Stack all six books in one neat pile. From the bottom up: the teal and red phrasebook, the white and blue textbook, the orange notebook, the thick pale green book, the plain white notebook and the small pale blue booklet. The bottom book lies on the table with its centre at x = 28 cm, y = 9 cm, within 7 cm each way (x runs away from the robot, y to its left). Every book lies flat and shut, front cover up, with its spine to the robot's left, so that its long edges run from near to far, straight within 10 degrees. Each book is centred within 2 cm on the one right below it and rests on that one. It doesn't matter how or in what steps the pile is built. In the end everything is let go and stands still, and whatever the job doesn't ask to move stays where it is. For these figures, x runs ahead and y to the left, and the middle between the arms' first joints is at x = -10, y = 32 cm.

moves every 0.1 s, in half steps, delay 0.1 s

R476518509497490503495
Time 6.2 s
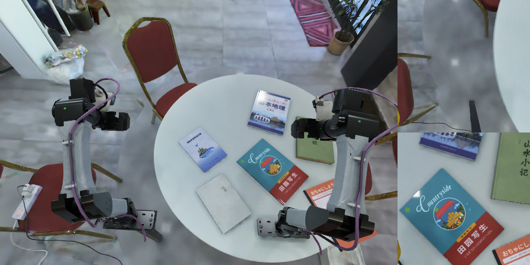C558 R597665356500588548600502496093 L420667364502589545600500496093

R454534518493480506495
R451538519493480506500
R444544527493478506494
R437546530495476506494
R427552534494472508500
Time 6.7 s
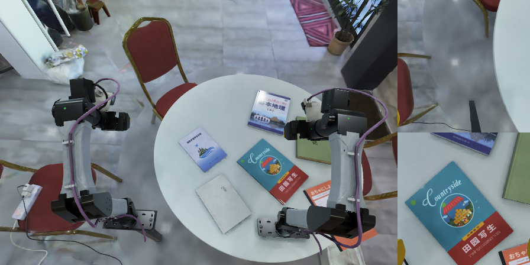C558 R590671357495590542600503506085 L420667364502589545600500496093

R447538528497480507500
R446536530498480510494
R439538531498478510494
R423550533495474511500
R440540525496480509500
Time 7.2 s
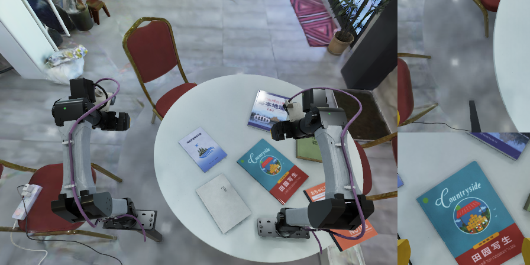C558 R580679362487592537598506520078 L420667364502589545600500496093

R443540524496482509495
R439540527497480507495
R425552529494476508500
R439542522494482508500
R442542521494484508500
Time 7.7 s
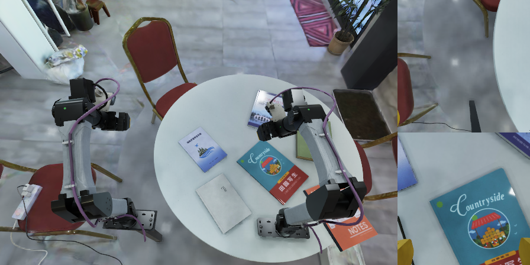C558 R569688367481593530594509532074 L420667364502589545600500496093

R438542524494482508500
R425554525491478509500
R441544519492484507500
R441542519494484508492
R438542520494484508492
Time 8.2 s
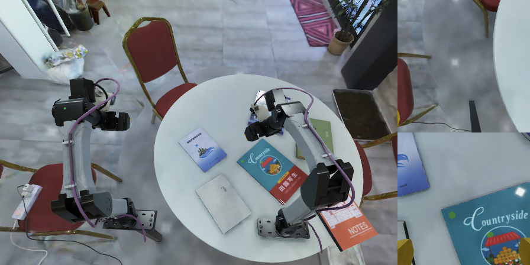C558 R559697372477594523590512541072 L420667364502589545600500496093

R426554523491482509495
R440542516492486507500
R440536521494486508495
R435532525496486509495
R424542531495484511500
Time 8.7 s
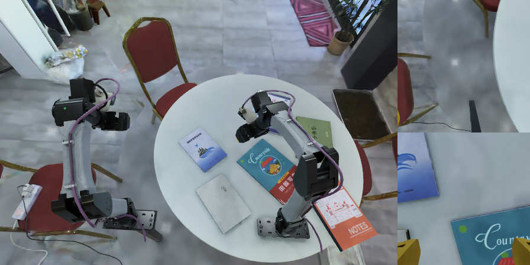C558 R549707375475596515586515548063 L420667364502589545600500496093

R438530524496486509500
R439530522496488509500
R435530525496488509500
R424542531493486510500
R439534518494488508500
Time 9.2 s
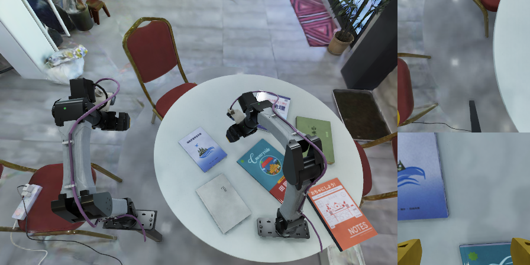C558 R539716380472596509582518554061 L420667364502589545600500496093

R440538516492488507500
R439538518492488507500
R434542523492488507500
R436552514488488508500
R443550509488490508500
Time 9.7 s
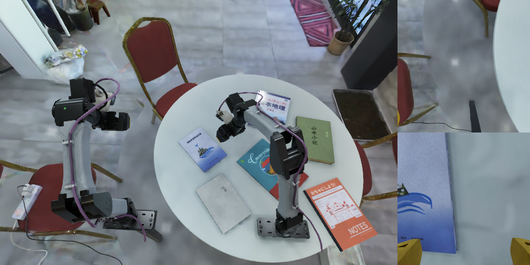C558 R529726384471596503579521558061 L420667364502589545600500496093

R455532506492492507500
R462526502492494507500
R464524501492494507500
R468518503493494506500
R470522497491494505500
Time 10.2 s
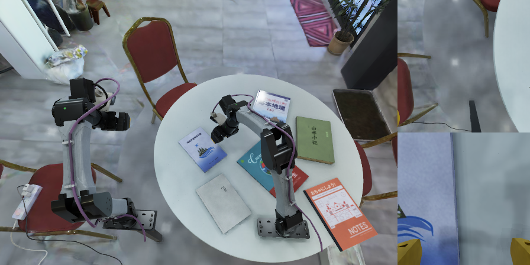C558 R524734387471596499577524559061 L420667364502589545600500496093

R474522495491494505500
R477516492493496506500
R480516491493496506500
R481516489493496506500
R483520490491496505500
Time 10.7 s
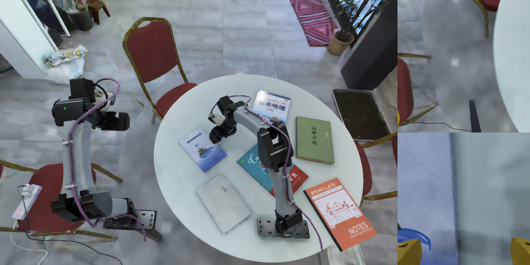C558 R522736388470595498576525560061 L420667364502589545600500496093

R483522490491496505500
R483520490493496506500
R484514492495496506500
R484512492495496506500
R485516489494496504500
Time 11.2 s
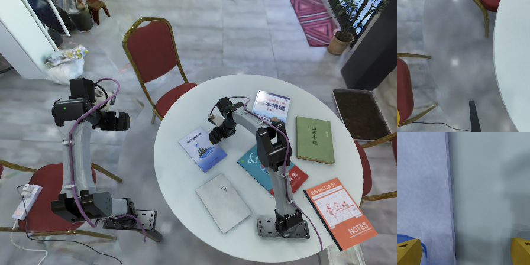C558 R522739388470595497576526560061 L420667364502589545600500496093

R486518487494496504500
R487520485494496504500
R487520485492496503500
R489520482490496502500
R490520480490496502500
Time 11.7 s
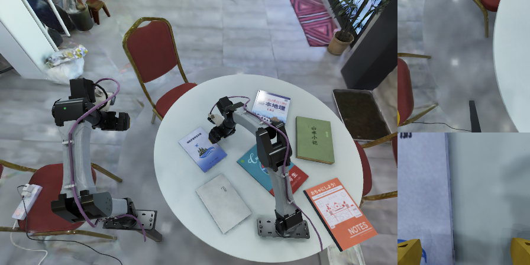C558 R522739389469595498576525560061 L420667364502589545600500496093

R490518480490496502500
R489516482492496503500
R491516482492496503500
R494512484493498501500
R493512486493498501500
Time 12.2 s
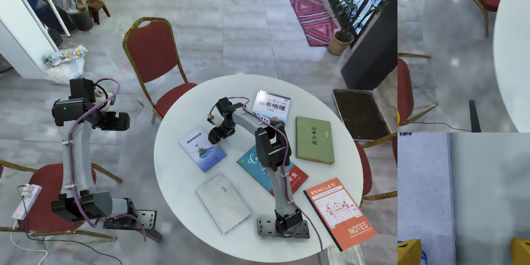C558 R521740388469595497576526560061 L420667364502589545600500496093

R495512487493498501500
R494512489495498502500
R496512489
R496512489
R498512490
R499512488
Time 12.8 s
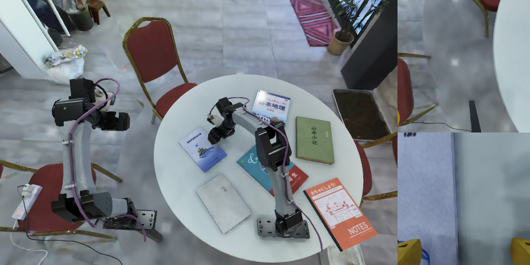C558 R520740388468595497575528560061 L420667364502589545600500496093

R499512488
R498512490
R499512488
R501512489
R500512491
R492502483
R486492478
R487492481
R494494484
R504494491
R511494496497504497500
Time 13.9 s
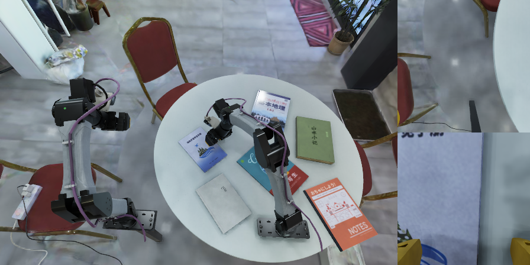C558 R517739386467594495573529562061 L420667364502589545600500496093

R512494497497504497500
R511494496497504497500
R511494496497504497500
R510494498497504497500
R510494498
R510494498
R510494498
R510494498
R510494498
R507496494
R505500494
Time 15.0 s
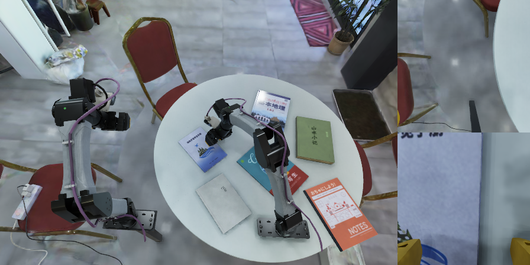C558 R517739386467594495573529561061 L420667364502589545600500496093

R503502493
R503504495
R503506493
R503510493
R493510486
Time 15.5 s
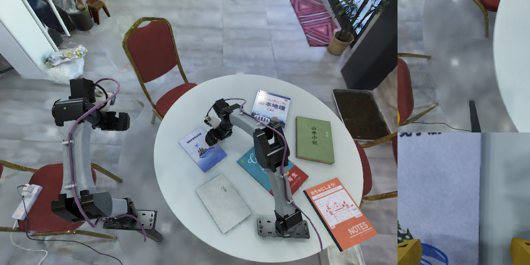C558 R517739385467594495574529560061 L420667364502589545600500496093

R485508480
R475506473
R468502470501500498500
R463500470503502499500
R462500473504504500500
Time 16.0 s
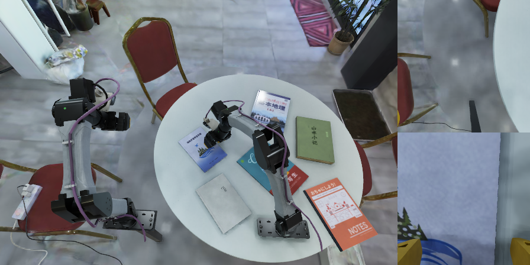C558 R515739381468595493575529559061 L420667364502589545600500496093

R459498479505506503500
R455498483507506503500
R454498485507506503500
R449498485509506504500
R449498485510506507500
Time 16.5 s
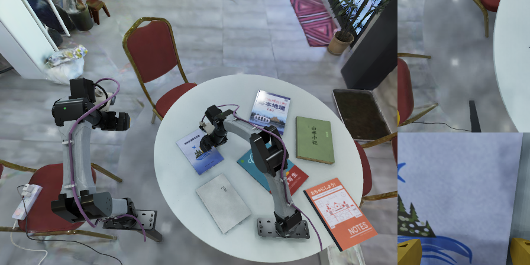C558 R511740376470595493579529555061 L420667364502589545600500496093

R447498486510506507500
R446496488510506507500
R445496490510506507500
R443496489509506509500
R443496489511506510500
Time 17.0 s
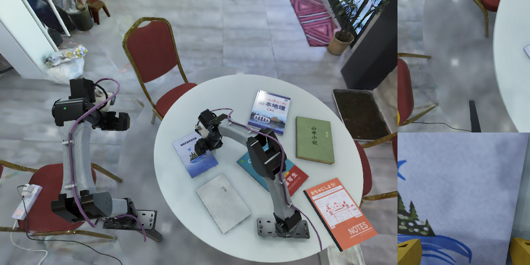C558 R505740371471596494582527550061 L420667364502589545600500496093

R443496489511504510500
R443496489511504510500
R441496490509504509500
R500500500500500500500
R500500500
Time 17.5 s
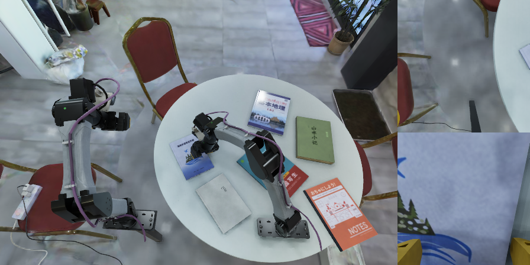C558 R501740367472596495584527547061 L420667364502589545600500496093

R502500505
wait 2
R513492510
R526482516
R527462517
R525442518
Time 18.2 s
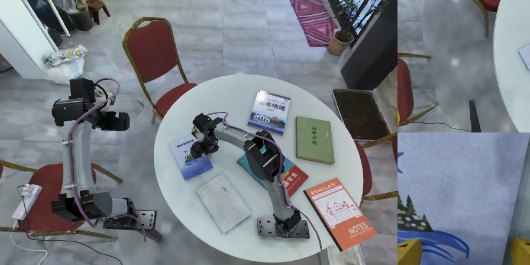C558 R502740367473596493584527546061 L420667364502589545600500496093

R517422521507498503500
R503402528512496508500
R490406535516496512500
R487416538520496514500
R486432535520496514500
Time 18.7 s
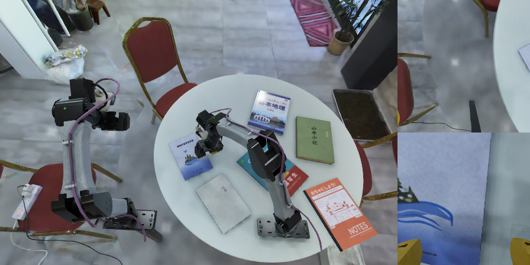C558 R507735365478597487586526544061 L420667364502589545600500496093

R487442534520496514500
R483444536520496514500
R482444538522496515500
R483448536520496514500
R487462527515498511500
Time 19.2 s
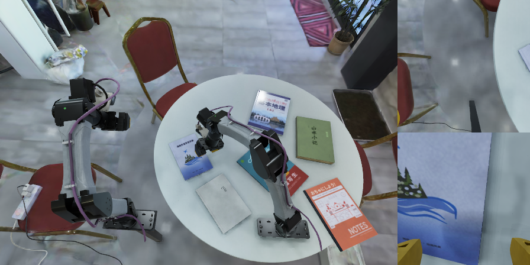C558 R507731366476596489585526545061 L420667364502589545600500496093

R489484519510498507500
R493502510
R495508506
R496508505
R497508501
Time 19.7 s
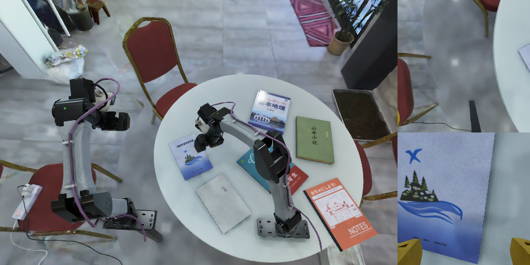C558 R506726369472596494584527548061 L420667364502589545600500496093

R498508499
R500508500
R501508498
R501508498
R501508498
R501508498
R501508498
R501508498
R501508498
R502508496
R500508496497504497500
R501508494497504497500
R502506496
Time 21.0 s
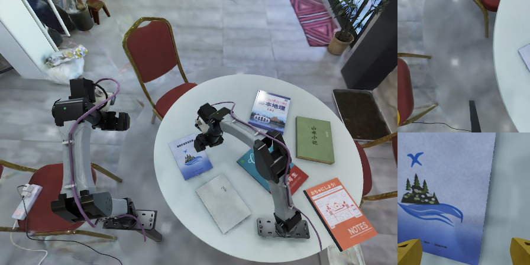C558 R505727370472596495583527548061 L420667364502589545600500496093

R503506497
R503504497
R503504497
R503504497
R503504499
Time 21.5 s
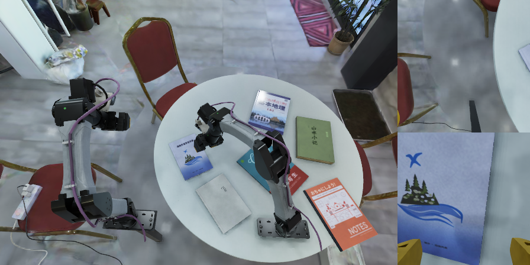C558 R505727369472596495584527547061 L420667364502589545600500496093

hold
hold
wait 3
R502488519507504508500
R507478538516508514500
R511500543516510514500
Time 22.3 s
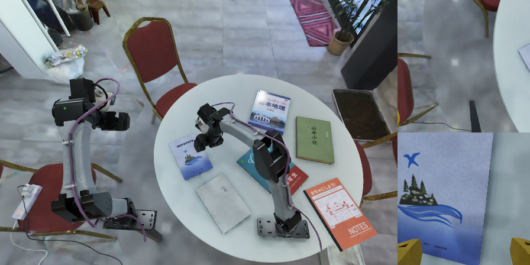C558 R505727370472596495584527546061 L420667364502589545600500496093

R517518543513512510500
R514522535509510509500
R508524526506506505500
R504520515505504504500
R496526505
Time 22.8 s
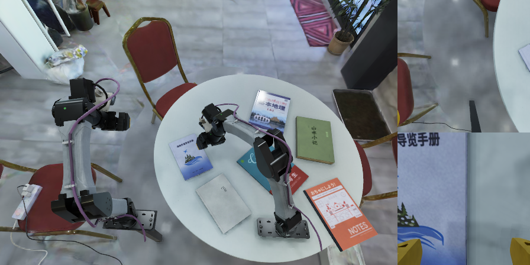C558 R508732375468595501586528543061 L420667364502589545600500496093

R493530497
R489532495
R492526494
R488522492
R485520491
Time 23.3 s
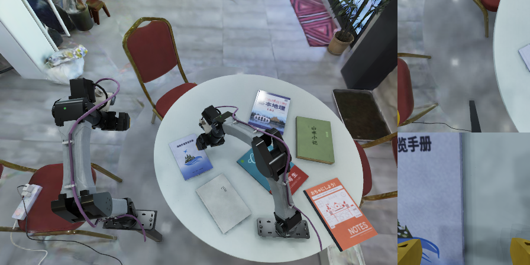C558 R507735376468595502587529541061 L420667364502589545600500496093

R484520488
R486520487
R486520487
R486518487
R490516489
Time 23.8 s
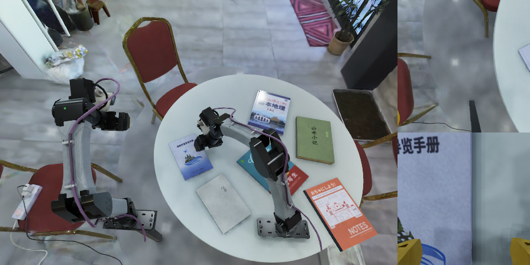C558 R505737375467595502586529541061 L420667364502589545600500496093

R493514490
R497512492
R499512493
R499512493
R499512493
R499510493
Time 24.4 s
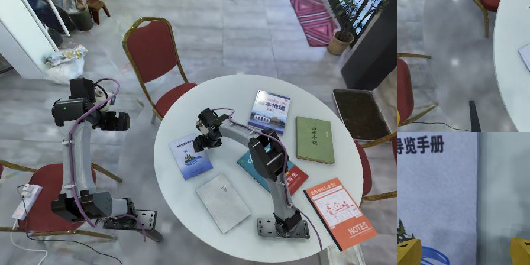C558 R504738375467594502586529541061 L420667364502589545600500496093

R498506495
hold
hold
hold
hold
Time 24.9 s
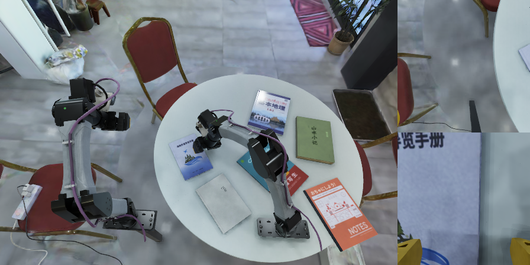C558 R503739374467595502586529542061 L420667364502589545600500496093

hold
R499502502
R497504503
R494508504
R493506506
R491504505
R490508507
R482508501
R471508495
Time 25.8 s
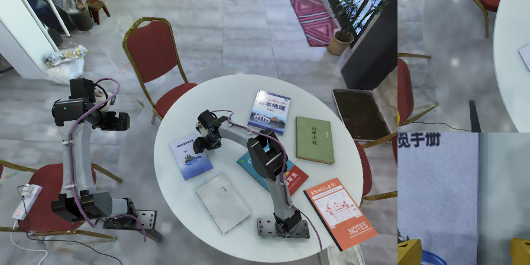C558 R504740374468595502587529541061 L420667364502589545600500496093

R457508489
R448508480499502502500
R438508471
R434508467497506501500
R433508464495508502500
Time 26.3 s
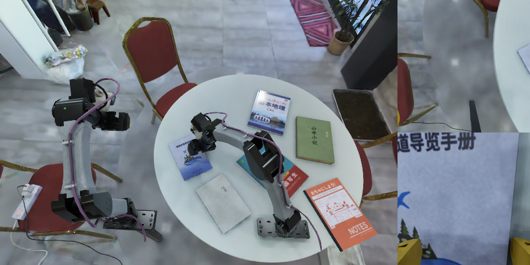C558 R496740371469595504587527541061 L420667364502589545600500496093

R429508463495508502500
R500500500500500500500
R500500500
R522502506
R520502505
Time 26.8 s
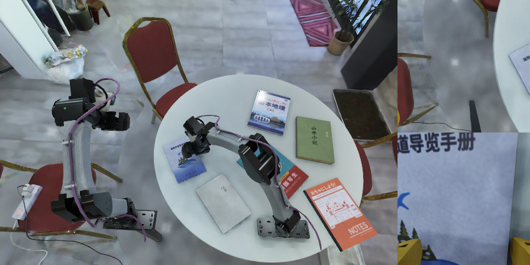C558 R491740368469595506588526540061 L420667364502589545600500496093

R518502504
R518502504
R518502504
R532492508
R546484515
R547460513
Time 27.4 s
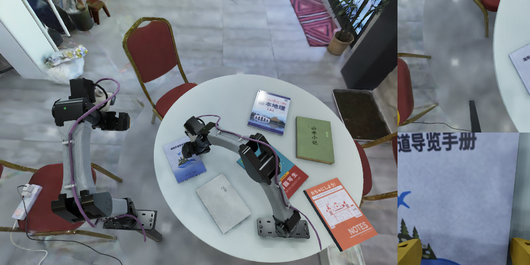C558 R491740369468595506587527541061 L420667364502589545600500496093

R539436511
R529414505
R517390501
R506392507506498505500
R501402512508498506500
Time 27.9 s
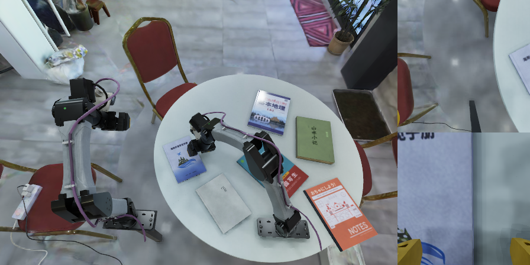C558 R497737370471596502588526540061 L420667364502589545600500496093

R503426508506498505500
R503440508506498505500
R500444509506500505500
R499444511506500505500
R499446513508500506500
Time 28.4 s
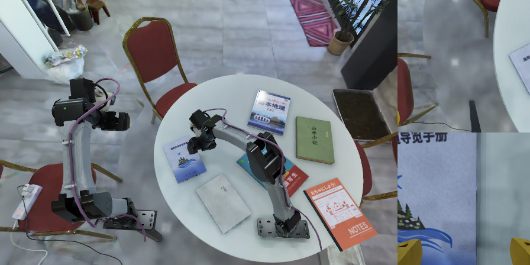C558 R498732370471596502588526540061 L420667364502589545600500496093

R498458510506500505500
R498478504
hold
R501510498
R501510498
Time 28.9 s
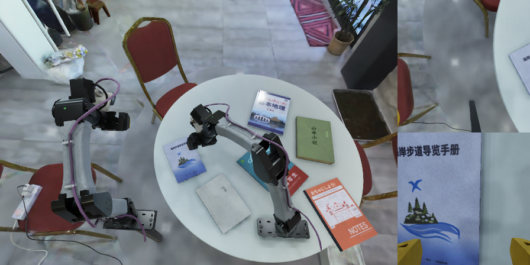C558 R498725371468595505587527541061 L420667364502589545600500496093

R498510499
R498510499
R498510499
R498510499
R500510500
R501508498
R501508498
R495508496
R487508494500500500500
R483508494
R486508496
R486508496
R488508497
R488508497
R490508498
R489508499
R493506501
R496502505
R497496505
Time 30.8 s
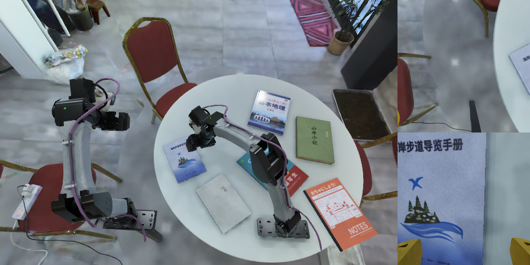C558 R496726370469595504588526540061 L420667364502589545600500496093

R497494505
R497496505
R498498504
hold
hold
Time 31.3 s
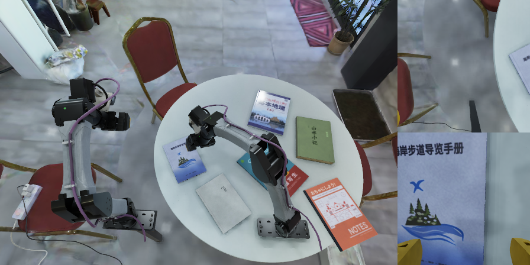C558 R496726370469595505588527540061 L420667364502589545600500496093

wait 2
R515508511500500504500
R527516522501498507500
R530538516496498505500
R534554507492498498500
R523548498489496499500
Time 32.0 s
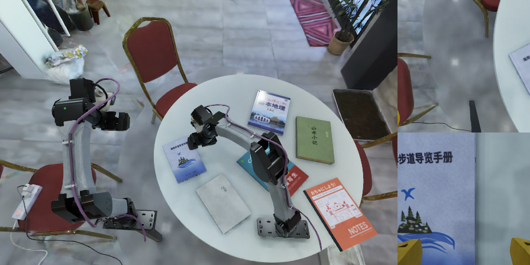C558 R498728374468594508588527540061 L420667364502589545600500496093

R505552485489494499500
R496548476489494499500
R492544474491494500500
R495534478491496500500
R492532474491496500500
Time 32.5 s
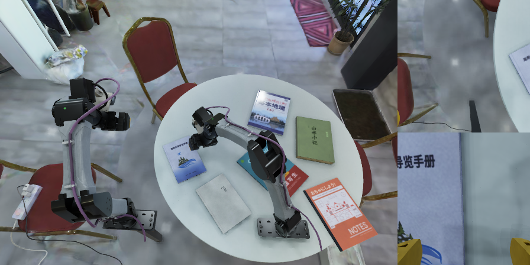C558 R499733375469595507588526539061 L420667364502589545600500496093

R491532472491496500500
R487532470491496500500
R491530472491498500500
R493530472489498499500
R493530472489498499500
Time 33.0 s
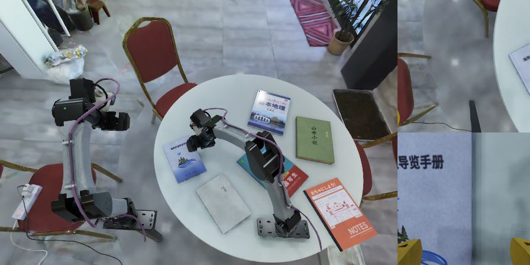C558 R496735374468594507587527541061 L420667364502589545600500496093

R497528474489498499500
R498522475491498500500
R499518478491498500500
R501518478491498500500
R502518477492498498500
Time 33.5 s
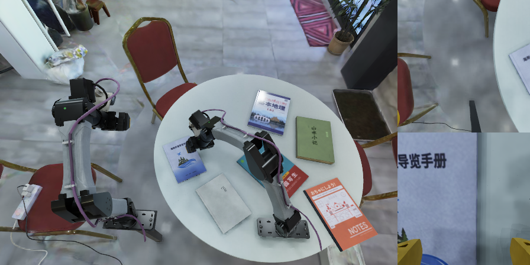C558 R495736373468595506587527541061 L420667364502589545600500496093

R502518477492498498500
R503516479492498498500
R502510486493500501500
R502506492
R503504495
hold
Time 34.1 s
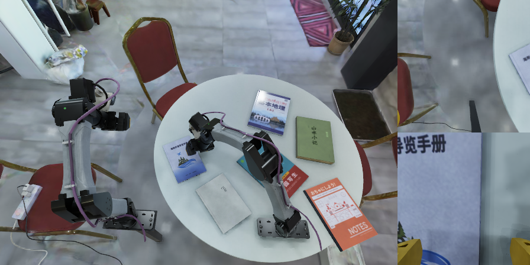C558 R496738371468595503587528540061 L420667364502589545600500496093

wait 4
R494504499
R486506498
R473508492
R463508485
R449500481503502499500
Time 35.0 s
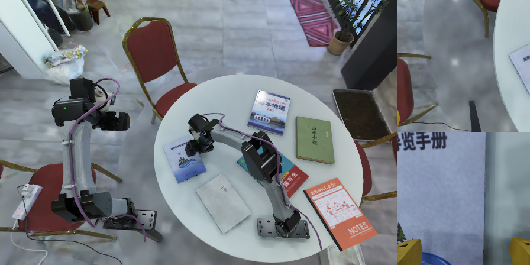C558 R494740370468595502587529539061 L420667364502589545600500496093

R442500478503504499500
R438500476503508499500
R438502476503510499500
R436502477503510499500
R436502477503510497500
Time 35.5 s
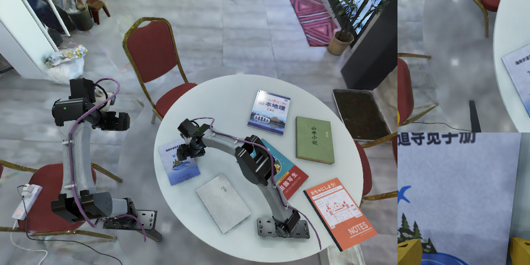C558 R484739364467594502588529538061 L420667364502589545600500496093

R454502485503508497500
R460502486502508496500
R467502489502510496500
R467502491503508495500
R475504488503506495500
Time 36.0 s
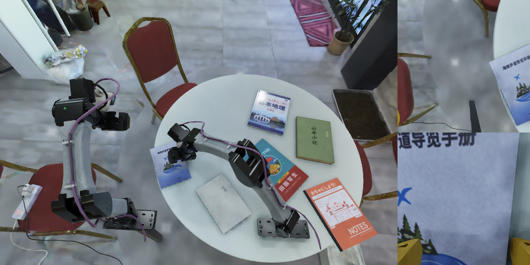C558 R474739360466594504589531534061 L420667364502589545600500496093

R479504488501504494500
R485504491501504494500
R485504493501504494500
R486504491503504493500
R485504491503504493500
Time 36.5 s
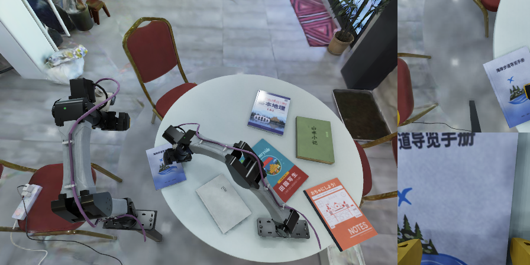C558 R470739358466594505589531532061 L420667364502589545600500496093

R486504491503504493500
R492502494502502492500
R499500497502502492500
R503500499502502492500
R504500500503500495500
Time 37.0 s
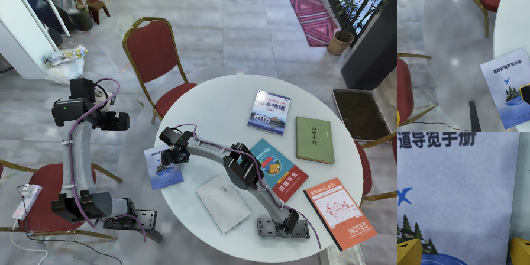C558 R467739357466594505590531531061 L420667364502589545600500496093

R503500499503500495500
R503500499503500495500
R504500500503500495500
R502500501503500495500
hold
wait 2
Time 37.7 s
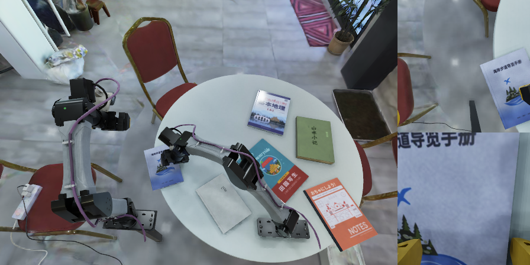C558 R467739357468594506591529531061 L420667364502589545600500496093

hold
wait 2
R515496507
R527496513
R530472512
R532450506
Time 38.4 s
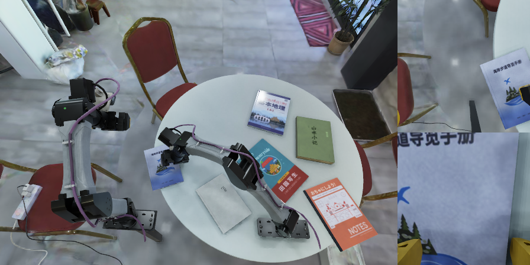C558 R467740357468595506591529531061 L420667364502589545600500496093

R532426508
R533402511
R549402523509500504500
R567408531515498509500
R573428532518498508500
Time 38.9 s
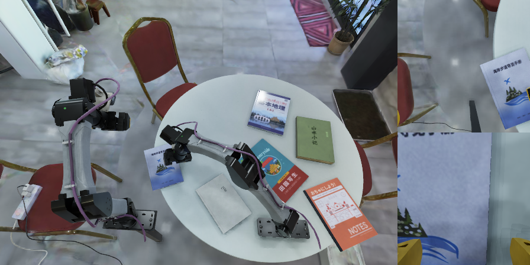C558 R473735357472596504592525531061 L420667364502589545600500496093

R580448537519498507500
R575462543523498508500
R581466540523500508500
R557458538522500510500
R553452542523500513507
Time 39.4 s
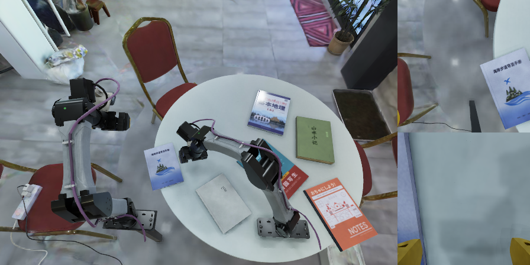C558 R491733359476597507593520530061 L420667364502589545600500496093

R557454544525500512507
R578460541524502509500
R561460539522502510500
R560458541523502508500
R563460540523502508500
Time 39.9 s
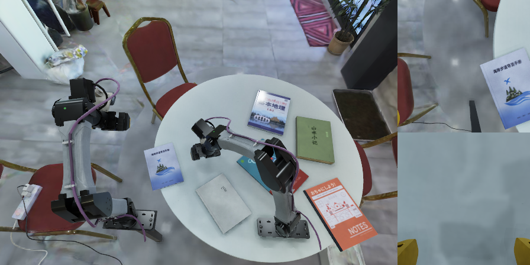C558 R504732363477596514594518529067 L420667364502589545600500496093

R580466537523504506500
R565464535522504506500
R565464537523506506506
R566464537523506506506
R582468536522506504500
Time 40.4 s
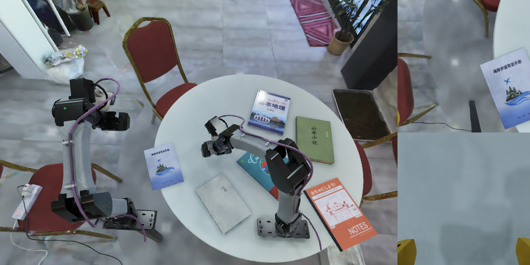C558 R517731367479596520595516527071 L420667364502589545600500496093

R565466535521506503500
R565466535523506502500
R569468532523506502500
R584470532522508501500
R570468535522508501500
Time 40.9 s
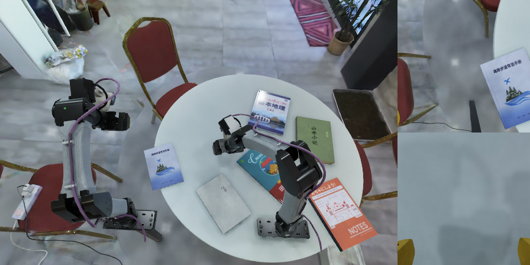C558 R531731371483595526597512521072 L420667364502589545600500496093

R568468534522508499506
R572472531522508499506
R585472531521510497500
R572472531521508498500
R570470530521508497500
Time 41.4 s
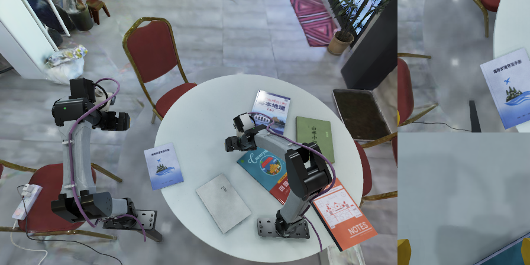C558 R546730375488594531599508514077 L420667364502589545600500496093

R572472529521508497500
R589472530522510495500
R573472527520508496500
R572472529520508494505
R574472530520508494505
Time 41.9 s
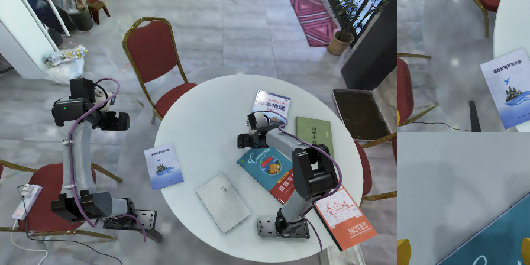C558 R560730379495594534600503506079 L420667364502589545600500496093

R589472530521512492500
R577472525519510493500
R572472525519508493500
R576472526519508491500
R589472530520510490500
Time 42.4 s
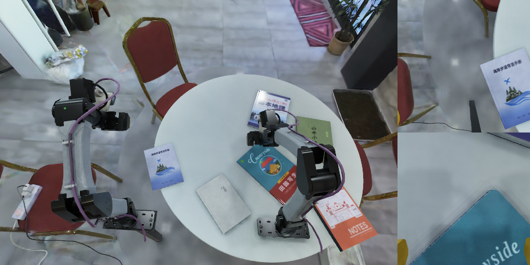C558 R573730382501593537600499499082 L420667364502589545600500496093

R576474526518508491500
R573474527518508491506
R576476531517508488506
R593478537517510486500
R577478534517508488500
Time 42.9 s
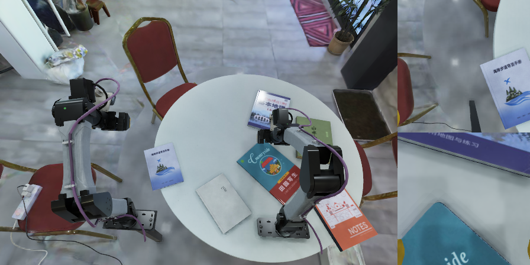C558 R588730384509592539599494491087 L420667364502589545600500496093

R577478538515506487500
R580478541515506487500
R595476546516508485500
R580478537515508487500
R579478534514506484500
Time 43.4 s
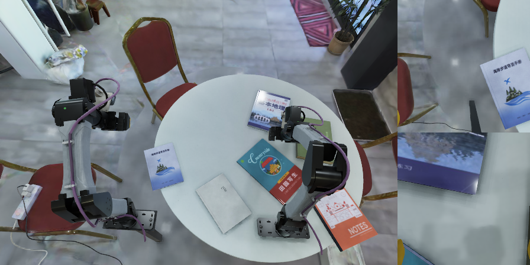C558 R602730388517590539598488485087 L420667364502589545600500496093

R582478538512504484500
R593478541513504482500
R584476537512504484500
R572476529512502484500
R559476530512498484500
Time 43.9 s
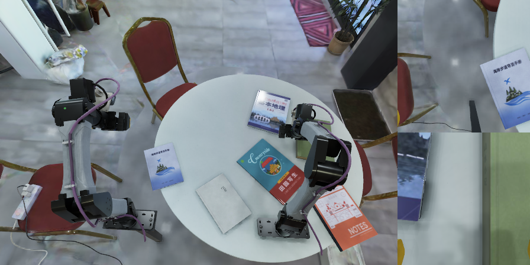C558 R616730391525589538596482481087 L420667364502589545600500496093

R557478529512498484500
R554478527511498485500
R550476525511500485500
R546476524510500487500
R542476524512500488500
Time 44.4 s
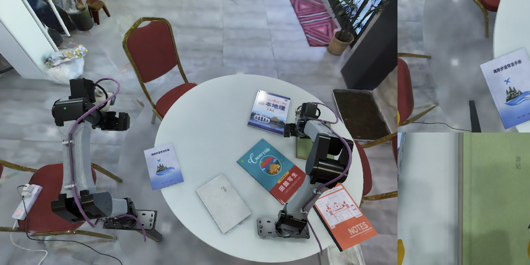C558 R622730393529588538595476482087 L420667364502589545600500496093

R541478521512500488500
R541478521512500488500
R541476521511500490500
R535476520511500490500
R528476520512500492500
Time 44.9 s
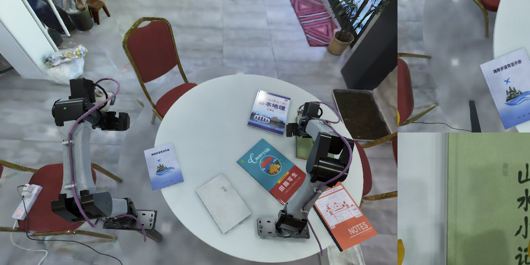C558 R626730394531587538595473483087 L420667364502589545600500496093

R523478517512502492500
R523478517512502492500
R523478517512502492500
R523478517511502494500
R519480516511502496500
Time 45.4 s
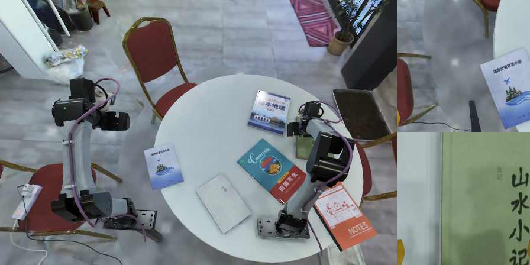C558 R627729395533586539594472482087 L420667364502589545600500496093

R515484511508500497500
R506488507505500498500
R501492503
R499494502
R498496499
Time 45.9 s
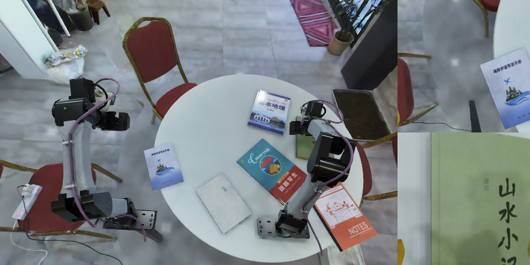C558 R629728397534584541594471481087 L420667364502589545600500496093

R498496499
R498496499
R498496499
hold
R498496499
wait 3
R503516499
R505534498
R507546499
R505560494
R501568487495502502500
R498572486492502503500
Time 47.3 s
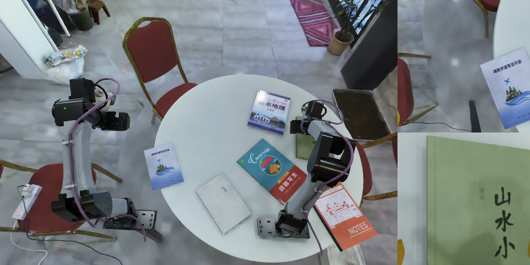C558 R630728398536582545593471479087 L420667364502589545600500496093

R508562484492500503500
R517552482492500503500
R529546480492504503500
R535548481491506505500
R541548488491512505500
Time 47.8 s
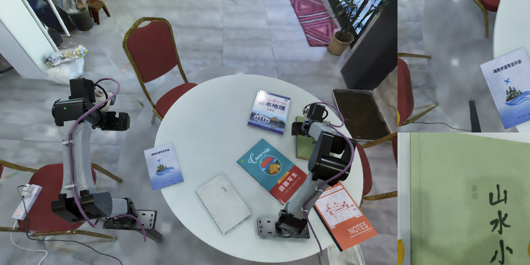C558 R634731397537582544593470477087 L420667364502589545600500496093

R548542496493514506500
R563536498493520506500
R568538492491524505500
R549540485490522507500
R538542480488520508500
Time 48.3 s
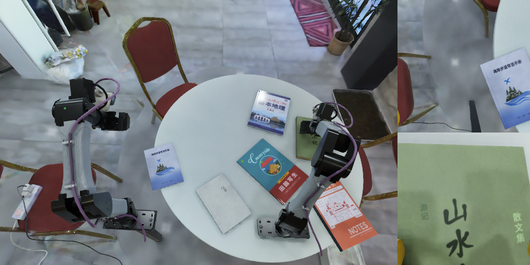C558 R646732399542581542590470468087 L420667364502589545600500496093

R532542479488518508500
R533540480488518508500
R530542479489518506500
R524542476488516508500
R517544477490514508500
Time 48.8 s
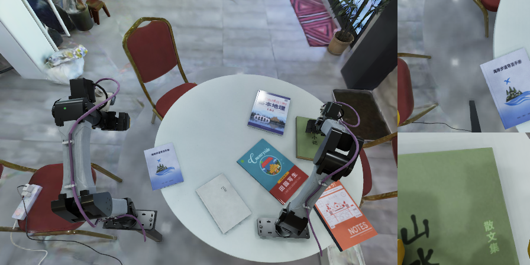C558 R654732399545581538587470460087 L420667364502589545600500496093

R516542479490512508500
R516542479490512507500
R516542481490512507500
R508538482489510506500
R503536484489508506500
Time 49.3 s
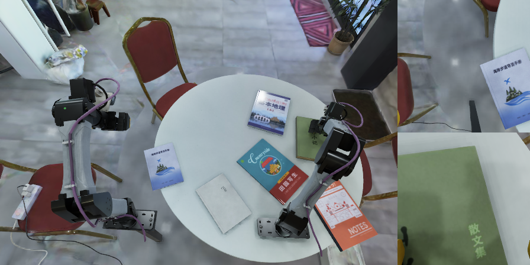C558 R657732398546581536585470457087 L420667364502589545600500496093

R499536484490506507500
R499538482490506508500
R498540481490506508500
R497538483490506508500
R499538484490506507500
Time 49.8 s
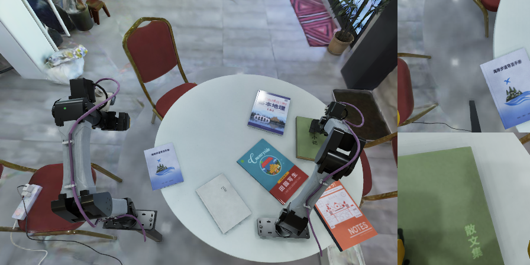C558 R658732398547581535585470456087 L420667364502589545600500496093

R498534486491504505500
R496532485491502505500
R496532485491502505500
R496530485489502504500
R494530484489500504500
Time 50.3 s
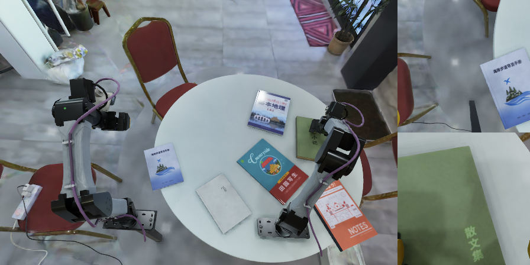C558 R658732398547581534584471454087 L420667364502589545600500496093

R492528483489500504500
R492526483491500505500
R492526483492498503500
R492526483492498503500
R492526483489498504500
R492528483489498504500
R492526483489498504500
R492526483492498503500
R492526483492498503500
R486510487489498504500
R478496490489498504500
R475470493492498503500
R471444495492498503500
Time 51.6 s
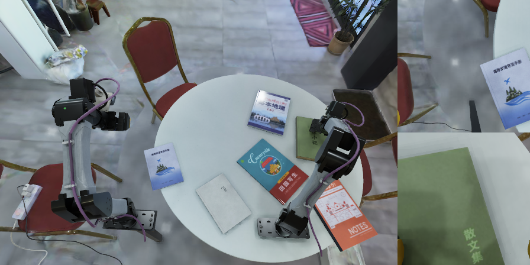C558 R658732398547582533584471453087 L420667364502589545600500496093

R474420499495498502500
R472396507
R447400524509488495500
R422408535517480492500
R425418534519480491500
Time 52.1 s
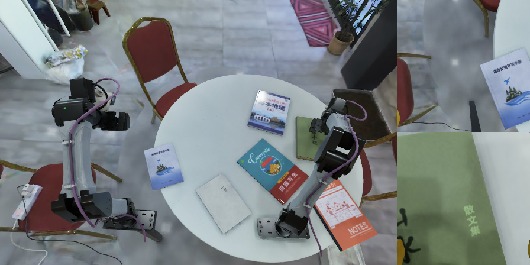C558 R654730395543587525585470457087 L420667364502589545600500496093

R419426528522476490500
R420432529527476490500
R415438531529472489500
R413446539528470491500
R416456543528470491500
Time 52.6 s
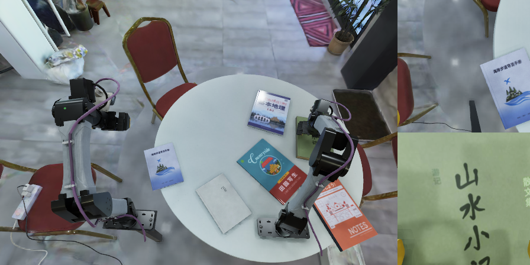C558 R638732394539588527590470468087 L420667364502589545600500496093

R432458541528474493500
R438474533521476497500
R448474531521478498500
R459464536523480498500
R477466536523484498500
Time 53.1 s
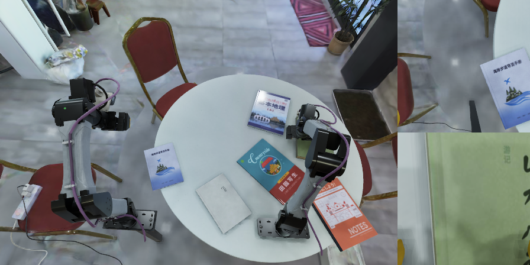C558 R628737393537588530592469477087 L420667364502589545600500496093

R489464537525486498500
R496470533522488499500
R495470529522488501500
R496474527520488500500
R501478522517490501500
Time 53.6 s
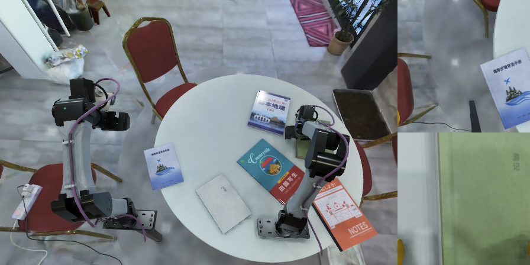C558 R627738395537587534593469479087 L420667364502589545600500496093

R504482520515490500500
R503484517515490500500
R503484517513490500500
R503486517513490500500
R500486515511490501500
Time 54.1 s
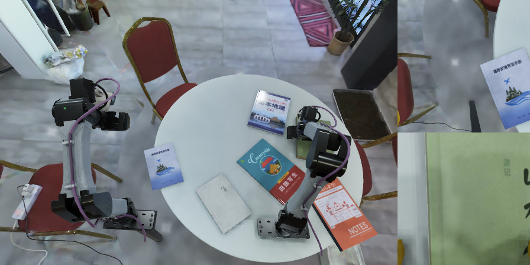C558 R629738395536586537593470479087 L420667364502589545600500496093

R498486514511492501500
R493486515511492501500
R493486515511492501500
R493486515511492501500
R493486515511492501500
R492486512509492500500
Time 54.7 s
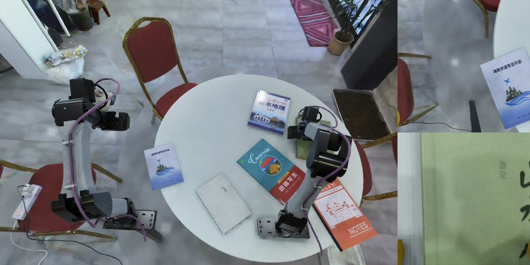C558 R630738395536585538593470479087 L420667364502589545600500496093

R491486509506494501500
R493488506504496502500
R494488504
R495488502
R495488502
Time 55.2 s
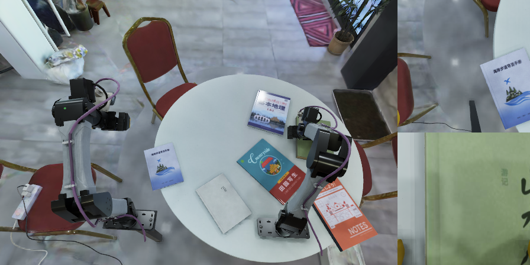C558 R630738396536584541593470480087 L420667364502589545600500496093

R497488501
R497488501
R498488499
R500488500
R502488501
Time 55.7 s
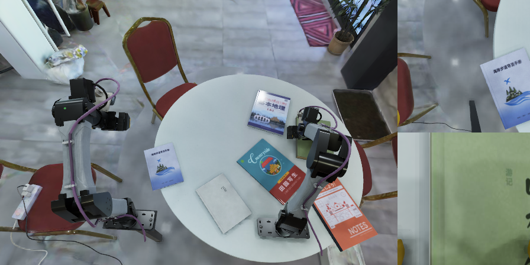C558 R629738396534585541594471481087 L420667364502589545600500496093

R503488503
R502490505
R502492505
R502494505
R502494505
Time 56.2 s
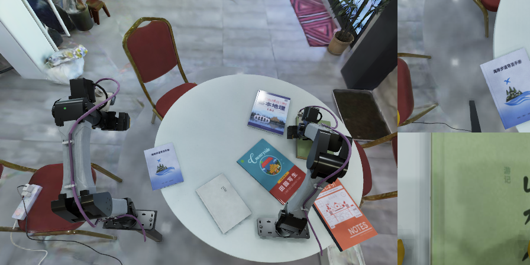C558 R629737396534585541594471481087 L420667364502589545600500496093

R502494505
R502494505
R500496504
R500496504
R500496504
R502496505
R503496503
R503496503
R500496504
R500496504
R510500502
R521502498
R531502499
R544502500503504499500
R556502504503510499500
R560506508501516498500
R576514507499524497500
R591528498495530497500
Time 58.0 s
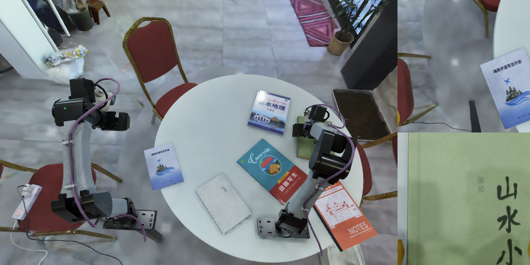C558 R636733398536583543593472477087 L420667364502589545600500496093

R575542486491528500500
R560554475485526504500
R545556475485524504500
R546554477485524504500
R543554474486522502500
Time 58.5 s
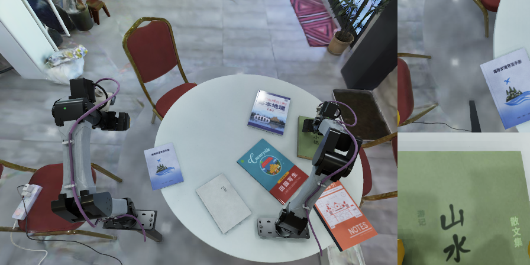C558 R649731400542581541589472464087 L420667364502589545600500496093

R539552472485520504500
R532552473485518504500
R529552476486516502500
R527554475486516502500
R525556474486516502500
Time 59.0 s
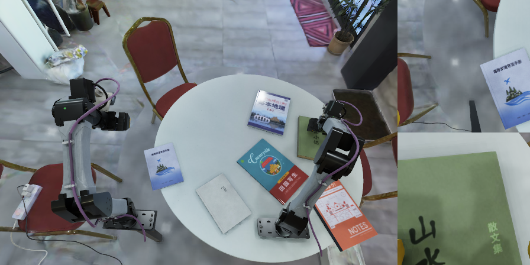C558 R655731399544581538586472458087 L420667364502589545600500496093

R523554475486514502500
R518550475488512503500
R514546475488510503500
R510546478488508503500
R510546478488508503500
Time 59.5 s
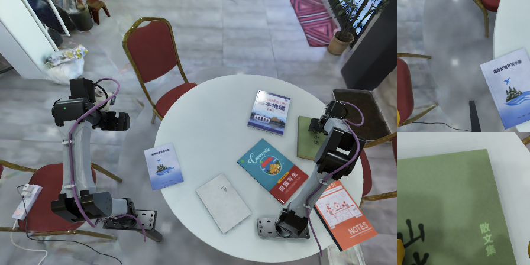C558 R657731399545582536585472456087 L420667364502589545600500496093

R509546480488508503500
R511546481488508503500
R511546481488508503500
R511546481488508503500
R507544479488508503500
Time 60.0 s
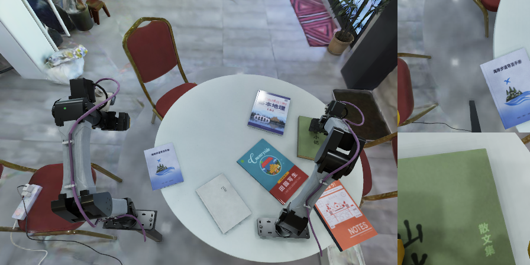C558 R657732399545582535585472455087 L420667364502589545600500496093

R504536482490506502500
R498534481490504502500
R498534481490502502500
R498534481490500502500
R497532483490500502500
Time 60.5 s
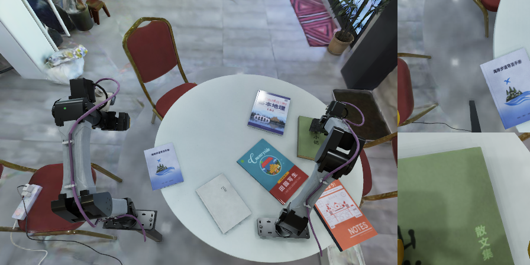C558 R658733399546582534584472453087 L420667364502589545600500496093

R495532482490500502500
R495532482490500502500
R497532483490500502500
R497532483490500502500
R497532483490500502500
R497532483490500502500
R497532483490500502500
R489516486490500502500
R483500490490500502500
R479474493490500502500
R478448496490500502500
R475424502495498502500
R474402512
R446410526508488497500
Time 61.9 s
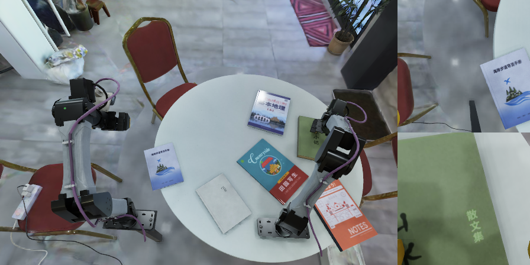C558 R658730395545585526583470453087 L420667364502589545600500496093

R419420533516480494500
R423428533518480495500
R418436530520478494500
R420440534526476492500
R415448531526474492500
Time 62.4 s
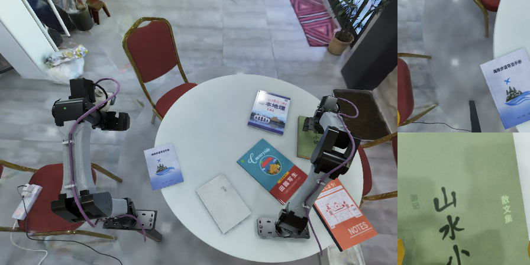C558 R646729396542587526587470461087 L420667364502589545600500496093

R412458537525472494500
R418468539525472494500
R435466536524476496500
R439480527519478498500
R447480528518480499500
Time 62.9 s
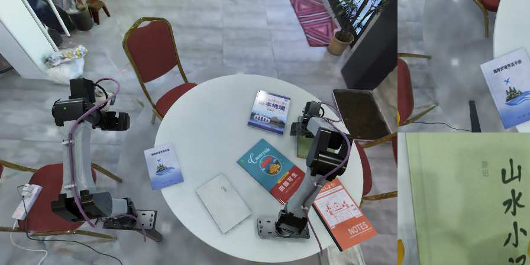C558 R633735395540587530590469471087 L420667364502589545600500496093

R459472532520482500500
R477472531520484500500
R490472531521486498500
R496478527520488500500
R491478524517488501500
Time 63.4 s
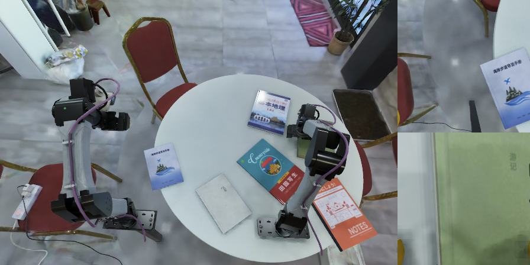C558 R630738396539586533591468474087 L420667364502589545600500496093

R493482519514488502500
R497486516514488504500
R500490513514490504500
R499492513512490503500
R499492511510490502500
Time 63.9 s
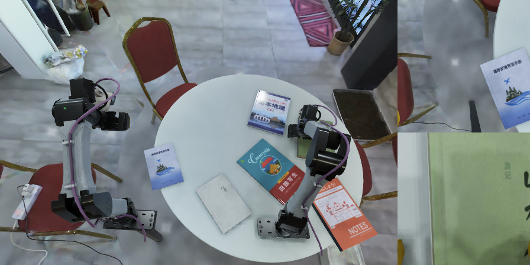C558 R632738397539585536591469474087 L420667364502589545600500496093

R500494509507490503500
R496494509507490503500
R493494510507490503500
R489494510507490503500
R489494510507490503500
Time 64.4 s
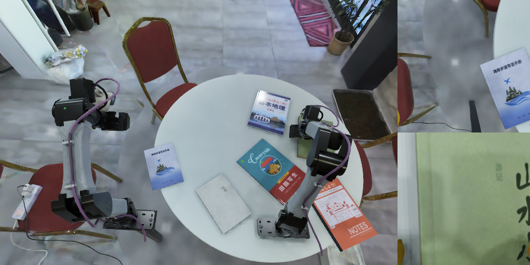C558 R633738396539585536591469474087 L420667364502589545600500496093

R489494510507490503500
R489494510507492503500
R488494508507492503500
R489494506505494503500
R490494502
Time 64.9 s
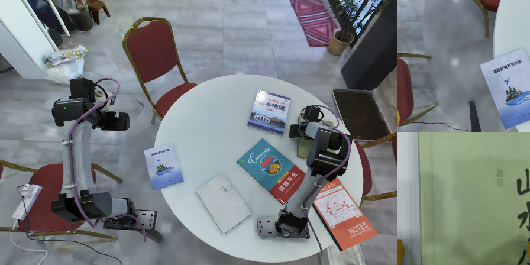C558 R633738397539584539592469475087 L420667364502589545600500496093

R491494500
R490494498
R492494498
R492496498
R492496498
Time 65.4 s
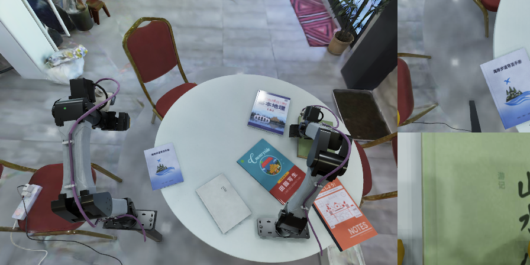C558 R633738398538583540592470475087 L420667364502589545600500496093

R493496497
R495494497
R499494497
R501494498
R501494498
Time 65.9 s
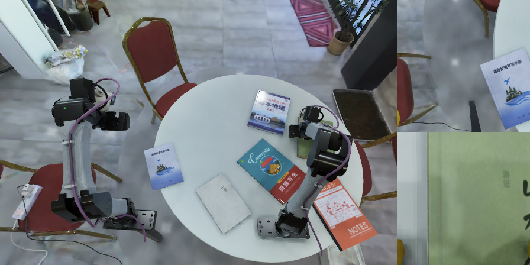C558 R632738398537584541593471476087 L420667364502589545600500496093

R503494499
R502494501
R504494502
R503494503
R503494503
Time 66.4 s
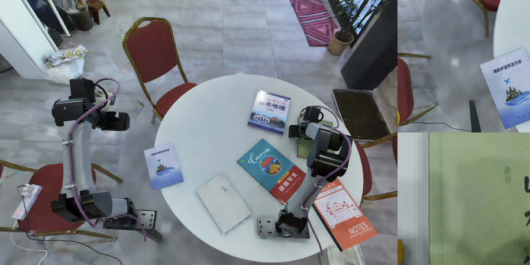C558 R632738397536584540593471477087 L420667364502589545600500496093

R502496505
R513498501
R521500497
R529500498
R543500498501504498500
R551500499501508498500
R552500507501512498500
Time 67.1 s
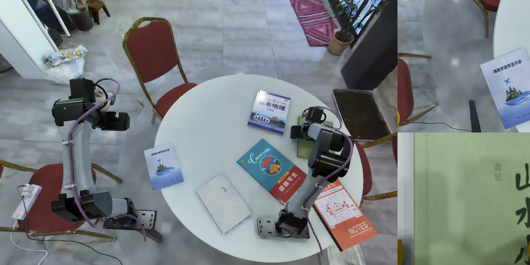C558 R635738396536585539593472477087 L420667364502589545600500496093

R553500514503514497500
R563502516504518495500
R572504516505520494500
R575506515505524494500
R576506513505526494500
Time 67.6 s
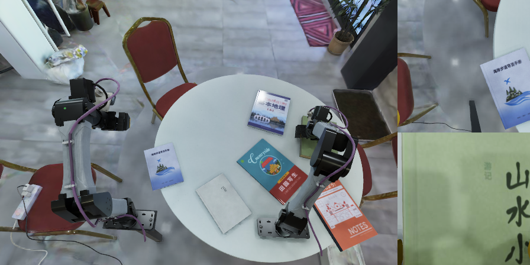C558 R640737396536586537592473473087 L420667364502589545600500496093

R575506509503526493500
R576508507503526493500
R575508504502526492500
R570508502502526492500
R564508501502524492500
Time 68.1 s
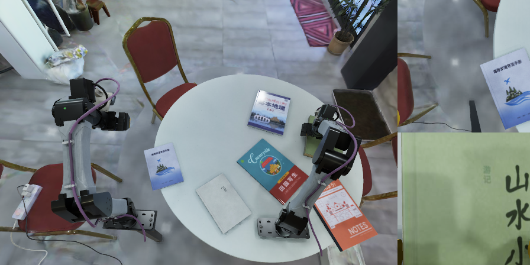C558 R648737397538586535590474465087 L420667364502589545600500496093

R560508499502522490500
R558510498501522489500
R560510499501522489500
R560510499501520489500
R554506498501518489500
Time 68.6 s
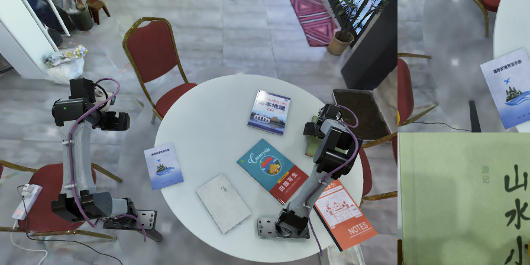C558 R651737396539586533588475461087 L420667364502589545600500496093

R549504499501516489500
R545504499501516489500
R544506500501516489500
R544506500501514489500
R543506502501514489500
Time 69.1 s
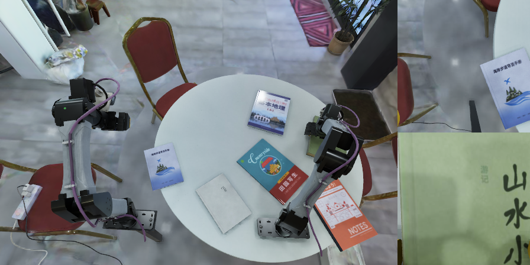C558 R652737396540586532588475459087 L420667364502589545600500496093

R543506502501514489500
R538506500502514490500
R528506497502510492500
R516502499501506494500
R508502502
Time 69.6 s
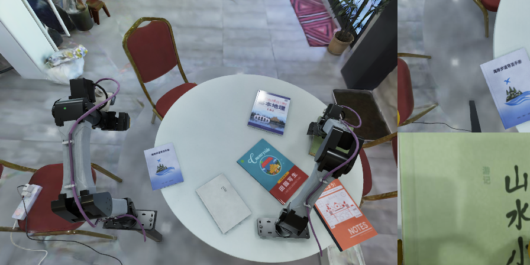C558 R657738396544585529584472454087 L420667364502589545600500496093

R503500503
R500500504
R498500504
R498500504
R498498504
R498498504
R498498504
R498498504
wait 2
R500502509502494501500
R504504515502488501500
R513504515502492501500
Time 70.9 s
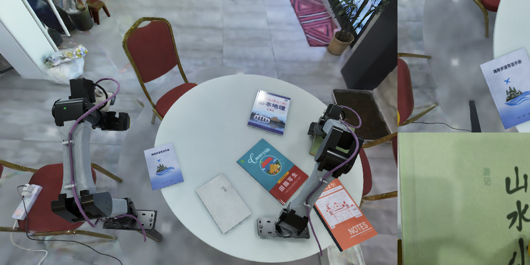C558 R658738396546584529583470454087 L420667364502589545600500496093

R518504508501496503500
R523506502501502503500
R527506495498506504500
R529506489498508504500
R531506486497512505500
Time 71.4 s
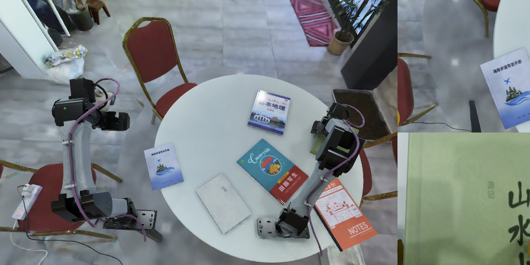C558 R663738399548582530582470452087 L420667364502589545600500496093

R530508479496514505500
R529508476495516506500
R529510471493516506500
R530510470493516506500
R529510467493518506500
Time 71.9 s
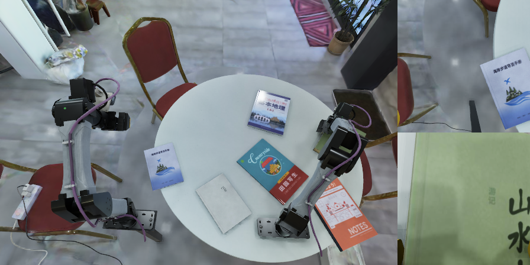C558 R671737398550582529579471445088 L420667364502589545600500496093

R527512466491516505500
R520512467491514505500
R514512469490512507500
R510514469490512507500
R510514469490512507500
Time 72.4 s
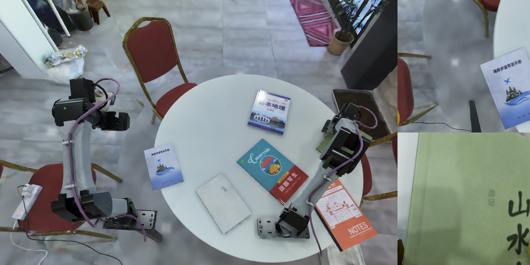C558 R677737397552582525574472439088 L420667364502589545600500496093

R511514467489512504500
R507514470489508504500
R503510470489506506500
R497508472489504506500
R495508473490504507500
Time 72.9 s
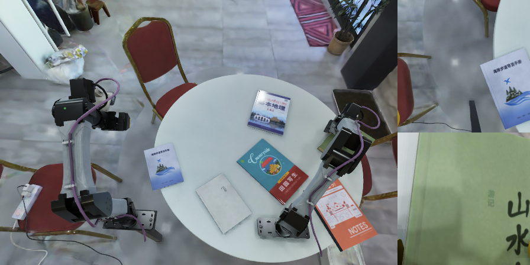C558 R679737396553582523572472437088 L420667364502589545600500496093

R494508475490504507500
R493508477491504505500
R493508477491504505500
R493508477491502505500
R492508479491502505500
R492508479491502505500
R494508480491502505500
R494506484494502504500
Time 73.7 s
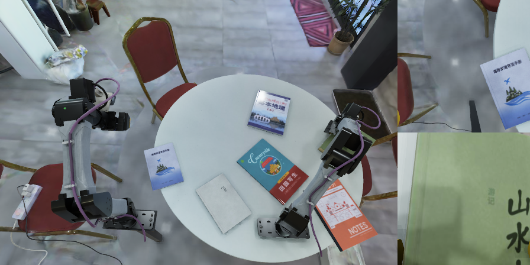C558 R679737395552582522571471436088 L420667364502589545600500496093

R497504488
R498500495
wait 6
R487498509
R477496520
R475462521
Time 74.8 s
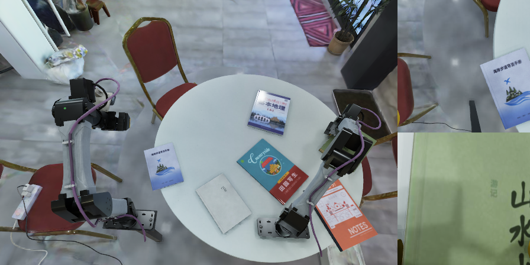C558 R679738393551584519571471436088 L420667364502589545600500496093

R476428522
R479396526
R481370531506496496500
R459386550523494502494
R434414562536492508494
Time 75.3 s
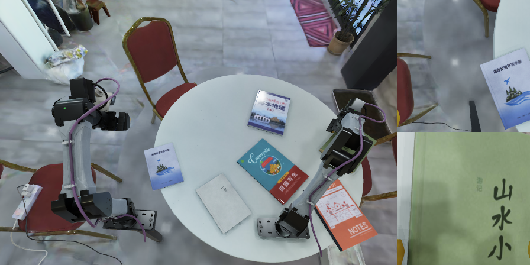C558 R678730392551585514570469436087 L420667364502589545600500496093

R410440580547488513488
R395462593551482519491
R412468594550482516495
R418462601552482515493
R416454604557482515493
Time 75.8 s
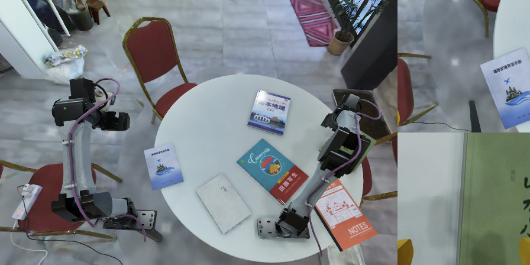C558 R666726397544586525573482435072 L420667364502589545600500496093

R422448601555482514500
R414446605557480515493
R409444610558478518493
R414446601554478516500
R407446605555476519493
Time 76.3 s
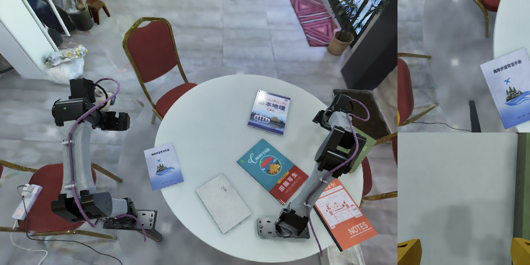C558 R655727406535584542577500436061 L420667364502589545600500496093

R402446607554474521493
R410444599552476520500
R403446600554474521495
R399452599553474523495
R407454591550474521500
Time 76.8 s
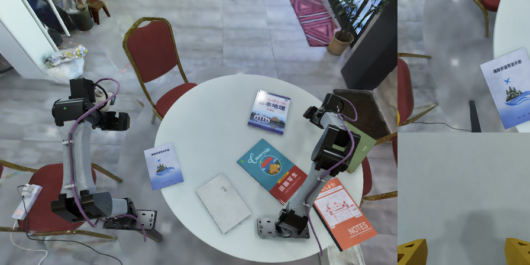C558 R643728416523579557580519443052 L420667364502589545600500496093

R403460594551472524500
R402474591550470525500
R410484580544472525500
R419506570539474525500
R427522559534476522500
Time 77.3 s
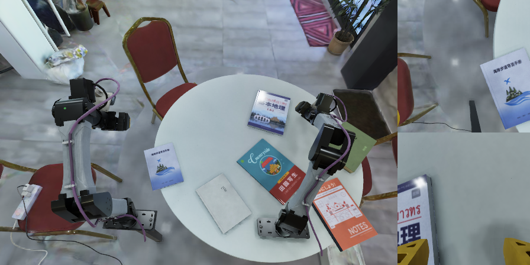C558 R633726426510568573581537454051 L420667364502589545600500496093

R434528551530476521500
R437522546526478516500
R440510543524480511500
R439502540523482508500
R441502537522482506500
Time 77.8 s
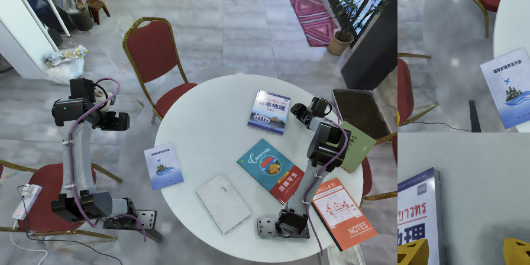C558 R630733429504564577578546458051 L420667364502589545600500496093

R445506534517482506500
R445508532515482505500
R444508531515482505500
R443506533515484505500
R445502532515484505500
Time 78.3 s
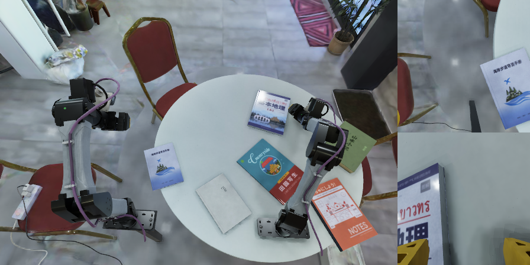C558 R627735430503563578579547460051 L420667364502589545600500496093

R452500528515484505500
R457498526515486505500
R460498525515486505500
R460498524514486504500
R459500523514486504500
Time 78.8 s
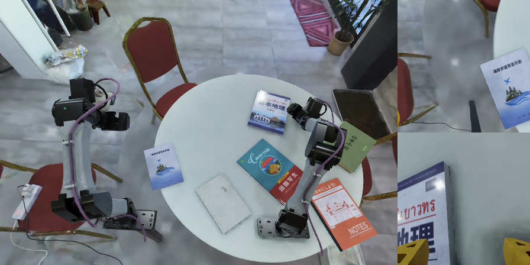C558 R626735431502562579579547461051 L420667364502589545600500496093

R461498522514486504500
R470494517512488503500
R487486514510492502500
R498486508506496501500
R503492503
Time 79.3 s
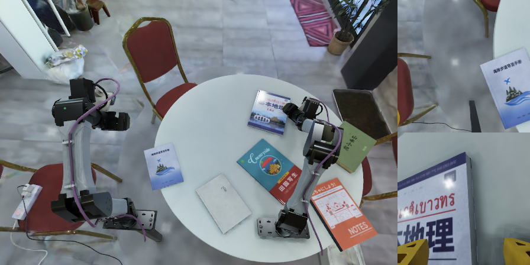C558 R620736434496558581580551468051 L420667364502589545600500496093

R505496503
R506496501
R506498501
R506498501
R504498500
R504498502
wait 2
R499500502
R497504503
R496506505
R498510504
R490508508
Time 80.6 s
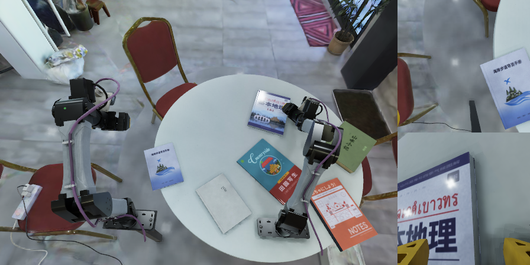C558 R620736434495557582580551469051 L420667364502589545600500496093

R481506513
R467506513
R456506515501500498500
R447506515499498497500
R446506512499498497500
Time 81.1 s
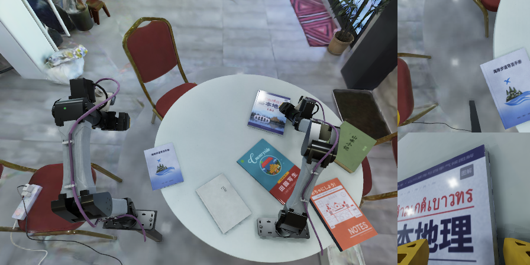C558 R616736436494557582580552471051 L420667364502589545600500496093

R439504512
R423504513499494502500
R410504513499490502500
R408504513499490502500
R411506512499490502500
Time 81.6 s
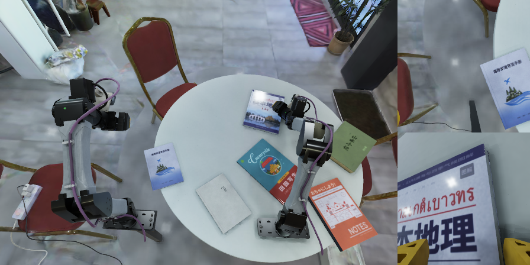C558 R607736438494557582582550472051 L420667364502589545600500496093

R415508511499492502500
R416506510501492503500
R414506509501492503500
R410506509499492502500
R410506509499492502500
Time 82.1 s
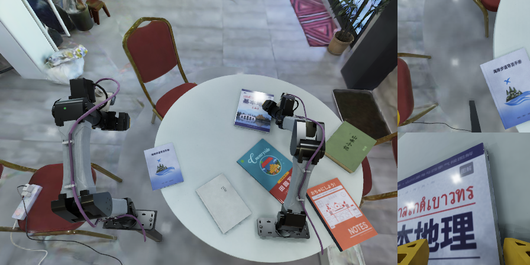C558 R593736440490557582583550476051 L420667364502589545600500496093

R408508508499492502500
R411508507498492504500
R412508505498492504500
R412508503497492503500
R411508501497492503500
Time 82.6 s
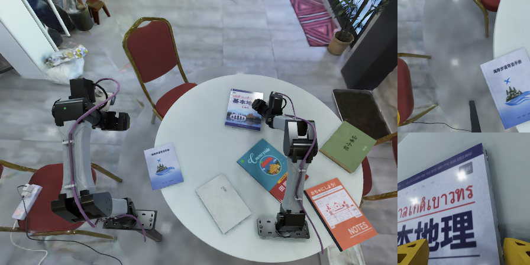C558 R580736442486556582584550480051 L420667364502589545600500496093

R411508501497492503500
R412508499496492500500
R413510497496492500500
R414510495496492500500
R417510494495492502500
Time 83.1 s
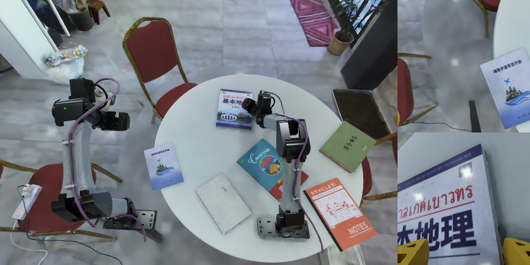C558 R566736443483555582585550484051 L420667364502589545600500496093

R417510494495492502500
R417510493493492501500
R418510491493492501500
R425510490493494501500
R434510489494494499500
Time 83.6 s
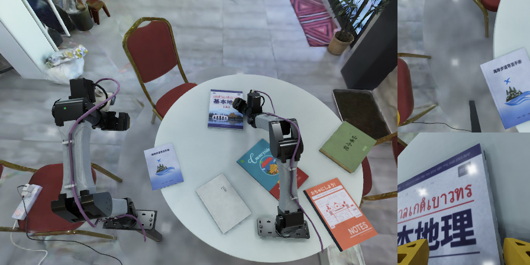C558 R553736444479555581585551488051 L420667364502589545600500496093

R445510490496496500500
R454510490496496500500
R459510490496496500500
R458510491496496500500
R456510491494496499500
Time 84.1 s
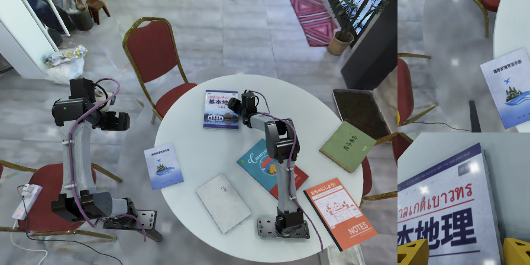C558 R548736444478555580586551489051 L420667364502589545600500496093

R460506490494496499500
R466500488494496499500
R472500489496496500500
R476500489
R476500491
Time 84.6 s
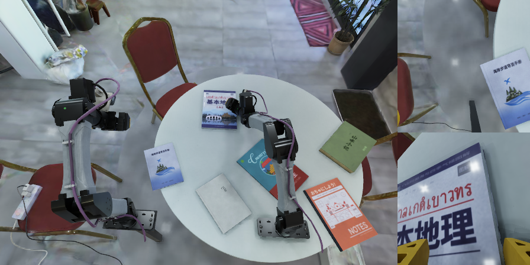C558 R545736444477556580586550489051 L420667364502589545600500496093

R476500491
R476500491
R476500491
R478500490
R482500492
R489500495
R497500497
hold
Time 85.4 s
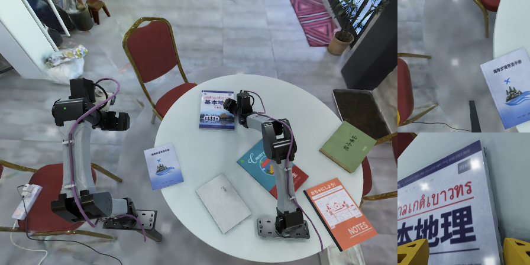C558 R542736443476556579586550490051 L420667364502589545600500496093

hold
R516502499
R530506496
R525508503497492501500
R518510508497484501500
R503510508497486501500
R496508509500490500500
R490508508503494497500
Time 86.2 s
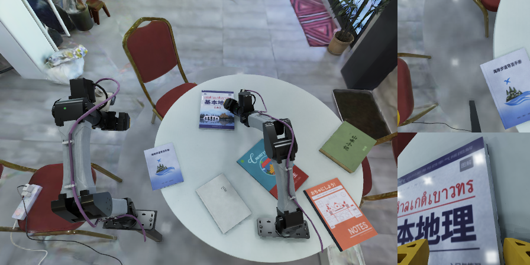C558 R542736443472558577585551492050 L420667364502589545600500496093

R481508507503494497500
R470508504503494497500
R457508502503494497500
R448508498503494497500
R445508499503494497500
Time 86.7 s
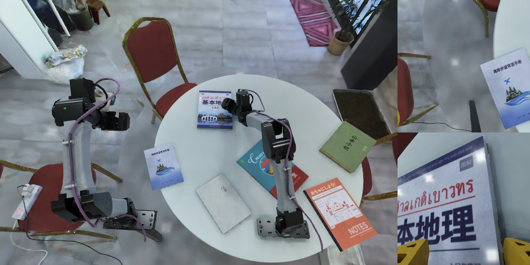C558 R538736443470558576586551494050 L420667364502589545600500496093

R445508499503496497500
R449508501
R452508500503500497500
R452508500
R449508501503500499500
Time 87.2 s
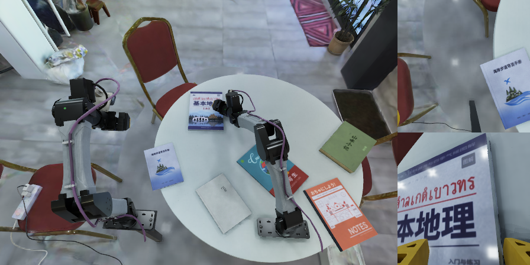C558 R525736441467558574586551498050 L420667364502589545600500496093

R449508501
R452508500
R458508500504502500500
R468510503
R476508504
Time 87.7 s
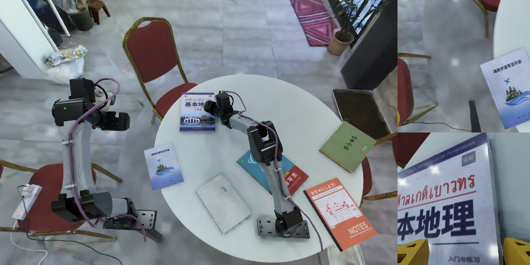C558 R514736439465558574586551500050 L420667364502589545600500496093

R484508506503502497500
R486510507
R486510507
R484510506
R491504505
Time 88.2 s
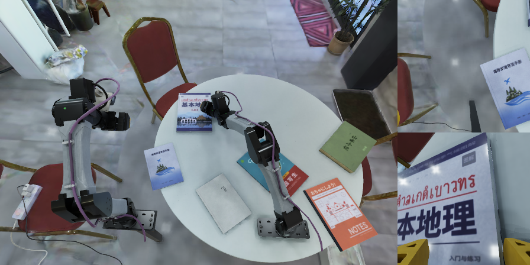C558 R510736439465558574586550501050 L420667364502589545600500496093

R496500505
R499500506
R501500507
R503500508
R503500508
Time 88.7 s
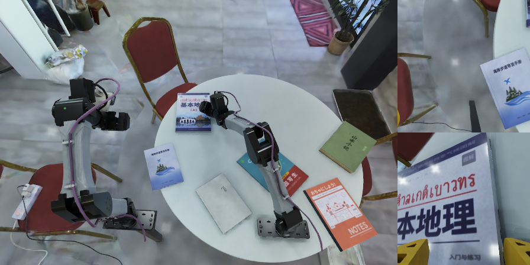C558 R509736438465559573586550501050 L420667364502589545600500496093

R501500507
R501500507
R501500507
R501500507
R501500507
R501500507
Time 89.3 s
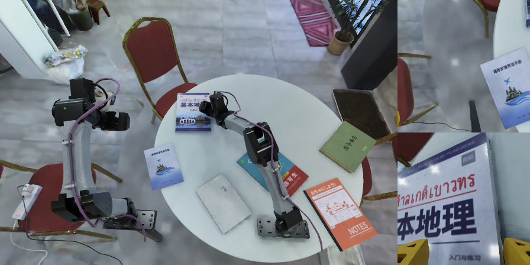C558 R509736438466558574587550500050 L420667364502589545600500496093

R500498504
R500498504
R501498503
hold
hold
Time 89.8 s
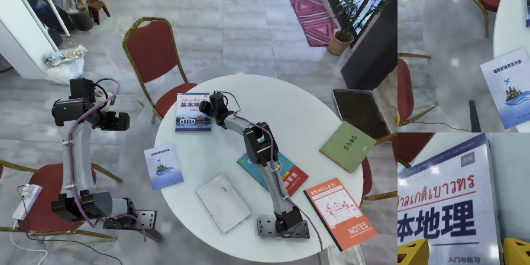C558 R509736439466558574587550501050 L420667364502589545600500496093

hold
R517502501
R532504502
R526508488
R519510473
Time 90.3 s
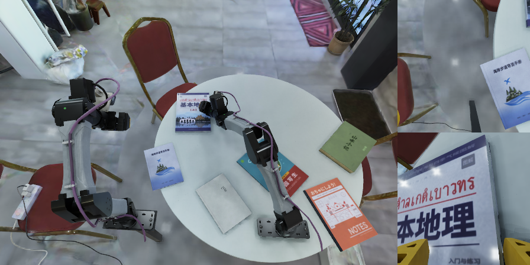C558 R509736439465556575586551502050 L420667364502589545600500496093

R510514469495502497500
R505518474489502495500
R494518475487500494500
R483518475485498493500
R472518476486496496500
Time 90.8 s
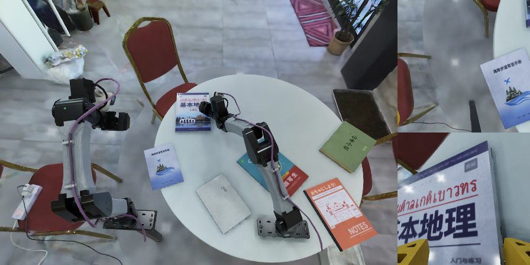C558 R508736439465552578585552504050 L420667364502589545600500496093

R464516479486494496500
R456516480488492497500
R455518479488492497500
R458518481488492497500
R460518481488494497500
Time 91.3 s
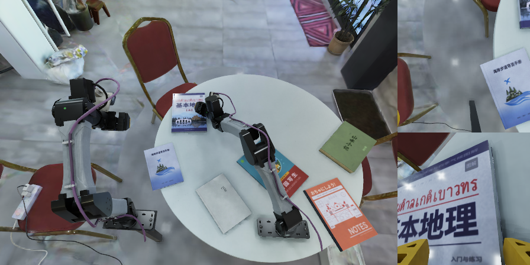C558 R502735438464552577586551505050 L420667364502589545600500496093

R461518480488494497500
R463518481486494496500
R463518481486492496500
R464518479488492497500
R466518478488492497500
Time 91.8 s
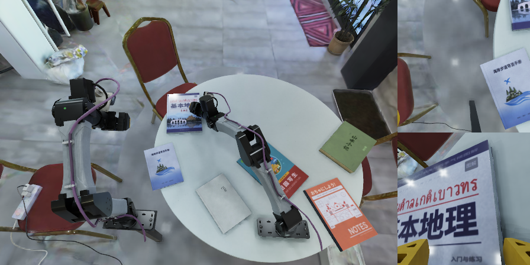C558 R495735438462553576586551508050 L420667364502589545600500496093

R468518479488492497500
R474518479488494497500
R476518480488494497500
R476518480488494497500
R476518480488494497500
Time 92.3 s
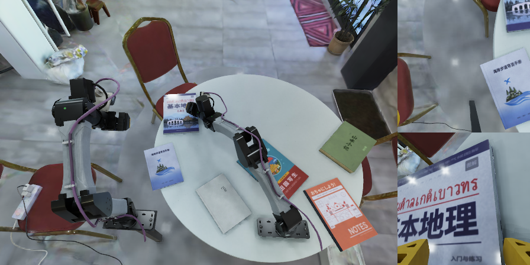C558 R491735438460553575586551509050 L420667364502589545600500496093

R481518480488494497500
R486512478488496497500
R490506480488496497500
R491506481488496497500
R493506481488496497500
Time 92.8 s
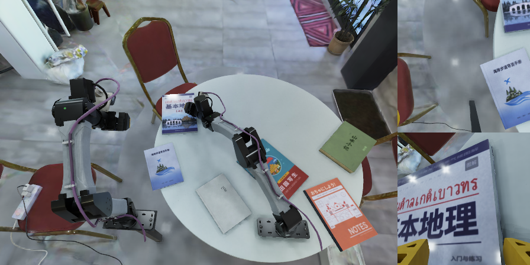C558 R489736438460553574586551510050 L420667364502589545600500496093

R493506481490496498500
R492506483490496498500
R494506484490496498500
R492506483490496498500
R494506484492496498500
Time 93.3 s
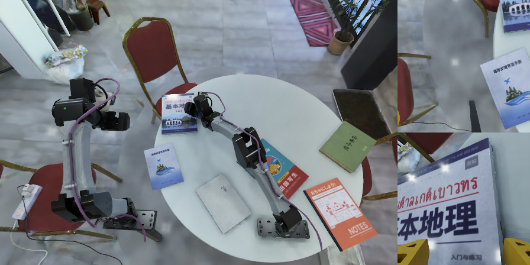C558 R489736437460554574586550510050 L420667364502589545600500496093

R495506487492498498500
R495506487494498499500
R496504489494498499500
R496504489
R495504491
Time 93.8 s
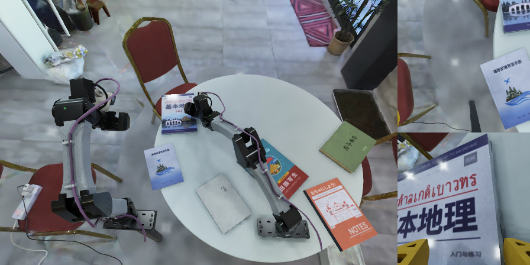C558 R489736437460556573586550509050 L420667364502589545600500496093

R497504492
R497504492
R496500494
R498500495
R497500497
R497500497
hold
R513498500
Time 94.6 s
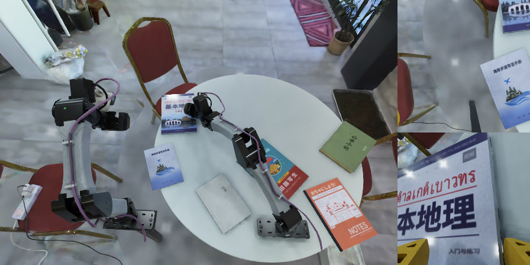C558 R488736436460557572586550508050 L420667364502589545600500496093

R528496502
R531466504
R533432509
R537402519507504499500
R539370529511506501500
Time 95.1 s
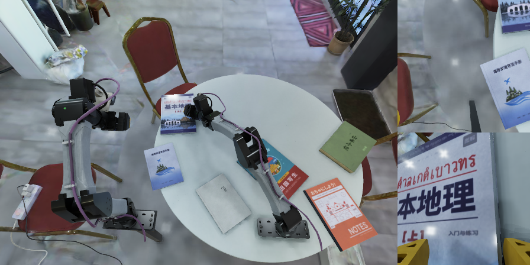C558 R488736432457562566586550509050 L420667364502589545600500496093

R555376514514506489500
R572392498515502478500
R572416501515504476500
R579444490513500471505
R585468484512498466505
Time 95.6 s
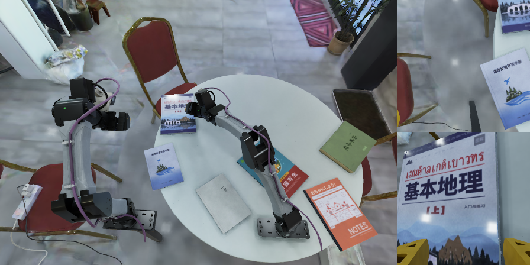C558 R491724424458568560589545511051 L420667364502589545600500496093

R586482480508498464500
R586470480511498463505
R586458480514496465505
R587458479514496465500
R590460478515496463506
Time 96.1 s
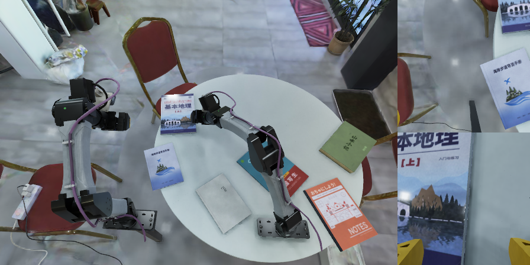C558 R501726411465579550594531518059 L420667364502589545600500496093

R591466476515496463506
R593474470513494462500
R594478469511494461505
R593478470513492462505
R594480469511492461500
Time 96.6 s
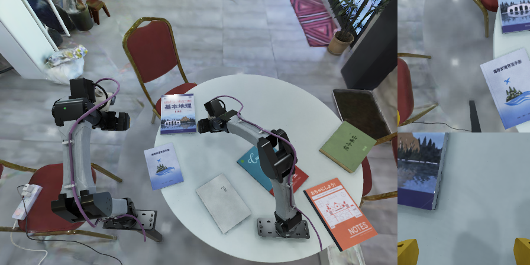C558 R511725397473586542595516526067 L420667364502589545600500496093

R578480490514496469500
R578482490514496469505
R580486484512494468505
R591490470510492465500
R576484489513496471500
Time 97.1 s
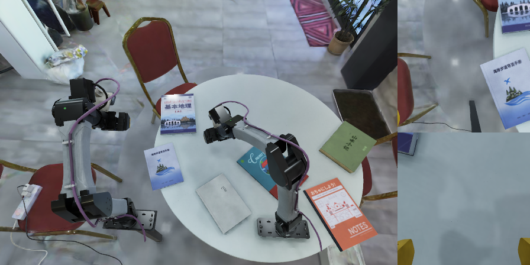C558 R520726384481592536594505535073 L420667364502589545600500496093

R577484487513494473505
R579490482512492470500
R588496468507490466500
R575492486509494471500
R575494486509492471500
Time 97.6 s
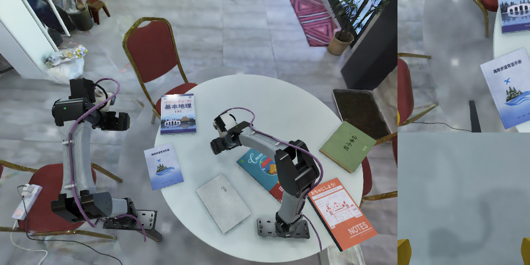C558 R529727373488595529590498543077 L420667364502589545600500496093

R580498480507490470500
R589504464504488467500
R576496484509492471500
R574498483509492471500
R576502478507488470500
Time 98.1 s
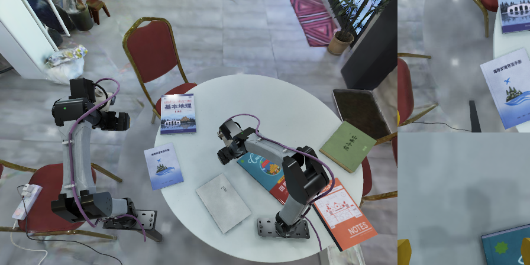C558 R537728362495597523586492551077 L420667364502589545600500496093

R587508465504486469500
R575502482506490472500
R575504482505490471500
R577508476503488470500
R580512471501488470500
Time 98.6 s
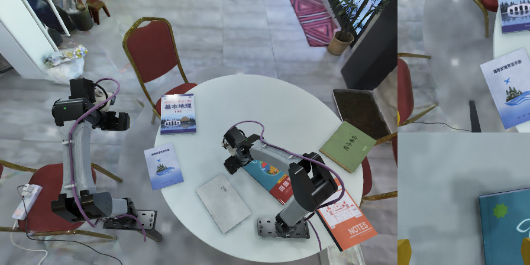C558 R545731352502599517580488559077 L420667364502589545600500496093

R578510470499488469500
R571508480501488470500
R564504490504490473500
R559510510508492477500
R554512525511496481500
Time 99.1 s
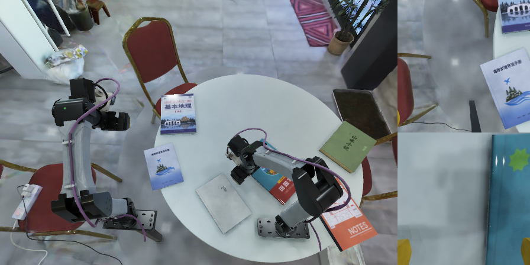C558 R552735342510599509574487566077 L420667364502589545600500496093

R551514537512498484500
R547510542516500485500
R545510545516502485500
R546514543516502485500
R547514546516502485500
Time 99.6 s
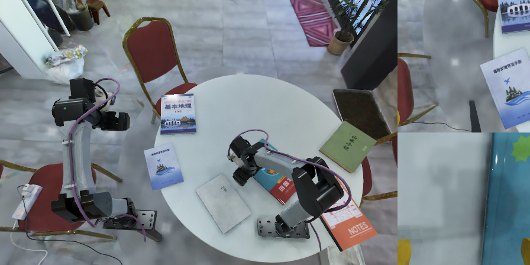C558 R554736342510599509572487568077 L420667364502589545600500496093

R548516544514502484500
R548516544514502484500
R549516542512502484500
R546514539512502484500
R543510535512502484500
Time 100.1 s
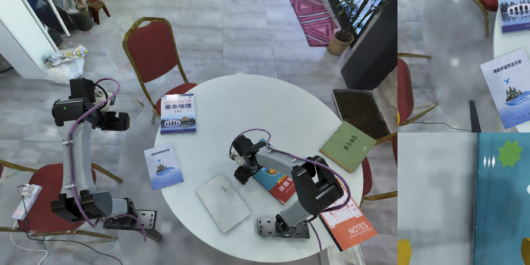C558 R556737344510599510572486568077 L420667364502589545600500496093

R539508534512502484500
R540508532512502484500
R540508532512504484500
R540508532512504484500
R536506528511504485500
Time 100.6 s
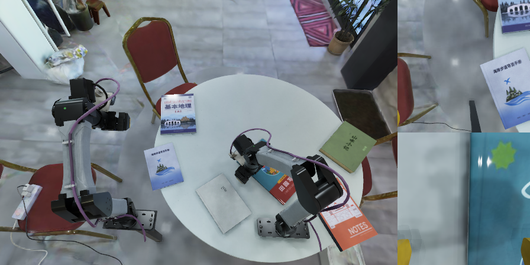C558 R557738345511599511572485568077 L420667364502589545600500496093

R527504519508502488500
R516500512506500492500
R510500507503500495500
R505500503
hold
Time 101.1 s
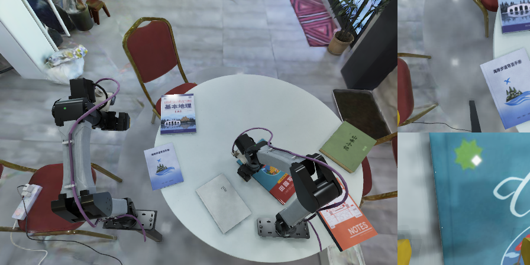C558 R561739348516598514572478566077 L420667364502589545600500496093

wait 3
R502504505
R505508513
R514508522
R517502530
R525500540504506502500
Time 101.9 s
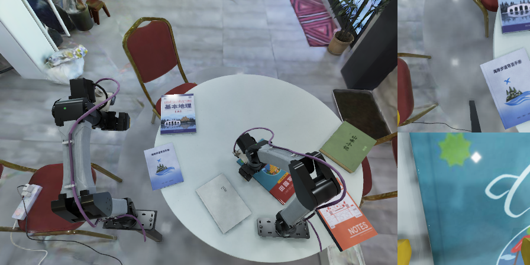C558 R563740349518598513572478566077 L420667364502589545600500496093

R533500548504512502500
R524498540503510499500
R524498540503510499500
R524498538503510497500
R528498539505512498500
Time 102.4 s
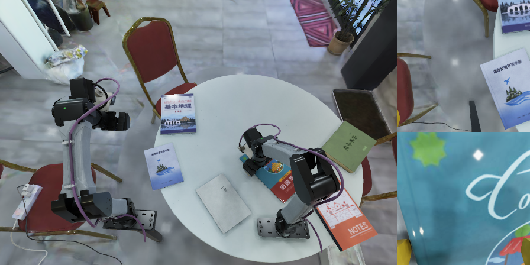C558 R568740354517598510577480561077 L420667364502589545600500496093

R528498535505512498500
R523498531504510495500
R520498529504508495500
R520496529504508495500
R520496527504508495500
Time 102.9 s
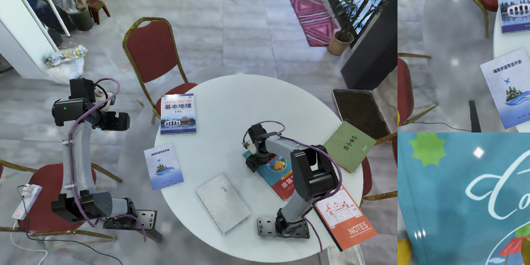C558 R572740358517598509580481556077 L420667364502589545600500496093

R522496528504508495500
R519496526504506495500
R514496522504504495500
R509498518504502495500
R508498517
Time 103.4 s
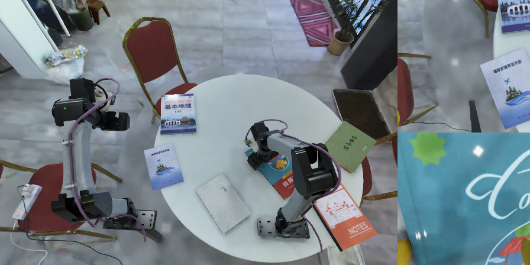C558 R574740360518598509582481553077 L420667364502589545600500496093

R508498517
R508498517
R507498514
R506498511
R505498509
R503498508
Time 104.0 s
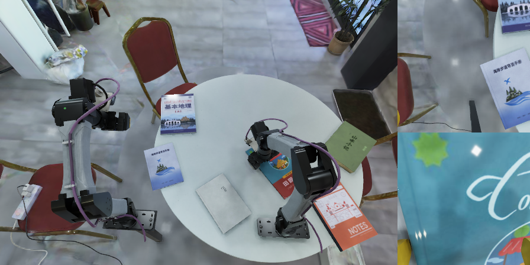C558 R575740361519598509582479553077 L420667364502589545600500496093

R501498507
R498500504
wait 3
R485498493
R474496486
R469470481
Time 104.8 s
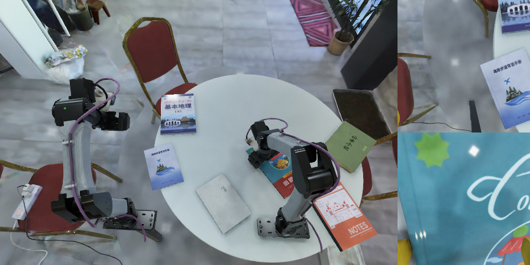C558 R576740362520597510582477553077 L420667364502589545600500496093

R468444479
R482444467499516513500
R501444454495530520500
R519456436491542524500
R525468423487548529500
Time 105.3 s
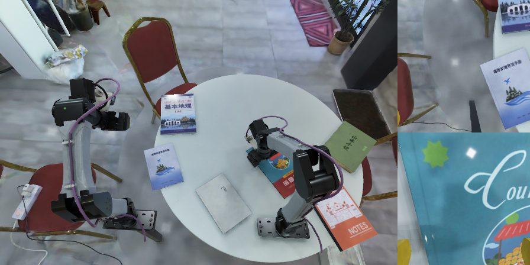C558 R575734362521597513586476546077 L420667364502589545600500496093

R523480412483550532500
R518486405482550534500
R512486407482550534500
R509486409484550534500
R505486414485550533500
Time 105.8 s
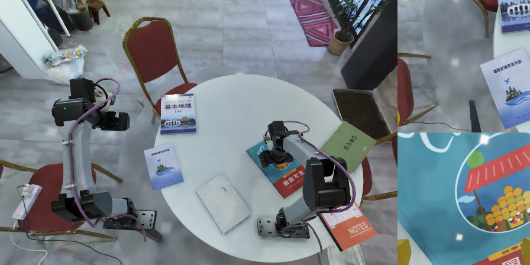C558 R586732353513599505598486515077 L420667364502589545600500496093

R502488415487550534500
R500490419487550534500
R498490420488550534500
R493492424489550533500
R490492427491550533500
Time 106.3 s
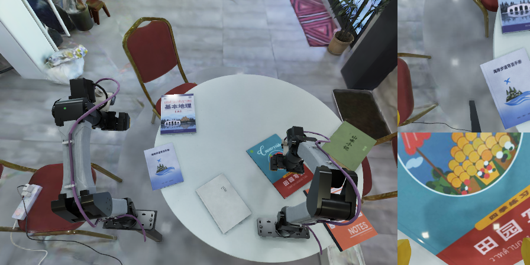C558 R594731344503600501598497482077 L420667364502589545600500496093

R488494431491550533500
R487494432493552534500
R485496438495552535500
R481498441496550533500
R477500445497550534500
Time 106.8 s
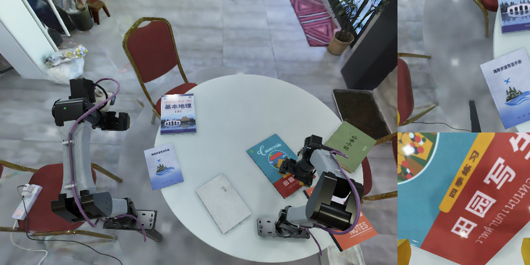C558 R601732335494600501586506449077 L420667364502589545600500496093

R475504449499550535500
R474506457500546533500
R470506469504540530500
R467506480505534527500
R466502488507524523500
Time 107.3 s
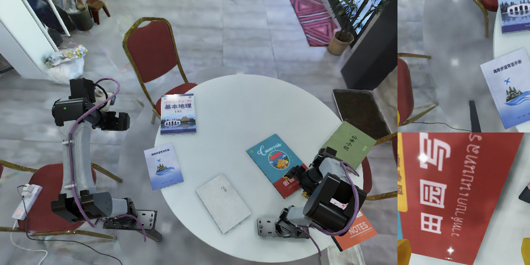C558 R605735327484599502566512426077 L420667364502589545600500496093

R466502493508520521500
R467504496508516521500
R465506495508516521500
R465508495506514520500
R464506497506512520500
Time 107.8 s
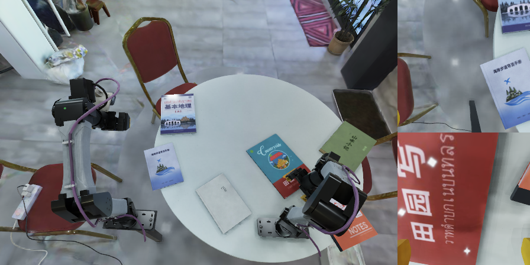C558 R605738326482598506556515419077 L420667364502589545600500496093

R464502497504508520500
R462500496504506520500
R460498495504504520500
R460496495504504520500
R461496493502502519500
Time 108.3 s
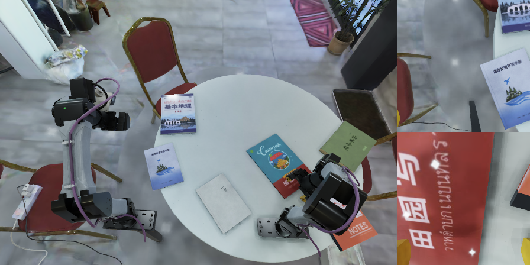C558 R605739327481598508554517417077 L420667364502589545600500496093

R465494495503502517500
R473492496502502514500
R480492495500500509500
R486494496
R493496497
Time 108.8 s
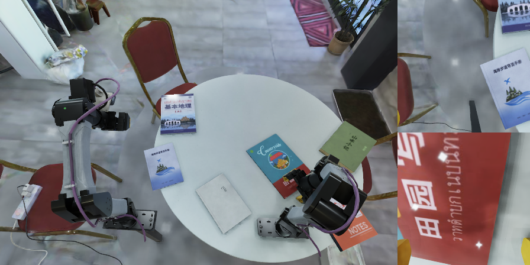C558 R602739326474596509551522417077 L420667364502589545600500496093

R497498497
hold
hold
hold
hold
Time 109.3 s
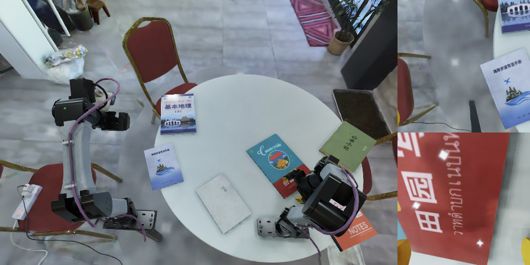C558 R601738326474596509550522416077 L420667364502589545600500496093

R503502503
R503506503
R502508505
R504512506
R500512515
R493510525
R482508534501502498500
R474504537503508499500
R464504540503518499500
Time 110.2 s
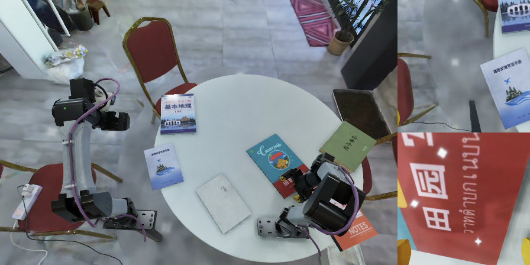C558 R598739327473596507552521417077 L420667364502589545600500496093

R454502543503526497500
R449500549505530498500
R450498556508534497500
R452500561510538498500
R455500563510538498500
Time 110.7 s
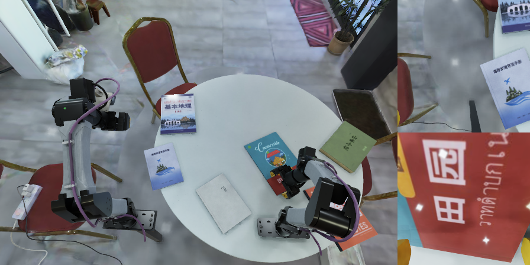C558 R586739331474596507543518412077 L420667364502589545600500496093

R472500555510532498500
R478500556512530497500
R483500556512526497500
R481500555511520494500
R487502551511518494500
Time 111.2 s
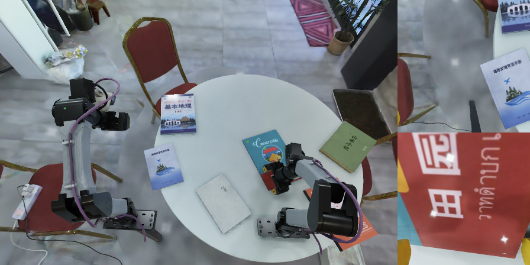C558 R578739336475596510530517406077 L420667364502589545600500496093

R490502550511516494500
R494500550511514494500
R494500550511514494500
R495498553511512494500
R494498555511512494500
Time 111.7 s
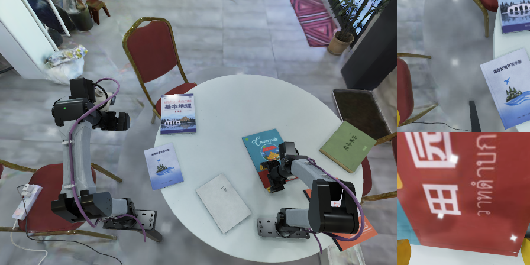C558 R575740338475596511523517404077 L420667364502589545600500496093

R497496554514508493500
R500494553514506493500
R503494550516504494500
R506494549516504494500
R506494549516502494500
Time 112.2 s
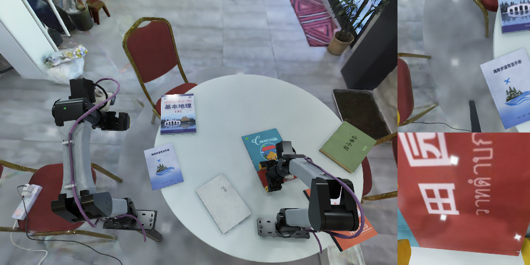C558 R573740338476597511519515403077 L420667364502589545600500496093

R507494547516500494500
R506494545516500494500
R506494540513500495500
R504496529511500496500
R505496518508500497500
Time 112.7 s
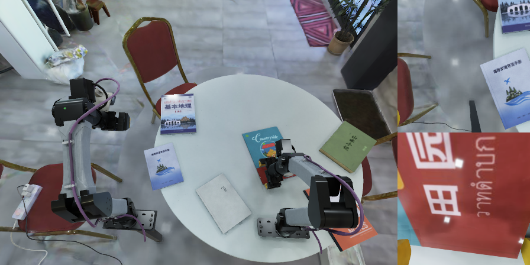C558 R574740343478596515519519404077 L420667364502589545600500496093

R502498505
hold
R500500496
R500500496
R500500496
R500500496
R498500495
R500500496
R500500496
R500500496
R502500481
R505500469
R518502475497496501500
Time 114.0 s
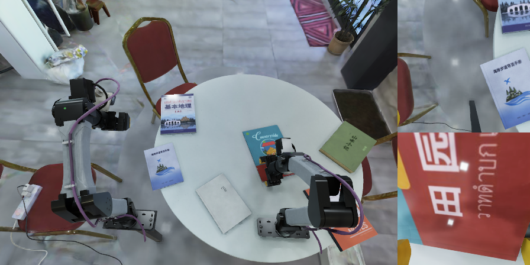C558 R574739345479596519519523405077 L420667364502589545600500496093

R529508485493490501500
R521512497491490500500
R506512507492492503500
R484506515494498504500
R476502520494504504500
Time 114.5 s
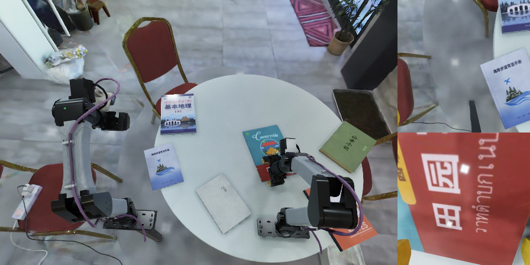C558 R578739346480596519522524405077 L420667364502589545600500496093

R469502525494510504500
R465500532496516505500
R465500541498522504500
R464500549498526504500
R467500553498528504500
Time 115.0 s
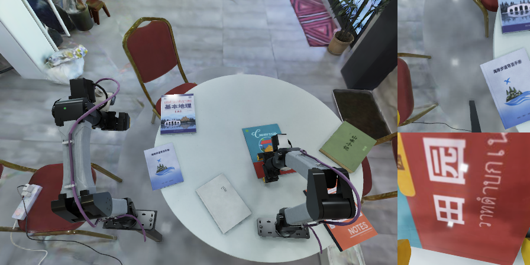C558 R572740350480596517518521404077 L420667364502589545600500496093

R468500554501528503500
R481500540501522503500
R483502536501520503500
R487504534499518502500
R484504534500516500500
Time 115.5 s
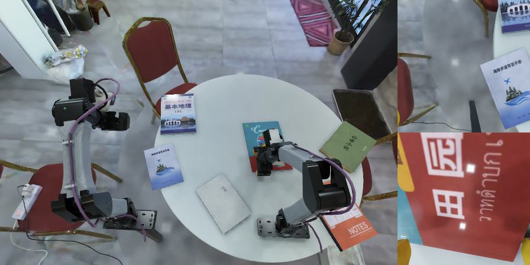C558 R567739357482596519506521402077 L420667364502589545600500496093

R489502528500512500500
R493502525500512500500
R493504525500510500500
R491504524500510500500
R490506526500510500500
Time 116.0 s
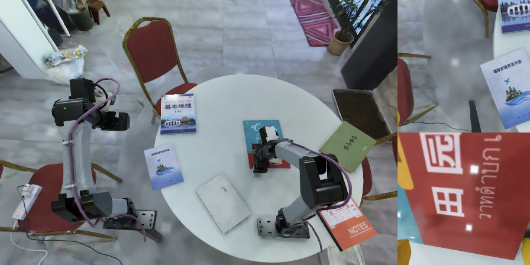C558 R564739360483596521501521402077 L420667364502589545600500496093

R491504524500510500500
R493504521500508500500
R495504515
R498506510
R498506508
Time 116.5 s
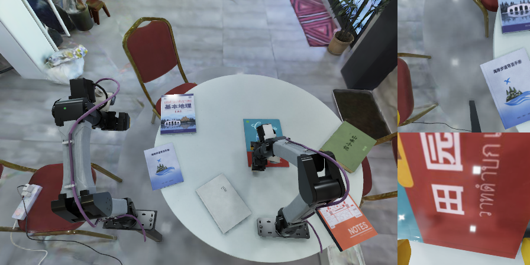C558 R563739362484596521497521402077 L420667364502589545600500496093

R498506510
R498506508
R499502506
R500500504
hold
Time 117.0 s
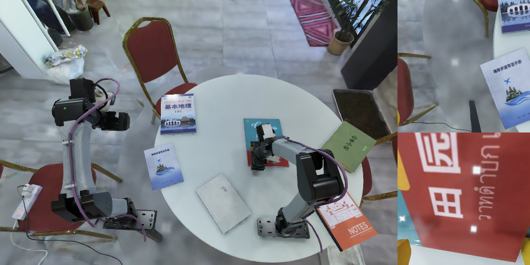C558 R563740363484596521496521402077 L420667364502589545600500496093

hold
hold
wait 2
R500500485 L506516520507500485500
R500498471 L512532541513502473500
R501474465 L521550560518504462493
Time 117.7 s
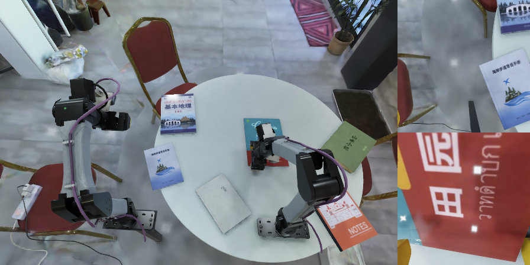C558 R563740364484596522496521402077 L421668365504589545600497496093

R501452461 L525548575523504455493
R501450459 L524528571524504463500
R510456459497490497500 L524524577525502461495
R519464460496478494500 L524534582523502460495
R521468464497474492500 L522540576518502462500
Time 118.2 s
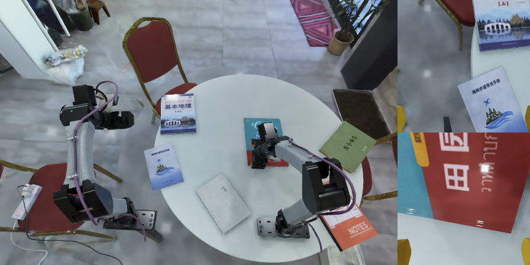C558 R562732363483595527497527404078 L424678374523582552597476494083

R526458468501468489500 L523544579517502459500
R531450470503464488500 L524540582518502457500
R531450470503466488500 L522538576517502459500
R534446469504464486500 L521542578515502458493
R533444467504462486500 L521544578513502458493
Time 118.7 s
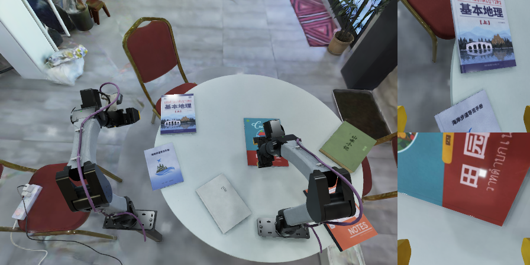C558 R566724362484594530515532407078 L428689386540573556589456493081

R533446467502464486500 L520540575512502459500
R535444468502462486500 L521544574511502457500
R536442466503462484500 L523544574511504457500
R534446465502464486500 L523542570510504459500
R533442462503462484500 L523544570509504458493
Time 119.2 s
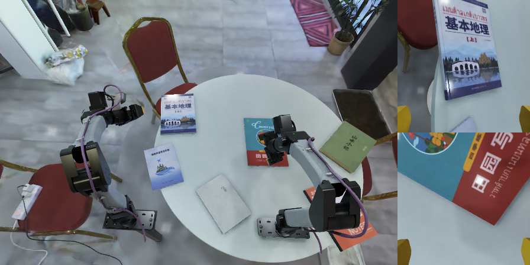C558 R572714362486593534535537414078 L431701399555560558577437492076

R534440465503462484500 L525546569508504455493
R532444464503462484500 L523544564507504457500
R532442464503462484500 L524548562505504456500
R531442461502462481500 L526546563503506455500
R530444463501464483500 L528542559504506458500
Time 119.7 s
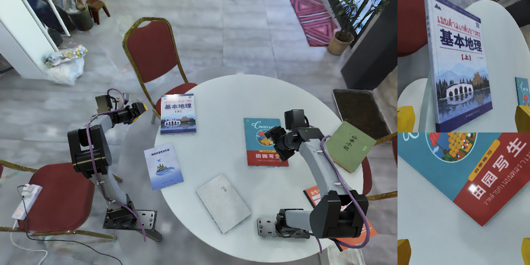C558 R578702361489592537555537425078 L432713412566546559560420494070

R530442463502462481500 L530540563501508459495
R531442461502462481500 L530530569506508459495
R528446462502464481500 L528520568507508461500
R528444462502462481500 L526528563505508460500
R528442462503462479500 L527534561501508459500
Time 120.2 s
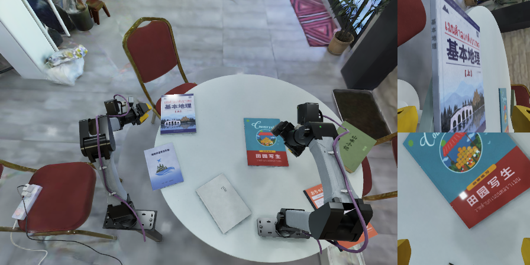C558 R584691361492591540572534439078 L436726422575532558539408499065

R526446463502464481500 L525530556502508463500
R526442463501460478500 L524536549498508462500
R528438462502458477500 L523538546497508459500
R532432464502454472500 L520538538496508461500
R532438464500452471500 L520540523494508464500
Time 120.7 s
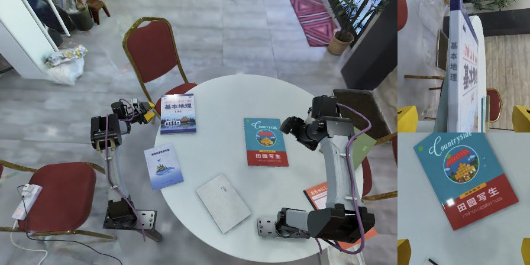C558 R590677360496589546586526457078 L438738433580516557517402504065

R527450466496450470500 L534518518498508477500
R524462467495448469500 L546496524504508486500
R516478470493452472500 L555484528507508494500
R511488472493458477500 L555488530508506497500
R505496474492464483500 L542504524
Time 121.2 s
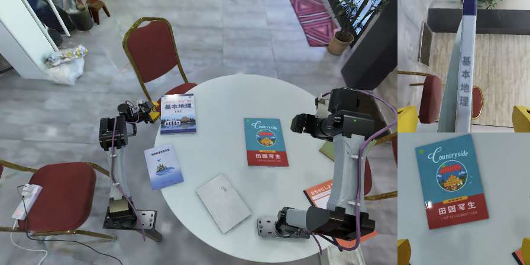C558 R596665359501587550598510482078 L444740438584507554505400506065

R502500477492472488500 L530518521
R500502480494480493500 L516524514
R498504481495486497500 L513520515
R498504481494490499500 L515518516
R495504482495494502500 L519518516
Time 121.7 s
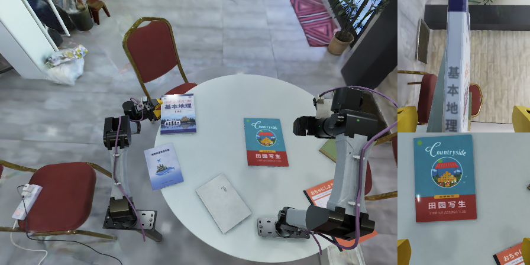C558 R597664358502587550600501494078 L449739441585506553504400505065

R495504482495496502500 L522520515
R495506482495496502500 L522522515
R496504485497496503500 L516522512
R496504489 L511522510
R495502491 L506524507
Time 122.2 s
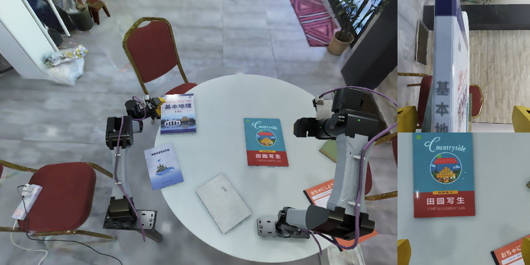C558 R598665356502588548600501496078 L452738443585506553504400503065

R494500495 L504524506
R493500497 L505524504
R495500497 L505522503
R496500498 L506514501
L504504502
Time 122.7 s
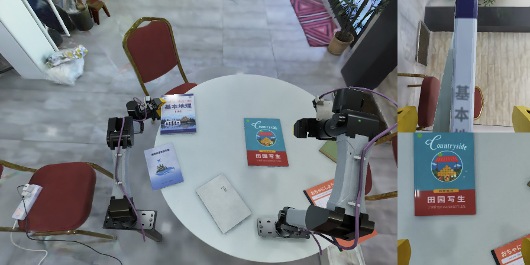C558 R597665356501588548600501497078 L453741443584506554504400505065

hold
L497496501
hold
hold
hold
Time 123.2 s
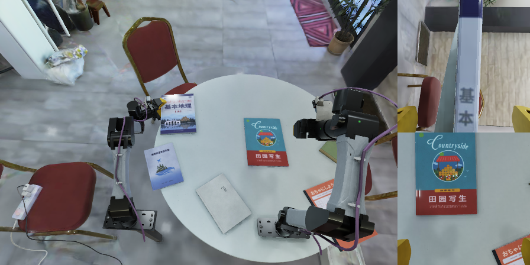C558 R597665355500588548600502497078 L453742443584506554504400505065

hold
L498500499500500500460
L498500499500500500460
L498500499500500500460
L498500499500500500474
L497500501500498500486
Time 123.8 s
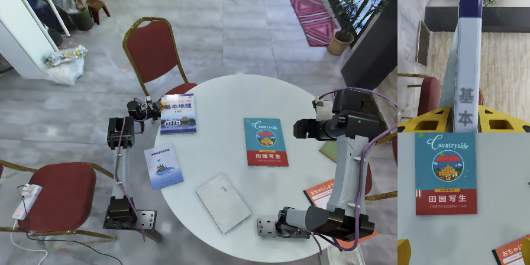C558 R597665355500588547600502497078 L453741443584506554504400505013

L498504499496498500490
L498504499496500500490
L498504499496500498490
L498488499
L501472498
L501444498
L501418498
L500420500
L499428502
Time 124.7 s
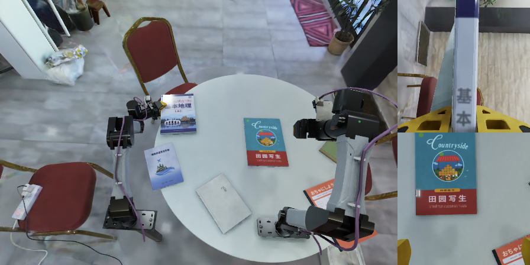C558 R597665355500588547600502497078 L453739443584507554504400507011

L500434504506500501490
L500436504508500502490
L500436504509500500490
L500436504509500500490
L500438504511500501490
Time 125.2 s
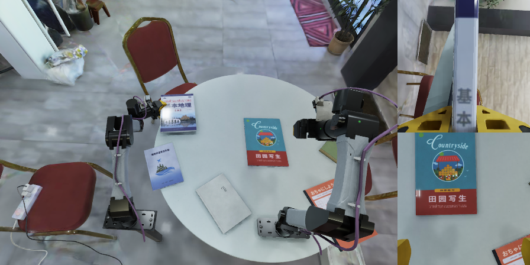C558 R597665355500588547600502497078 L453738443584509554504401511011

L499442506511502501490
L499450506513502500490
L502458505513502500490
L503468503513502501490
L503474503511502501490
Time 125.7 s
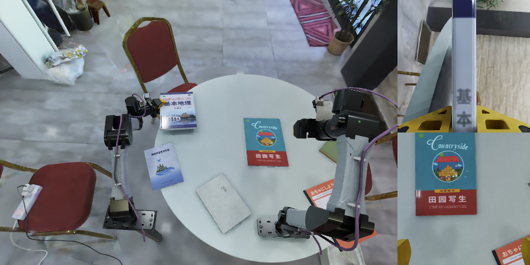C558 R597665356500588548600502497078 L453734443583509555504401511010

L501478503511502501490
L501482503509502500490
L501488503506502501490
L502492501
L502494501
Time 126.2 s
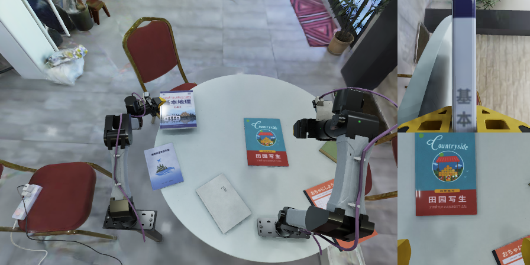C558 R597665356500588548600502497078 L453732443583508555505400507010

L500494500
L502494501
L502494501
L501494503
L499496502
hold
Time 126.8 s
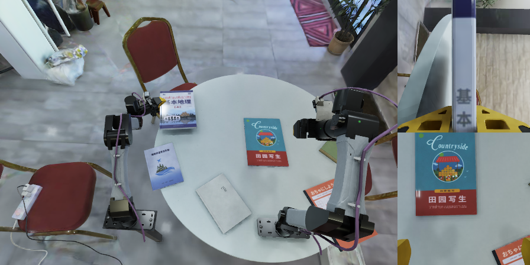C558 R597665356500588548600502497078 L453732443584507554505400506010

hold
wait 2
L521476492500502504491
L544452485501502512491
L568448477500504515490
L588464468496504514490
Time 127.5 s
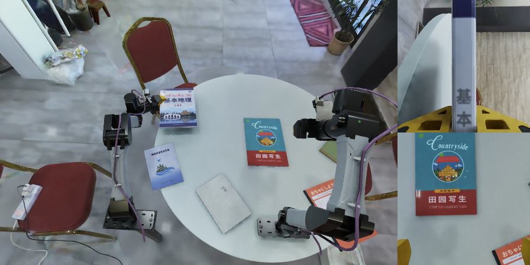C558 R597665356500588548600502497078 L455725443584507553507400502010

L594500464490502513491
L564546470482498509491
L556566473478494510491
L556562475478492510491
L565546473482492511491
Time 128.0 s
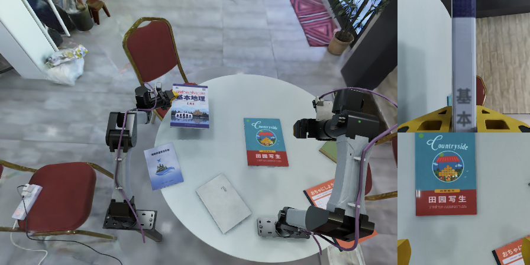C558 R597665356500588548600502497078 L473715438587510548513401498010

L551530480489494510491
L563520474491496509491
L566522471491496509491
L572530467490496511491
L556536475489496510491
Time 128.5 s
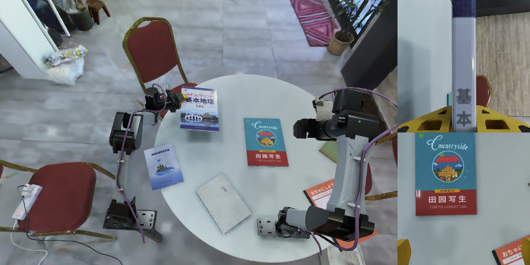C558 R597665356500588548600502497078 L485714434587515548517401499010

L559536472490496508491
L559536472490496508491
L566534471492494507491
L554530474492496507491
L559528472493496506491
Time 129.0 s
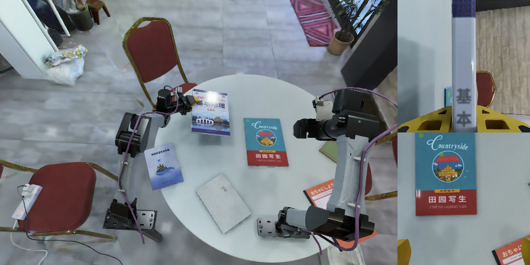C558 R597665356500588548600502497078 L500715429587518546520402500010

L564526472494496504491
L570526473494494504491
L555524477492494503491
L559524477493494501491
L561524478493494501490
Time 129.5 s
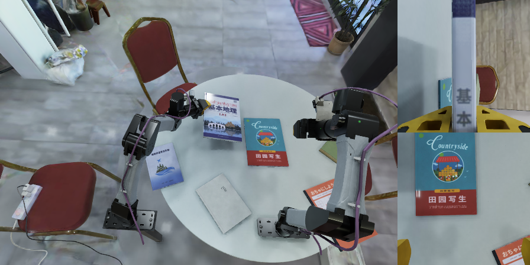C558 R597665356500588548600502497078 L514715423588520543522402500010

L569522479495492502490
L555522486496494500490
L561522487496494500491
L567524489496494498490
L574526492497492501490
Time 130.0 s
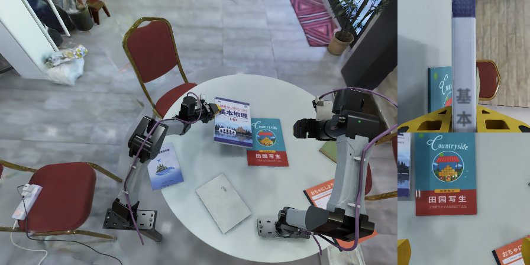C558 R597665356500588548600502497078 L527715417589521541523403500010

L560536495496494500491
L564554490493494501491
L567574489489494504490
L575586491489492506490
L558586494489492506490
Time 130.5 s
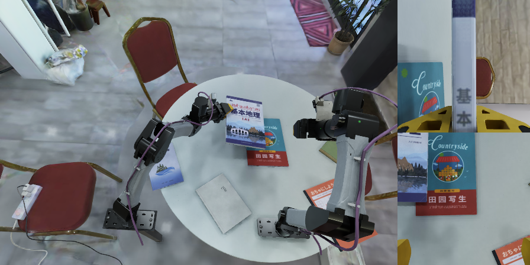C558 R597665356500588548600502497078 L541710413590517541520402496010

L560588490489492506490
L564586490491492505490
L574584492494490504490
L557580496494490504490
L554584492491492505490
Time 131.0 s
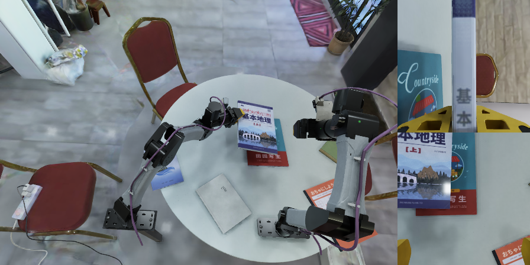C558 R597665356500588548600502497078 L554714409590519539522402497010

L551584495491492505490
L548584500494490504490
L533580504494488504490
L526584501494490504490
L523584502494490504490
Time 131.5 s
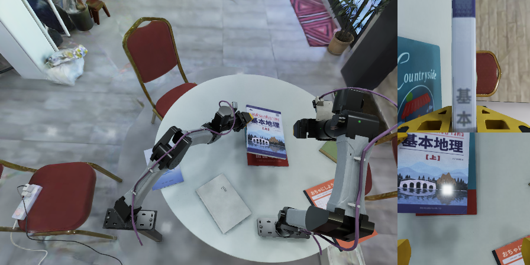C558 R597665356500588548600502497078 L564717405590520539523403498010

L522582506495490502490
L520578505495490502490
L516574503495492502490
L512572503497492503490
L512572503497492501490
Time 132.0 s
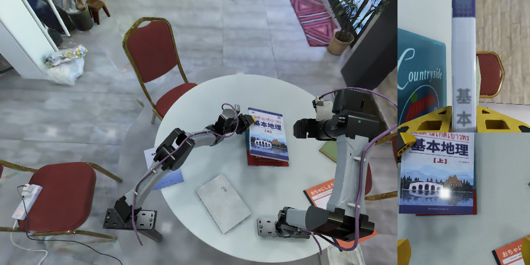C558 R597665356500588548600502497078 L567721405589521539523403499010

L509576504497492501490
L509578504497492501490
L507572503497494501490
L507564503498494499490
L506554505499494497490
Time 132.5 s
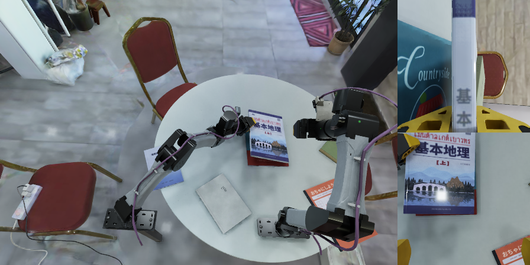C558 R597665356500588548600502497078 L568725404589523540525403500010

L506550505499494497490
L506550505499494497490
L505554503498494499490
L504552502500494500490
L502540501
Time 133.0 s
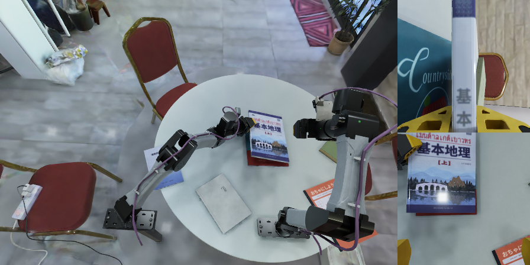C558 R597665356500588548600502497078 L569728405588523541525403501010

L501516503
L499510502
L497508503
L497508501
L497508501
L497508501
L497508501
L497508501
L497506501
L497506501
L497506501
L497506501
L498506499
L497512501
L498518499
L498518499497500501516
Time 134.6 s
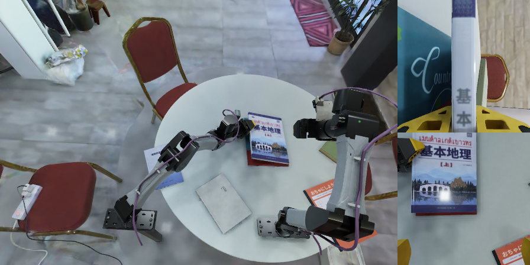C558 R597665356500588548600502497078 L569731405588521542523403500010

L497516501497500501516
L498516499499500502513
L498514499
L498514499
L498514499
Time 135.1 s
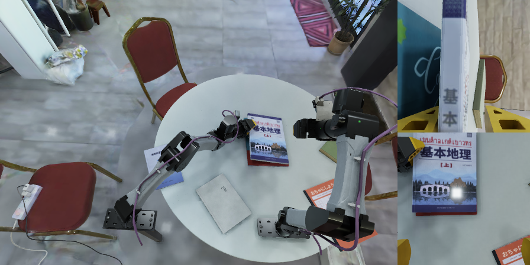C558 R597665356500588548600502497078 L569731405588521542521402503025

L492508503498492508508
L488502508492484512508
L482500511489476515511
L474500512483470517508
L469502514479464521512
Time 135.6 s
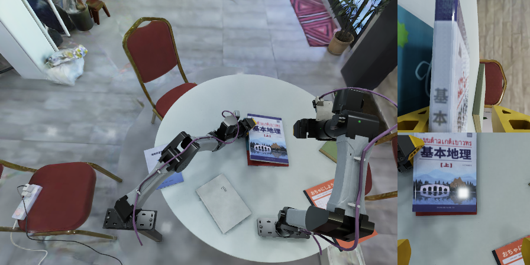C558 R597665356500588548600502497078 L569731406586521546521402504037

L463506514476462524508
L457506511473462525512
L455508512471462524508
L451508510470462526512
L451510510470462526508
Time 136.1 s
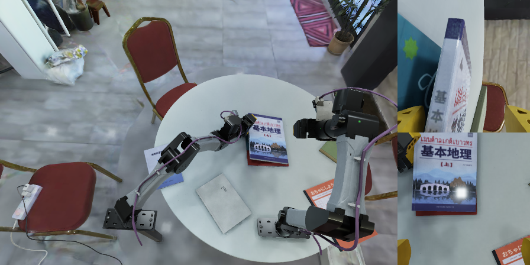C558 R597665356500588548600502497078 L567730409575528559524404516056

L453510507470462528510
L454512505471462529506
L453516502471462529500
L453518496471464529500
L456518491470464526500
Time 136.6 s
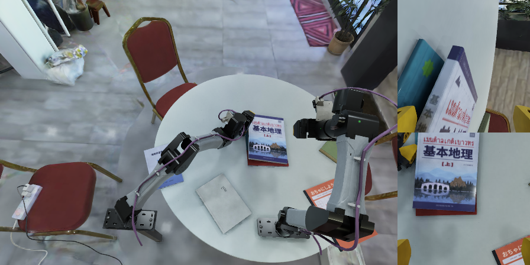C558 R597665356500588548600502497078 L563729412560540570525408531067

L458524485470466528500
L452532480475474526500
L444544478477484525500
L432546475478490527500
L427524477482494525500
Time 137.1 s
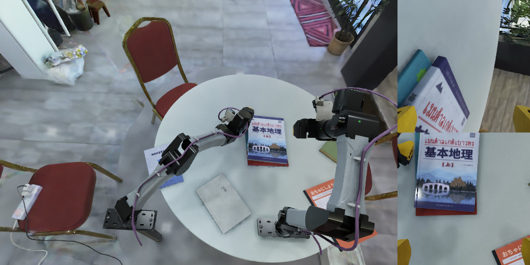C558 R597665356500588548600502497078 L560728413549546574522411541067

L432464480486494520500
L438412487491496515500
L447420491491496514500
L451460486488496516500
L457510482486498520500
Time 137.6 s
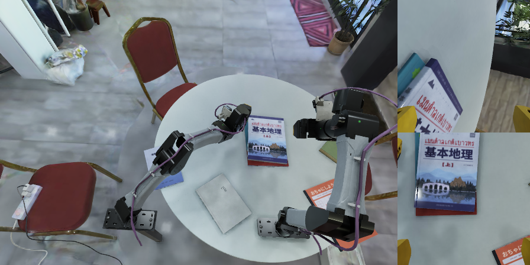C558 R597665356500588548600502497078 L556717413547546575521411541067

L462540478482498525500
L463540481483498523500
L465538481483498523500
L466532482486498520500
L472526485488500516500
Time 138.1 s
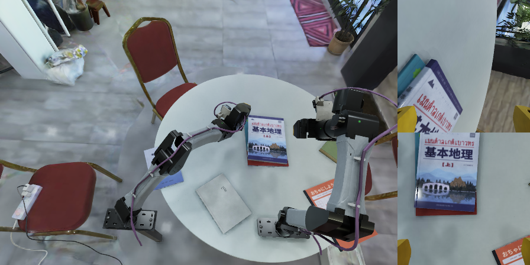C558 R597665356500588548600502497078 L554717412546550574524413544067

L476516489492500512500
L485506495496500509500
L493504497497500505500
L497504497
hold
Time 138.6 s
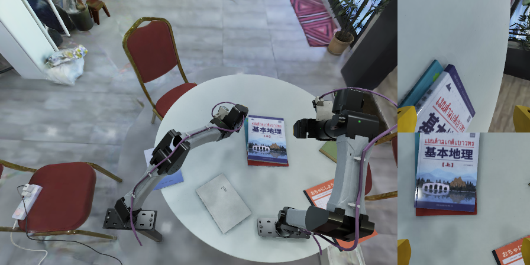C558 R597665356500588548600502497078 L550719410542556572529417548067

hold
hold
hold
R528508493497506503500 L480492491502506510500
R556518488494512504500 L457484482504514520500
R559522488493512506500 L455476483506514520500
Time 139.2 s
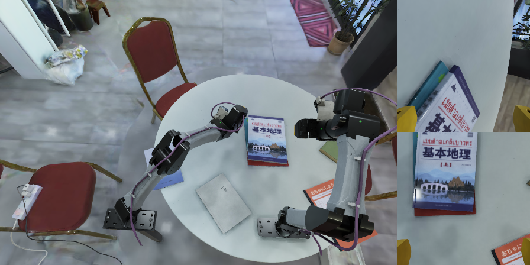C558 R600665355502588547600502493078 L548720409541558571533418547067

R554528483491510509500 L449462487508518521500
R551530480492506512500 L446464484507520523500
R560534475491508514500 L437476475505522527500
R537526482494502513500 L457488478502520521500
R532528479495502515500 L455488477500520520500
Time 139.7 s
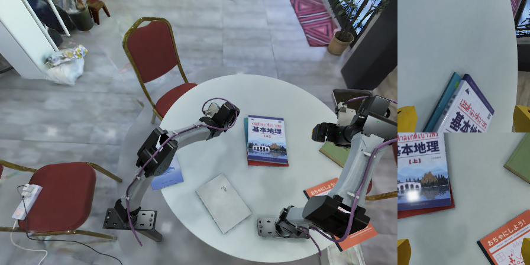C558 R616670351506591542598504478078 L535713406537560571549422540067

R534528474496502518500 L451488473499522522500
R549534465495508520500 L435488465499524526500
R531530475494504517500 L450488475500520520500
R524532472495502520500 L452482475501520518500
R526532468499504522500 L449486472500520520500
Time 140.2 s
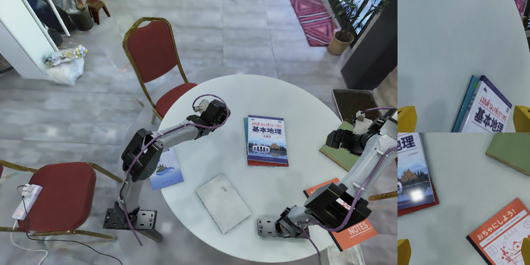C558 R628675346504592539595509469078 L523707402535563569562429533067

R538536456498508523500 L435492463497522525500
R522530466499504522500 L451492473496518518500
R518530466501502522500 L450488475496518518500
R518532462502504523500 L447490471495520520500
R529536452503510526500 L433494464494522523500
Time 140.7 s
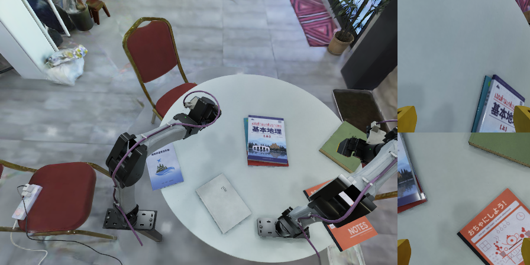C558 R639681339500592538591516461078 L511701397533566568573437526067

R517530464502506523500 L447498471493518519500
R512530466506506525500 L450494470496518518500
R510530460510506527500 L447496467493520519500
R517536448511512529500 L434496461492520523500
R507528461508508526500 L449496472492516516500
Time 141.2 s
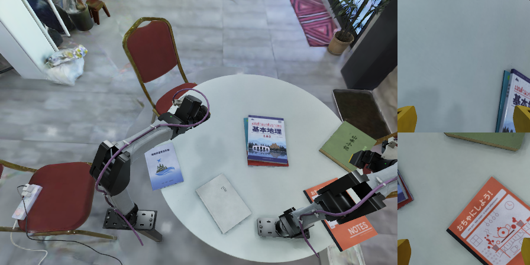C558 R649688329497592539584524451078 L497696392530570565582446520067

R499528464511506525500 L450494470492516516500
R499526460515508525500 L447500467492518518500
R505532447518512528500 L434500461490518522500
R499528460514508526500 L451502468490516517500
R493528464517508525500 L451496468491516515500
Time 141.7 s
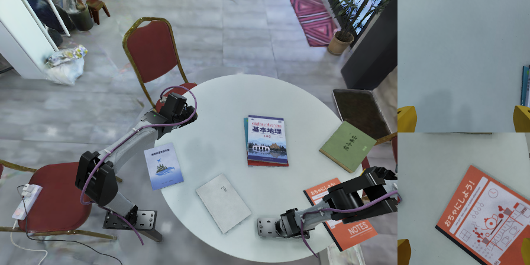C558 R657694316494590543574533442078 L483690388525572564589456515067

R489526462519510526500 L447498467490516517500
R494530451522514528500 L435496463489516519500
R491524463520512524500 L451498468489514515500
R485524466522510524500 L453498467487514514500
R482520467525512523500 L449500468487516514500
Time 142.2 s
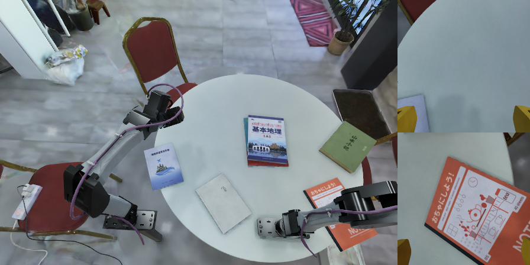C558 R662701304492587549564542436078 L470684383520575563593466511067

R487526457528516524500 L436490466486514516500
R485520466524514524500 L454486472490514511500
R480520471527512523500 L458482472490514511500
R475518473529512522500 L455474473491514509500
R476522467532516521500 L442466473490512511500
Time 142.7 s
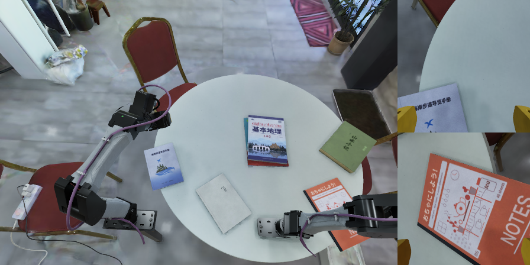C558 R664708293493582557554551433078 L457683378514580558597477509067

R474514475527514522500 L457468478495512506500
R473514478530514521500 L459470474492512507500
R473512478531516519500 L455474473490512507500
R471518473535520520500 L443468471490510508500
R471512482531516519500 L460472477491510505500
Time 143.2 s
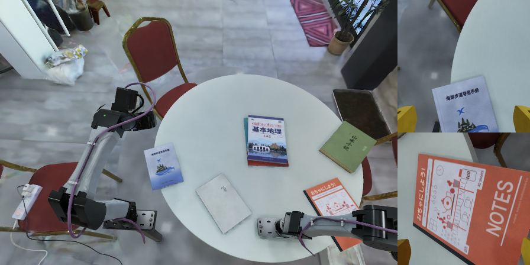C558 R664715282496576565543560433078 L443677373507583555599486508067

R472510485534516518500 L461472475490512507500
R473510487534516516500 L455474473489514506500
R471516482538520518500 L441470470488512508500
R470508488534518518500 L460476477489512504500
R466512487536520517500 L464478477487520505500
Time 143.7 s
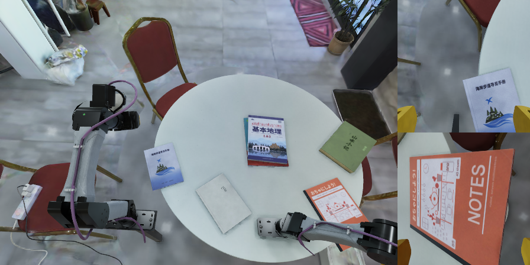C558 R662722271502569573532568434078 L429671368500585552600495508067

R466514484541522517500 L458480476483526508500
R466516487541522517500 L458480481484524506500
R462530491545524523500 L481496493484520501500
R462536502548522525500 L506514501485518495500
R469522514543516522500 L516518508488514492500
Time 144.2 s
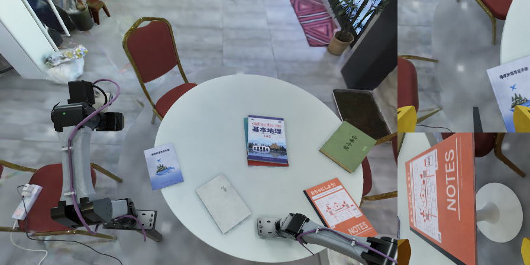C558 R658731263509559580519578440078 L419665363496587549600504500067

R469526530543510526500 L516512512492510490500
R470526541542506528500 L513510515493506490500
R470528546543506531500 L513510515494504489500
R470524546540506532500 L511508514495502491500
R479498550533504524500 L507502508499502493500
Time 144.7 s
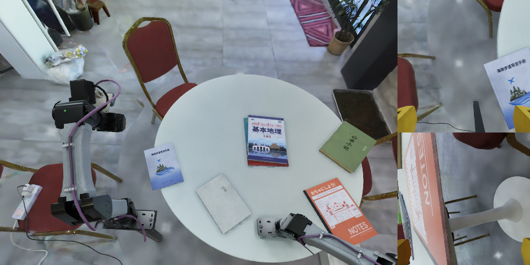C558 R653744264506547588507588453078 L420667363500589546600502496067

R489480557526504516500 L505498504
R495470559521506512500 L502496501
R499470559519504511500
R505468551514506509500
R510464540512506508500
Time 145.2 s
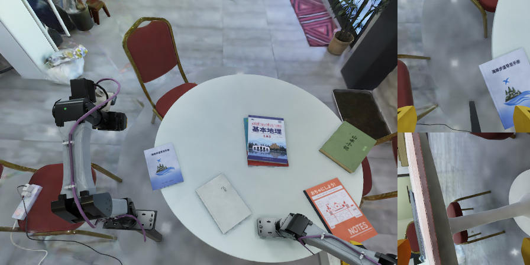C558 R650747272503540592501592460078 L421667364503589546600500495067

R508462535510506507500
R510460531509506504500
R509458533509506504500
R509458533511506505500
R509460528511506505500
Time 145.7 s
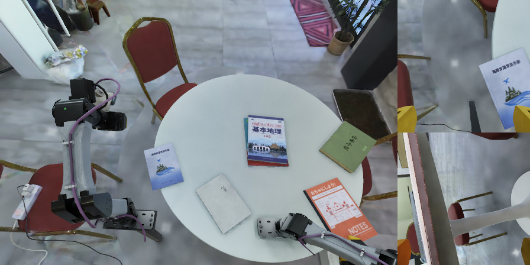C558 R650748276503540592501592460078 L421667364503589546600500495067

R508460521510506507500
R505460518510506507500
R504458515510506507500
R504458515511504505500
R504458515511504505500
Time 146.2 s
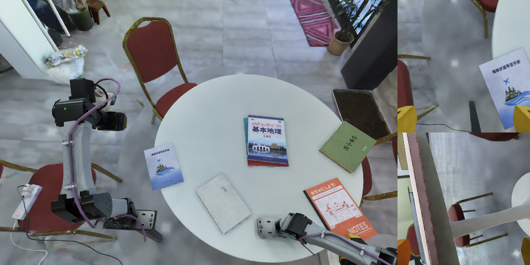C558 R651748277504540592500592460078 L421667364503589546600500495067

R502462514510504507500
R498468514511502510500
R492476512510502511500
R491484509508500510500
R493492506506500507500
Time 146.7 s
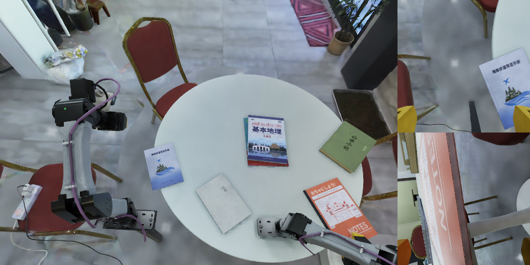C558 R652744278506537593499593463078 L421667364503589546600500495067

R495496502
hold
hold
R498504499
R498504499
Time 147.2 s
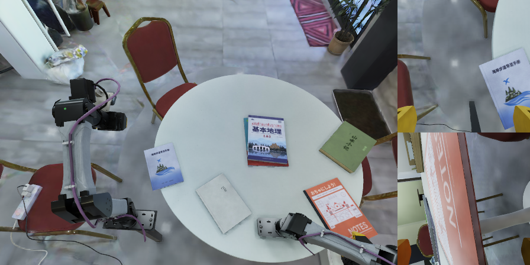C558 R651742279505535593497594465078 L421667364503589546600500495067

R498504499
R498504499
R498504499
R500504500
R500504500
hold
R500504500498500499460
R500504500498500499460
R501504498498500499460
R502504496498500499461
R502504496498500499471
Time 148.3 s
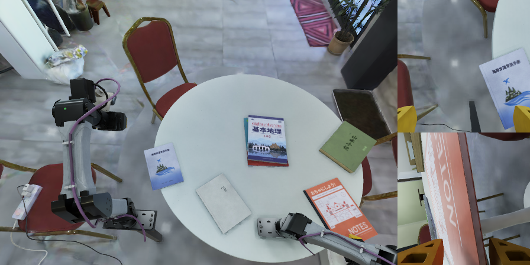C558 R651741280505534594496594467022 L421667364503589546600500495067

R501514494493498497486
R501530487485494491490
R501530487485494491490
R503530488485494491490
R501512489486494491490
R501496489486494491490
R502468490486494491490
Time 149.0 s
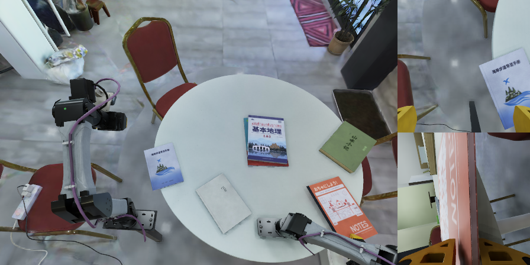C558 R651738281507529595492595471011 L421667364503589546600500495067

R502442490487494490490
R502412490481494480490
R500388496478496472490
R496392500480496471491
R495408502481496474492
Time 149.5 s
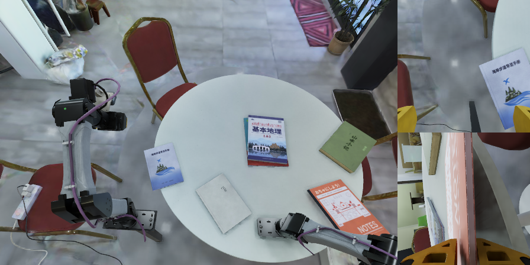C558 R652725278510541591504591458008 L421667364503589546600500495067

R494430504486496478494
R491438505486498478495
R492434507487498476495
R495428506485498471495
R499426506485496466496
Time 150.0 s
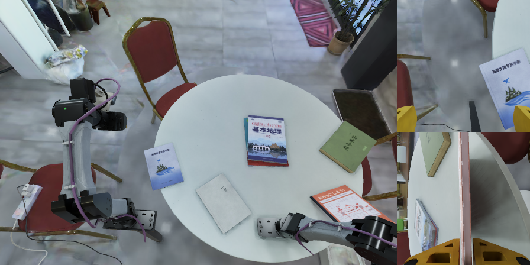C558 R652712278516552584516583446004 L421667364503589546600500495067

R500426504484496464496
R502446505489494471497
R504462506496494476497
R506476505502494481497
R508478506503494484497
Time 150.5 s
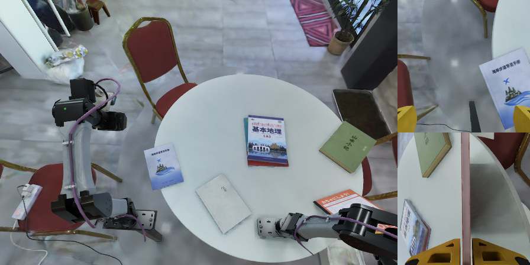C558 R651705278521559578523575438004 L421667364503589546600500495067

R508478506503494484497
R508478506503494484497
R508478506503494484497
R506480505503496484497
R506482505504496486497
R506486505505498489497
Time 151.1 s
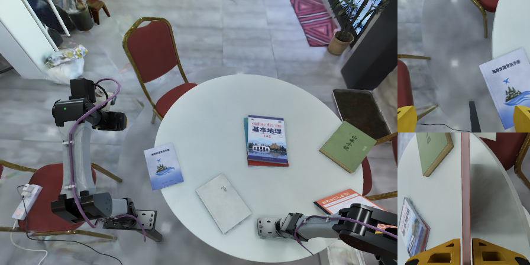C558 R651704278520558579527574438004 L421667364503589546600500495067

R507488503503500493497
R505492503504502495497
R505494503
R504496502
R502496501
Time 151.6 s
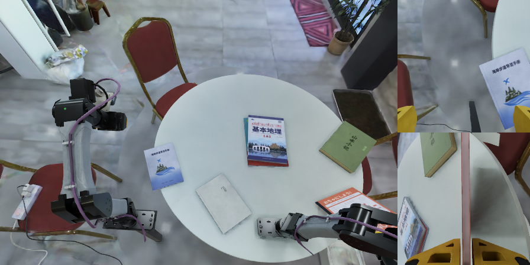C558 R652702278522557579532573439004 L421667364503589546600500495067

hold
hold
hold
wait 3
R503484528506506507497
R508468554509508509497
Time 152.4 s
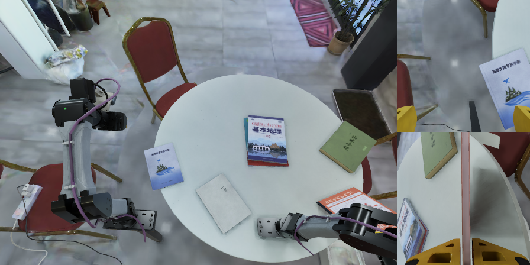C558 R652702278523556579532573439004 L421667364503589546600500495067

R508462563512508508497
R501462580516510512497
R496474584518512517497
R496480591519512520497
R494480594520514518497
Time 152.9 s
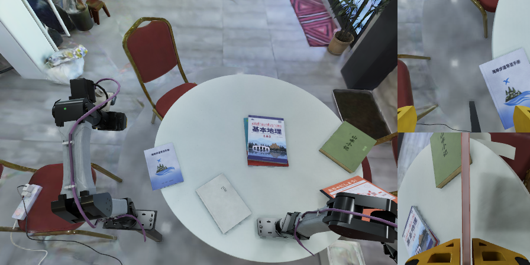C558 R654695291525555580532573440004 L421667364503589546600500495067

R493484591521516516497
R495492573519514516497
R497494569517514515497
R498494572517514515497
R495498557515512511497
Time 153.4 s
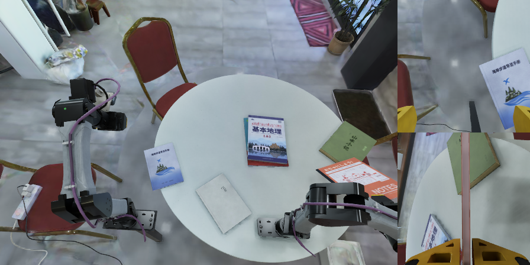C558 R652691307525551582526579444004 L421667364503589546600500495067

R494494561514512509497
R494496566514514509497
R497502554512510508497
R494504555510512507497
R498510556509514504497
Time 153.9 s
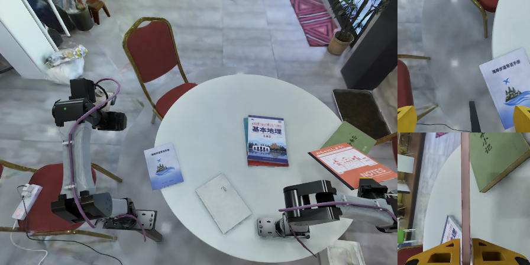C558 R647689321525546585520584449004 L421667364503589546600500495067

R497516549507512503497
R493510554506514501497
R497508554504518500497
R493512558505518498497
R490508559507520499497
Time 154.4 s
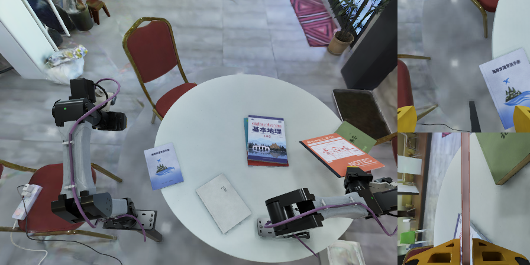C558 R639691333523543588515587453004 L421667364503589546600500495067

R493506558508524497497
R490504559509526495497
R486500558510528493497
R488500554512532492497
R491498553515534492497
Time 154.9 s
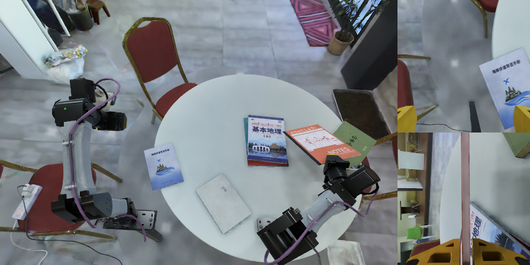C558 R626696347519543588511589455004 L421667364503589546600500495067

R491500549518536491497
R492498547520538490497
R493492543523538489497
R492486540526538488497
R493482539527540488497
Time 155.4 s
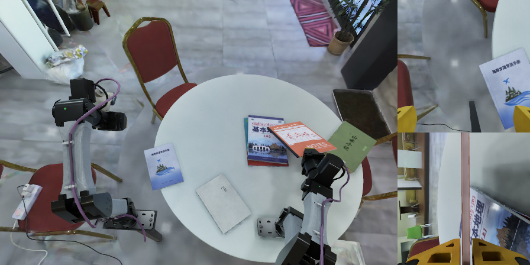C558 R611703357519544588508588454004 L421667364503589546600500495067

R491484538529540489497
R488490534530540492497
R486492531532542493497
R482488529536542494497
R505470522537542495497
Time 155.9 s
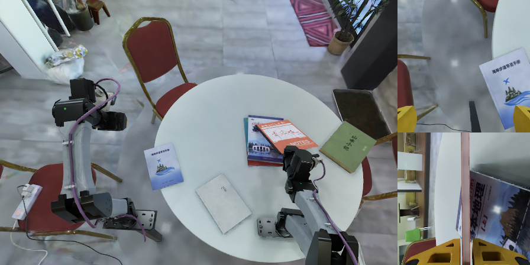C558 R596711364522543588509589455004 L421667364503589546600500495067

R506472516538542498497
R497484512538540500497
R479500512535538501497
R490492507534534503497
R498498499532536502497
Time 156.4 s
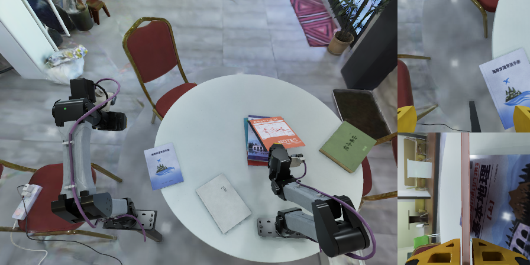C558 R585715369528536589507592461004 L421667364503589546600500495067

R503504495530534503497
R499508493530534503497
R510500489523530502497
R516502485520528500497
R518504484518526499497
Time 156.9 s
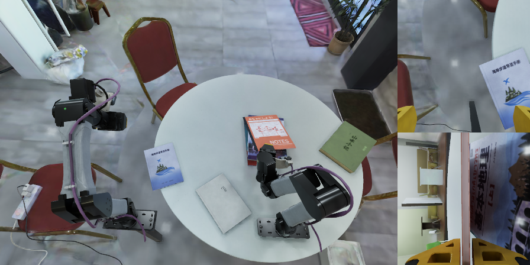C558 R578720370533529590503595469004 L421667364503589546600500495067

R517508486518526499497
R518508484516524499497
R523504484512522499497
R523504484510522498497
R525508485510520498497
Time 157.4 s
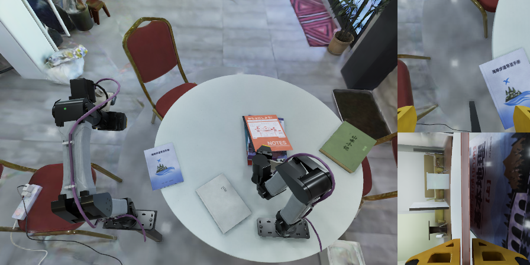C558 R576723371535524590501596473004 L421667364503589546600500495067

R523512484510520498497
R525514485508520497497
R525508483506520496497
R525506483504518495497
R525504483503518495497
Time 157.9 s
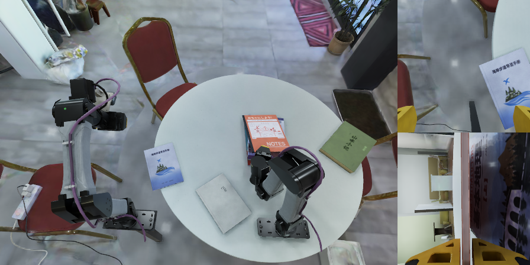C558 R576724371536522591499597477004 L421667364503589546600500495067

R525502483503518495497
R525502483503518495497
R525502483503518495497
R527502484503518495497
R527500484501516494497
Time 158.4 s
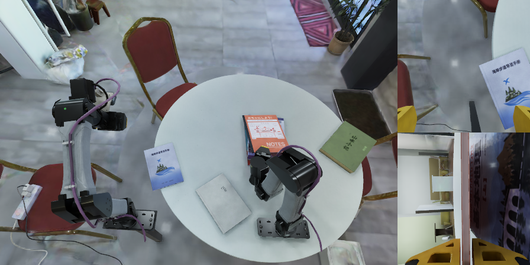C558 R576725370537521590499597477004 L421667364503589546600500495067

R526500486501514494497
R521498488500512496497
R515498492500506496497
R509498495
hold
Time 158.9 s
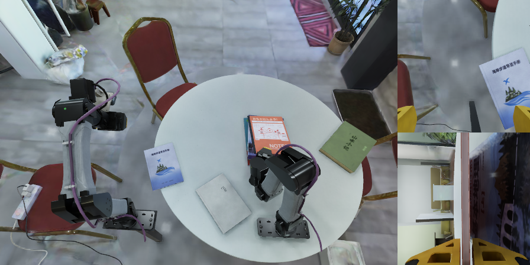C558 R579725369543520588500598478004 L421667364503589546600500495067

hold
hold
R494498504
R489500506
R490502507
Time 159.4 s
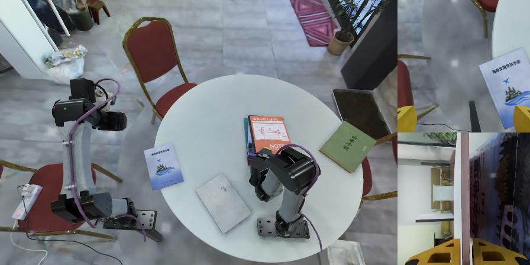C558 R579725369543520588500597478004 L421667364503589546600500495067

R493504506
R493504506500500500514
R493502506500500500514
R492502507500500500511
R490502508
R488502508
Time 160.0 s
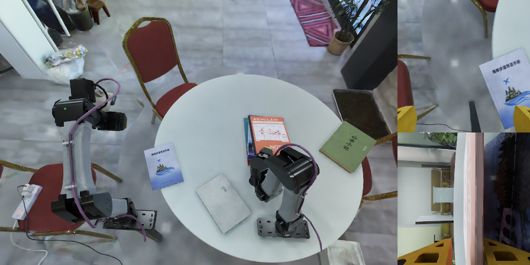C558 R579725368545520587501597478016 L421667364503589546600500495067

R488500508
R489500506497488503500
R489502504490480502500
R487504500487470500508
R486502498485464500508
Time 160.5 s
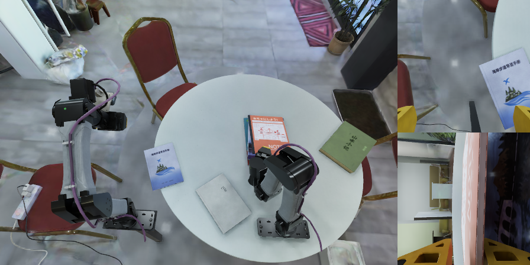C558 R577725369541521589501597476018 L421667364503589546600500495067

R487506494483462499508
R485508495481460498500
R481508493480460500506
R479510493480458500500
R478512490480458500506
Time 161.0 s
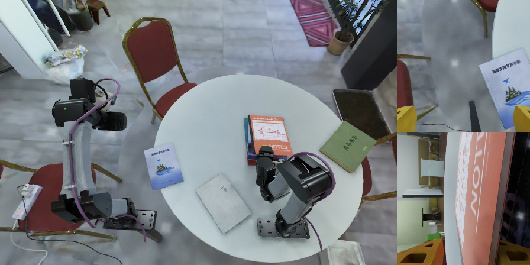C558 R577725369525528593507595469030 L421667364503589546600500495067

R477516487478456499500
R475518486480456500506
R474516484480456500500
R473516483480456500506
R471514482480456500500
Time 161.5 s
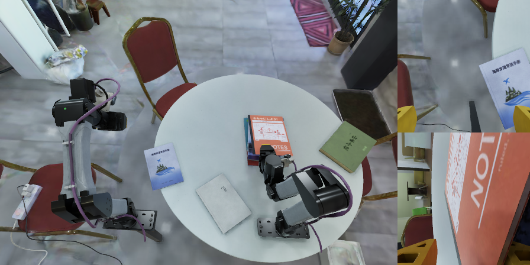C558 R575726369507538592514591462039 L421667364503589546600500495067

R471512482482456501506
R470510484481456502500
R471504487483456503506
R470494493488454503500
R469490495489454504506
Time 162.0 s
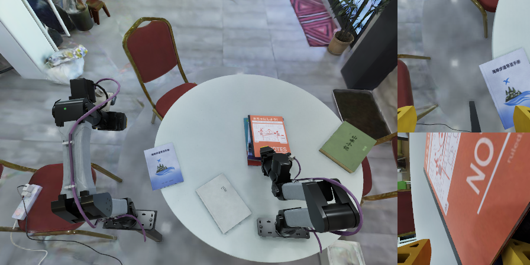C558 R574729366490550586524585453048 L421667364503589546600500495067

R468488494489454504500
R468486494491454505506
R468484492490454507500
R471484491490456507500
R470484488492456507500
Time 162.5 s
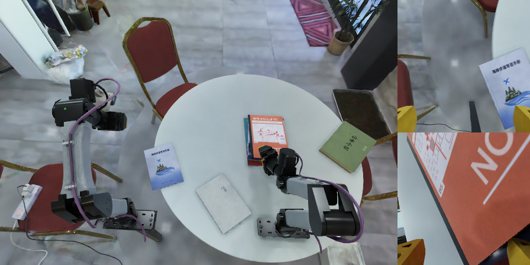C558 R572731365473559576534579450056 L421667364503589546600500495067

R473484487492456507500
R474486486492456507500
R475492482489456506500
R476502476483456508500
R476506471481458507500
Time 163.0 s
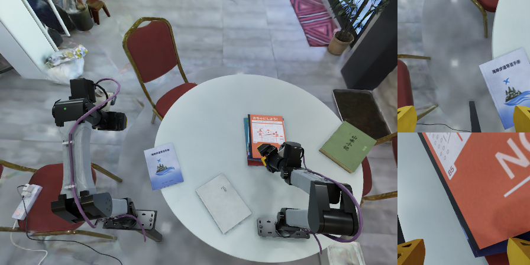C558 R570729365459564565546576454056 L421667364503589546600500495067

R479506470482458509500
R478504468482458509500
R479502468482460511500
R480498458486470511500
R482494448490480513500
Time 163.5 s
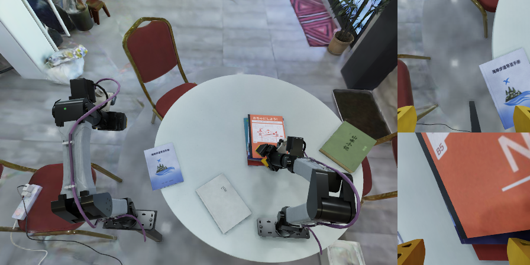C558 R569731363448571548557570457056 L421667364503589546600500495067

R483482441494488513500
R485464442496492514500
R485430442498494514500
R484408444495494515500
R483426455493496515500
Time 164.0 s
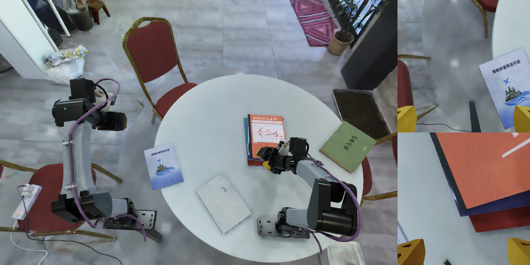C558 R569726357447572545559569459056 L421667364503589546600500495067

R485450471495496515500
R485478475493496515500
R486488478493496515500
R487484485496496514500
R487482490498498514500
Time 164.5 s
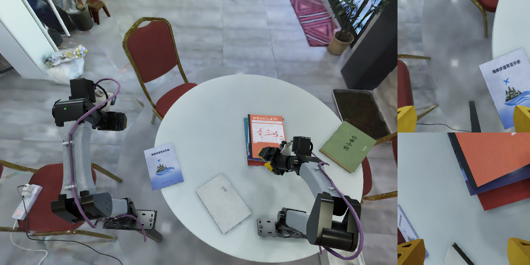C558 R568721353446572543559569458056 L421667364503589546600500495067

R490482493500498513500
R492482498502498510500
R494486499504498506500
R497490503
R499496502
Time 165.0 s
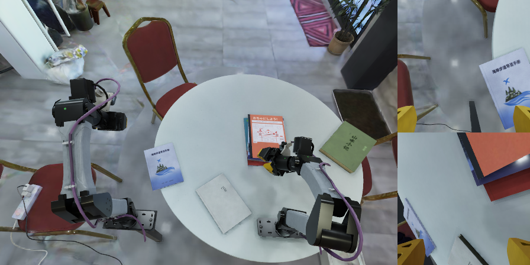C558 R567719352441569541555572458056 L421667364503589546600500495067

hold
hold
hold
R512476521509506500500
R525452542519510502500
R537444563520514505500
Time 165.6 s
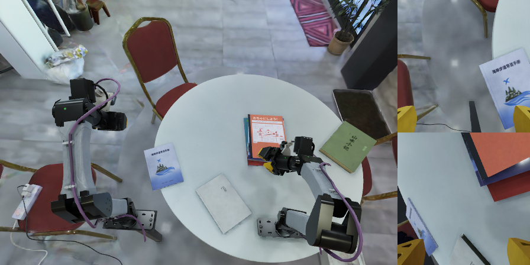C558 R568717353441568543555573459056 L421667364503589546600500495067

R543450573518514508500
R546462576513516510500
R534482560507512510500
R537486559506512511505
R544484562508512512505
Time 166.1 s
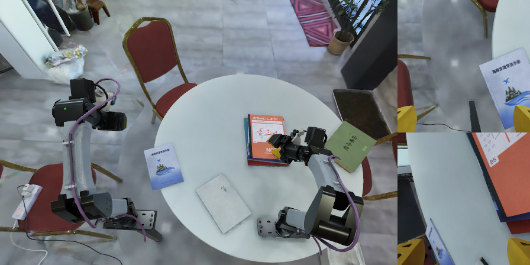C558 R576708365443562555549579462057 L421667364503589546600500495067

R558482575509514513500
R545486560508512510500
R546486559508510510500
R551488557508512510500
R566488566509514513500
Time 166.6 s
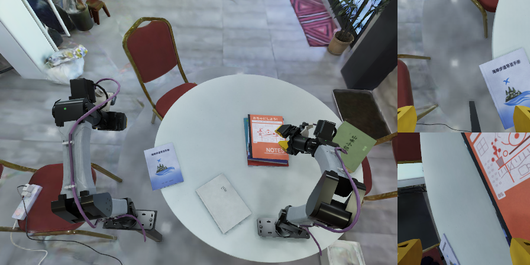C558 R586705375444556562541583461061 L421667364503589546600500495067

R551494552508510510500
R553496551508510510500
R558496551508510510500
R572494558510512511500
R558498547509510509500
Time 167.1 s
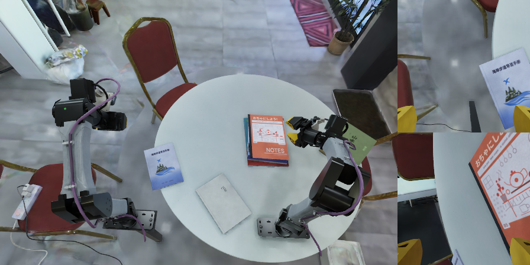C558 R598702385447550568533587462061 L421667364503589546600500495067

R558500542509508509505
R562500542509508509505
R579500548511512510500
R562504538510510507500
R562506533510508507500
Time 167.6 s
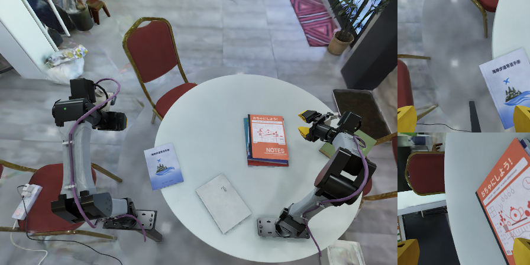C558 R612701392450544575527590465065 L421667364503589546600500495067

R568506534512508508500
R584506537512510508500
R568510529510508507500
R566510524510508507500
R569508523510506507500
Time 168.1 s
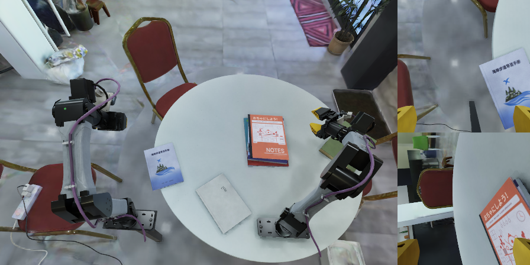C558 R626700396455538581522593469065 L421667364503589546600500495067

R585510526512508508500
R570512521510508507500
R567516513510506507500
R570516510511506505500
R587516512514508504500
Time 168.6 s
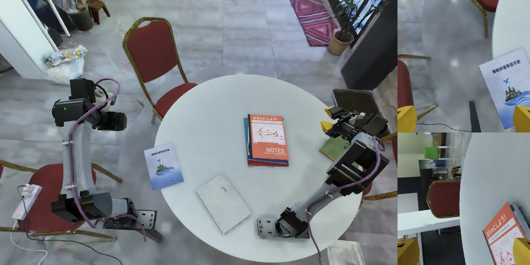C558 R640699398458531585517595474065 L421667364503589546600500495067

R571518509509506504500
R568520505509506504506
R569520503509504504506
R582522498512506503500
R570526497509506504500
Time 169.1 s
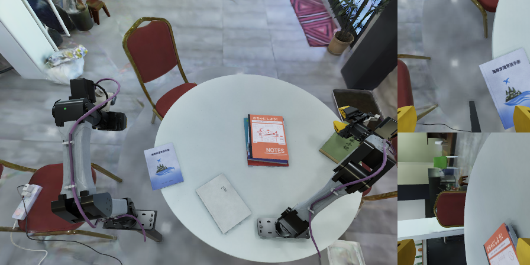C558 R655699398463525589516597479070 L421667364503589546600500495067

R568530492509506504500
R570528493510504502500
R580528489513504501500
R566528491508504502500
R565532484507506503500
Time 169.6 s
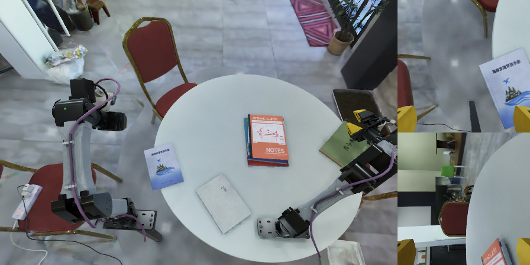C558 R671700395468519593515598485070 L421667364503589546600500495067

R564534481508504502500
R575536475510504502500
R563538478508504502500
R561542473507504503505
R559542472508504502505
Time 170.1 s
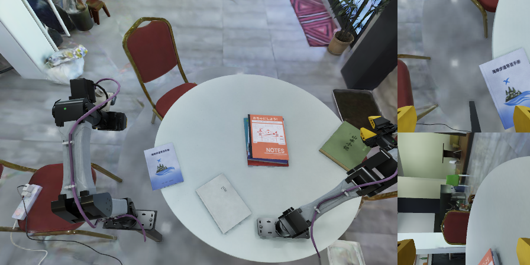C558 R685701389473514595515598489071 L421667364503589546600500495067

R568544468509504500500
R556544473506504501500
R555548466505504503500
R554550463507502503500
R560556457508502502500
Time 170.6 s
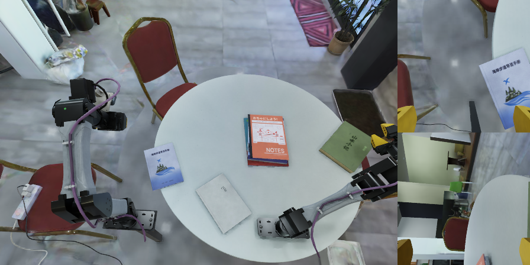C558 R697704382477510597516599494075 L421667364503589546600500495067

R547554465505502503500
R544564461505504504500
R542566462505504504500
R546574457505502504500
R536568466
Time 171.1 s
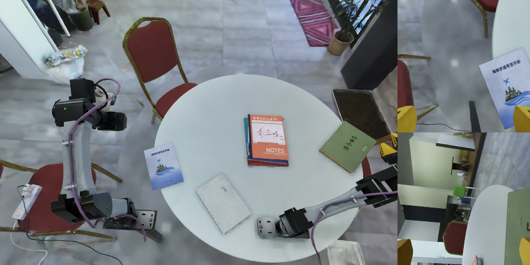C558 R707709373480506598516599498075 L421667364503589546600500495067

R516584479499502511500
R498602495497500516500
R489622504494498522500
R487614505494498522500
R484616506494498523500
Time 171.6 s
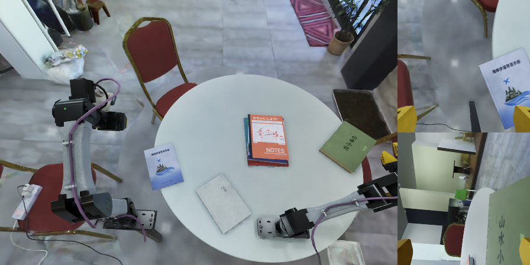C558 R711720368481504598512599498075 L421667364503589546600500495067

R482610505493498521500
R480606504493498521500
R479606503493498521500
R472586518494498517500
R470564532497500512500
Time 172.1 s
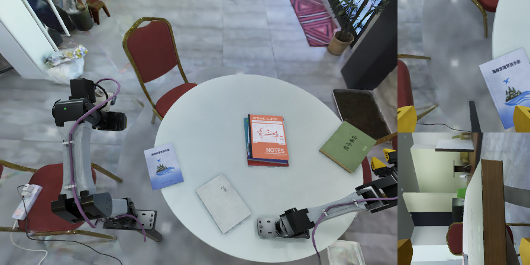C558 R710733368481506598503600495075 L421667364503589546600500495067

R467550542498500508500
R464546549497500507500
R471538548497500505500
R479538541496504505500
R483540532496506505500
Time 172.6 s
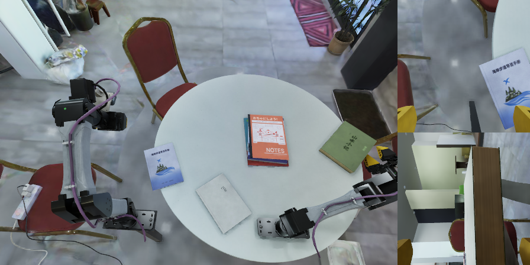C558 R706734373478504597502600496075 L421667364503589546600500495067

R486544526495508506500
R485544528495506506500
R484542530495506506500
R482542529495506506500
R485544524495506506500
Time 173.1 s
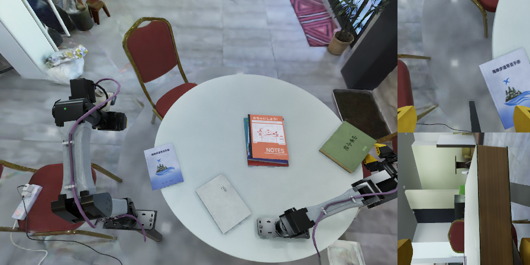C558 R704734376478504597502600496075 L421667364503589546600500495067

R487544518495506506500
R491542514495506506500
R490542513495506506500
R490542513495506506500
R490542513495506506500
R490538511497504507500
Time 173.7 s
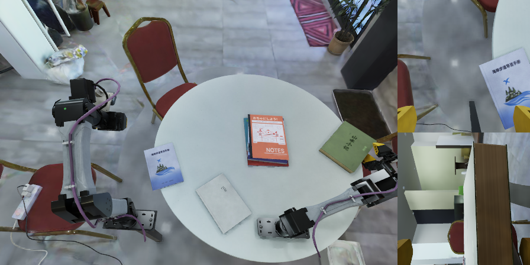C558 R704735377479505598501600495075 L421667364503589546600500495067

R494530508497504505500
R497524503
R498518499
R501506498
hold
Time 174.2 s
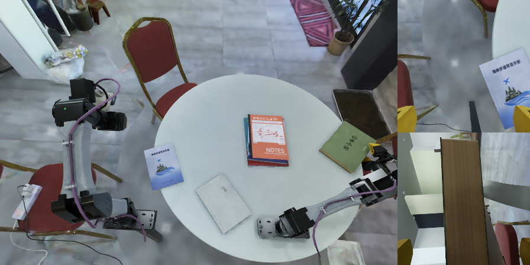C558 R703740379481506598499600494075 L421667364503589546600500495067

hold
hold
R499500497500498500460
R499500497500498500460
R499500497500498500460
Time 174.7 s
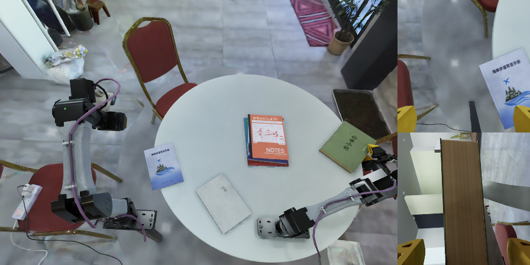C558 R703740379481506598499600494046 L421667364503589546600500495067

R498500499500498500464
R498500499500498500474
R499500497499498502478
R498500499499498502478
R498500499499498502478
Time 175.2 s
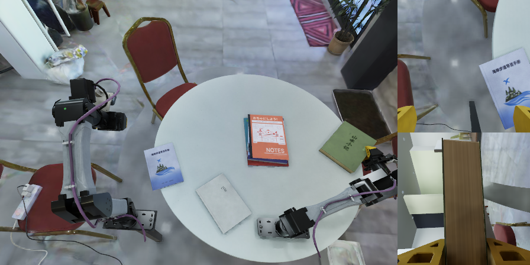C558 R703740379481506598500600494023 L421667364503589546600500495067

R498484499
R498466499
R498440499
R498412499
R498414499
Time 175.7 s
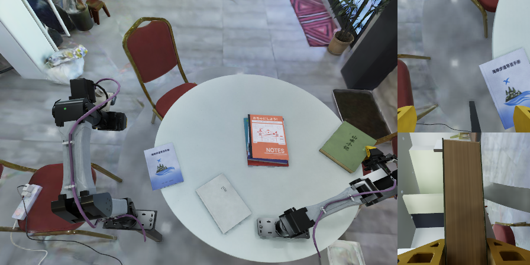C558 R703739379481506598501600494023 L421667364503589546600500495067

R500418500
R504426502
R504428500
R504428500
R504428502
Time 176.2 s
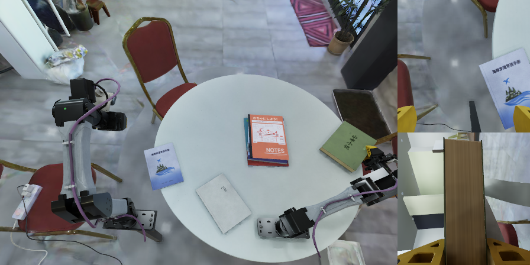C558 R702738379481508598498600492022 L421667364503589546600500495067

R504432502
R504438502504500495490
R505444503505500494490
R507448503506498492490
R507458503508498488490
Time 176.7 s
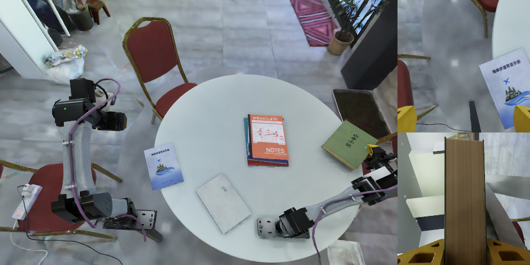C558 R702734378481508598493599491022 L421667364503589546600500495067

R505474503505498489490
R504484502504498491490
R502490501503498493490
R502490501503498493490
R502490501503498495490
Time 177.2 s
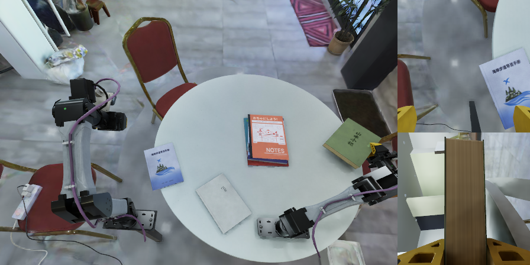C558 R702731379481507598496600492022 L421667364503589546600500495067

R500492500
R500494500
hold
hold
hold
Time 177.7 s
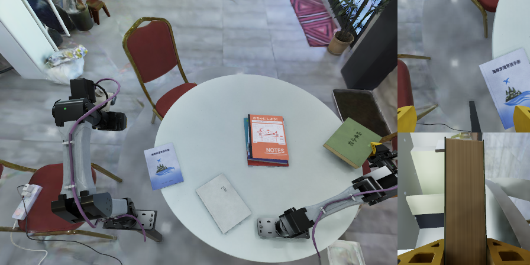C558 R702730379480506598498600493022 L421667364503589546600500495067

hold
hold
R474486508499496497490
R449472514499494497490
R443472513498494499490
R424482522497490503490
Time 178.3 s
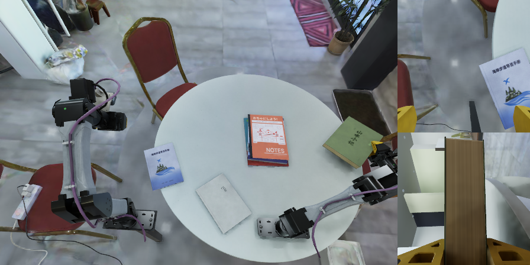C558 R700725379480506598502600494022 L421667364503589546600500495067

R412500528495488502490
R400516526493486506490
R419526518492490507490
R420526516491490509490
R416526514491490509490
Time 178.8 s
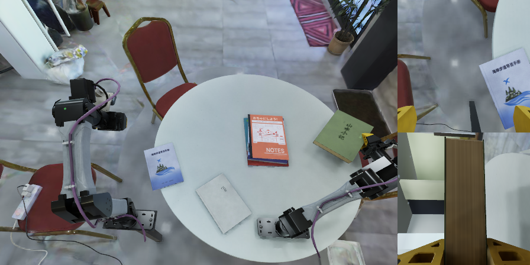C558 R686718384472507596508600495022 L421667364503589546600500495067

R406526514490488508490
R421526514491490509490
R417528517490488508490
R414532515489488510490
R401534514488486512490
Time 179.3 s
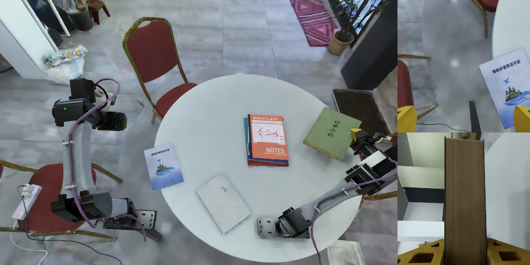C558 R672715388464508593512599496022 L421667364503589546600500495067

R418536510488490512490
R415536511488488512490
R413536512486488511490
R402538512486486511490
R419538509486488511490
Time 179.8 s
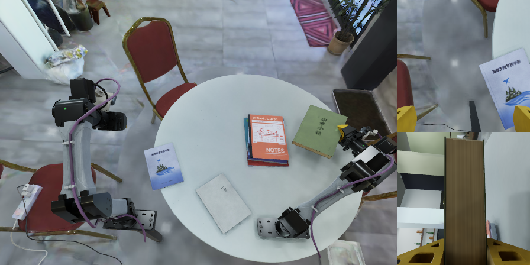C558 R658713392456510589514599496022 L421667364503589546600500495067

R414540509486486511490
R413542508484484510490
R400544507483482512490
R415544503483486512490
R409546502483484512490
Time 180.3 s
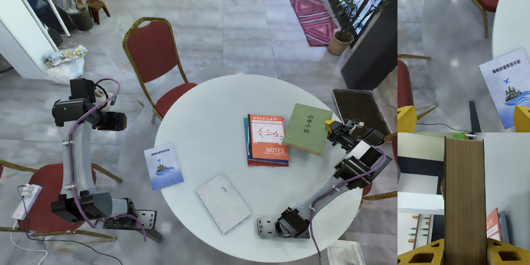C558 R643712397447512584518598498022 L421667364503589546600500495067

R407546501483482512490
R399546504483480512490
R412544499483482512490
R409546497483480512490
R409548497482480511490
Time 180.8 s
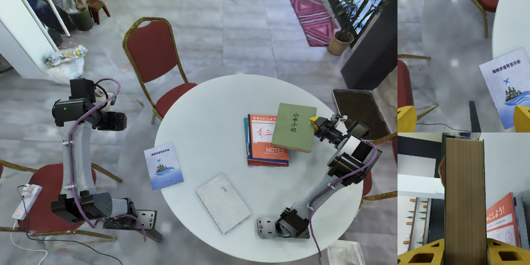C558 R628712401437514577521598499022 L421667364503589546600500495067

R402548498482478509490
R416544496482480509490
R416544496484480510490
R425544496484480510490
R431542497485482508490
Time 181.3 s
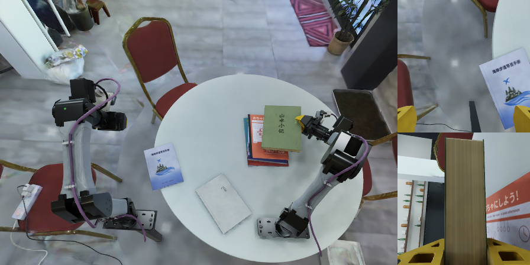C558 R614715404429517568523597500022 L421667364503589546600500495067

R443540494484484510490
R451546493483486512490
R458550491483488512490
R460556490483488512490
R460558490483488514490
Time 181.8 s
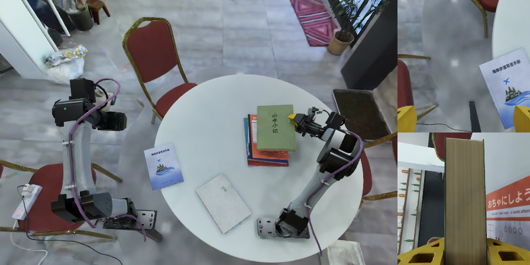C558 R606715406425518563526596503022 L421667364503589546600500495067

R464560488480490515490
R469568486479492517490
R472574485477492516490
R474578486477492516490
R472584485477492516490
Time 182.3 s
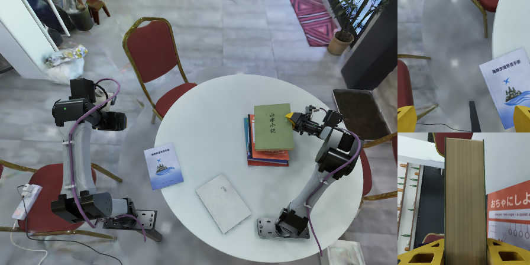C558 R603715407423519561528596506022 L421667364503589546600500495067

R474582484476492518490
R475578482476494518490
R477572483476494518490
R480568482476494518490
R480568482476494520490
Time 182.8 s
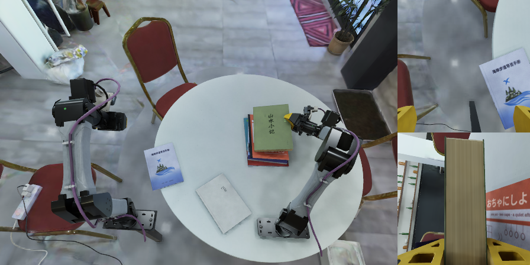C558 R602717407423519560529596506022 L421667364503589546600500495067

R480568482476494520490
R480564482478494519490
R482546483483496514490
R488522488490496511490
R493502490497498507490
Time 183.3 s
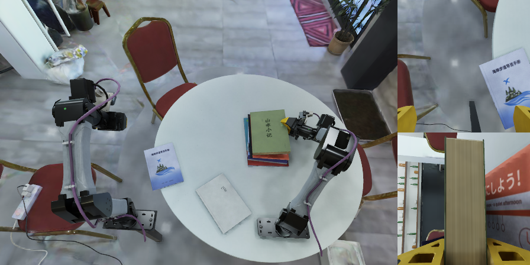C558 R600725406421521558524597498022 L421667364503589546600500495067

R495500491499498506490
R496500494
R496502494
R498504495
R500504496
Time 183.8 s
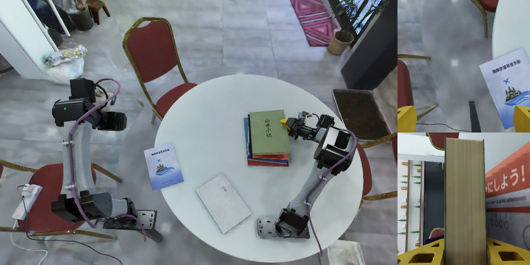C558 R600725405420519557522598498022 L421667364503589546600500495067

hold
hold
hold
R502504501
R502508501
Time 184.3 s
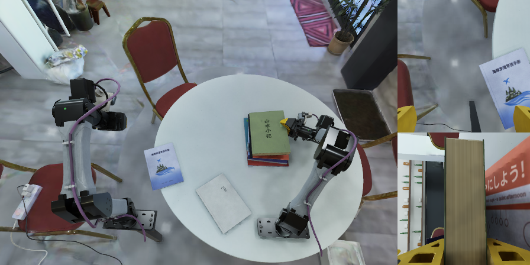C558 R599725405420519557521598497022 L421667364503589546600500495067

R500508500498500499516
R500506500498500499516
R502504501500500500514
R505510503501502494500
R506514505500504491500
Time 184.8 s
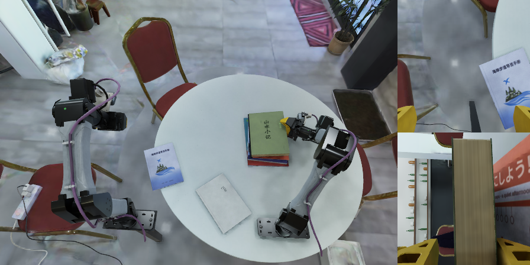C558 R599724404418515555517599497036 L421667364503589546600500495067

R506516505501504489500
R511512510495512487508
R514510513490520484508
R519508516484526482512
R523496522485530480508
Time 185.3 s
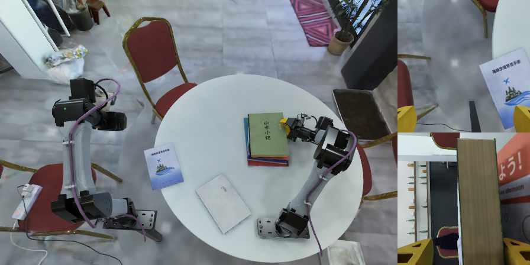C558 R599726404419517556516598494046 L421667364503589546600500495067

R526496525482536476513
R529498527480538476509
R533498529480540473513
R537500530480542473508
R539500529478544472512
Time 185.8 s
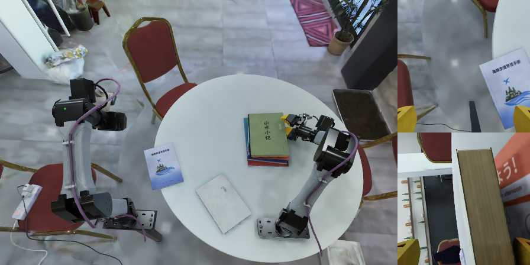C558 R600724405426525563518597482066 L421667364503589546600500495067

R542502528480546473509
R543502526480546473511
R544504525480546473506
R540508523480546473500
R540510519478544472500
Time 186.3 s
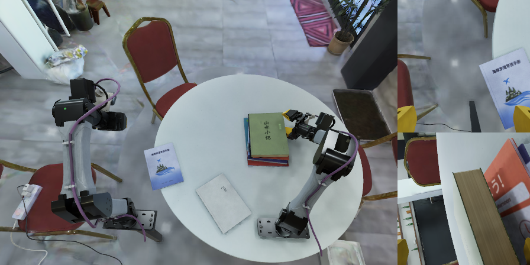C558 R602724408439538570520592467081 L421667364503589546600500495067

R539510516480544473500
R541510512480544473500
R549508509483538475500
R557506506488530479500
R565490503491524481500
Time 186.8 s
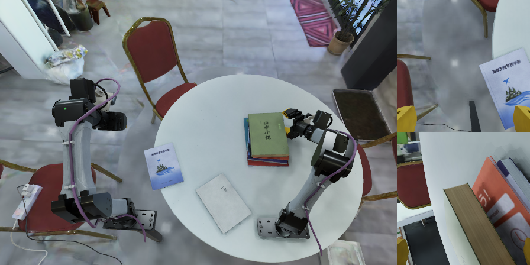C558 R604725409451548573520587455081 L421667364503589546600500495067

R569476503493520481500
R573442503496520480500
R572406507498518479500
R557416506501514478500
R544436505501512478500
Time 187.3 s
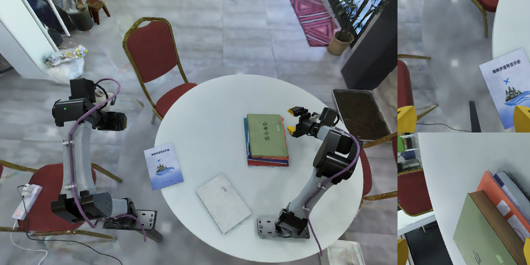C558 R610719410454551573517585451081 L421667364503589546600500495067

R533472500500512480500
R530492496497512483500
R531492499499512482500
R532490502499512482500
R531490504499512482500
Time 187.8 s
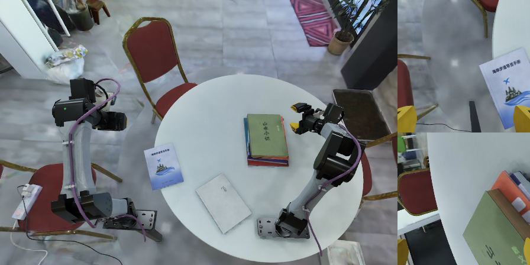C558 R611715410455551573518585451081 L421667364503589546600500495067

R529490505501512483500
R524492505500510487500
R517496506500506491500
R511502505500504496500
R505502503
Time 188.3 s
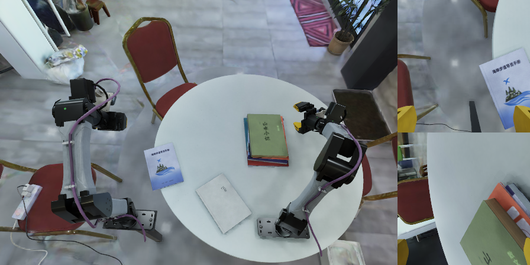C558 R614714410462554575522584450081 L421667364503589546600500495067

hold
hold
hold
R483494483496486498500
R465488466491474496500
R446486444485462493500
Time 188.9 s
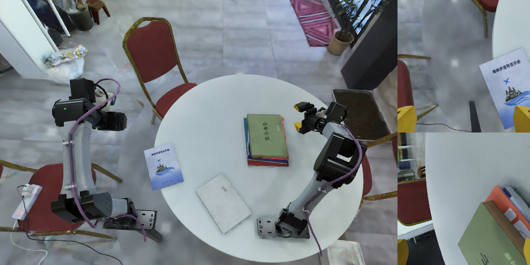C558 R614714409462556574525583450081 L421667364503589546600500495067

R430484428484454492500
R435488437486462496500
R428494431486460498500
R420500425486458498500
R423500433487460500500
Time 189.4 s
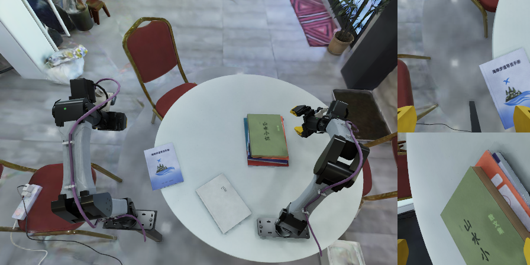C558 R609712399455565561541576449081 L421667364503589546600500495067

R416496428487460499500
R414500423486458498500
R419502427486462498500
R419510418484462497500
R419518409480462495500
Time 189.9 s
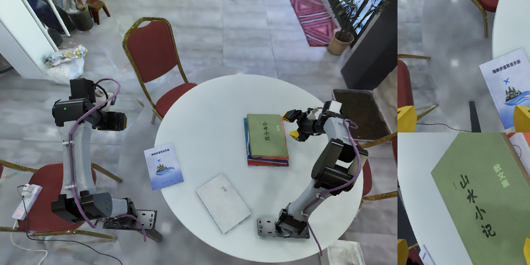C558 R598709390447570548556571458081 L421667364503589546600500495067

R425524410478464494500
R424526407479464493500
R423526405478462490500
R428526407479466493500
R428524407480464491500
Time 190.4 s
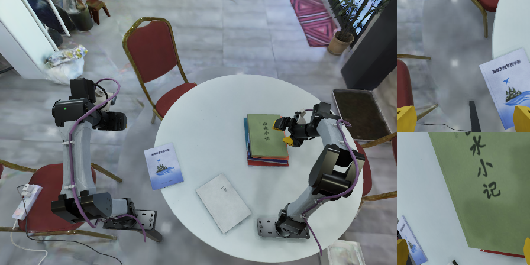C558 R586709379444576533570564469081 L421667364503589546600500495067

R428528403480464491500
R435528408480468491500
R434528405479466488500
R435528404480466486500
R440528406481468489500
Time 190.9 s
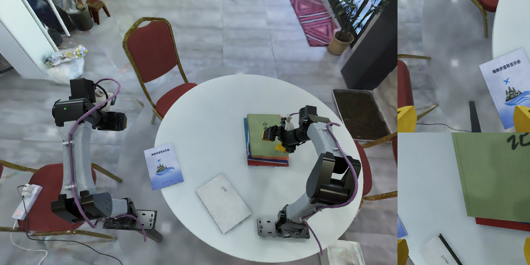C558 R575711367446582520581557483081 L421667364503589546600500495067

R439530403482468487500
R442532402483466485500
R446532407482470487500
R448534408483468485500
R449536406483468483500
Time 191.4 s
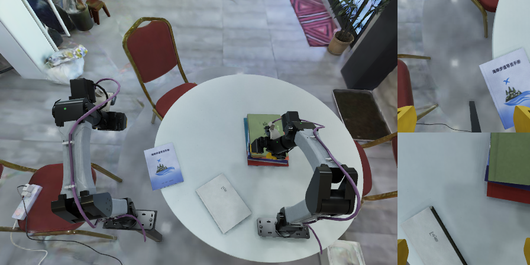C558 R563713355451587508587549500081 L421667364503589546600500495067

R455536411483470483500
R455538411484470482500
R457540412487470481500
R465540420486474483500
R465542422491474481500
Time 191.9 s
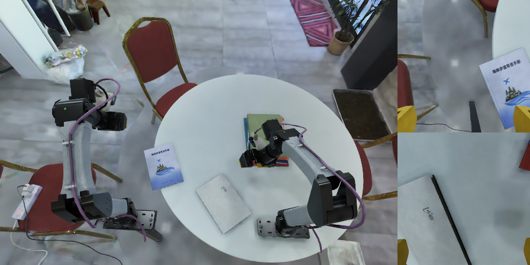C558 R552717342460591496589540521081 L421667364503589546600500495067

R464548426494472480500
R471544434493478481500
R473552439496476480500
R474560442499474478500
R482554450498480481500
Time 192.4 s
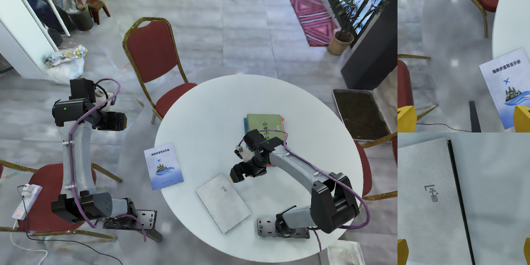C558 R544722332470595490586532540081 L421667364503589546600500495067

R491562458498482481500
R501568470498484481500
R505570471496486480500
R500564467493490486500
R498556471494496489500
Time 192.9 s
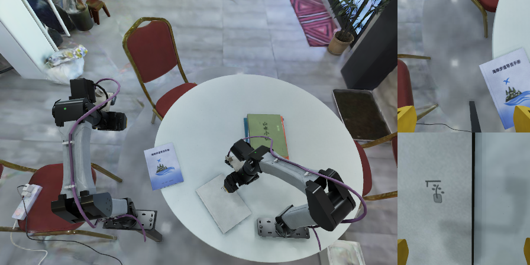C558 R539729327477597490581525553081 L421667364503589546600500495067

R498550471492500490500
R502544472490502489500
R505540471490502489500
R506540468490502489500
R506542463488502488500
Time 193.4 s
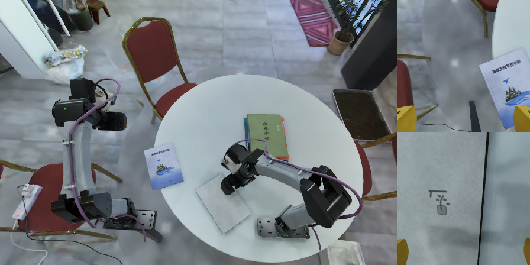C558 R536733326477597491580524555081 L421667364503589546600500495067

R508540464488504488500
R509538467488504488500
R507536466488504488500
R511536467488504488500
R514534469488504488500
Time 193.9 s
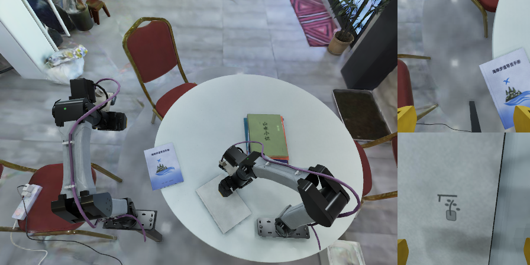C558 R534734325477597491580524555081 L421667364503589546600500495067

R520532472488504488500
R520532472488502488500
R521532470488502488500
R518526475490502489500
R511514485494500493500
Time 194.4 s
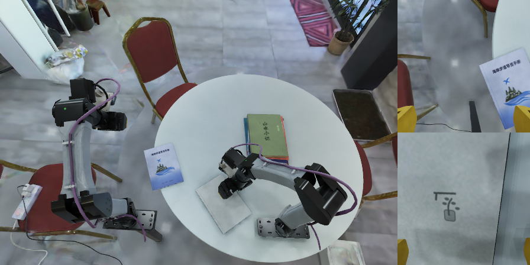C558 R535737323480597489581523554081 L421667364503589546600500495067

R505504494
R504502495
R504502495
R503502497
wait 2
R494504495
R485508489500502500500
R473508481
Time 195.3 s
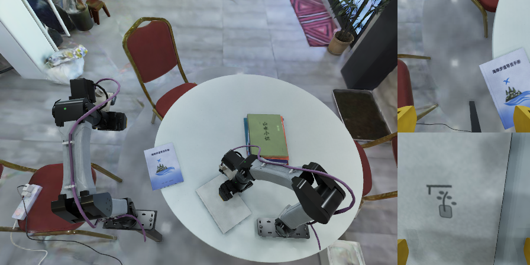C558 R535739321482597487581522554081 L421667364503589546600500495067

R466504478
R454500472501506503500
R448500465501510503500
R438498458500512504500
R431496453499512506500
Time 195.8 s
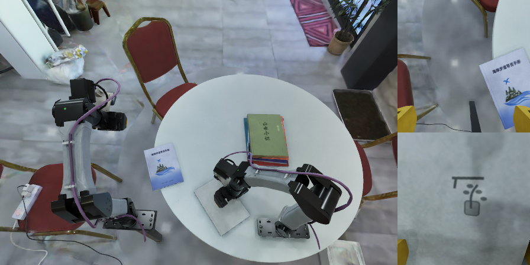C558 R530740314486598488582518555081 L421667364503589546600500495067

R428496451497514507500
R423496451496514509500
R436494468495514511500
R436494471494512513500
R438494471494510513500
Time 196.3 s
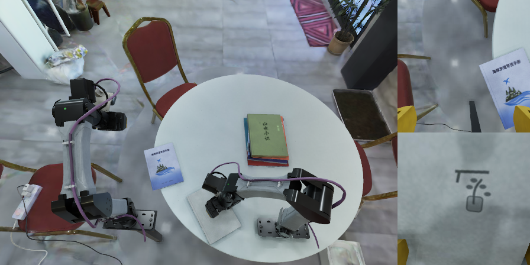C558 R522740306488599491584515552081 L421667364503589546600500495067

R436494468494508513500
R438492471493506515500
R443492476491506514500
R446492479491504514500
R447492477491502515500
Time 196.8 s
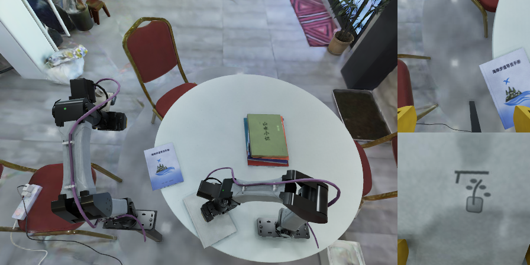C558 R518741302488599493586513548081 L421667364503589546600500495067

R447492477491502515500
R447492477491502515500
R447492477491502515500
R452492480491500515500
R457492484491500515500
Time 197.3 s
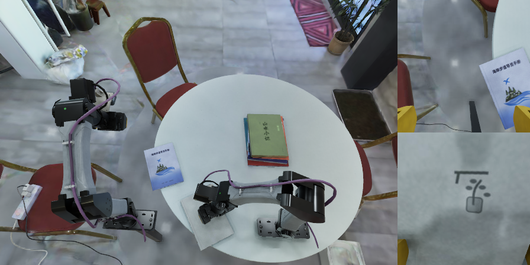C558 R515741300488599493587514547081 L421667364503589546600500495067

R458492485491500514500
R460492486491498514500
R460492486491498514500
R461492489491498514500
R461492489491498514500
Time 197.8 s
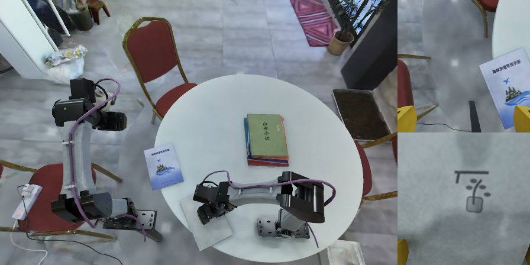C558 R515741300488599493587514547081 L421667364503589546600500495067

R464492488491498514500
R471494491494498513500
R480496495498500510500
R488498501
R497498503
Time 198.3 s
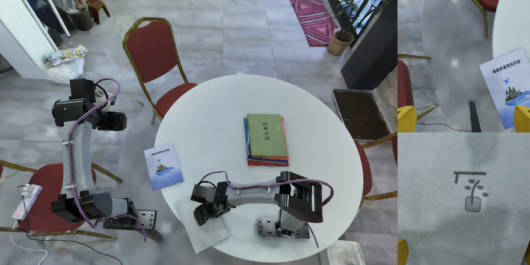C558 R510740298482598489586521547081 L421667364503589546600500495067

R505500504
R508502506
R511502505
R513502506503500495500
R514502504503500495500
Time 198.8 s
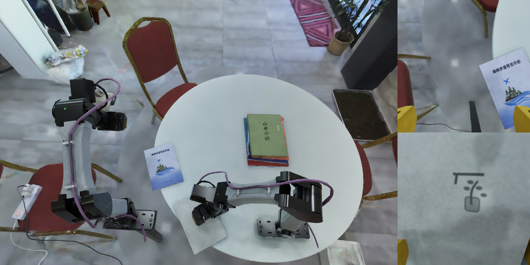C558 R508740297480597488585524546081 L421667364503589546600500495067

R514502504
R512502503
R512502503
R510502502
R508502502
R520500509
R532498517
R536476517 L530508503496506505500
R539452516 L558516503492512507500
R528444511 L565520503490512507500
R523442526505498504500 L566528500490510508500
R516444547507498508500 L564536499486506511500
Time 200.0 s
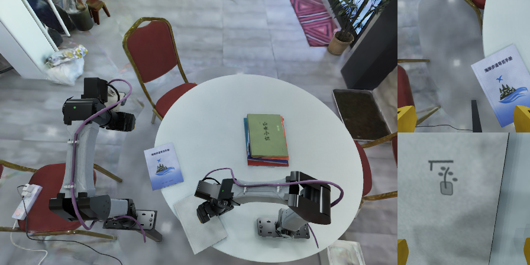C558 R514736299482598488586522546081 L429667364504590544599503487067

R513442563510498511500 L576540498484510515500
R504450548510496511500 L551532499488504512500
R507446552512496512500 L546532495490502513500
R514440560514498513500 L549534490491504515500
R519430577516502514500 L568538487491508520500
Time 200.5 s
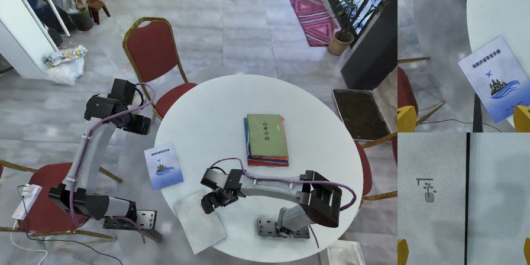C558 R518730308478597492586523546081 L443672364501592539597509477067

R513438563515500511500 L553534489491506515500
R517438559515498509500 L547536489492504518500
R525440560515498509500 L550536483495504520500
R535432571517502510500 L561540478495508524500
R524438557517500510500 L549534481495506520500
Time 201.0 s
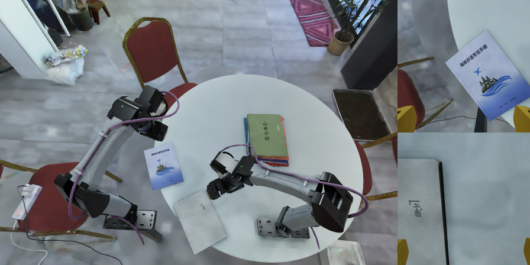C558 R523722320474597499587524543081 L457677361496593537593517466067

R526436554518500508500 L542534482497504521500
R532436555517500506500 L544534476501506522500
R542430566519504507500 L556538469502510525500
R533438553519502507500 L543534474501508522500
R537438548520502505500 L538534476502506523500
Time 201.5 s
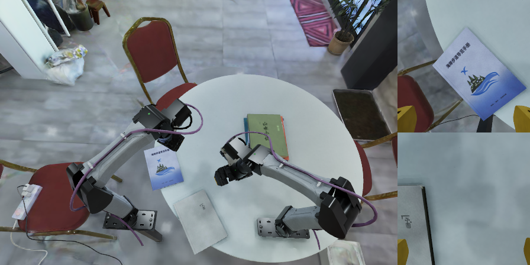C558 R530714331471595508588523541081 L471682356491592538586527456067

R544436549518502504500 L539532472506508525500
R552426559520506505500 L553536463508512526500
R540436547520504505500 L538532469507508523500
R541436539519502502500 L531532470510508522500
R550436539520502500500 L533530467513510524500
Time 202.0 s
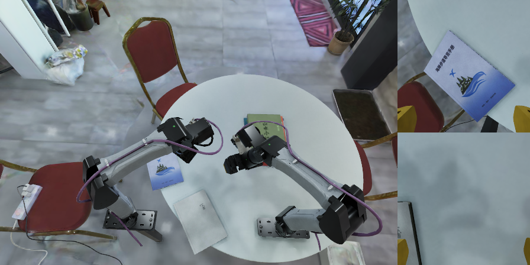C558 R538706340471594516590521537081 L482687349486590542578536448067

R561428550522506501500 L544534457515514525500
R548434540522504501500 L536530466512510521500
R548434533521504498500 L529530467515508520500
R556434532519504498500 L529528465518510519500
R570428539521508497500 L535530457520516523500
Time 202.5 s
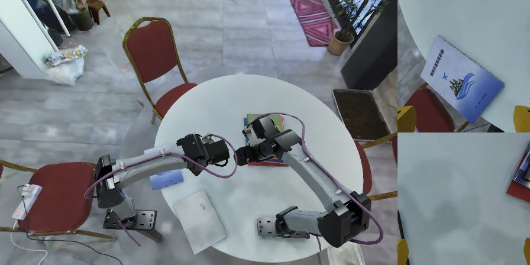C558 R549699347473594523593518534081 L492692341483585550568546443067

R555436530521506498500 L529528465518512519500
R553436523520504496500 L524526467518512517500
R559432521520506496500 L521524464521512516500
R573426527520510494500 L528528454523516517500
R558436522520506496500 L522526462521514516500
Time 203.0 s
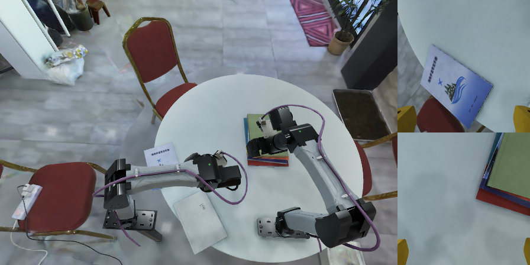C558 R561691353478592531595514527081 L500696331484579559557556440067

R558436514519506493500 L519526465521514516500
R561434511517506492500 L518522462524514515500
R576426513519510491500 L522524453526518514500
R559436510519508493500 L514522460522516515500
R560440504515508492500 L511522463523516513500
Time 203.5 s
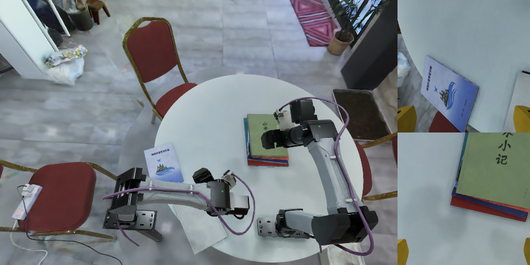C558 R574682356484591539598509519081 L507701320489573568545564438067

R564438501513510491500 L510520460525516512500
R576428502515516492500 L514524451529520513500
R558442503512512492500 L510522459525518512500
R559450496507514494500 L507522461525518512500
R562450494504518495500 L504518462526518510500
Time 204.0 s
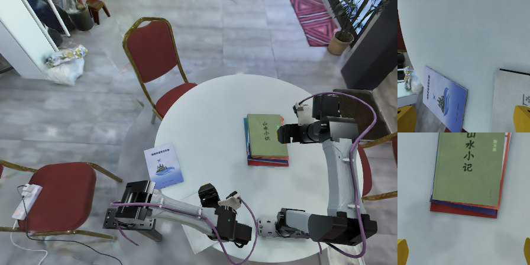C558 R586673356492589546599504509081 L512705309496566575535571439067

R578442494503526497500 L507522452529522509500
R555452495503520497500 L503520460524518509500
R529470496503510497500 L503520455527520508500
R509486495 L504520449530524507500
R504488500 L503522451530524507500
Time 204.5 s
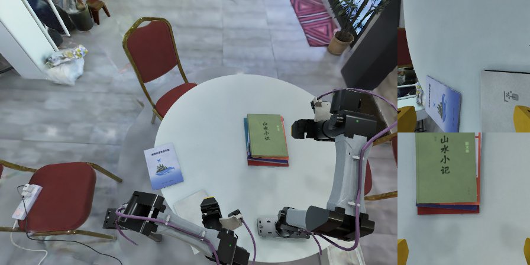C558 R596666356499589546600503497081 L514709299505558581527577443067

R505486503 L500526438532530506500
R505484503 L498526437533530504500
R505484503 L496522447531528504500
R505484503 L494522442531530504500
R505488503 L492522441532532502500
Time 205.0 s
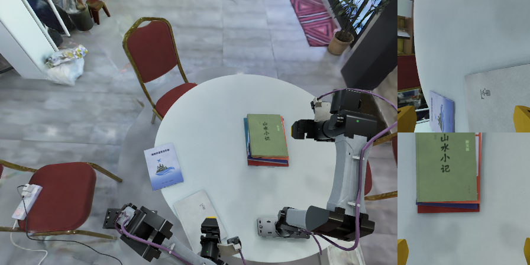C558 R596666355499589546600503497081 L515715284521548585516584449067

R504492502 L491520447530528501500
R502496501 L487524443530532501500
R501496503 L485526442531534499500
L485522451530530501500
L483526446531532499500
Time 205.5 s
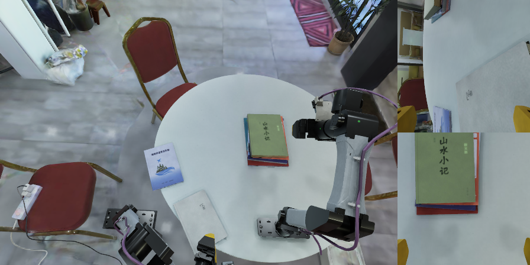C558 R597665355500588547600502497081 L514721271538538584508589456067

L480528442531534499500
L481522451529532498500
L476532456532532502500
L475544464535532505500
L480538477532524506500
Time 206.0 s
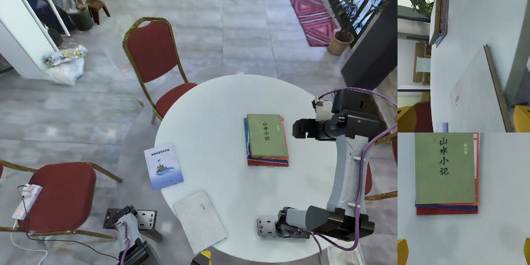C558 R597665355500588547600502497081 L510728258554528579503594465067

L479548497534516512500
L483556517534510516500
L484556526535508519500
L484552526535506519500
L482528534529506513500
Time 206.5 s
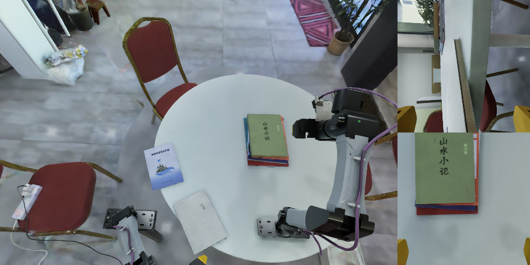C558 R597665355500588547600502497081 L507739258558521579494597478067

L480510544522506510500
L479496550516506508500
L482490543512506503500
L492480532506506501500
L499474522504506500500
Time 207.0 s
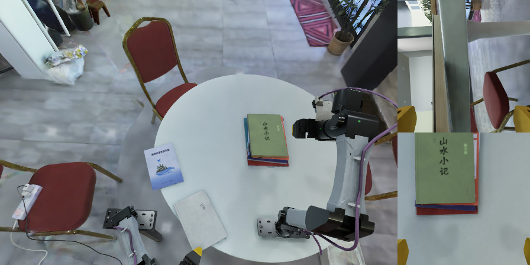C558 R597665355500588547600502497081 L502745266558517580489599487067

L503472512504506500500
L501474512506504501500
L500476515508504502500
L498476519510504502500
L497474521508504502500
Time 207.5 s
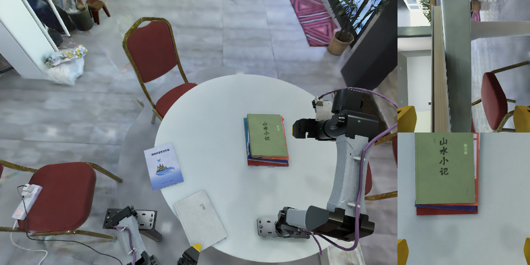C558 R597665355500588547600502497081 L501745269559518579490598485067

L498474519507504503500
L499472513507504503500
L502474505507506503500
L503476503508506502500
L503476503510506502500
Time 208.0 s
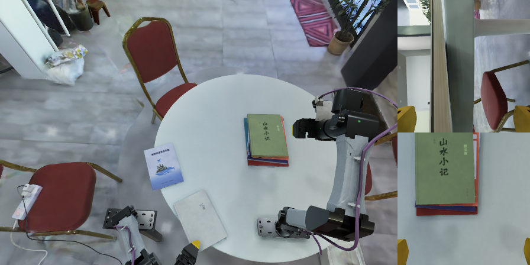C558 R597665356500588548600502497081 L500745271558518579490598485067

L503474503510504502500
L503474503509504504500
L500476504509504504500
L500480504509502504500
L500488504509502504500
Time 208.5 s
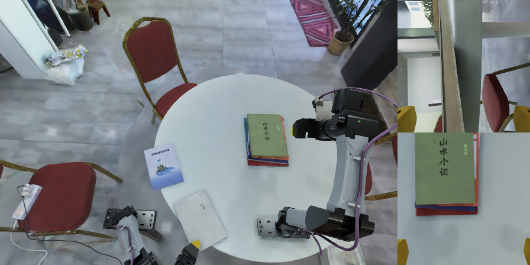C558 R597665356500588548600502497081 L500743271560517578491599486067

L497494505506500505500
hold
hold
hold
hold
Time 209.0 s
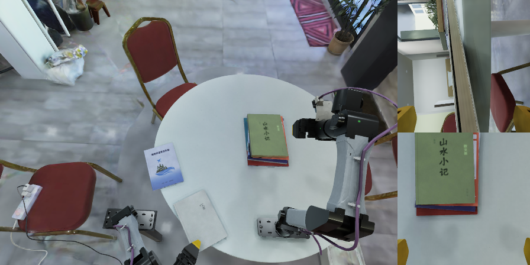C558 R597665356500588548600502497081 L500741271560515578489599489067

L500502500500500500460
L499502502500500500460
L500502500500500500460
L500502500500500500471
L500502500500500500482
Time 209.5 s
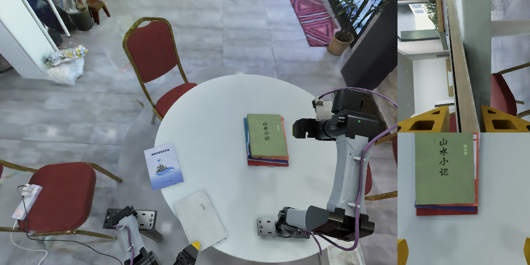C558 R597665356500588548600502497081 L500741271561515578488599490014

L498510499495498497491
L496512498494496499492
L498514499494496499492
L498496499496496500492
L498480499496496500492
L498452499
L496428498
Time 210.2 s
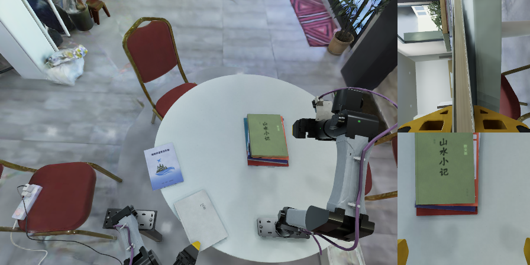C558 R597665356500588548600502497081 L501739271561514578488599491008

L496396500
L495376502
L496396505507502503494
L495426506515504507494
L497456507520506509494
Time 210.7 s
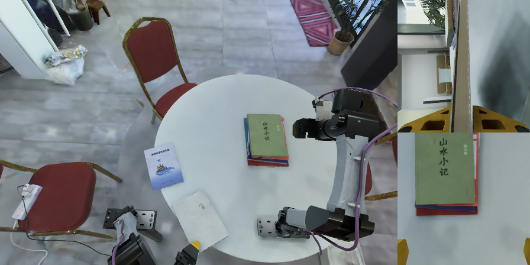C558 R597665356500588548600502497081 L501725270559520579493598480007

L497468507518506508494
L497468505519506507494
L500468504519508507494
L500468504517508506494
L501474503514506504494
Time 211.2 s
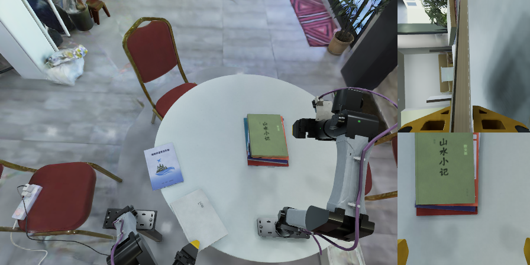C558 R597665356500588548600502497081 L500724271558519579491598483007

L501478503512506503494
L502482501508504502494
L502488501
L500492500
hold
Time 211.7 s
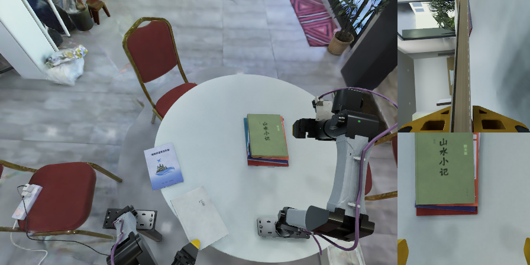C558 R597665356500588548600502497081 L501721271560515579489599490007

hold
hold
hold
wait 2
L510502516498504504494
L520500529499508506494
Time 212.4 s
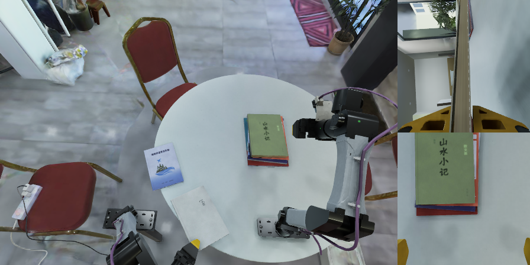C558 R597665356500588548600502497081 L501720272560515579489599490007

L529498533500510504494
L538502527501510503494
L542508515502514501494
L540508508503514499494
L543504502500514496494
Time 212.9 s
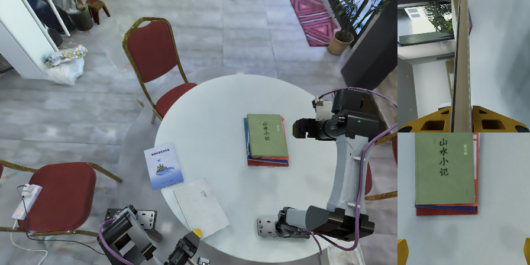C558 R597665356500588548600502497081 L502719281561520577481598490007

L549496499500512491494
L549494499501512489494
L549488499500510487494
L551482499499510484494
L553478500497508483494
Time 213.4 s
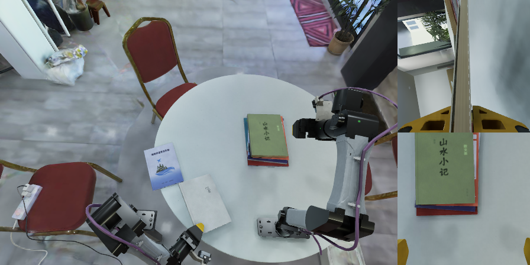C558 R597665356500588548600502497081 L504722286564522573474596493007

L557474505493508481494
L560472508491510481494
L569468519490512480494
L574462526488514479494
L585454535487518476494
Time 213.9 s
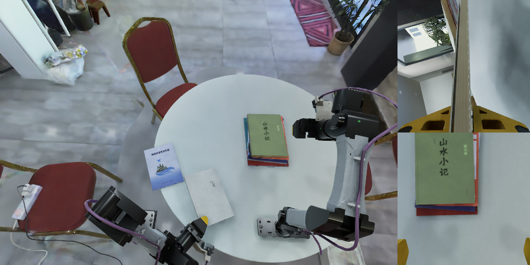C558 R597665356500588548600502497081 L508724293565523572468595498007

L591452542488522474494
L593450543490526473494
L579452519490526473494
L580456517493528472494
L583458525495528473494
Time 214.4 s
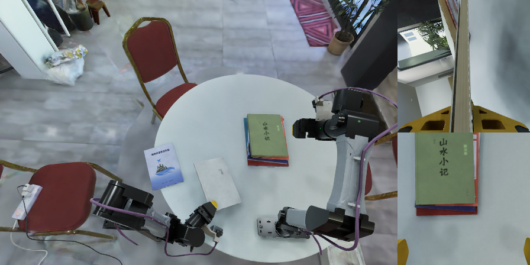C558 R597665356500588548600502497081 L517722306567527570466594496007

L592456540493528472494
L582450532495524469494
L595436524494528464494
L606428527495530458494
L617422539496532456494
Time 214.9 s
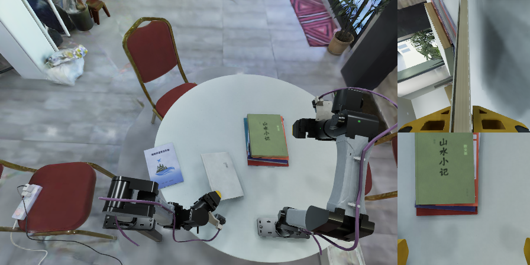C558 R597665356500588548600502497081 L522726317568535564459591495007

L602422532498526457494
L600418531502528457494
L605416535502530457494
L613418546504530458494
L599418539506526459494
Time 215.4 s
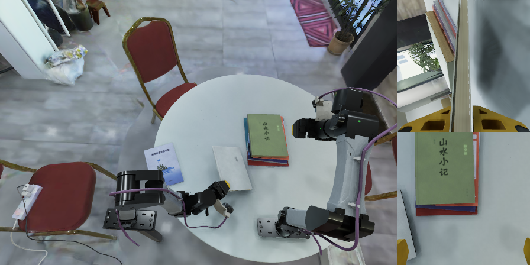C558 R597665356500588548600502497081 L532726328573537558460591492007

L595422537507528461494
L598426541509530462494
L608424552509530462494
L597424543510528460494
L599424539511532461494
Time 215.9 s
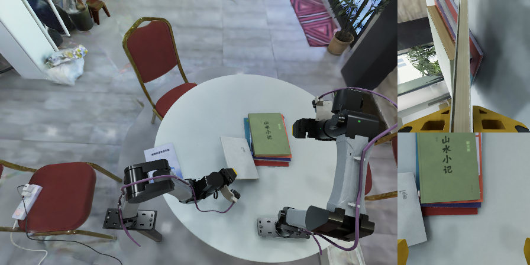C558 R597665356500588548600502497081 L540726341575538555461592490007

L602426541511534463494
L612426554512534464494
L596428545512530464494
L591434542514530465494
L592442538513532466494
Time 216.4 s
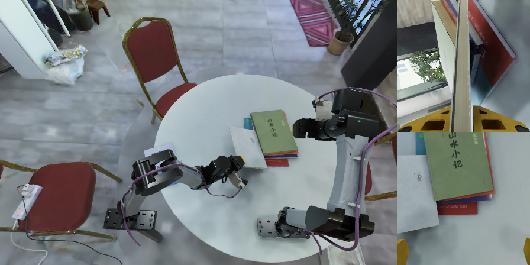C558 R597665356500588548600502497081 L550724353578537550463592490007

L603446548513534466494
L591446531514534469494
L586450529513532471494
L581454524513530471494
L584458528514528469494
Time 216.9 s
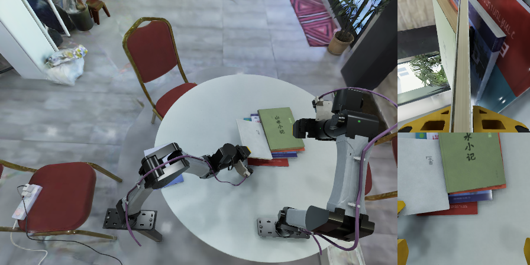C558 R597665356500588548600502497081 L558724365580536547464593491007

L574458512513528471494
L566464506513528471494
L562466504513526473494
L561470506513524471494
L558470503513524473494
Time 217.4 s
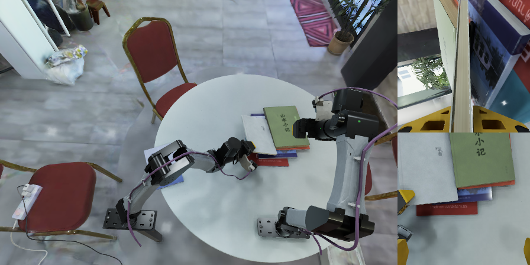C558 R597665356500588548600502497081 L564725371582535546465593492007

L552470498513524473494
L548474496512524475494
L547480493512524475494
L547484493512522475494
L547488493512522475494
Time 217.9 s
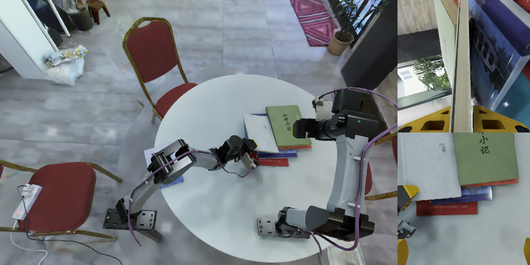C558 R597665356500588548600502497081 L566725373583534545466594492007

L544486492512522475494
L541486488511522476494
L537484486511522476494
L537484486511522476494
L537484486511522476494
L537484486511522476494
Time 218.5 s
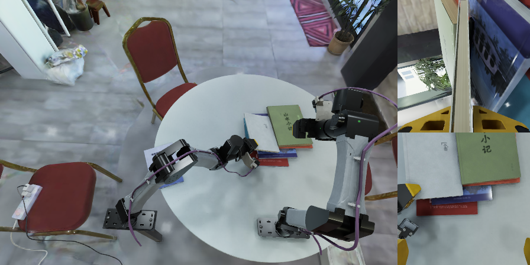C558 R597665356500588548600502497081 L567726374583532545467594493007

L534482483510522478494
L527478480509520480494
L522474481508516484494
L520472481507514485494
L519470478506512487494
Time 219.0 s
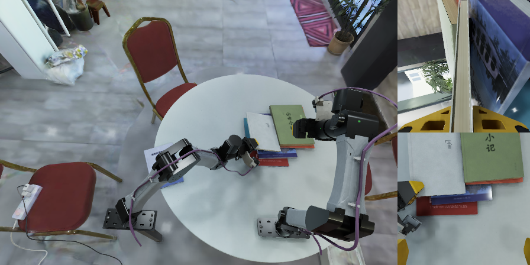C558 R597665356500588548600502497081 L569728376586528543471596496007

L518470480505512489494
L518470480505510489494
L516470481504510491494
L513476486503506493494
L509476495503502493494
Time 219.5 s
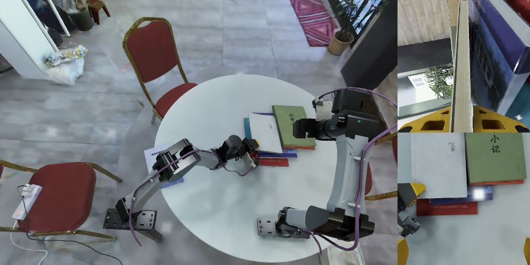C558 R597665356500588548600502497081 L570727373589526538473596498007

L503476503505496494494
L499476513505494494494
L497478516504492495494
L497478516504492495494
L497478516504492495494
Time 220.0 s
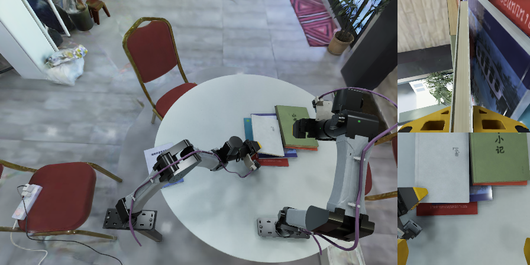C558 R597665356500588548600502497081 L572727371590525536474596498007

L497480516504492495494
L497480516504492495494
L498480514504494495494
L496484514503494497494
L495488515503494499494
L494492513501494498494
L494494513
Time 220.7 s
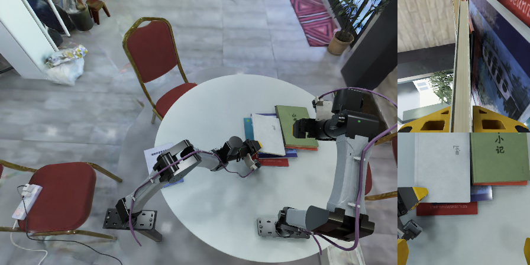C558 R597665356500588548600502497081 L572725371590523536476597499007

L495494511
L497496507
L497496505
L498496504
L499496502
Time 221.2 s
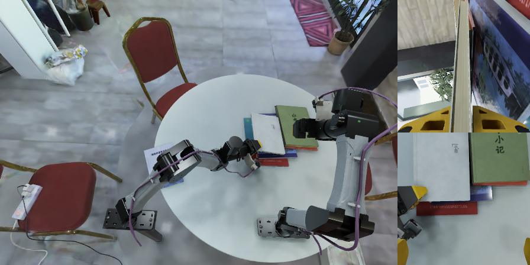C558 R597665356500588548600502497081 L572725372590523538476597499007

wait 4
L505498504
L508496510
L509502509
L505516504
L498532499497500507515
L495538497496500509515
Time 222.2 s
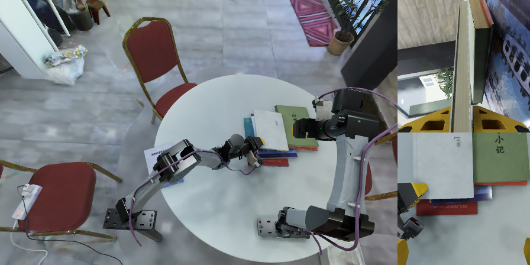C558 R597665356500588548600502497081 L574720373590518538480598502008

L495540497496500509512
L495542497495500511500
L495544497495500511500
L495544497495500511500
L491536500489494515507
L489528504484486521507
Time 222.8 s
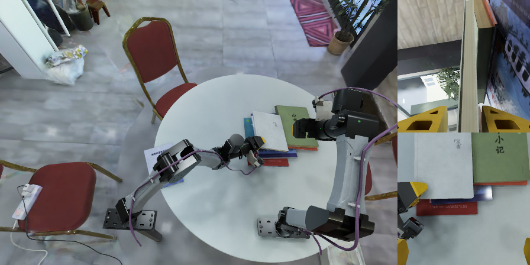C558 R597665356500588548600502497081 L574720373591518539480598502022

L486526507478480523511
L482512509476476522508
L483494508477474520510
L486480502476474518507
L487468500477474516510
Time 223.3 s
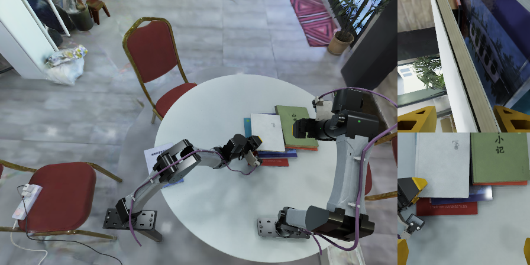C558 R597665356500588548600502497081 L571728377581534547467594489039

L485468500477474516507
L482476501476474518510
L478484499476472520507
L474488499476472520510
L472488498476472520507
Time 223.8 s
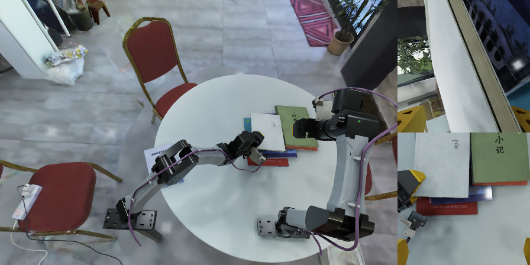C558 R597665356500588548600502497081 L570725379570546555462589475055

L473488496476472520507
L474490495475472521500
L474498490475472521500
L470512488474472523500
L466530487472472527500
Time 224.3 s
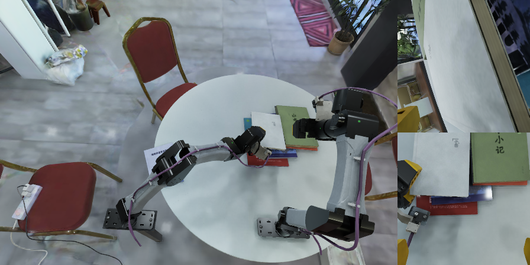C558 R597665356500588548600502497081 L569720381558556559461583460063

L463546485470472530500
L455564483474478528500
L446580479478486527500
L437572480481490527500
L432548480485494522500
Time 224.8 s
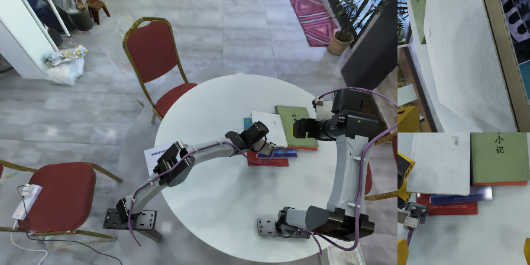C558 R597665356500588548600502497081 L566717382548563561462578450063

L435492483488494516500
L443432485490496511500
L458414491494496504500
L465432495497496503500
L468474492493498506500
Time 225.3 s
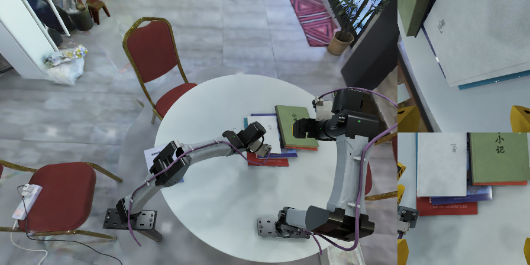C558 R597665356500588548600502497081 L561714380545566560459575447063

L468512488490498513500
L468522488489498515500
L470522488489498515500
L474518490490498511500
L479512493492498507500
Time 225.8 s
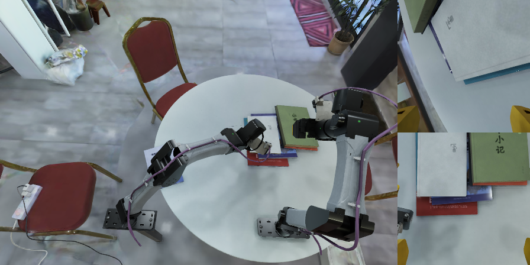C558 R597665356500588548600502497081 L559712380543568559458574447063

L485504493496498505500
L492500494
L496500494
L500502496
L500506496
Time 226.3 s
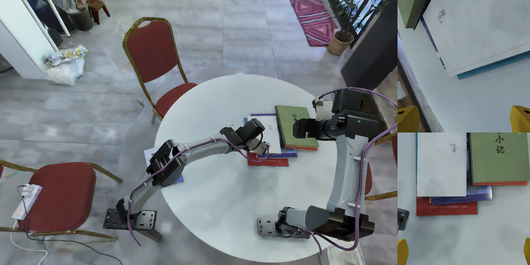C558 R597665356500588548600502497081 L557712379541570558457571444063

L500508496
L501506498
hold
L504498500
L504496500
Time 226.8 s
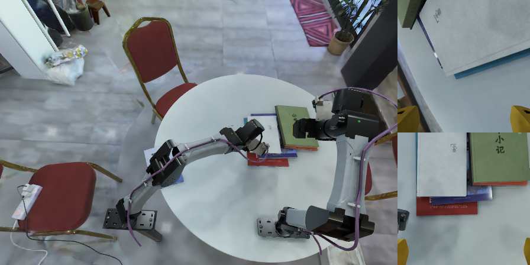C558 R597665356500588548600502497081 L557713379540571558457571444063

L504498502
hold
L502496501
R491524515497494503485 L480490500495490496500
R482546534492490503485 L458484496491478491500
R480554539490490502491 L452482495491476491500
R475570548488488501481 L440476496490472489500
R473576554490486502481 L431478501489470490500
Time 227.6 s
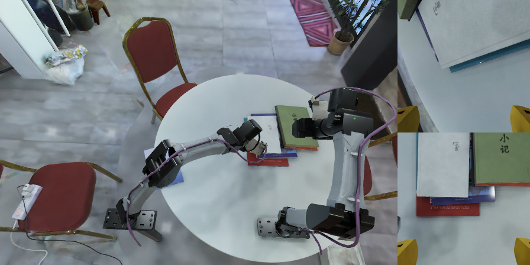C558 R596669359498589545600503499062 L553711377539571558463570439063

R471580557490486502491 L420484502488466492500
R479562545493490501500 L438490505491472496500
R478562547495490502484 L436492501491472496500
R475566548495490502484 L428494498489470495500
R468580554492488503492 L412494495487468494500
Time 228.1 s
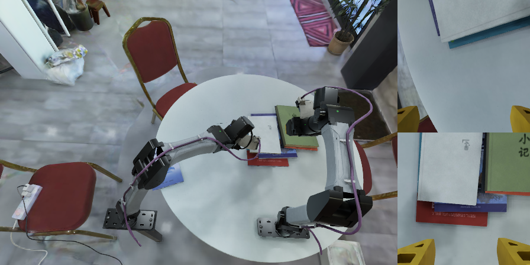C558 R592680367494591541600504506037 L542705376535572560479569430063

R474570543490490502500 L429492500491474496500
R474570541493490501486 L429488500492472494500
R474570543493490501486 L426490499489470495500
R468584549490488502492 L412494495486468496500
R473572538490490502500 L428496498490474498500
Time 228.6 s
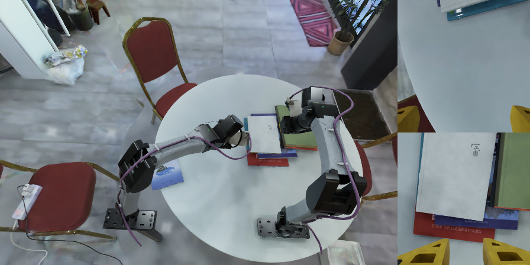C558 R588692376492593537599504511020 L529701375530573561495565424063

R472574536490492502488 L427494497490472498500
R471574535491492500488 L422496492488472497500
R465586541490490502494 L408496490486468496500
R473576529490492502500 L426498494488474497500
R474578528490492502494 L426494494488474497500
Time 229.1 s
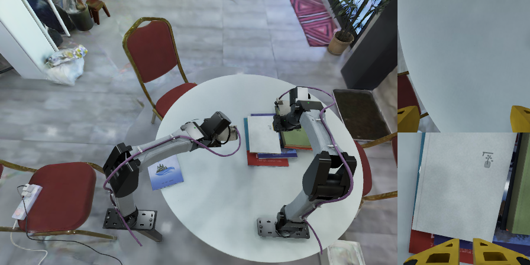C558 R585704384490594532599505515005 L516696374525575561511561421063

R472578531490492502495 L423498491486472496500
R465592537488490501500 L409500487485470495500
R470576526488492501500 L428504489487476499500
R473564525493494501500 L428500489486476496500
R477554527495494502500 L424500487485474495500
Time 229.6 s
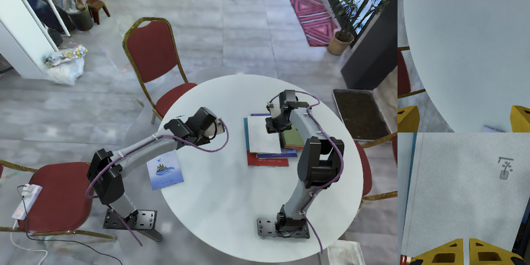C558 R582718390489596525598507518000 L503690374520576562528556422063

R474562532495494502500 L410502485483470494500
R474564528493494501500 L405496482482470492500
R476556522495494502500 L406494479481470489500
R478546519496496500500 L411498478480470491500
R482538516 L412500477480470491500
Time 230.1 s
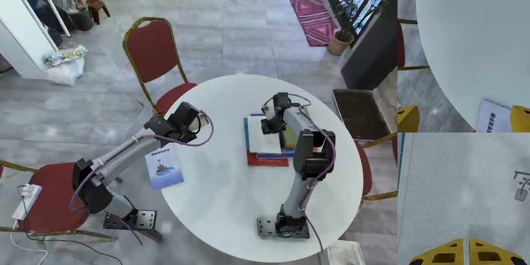C558 R580728394488597522598507520000 L486684373514577563548550428063

R482536511497496501500 L412504475478472490500
R484536506 L412504475478472490500
R486530502495498502500 L412502475478472490500
R486528498493498501500 L417502475479472488500
R485524495493498501500 L421500475479474488500
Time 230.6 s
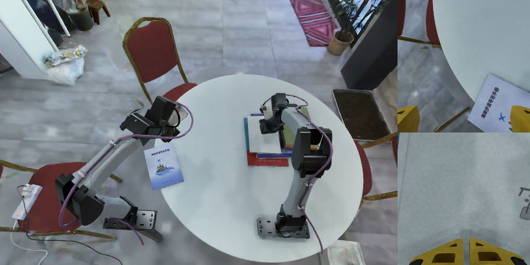C558 R579731396488597523598507520000 L468679371508579560566541437063

R485520495493498501500 L421496476480474486500
R486518496495498502500 L422490477481472484500
R486518496495498502500 L430486479483474483500
R486514496 L431478481484474482500
R490508498 L430474481485474480500
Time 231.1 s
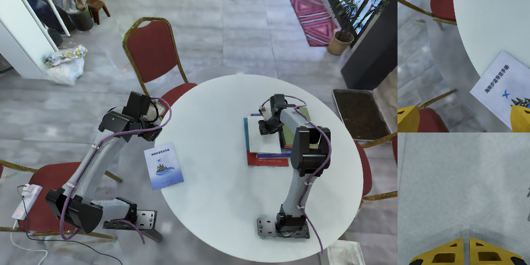C558 R578733396488597521597508521000 L450677369503583555582530451063

R494502499 L438476482486476483500
L439478480487476481500
L441480479485476480500
L447482482487478481500
L457486484487480481500
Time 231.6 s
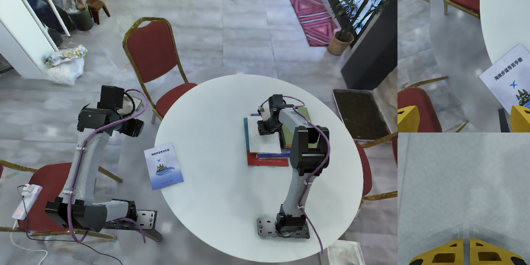C558 R577734396488597520597508521000 L433671367499585552593520469063

L468494488487484481500
L474498490486484483500
L480502495488488483500
L487506500487492485500
L488508501487490485500
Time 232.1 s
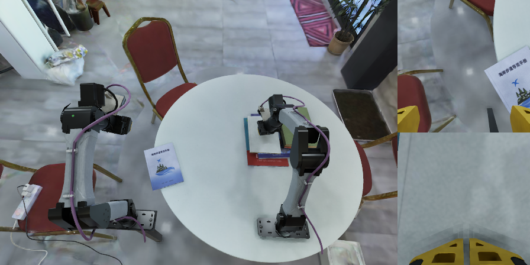C558 R577734396487597520597508521000 L425667364499586551598512482063

L491508505487488485500
L491508505487486485500
L489508504488486483500
L488508503488486483500
L492508503489488486500
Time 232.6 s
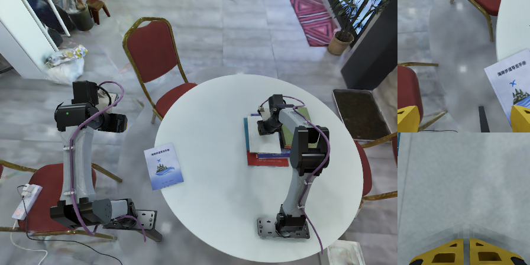C558 R577734396487597520597509521000 L421666363499587550599506491063

L500510504490494489500
L506512507489498490500
L506512507490500493500
L505512509490502493500
L506512507492502494500
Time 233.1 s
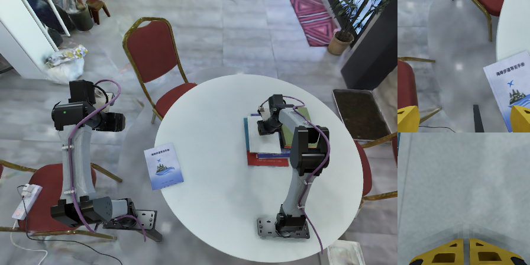C558 R577734396487597520597509521000 L420665363500588548600503496063

L504512506492502494500
L502508501495502496500
hold
hold
hold
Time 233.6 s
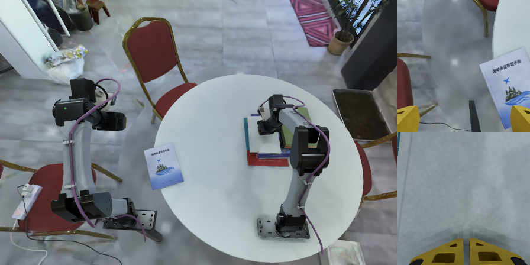C558 R577734396487597520597509521000 L421667364503589545600499496063

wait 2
R502504501
R502508501
R500510500
R501510498
R502510501
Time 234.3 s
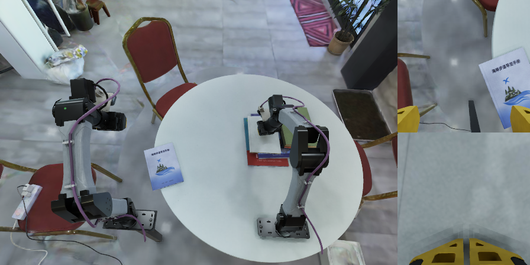C558 R577734396487597520597509521000 L421667364503589545600499495063

R502512501
R500516500
R502516501
R496514500
R492512498
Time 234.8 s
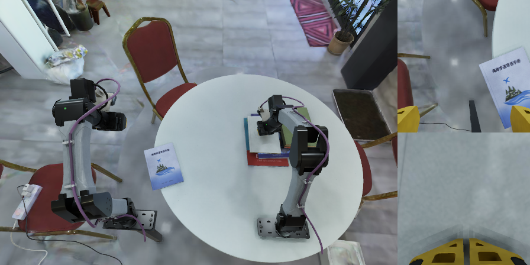C558 R577735396487597520597509521000 L421667364503589545600499495063

R484512497
R478512496
R469514496
R464514497
R461516498
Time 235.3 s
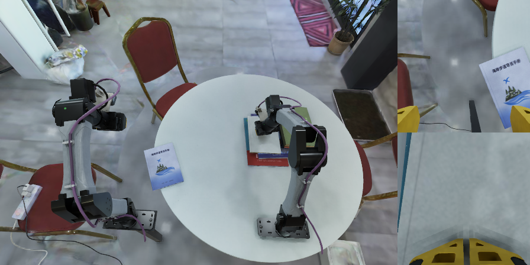C558 R574735396486597520597509522000 L421667364503589545600499495063

R461518498
R459520499
R459522499
R454524499
R453526498
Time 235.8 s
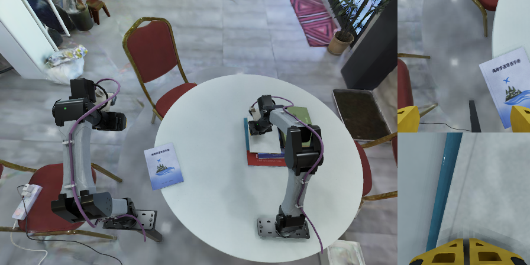C558 R566735397486597521597510522000 L421667364503589545600499495063

R451528497
R449528496
R452526495
R454522499
R459512503500504496500
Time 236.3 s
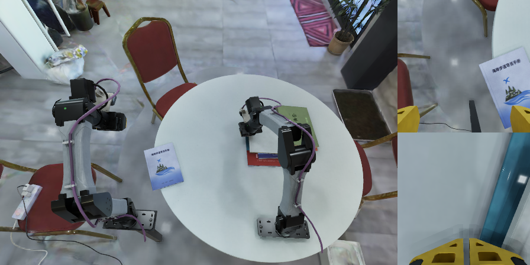C558 R555739396485597519597511523000 L421667364503589545600499495063

R460502510504504495500
R458502509504504495500
R459508507503504493500
R459510507503504493500
R462508507503504493500
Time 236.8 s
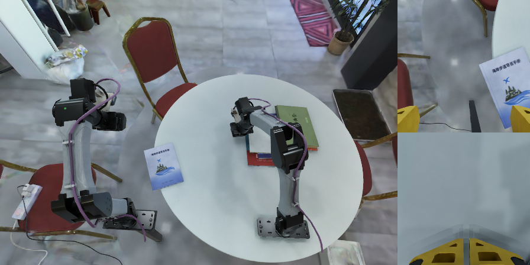C558 R545740396484597519597512523000 L421667364503589545600499495063

R462504507503504493500
R464502507503504493500
R463504505502504492500
R464508501502506492500
R465510499500506491500
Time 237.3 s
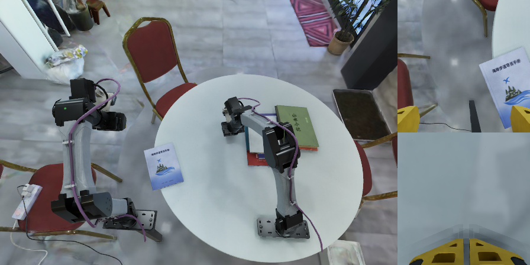C558 R534741398483596520596512524000 L421667364503589545600499495063

R468508498500506491500
R483506499500504491500
R487502499500504491500
R492502498500504491500
R491502500500504491500
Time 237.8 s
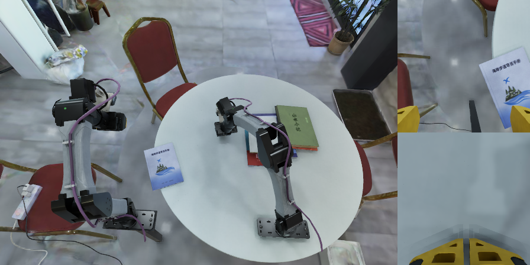C558 R527741399483596520597512523000 L421667364503589545600499495063

R491504496500504491500
R492504494500502491500
R495504496500502491500
R499500497500502491500
R503494499502504492500
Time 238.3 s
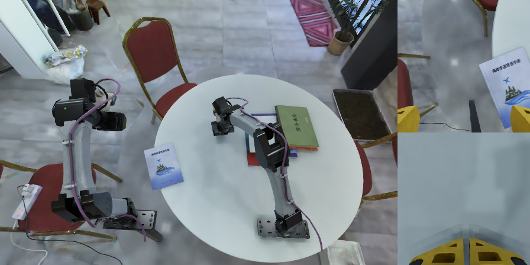C558 R523740399483596520597513523000 L421667364503589545600499495063

R507496499502504490500
R510500498502502490500
R510500498502502492500
R509500500502502492500
R509498500502502492500
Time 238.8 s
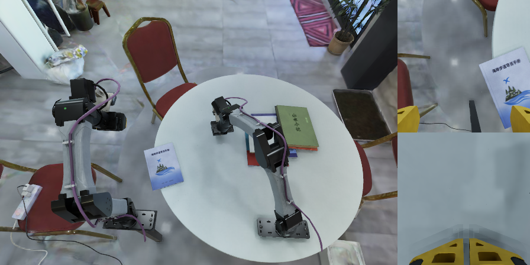C558 R523740398483597520597512522000 L421667364503589545600499495063

R509498500502502492500
R507500499502500492500
R503500497
hold
hold
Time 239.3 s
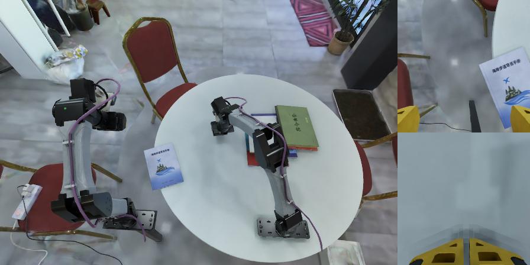C558 R524740398487597520597509522000 L421667364503589545600499495063

hold
hold
hold
R499486502
R499472502
R519454520505504503500
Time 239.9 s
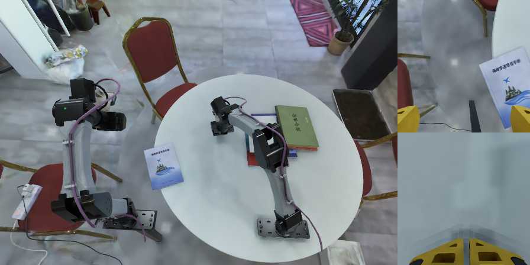C558 R524739398488597521597508522000 L421667364503589545600499495063

R538444537511506505500
R565432554515510505500
R587414573520512505500
R594410577522512504500
R590412568523510502500
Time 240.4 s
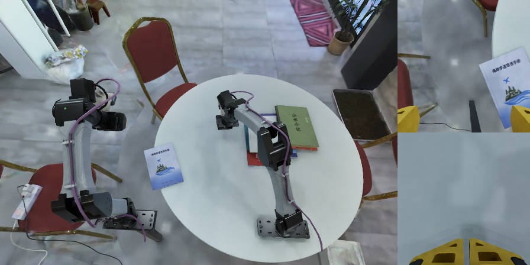C558 R532734406488596525598508516000 L421667364503589545600499495063

R579422554522506501500
R576430546518504499500
R581434549518504499500
R585436550518506499500
R592452545514508498500
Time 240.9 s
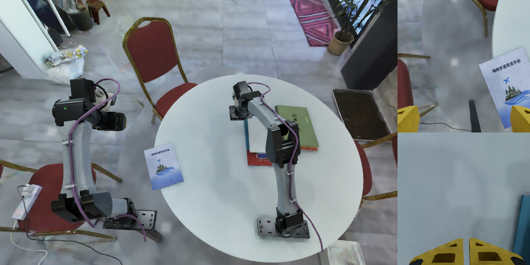C558 R547728415491594531599507510000 L421667364503589545600499495063

R592468540511506496500
R590482535507506494500
R589500530505506494500
R589520526501506494500
R587538522496506494500
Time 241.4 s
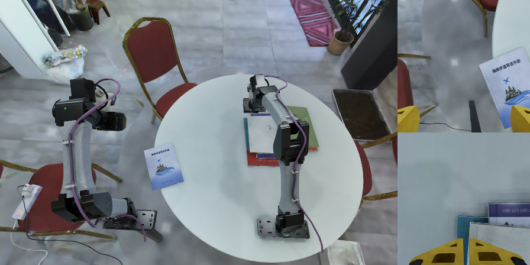C558 R564723422495593537600505503000 L421667364503589545600499495063

R580542522496504494500
R570536515496504494500
R559528512498502495500
R540516510
R535516510499500497500
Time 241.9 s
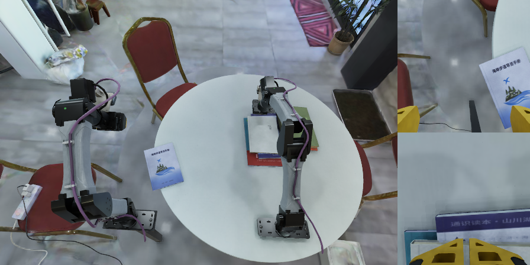C558 R576730425499594534600502498000 L421667364503589545600499495063

R533516509
R536518508
R536518503496500498500
R530516503
R527516504
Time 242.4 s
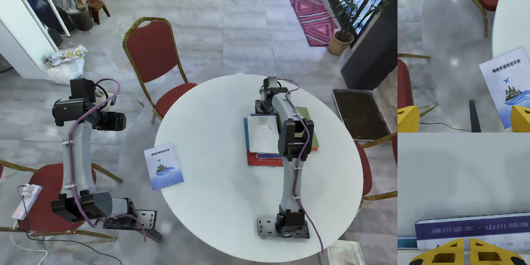C558 R580732426500594533600501497000 L421667364503589545600499495063

R524516500498500499500
R528518502
R528518502
R523516502
R519514502
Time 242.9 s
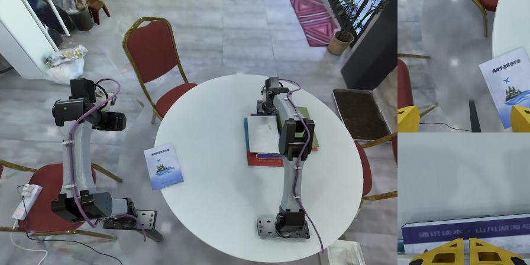C558 R583733426501595532600500496000 L421667364503589545600499495063

R514512502
R514512502
R512512503
R507510503
R503506503
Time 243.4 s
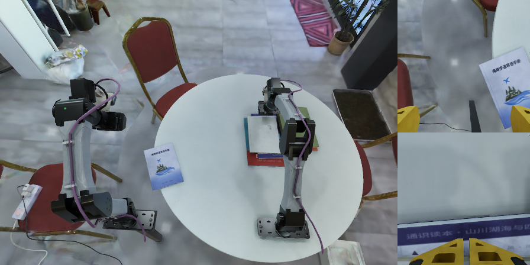C558 R585734426501595531600500496000 L421667364503589545600499495063

R498502504
R497502503
R496502500
R496502498
R497504497
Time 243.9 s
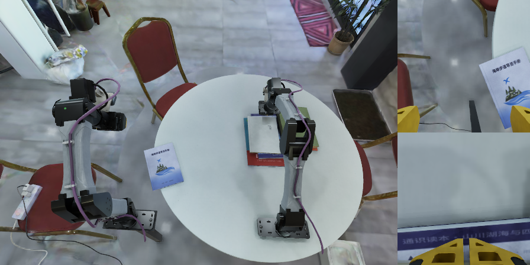C558 R585734427501595533600500497000 L421667364503589545600499495063

R497502497
hold
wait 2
R500502500
R500504500
R500508500
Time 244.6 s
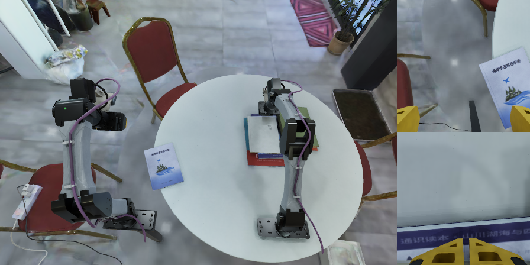C558 R585735426501595532600500497000 L421667364503589545600499495063

R500510500498502499500
R498510499
R499510497
R496510494496500500500
R496508489
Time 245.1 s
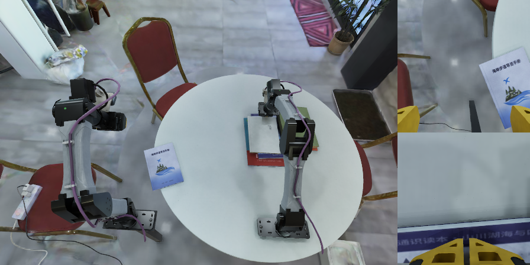C558 R585736426501595531600500497000 L421667364503589545600499495063

R494506484493500501500
R494504480491502500500
R494502475488502501500
R494502466484502501500
R493500457479502502500
R491500452476502500500
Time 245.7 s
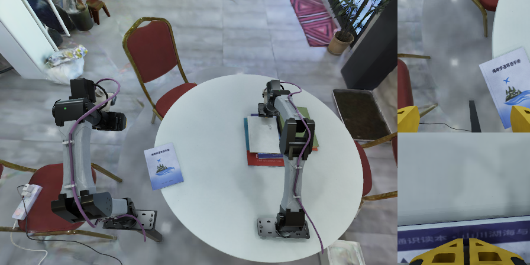C558 R585737425501595530600500497000 L421667364503589545600499495063

R490500440471502502500
R491500434469502501500
R490500431466502502500
R488500426464502501500
R487500423464502501500
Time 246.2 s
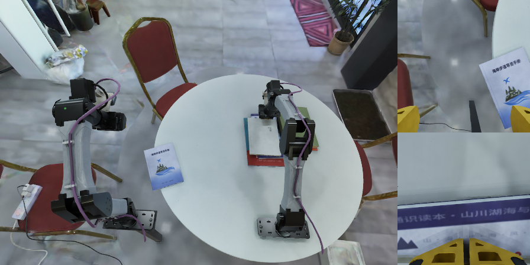C558 R585737420501597522600499497000 L421667364503589545600499495063

R487502428467502500500
R487502432469502501500
R486500434471502502500
R485500438473502501500
R486498436471500500500
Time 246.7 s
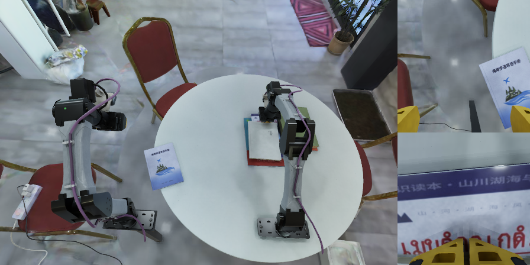C558 R585738415501599515600499496000 L421667364503589545600499495063

R484498431469500501500
R483498428469500501500
R484498431469500501500
R484498435471500502500
R484498435471500502500
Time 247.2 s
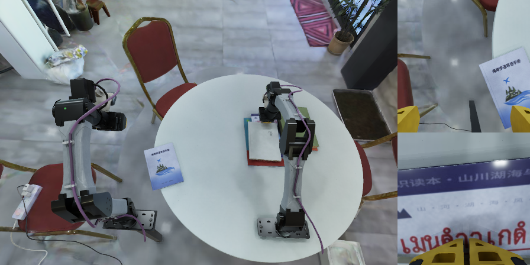C558 R585738414501599513600499496000 L421667364503589545600499495063

R485498438473500501500
R484498440473500501500
R486498445475500502500
R487498448478500501500
R492498456482500501500
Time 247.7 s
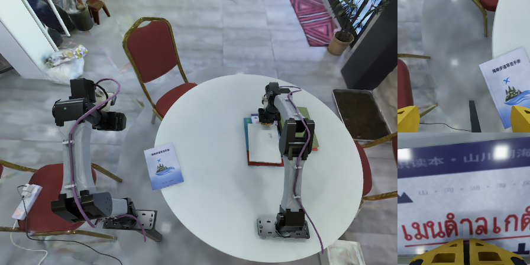C558 R584738411501600508600499496000 L421667364503589545600499495063

R496498470487500500500
R501498478491502500500
R502498490
R504498502
R503498508
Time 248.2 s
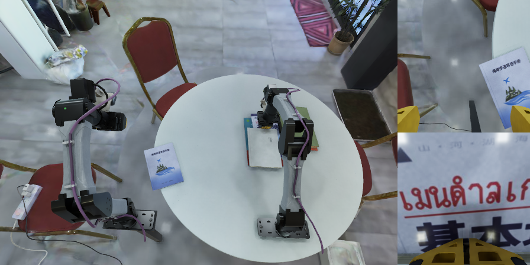C558 R583738405501600499600499496000 L421667364503589545600499495063

R503498508
R503498508
R503498508
R503498508
R503498508
R503498508
R503498508
R503498508
R500498496500500500500
R499498482496500500500
R496498471490498502500
R496498461484498501500
R494498451479498502500
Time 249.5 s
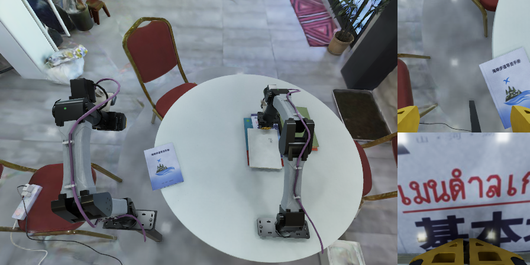C558 R583738404501600499600499496000 L421667364503589545600499495063

R491498434475498502500
R490498422471496502500
R487498419469496501500
R485498423471496502500
R483496422471494502500
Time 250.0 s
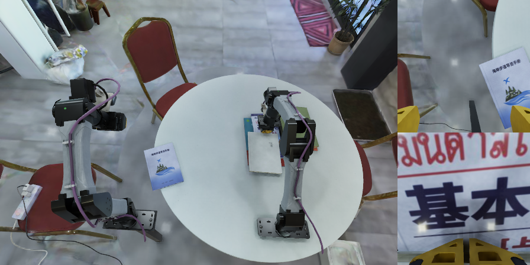C558 R582738398501600492600499496000 L421667364503589545600499495063

R482496419471494502500
R482496421471494502500
R482498421473494501500
R483498422475494502500
R483498422478494501500
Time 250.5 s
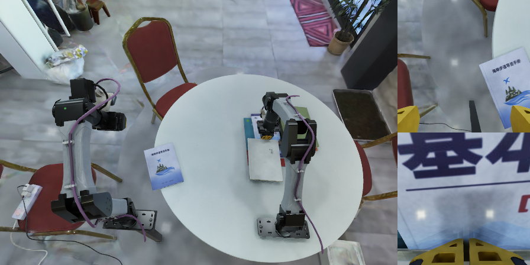C558 R581737388501598483600499497000 L421667364503589545600499495063

R483498428482496501500
R484498435484496501500
R485498447488496501500
R487498465493496501500
R488498473495496502500
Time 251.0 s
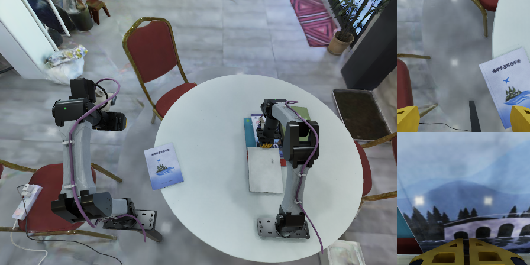C558 R579737376501597474600499499000 L421667364503589545600499495063

R488498479
R489498477
R489498482496496500500
R489498482
R489496482
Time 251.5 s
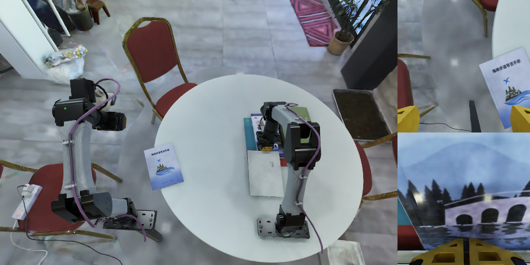C558 R579737373501596473600499500000 L421667364503589545600499495063

R489498477
R489498482
R492498490
R494496495
R493498497
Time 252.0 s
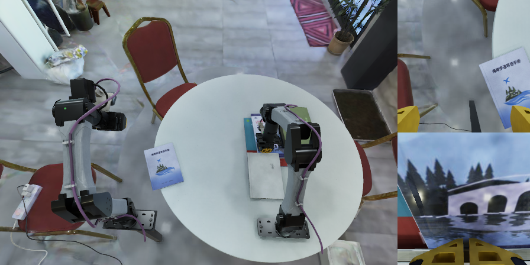C558 R578737370501596472600499500000 L421667364503589545600499495063

R493496497
R493496497
R493496497
R493498497
R495498496
R499498497
R502498496
hold
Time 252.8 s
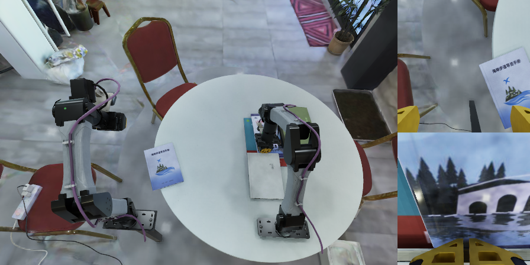C558 R577737370501596472600499502000 L421667364503589545600499495063

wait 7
R503494508
R503488517
R502464519
R502446523
R514450498506500511528
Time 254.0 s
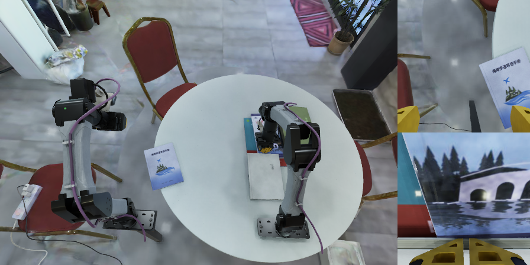C558 R577734370501596471600499502000 L421667364503589545600499495063

R528458469509498524528
R542464447514500531540
R549464446522500534528
R535476472527498528517
R531488481531498528529
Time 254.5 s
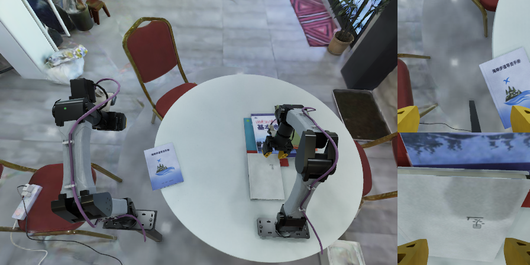C558 R583726357486595470599513496053 L421667364503589545600499495063

R532498479536498528526
R527502488534498522513
R535510492539502520505
R531520499544502518505
R525522503537500515500
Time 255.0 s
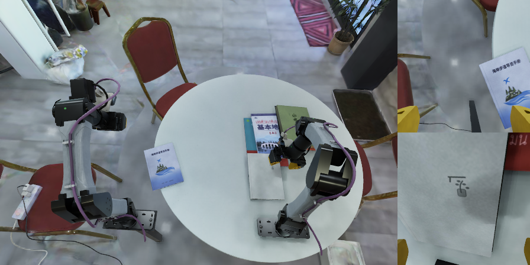C558 R589725346470594481595529492083 L421667364503589545600499495063

R524528520537496511500
R519534535537494506500
R513536533533494504500
R510532535529494500500
R507524543528494497500
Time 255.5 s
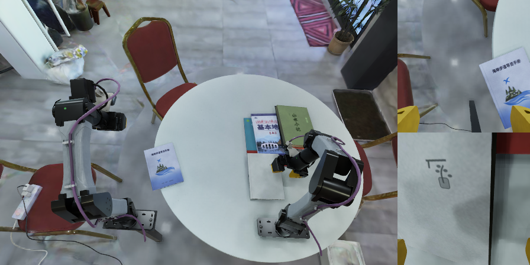C558 R591731341462592490592538493084 L421667364503589545600499495063

R505522542524496496500
R502520538521496497500
R503518537519496498500
R498518537517496497500
R495518535517496497500
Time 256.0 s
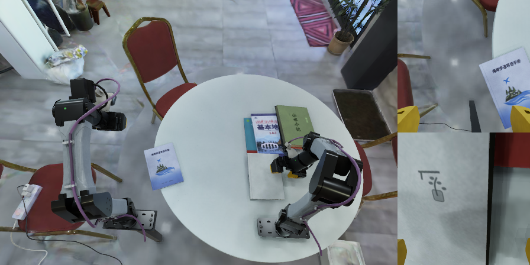C558 R590734342462592494592538495084 L421667364503589545600499495063

R494518532514498498500
R498514532514498498500
R503510532514500498500
R503510532514500498500
R504510530512498497500
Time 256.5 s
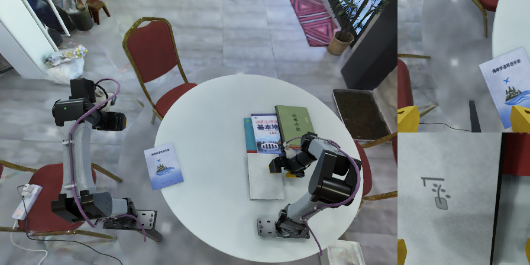C558 R589736342462592495593538496084 L421667364503589545600499495063

R504508530512498497500
R503506526512498499500
R504506520507500499500
R503504512
R501504507
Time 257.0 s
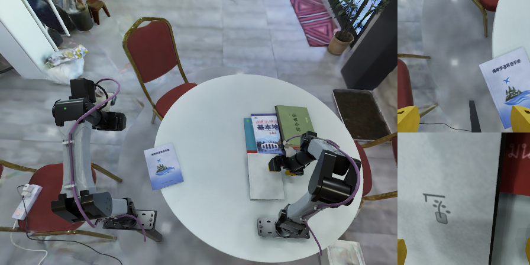C558 R589736345463593499593537498084 L421667364503589545600499495063

R501502503
hold
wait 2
R497500501
R495500502
R495502502
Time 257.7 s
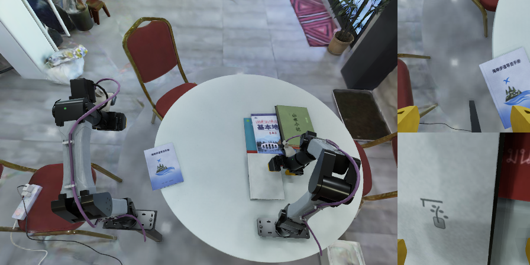C558 R589737346463593499593537498084 L421667364503589545600499495063

R497506501
R488508501
R476510500
R457506498500496500500
R448502493499494502500
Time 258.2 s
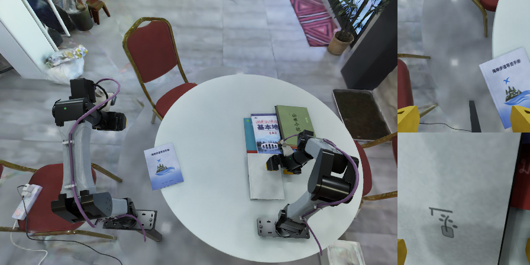C558 R587738347463593499593537500084 L421667364503589545600499495063

R440498492500492500500
R436494490502492501500
R431494488502490501500
R430494485501490503500
R432494486501490503500
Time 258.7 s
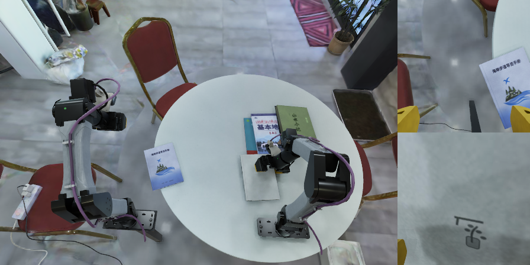C558 R574738347464593495593536508084 L421667364503589545600499495063

R432494486501492503500
R431494483501492503500
R432494484503492503500
R455494488
R461496489504498502500
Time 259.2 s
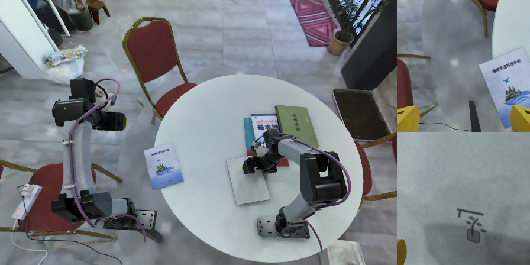C558 R560738344465593491592536517084 L421667364503589545600499495063

R467496489504498502500
R466496488504496502500
R472496489502496501500
R478498490
R482498492502498501500
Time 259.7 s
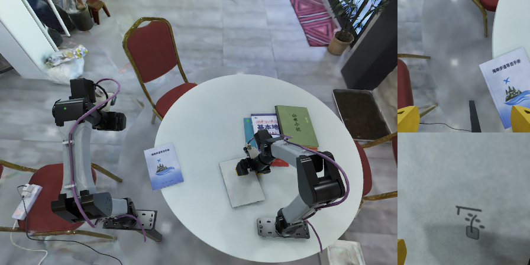C558 R554738343465593490591536521084 L421667364503589545600499495063

R481498493
R483498494504498502500
R483498494
R487498494504498502500
R493498497
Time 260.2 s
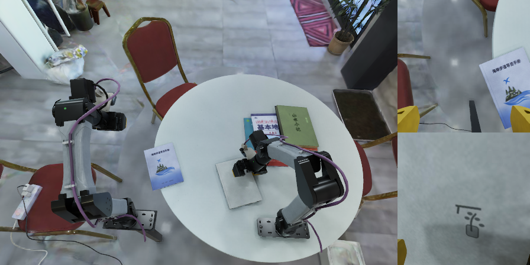C558 R550738342465593489590536523084 L421667364503589545600499495063

R497498497
hold
hold
hold
hold
hold
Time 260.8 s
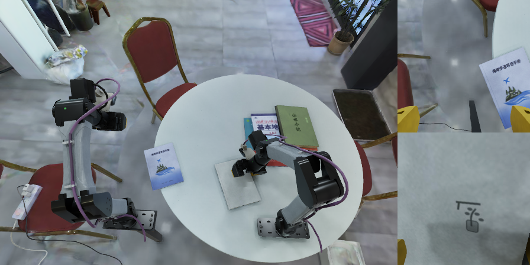C558 R549738342465593490590536523084 L421667364503589545600499495063

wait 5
R507498503
R514498509
R508498521
R503498532
R477498527498490499500
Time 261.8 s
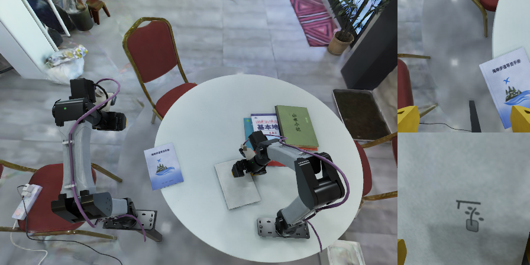C558 R549738342465593491590537523084 L421667364503589545600499495063

R454502518498480499500
R441502499498472499500
R432502486498468499500
R434502480498468499500
R434502480498468499500
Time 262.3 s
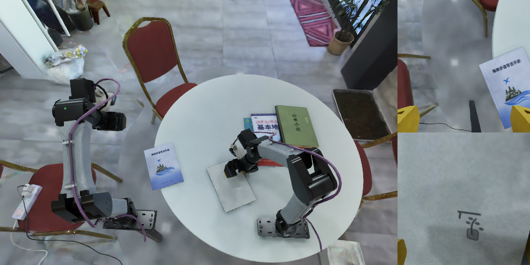C558 R539738342466593487586537536084 L421667364503589545600499495063

R438502478496468498500
R439502474496468498500
R442502469497468497500
R442504464497468497500
R444504463497468497500
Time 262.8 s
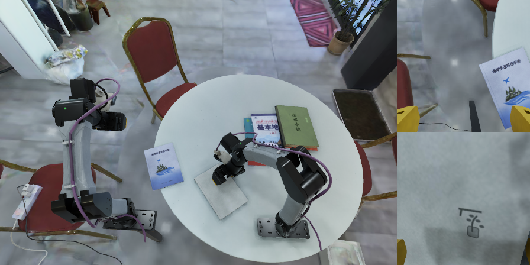C558 R526737335469593480576537553084 L421667364503589545600499495063

R448504465497470497500
R466506478497478497500
R473506478497480497500
R476506480495482496500
R474506479497482497500
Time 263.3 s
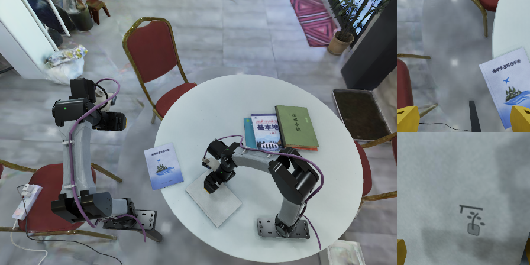C558 R517737328472593475567537564084 L421667364503589545600499495063

R475506482497482497500
R486506491497488497500
R489506495498490495500
R489506495498490495500
R486506491498488495500
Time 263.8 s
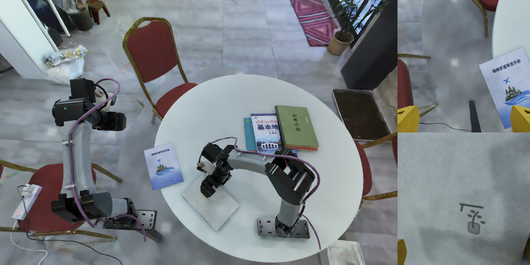C558 R513737324474593473562537569084 L421667364503589545600499495063

R486506491498488495500
R488506492498488495500
R491506496498490495500
R494508499497492497500
R497508503497494497500
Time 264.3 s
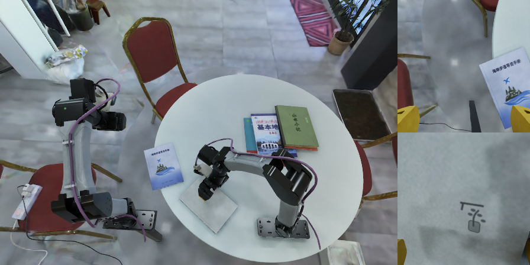C558 R511737322476593472559537572084 L421667364503589545600499495063

R498508504497494497500
R498508504498494495500
R498508504497494497500
R498506504
hold
hold
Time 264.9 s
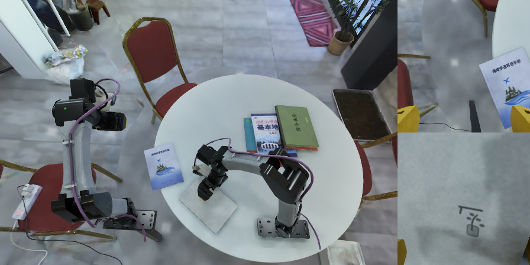C558 R511738322478593470557537573084 L421667364503589545600499495063

hold
hold
hold
R497502505500510500500
R494502508500520500500
R487502500500514500500
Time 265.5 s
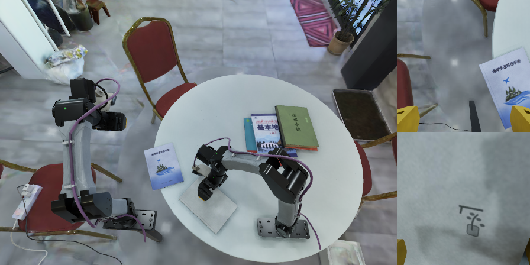C558 R511738322478593470557537573084 L421667364503589545600499495063

R480502495502506501500
R470502484502496501500
R461502475502488501500
R454502466502482501500
R457502460502480501500
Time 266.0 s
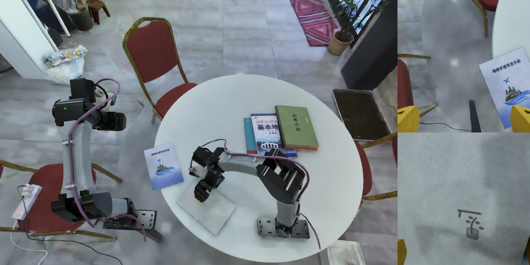C558 R506738320479593470556537574084 L421667364503589545600499495063

R459502455500478500500
R465500453500476500500
R478500466501482498500
R484502468499484497500
R487502470499486497500
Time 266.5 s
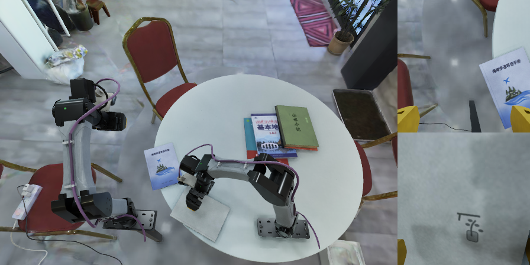C558 R498738312482593468544537582084 L421667364503589545600499495063

R485500471499486497500
R488500473499486497500
R491500476499488497500
R495500478499490497500
R495500478499490497500
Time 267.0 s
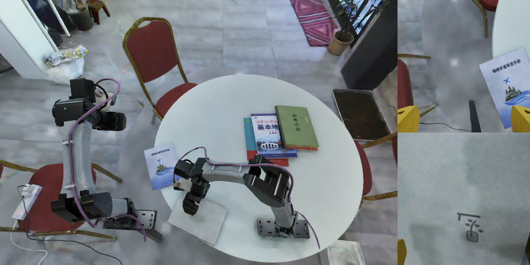C558 R495738308485593466538537585084 L421667364503589545600499495063

R495500478501490498500
R493500477500490500500
R497500483500494500500
R499502488
R501500494
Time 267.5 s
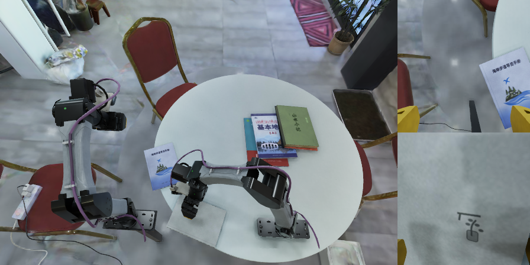C558 R494738305487593466533537587084 L421667364503589545600499495063

R501500494
R501500494
R501500494
R500502496
R502500496
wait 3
R506500511
R511498525
R514470531
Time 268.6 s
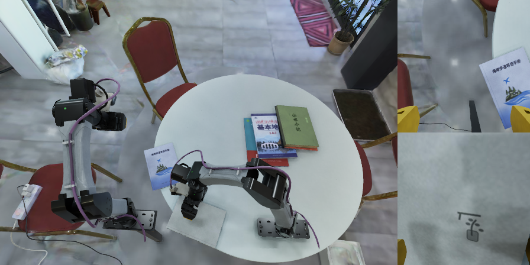C558 R493738305487593466532537587084 L421667364503589545600499495063

R513442533
R502416547504506511500
R493400554510508522500
R495402568512514527500
R490404584513518530500
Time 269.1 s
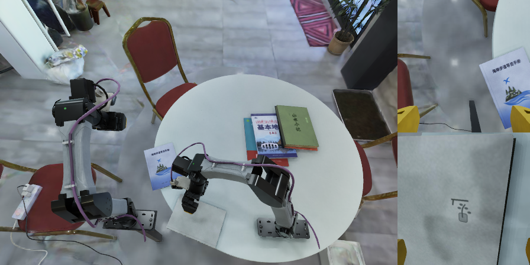C558 R494730310485593466533537587084 L421667364503589545600499495063

R489414594511522529500
R493436572510516522500
R498442572510516522500
R500440577511516523500
R498430594513520528500
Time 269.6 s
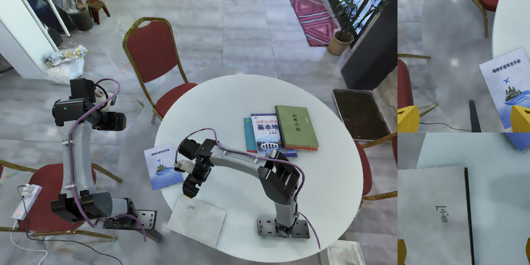C558 R494722323472592471539538584084 L421667364503589545600499495063

R496434584514518526500
R499434583515516525500
R500436586517516525500
R502432600518520528500
R504442586518518524500
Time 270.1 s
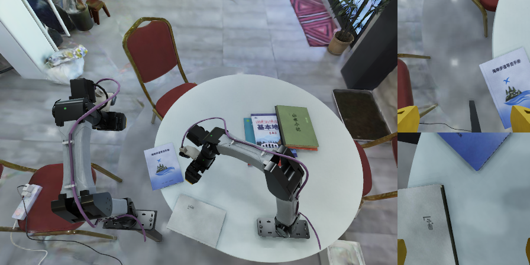C558 R496717336463590477546540579084 L421667364503589545600499495063

R508442587518516524500
R508440592520516524500
R509436604520520527500
R508444592520516523500
R513448590519516522500
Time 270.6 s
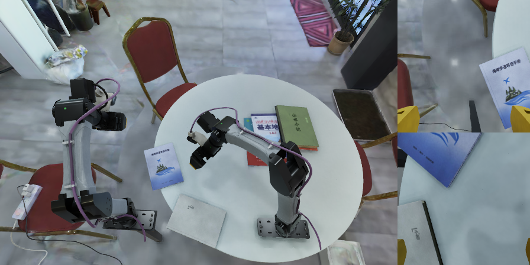C558 R500713350455588484553541574084 L421667364503589545600499495063

R517450592519516520500
R524452601520520523500
R522460592520516518500
R525464589518516517500
R526464591518516517500
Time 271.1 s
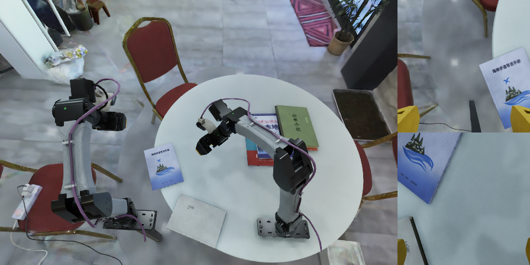C558 R506709362448585493559541569084 L421667364503589545600499495063

R533464601520518518500
R529472590517516515500
R532476588518516513500
R537476588518516513500
R545474598520518514500
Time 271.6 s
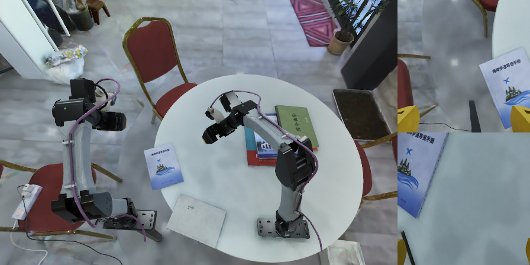C558 R512706374444583501564542564084 L421667364503589545600499495063

R538474588518516513500
R541476587521514512500
R545476585519514511500
R556474594521516512500
R548476582520516509500
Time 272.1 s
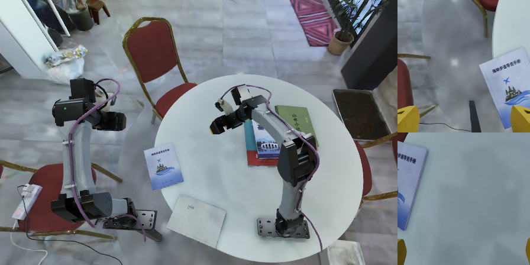C558 R521705385442581509569543559084 L421667364503589545600499495063

R552478579520516509505
R554478578520514509505
R565476588522516510500
R556476579522514510500
R561478577521516507500
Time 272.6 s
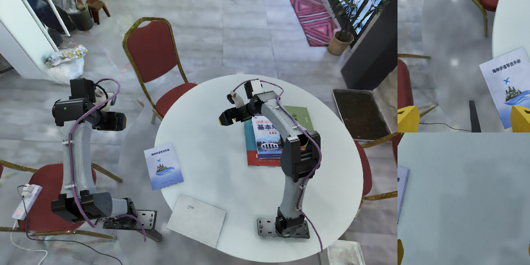C558 R532704395441578518573544552089 L421667364503589545600499495063

R560476574523514508500
R572476582523516508500
R562478571522514506500
R568478571522516506500
R570478568522514506500
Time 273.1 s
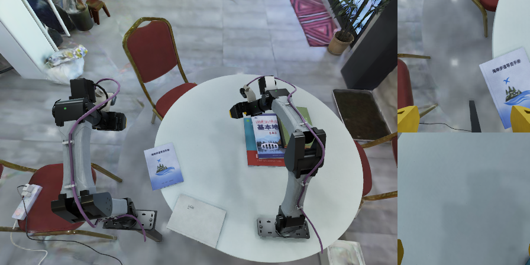C558 R544704404441576526577544546089 L421667364503589545600499495063

R580476575523516506500
R571478566522514504500
R574478563522514504500
R575478561522514504500
R586478566522516504500
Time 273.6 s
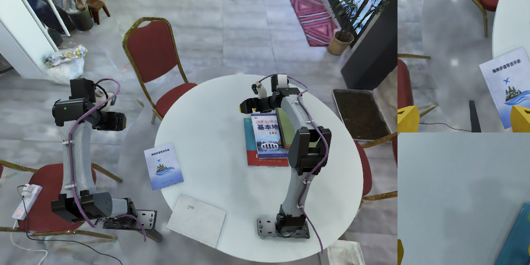C558 R555704410442574534580544540089 L421667364503589545600499495063

R577480558522514501500
R580480555522514501500
R582480551522514501500
R593480556523516502500
R580480550522514499500
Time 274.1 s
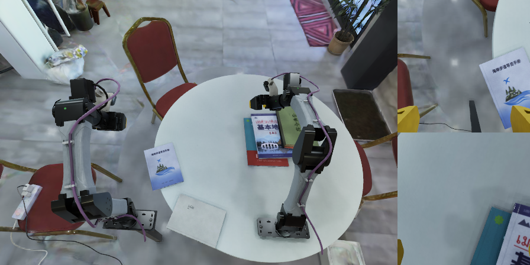C558 R569704416444572541583545533089 L421667364503589545600499495063

R584482548522514499500
R586480547522512499500
R598480550524514500500
R585480544522512499500
R591484538521514497500
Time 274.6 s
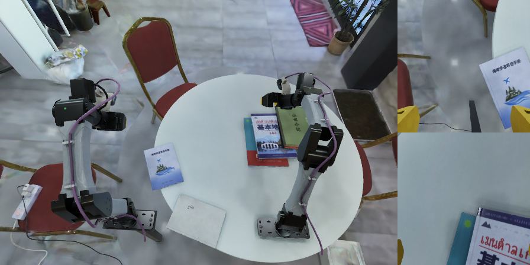C558 R583704420448570548585545526089 L421667364503589545600499495063

R591482536521514497500
R601482538523514498500
R589482537521512497500
R593484532521514497500
R593486528521514497500
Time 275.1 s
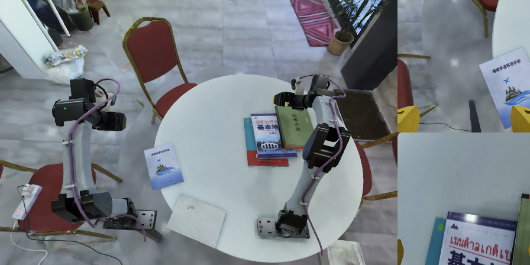C558 R598706423452568555587546520089 L421667364503589545600499495063

R602486527521514497500
R591486527520512494500
R595488524520514494500
R595488520520512494500
R606490518520514494500
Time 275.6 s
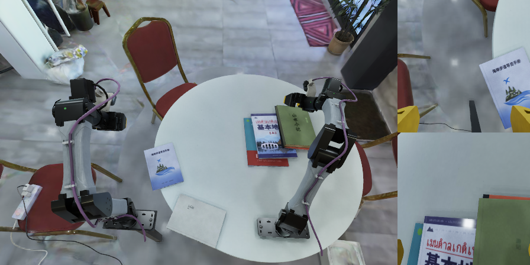C558 R611707423456567560588546513089 L421667364503589545600499495063

R593488519519512493500
R595492513519514493500
R596492511519512493500
R606494509519514493500
R592494510519512493500
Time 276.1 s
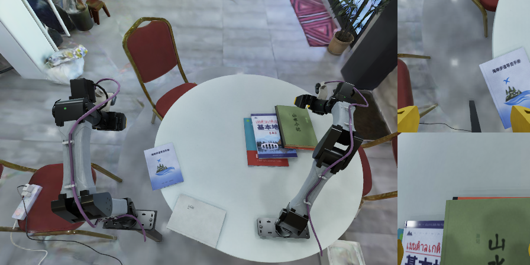C558 R625709423461565565588546507089 L421667364503589545600499495063

R593504504516512494500
R591512504516512494500
R593518504513512495500
R575540504508510497500
R554554507505506498500
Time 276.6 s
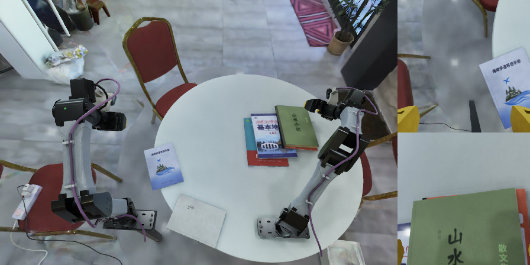C558 R638715420465565567588548499089 L421667364503589545600499495063

R533556511503502499500
R526556510503500499500
R524546509503500499500
R524532511505500498500
R522518515509500495500
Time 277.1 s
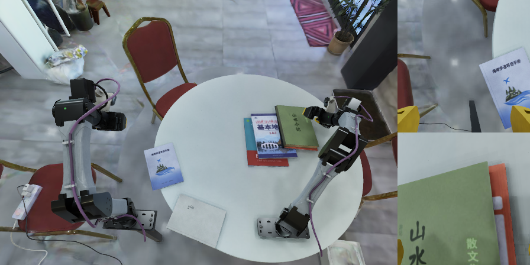C558 R640730419462568563585552494089 L421667364503589545600499495063

R522512515511502494500
R524502515512502492500
R523506513512502492500
R521514507511502494500
R519514507509502495500
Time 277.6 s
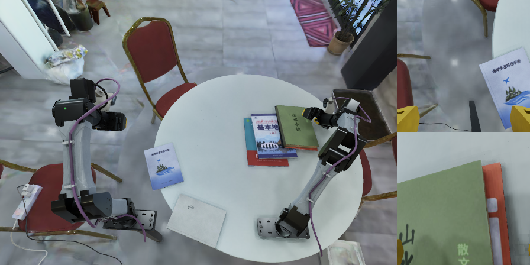C558 R641732420463567564585552495089 L421667364503589545600499495063

R518516504509502495500
R517514506509502495500
R515516505509502495500
R515514505508502497500
R515512505508502497500
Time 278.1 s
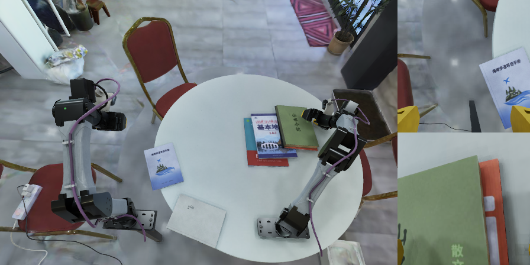C558 R641734420463567564585552495089 L421667364503589545600499495063

R514510504508502497500
R512512503508502497500
R512514503508502497500
R512510503506502496500
R511510501
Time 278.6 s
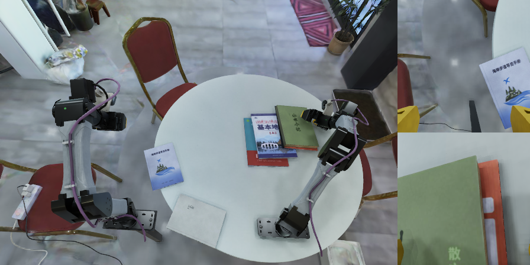C558 R641735420463566565586551496089 L421667364503589545600499495063

R512510499
R512510499
R512510499
R510510498
R509510495
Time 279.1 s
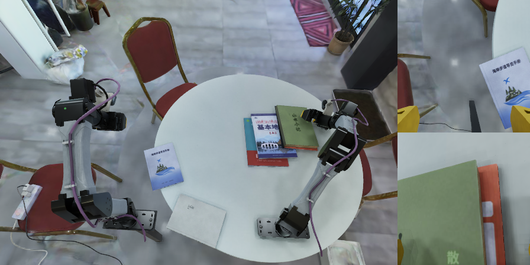C558 R641735421463565566586551498089 L421667364503589545600499495063

R505510494
R503510493
R501510494
R501510494
R501510494
R501510494
R501510494
R501510494
R501508494
R503508495
R502508496
R502508496
R500508496
R500506496
R500506496
R500506496
R500506496
R500506496
R500506496
R495504496493498501500
R492502494487496499500
R485502491483492499500
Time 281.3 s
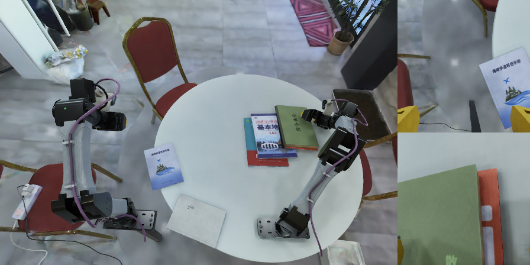C558 R641735421464565567587550498089 L421667364503589545600499495063

R478504490481490498500
R476502491485490500500
R470502493489490499500
R469502496493492501500
R466502497495492502500
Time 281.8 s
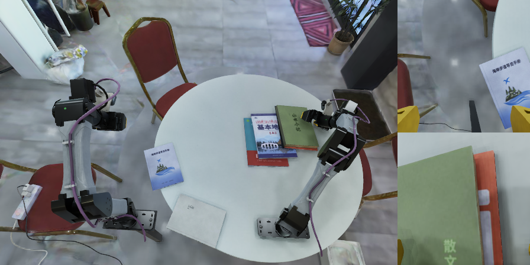C558 R641736419464571561587548495089 L421667364503589545600499495063

R460500495495494502500
R455502492495494502500
R457502493495494502500
R458500496494494504500
R458500496494494504500
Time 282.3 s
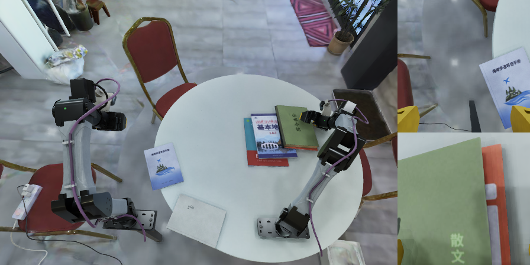C558 R640736418465572560588547496089 L421667364503589545600499495063

R458500496494494504500
R460500497495494506500
R465500499495496506500
R465500499495496506500
R465500499495496506500
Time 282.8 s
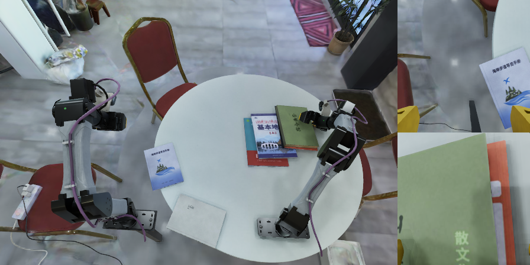C558 R639736417465572560589546496089 L421667364503589545600499495063

R465500499495496506500
R465500499495496506500
R465500499495496506500
R467500500495496506500
R465500499495496506500
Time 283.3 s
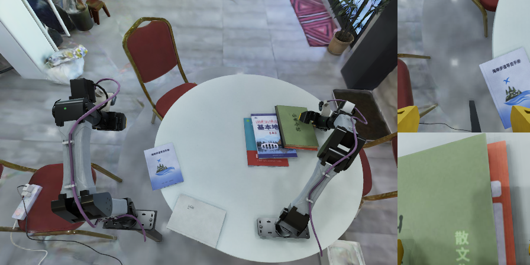C558 R639736417465572560589546496089 L421667364503589545600499495063

R467498500495496506500
R467498500495496506500
R467500500495496506500
R467500500495496506500
R468500498495496506500
R470498499495496506500
R472500498495496506500
R472500498495496506500
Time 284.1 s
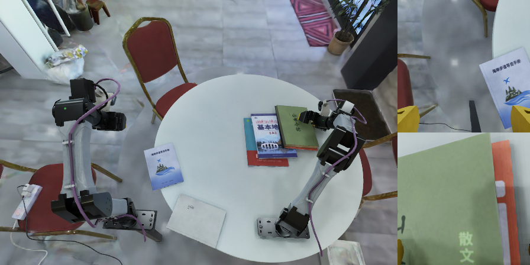C558 R638736417465572560589546496089 L421667364503589545600499495063

R472498498495496506500
R472498498495496506500
R475500497495496506500
R478500499496496505500
R481500498496496505500
R481498498496496505500
R481500498496496505500
R481500498496496505500
R481498498497496505500
R481498498496496505500
R481500498496496505500
R481500498496496505500
R481498498497496505500
R481500498496496505500
R483498499496496505500
R483496499497496505500
R481496498497498505500
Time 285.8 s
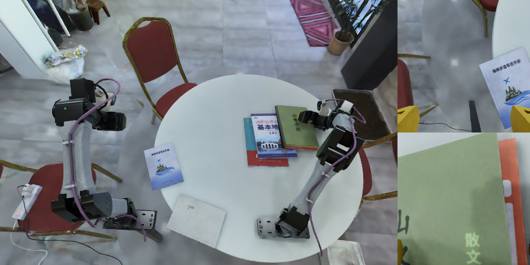C558 R637736417465573559589546496089 L421667364503589545600499495063

R479494497497498505500
R475494497497498505500
R473494496497498505500
R469496496497498505500
R464494497498496508500
R467494496498496510500
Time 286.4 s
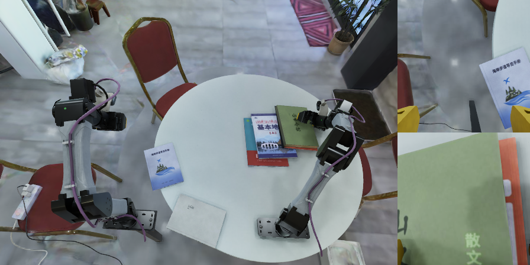C558 R636736417466574559590544496089 L421667364503589545600499495063

R469494496498496510500
R469494496499496511500
R469494496499496511500
R469494496499496511500
R469494496498496510500
R469494496497496512500
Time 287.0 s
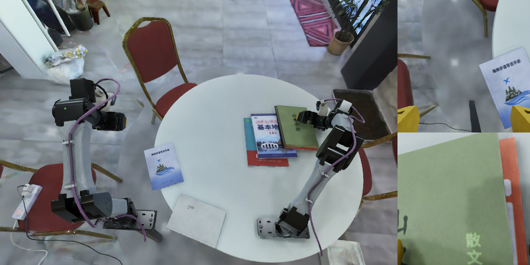C558 R636736417467574559590544496089 L421667364503589545600499495063

R469494496498496510500
R469494496498496510500
R469494496498496510500
R470494497498498510500
R470494497499498511500
R475494497499498511500
R481494498500498509500
R485494500500498509500
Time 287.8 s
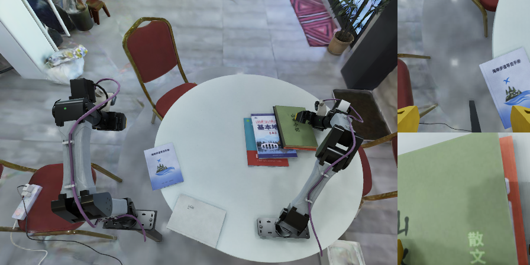C558 R634736417466574558589545495089 L421667364503589545600499495063

R487494500501498507500
R487494499501496507500
R487496499501496507500
R489496499501496507500
R493496501
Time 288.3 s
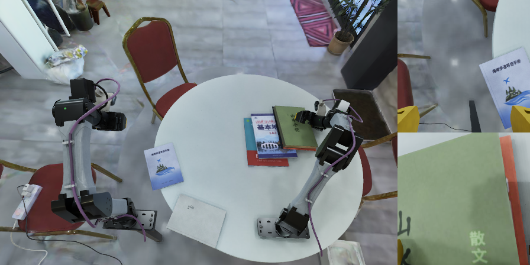C558 R633736417464573558588547496089 L421667364503589545600499495063

R497498503
R501498503
R503498503
R505498504
R505498504
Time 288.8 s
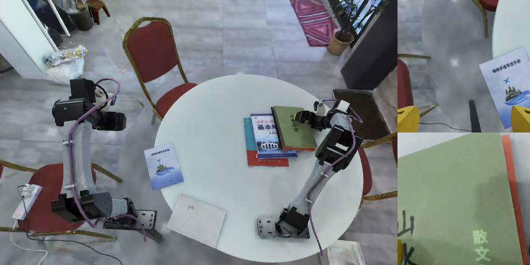C558 R632735416461572557587549496089 L421667364503589545600499495063

R505498504
R506498505
R505498504
R505498504
R500500504
R494500504
R486498502
R480498500
R474498499
R470498497501498498500
R470498497
R471498495502498501500
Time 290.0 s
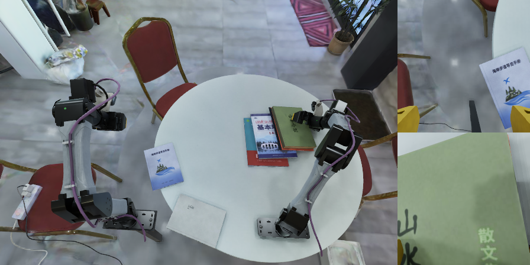C558 R628735416460572557587549498089 L421667364503589545600499495063

R469498495
R468496492
R467496491
R469494490498500504500
R475494493
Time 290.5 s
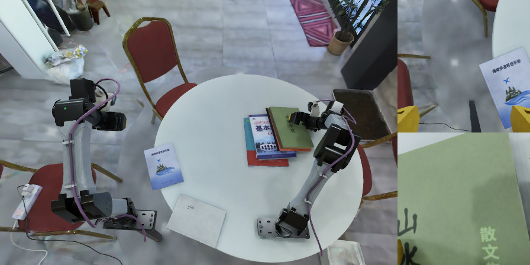C558 R624735415459572557587549500089 L421667364503589545600499495063

R477494492
R475494488
R473492487498500504500
R478492490
R485492493
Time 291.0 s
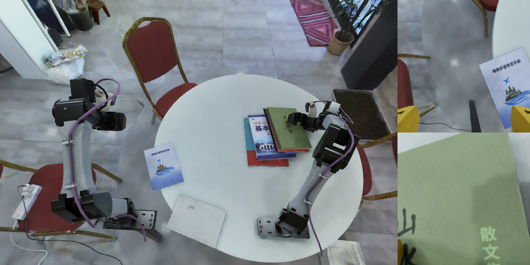C558 R621735414458572556587550501089 L421667364503589545600499495063

R488494492
R488494492
R490492493
R490492493
R491494496
R495494497
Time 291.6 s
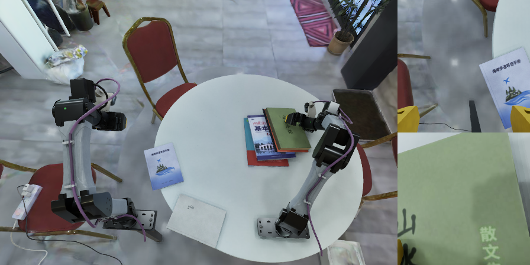C558 R620735414458572556587550501089 L421667364503589545600499495063

R498494499
R502494501
R504494502
R504494502
R504494502
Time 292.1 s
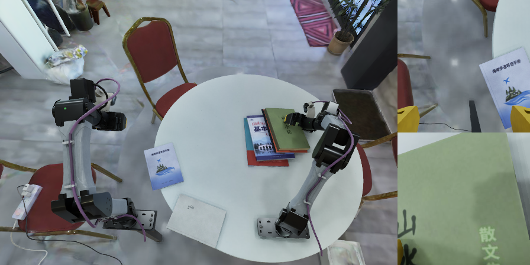C558 R619735413457572555586551500089 L421667364503589545600499495063

R504496502
R504496502
R504496502
R504496502
R504496502
R502494501503498499500
R501490498502494496500
R501488498502492496500
R499484497503490495500
R499482497503490495500
R498480499503490495500
R498478499503490495500
R500476500503490493500
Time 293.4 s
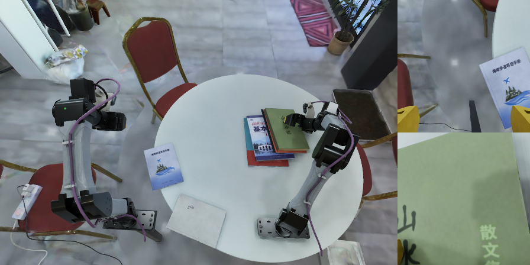C558 R618735412456572553586551502089 L421667364503589545600499495063

R501476503505490494500
R504476506505492494500
R505476509507494494500
R506476511508494493500
R508476512508496493500
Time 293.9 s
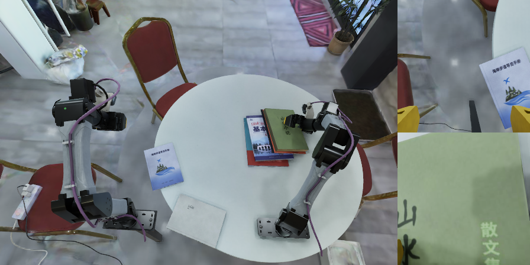C558 R617735410455573551586551504089 L421667364503589545600499495063

R507476514508496493500
R507480514510498493500
R507484514509498495500
R507488514509498495500
R509492513507500494500
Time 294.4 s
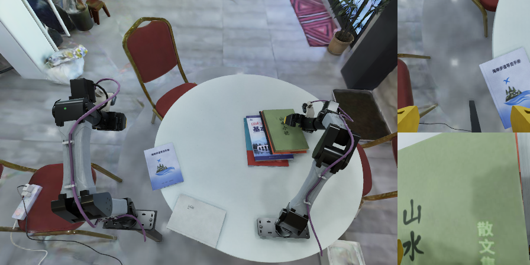C558 R616734410454573550586551505089 L421667364503589545600499495063

R519492516508502493500
R522492515508502493500
R520492514508502493500
R517494510507502494500
R515500505504502495500
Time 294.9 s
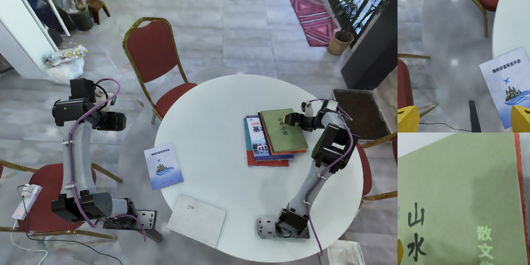C558 R615733411453573550586550507089 L421667364503589545600499495063

R514500504
R514502504
R510502502
R506502501
R505504498
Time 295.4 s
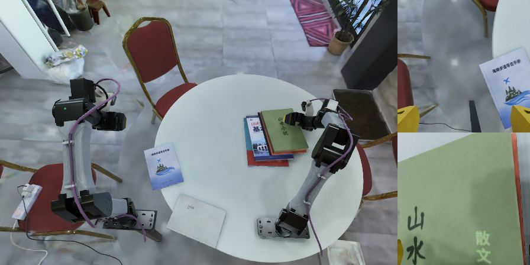C558 R616732412454573551587549508089 L421667364503589545600499495063

R505504498
R503504497
R503504497
R503504497
R503504497
R503504497
R503504497
R503504497
R502504496
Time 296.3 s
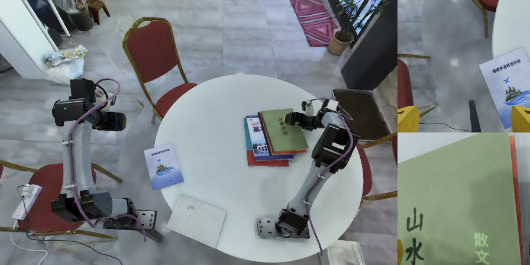C558 R616732412455573551587549508089 L421667364503589545600499495063

R501502498
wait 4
R497504497
R495506496
R491508491
R488508488
R484506486
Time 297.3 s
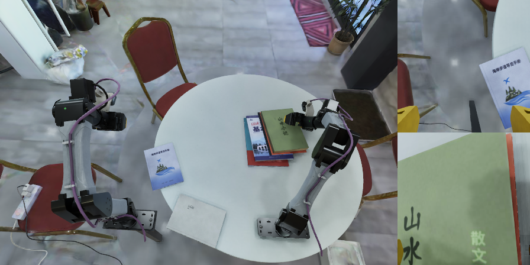C558 R616733411455573551587549508089 L421667364503589545600499495063

R483498490
R481492493
R480490495
R478492494
R473496492
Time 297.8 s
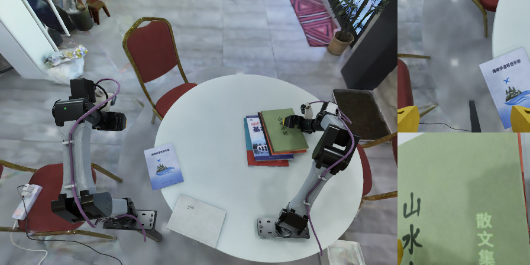C558 R615734409455573551587548507089 L421667364503589545600499495063

R467496489501502503500
R459496488
R451496486500502504500
R445494486499502506500
R439494485498502508500
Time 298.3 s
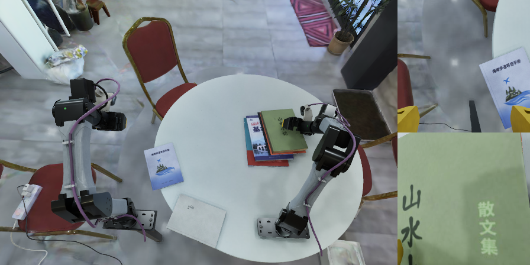C558 R614734406459574553589545506089 L421667364503589545600499495063

R436494486498502510500
R438492487498500510500
R440492487498500510500
R447492491500498509500
R449492492500498509500
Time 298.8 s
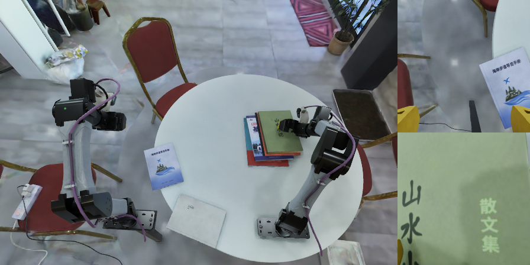C558 R609734404461575554589545503089 L421667364503589545600499495063

R449492492500498509500
R449492492500498509500
R447492491500496509500
R447492491500496509500
R451490493500496509500
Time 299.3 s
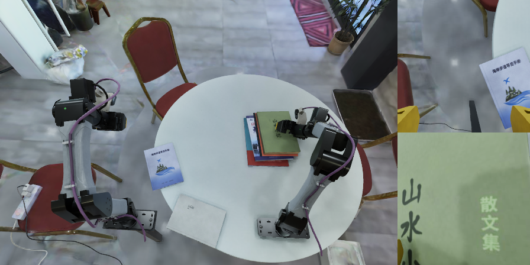C558 R606734402462575554589545501089 L421667364503589545600499495063

R456490495500496509500
R460490497500496509500
R463490498500494509500
R463492498500494509500
R463492498500494509500
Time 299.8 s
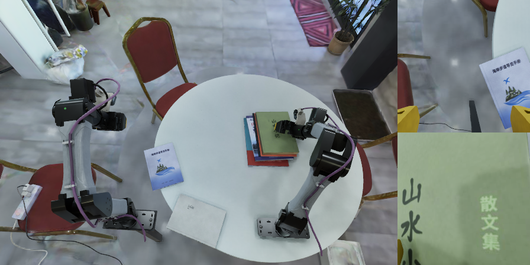C558 R605734402462575554589545500089 L421667364503589545600499495063

R466492497500494509500
R472492498501496507500
R483492499501496507500
R493492501502498505500
R499494502
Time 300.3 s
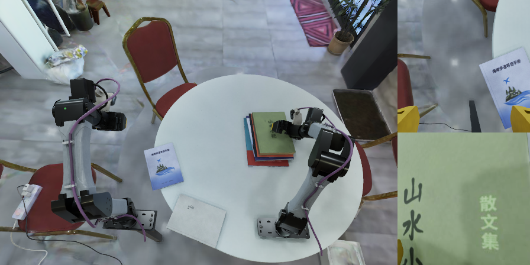C558 R600734401459574553588547502089 L421667364503589545600499495063

R501494503
R501496503
R501496503
R501496503
R502496501
R501496503
R501496503
R501496503
R502496501
R502496501
hold
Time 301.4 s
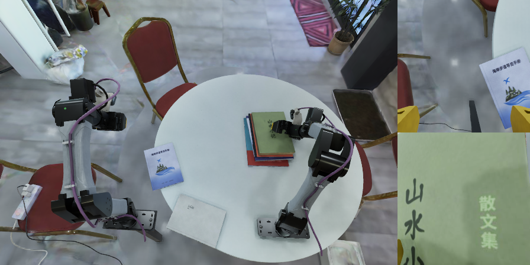C558 R600734401458574553587548502089 L421667364503589545600499495063

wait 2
R495498496
R490498489
R485498480503502499500
R482498472503504499500
R484502477
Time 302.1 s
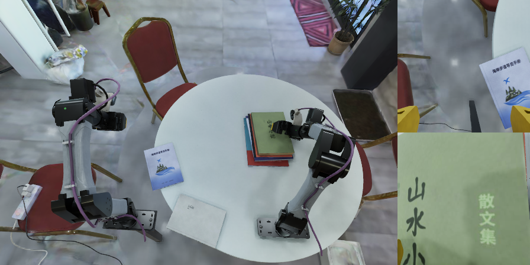C558 R599733400458573554587549503089 L421667364503589545600499495063

R485508480
R487514481
R486518478495504497500
R489520482495504497500
R487522481495506497500
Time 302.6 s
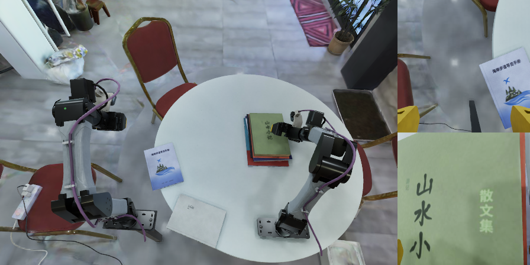C558 R597730397457571556587549504089 L421667364503589545600499495063

R490526480493506497500
R491528476493506497500
R494528480491506496500
R499528484491506496500
R501530487491506496500
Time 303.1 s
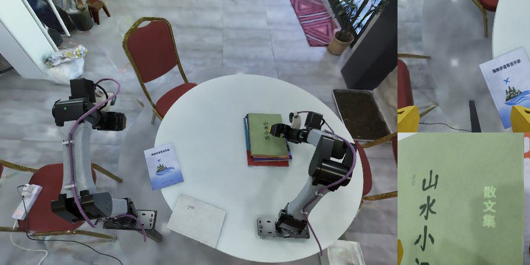C558 R595729395457570557586550504089 L421667364503589545600499495063

R501530487492506494500
R501530487492506494500
R501530487492506494500
R503530488491506496500
R505528489491506496500
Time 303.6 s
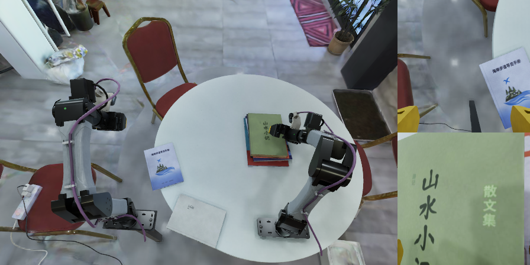C558 R595730394457570557587550504089 L421667364503589545600499495063

R505524489491504496500
R505524489491504496500
R505522489490504498500
R505522489492502498500
R505520489492502498500
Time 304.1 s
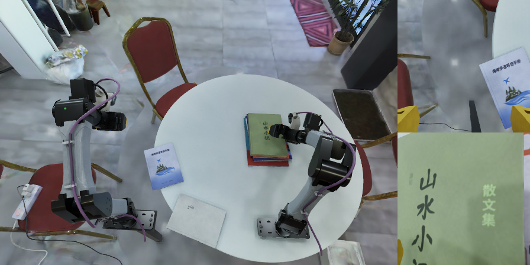C558 R594730394459570558587549503089 L421667364503589545600499495063

R504520491492502498500
R502520490494502499500
R504518491494502499500
R503516493494502499500
R503516493494502499500
R503516493494502499500
R503516493494502499500
R503516493494502499500
R503516493494502499500
R503516493494502499500
R503516493494502499500
R503516493494502499500
R503506495492500498500
R503496497491500496500
R515494500480492495500
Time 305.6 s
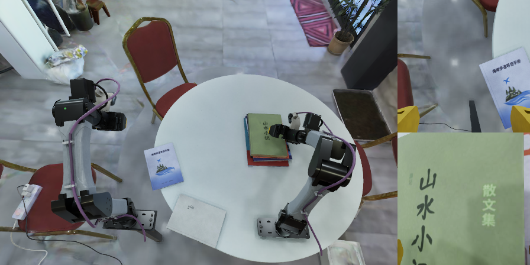C558 R594730394459571558587549503089 L421667364503589545600499495063

R529492505469486495500
R541494510464478497500
R545498508466474497500
R540498499474478499500
R533500491476480500500
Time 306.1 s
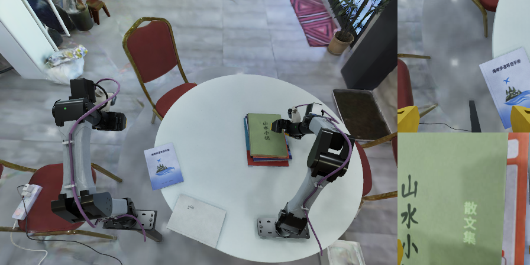C558 R599732397457582539589546501089 L421667364503589545600499495063

R525496494479480502500
R522490506488482501500
R514490502493486501500
R507490499495488502500
R507486503499492502500
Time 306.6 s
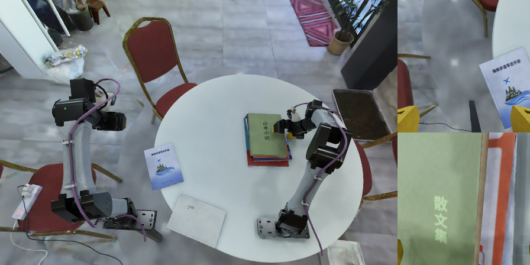C558 R601735395455587521589546501089 L421667364503589545600499495063

R505484509504494502500
R500484509508496502500
R501482512510496502500
R503482512510496502500
R502480514511496501500
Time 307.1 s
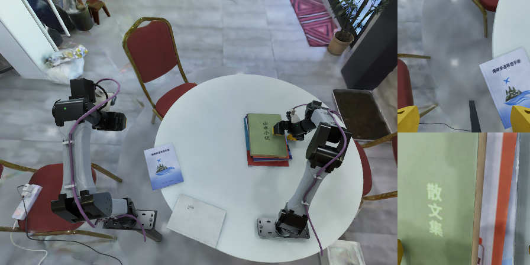C558 R601736393454587517589546500089 L421667364503589545600499495063

R504480515511496501500
R504480515511496501500
R504480515511496501500
R502480514511496501500
R502480514510498502500
R502480514510498502500
R502482514508500502500
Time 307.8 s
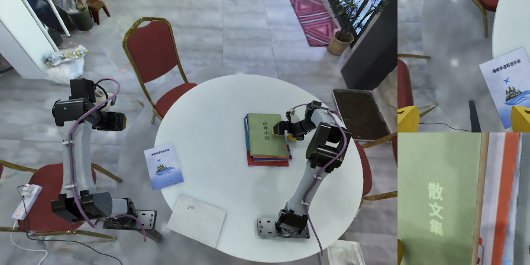C558 R601736393454587517589546502089 L421667364503589545600499495063

R502482514508500502500
R501484512506500501500
R501488507
R500492504
R501494503
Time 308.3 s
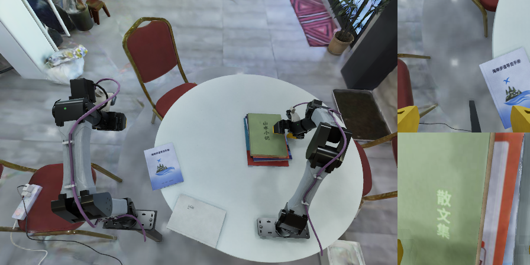C558 R600735395453586519588547504089 L421667364503589545600499495063

R501494503
R501494503
R501494503
R501494503
R501496503
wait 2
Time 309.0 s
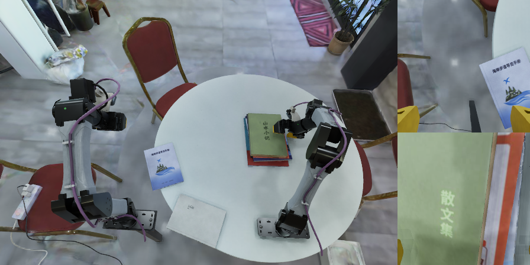C558 R600734395453586520588547505089 L421667364503589545600499495063

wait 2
R496502498
R491504496
R488504492500502500500
R483508485
R477514478495504502500
R474518475492504503500
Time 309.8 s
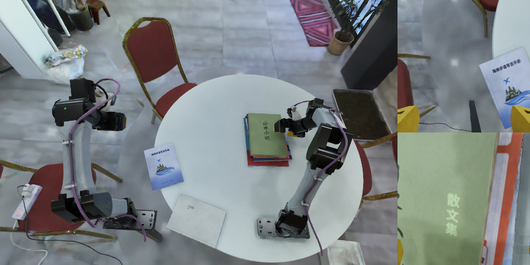C558 R601732396455586523589545506089 L421667364503589545600499495063

R474518475492506503500
R476518476492506503500
R478516476495506502500
R478516476495504502500
R478518476492504503500
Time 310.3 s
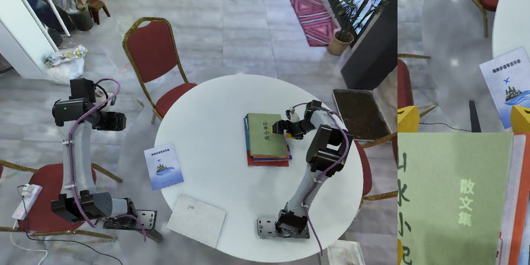C558 R598732393455586524589546503089 L421667364503589545600499495063

R478520476492504503500
R481520478492504503500
R481520478492502503500
R482520481490502502500
R482520481490502502500
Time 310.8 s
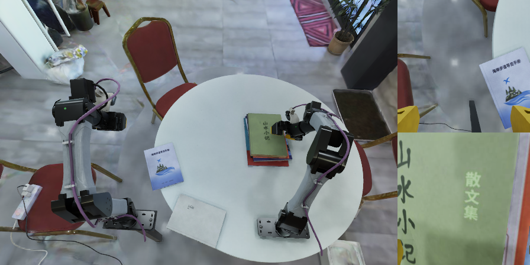C558 R597732392456586526589545502089 L421667364503589545600499495063

R482520481490500502500
R482520481490500502500
R482518481490500502500
R484518482489500504500
R484516482489500504500
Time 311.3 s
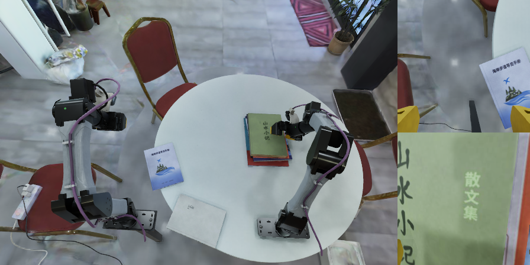C558 R597732392457586527590544502089 L421667364503589545600500495063

R484516482489500506500
R486516483490498507500
R486514483490498507500
R486514483490498507500
R488514483490498507500
R488514483490498507500
R488514483490498507500
R488514483490498507500
R488514483490498507500
R488514483490498507500
R488514483490498507500
R488514483490498507500
R488514483490498507500
R494502489490494507500
R501490494490490507500
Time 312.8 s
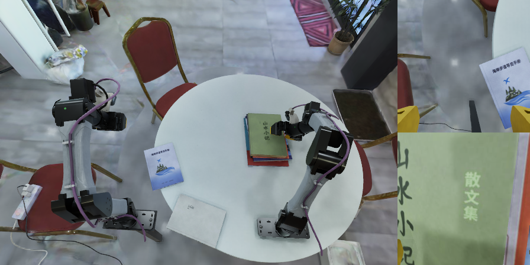C558 R597732392457586527590544502089 L421667364503589545600500495063

R514488504491492505500
R530486521496494505500
R546490539
R559494554506496501500
R560502561512498499500
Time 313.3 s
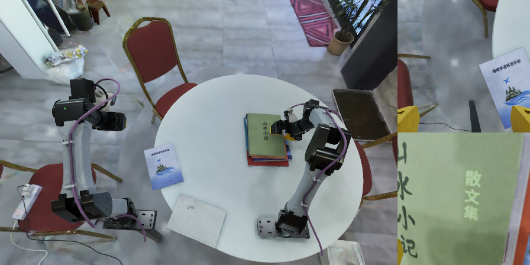C558 R596732392453587516588548500089 L421667364503589545600500495063

R560510561515498496500
R555516543514500493500
R549522536516500490500
R543524531517500488500
R537524530517500488500
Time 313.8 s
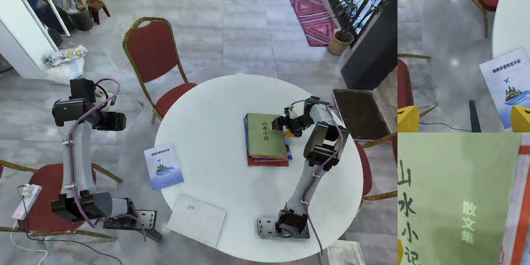C558 R597732396449585515586551500089 L421667364503589545600500495063

R532526526516500490500
R527526522516502490500
R521526521514502489500
R519526522514502489500
R514524522511500490500
R509524519510500492500
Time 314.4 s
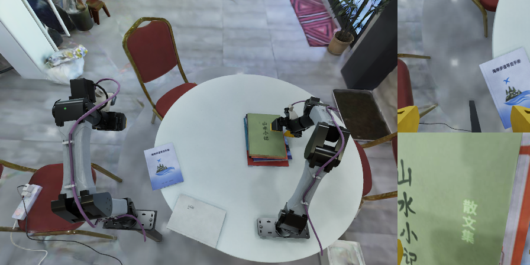C558 R597732396451585518587550501089 L421667364503589545600500495063

R505524518509500491500
R501524516509500491500
R500524515506500492500
R496522514505498494500
R492522512504498495500
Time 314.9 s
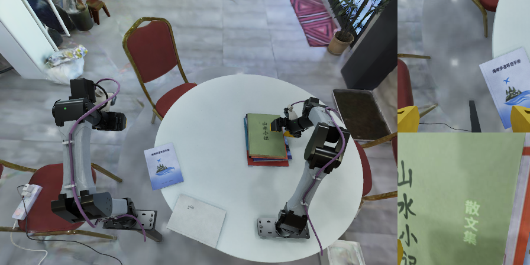C558 R596732396453586520588548501089 L421667364503589545600500495063

R488520512503498497500
R489520510
R489520510
R489520510
R489520510
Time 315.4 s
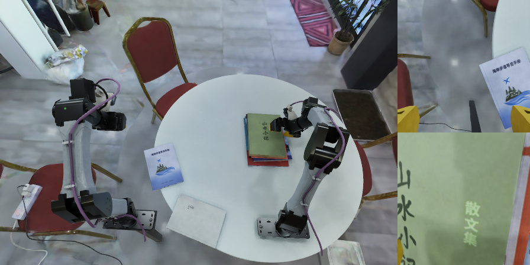C558 R596732396455587521589546501089 L421667364503589545600500495063

R489520510
R489520510
R489520510
R489520510
R489520510
R489520510
R489518510
R489518510504496502500
R489518510
R493504506
R500490500
R512482503
R524474505
R531470505498510499500
R537468511493526497500
R547468517493540492494
R555466523492548490494
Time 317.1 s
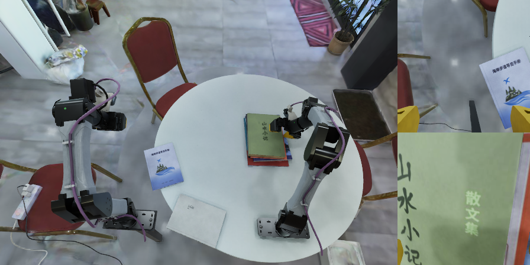C558 R595731394454587517588547494088 L421667364503589545600500495063

R563462527492552485483
R567458531492554483486
R574456536494554480479
R578456541496554476486
R583460541497554474480
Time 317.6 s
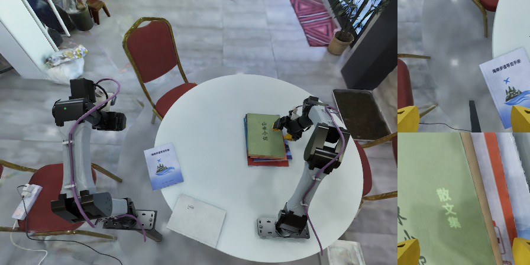C558 R598730393459590515582543463061 L421667364503589545600499495063

R584466537495556473486
R584472537493556472479
R585476535493556472486
R585484535490556473480
R582496532488556474486
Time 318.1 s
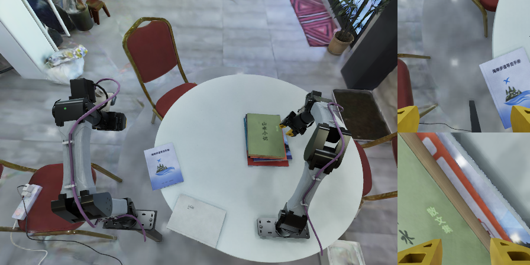C558 R603726395470594515570533436028 L421667364503589545600499495063

R581504529488556474482
R579506525486556474489
R578502527488556474489
R577502529488554474495
R574506526488554474500
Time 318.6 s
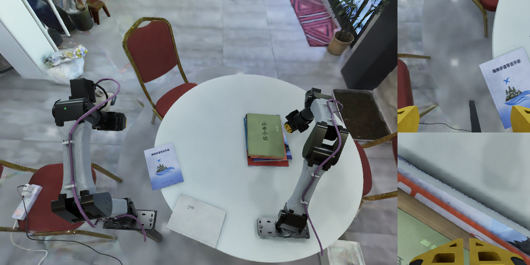C558 R608728397479597509548519414000 L421667364503589545600499495063

R571508522486554474500
R569512519486556474500
R566514520486556474500
R563524516488550474500
R560534517489544475500
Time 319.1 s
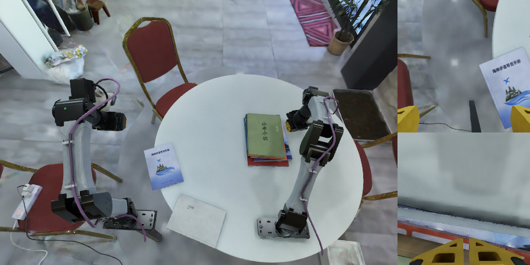C558 R611732399486599501521504402000 L421667364503589545600499495063

R554534512493530477500
R553530514499520478500
R550520516505512480500
R548522516507508481500
R547522517509506480500
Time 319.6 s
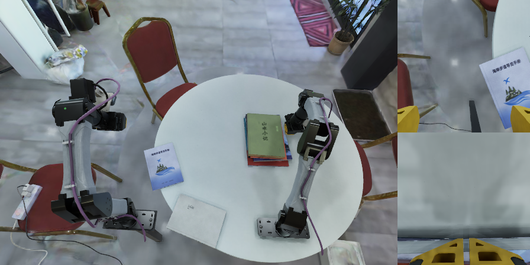C558 R610738397487599494508495400000 L421667364503589545600500495063

R545520521511504481500
R545508525513502482500
R539502525512502484500
R533500524512502484500
R529502522512502484500
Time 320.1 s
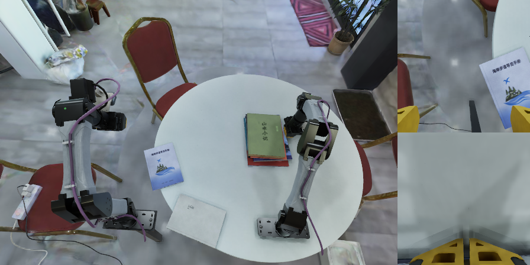C558 R611742396489599493506494400000 L421667364503589545600500495063

R526504521512500484500
R524504520511500485500
R524504520510498487500
R525504518510498489500
R525504518508498488500
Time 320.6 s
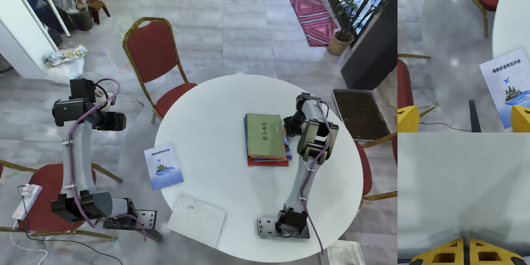C558 R611742396492600495505496400000 L421667364503589545600500495063

R525504518508498488500
R525504518508498488500
R525504518508498488500
R525504518507498490500
R525504518507498490500
R525504518507498490500
R523504517509498491500
R522502519509500491500
R520502518509500491500
R521502516506500492500
R521502516506500492500
R521502516508500493500
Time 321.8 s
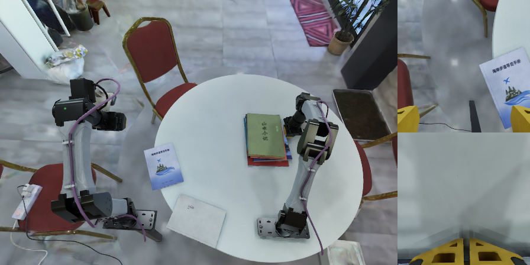C558 R611742396493600495505496400000 L421667364503589545600500495063

R520502518508500493500
R520502518508500493500
R521502516508500493500
R519502516508500493500
R519502516507500494500
R520502514505500494500
R519502516507500494500
R516502514507500494500
R512502512507500494500
R507504510505500494500
R503504508505500494500
R500504504505502494500
R497506503506502496500
R493506501
R489506499
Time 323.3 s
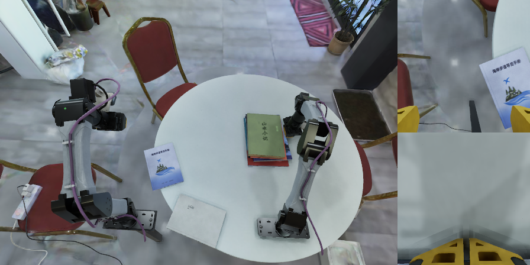C558 R611742397496600498506498400000 L421667364503589545600500495063

R486506498499504502500
R481506498
R478506494498506504500
R475506493500506504500
R473506492499506506500
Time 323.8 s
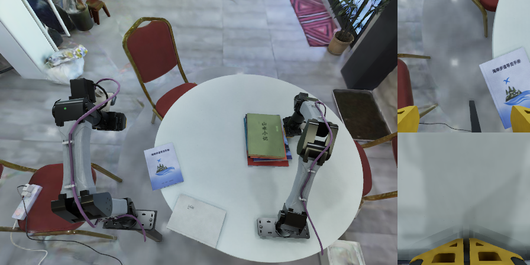C558 R611742397499600499505499400000 L421667364503589545600500495063

R472506494499506506500
R468506492498504508500
R465506490497504507500
R465506490496504509500
R465506490495504511500
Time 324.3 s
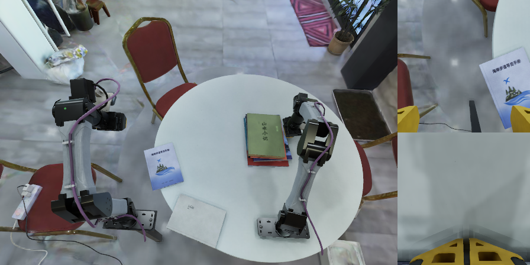C558 R612742397502600500503500400000 L421667364503589545600500495063

R465506490497504512500
R465506490496504514500
R465506490496502514500
R465506490496502514500
R465506490496502514500
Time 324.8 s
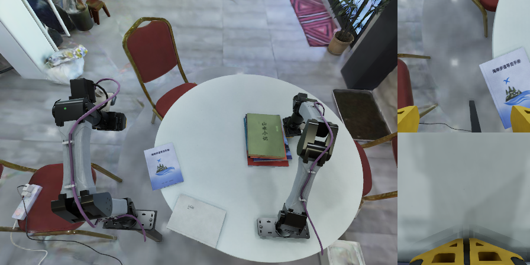C558 R612742397503600501503500400000 L421667364503589545600500495063

R465506490496502514500
R465506490496502514500
R465506490496502514500
R465506490496502514500
R465506490496502514500
R465506490496502514500
R465504490496502514500
R465500490496502514500
R465498490496502514500
R465496490496502514500
R463494489496502514500
R463492489496502514500
R461494489496502514500
R461494489496502514500
R461494489496502514500
R459494488496502514500
R459494488496502514500
R459494488496502514500
R459494488496500514500
R459494488496500514500
R459494488496500514500
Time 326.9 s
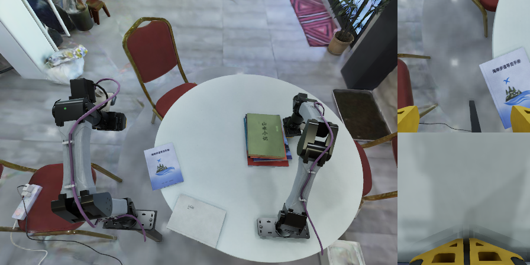C558 R612742397503600501502501400000 L421667364503589545600500495063

R459494488494500513500
R459494488494500513500
R459494488496500514500
R459494488495500515500
R459494488495500515500
R459494488495500515500
R459494488495500515500
R459494488495500515500
R500500500500500500500
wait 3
R485498495497498507500
R474496490494496513500
R464494483494496517500
R453494478495496520500
R442494473495496524500
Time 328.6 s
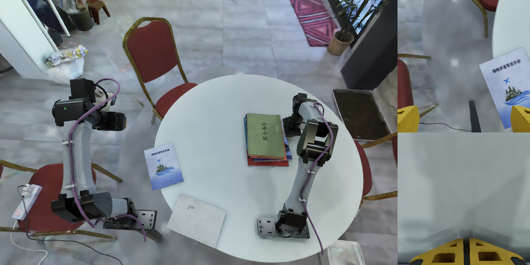C558 R612742397504600501502501400000 L421667364503589545600500495063

R432496471494498528500
R424496465492498532500
R418496462490500531500
R424496465489500528500
R435496470490500526500
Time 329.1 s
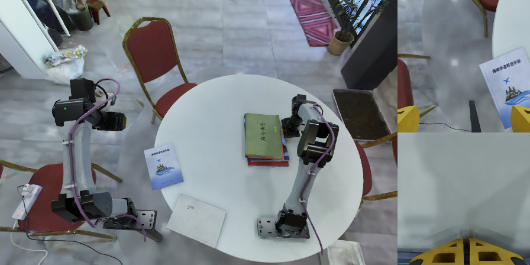C558 R609742395501600503502503400000 L421667364503589545600500495063

R455496479490500522500
R466496484490500517500
R473496487491500515500
R475496488491500515500
R478496490491500515500
R484496492490500513500
R489496495490500511500
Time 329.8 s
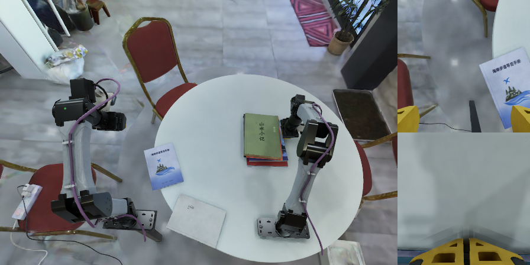C558 R608742395500600502502502400000 L421667364503589545600500495063

R495496497493500510500
R500496500494500508500
R500496500495498506500
R500496500497500507500
R498496499497500507500
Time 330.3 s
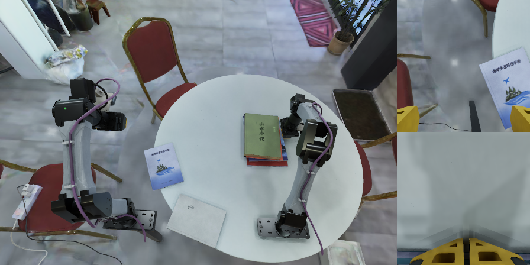C558 R608742395499600500502500400000 L421667364503589545600500495063

R498496499497500507500
R498496499497500507500
R499496497497500507500
R499496497497500507500
R499496497499500506500
R499496497
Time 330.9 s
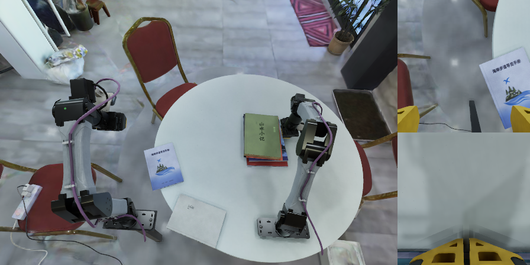C558 R608742395498600499501499400000 L421667364503589545600500495063

R499496497
R499496497
R499496497
R499496497
hold
R514490498
R528486497
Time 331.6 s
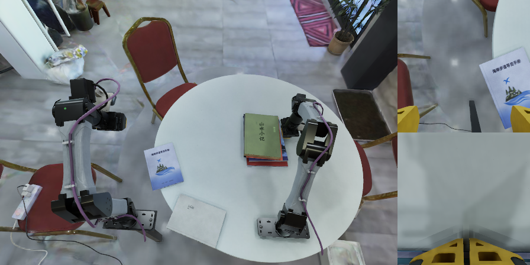C558 R608742396496600499502499400000 L421667364503589545600500495063

R529452498
R529422498
R535400496499502493500
R535392490497502492500
R504408486496492485500
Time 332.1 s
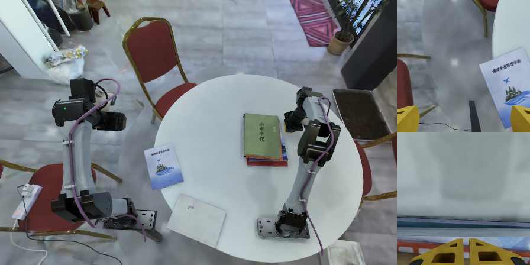C558 R608730398492600501503502400000 L421667364503589545600500495063

R475426486498482481500
R449450485496474476514
R432450495501466470507
R446448502506470468500
R456446500509470467500
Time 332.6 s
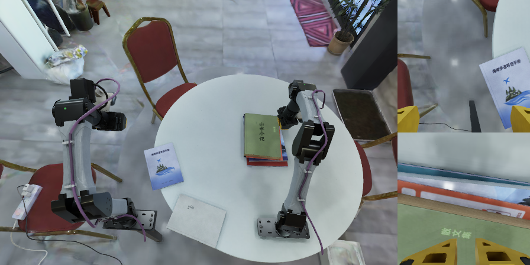C558 R596723398495600497518498402007 L421667364503589545600500495063

R465450495508472464500
R475456493508474464500
R465460490508472464507
R457460489508470464507
R469462490507474466500
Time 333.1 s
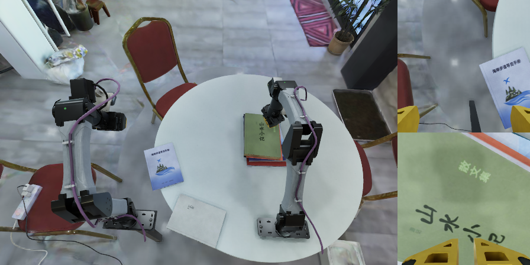C558 R581719397504600499538497408009 L421667364503589545600500495063

R466460488510472465505
R466460488511470463505
R474458490512474466500
R466458487513472466500
R465458486514470465500
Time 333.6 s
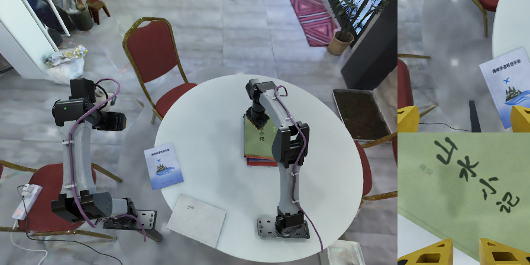C558 R566718394515599500556492418015 L421667364503589545600500495063

R477458487515474467500
R471458487516472466507
R468460483516470466507
R479460488518474466500
R472460485518470466500
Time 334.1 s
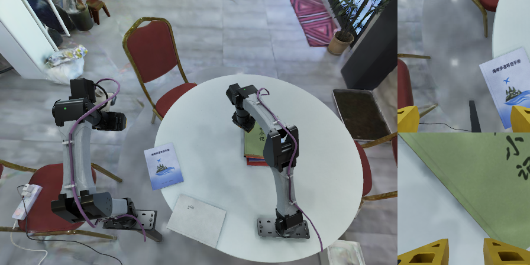C558 R552717390524597505571486431021 L421667364503589545600500495063

R470458484520470467500
R479458488521474470500
R474458484521472470507
R471456482521468468507
R479456488522474471500
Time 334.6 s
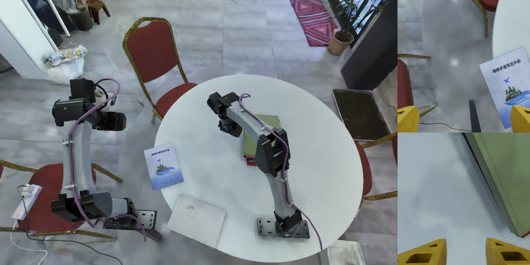C558 R539716383531594513582479447026 L421667364503589545600500495063

R473456483523470469500
R472458480523468469500
R483460485522474471500
R475460482524472472507
R472460480527468471507
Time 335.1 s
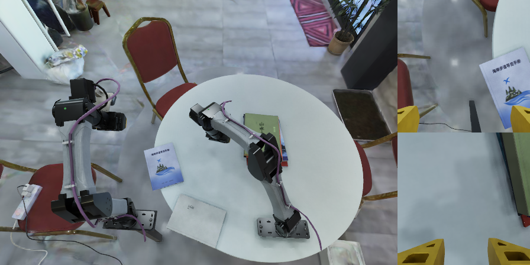C558 R526715376537590523590472465029 L421667364503589545600500495063

R482462487526474472500
R476462480526470472500
R473460478529468471500
R483462485528472473500
R474462479528470473506
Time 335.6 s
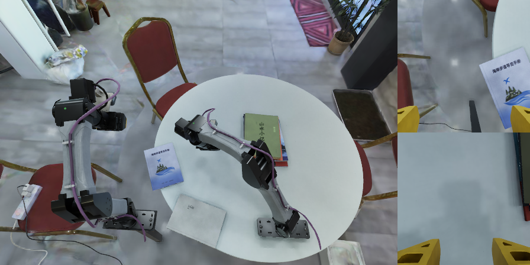C558 R516715367540585534592464483034 L421667364503589545600500495063

R471464478530468474506
R481466484529472476500
R475470477530470474500
R472470476530468474500
R478470485529472476500
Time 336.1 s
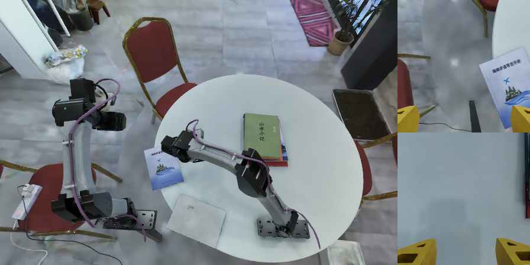C558 R506714357539580546590457500039 L421667364503589545600500495063

R473474477530468474507
R471478471532466473507
R481482480530472474500
R475486473532468473500
R474488470532468473500
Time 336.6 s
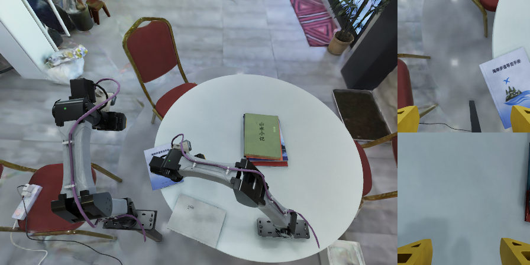C558 R497712346534574558585449515046 L421667364503589545600500495063

R479492479532472473500
R474494470532468473506
R472492465534466474506
R478488476532470478500
R475490469535466477500
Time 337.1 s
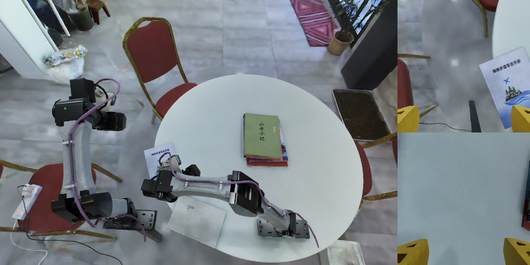C558 R490713334528567569575440527051 L421667364503589545600500495063

R475492464537464477500
R478492472536468479500
R473492463536466479507
R470490460537464482507
R475490469536468484500
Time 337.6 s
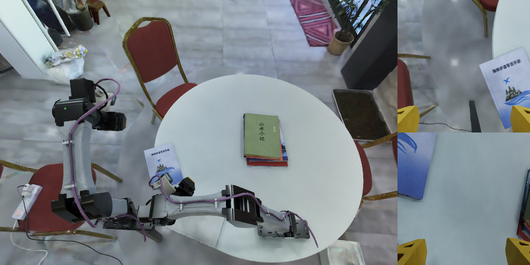C558 R485714322519559579563431536056 L421667364503589545600500495063

R475490460538466485500
R475490455539464483500
R479490464538468485500
R478492457538464485508
R479492451540462485508
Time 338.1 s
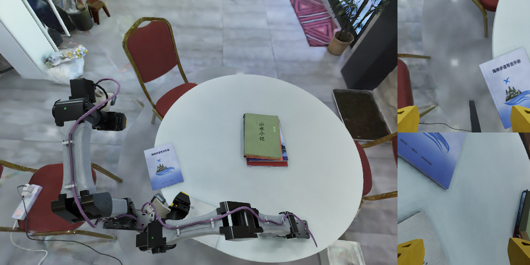C558 R480716309507551586549423541059 L421667364503589545600500495063

R481490460539466487500
R478494452539464487500
R479494446541462488500
R483492457538466489500
R484494449540462490500
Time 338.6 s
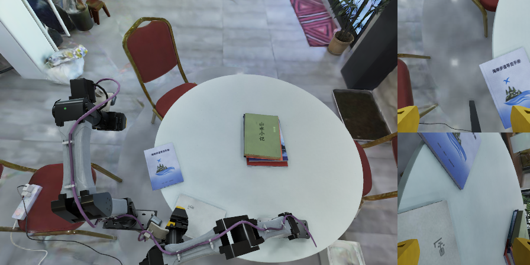C558 R477718295494542590535416542065 L421667364503589545600500495063

R484496444540460490500
R484494453539464492500
R484500444539462492500
R486502440541460493500
R488500450538464493500
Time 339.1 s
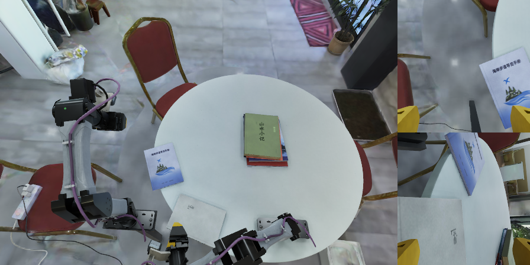C558 R477721281479534592520410538065 L421667364503589545600500495063

R494522466538468489500
R496542485538474485500
R496546498536478484500
R499554506534482483500
R500554509532482484500
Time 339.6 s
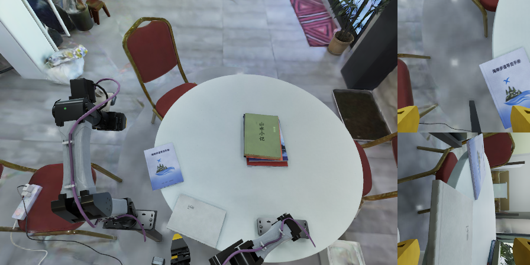C558 R478731275472527592505404529065 L421667364503589545600500495063

R498546508530482487500
R498540508527484490500
R492516523521484497500
R486498531519484502500
R479486536517484506500
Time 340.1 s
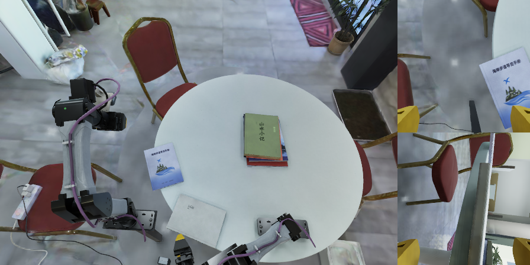C558 R482743277474523594491403521065 L421667364503589545600500495063

R470472528511484514500
R463462527509486519500
R461452522507486523500
R460448519509488524500
R464450521511488523500
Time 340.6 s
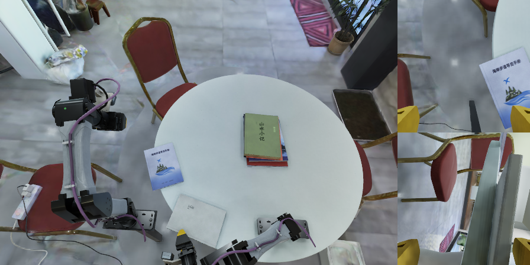C558 R483747282473523594485403520065 L421667364503589545600500495063

R465452523511488523500
R469452525512490521500
R467450518511490523500
R466448511511490525500
R472448509511490523500
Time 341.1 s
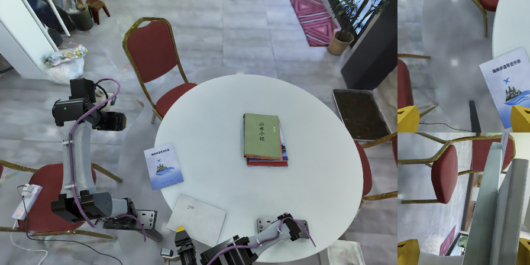C558 R482747285472524593485403520065 L421667364503589545600500495063

R472446507513490524500
R472446507513492524500
R474446508513492524500
R477450507512494521500
R480460504512494517500
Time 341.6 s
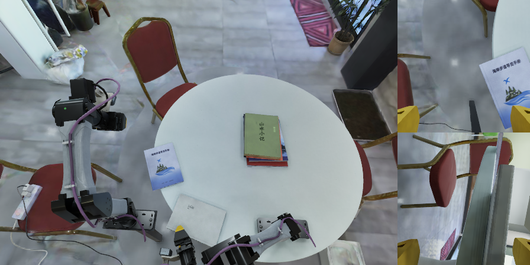C558 R481745285470522593488403520065 L421667364503589545600500495063

R486474502510494511500
R491486500507496508500
R496492500505498504500
R497496501
hold
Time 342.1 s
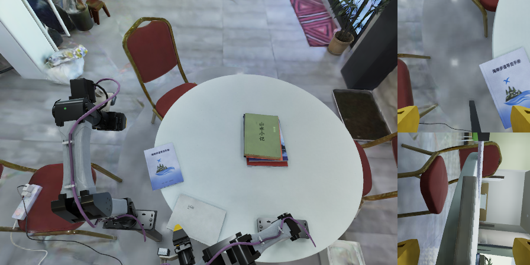C558 R478741286466516593494401515065 L421667364503589545600500495063

hold
hold
hold
R501502498501500498460
R501502498501500498460
R501502498499500497460
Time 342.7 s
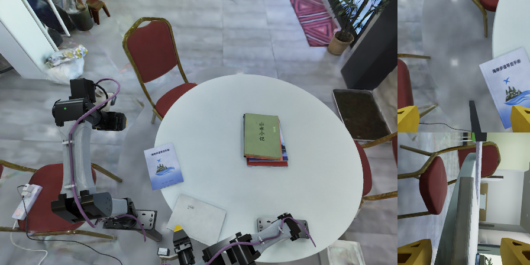C558 R478740286466515593495401515036 L421667364503589545600500495063

R500504500499500497474
R502504501499500497486
R504510500496502498493
R504512500495502497493
R504512500495502497493
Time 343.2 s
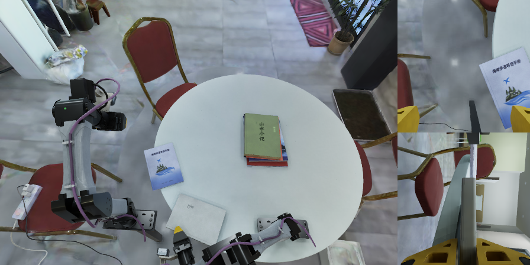C558 R478739286465513593495401512008 L421667364503589545600500495063

R504496500495502497493
R504480500494502499493
R504452500494502499493
R505428498
R506398501
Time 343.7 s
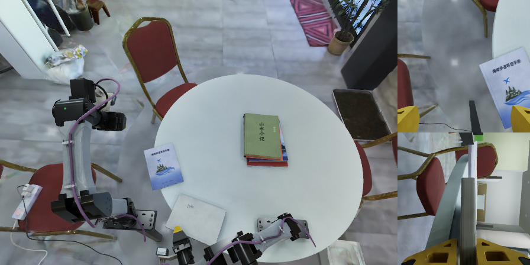C558 R478736285466516593496401516007 L421667364503589545600500495063

R508374502506498492494
R507392503513496491494
R506420505516496490494
R503450503518494491494
R503462503517494492494
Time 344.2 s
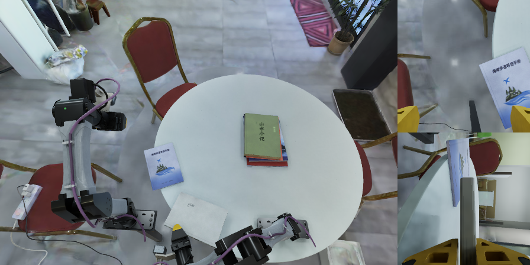C558 R478724285468521592497402522007 L421667364503589545600500495063

R499464502516494494494
R499464502516494494494
R497464501515494496494
R496466500513494500494
R494472499510494502494
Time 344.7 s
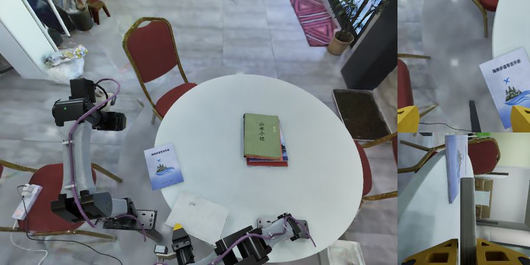C558 R479723286469520593493402518007 L421667364503589545600500495063

R494478499506496505494
R495486497
R498496499
hold
R500504500
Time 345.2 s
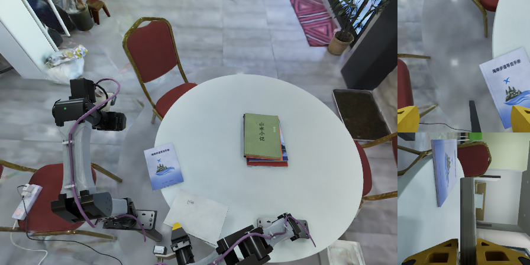C558 R478719286466515593494401514007 L421667364503589545600500495063

R500506500
R500506500
R500506500
R500506500
R500504500
R500504500
R500504500
R509474513497502501494
R519442526497504501494
R534430546496506500494
R543434564496510500494
R548452573495512496494
R532482550496508494494
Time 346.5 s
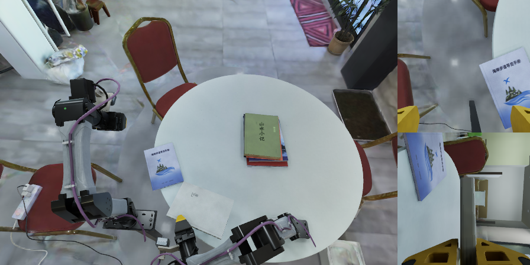C558 R483707292469516594499401517007 L421667364503589545600500495063

R532494550496508494494
R537496554495510496494
R548492568495514497494
R534492555494512499494
R535494554494512499494
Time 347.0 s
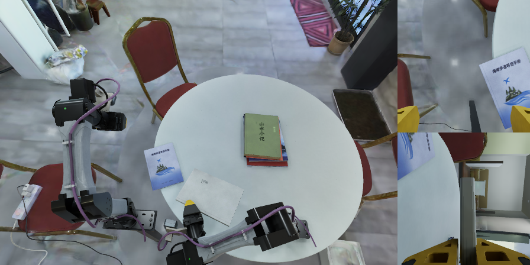C558 R491702304476517596499401517007 L421667364503589545600500495063

R537500554494512499494
R549502567494516499494
R535504554494512499494
R533502553493512501494
R534506555493514501494
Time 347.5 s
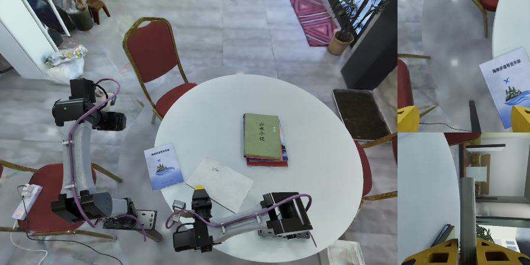C558 R499698316485518597502402518007 L421667364503589545600500495063

R544506567493518501494
R532508555493514501494
R533508553495514502494
R532510555495516502494
R540510567494520504494
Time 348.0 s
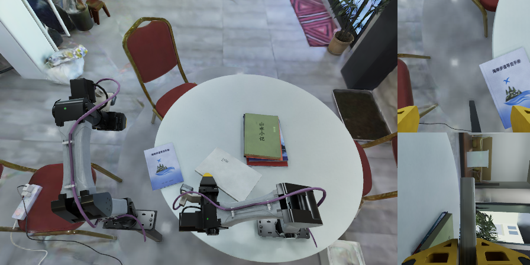C558 R507696327496519598504402519007 L421667364503589545600500495063

R530510554494516504494
R531510552496516505494
R532510555496516505494
R540512567496520505494
R532510555496516505494
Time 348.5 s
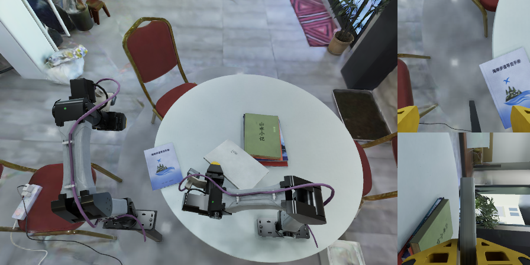C558 R516696340510519598508402518007 L421667364503589545600500495063

R528510553497516507494
R529510557498518508494
R537512568498522508494
R529512556498516508494
R528516555499516506494
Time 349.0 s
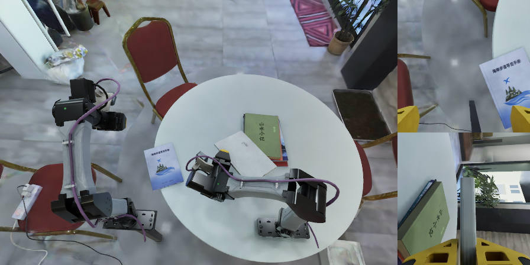C558 R526695352526519595511402516007 L421667364503589545600500495063

R528516559499516506494
R535516571500520509494
R524518557499516506494
R520524556499514506494
R520530562497514505494
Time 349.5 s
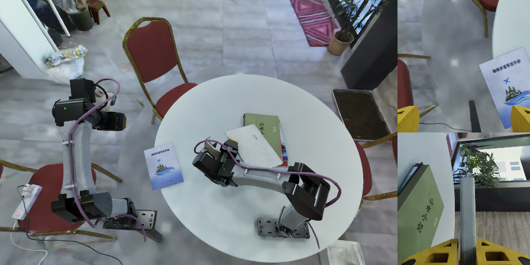C558 R535694363540518590515402513007 L421667364503589545600500495063

R526530576499518506494
R518526566499514506494
R513522568503512508494
R509518575504512511494
R515518586506516511494
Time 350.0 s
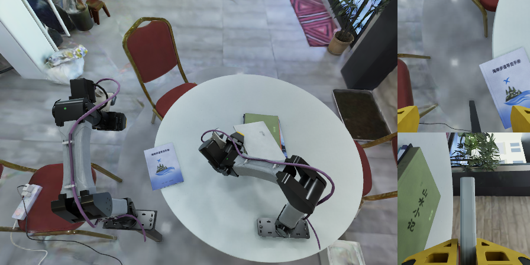C558 R544698373552518584514402512007 L421667364503589545600500495063

R510516573506512511494
R511520571506510511494
R514524575507510510494
R521528589507514510494
R517524574507510510494
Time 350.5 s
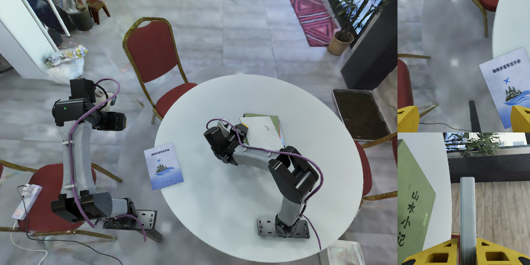C558 R551700385563516576516402508007 L421667364503589545600500495063

R515526573507510510494
R514528575507510510494
R521536589508512510494
R518532570507508510494
R517538563505506509494
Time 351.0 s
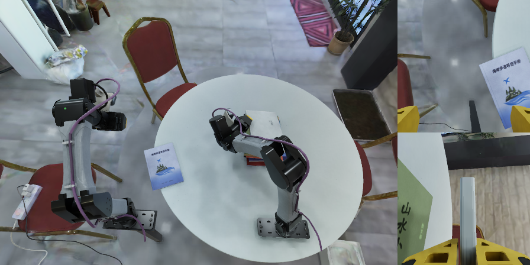C558 R559704397572516568516402505007 L421667364503589545600500495063

R510538560507504510494
R507540565507504510494
R504536553507502510494
R504538544505500509494
R498536539507498510494
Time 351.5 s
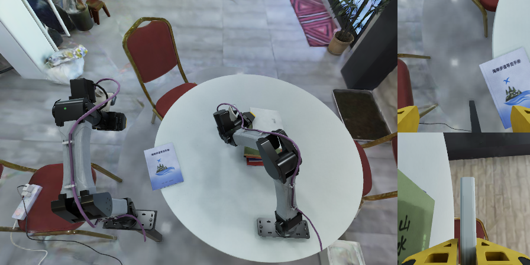C558 R564708404576515563516401504007 L421667364503589545600500495063

R495538540507498510494
R498538539507498510494
R497532534507498510494
R495530531507498510494
R491532529507496510494
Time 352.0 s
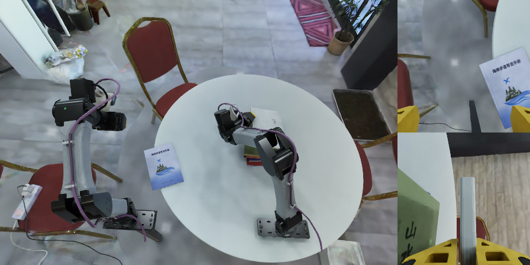C558 R565712406578515561516401504007 L421667364503589545600500495063

R492536527507496510494
R495540526507496510494
R495536526507496510494
R494530523507496510494
R494524523507496510494
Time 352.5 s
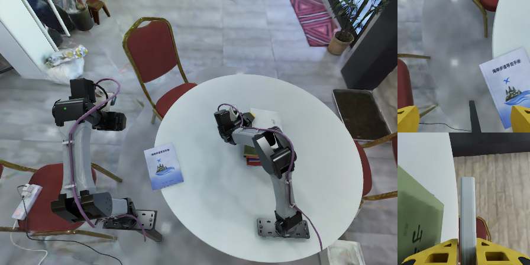C558 R565714407578515561516401504007 L421667364503589545600500495063

R492524523507496510494
R492522523507496510494
R492522523507496510494
R493520519507496510494
R495510515507496508494
R495500511507498508494
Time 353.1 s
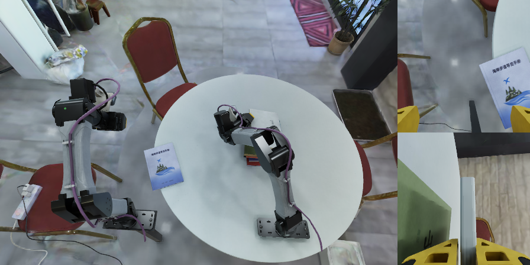C558 R565717409577517562518402504007 L421667364503589545600500495063

R497496507505498504494
hold
hold
hold
hold
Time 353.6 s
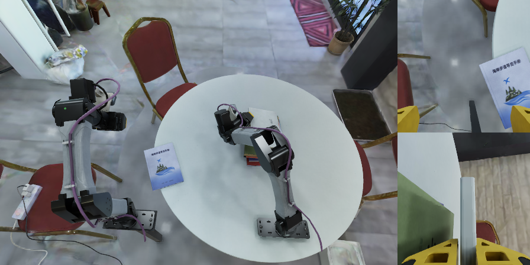C558 R564717410576517563521402501007 L421667364503589545600500495063

hold
R511506494497502505494
R521510492499504513494
R525514489498506514494
R522512490498506514494
R510506492500504509494
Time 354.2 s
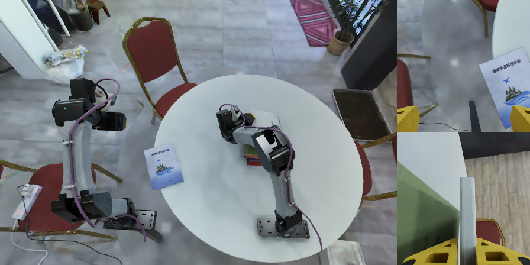C558 R567720410576521562525403502007 L421667364503589545600500495063

R503502493499502506494
R501498494501502503515
R501496494499500502515
R501496494499500502512
R501496494
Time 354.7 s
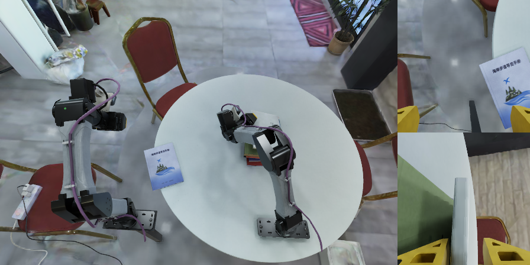C558 R568721409576523561528404502020 L421667364503589545600500495063

R501496494
R500496496
R495494497496494505509
R490492502490486507509
R485490504486480507513
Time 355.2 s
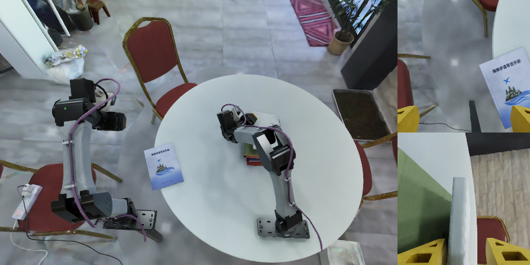C558 R568722409576524561528404504027 L421667364503589545600500495063

R484486506481474507509
R483486508481472507513
R481488509480472506509
R480492510480472506513
R480492510480472506509
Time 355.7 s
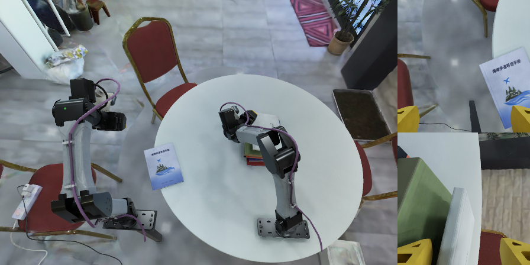C558 R565721410566534567530406519048 L421667364503589545600500495063

R483492508480470506513
R484494506478470505509
R483504503475468506505
R482514501473468505500
R481520498473468505500
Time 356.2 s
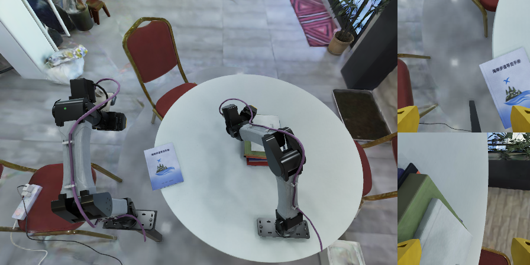C558 R562719413555544571530410532062 L421667364503589545600500495063

R480520495473468505500
R476514495480474504500
R472510494486482502500
R468506494490486502500
R464502497495490502500
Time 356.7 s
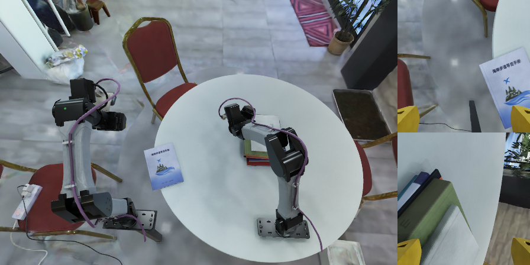C558 R560721412546553571527415545062 L421667364503589545600500495063

R455484501498492504500
R445470505500492504500
R444440503500492504500
R453420498
R469438495
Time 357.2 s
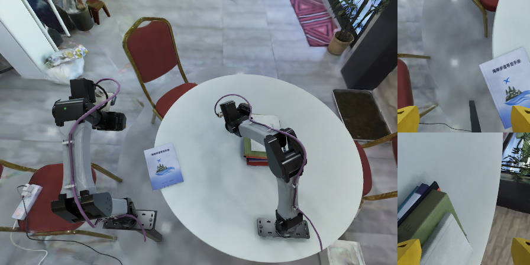C558 R554716413544554572526416547062 L421667364503589545600500495063

R484456492
R491478491
R491488491
R488486497
R487484499
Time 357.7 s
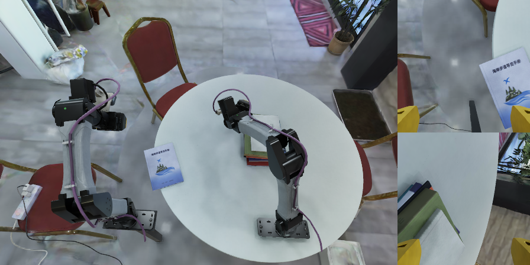C558 R553711413544555571525417549062 L421667364503589545600500495063

R487484499
R489484499
R493486501
R497492503
hold
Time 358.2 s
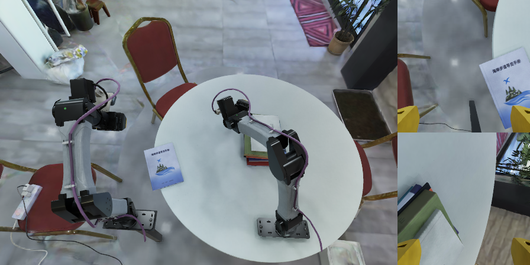C558 R552709412543555572526416548062 L421667364503589545600500495063

hold
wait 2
R516486481497502512500 L505518498499496488500
R531472461494504523500 L509536495496494476500
R535470457493504525500 L511540494495494473500
R546476444489504528500 L515538496499494469500
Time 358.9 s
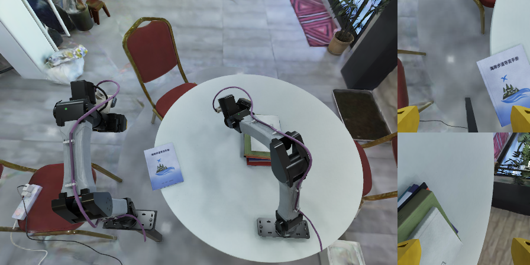C558 R552704410539556573531417547062 L421671363506591542600495497063

R555496438482506529500 L521534498504494467500
R560510427477506531500 L521540497505492465500
R542520442478504523500 L518522499506494472500
R539514441480506524500 L519522502508496473505
R538512436477506525500 L521528503507494470505
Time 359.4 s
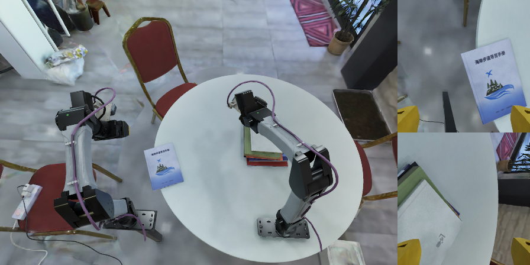C558 R561693402532562571548424545062 L422680361519590539597478502064

R550508426476508528500 L523544498505492465500
R543512441479506521500 L520528500506494472500
R539512439480508524500 L519528502509494471500
R539516434477510525500 L521530503510494469500
R544514428476512528500 L521542497507492466500
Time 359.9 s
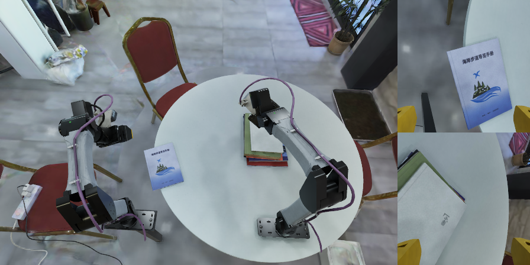C558 R568686393526569568561434544062 L424689360531586539593463507067

R551502422477516531500 L523548498507492461500
R548496421478516534500 L524550500510492460500
R540498428479514532500 L523542502511492463500
R538492432480516535500 L525544503511492461500
R536482433483520536500 L525546503512490459500
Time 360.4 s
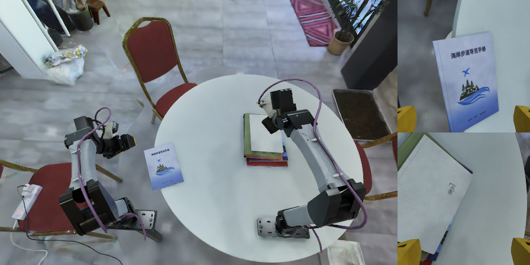C558 R579680380521577560577449539062 L427703357546579540582445515067

R529486443485518533500 L523540502511492463500
R529484438486520535500 L522546504512490459506
R529484436485522537500 L522552506514490456506
R523492447486518531500 L519546502510492460500
R520488448487518534500 L520550505510492459500
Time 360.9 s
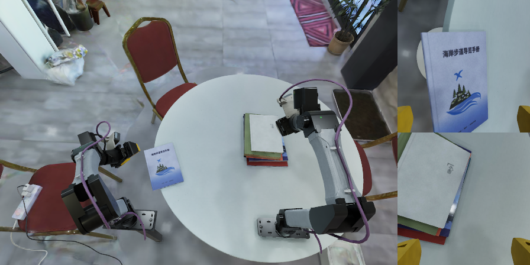C558 R588672370516582555590464526062 L430715355558567546567429519073

R521488446488520536500 L519552507513492458500
R517494455488518532500 L518546504511492463500
R515492454489520533500 L517550501512492459500
R511492452489522537500 L515550505518490457500
R511496461489520533500 L514542502513492462500
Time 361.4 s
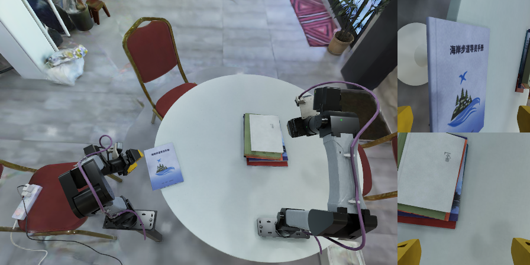C558 R594667362511585551597480512062 L433728354568553551550416522073

R508496464492520536500 L514542502513492462500
R503496466492522540500 L511538510519492463500
R499502473493516534500 L508530506515494467500
R492506485495508526500 L511524501513494471500
R484514492493500519500 L506516507518494475500
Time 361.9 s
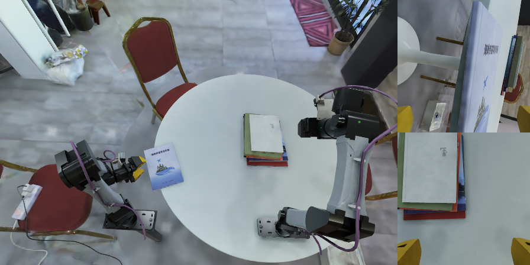C558 R599663356506587550600495496062 L435740353574538555531408523073

R486512496493498515500 L515510509513496477500
R490512498495498511500 L525500512509498480500
R492512498496498509500 L529486518509500486500
R493512501497498507500 L530484521508500488500
R496510500496498505500 L526486516505500489500
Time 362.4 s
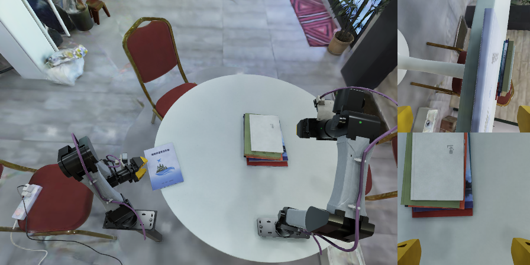C558 R598663355502587549600500496062 L437743356574531559524405519073

R497510501496498505500 L520488514502500490500
R499510502 L518490513502500492500
R501510503 L520494509500500491500
R501508503 L522500504497502492500
R501508503 L518500504498500495500
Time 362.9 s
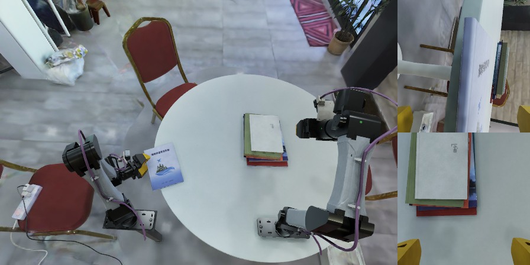C558 R597664355499587548600503496062 L440742359575528560522404517073

R502506501 L513500501
R502504501 L511502496
L508504493
L509504491
L510506489495502496500
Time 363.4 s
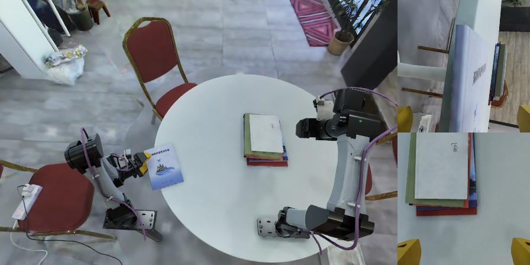C558 R597664356499588548600503496062 L441741361574527561521404516073

L510506489495502496500
L509506491
L508502493
L503500497
hold
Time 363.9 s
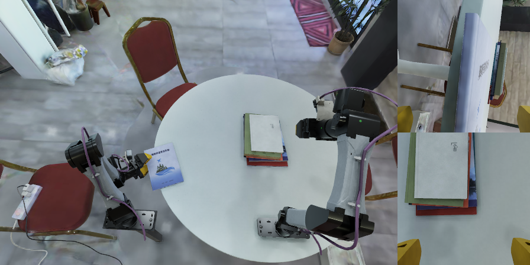C558 R597664356499588548600503497062 L442742360575527560520404518073

hold
hold
L503498499500500500460
L501498498500500500460
L501498498500500500460
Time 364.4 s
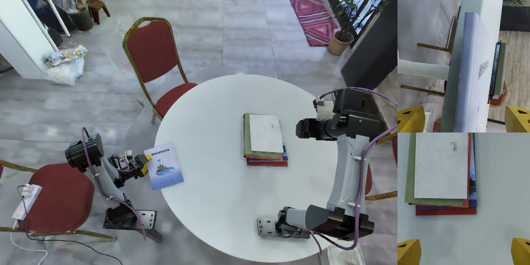C558 R597664356499588548600503497062 L442742360575527560520404518044

L500498500500500500466
L500498500500500500476
L498504499497498501491
L496516500489494504493
L496516500489494504493
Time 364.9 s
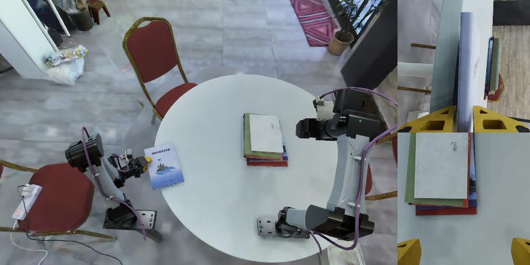C558 R597664356499588548600503497062 L442739360577522559519402512007

L496516500489494504493
L496500500490494502493
L496484500490494502493
L495456502492496503493
L495436502492496503494
L497414497493496501495
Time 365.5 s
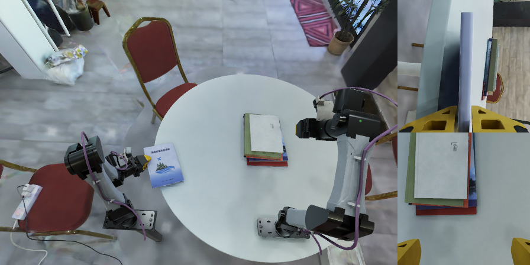C558 R597664355499588548600503497062 L442735360576525560520403514005

L501398494493500497500
L507416494500506491500
L510440498503510488496
L509466500506510487496
L507466503511510490496
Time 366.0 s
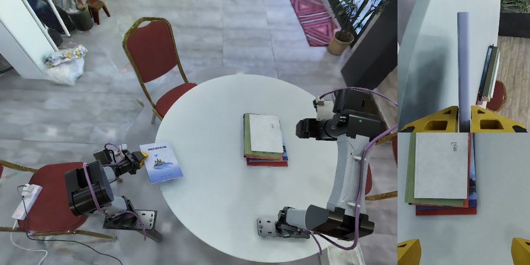C558 R597664355499588548600503497062 L441726359571534561523406526005

L506458511519512491496
L505454513523512493496
L505454513523512493496
L507458510521512492496
L509466504519510491496
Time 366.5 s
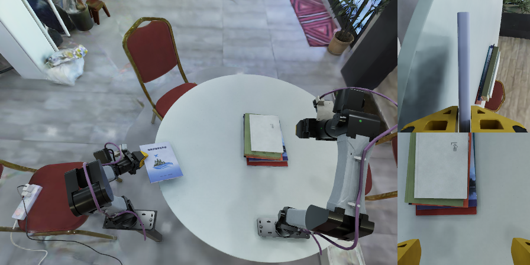C558 R597664355499588548600503497062 L441725359572534561522406526005

L508472502516508494496
L507480499511506494496
L506490496504504495496
L503494497
hold
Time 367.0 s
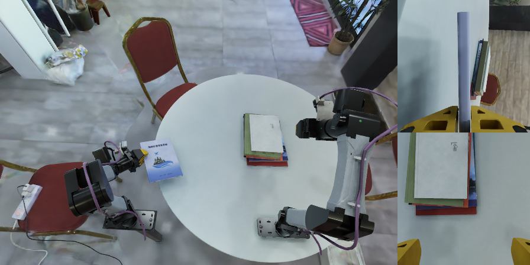C558 R597664355499588548600503497062 L442721360575527560520404518005

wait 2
L499504497
L499504497
L501504498
L501504498
L501504498
L499504497
L501504498
L514472502
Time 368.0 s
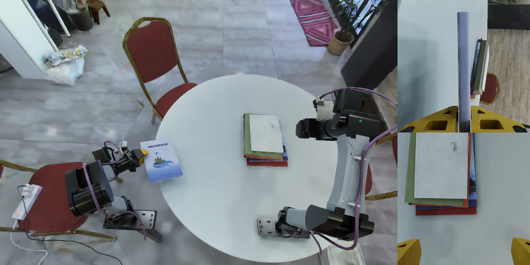C558 R597664355499588548600503497062 L442721360576526560520404517005

L527438508498502499496
L557418520500506500496
L582418533496506498496
L584442543492502498496
L570454552496494500496
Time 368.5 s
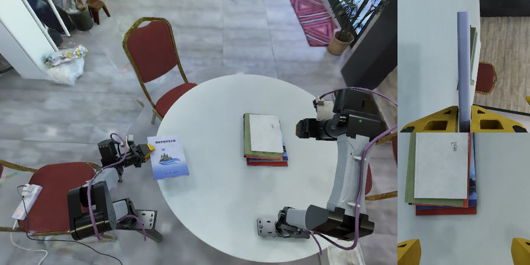C558 R597664355499588548600503497062 L454709360581525553521403514005

L560454561504490502496
L535458558508486502496
L538460562512486503496
L545464565512488503496
L566462566513492501496
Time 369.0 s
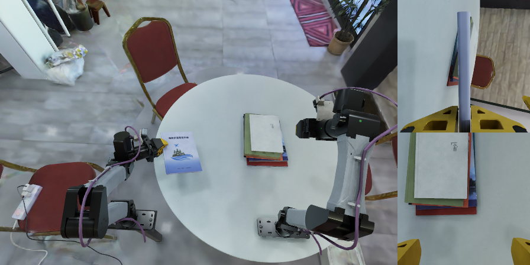C558 R597664355499588548600503497062 L467705364583528548521404519005

L545464560514490502496
L546464563517488501496
L553462566518488499496
L572462569518492499496
L552462559518490499496
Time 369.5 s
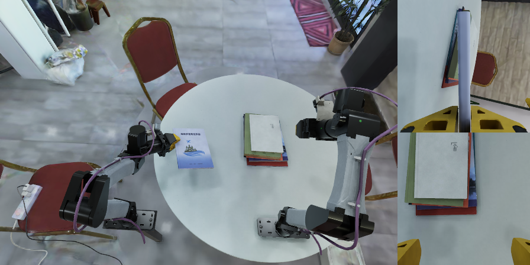C558 R597664355499588548600503497062 L481703368584530544524405519005

L550460563521488498496
L557462566521490498496
L578462569520492496496
L558464560520492496496
L558464560520490496496
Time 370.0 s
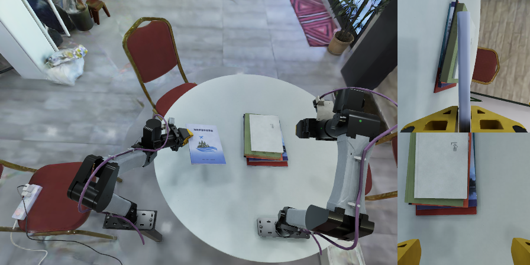C558 R597664355499588548600503497062 L494702373586531541526405518005

L563464564520490494496
L581464568520492494496
L562466557519492493496
L561468559519490493496
L566468562519490493496
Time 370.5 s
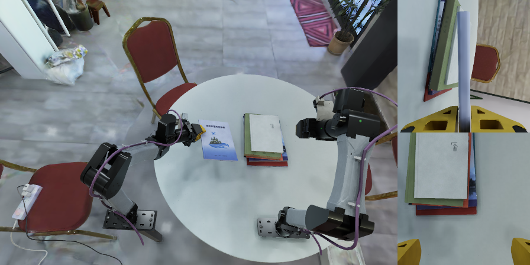C558 R597664355499588548600503497062 L506702378587531539527405516005

L584470566520492494496
L565472554519492493496
L563476554517492492496
L568480558517492492496
L585482564517492492496
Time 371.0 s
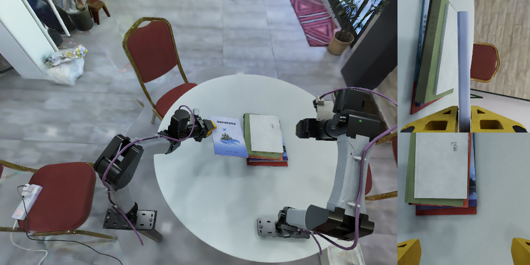C558 R597664355499588548600503497062 L519701383588530537527405513005

L566482553516492494496
L565486550514492493496
L568490553513492495496
L584496561513494495496
L566502548511492496496
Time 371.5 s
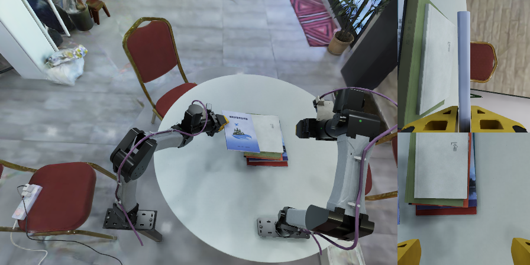C558 R597664355499588548600503497062 L533700390590527535525404509005

L566508544509494495496
L569510547508494497496
L584510557511494496496
L564508543511492496496
L563518540509494495496
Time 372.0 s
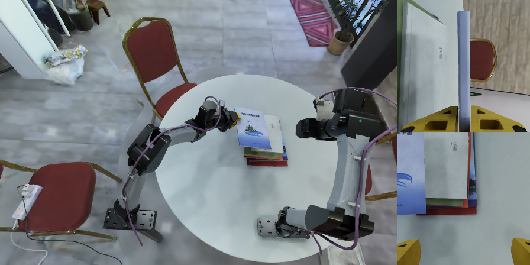C558 R597664355499588548600503497062 L547703395591526532525403507005

L568524543508494497496
L583524554511494496496
L561522539508494497496
L553528533508494497496
L548532533508494497496
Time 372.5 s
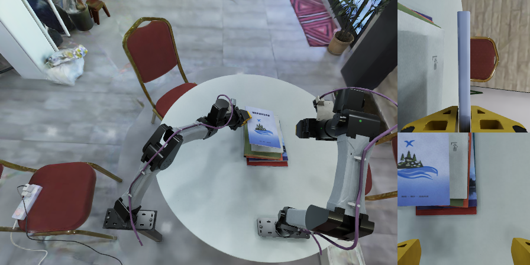C558 R597664355499588548600503497062 L560707399592526529525403506005

L552530540511494496496
L539526529509494495496
L531528523508494497496
L528524520509494495496
L529520522511494494496
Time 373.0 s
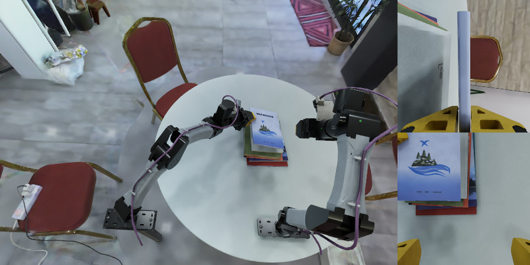C558 R597664355499588548600503497062 L566712402592526527526404506005

L526522521511494494496
L521518516511494494496
L517516517511494494496
L517514517511496494496
L517514517511496494496
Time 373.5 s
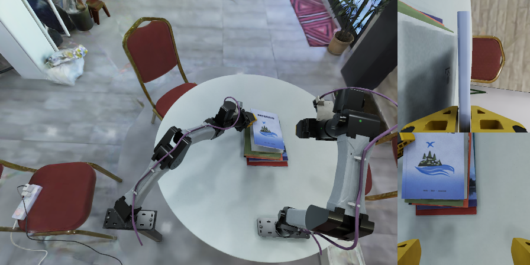C558 R597664355499588548600503497062 L568716403593527527526404506005

L517516517512496492496
L516512514511496494496
L514508513512496492496
L514500513512496492496
L514496513512496492496
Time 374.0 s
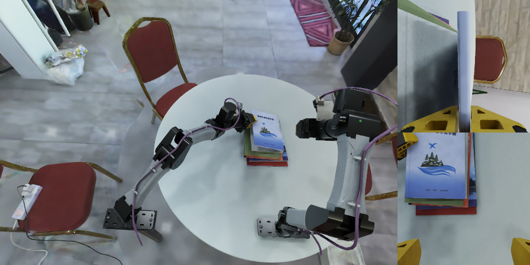C558 R597664355499588547600503497062 L568719404592528527527404507005

L514494513512496492496
L514496513512496492496
L511498510512496492496
L507496508511496494496
L505488509511496494496
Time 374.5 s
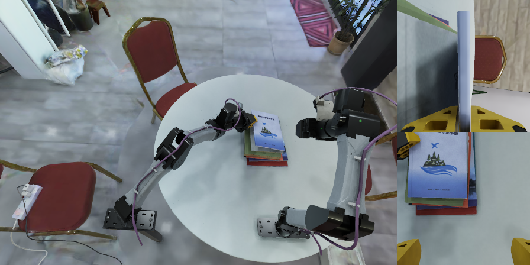C558 R597664355499588547600503497062 L570720404593526527526403505005

L502484510509496495496
L500486509506496496496
L499492506
L498498504
hold
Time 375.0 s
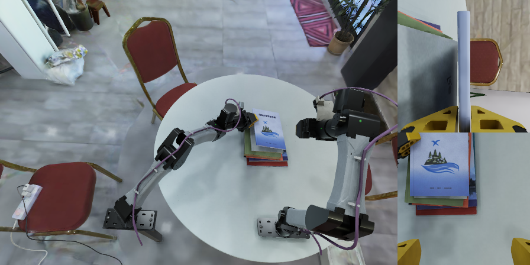C558 R597664355499588547600503497062 L570718405593522529523403501005

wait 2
L497506497499502502496
L494512493499504502496
L493516492
L491522491497506501496
L491528491497506501496
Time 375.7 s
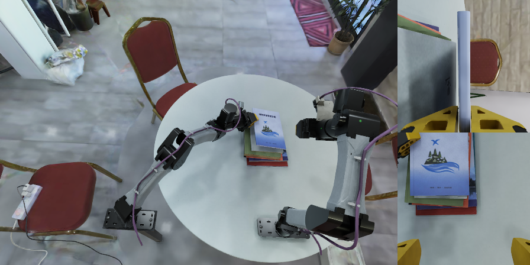C558 R597664355499588547600503497062 L570718405593521530522403500005

L491534491497506503496
L492532490494506504516
L492530490493506506516
L489526490490494508519
L487526494486484511508
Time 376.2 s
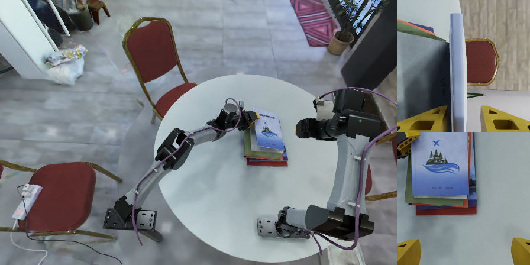C558 R597664355499588547600503497062 L571717405594519530521402498020

L483526499482476516511
L483510499480470515507
L482496501480466515510
L478498501476464518507
L475498502474462519510
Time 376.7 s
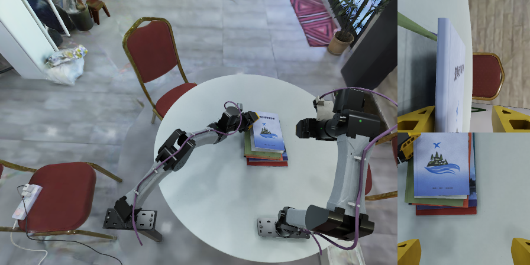C558 R597664355499588547600503497062 L570720406588524541525403505037

L471500500474462519507
L469498501473462520510
L469500501473462520507
L469500501473460520511
L466500502473460520508
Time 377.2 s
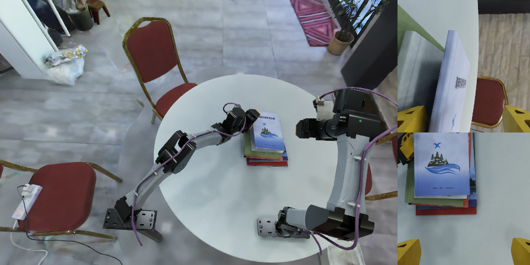C558 R597664355499588547600503497062 L569719408576533556528406518053

L465502499475460521507
L465506499475460521500
L463506498475460521500
L465508499476460520500
L464522497475460521500
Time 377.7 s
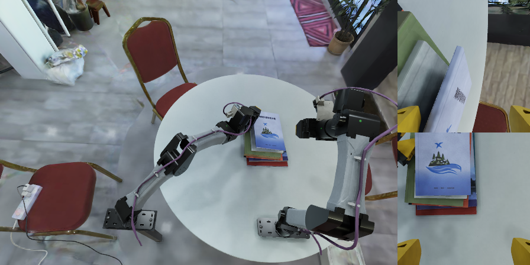C558 R597664355499588547600503497062 L567716409561542567528409531061

L460546495473460525500
L447578491472470527500
L433602489473478529500
L424592489476486528500
L423548491480490524500
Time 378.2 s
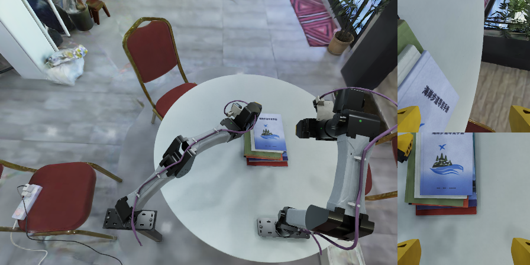C558 R597664355499588547600503497062 L565715410549547573525412540061

L434458491488492512500
L436386499493492506500
L410378494493494506500
L385394486492494507500
L365416477491496509500
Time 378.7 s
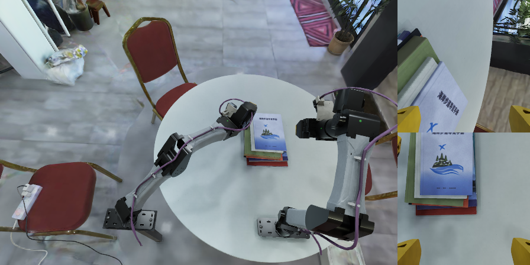C558 R597664355499588547600503497062 L557708409545551573527414543061

L365432473490498511500
L374440468491502509500
L382442461491504509500
L415464465492504507500
L445484472492504507500
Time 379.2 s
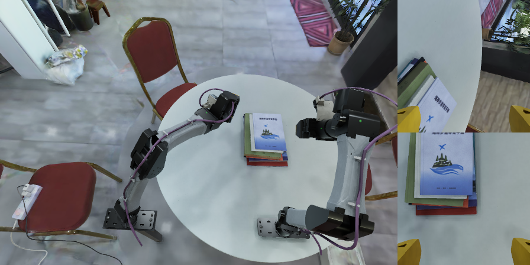C558 R597664355499588547600503497062 L536692407543551574526414544061

L467510476491504509500
L475528477488504512500
L474528479488504512500
L474522479489502510500
L475518482490502508500
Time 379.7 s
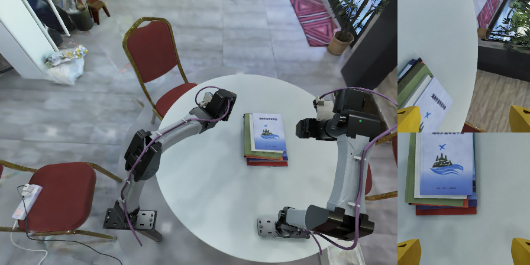C558 R597664355499588547600503497062 L533689405544551574526414544061

L477508487492500507500
L485498493
L491498496
L496502498
L500504500
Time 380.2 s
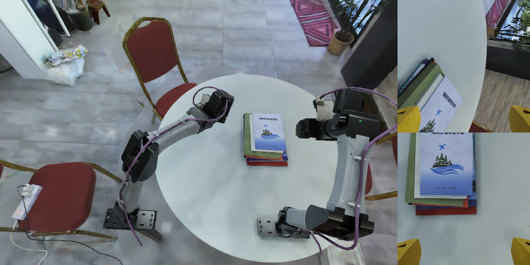C558 R597664355499588547600503497062 L530690403543555572529417547061

hold
hold
hold
hold
hold
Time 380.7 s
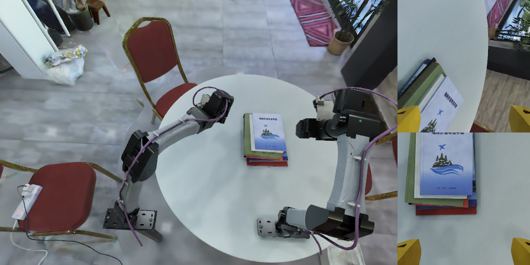C558 R597664355499588547600503497063 L530691403542556571529417547061

hold
hold
hold
hold
hold
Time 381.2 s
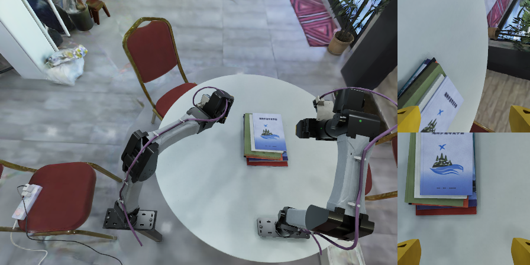C558 R597664355499588547600503497063 L530691403542556571529417547061

hold
hold
hold
hold
hold
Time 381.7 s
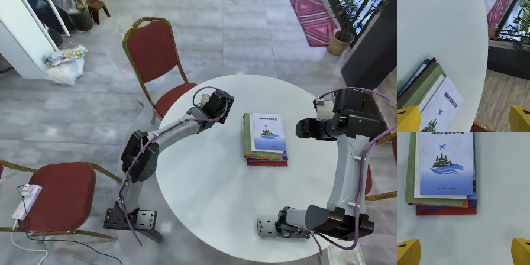C558 R597664355499588547600503497063 L530691403542556571529417547061

done
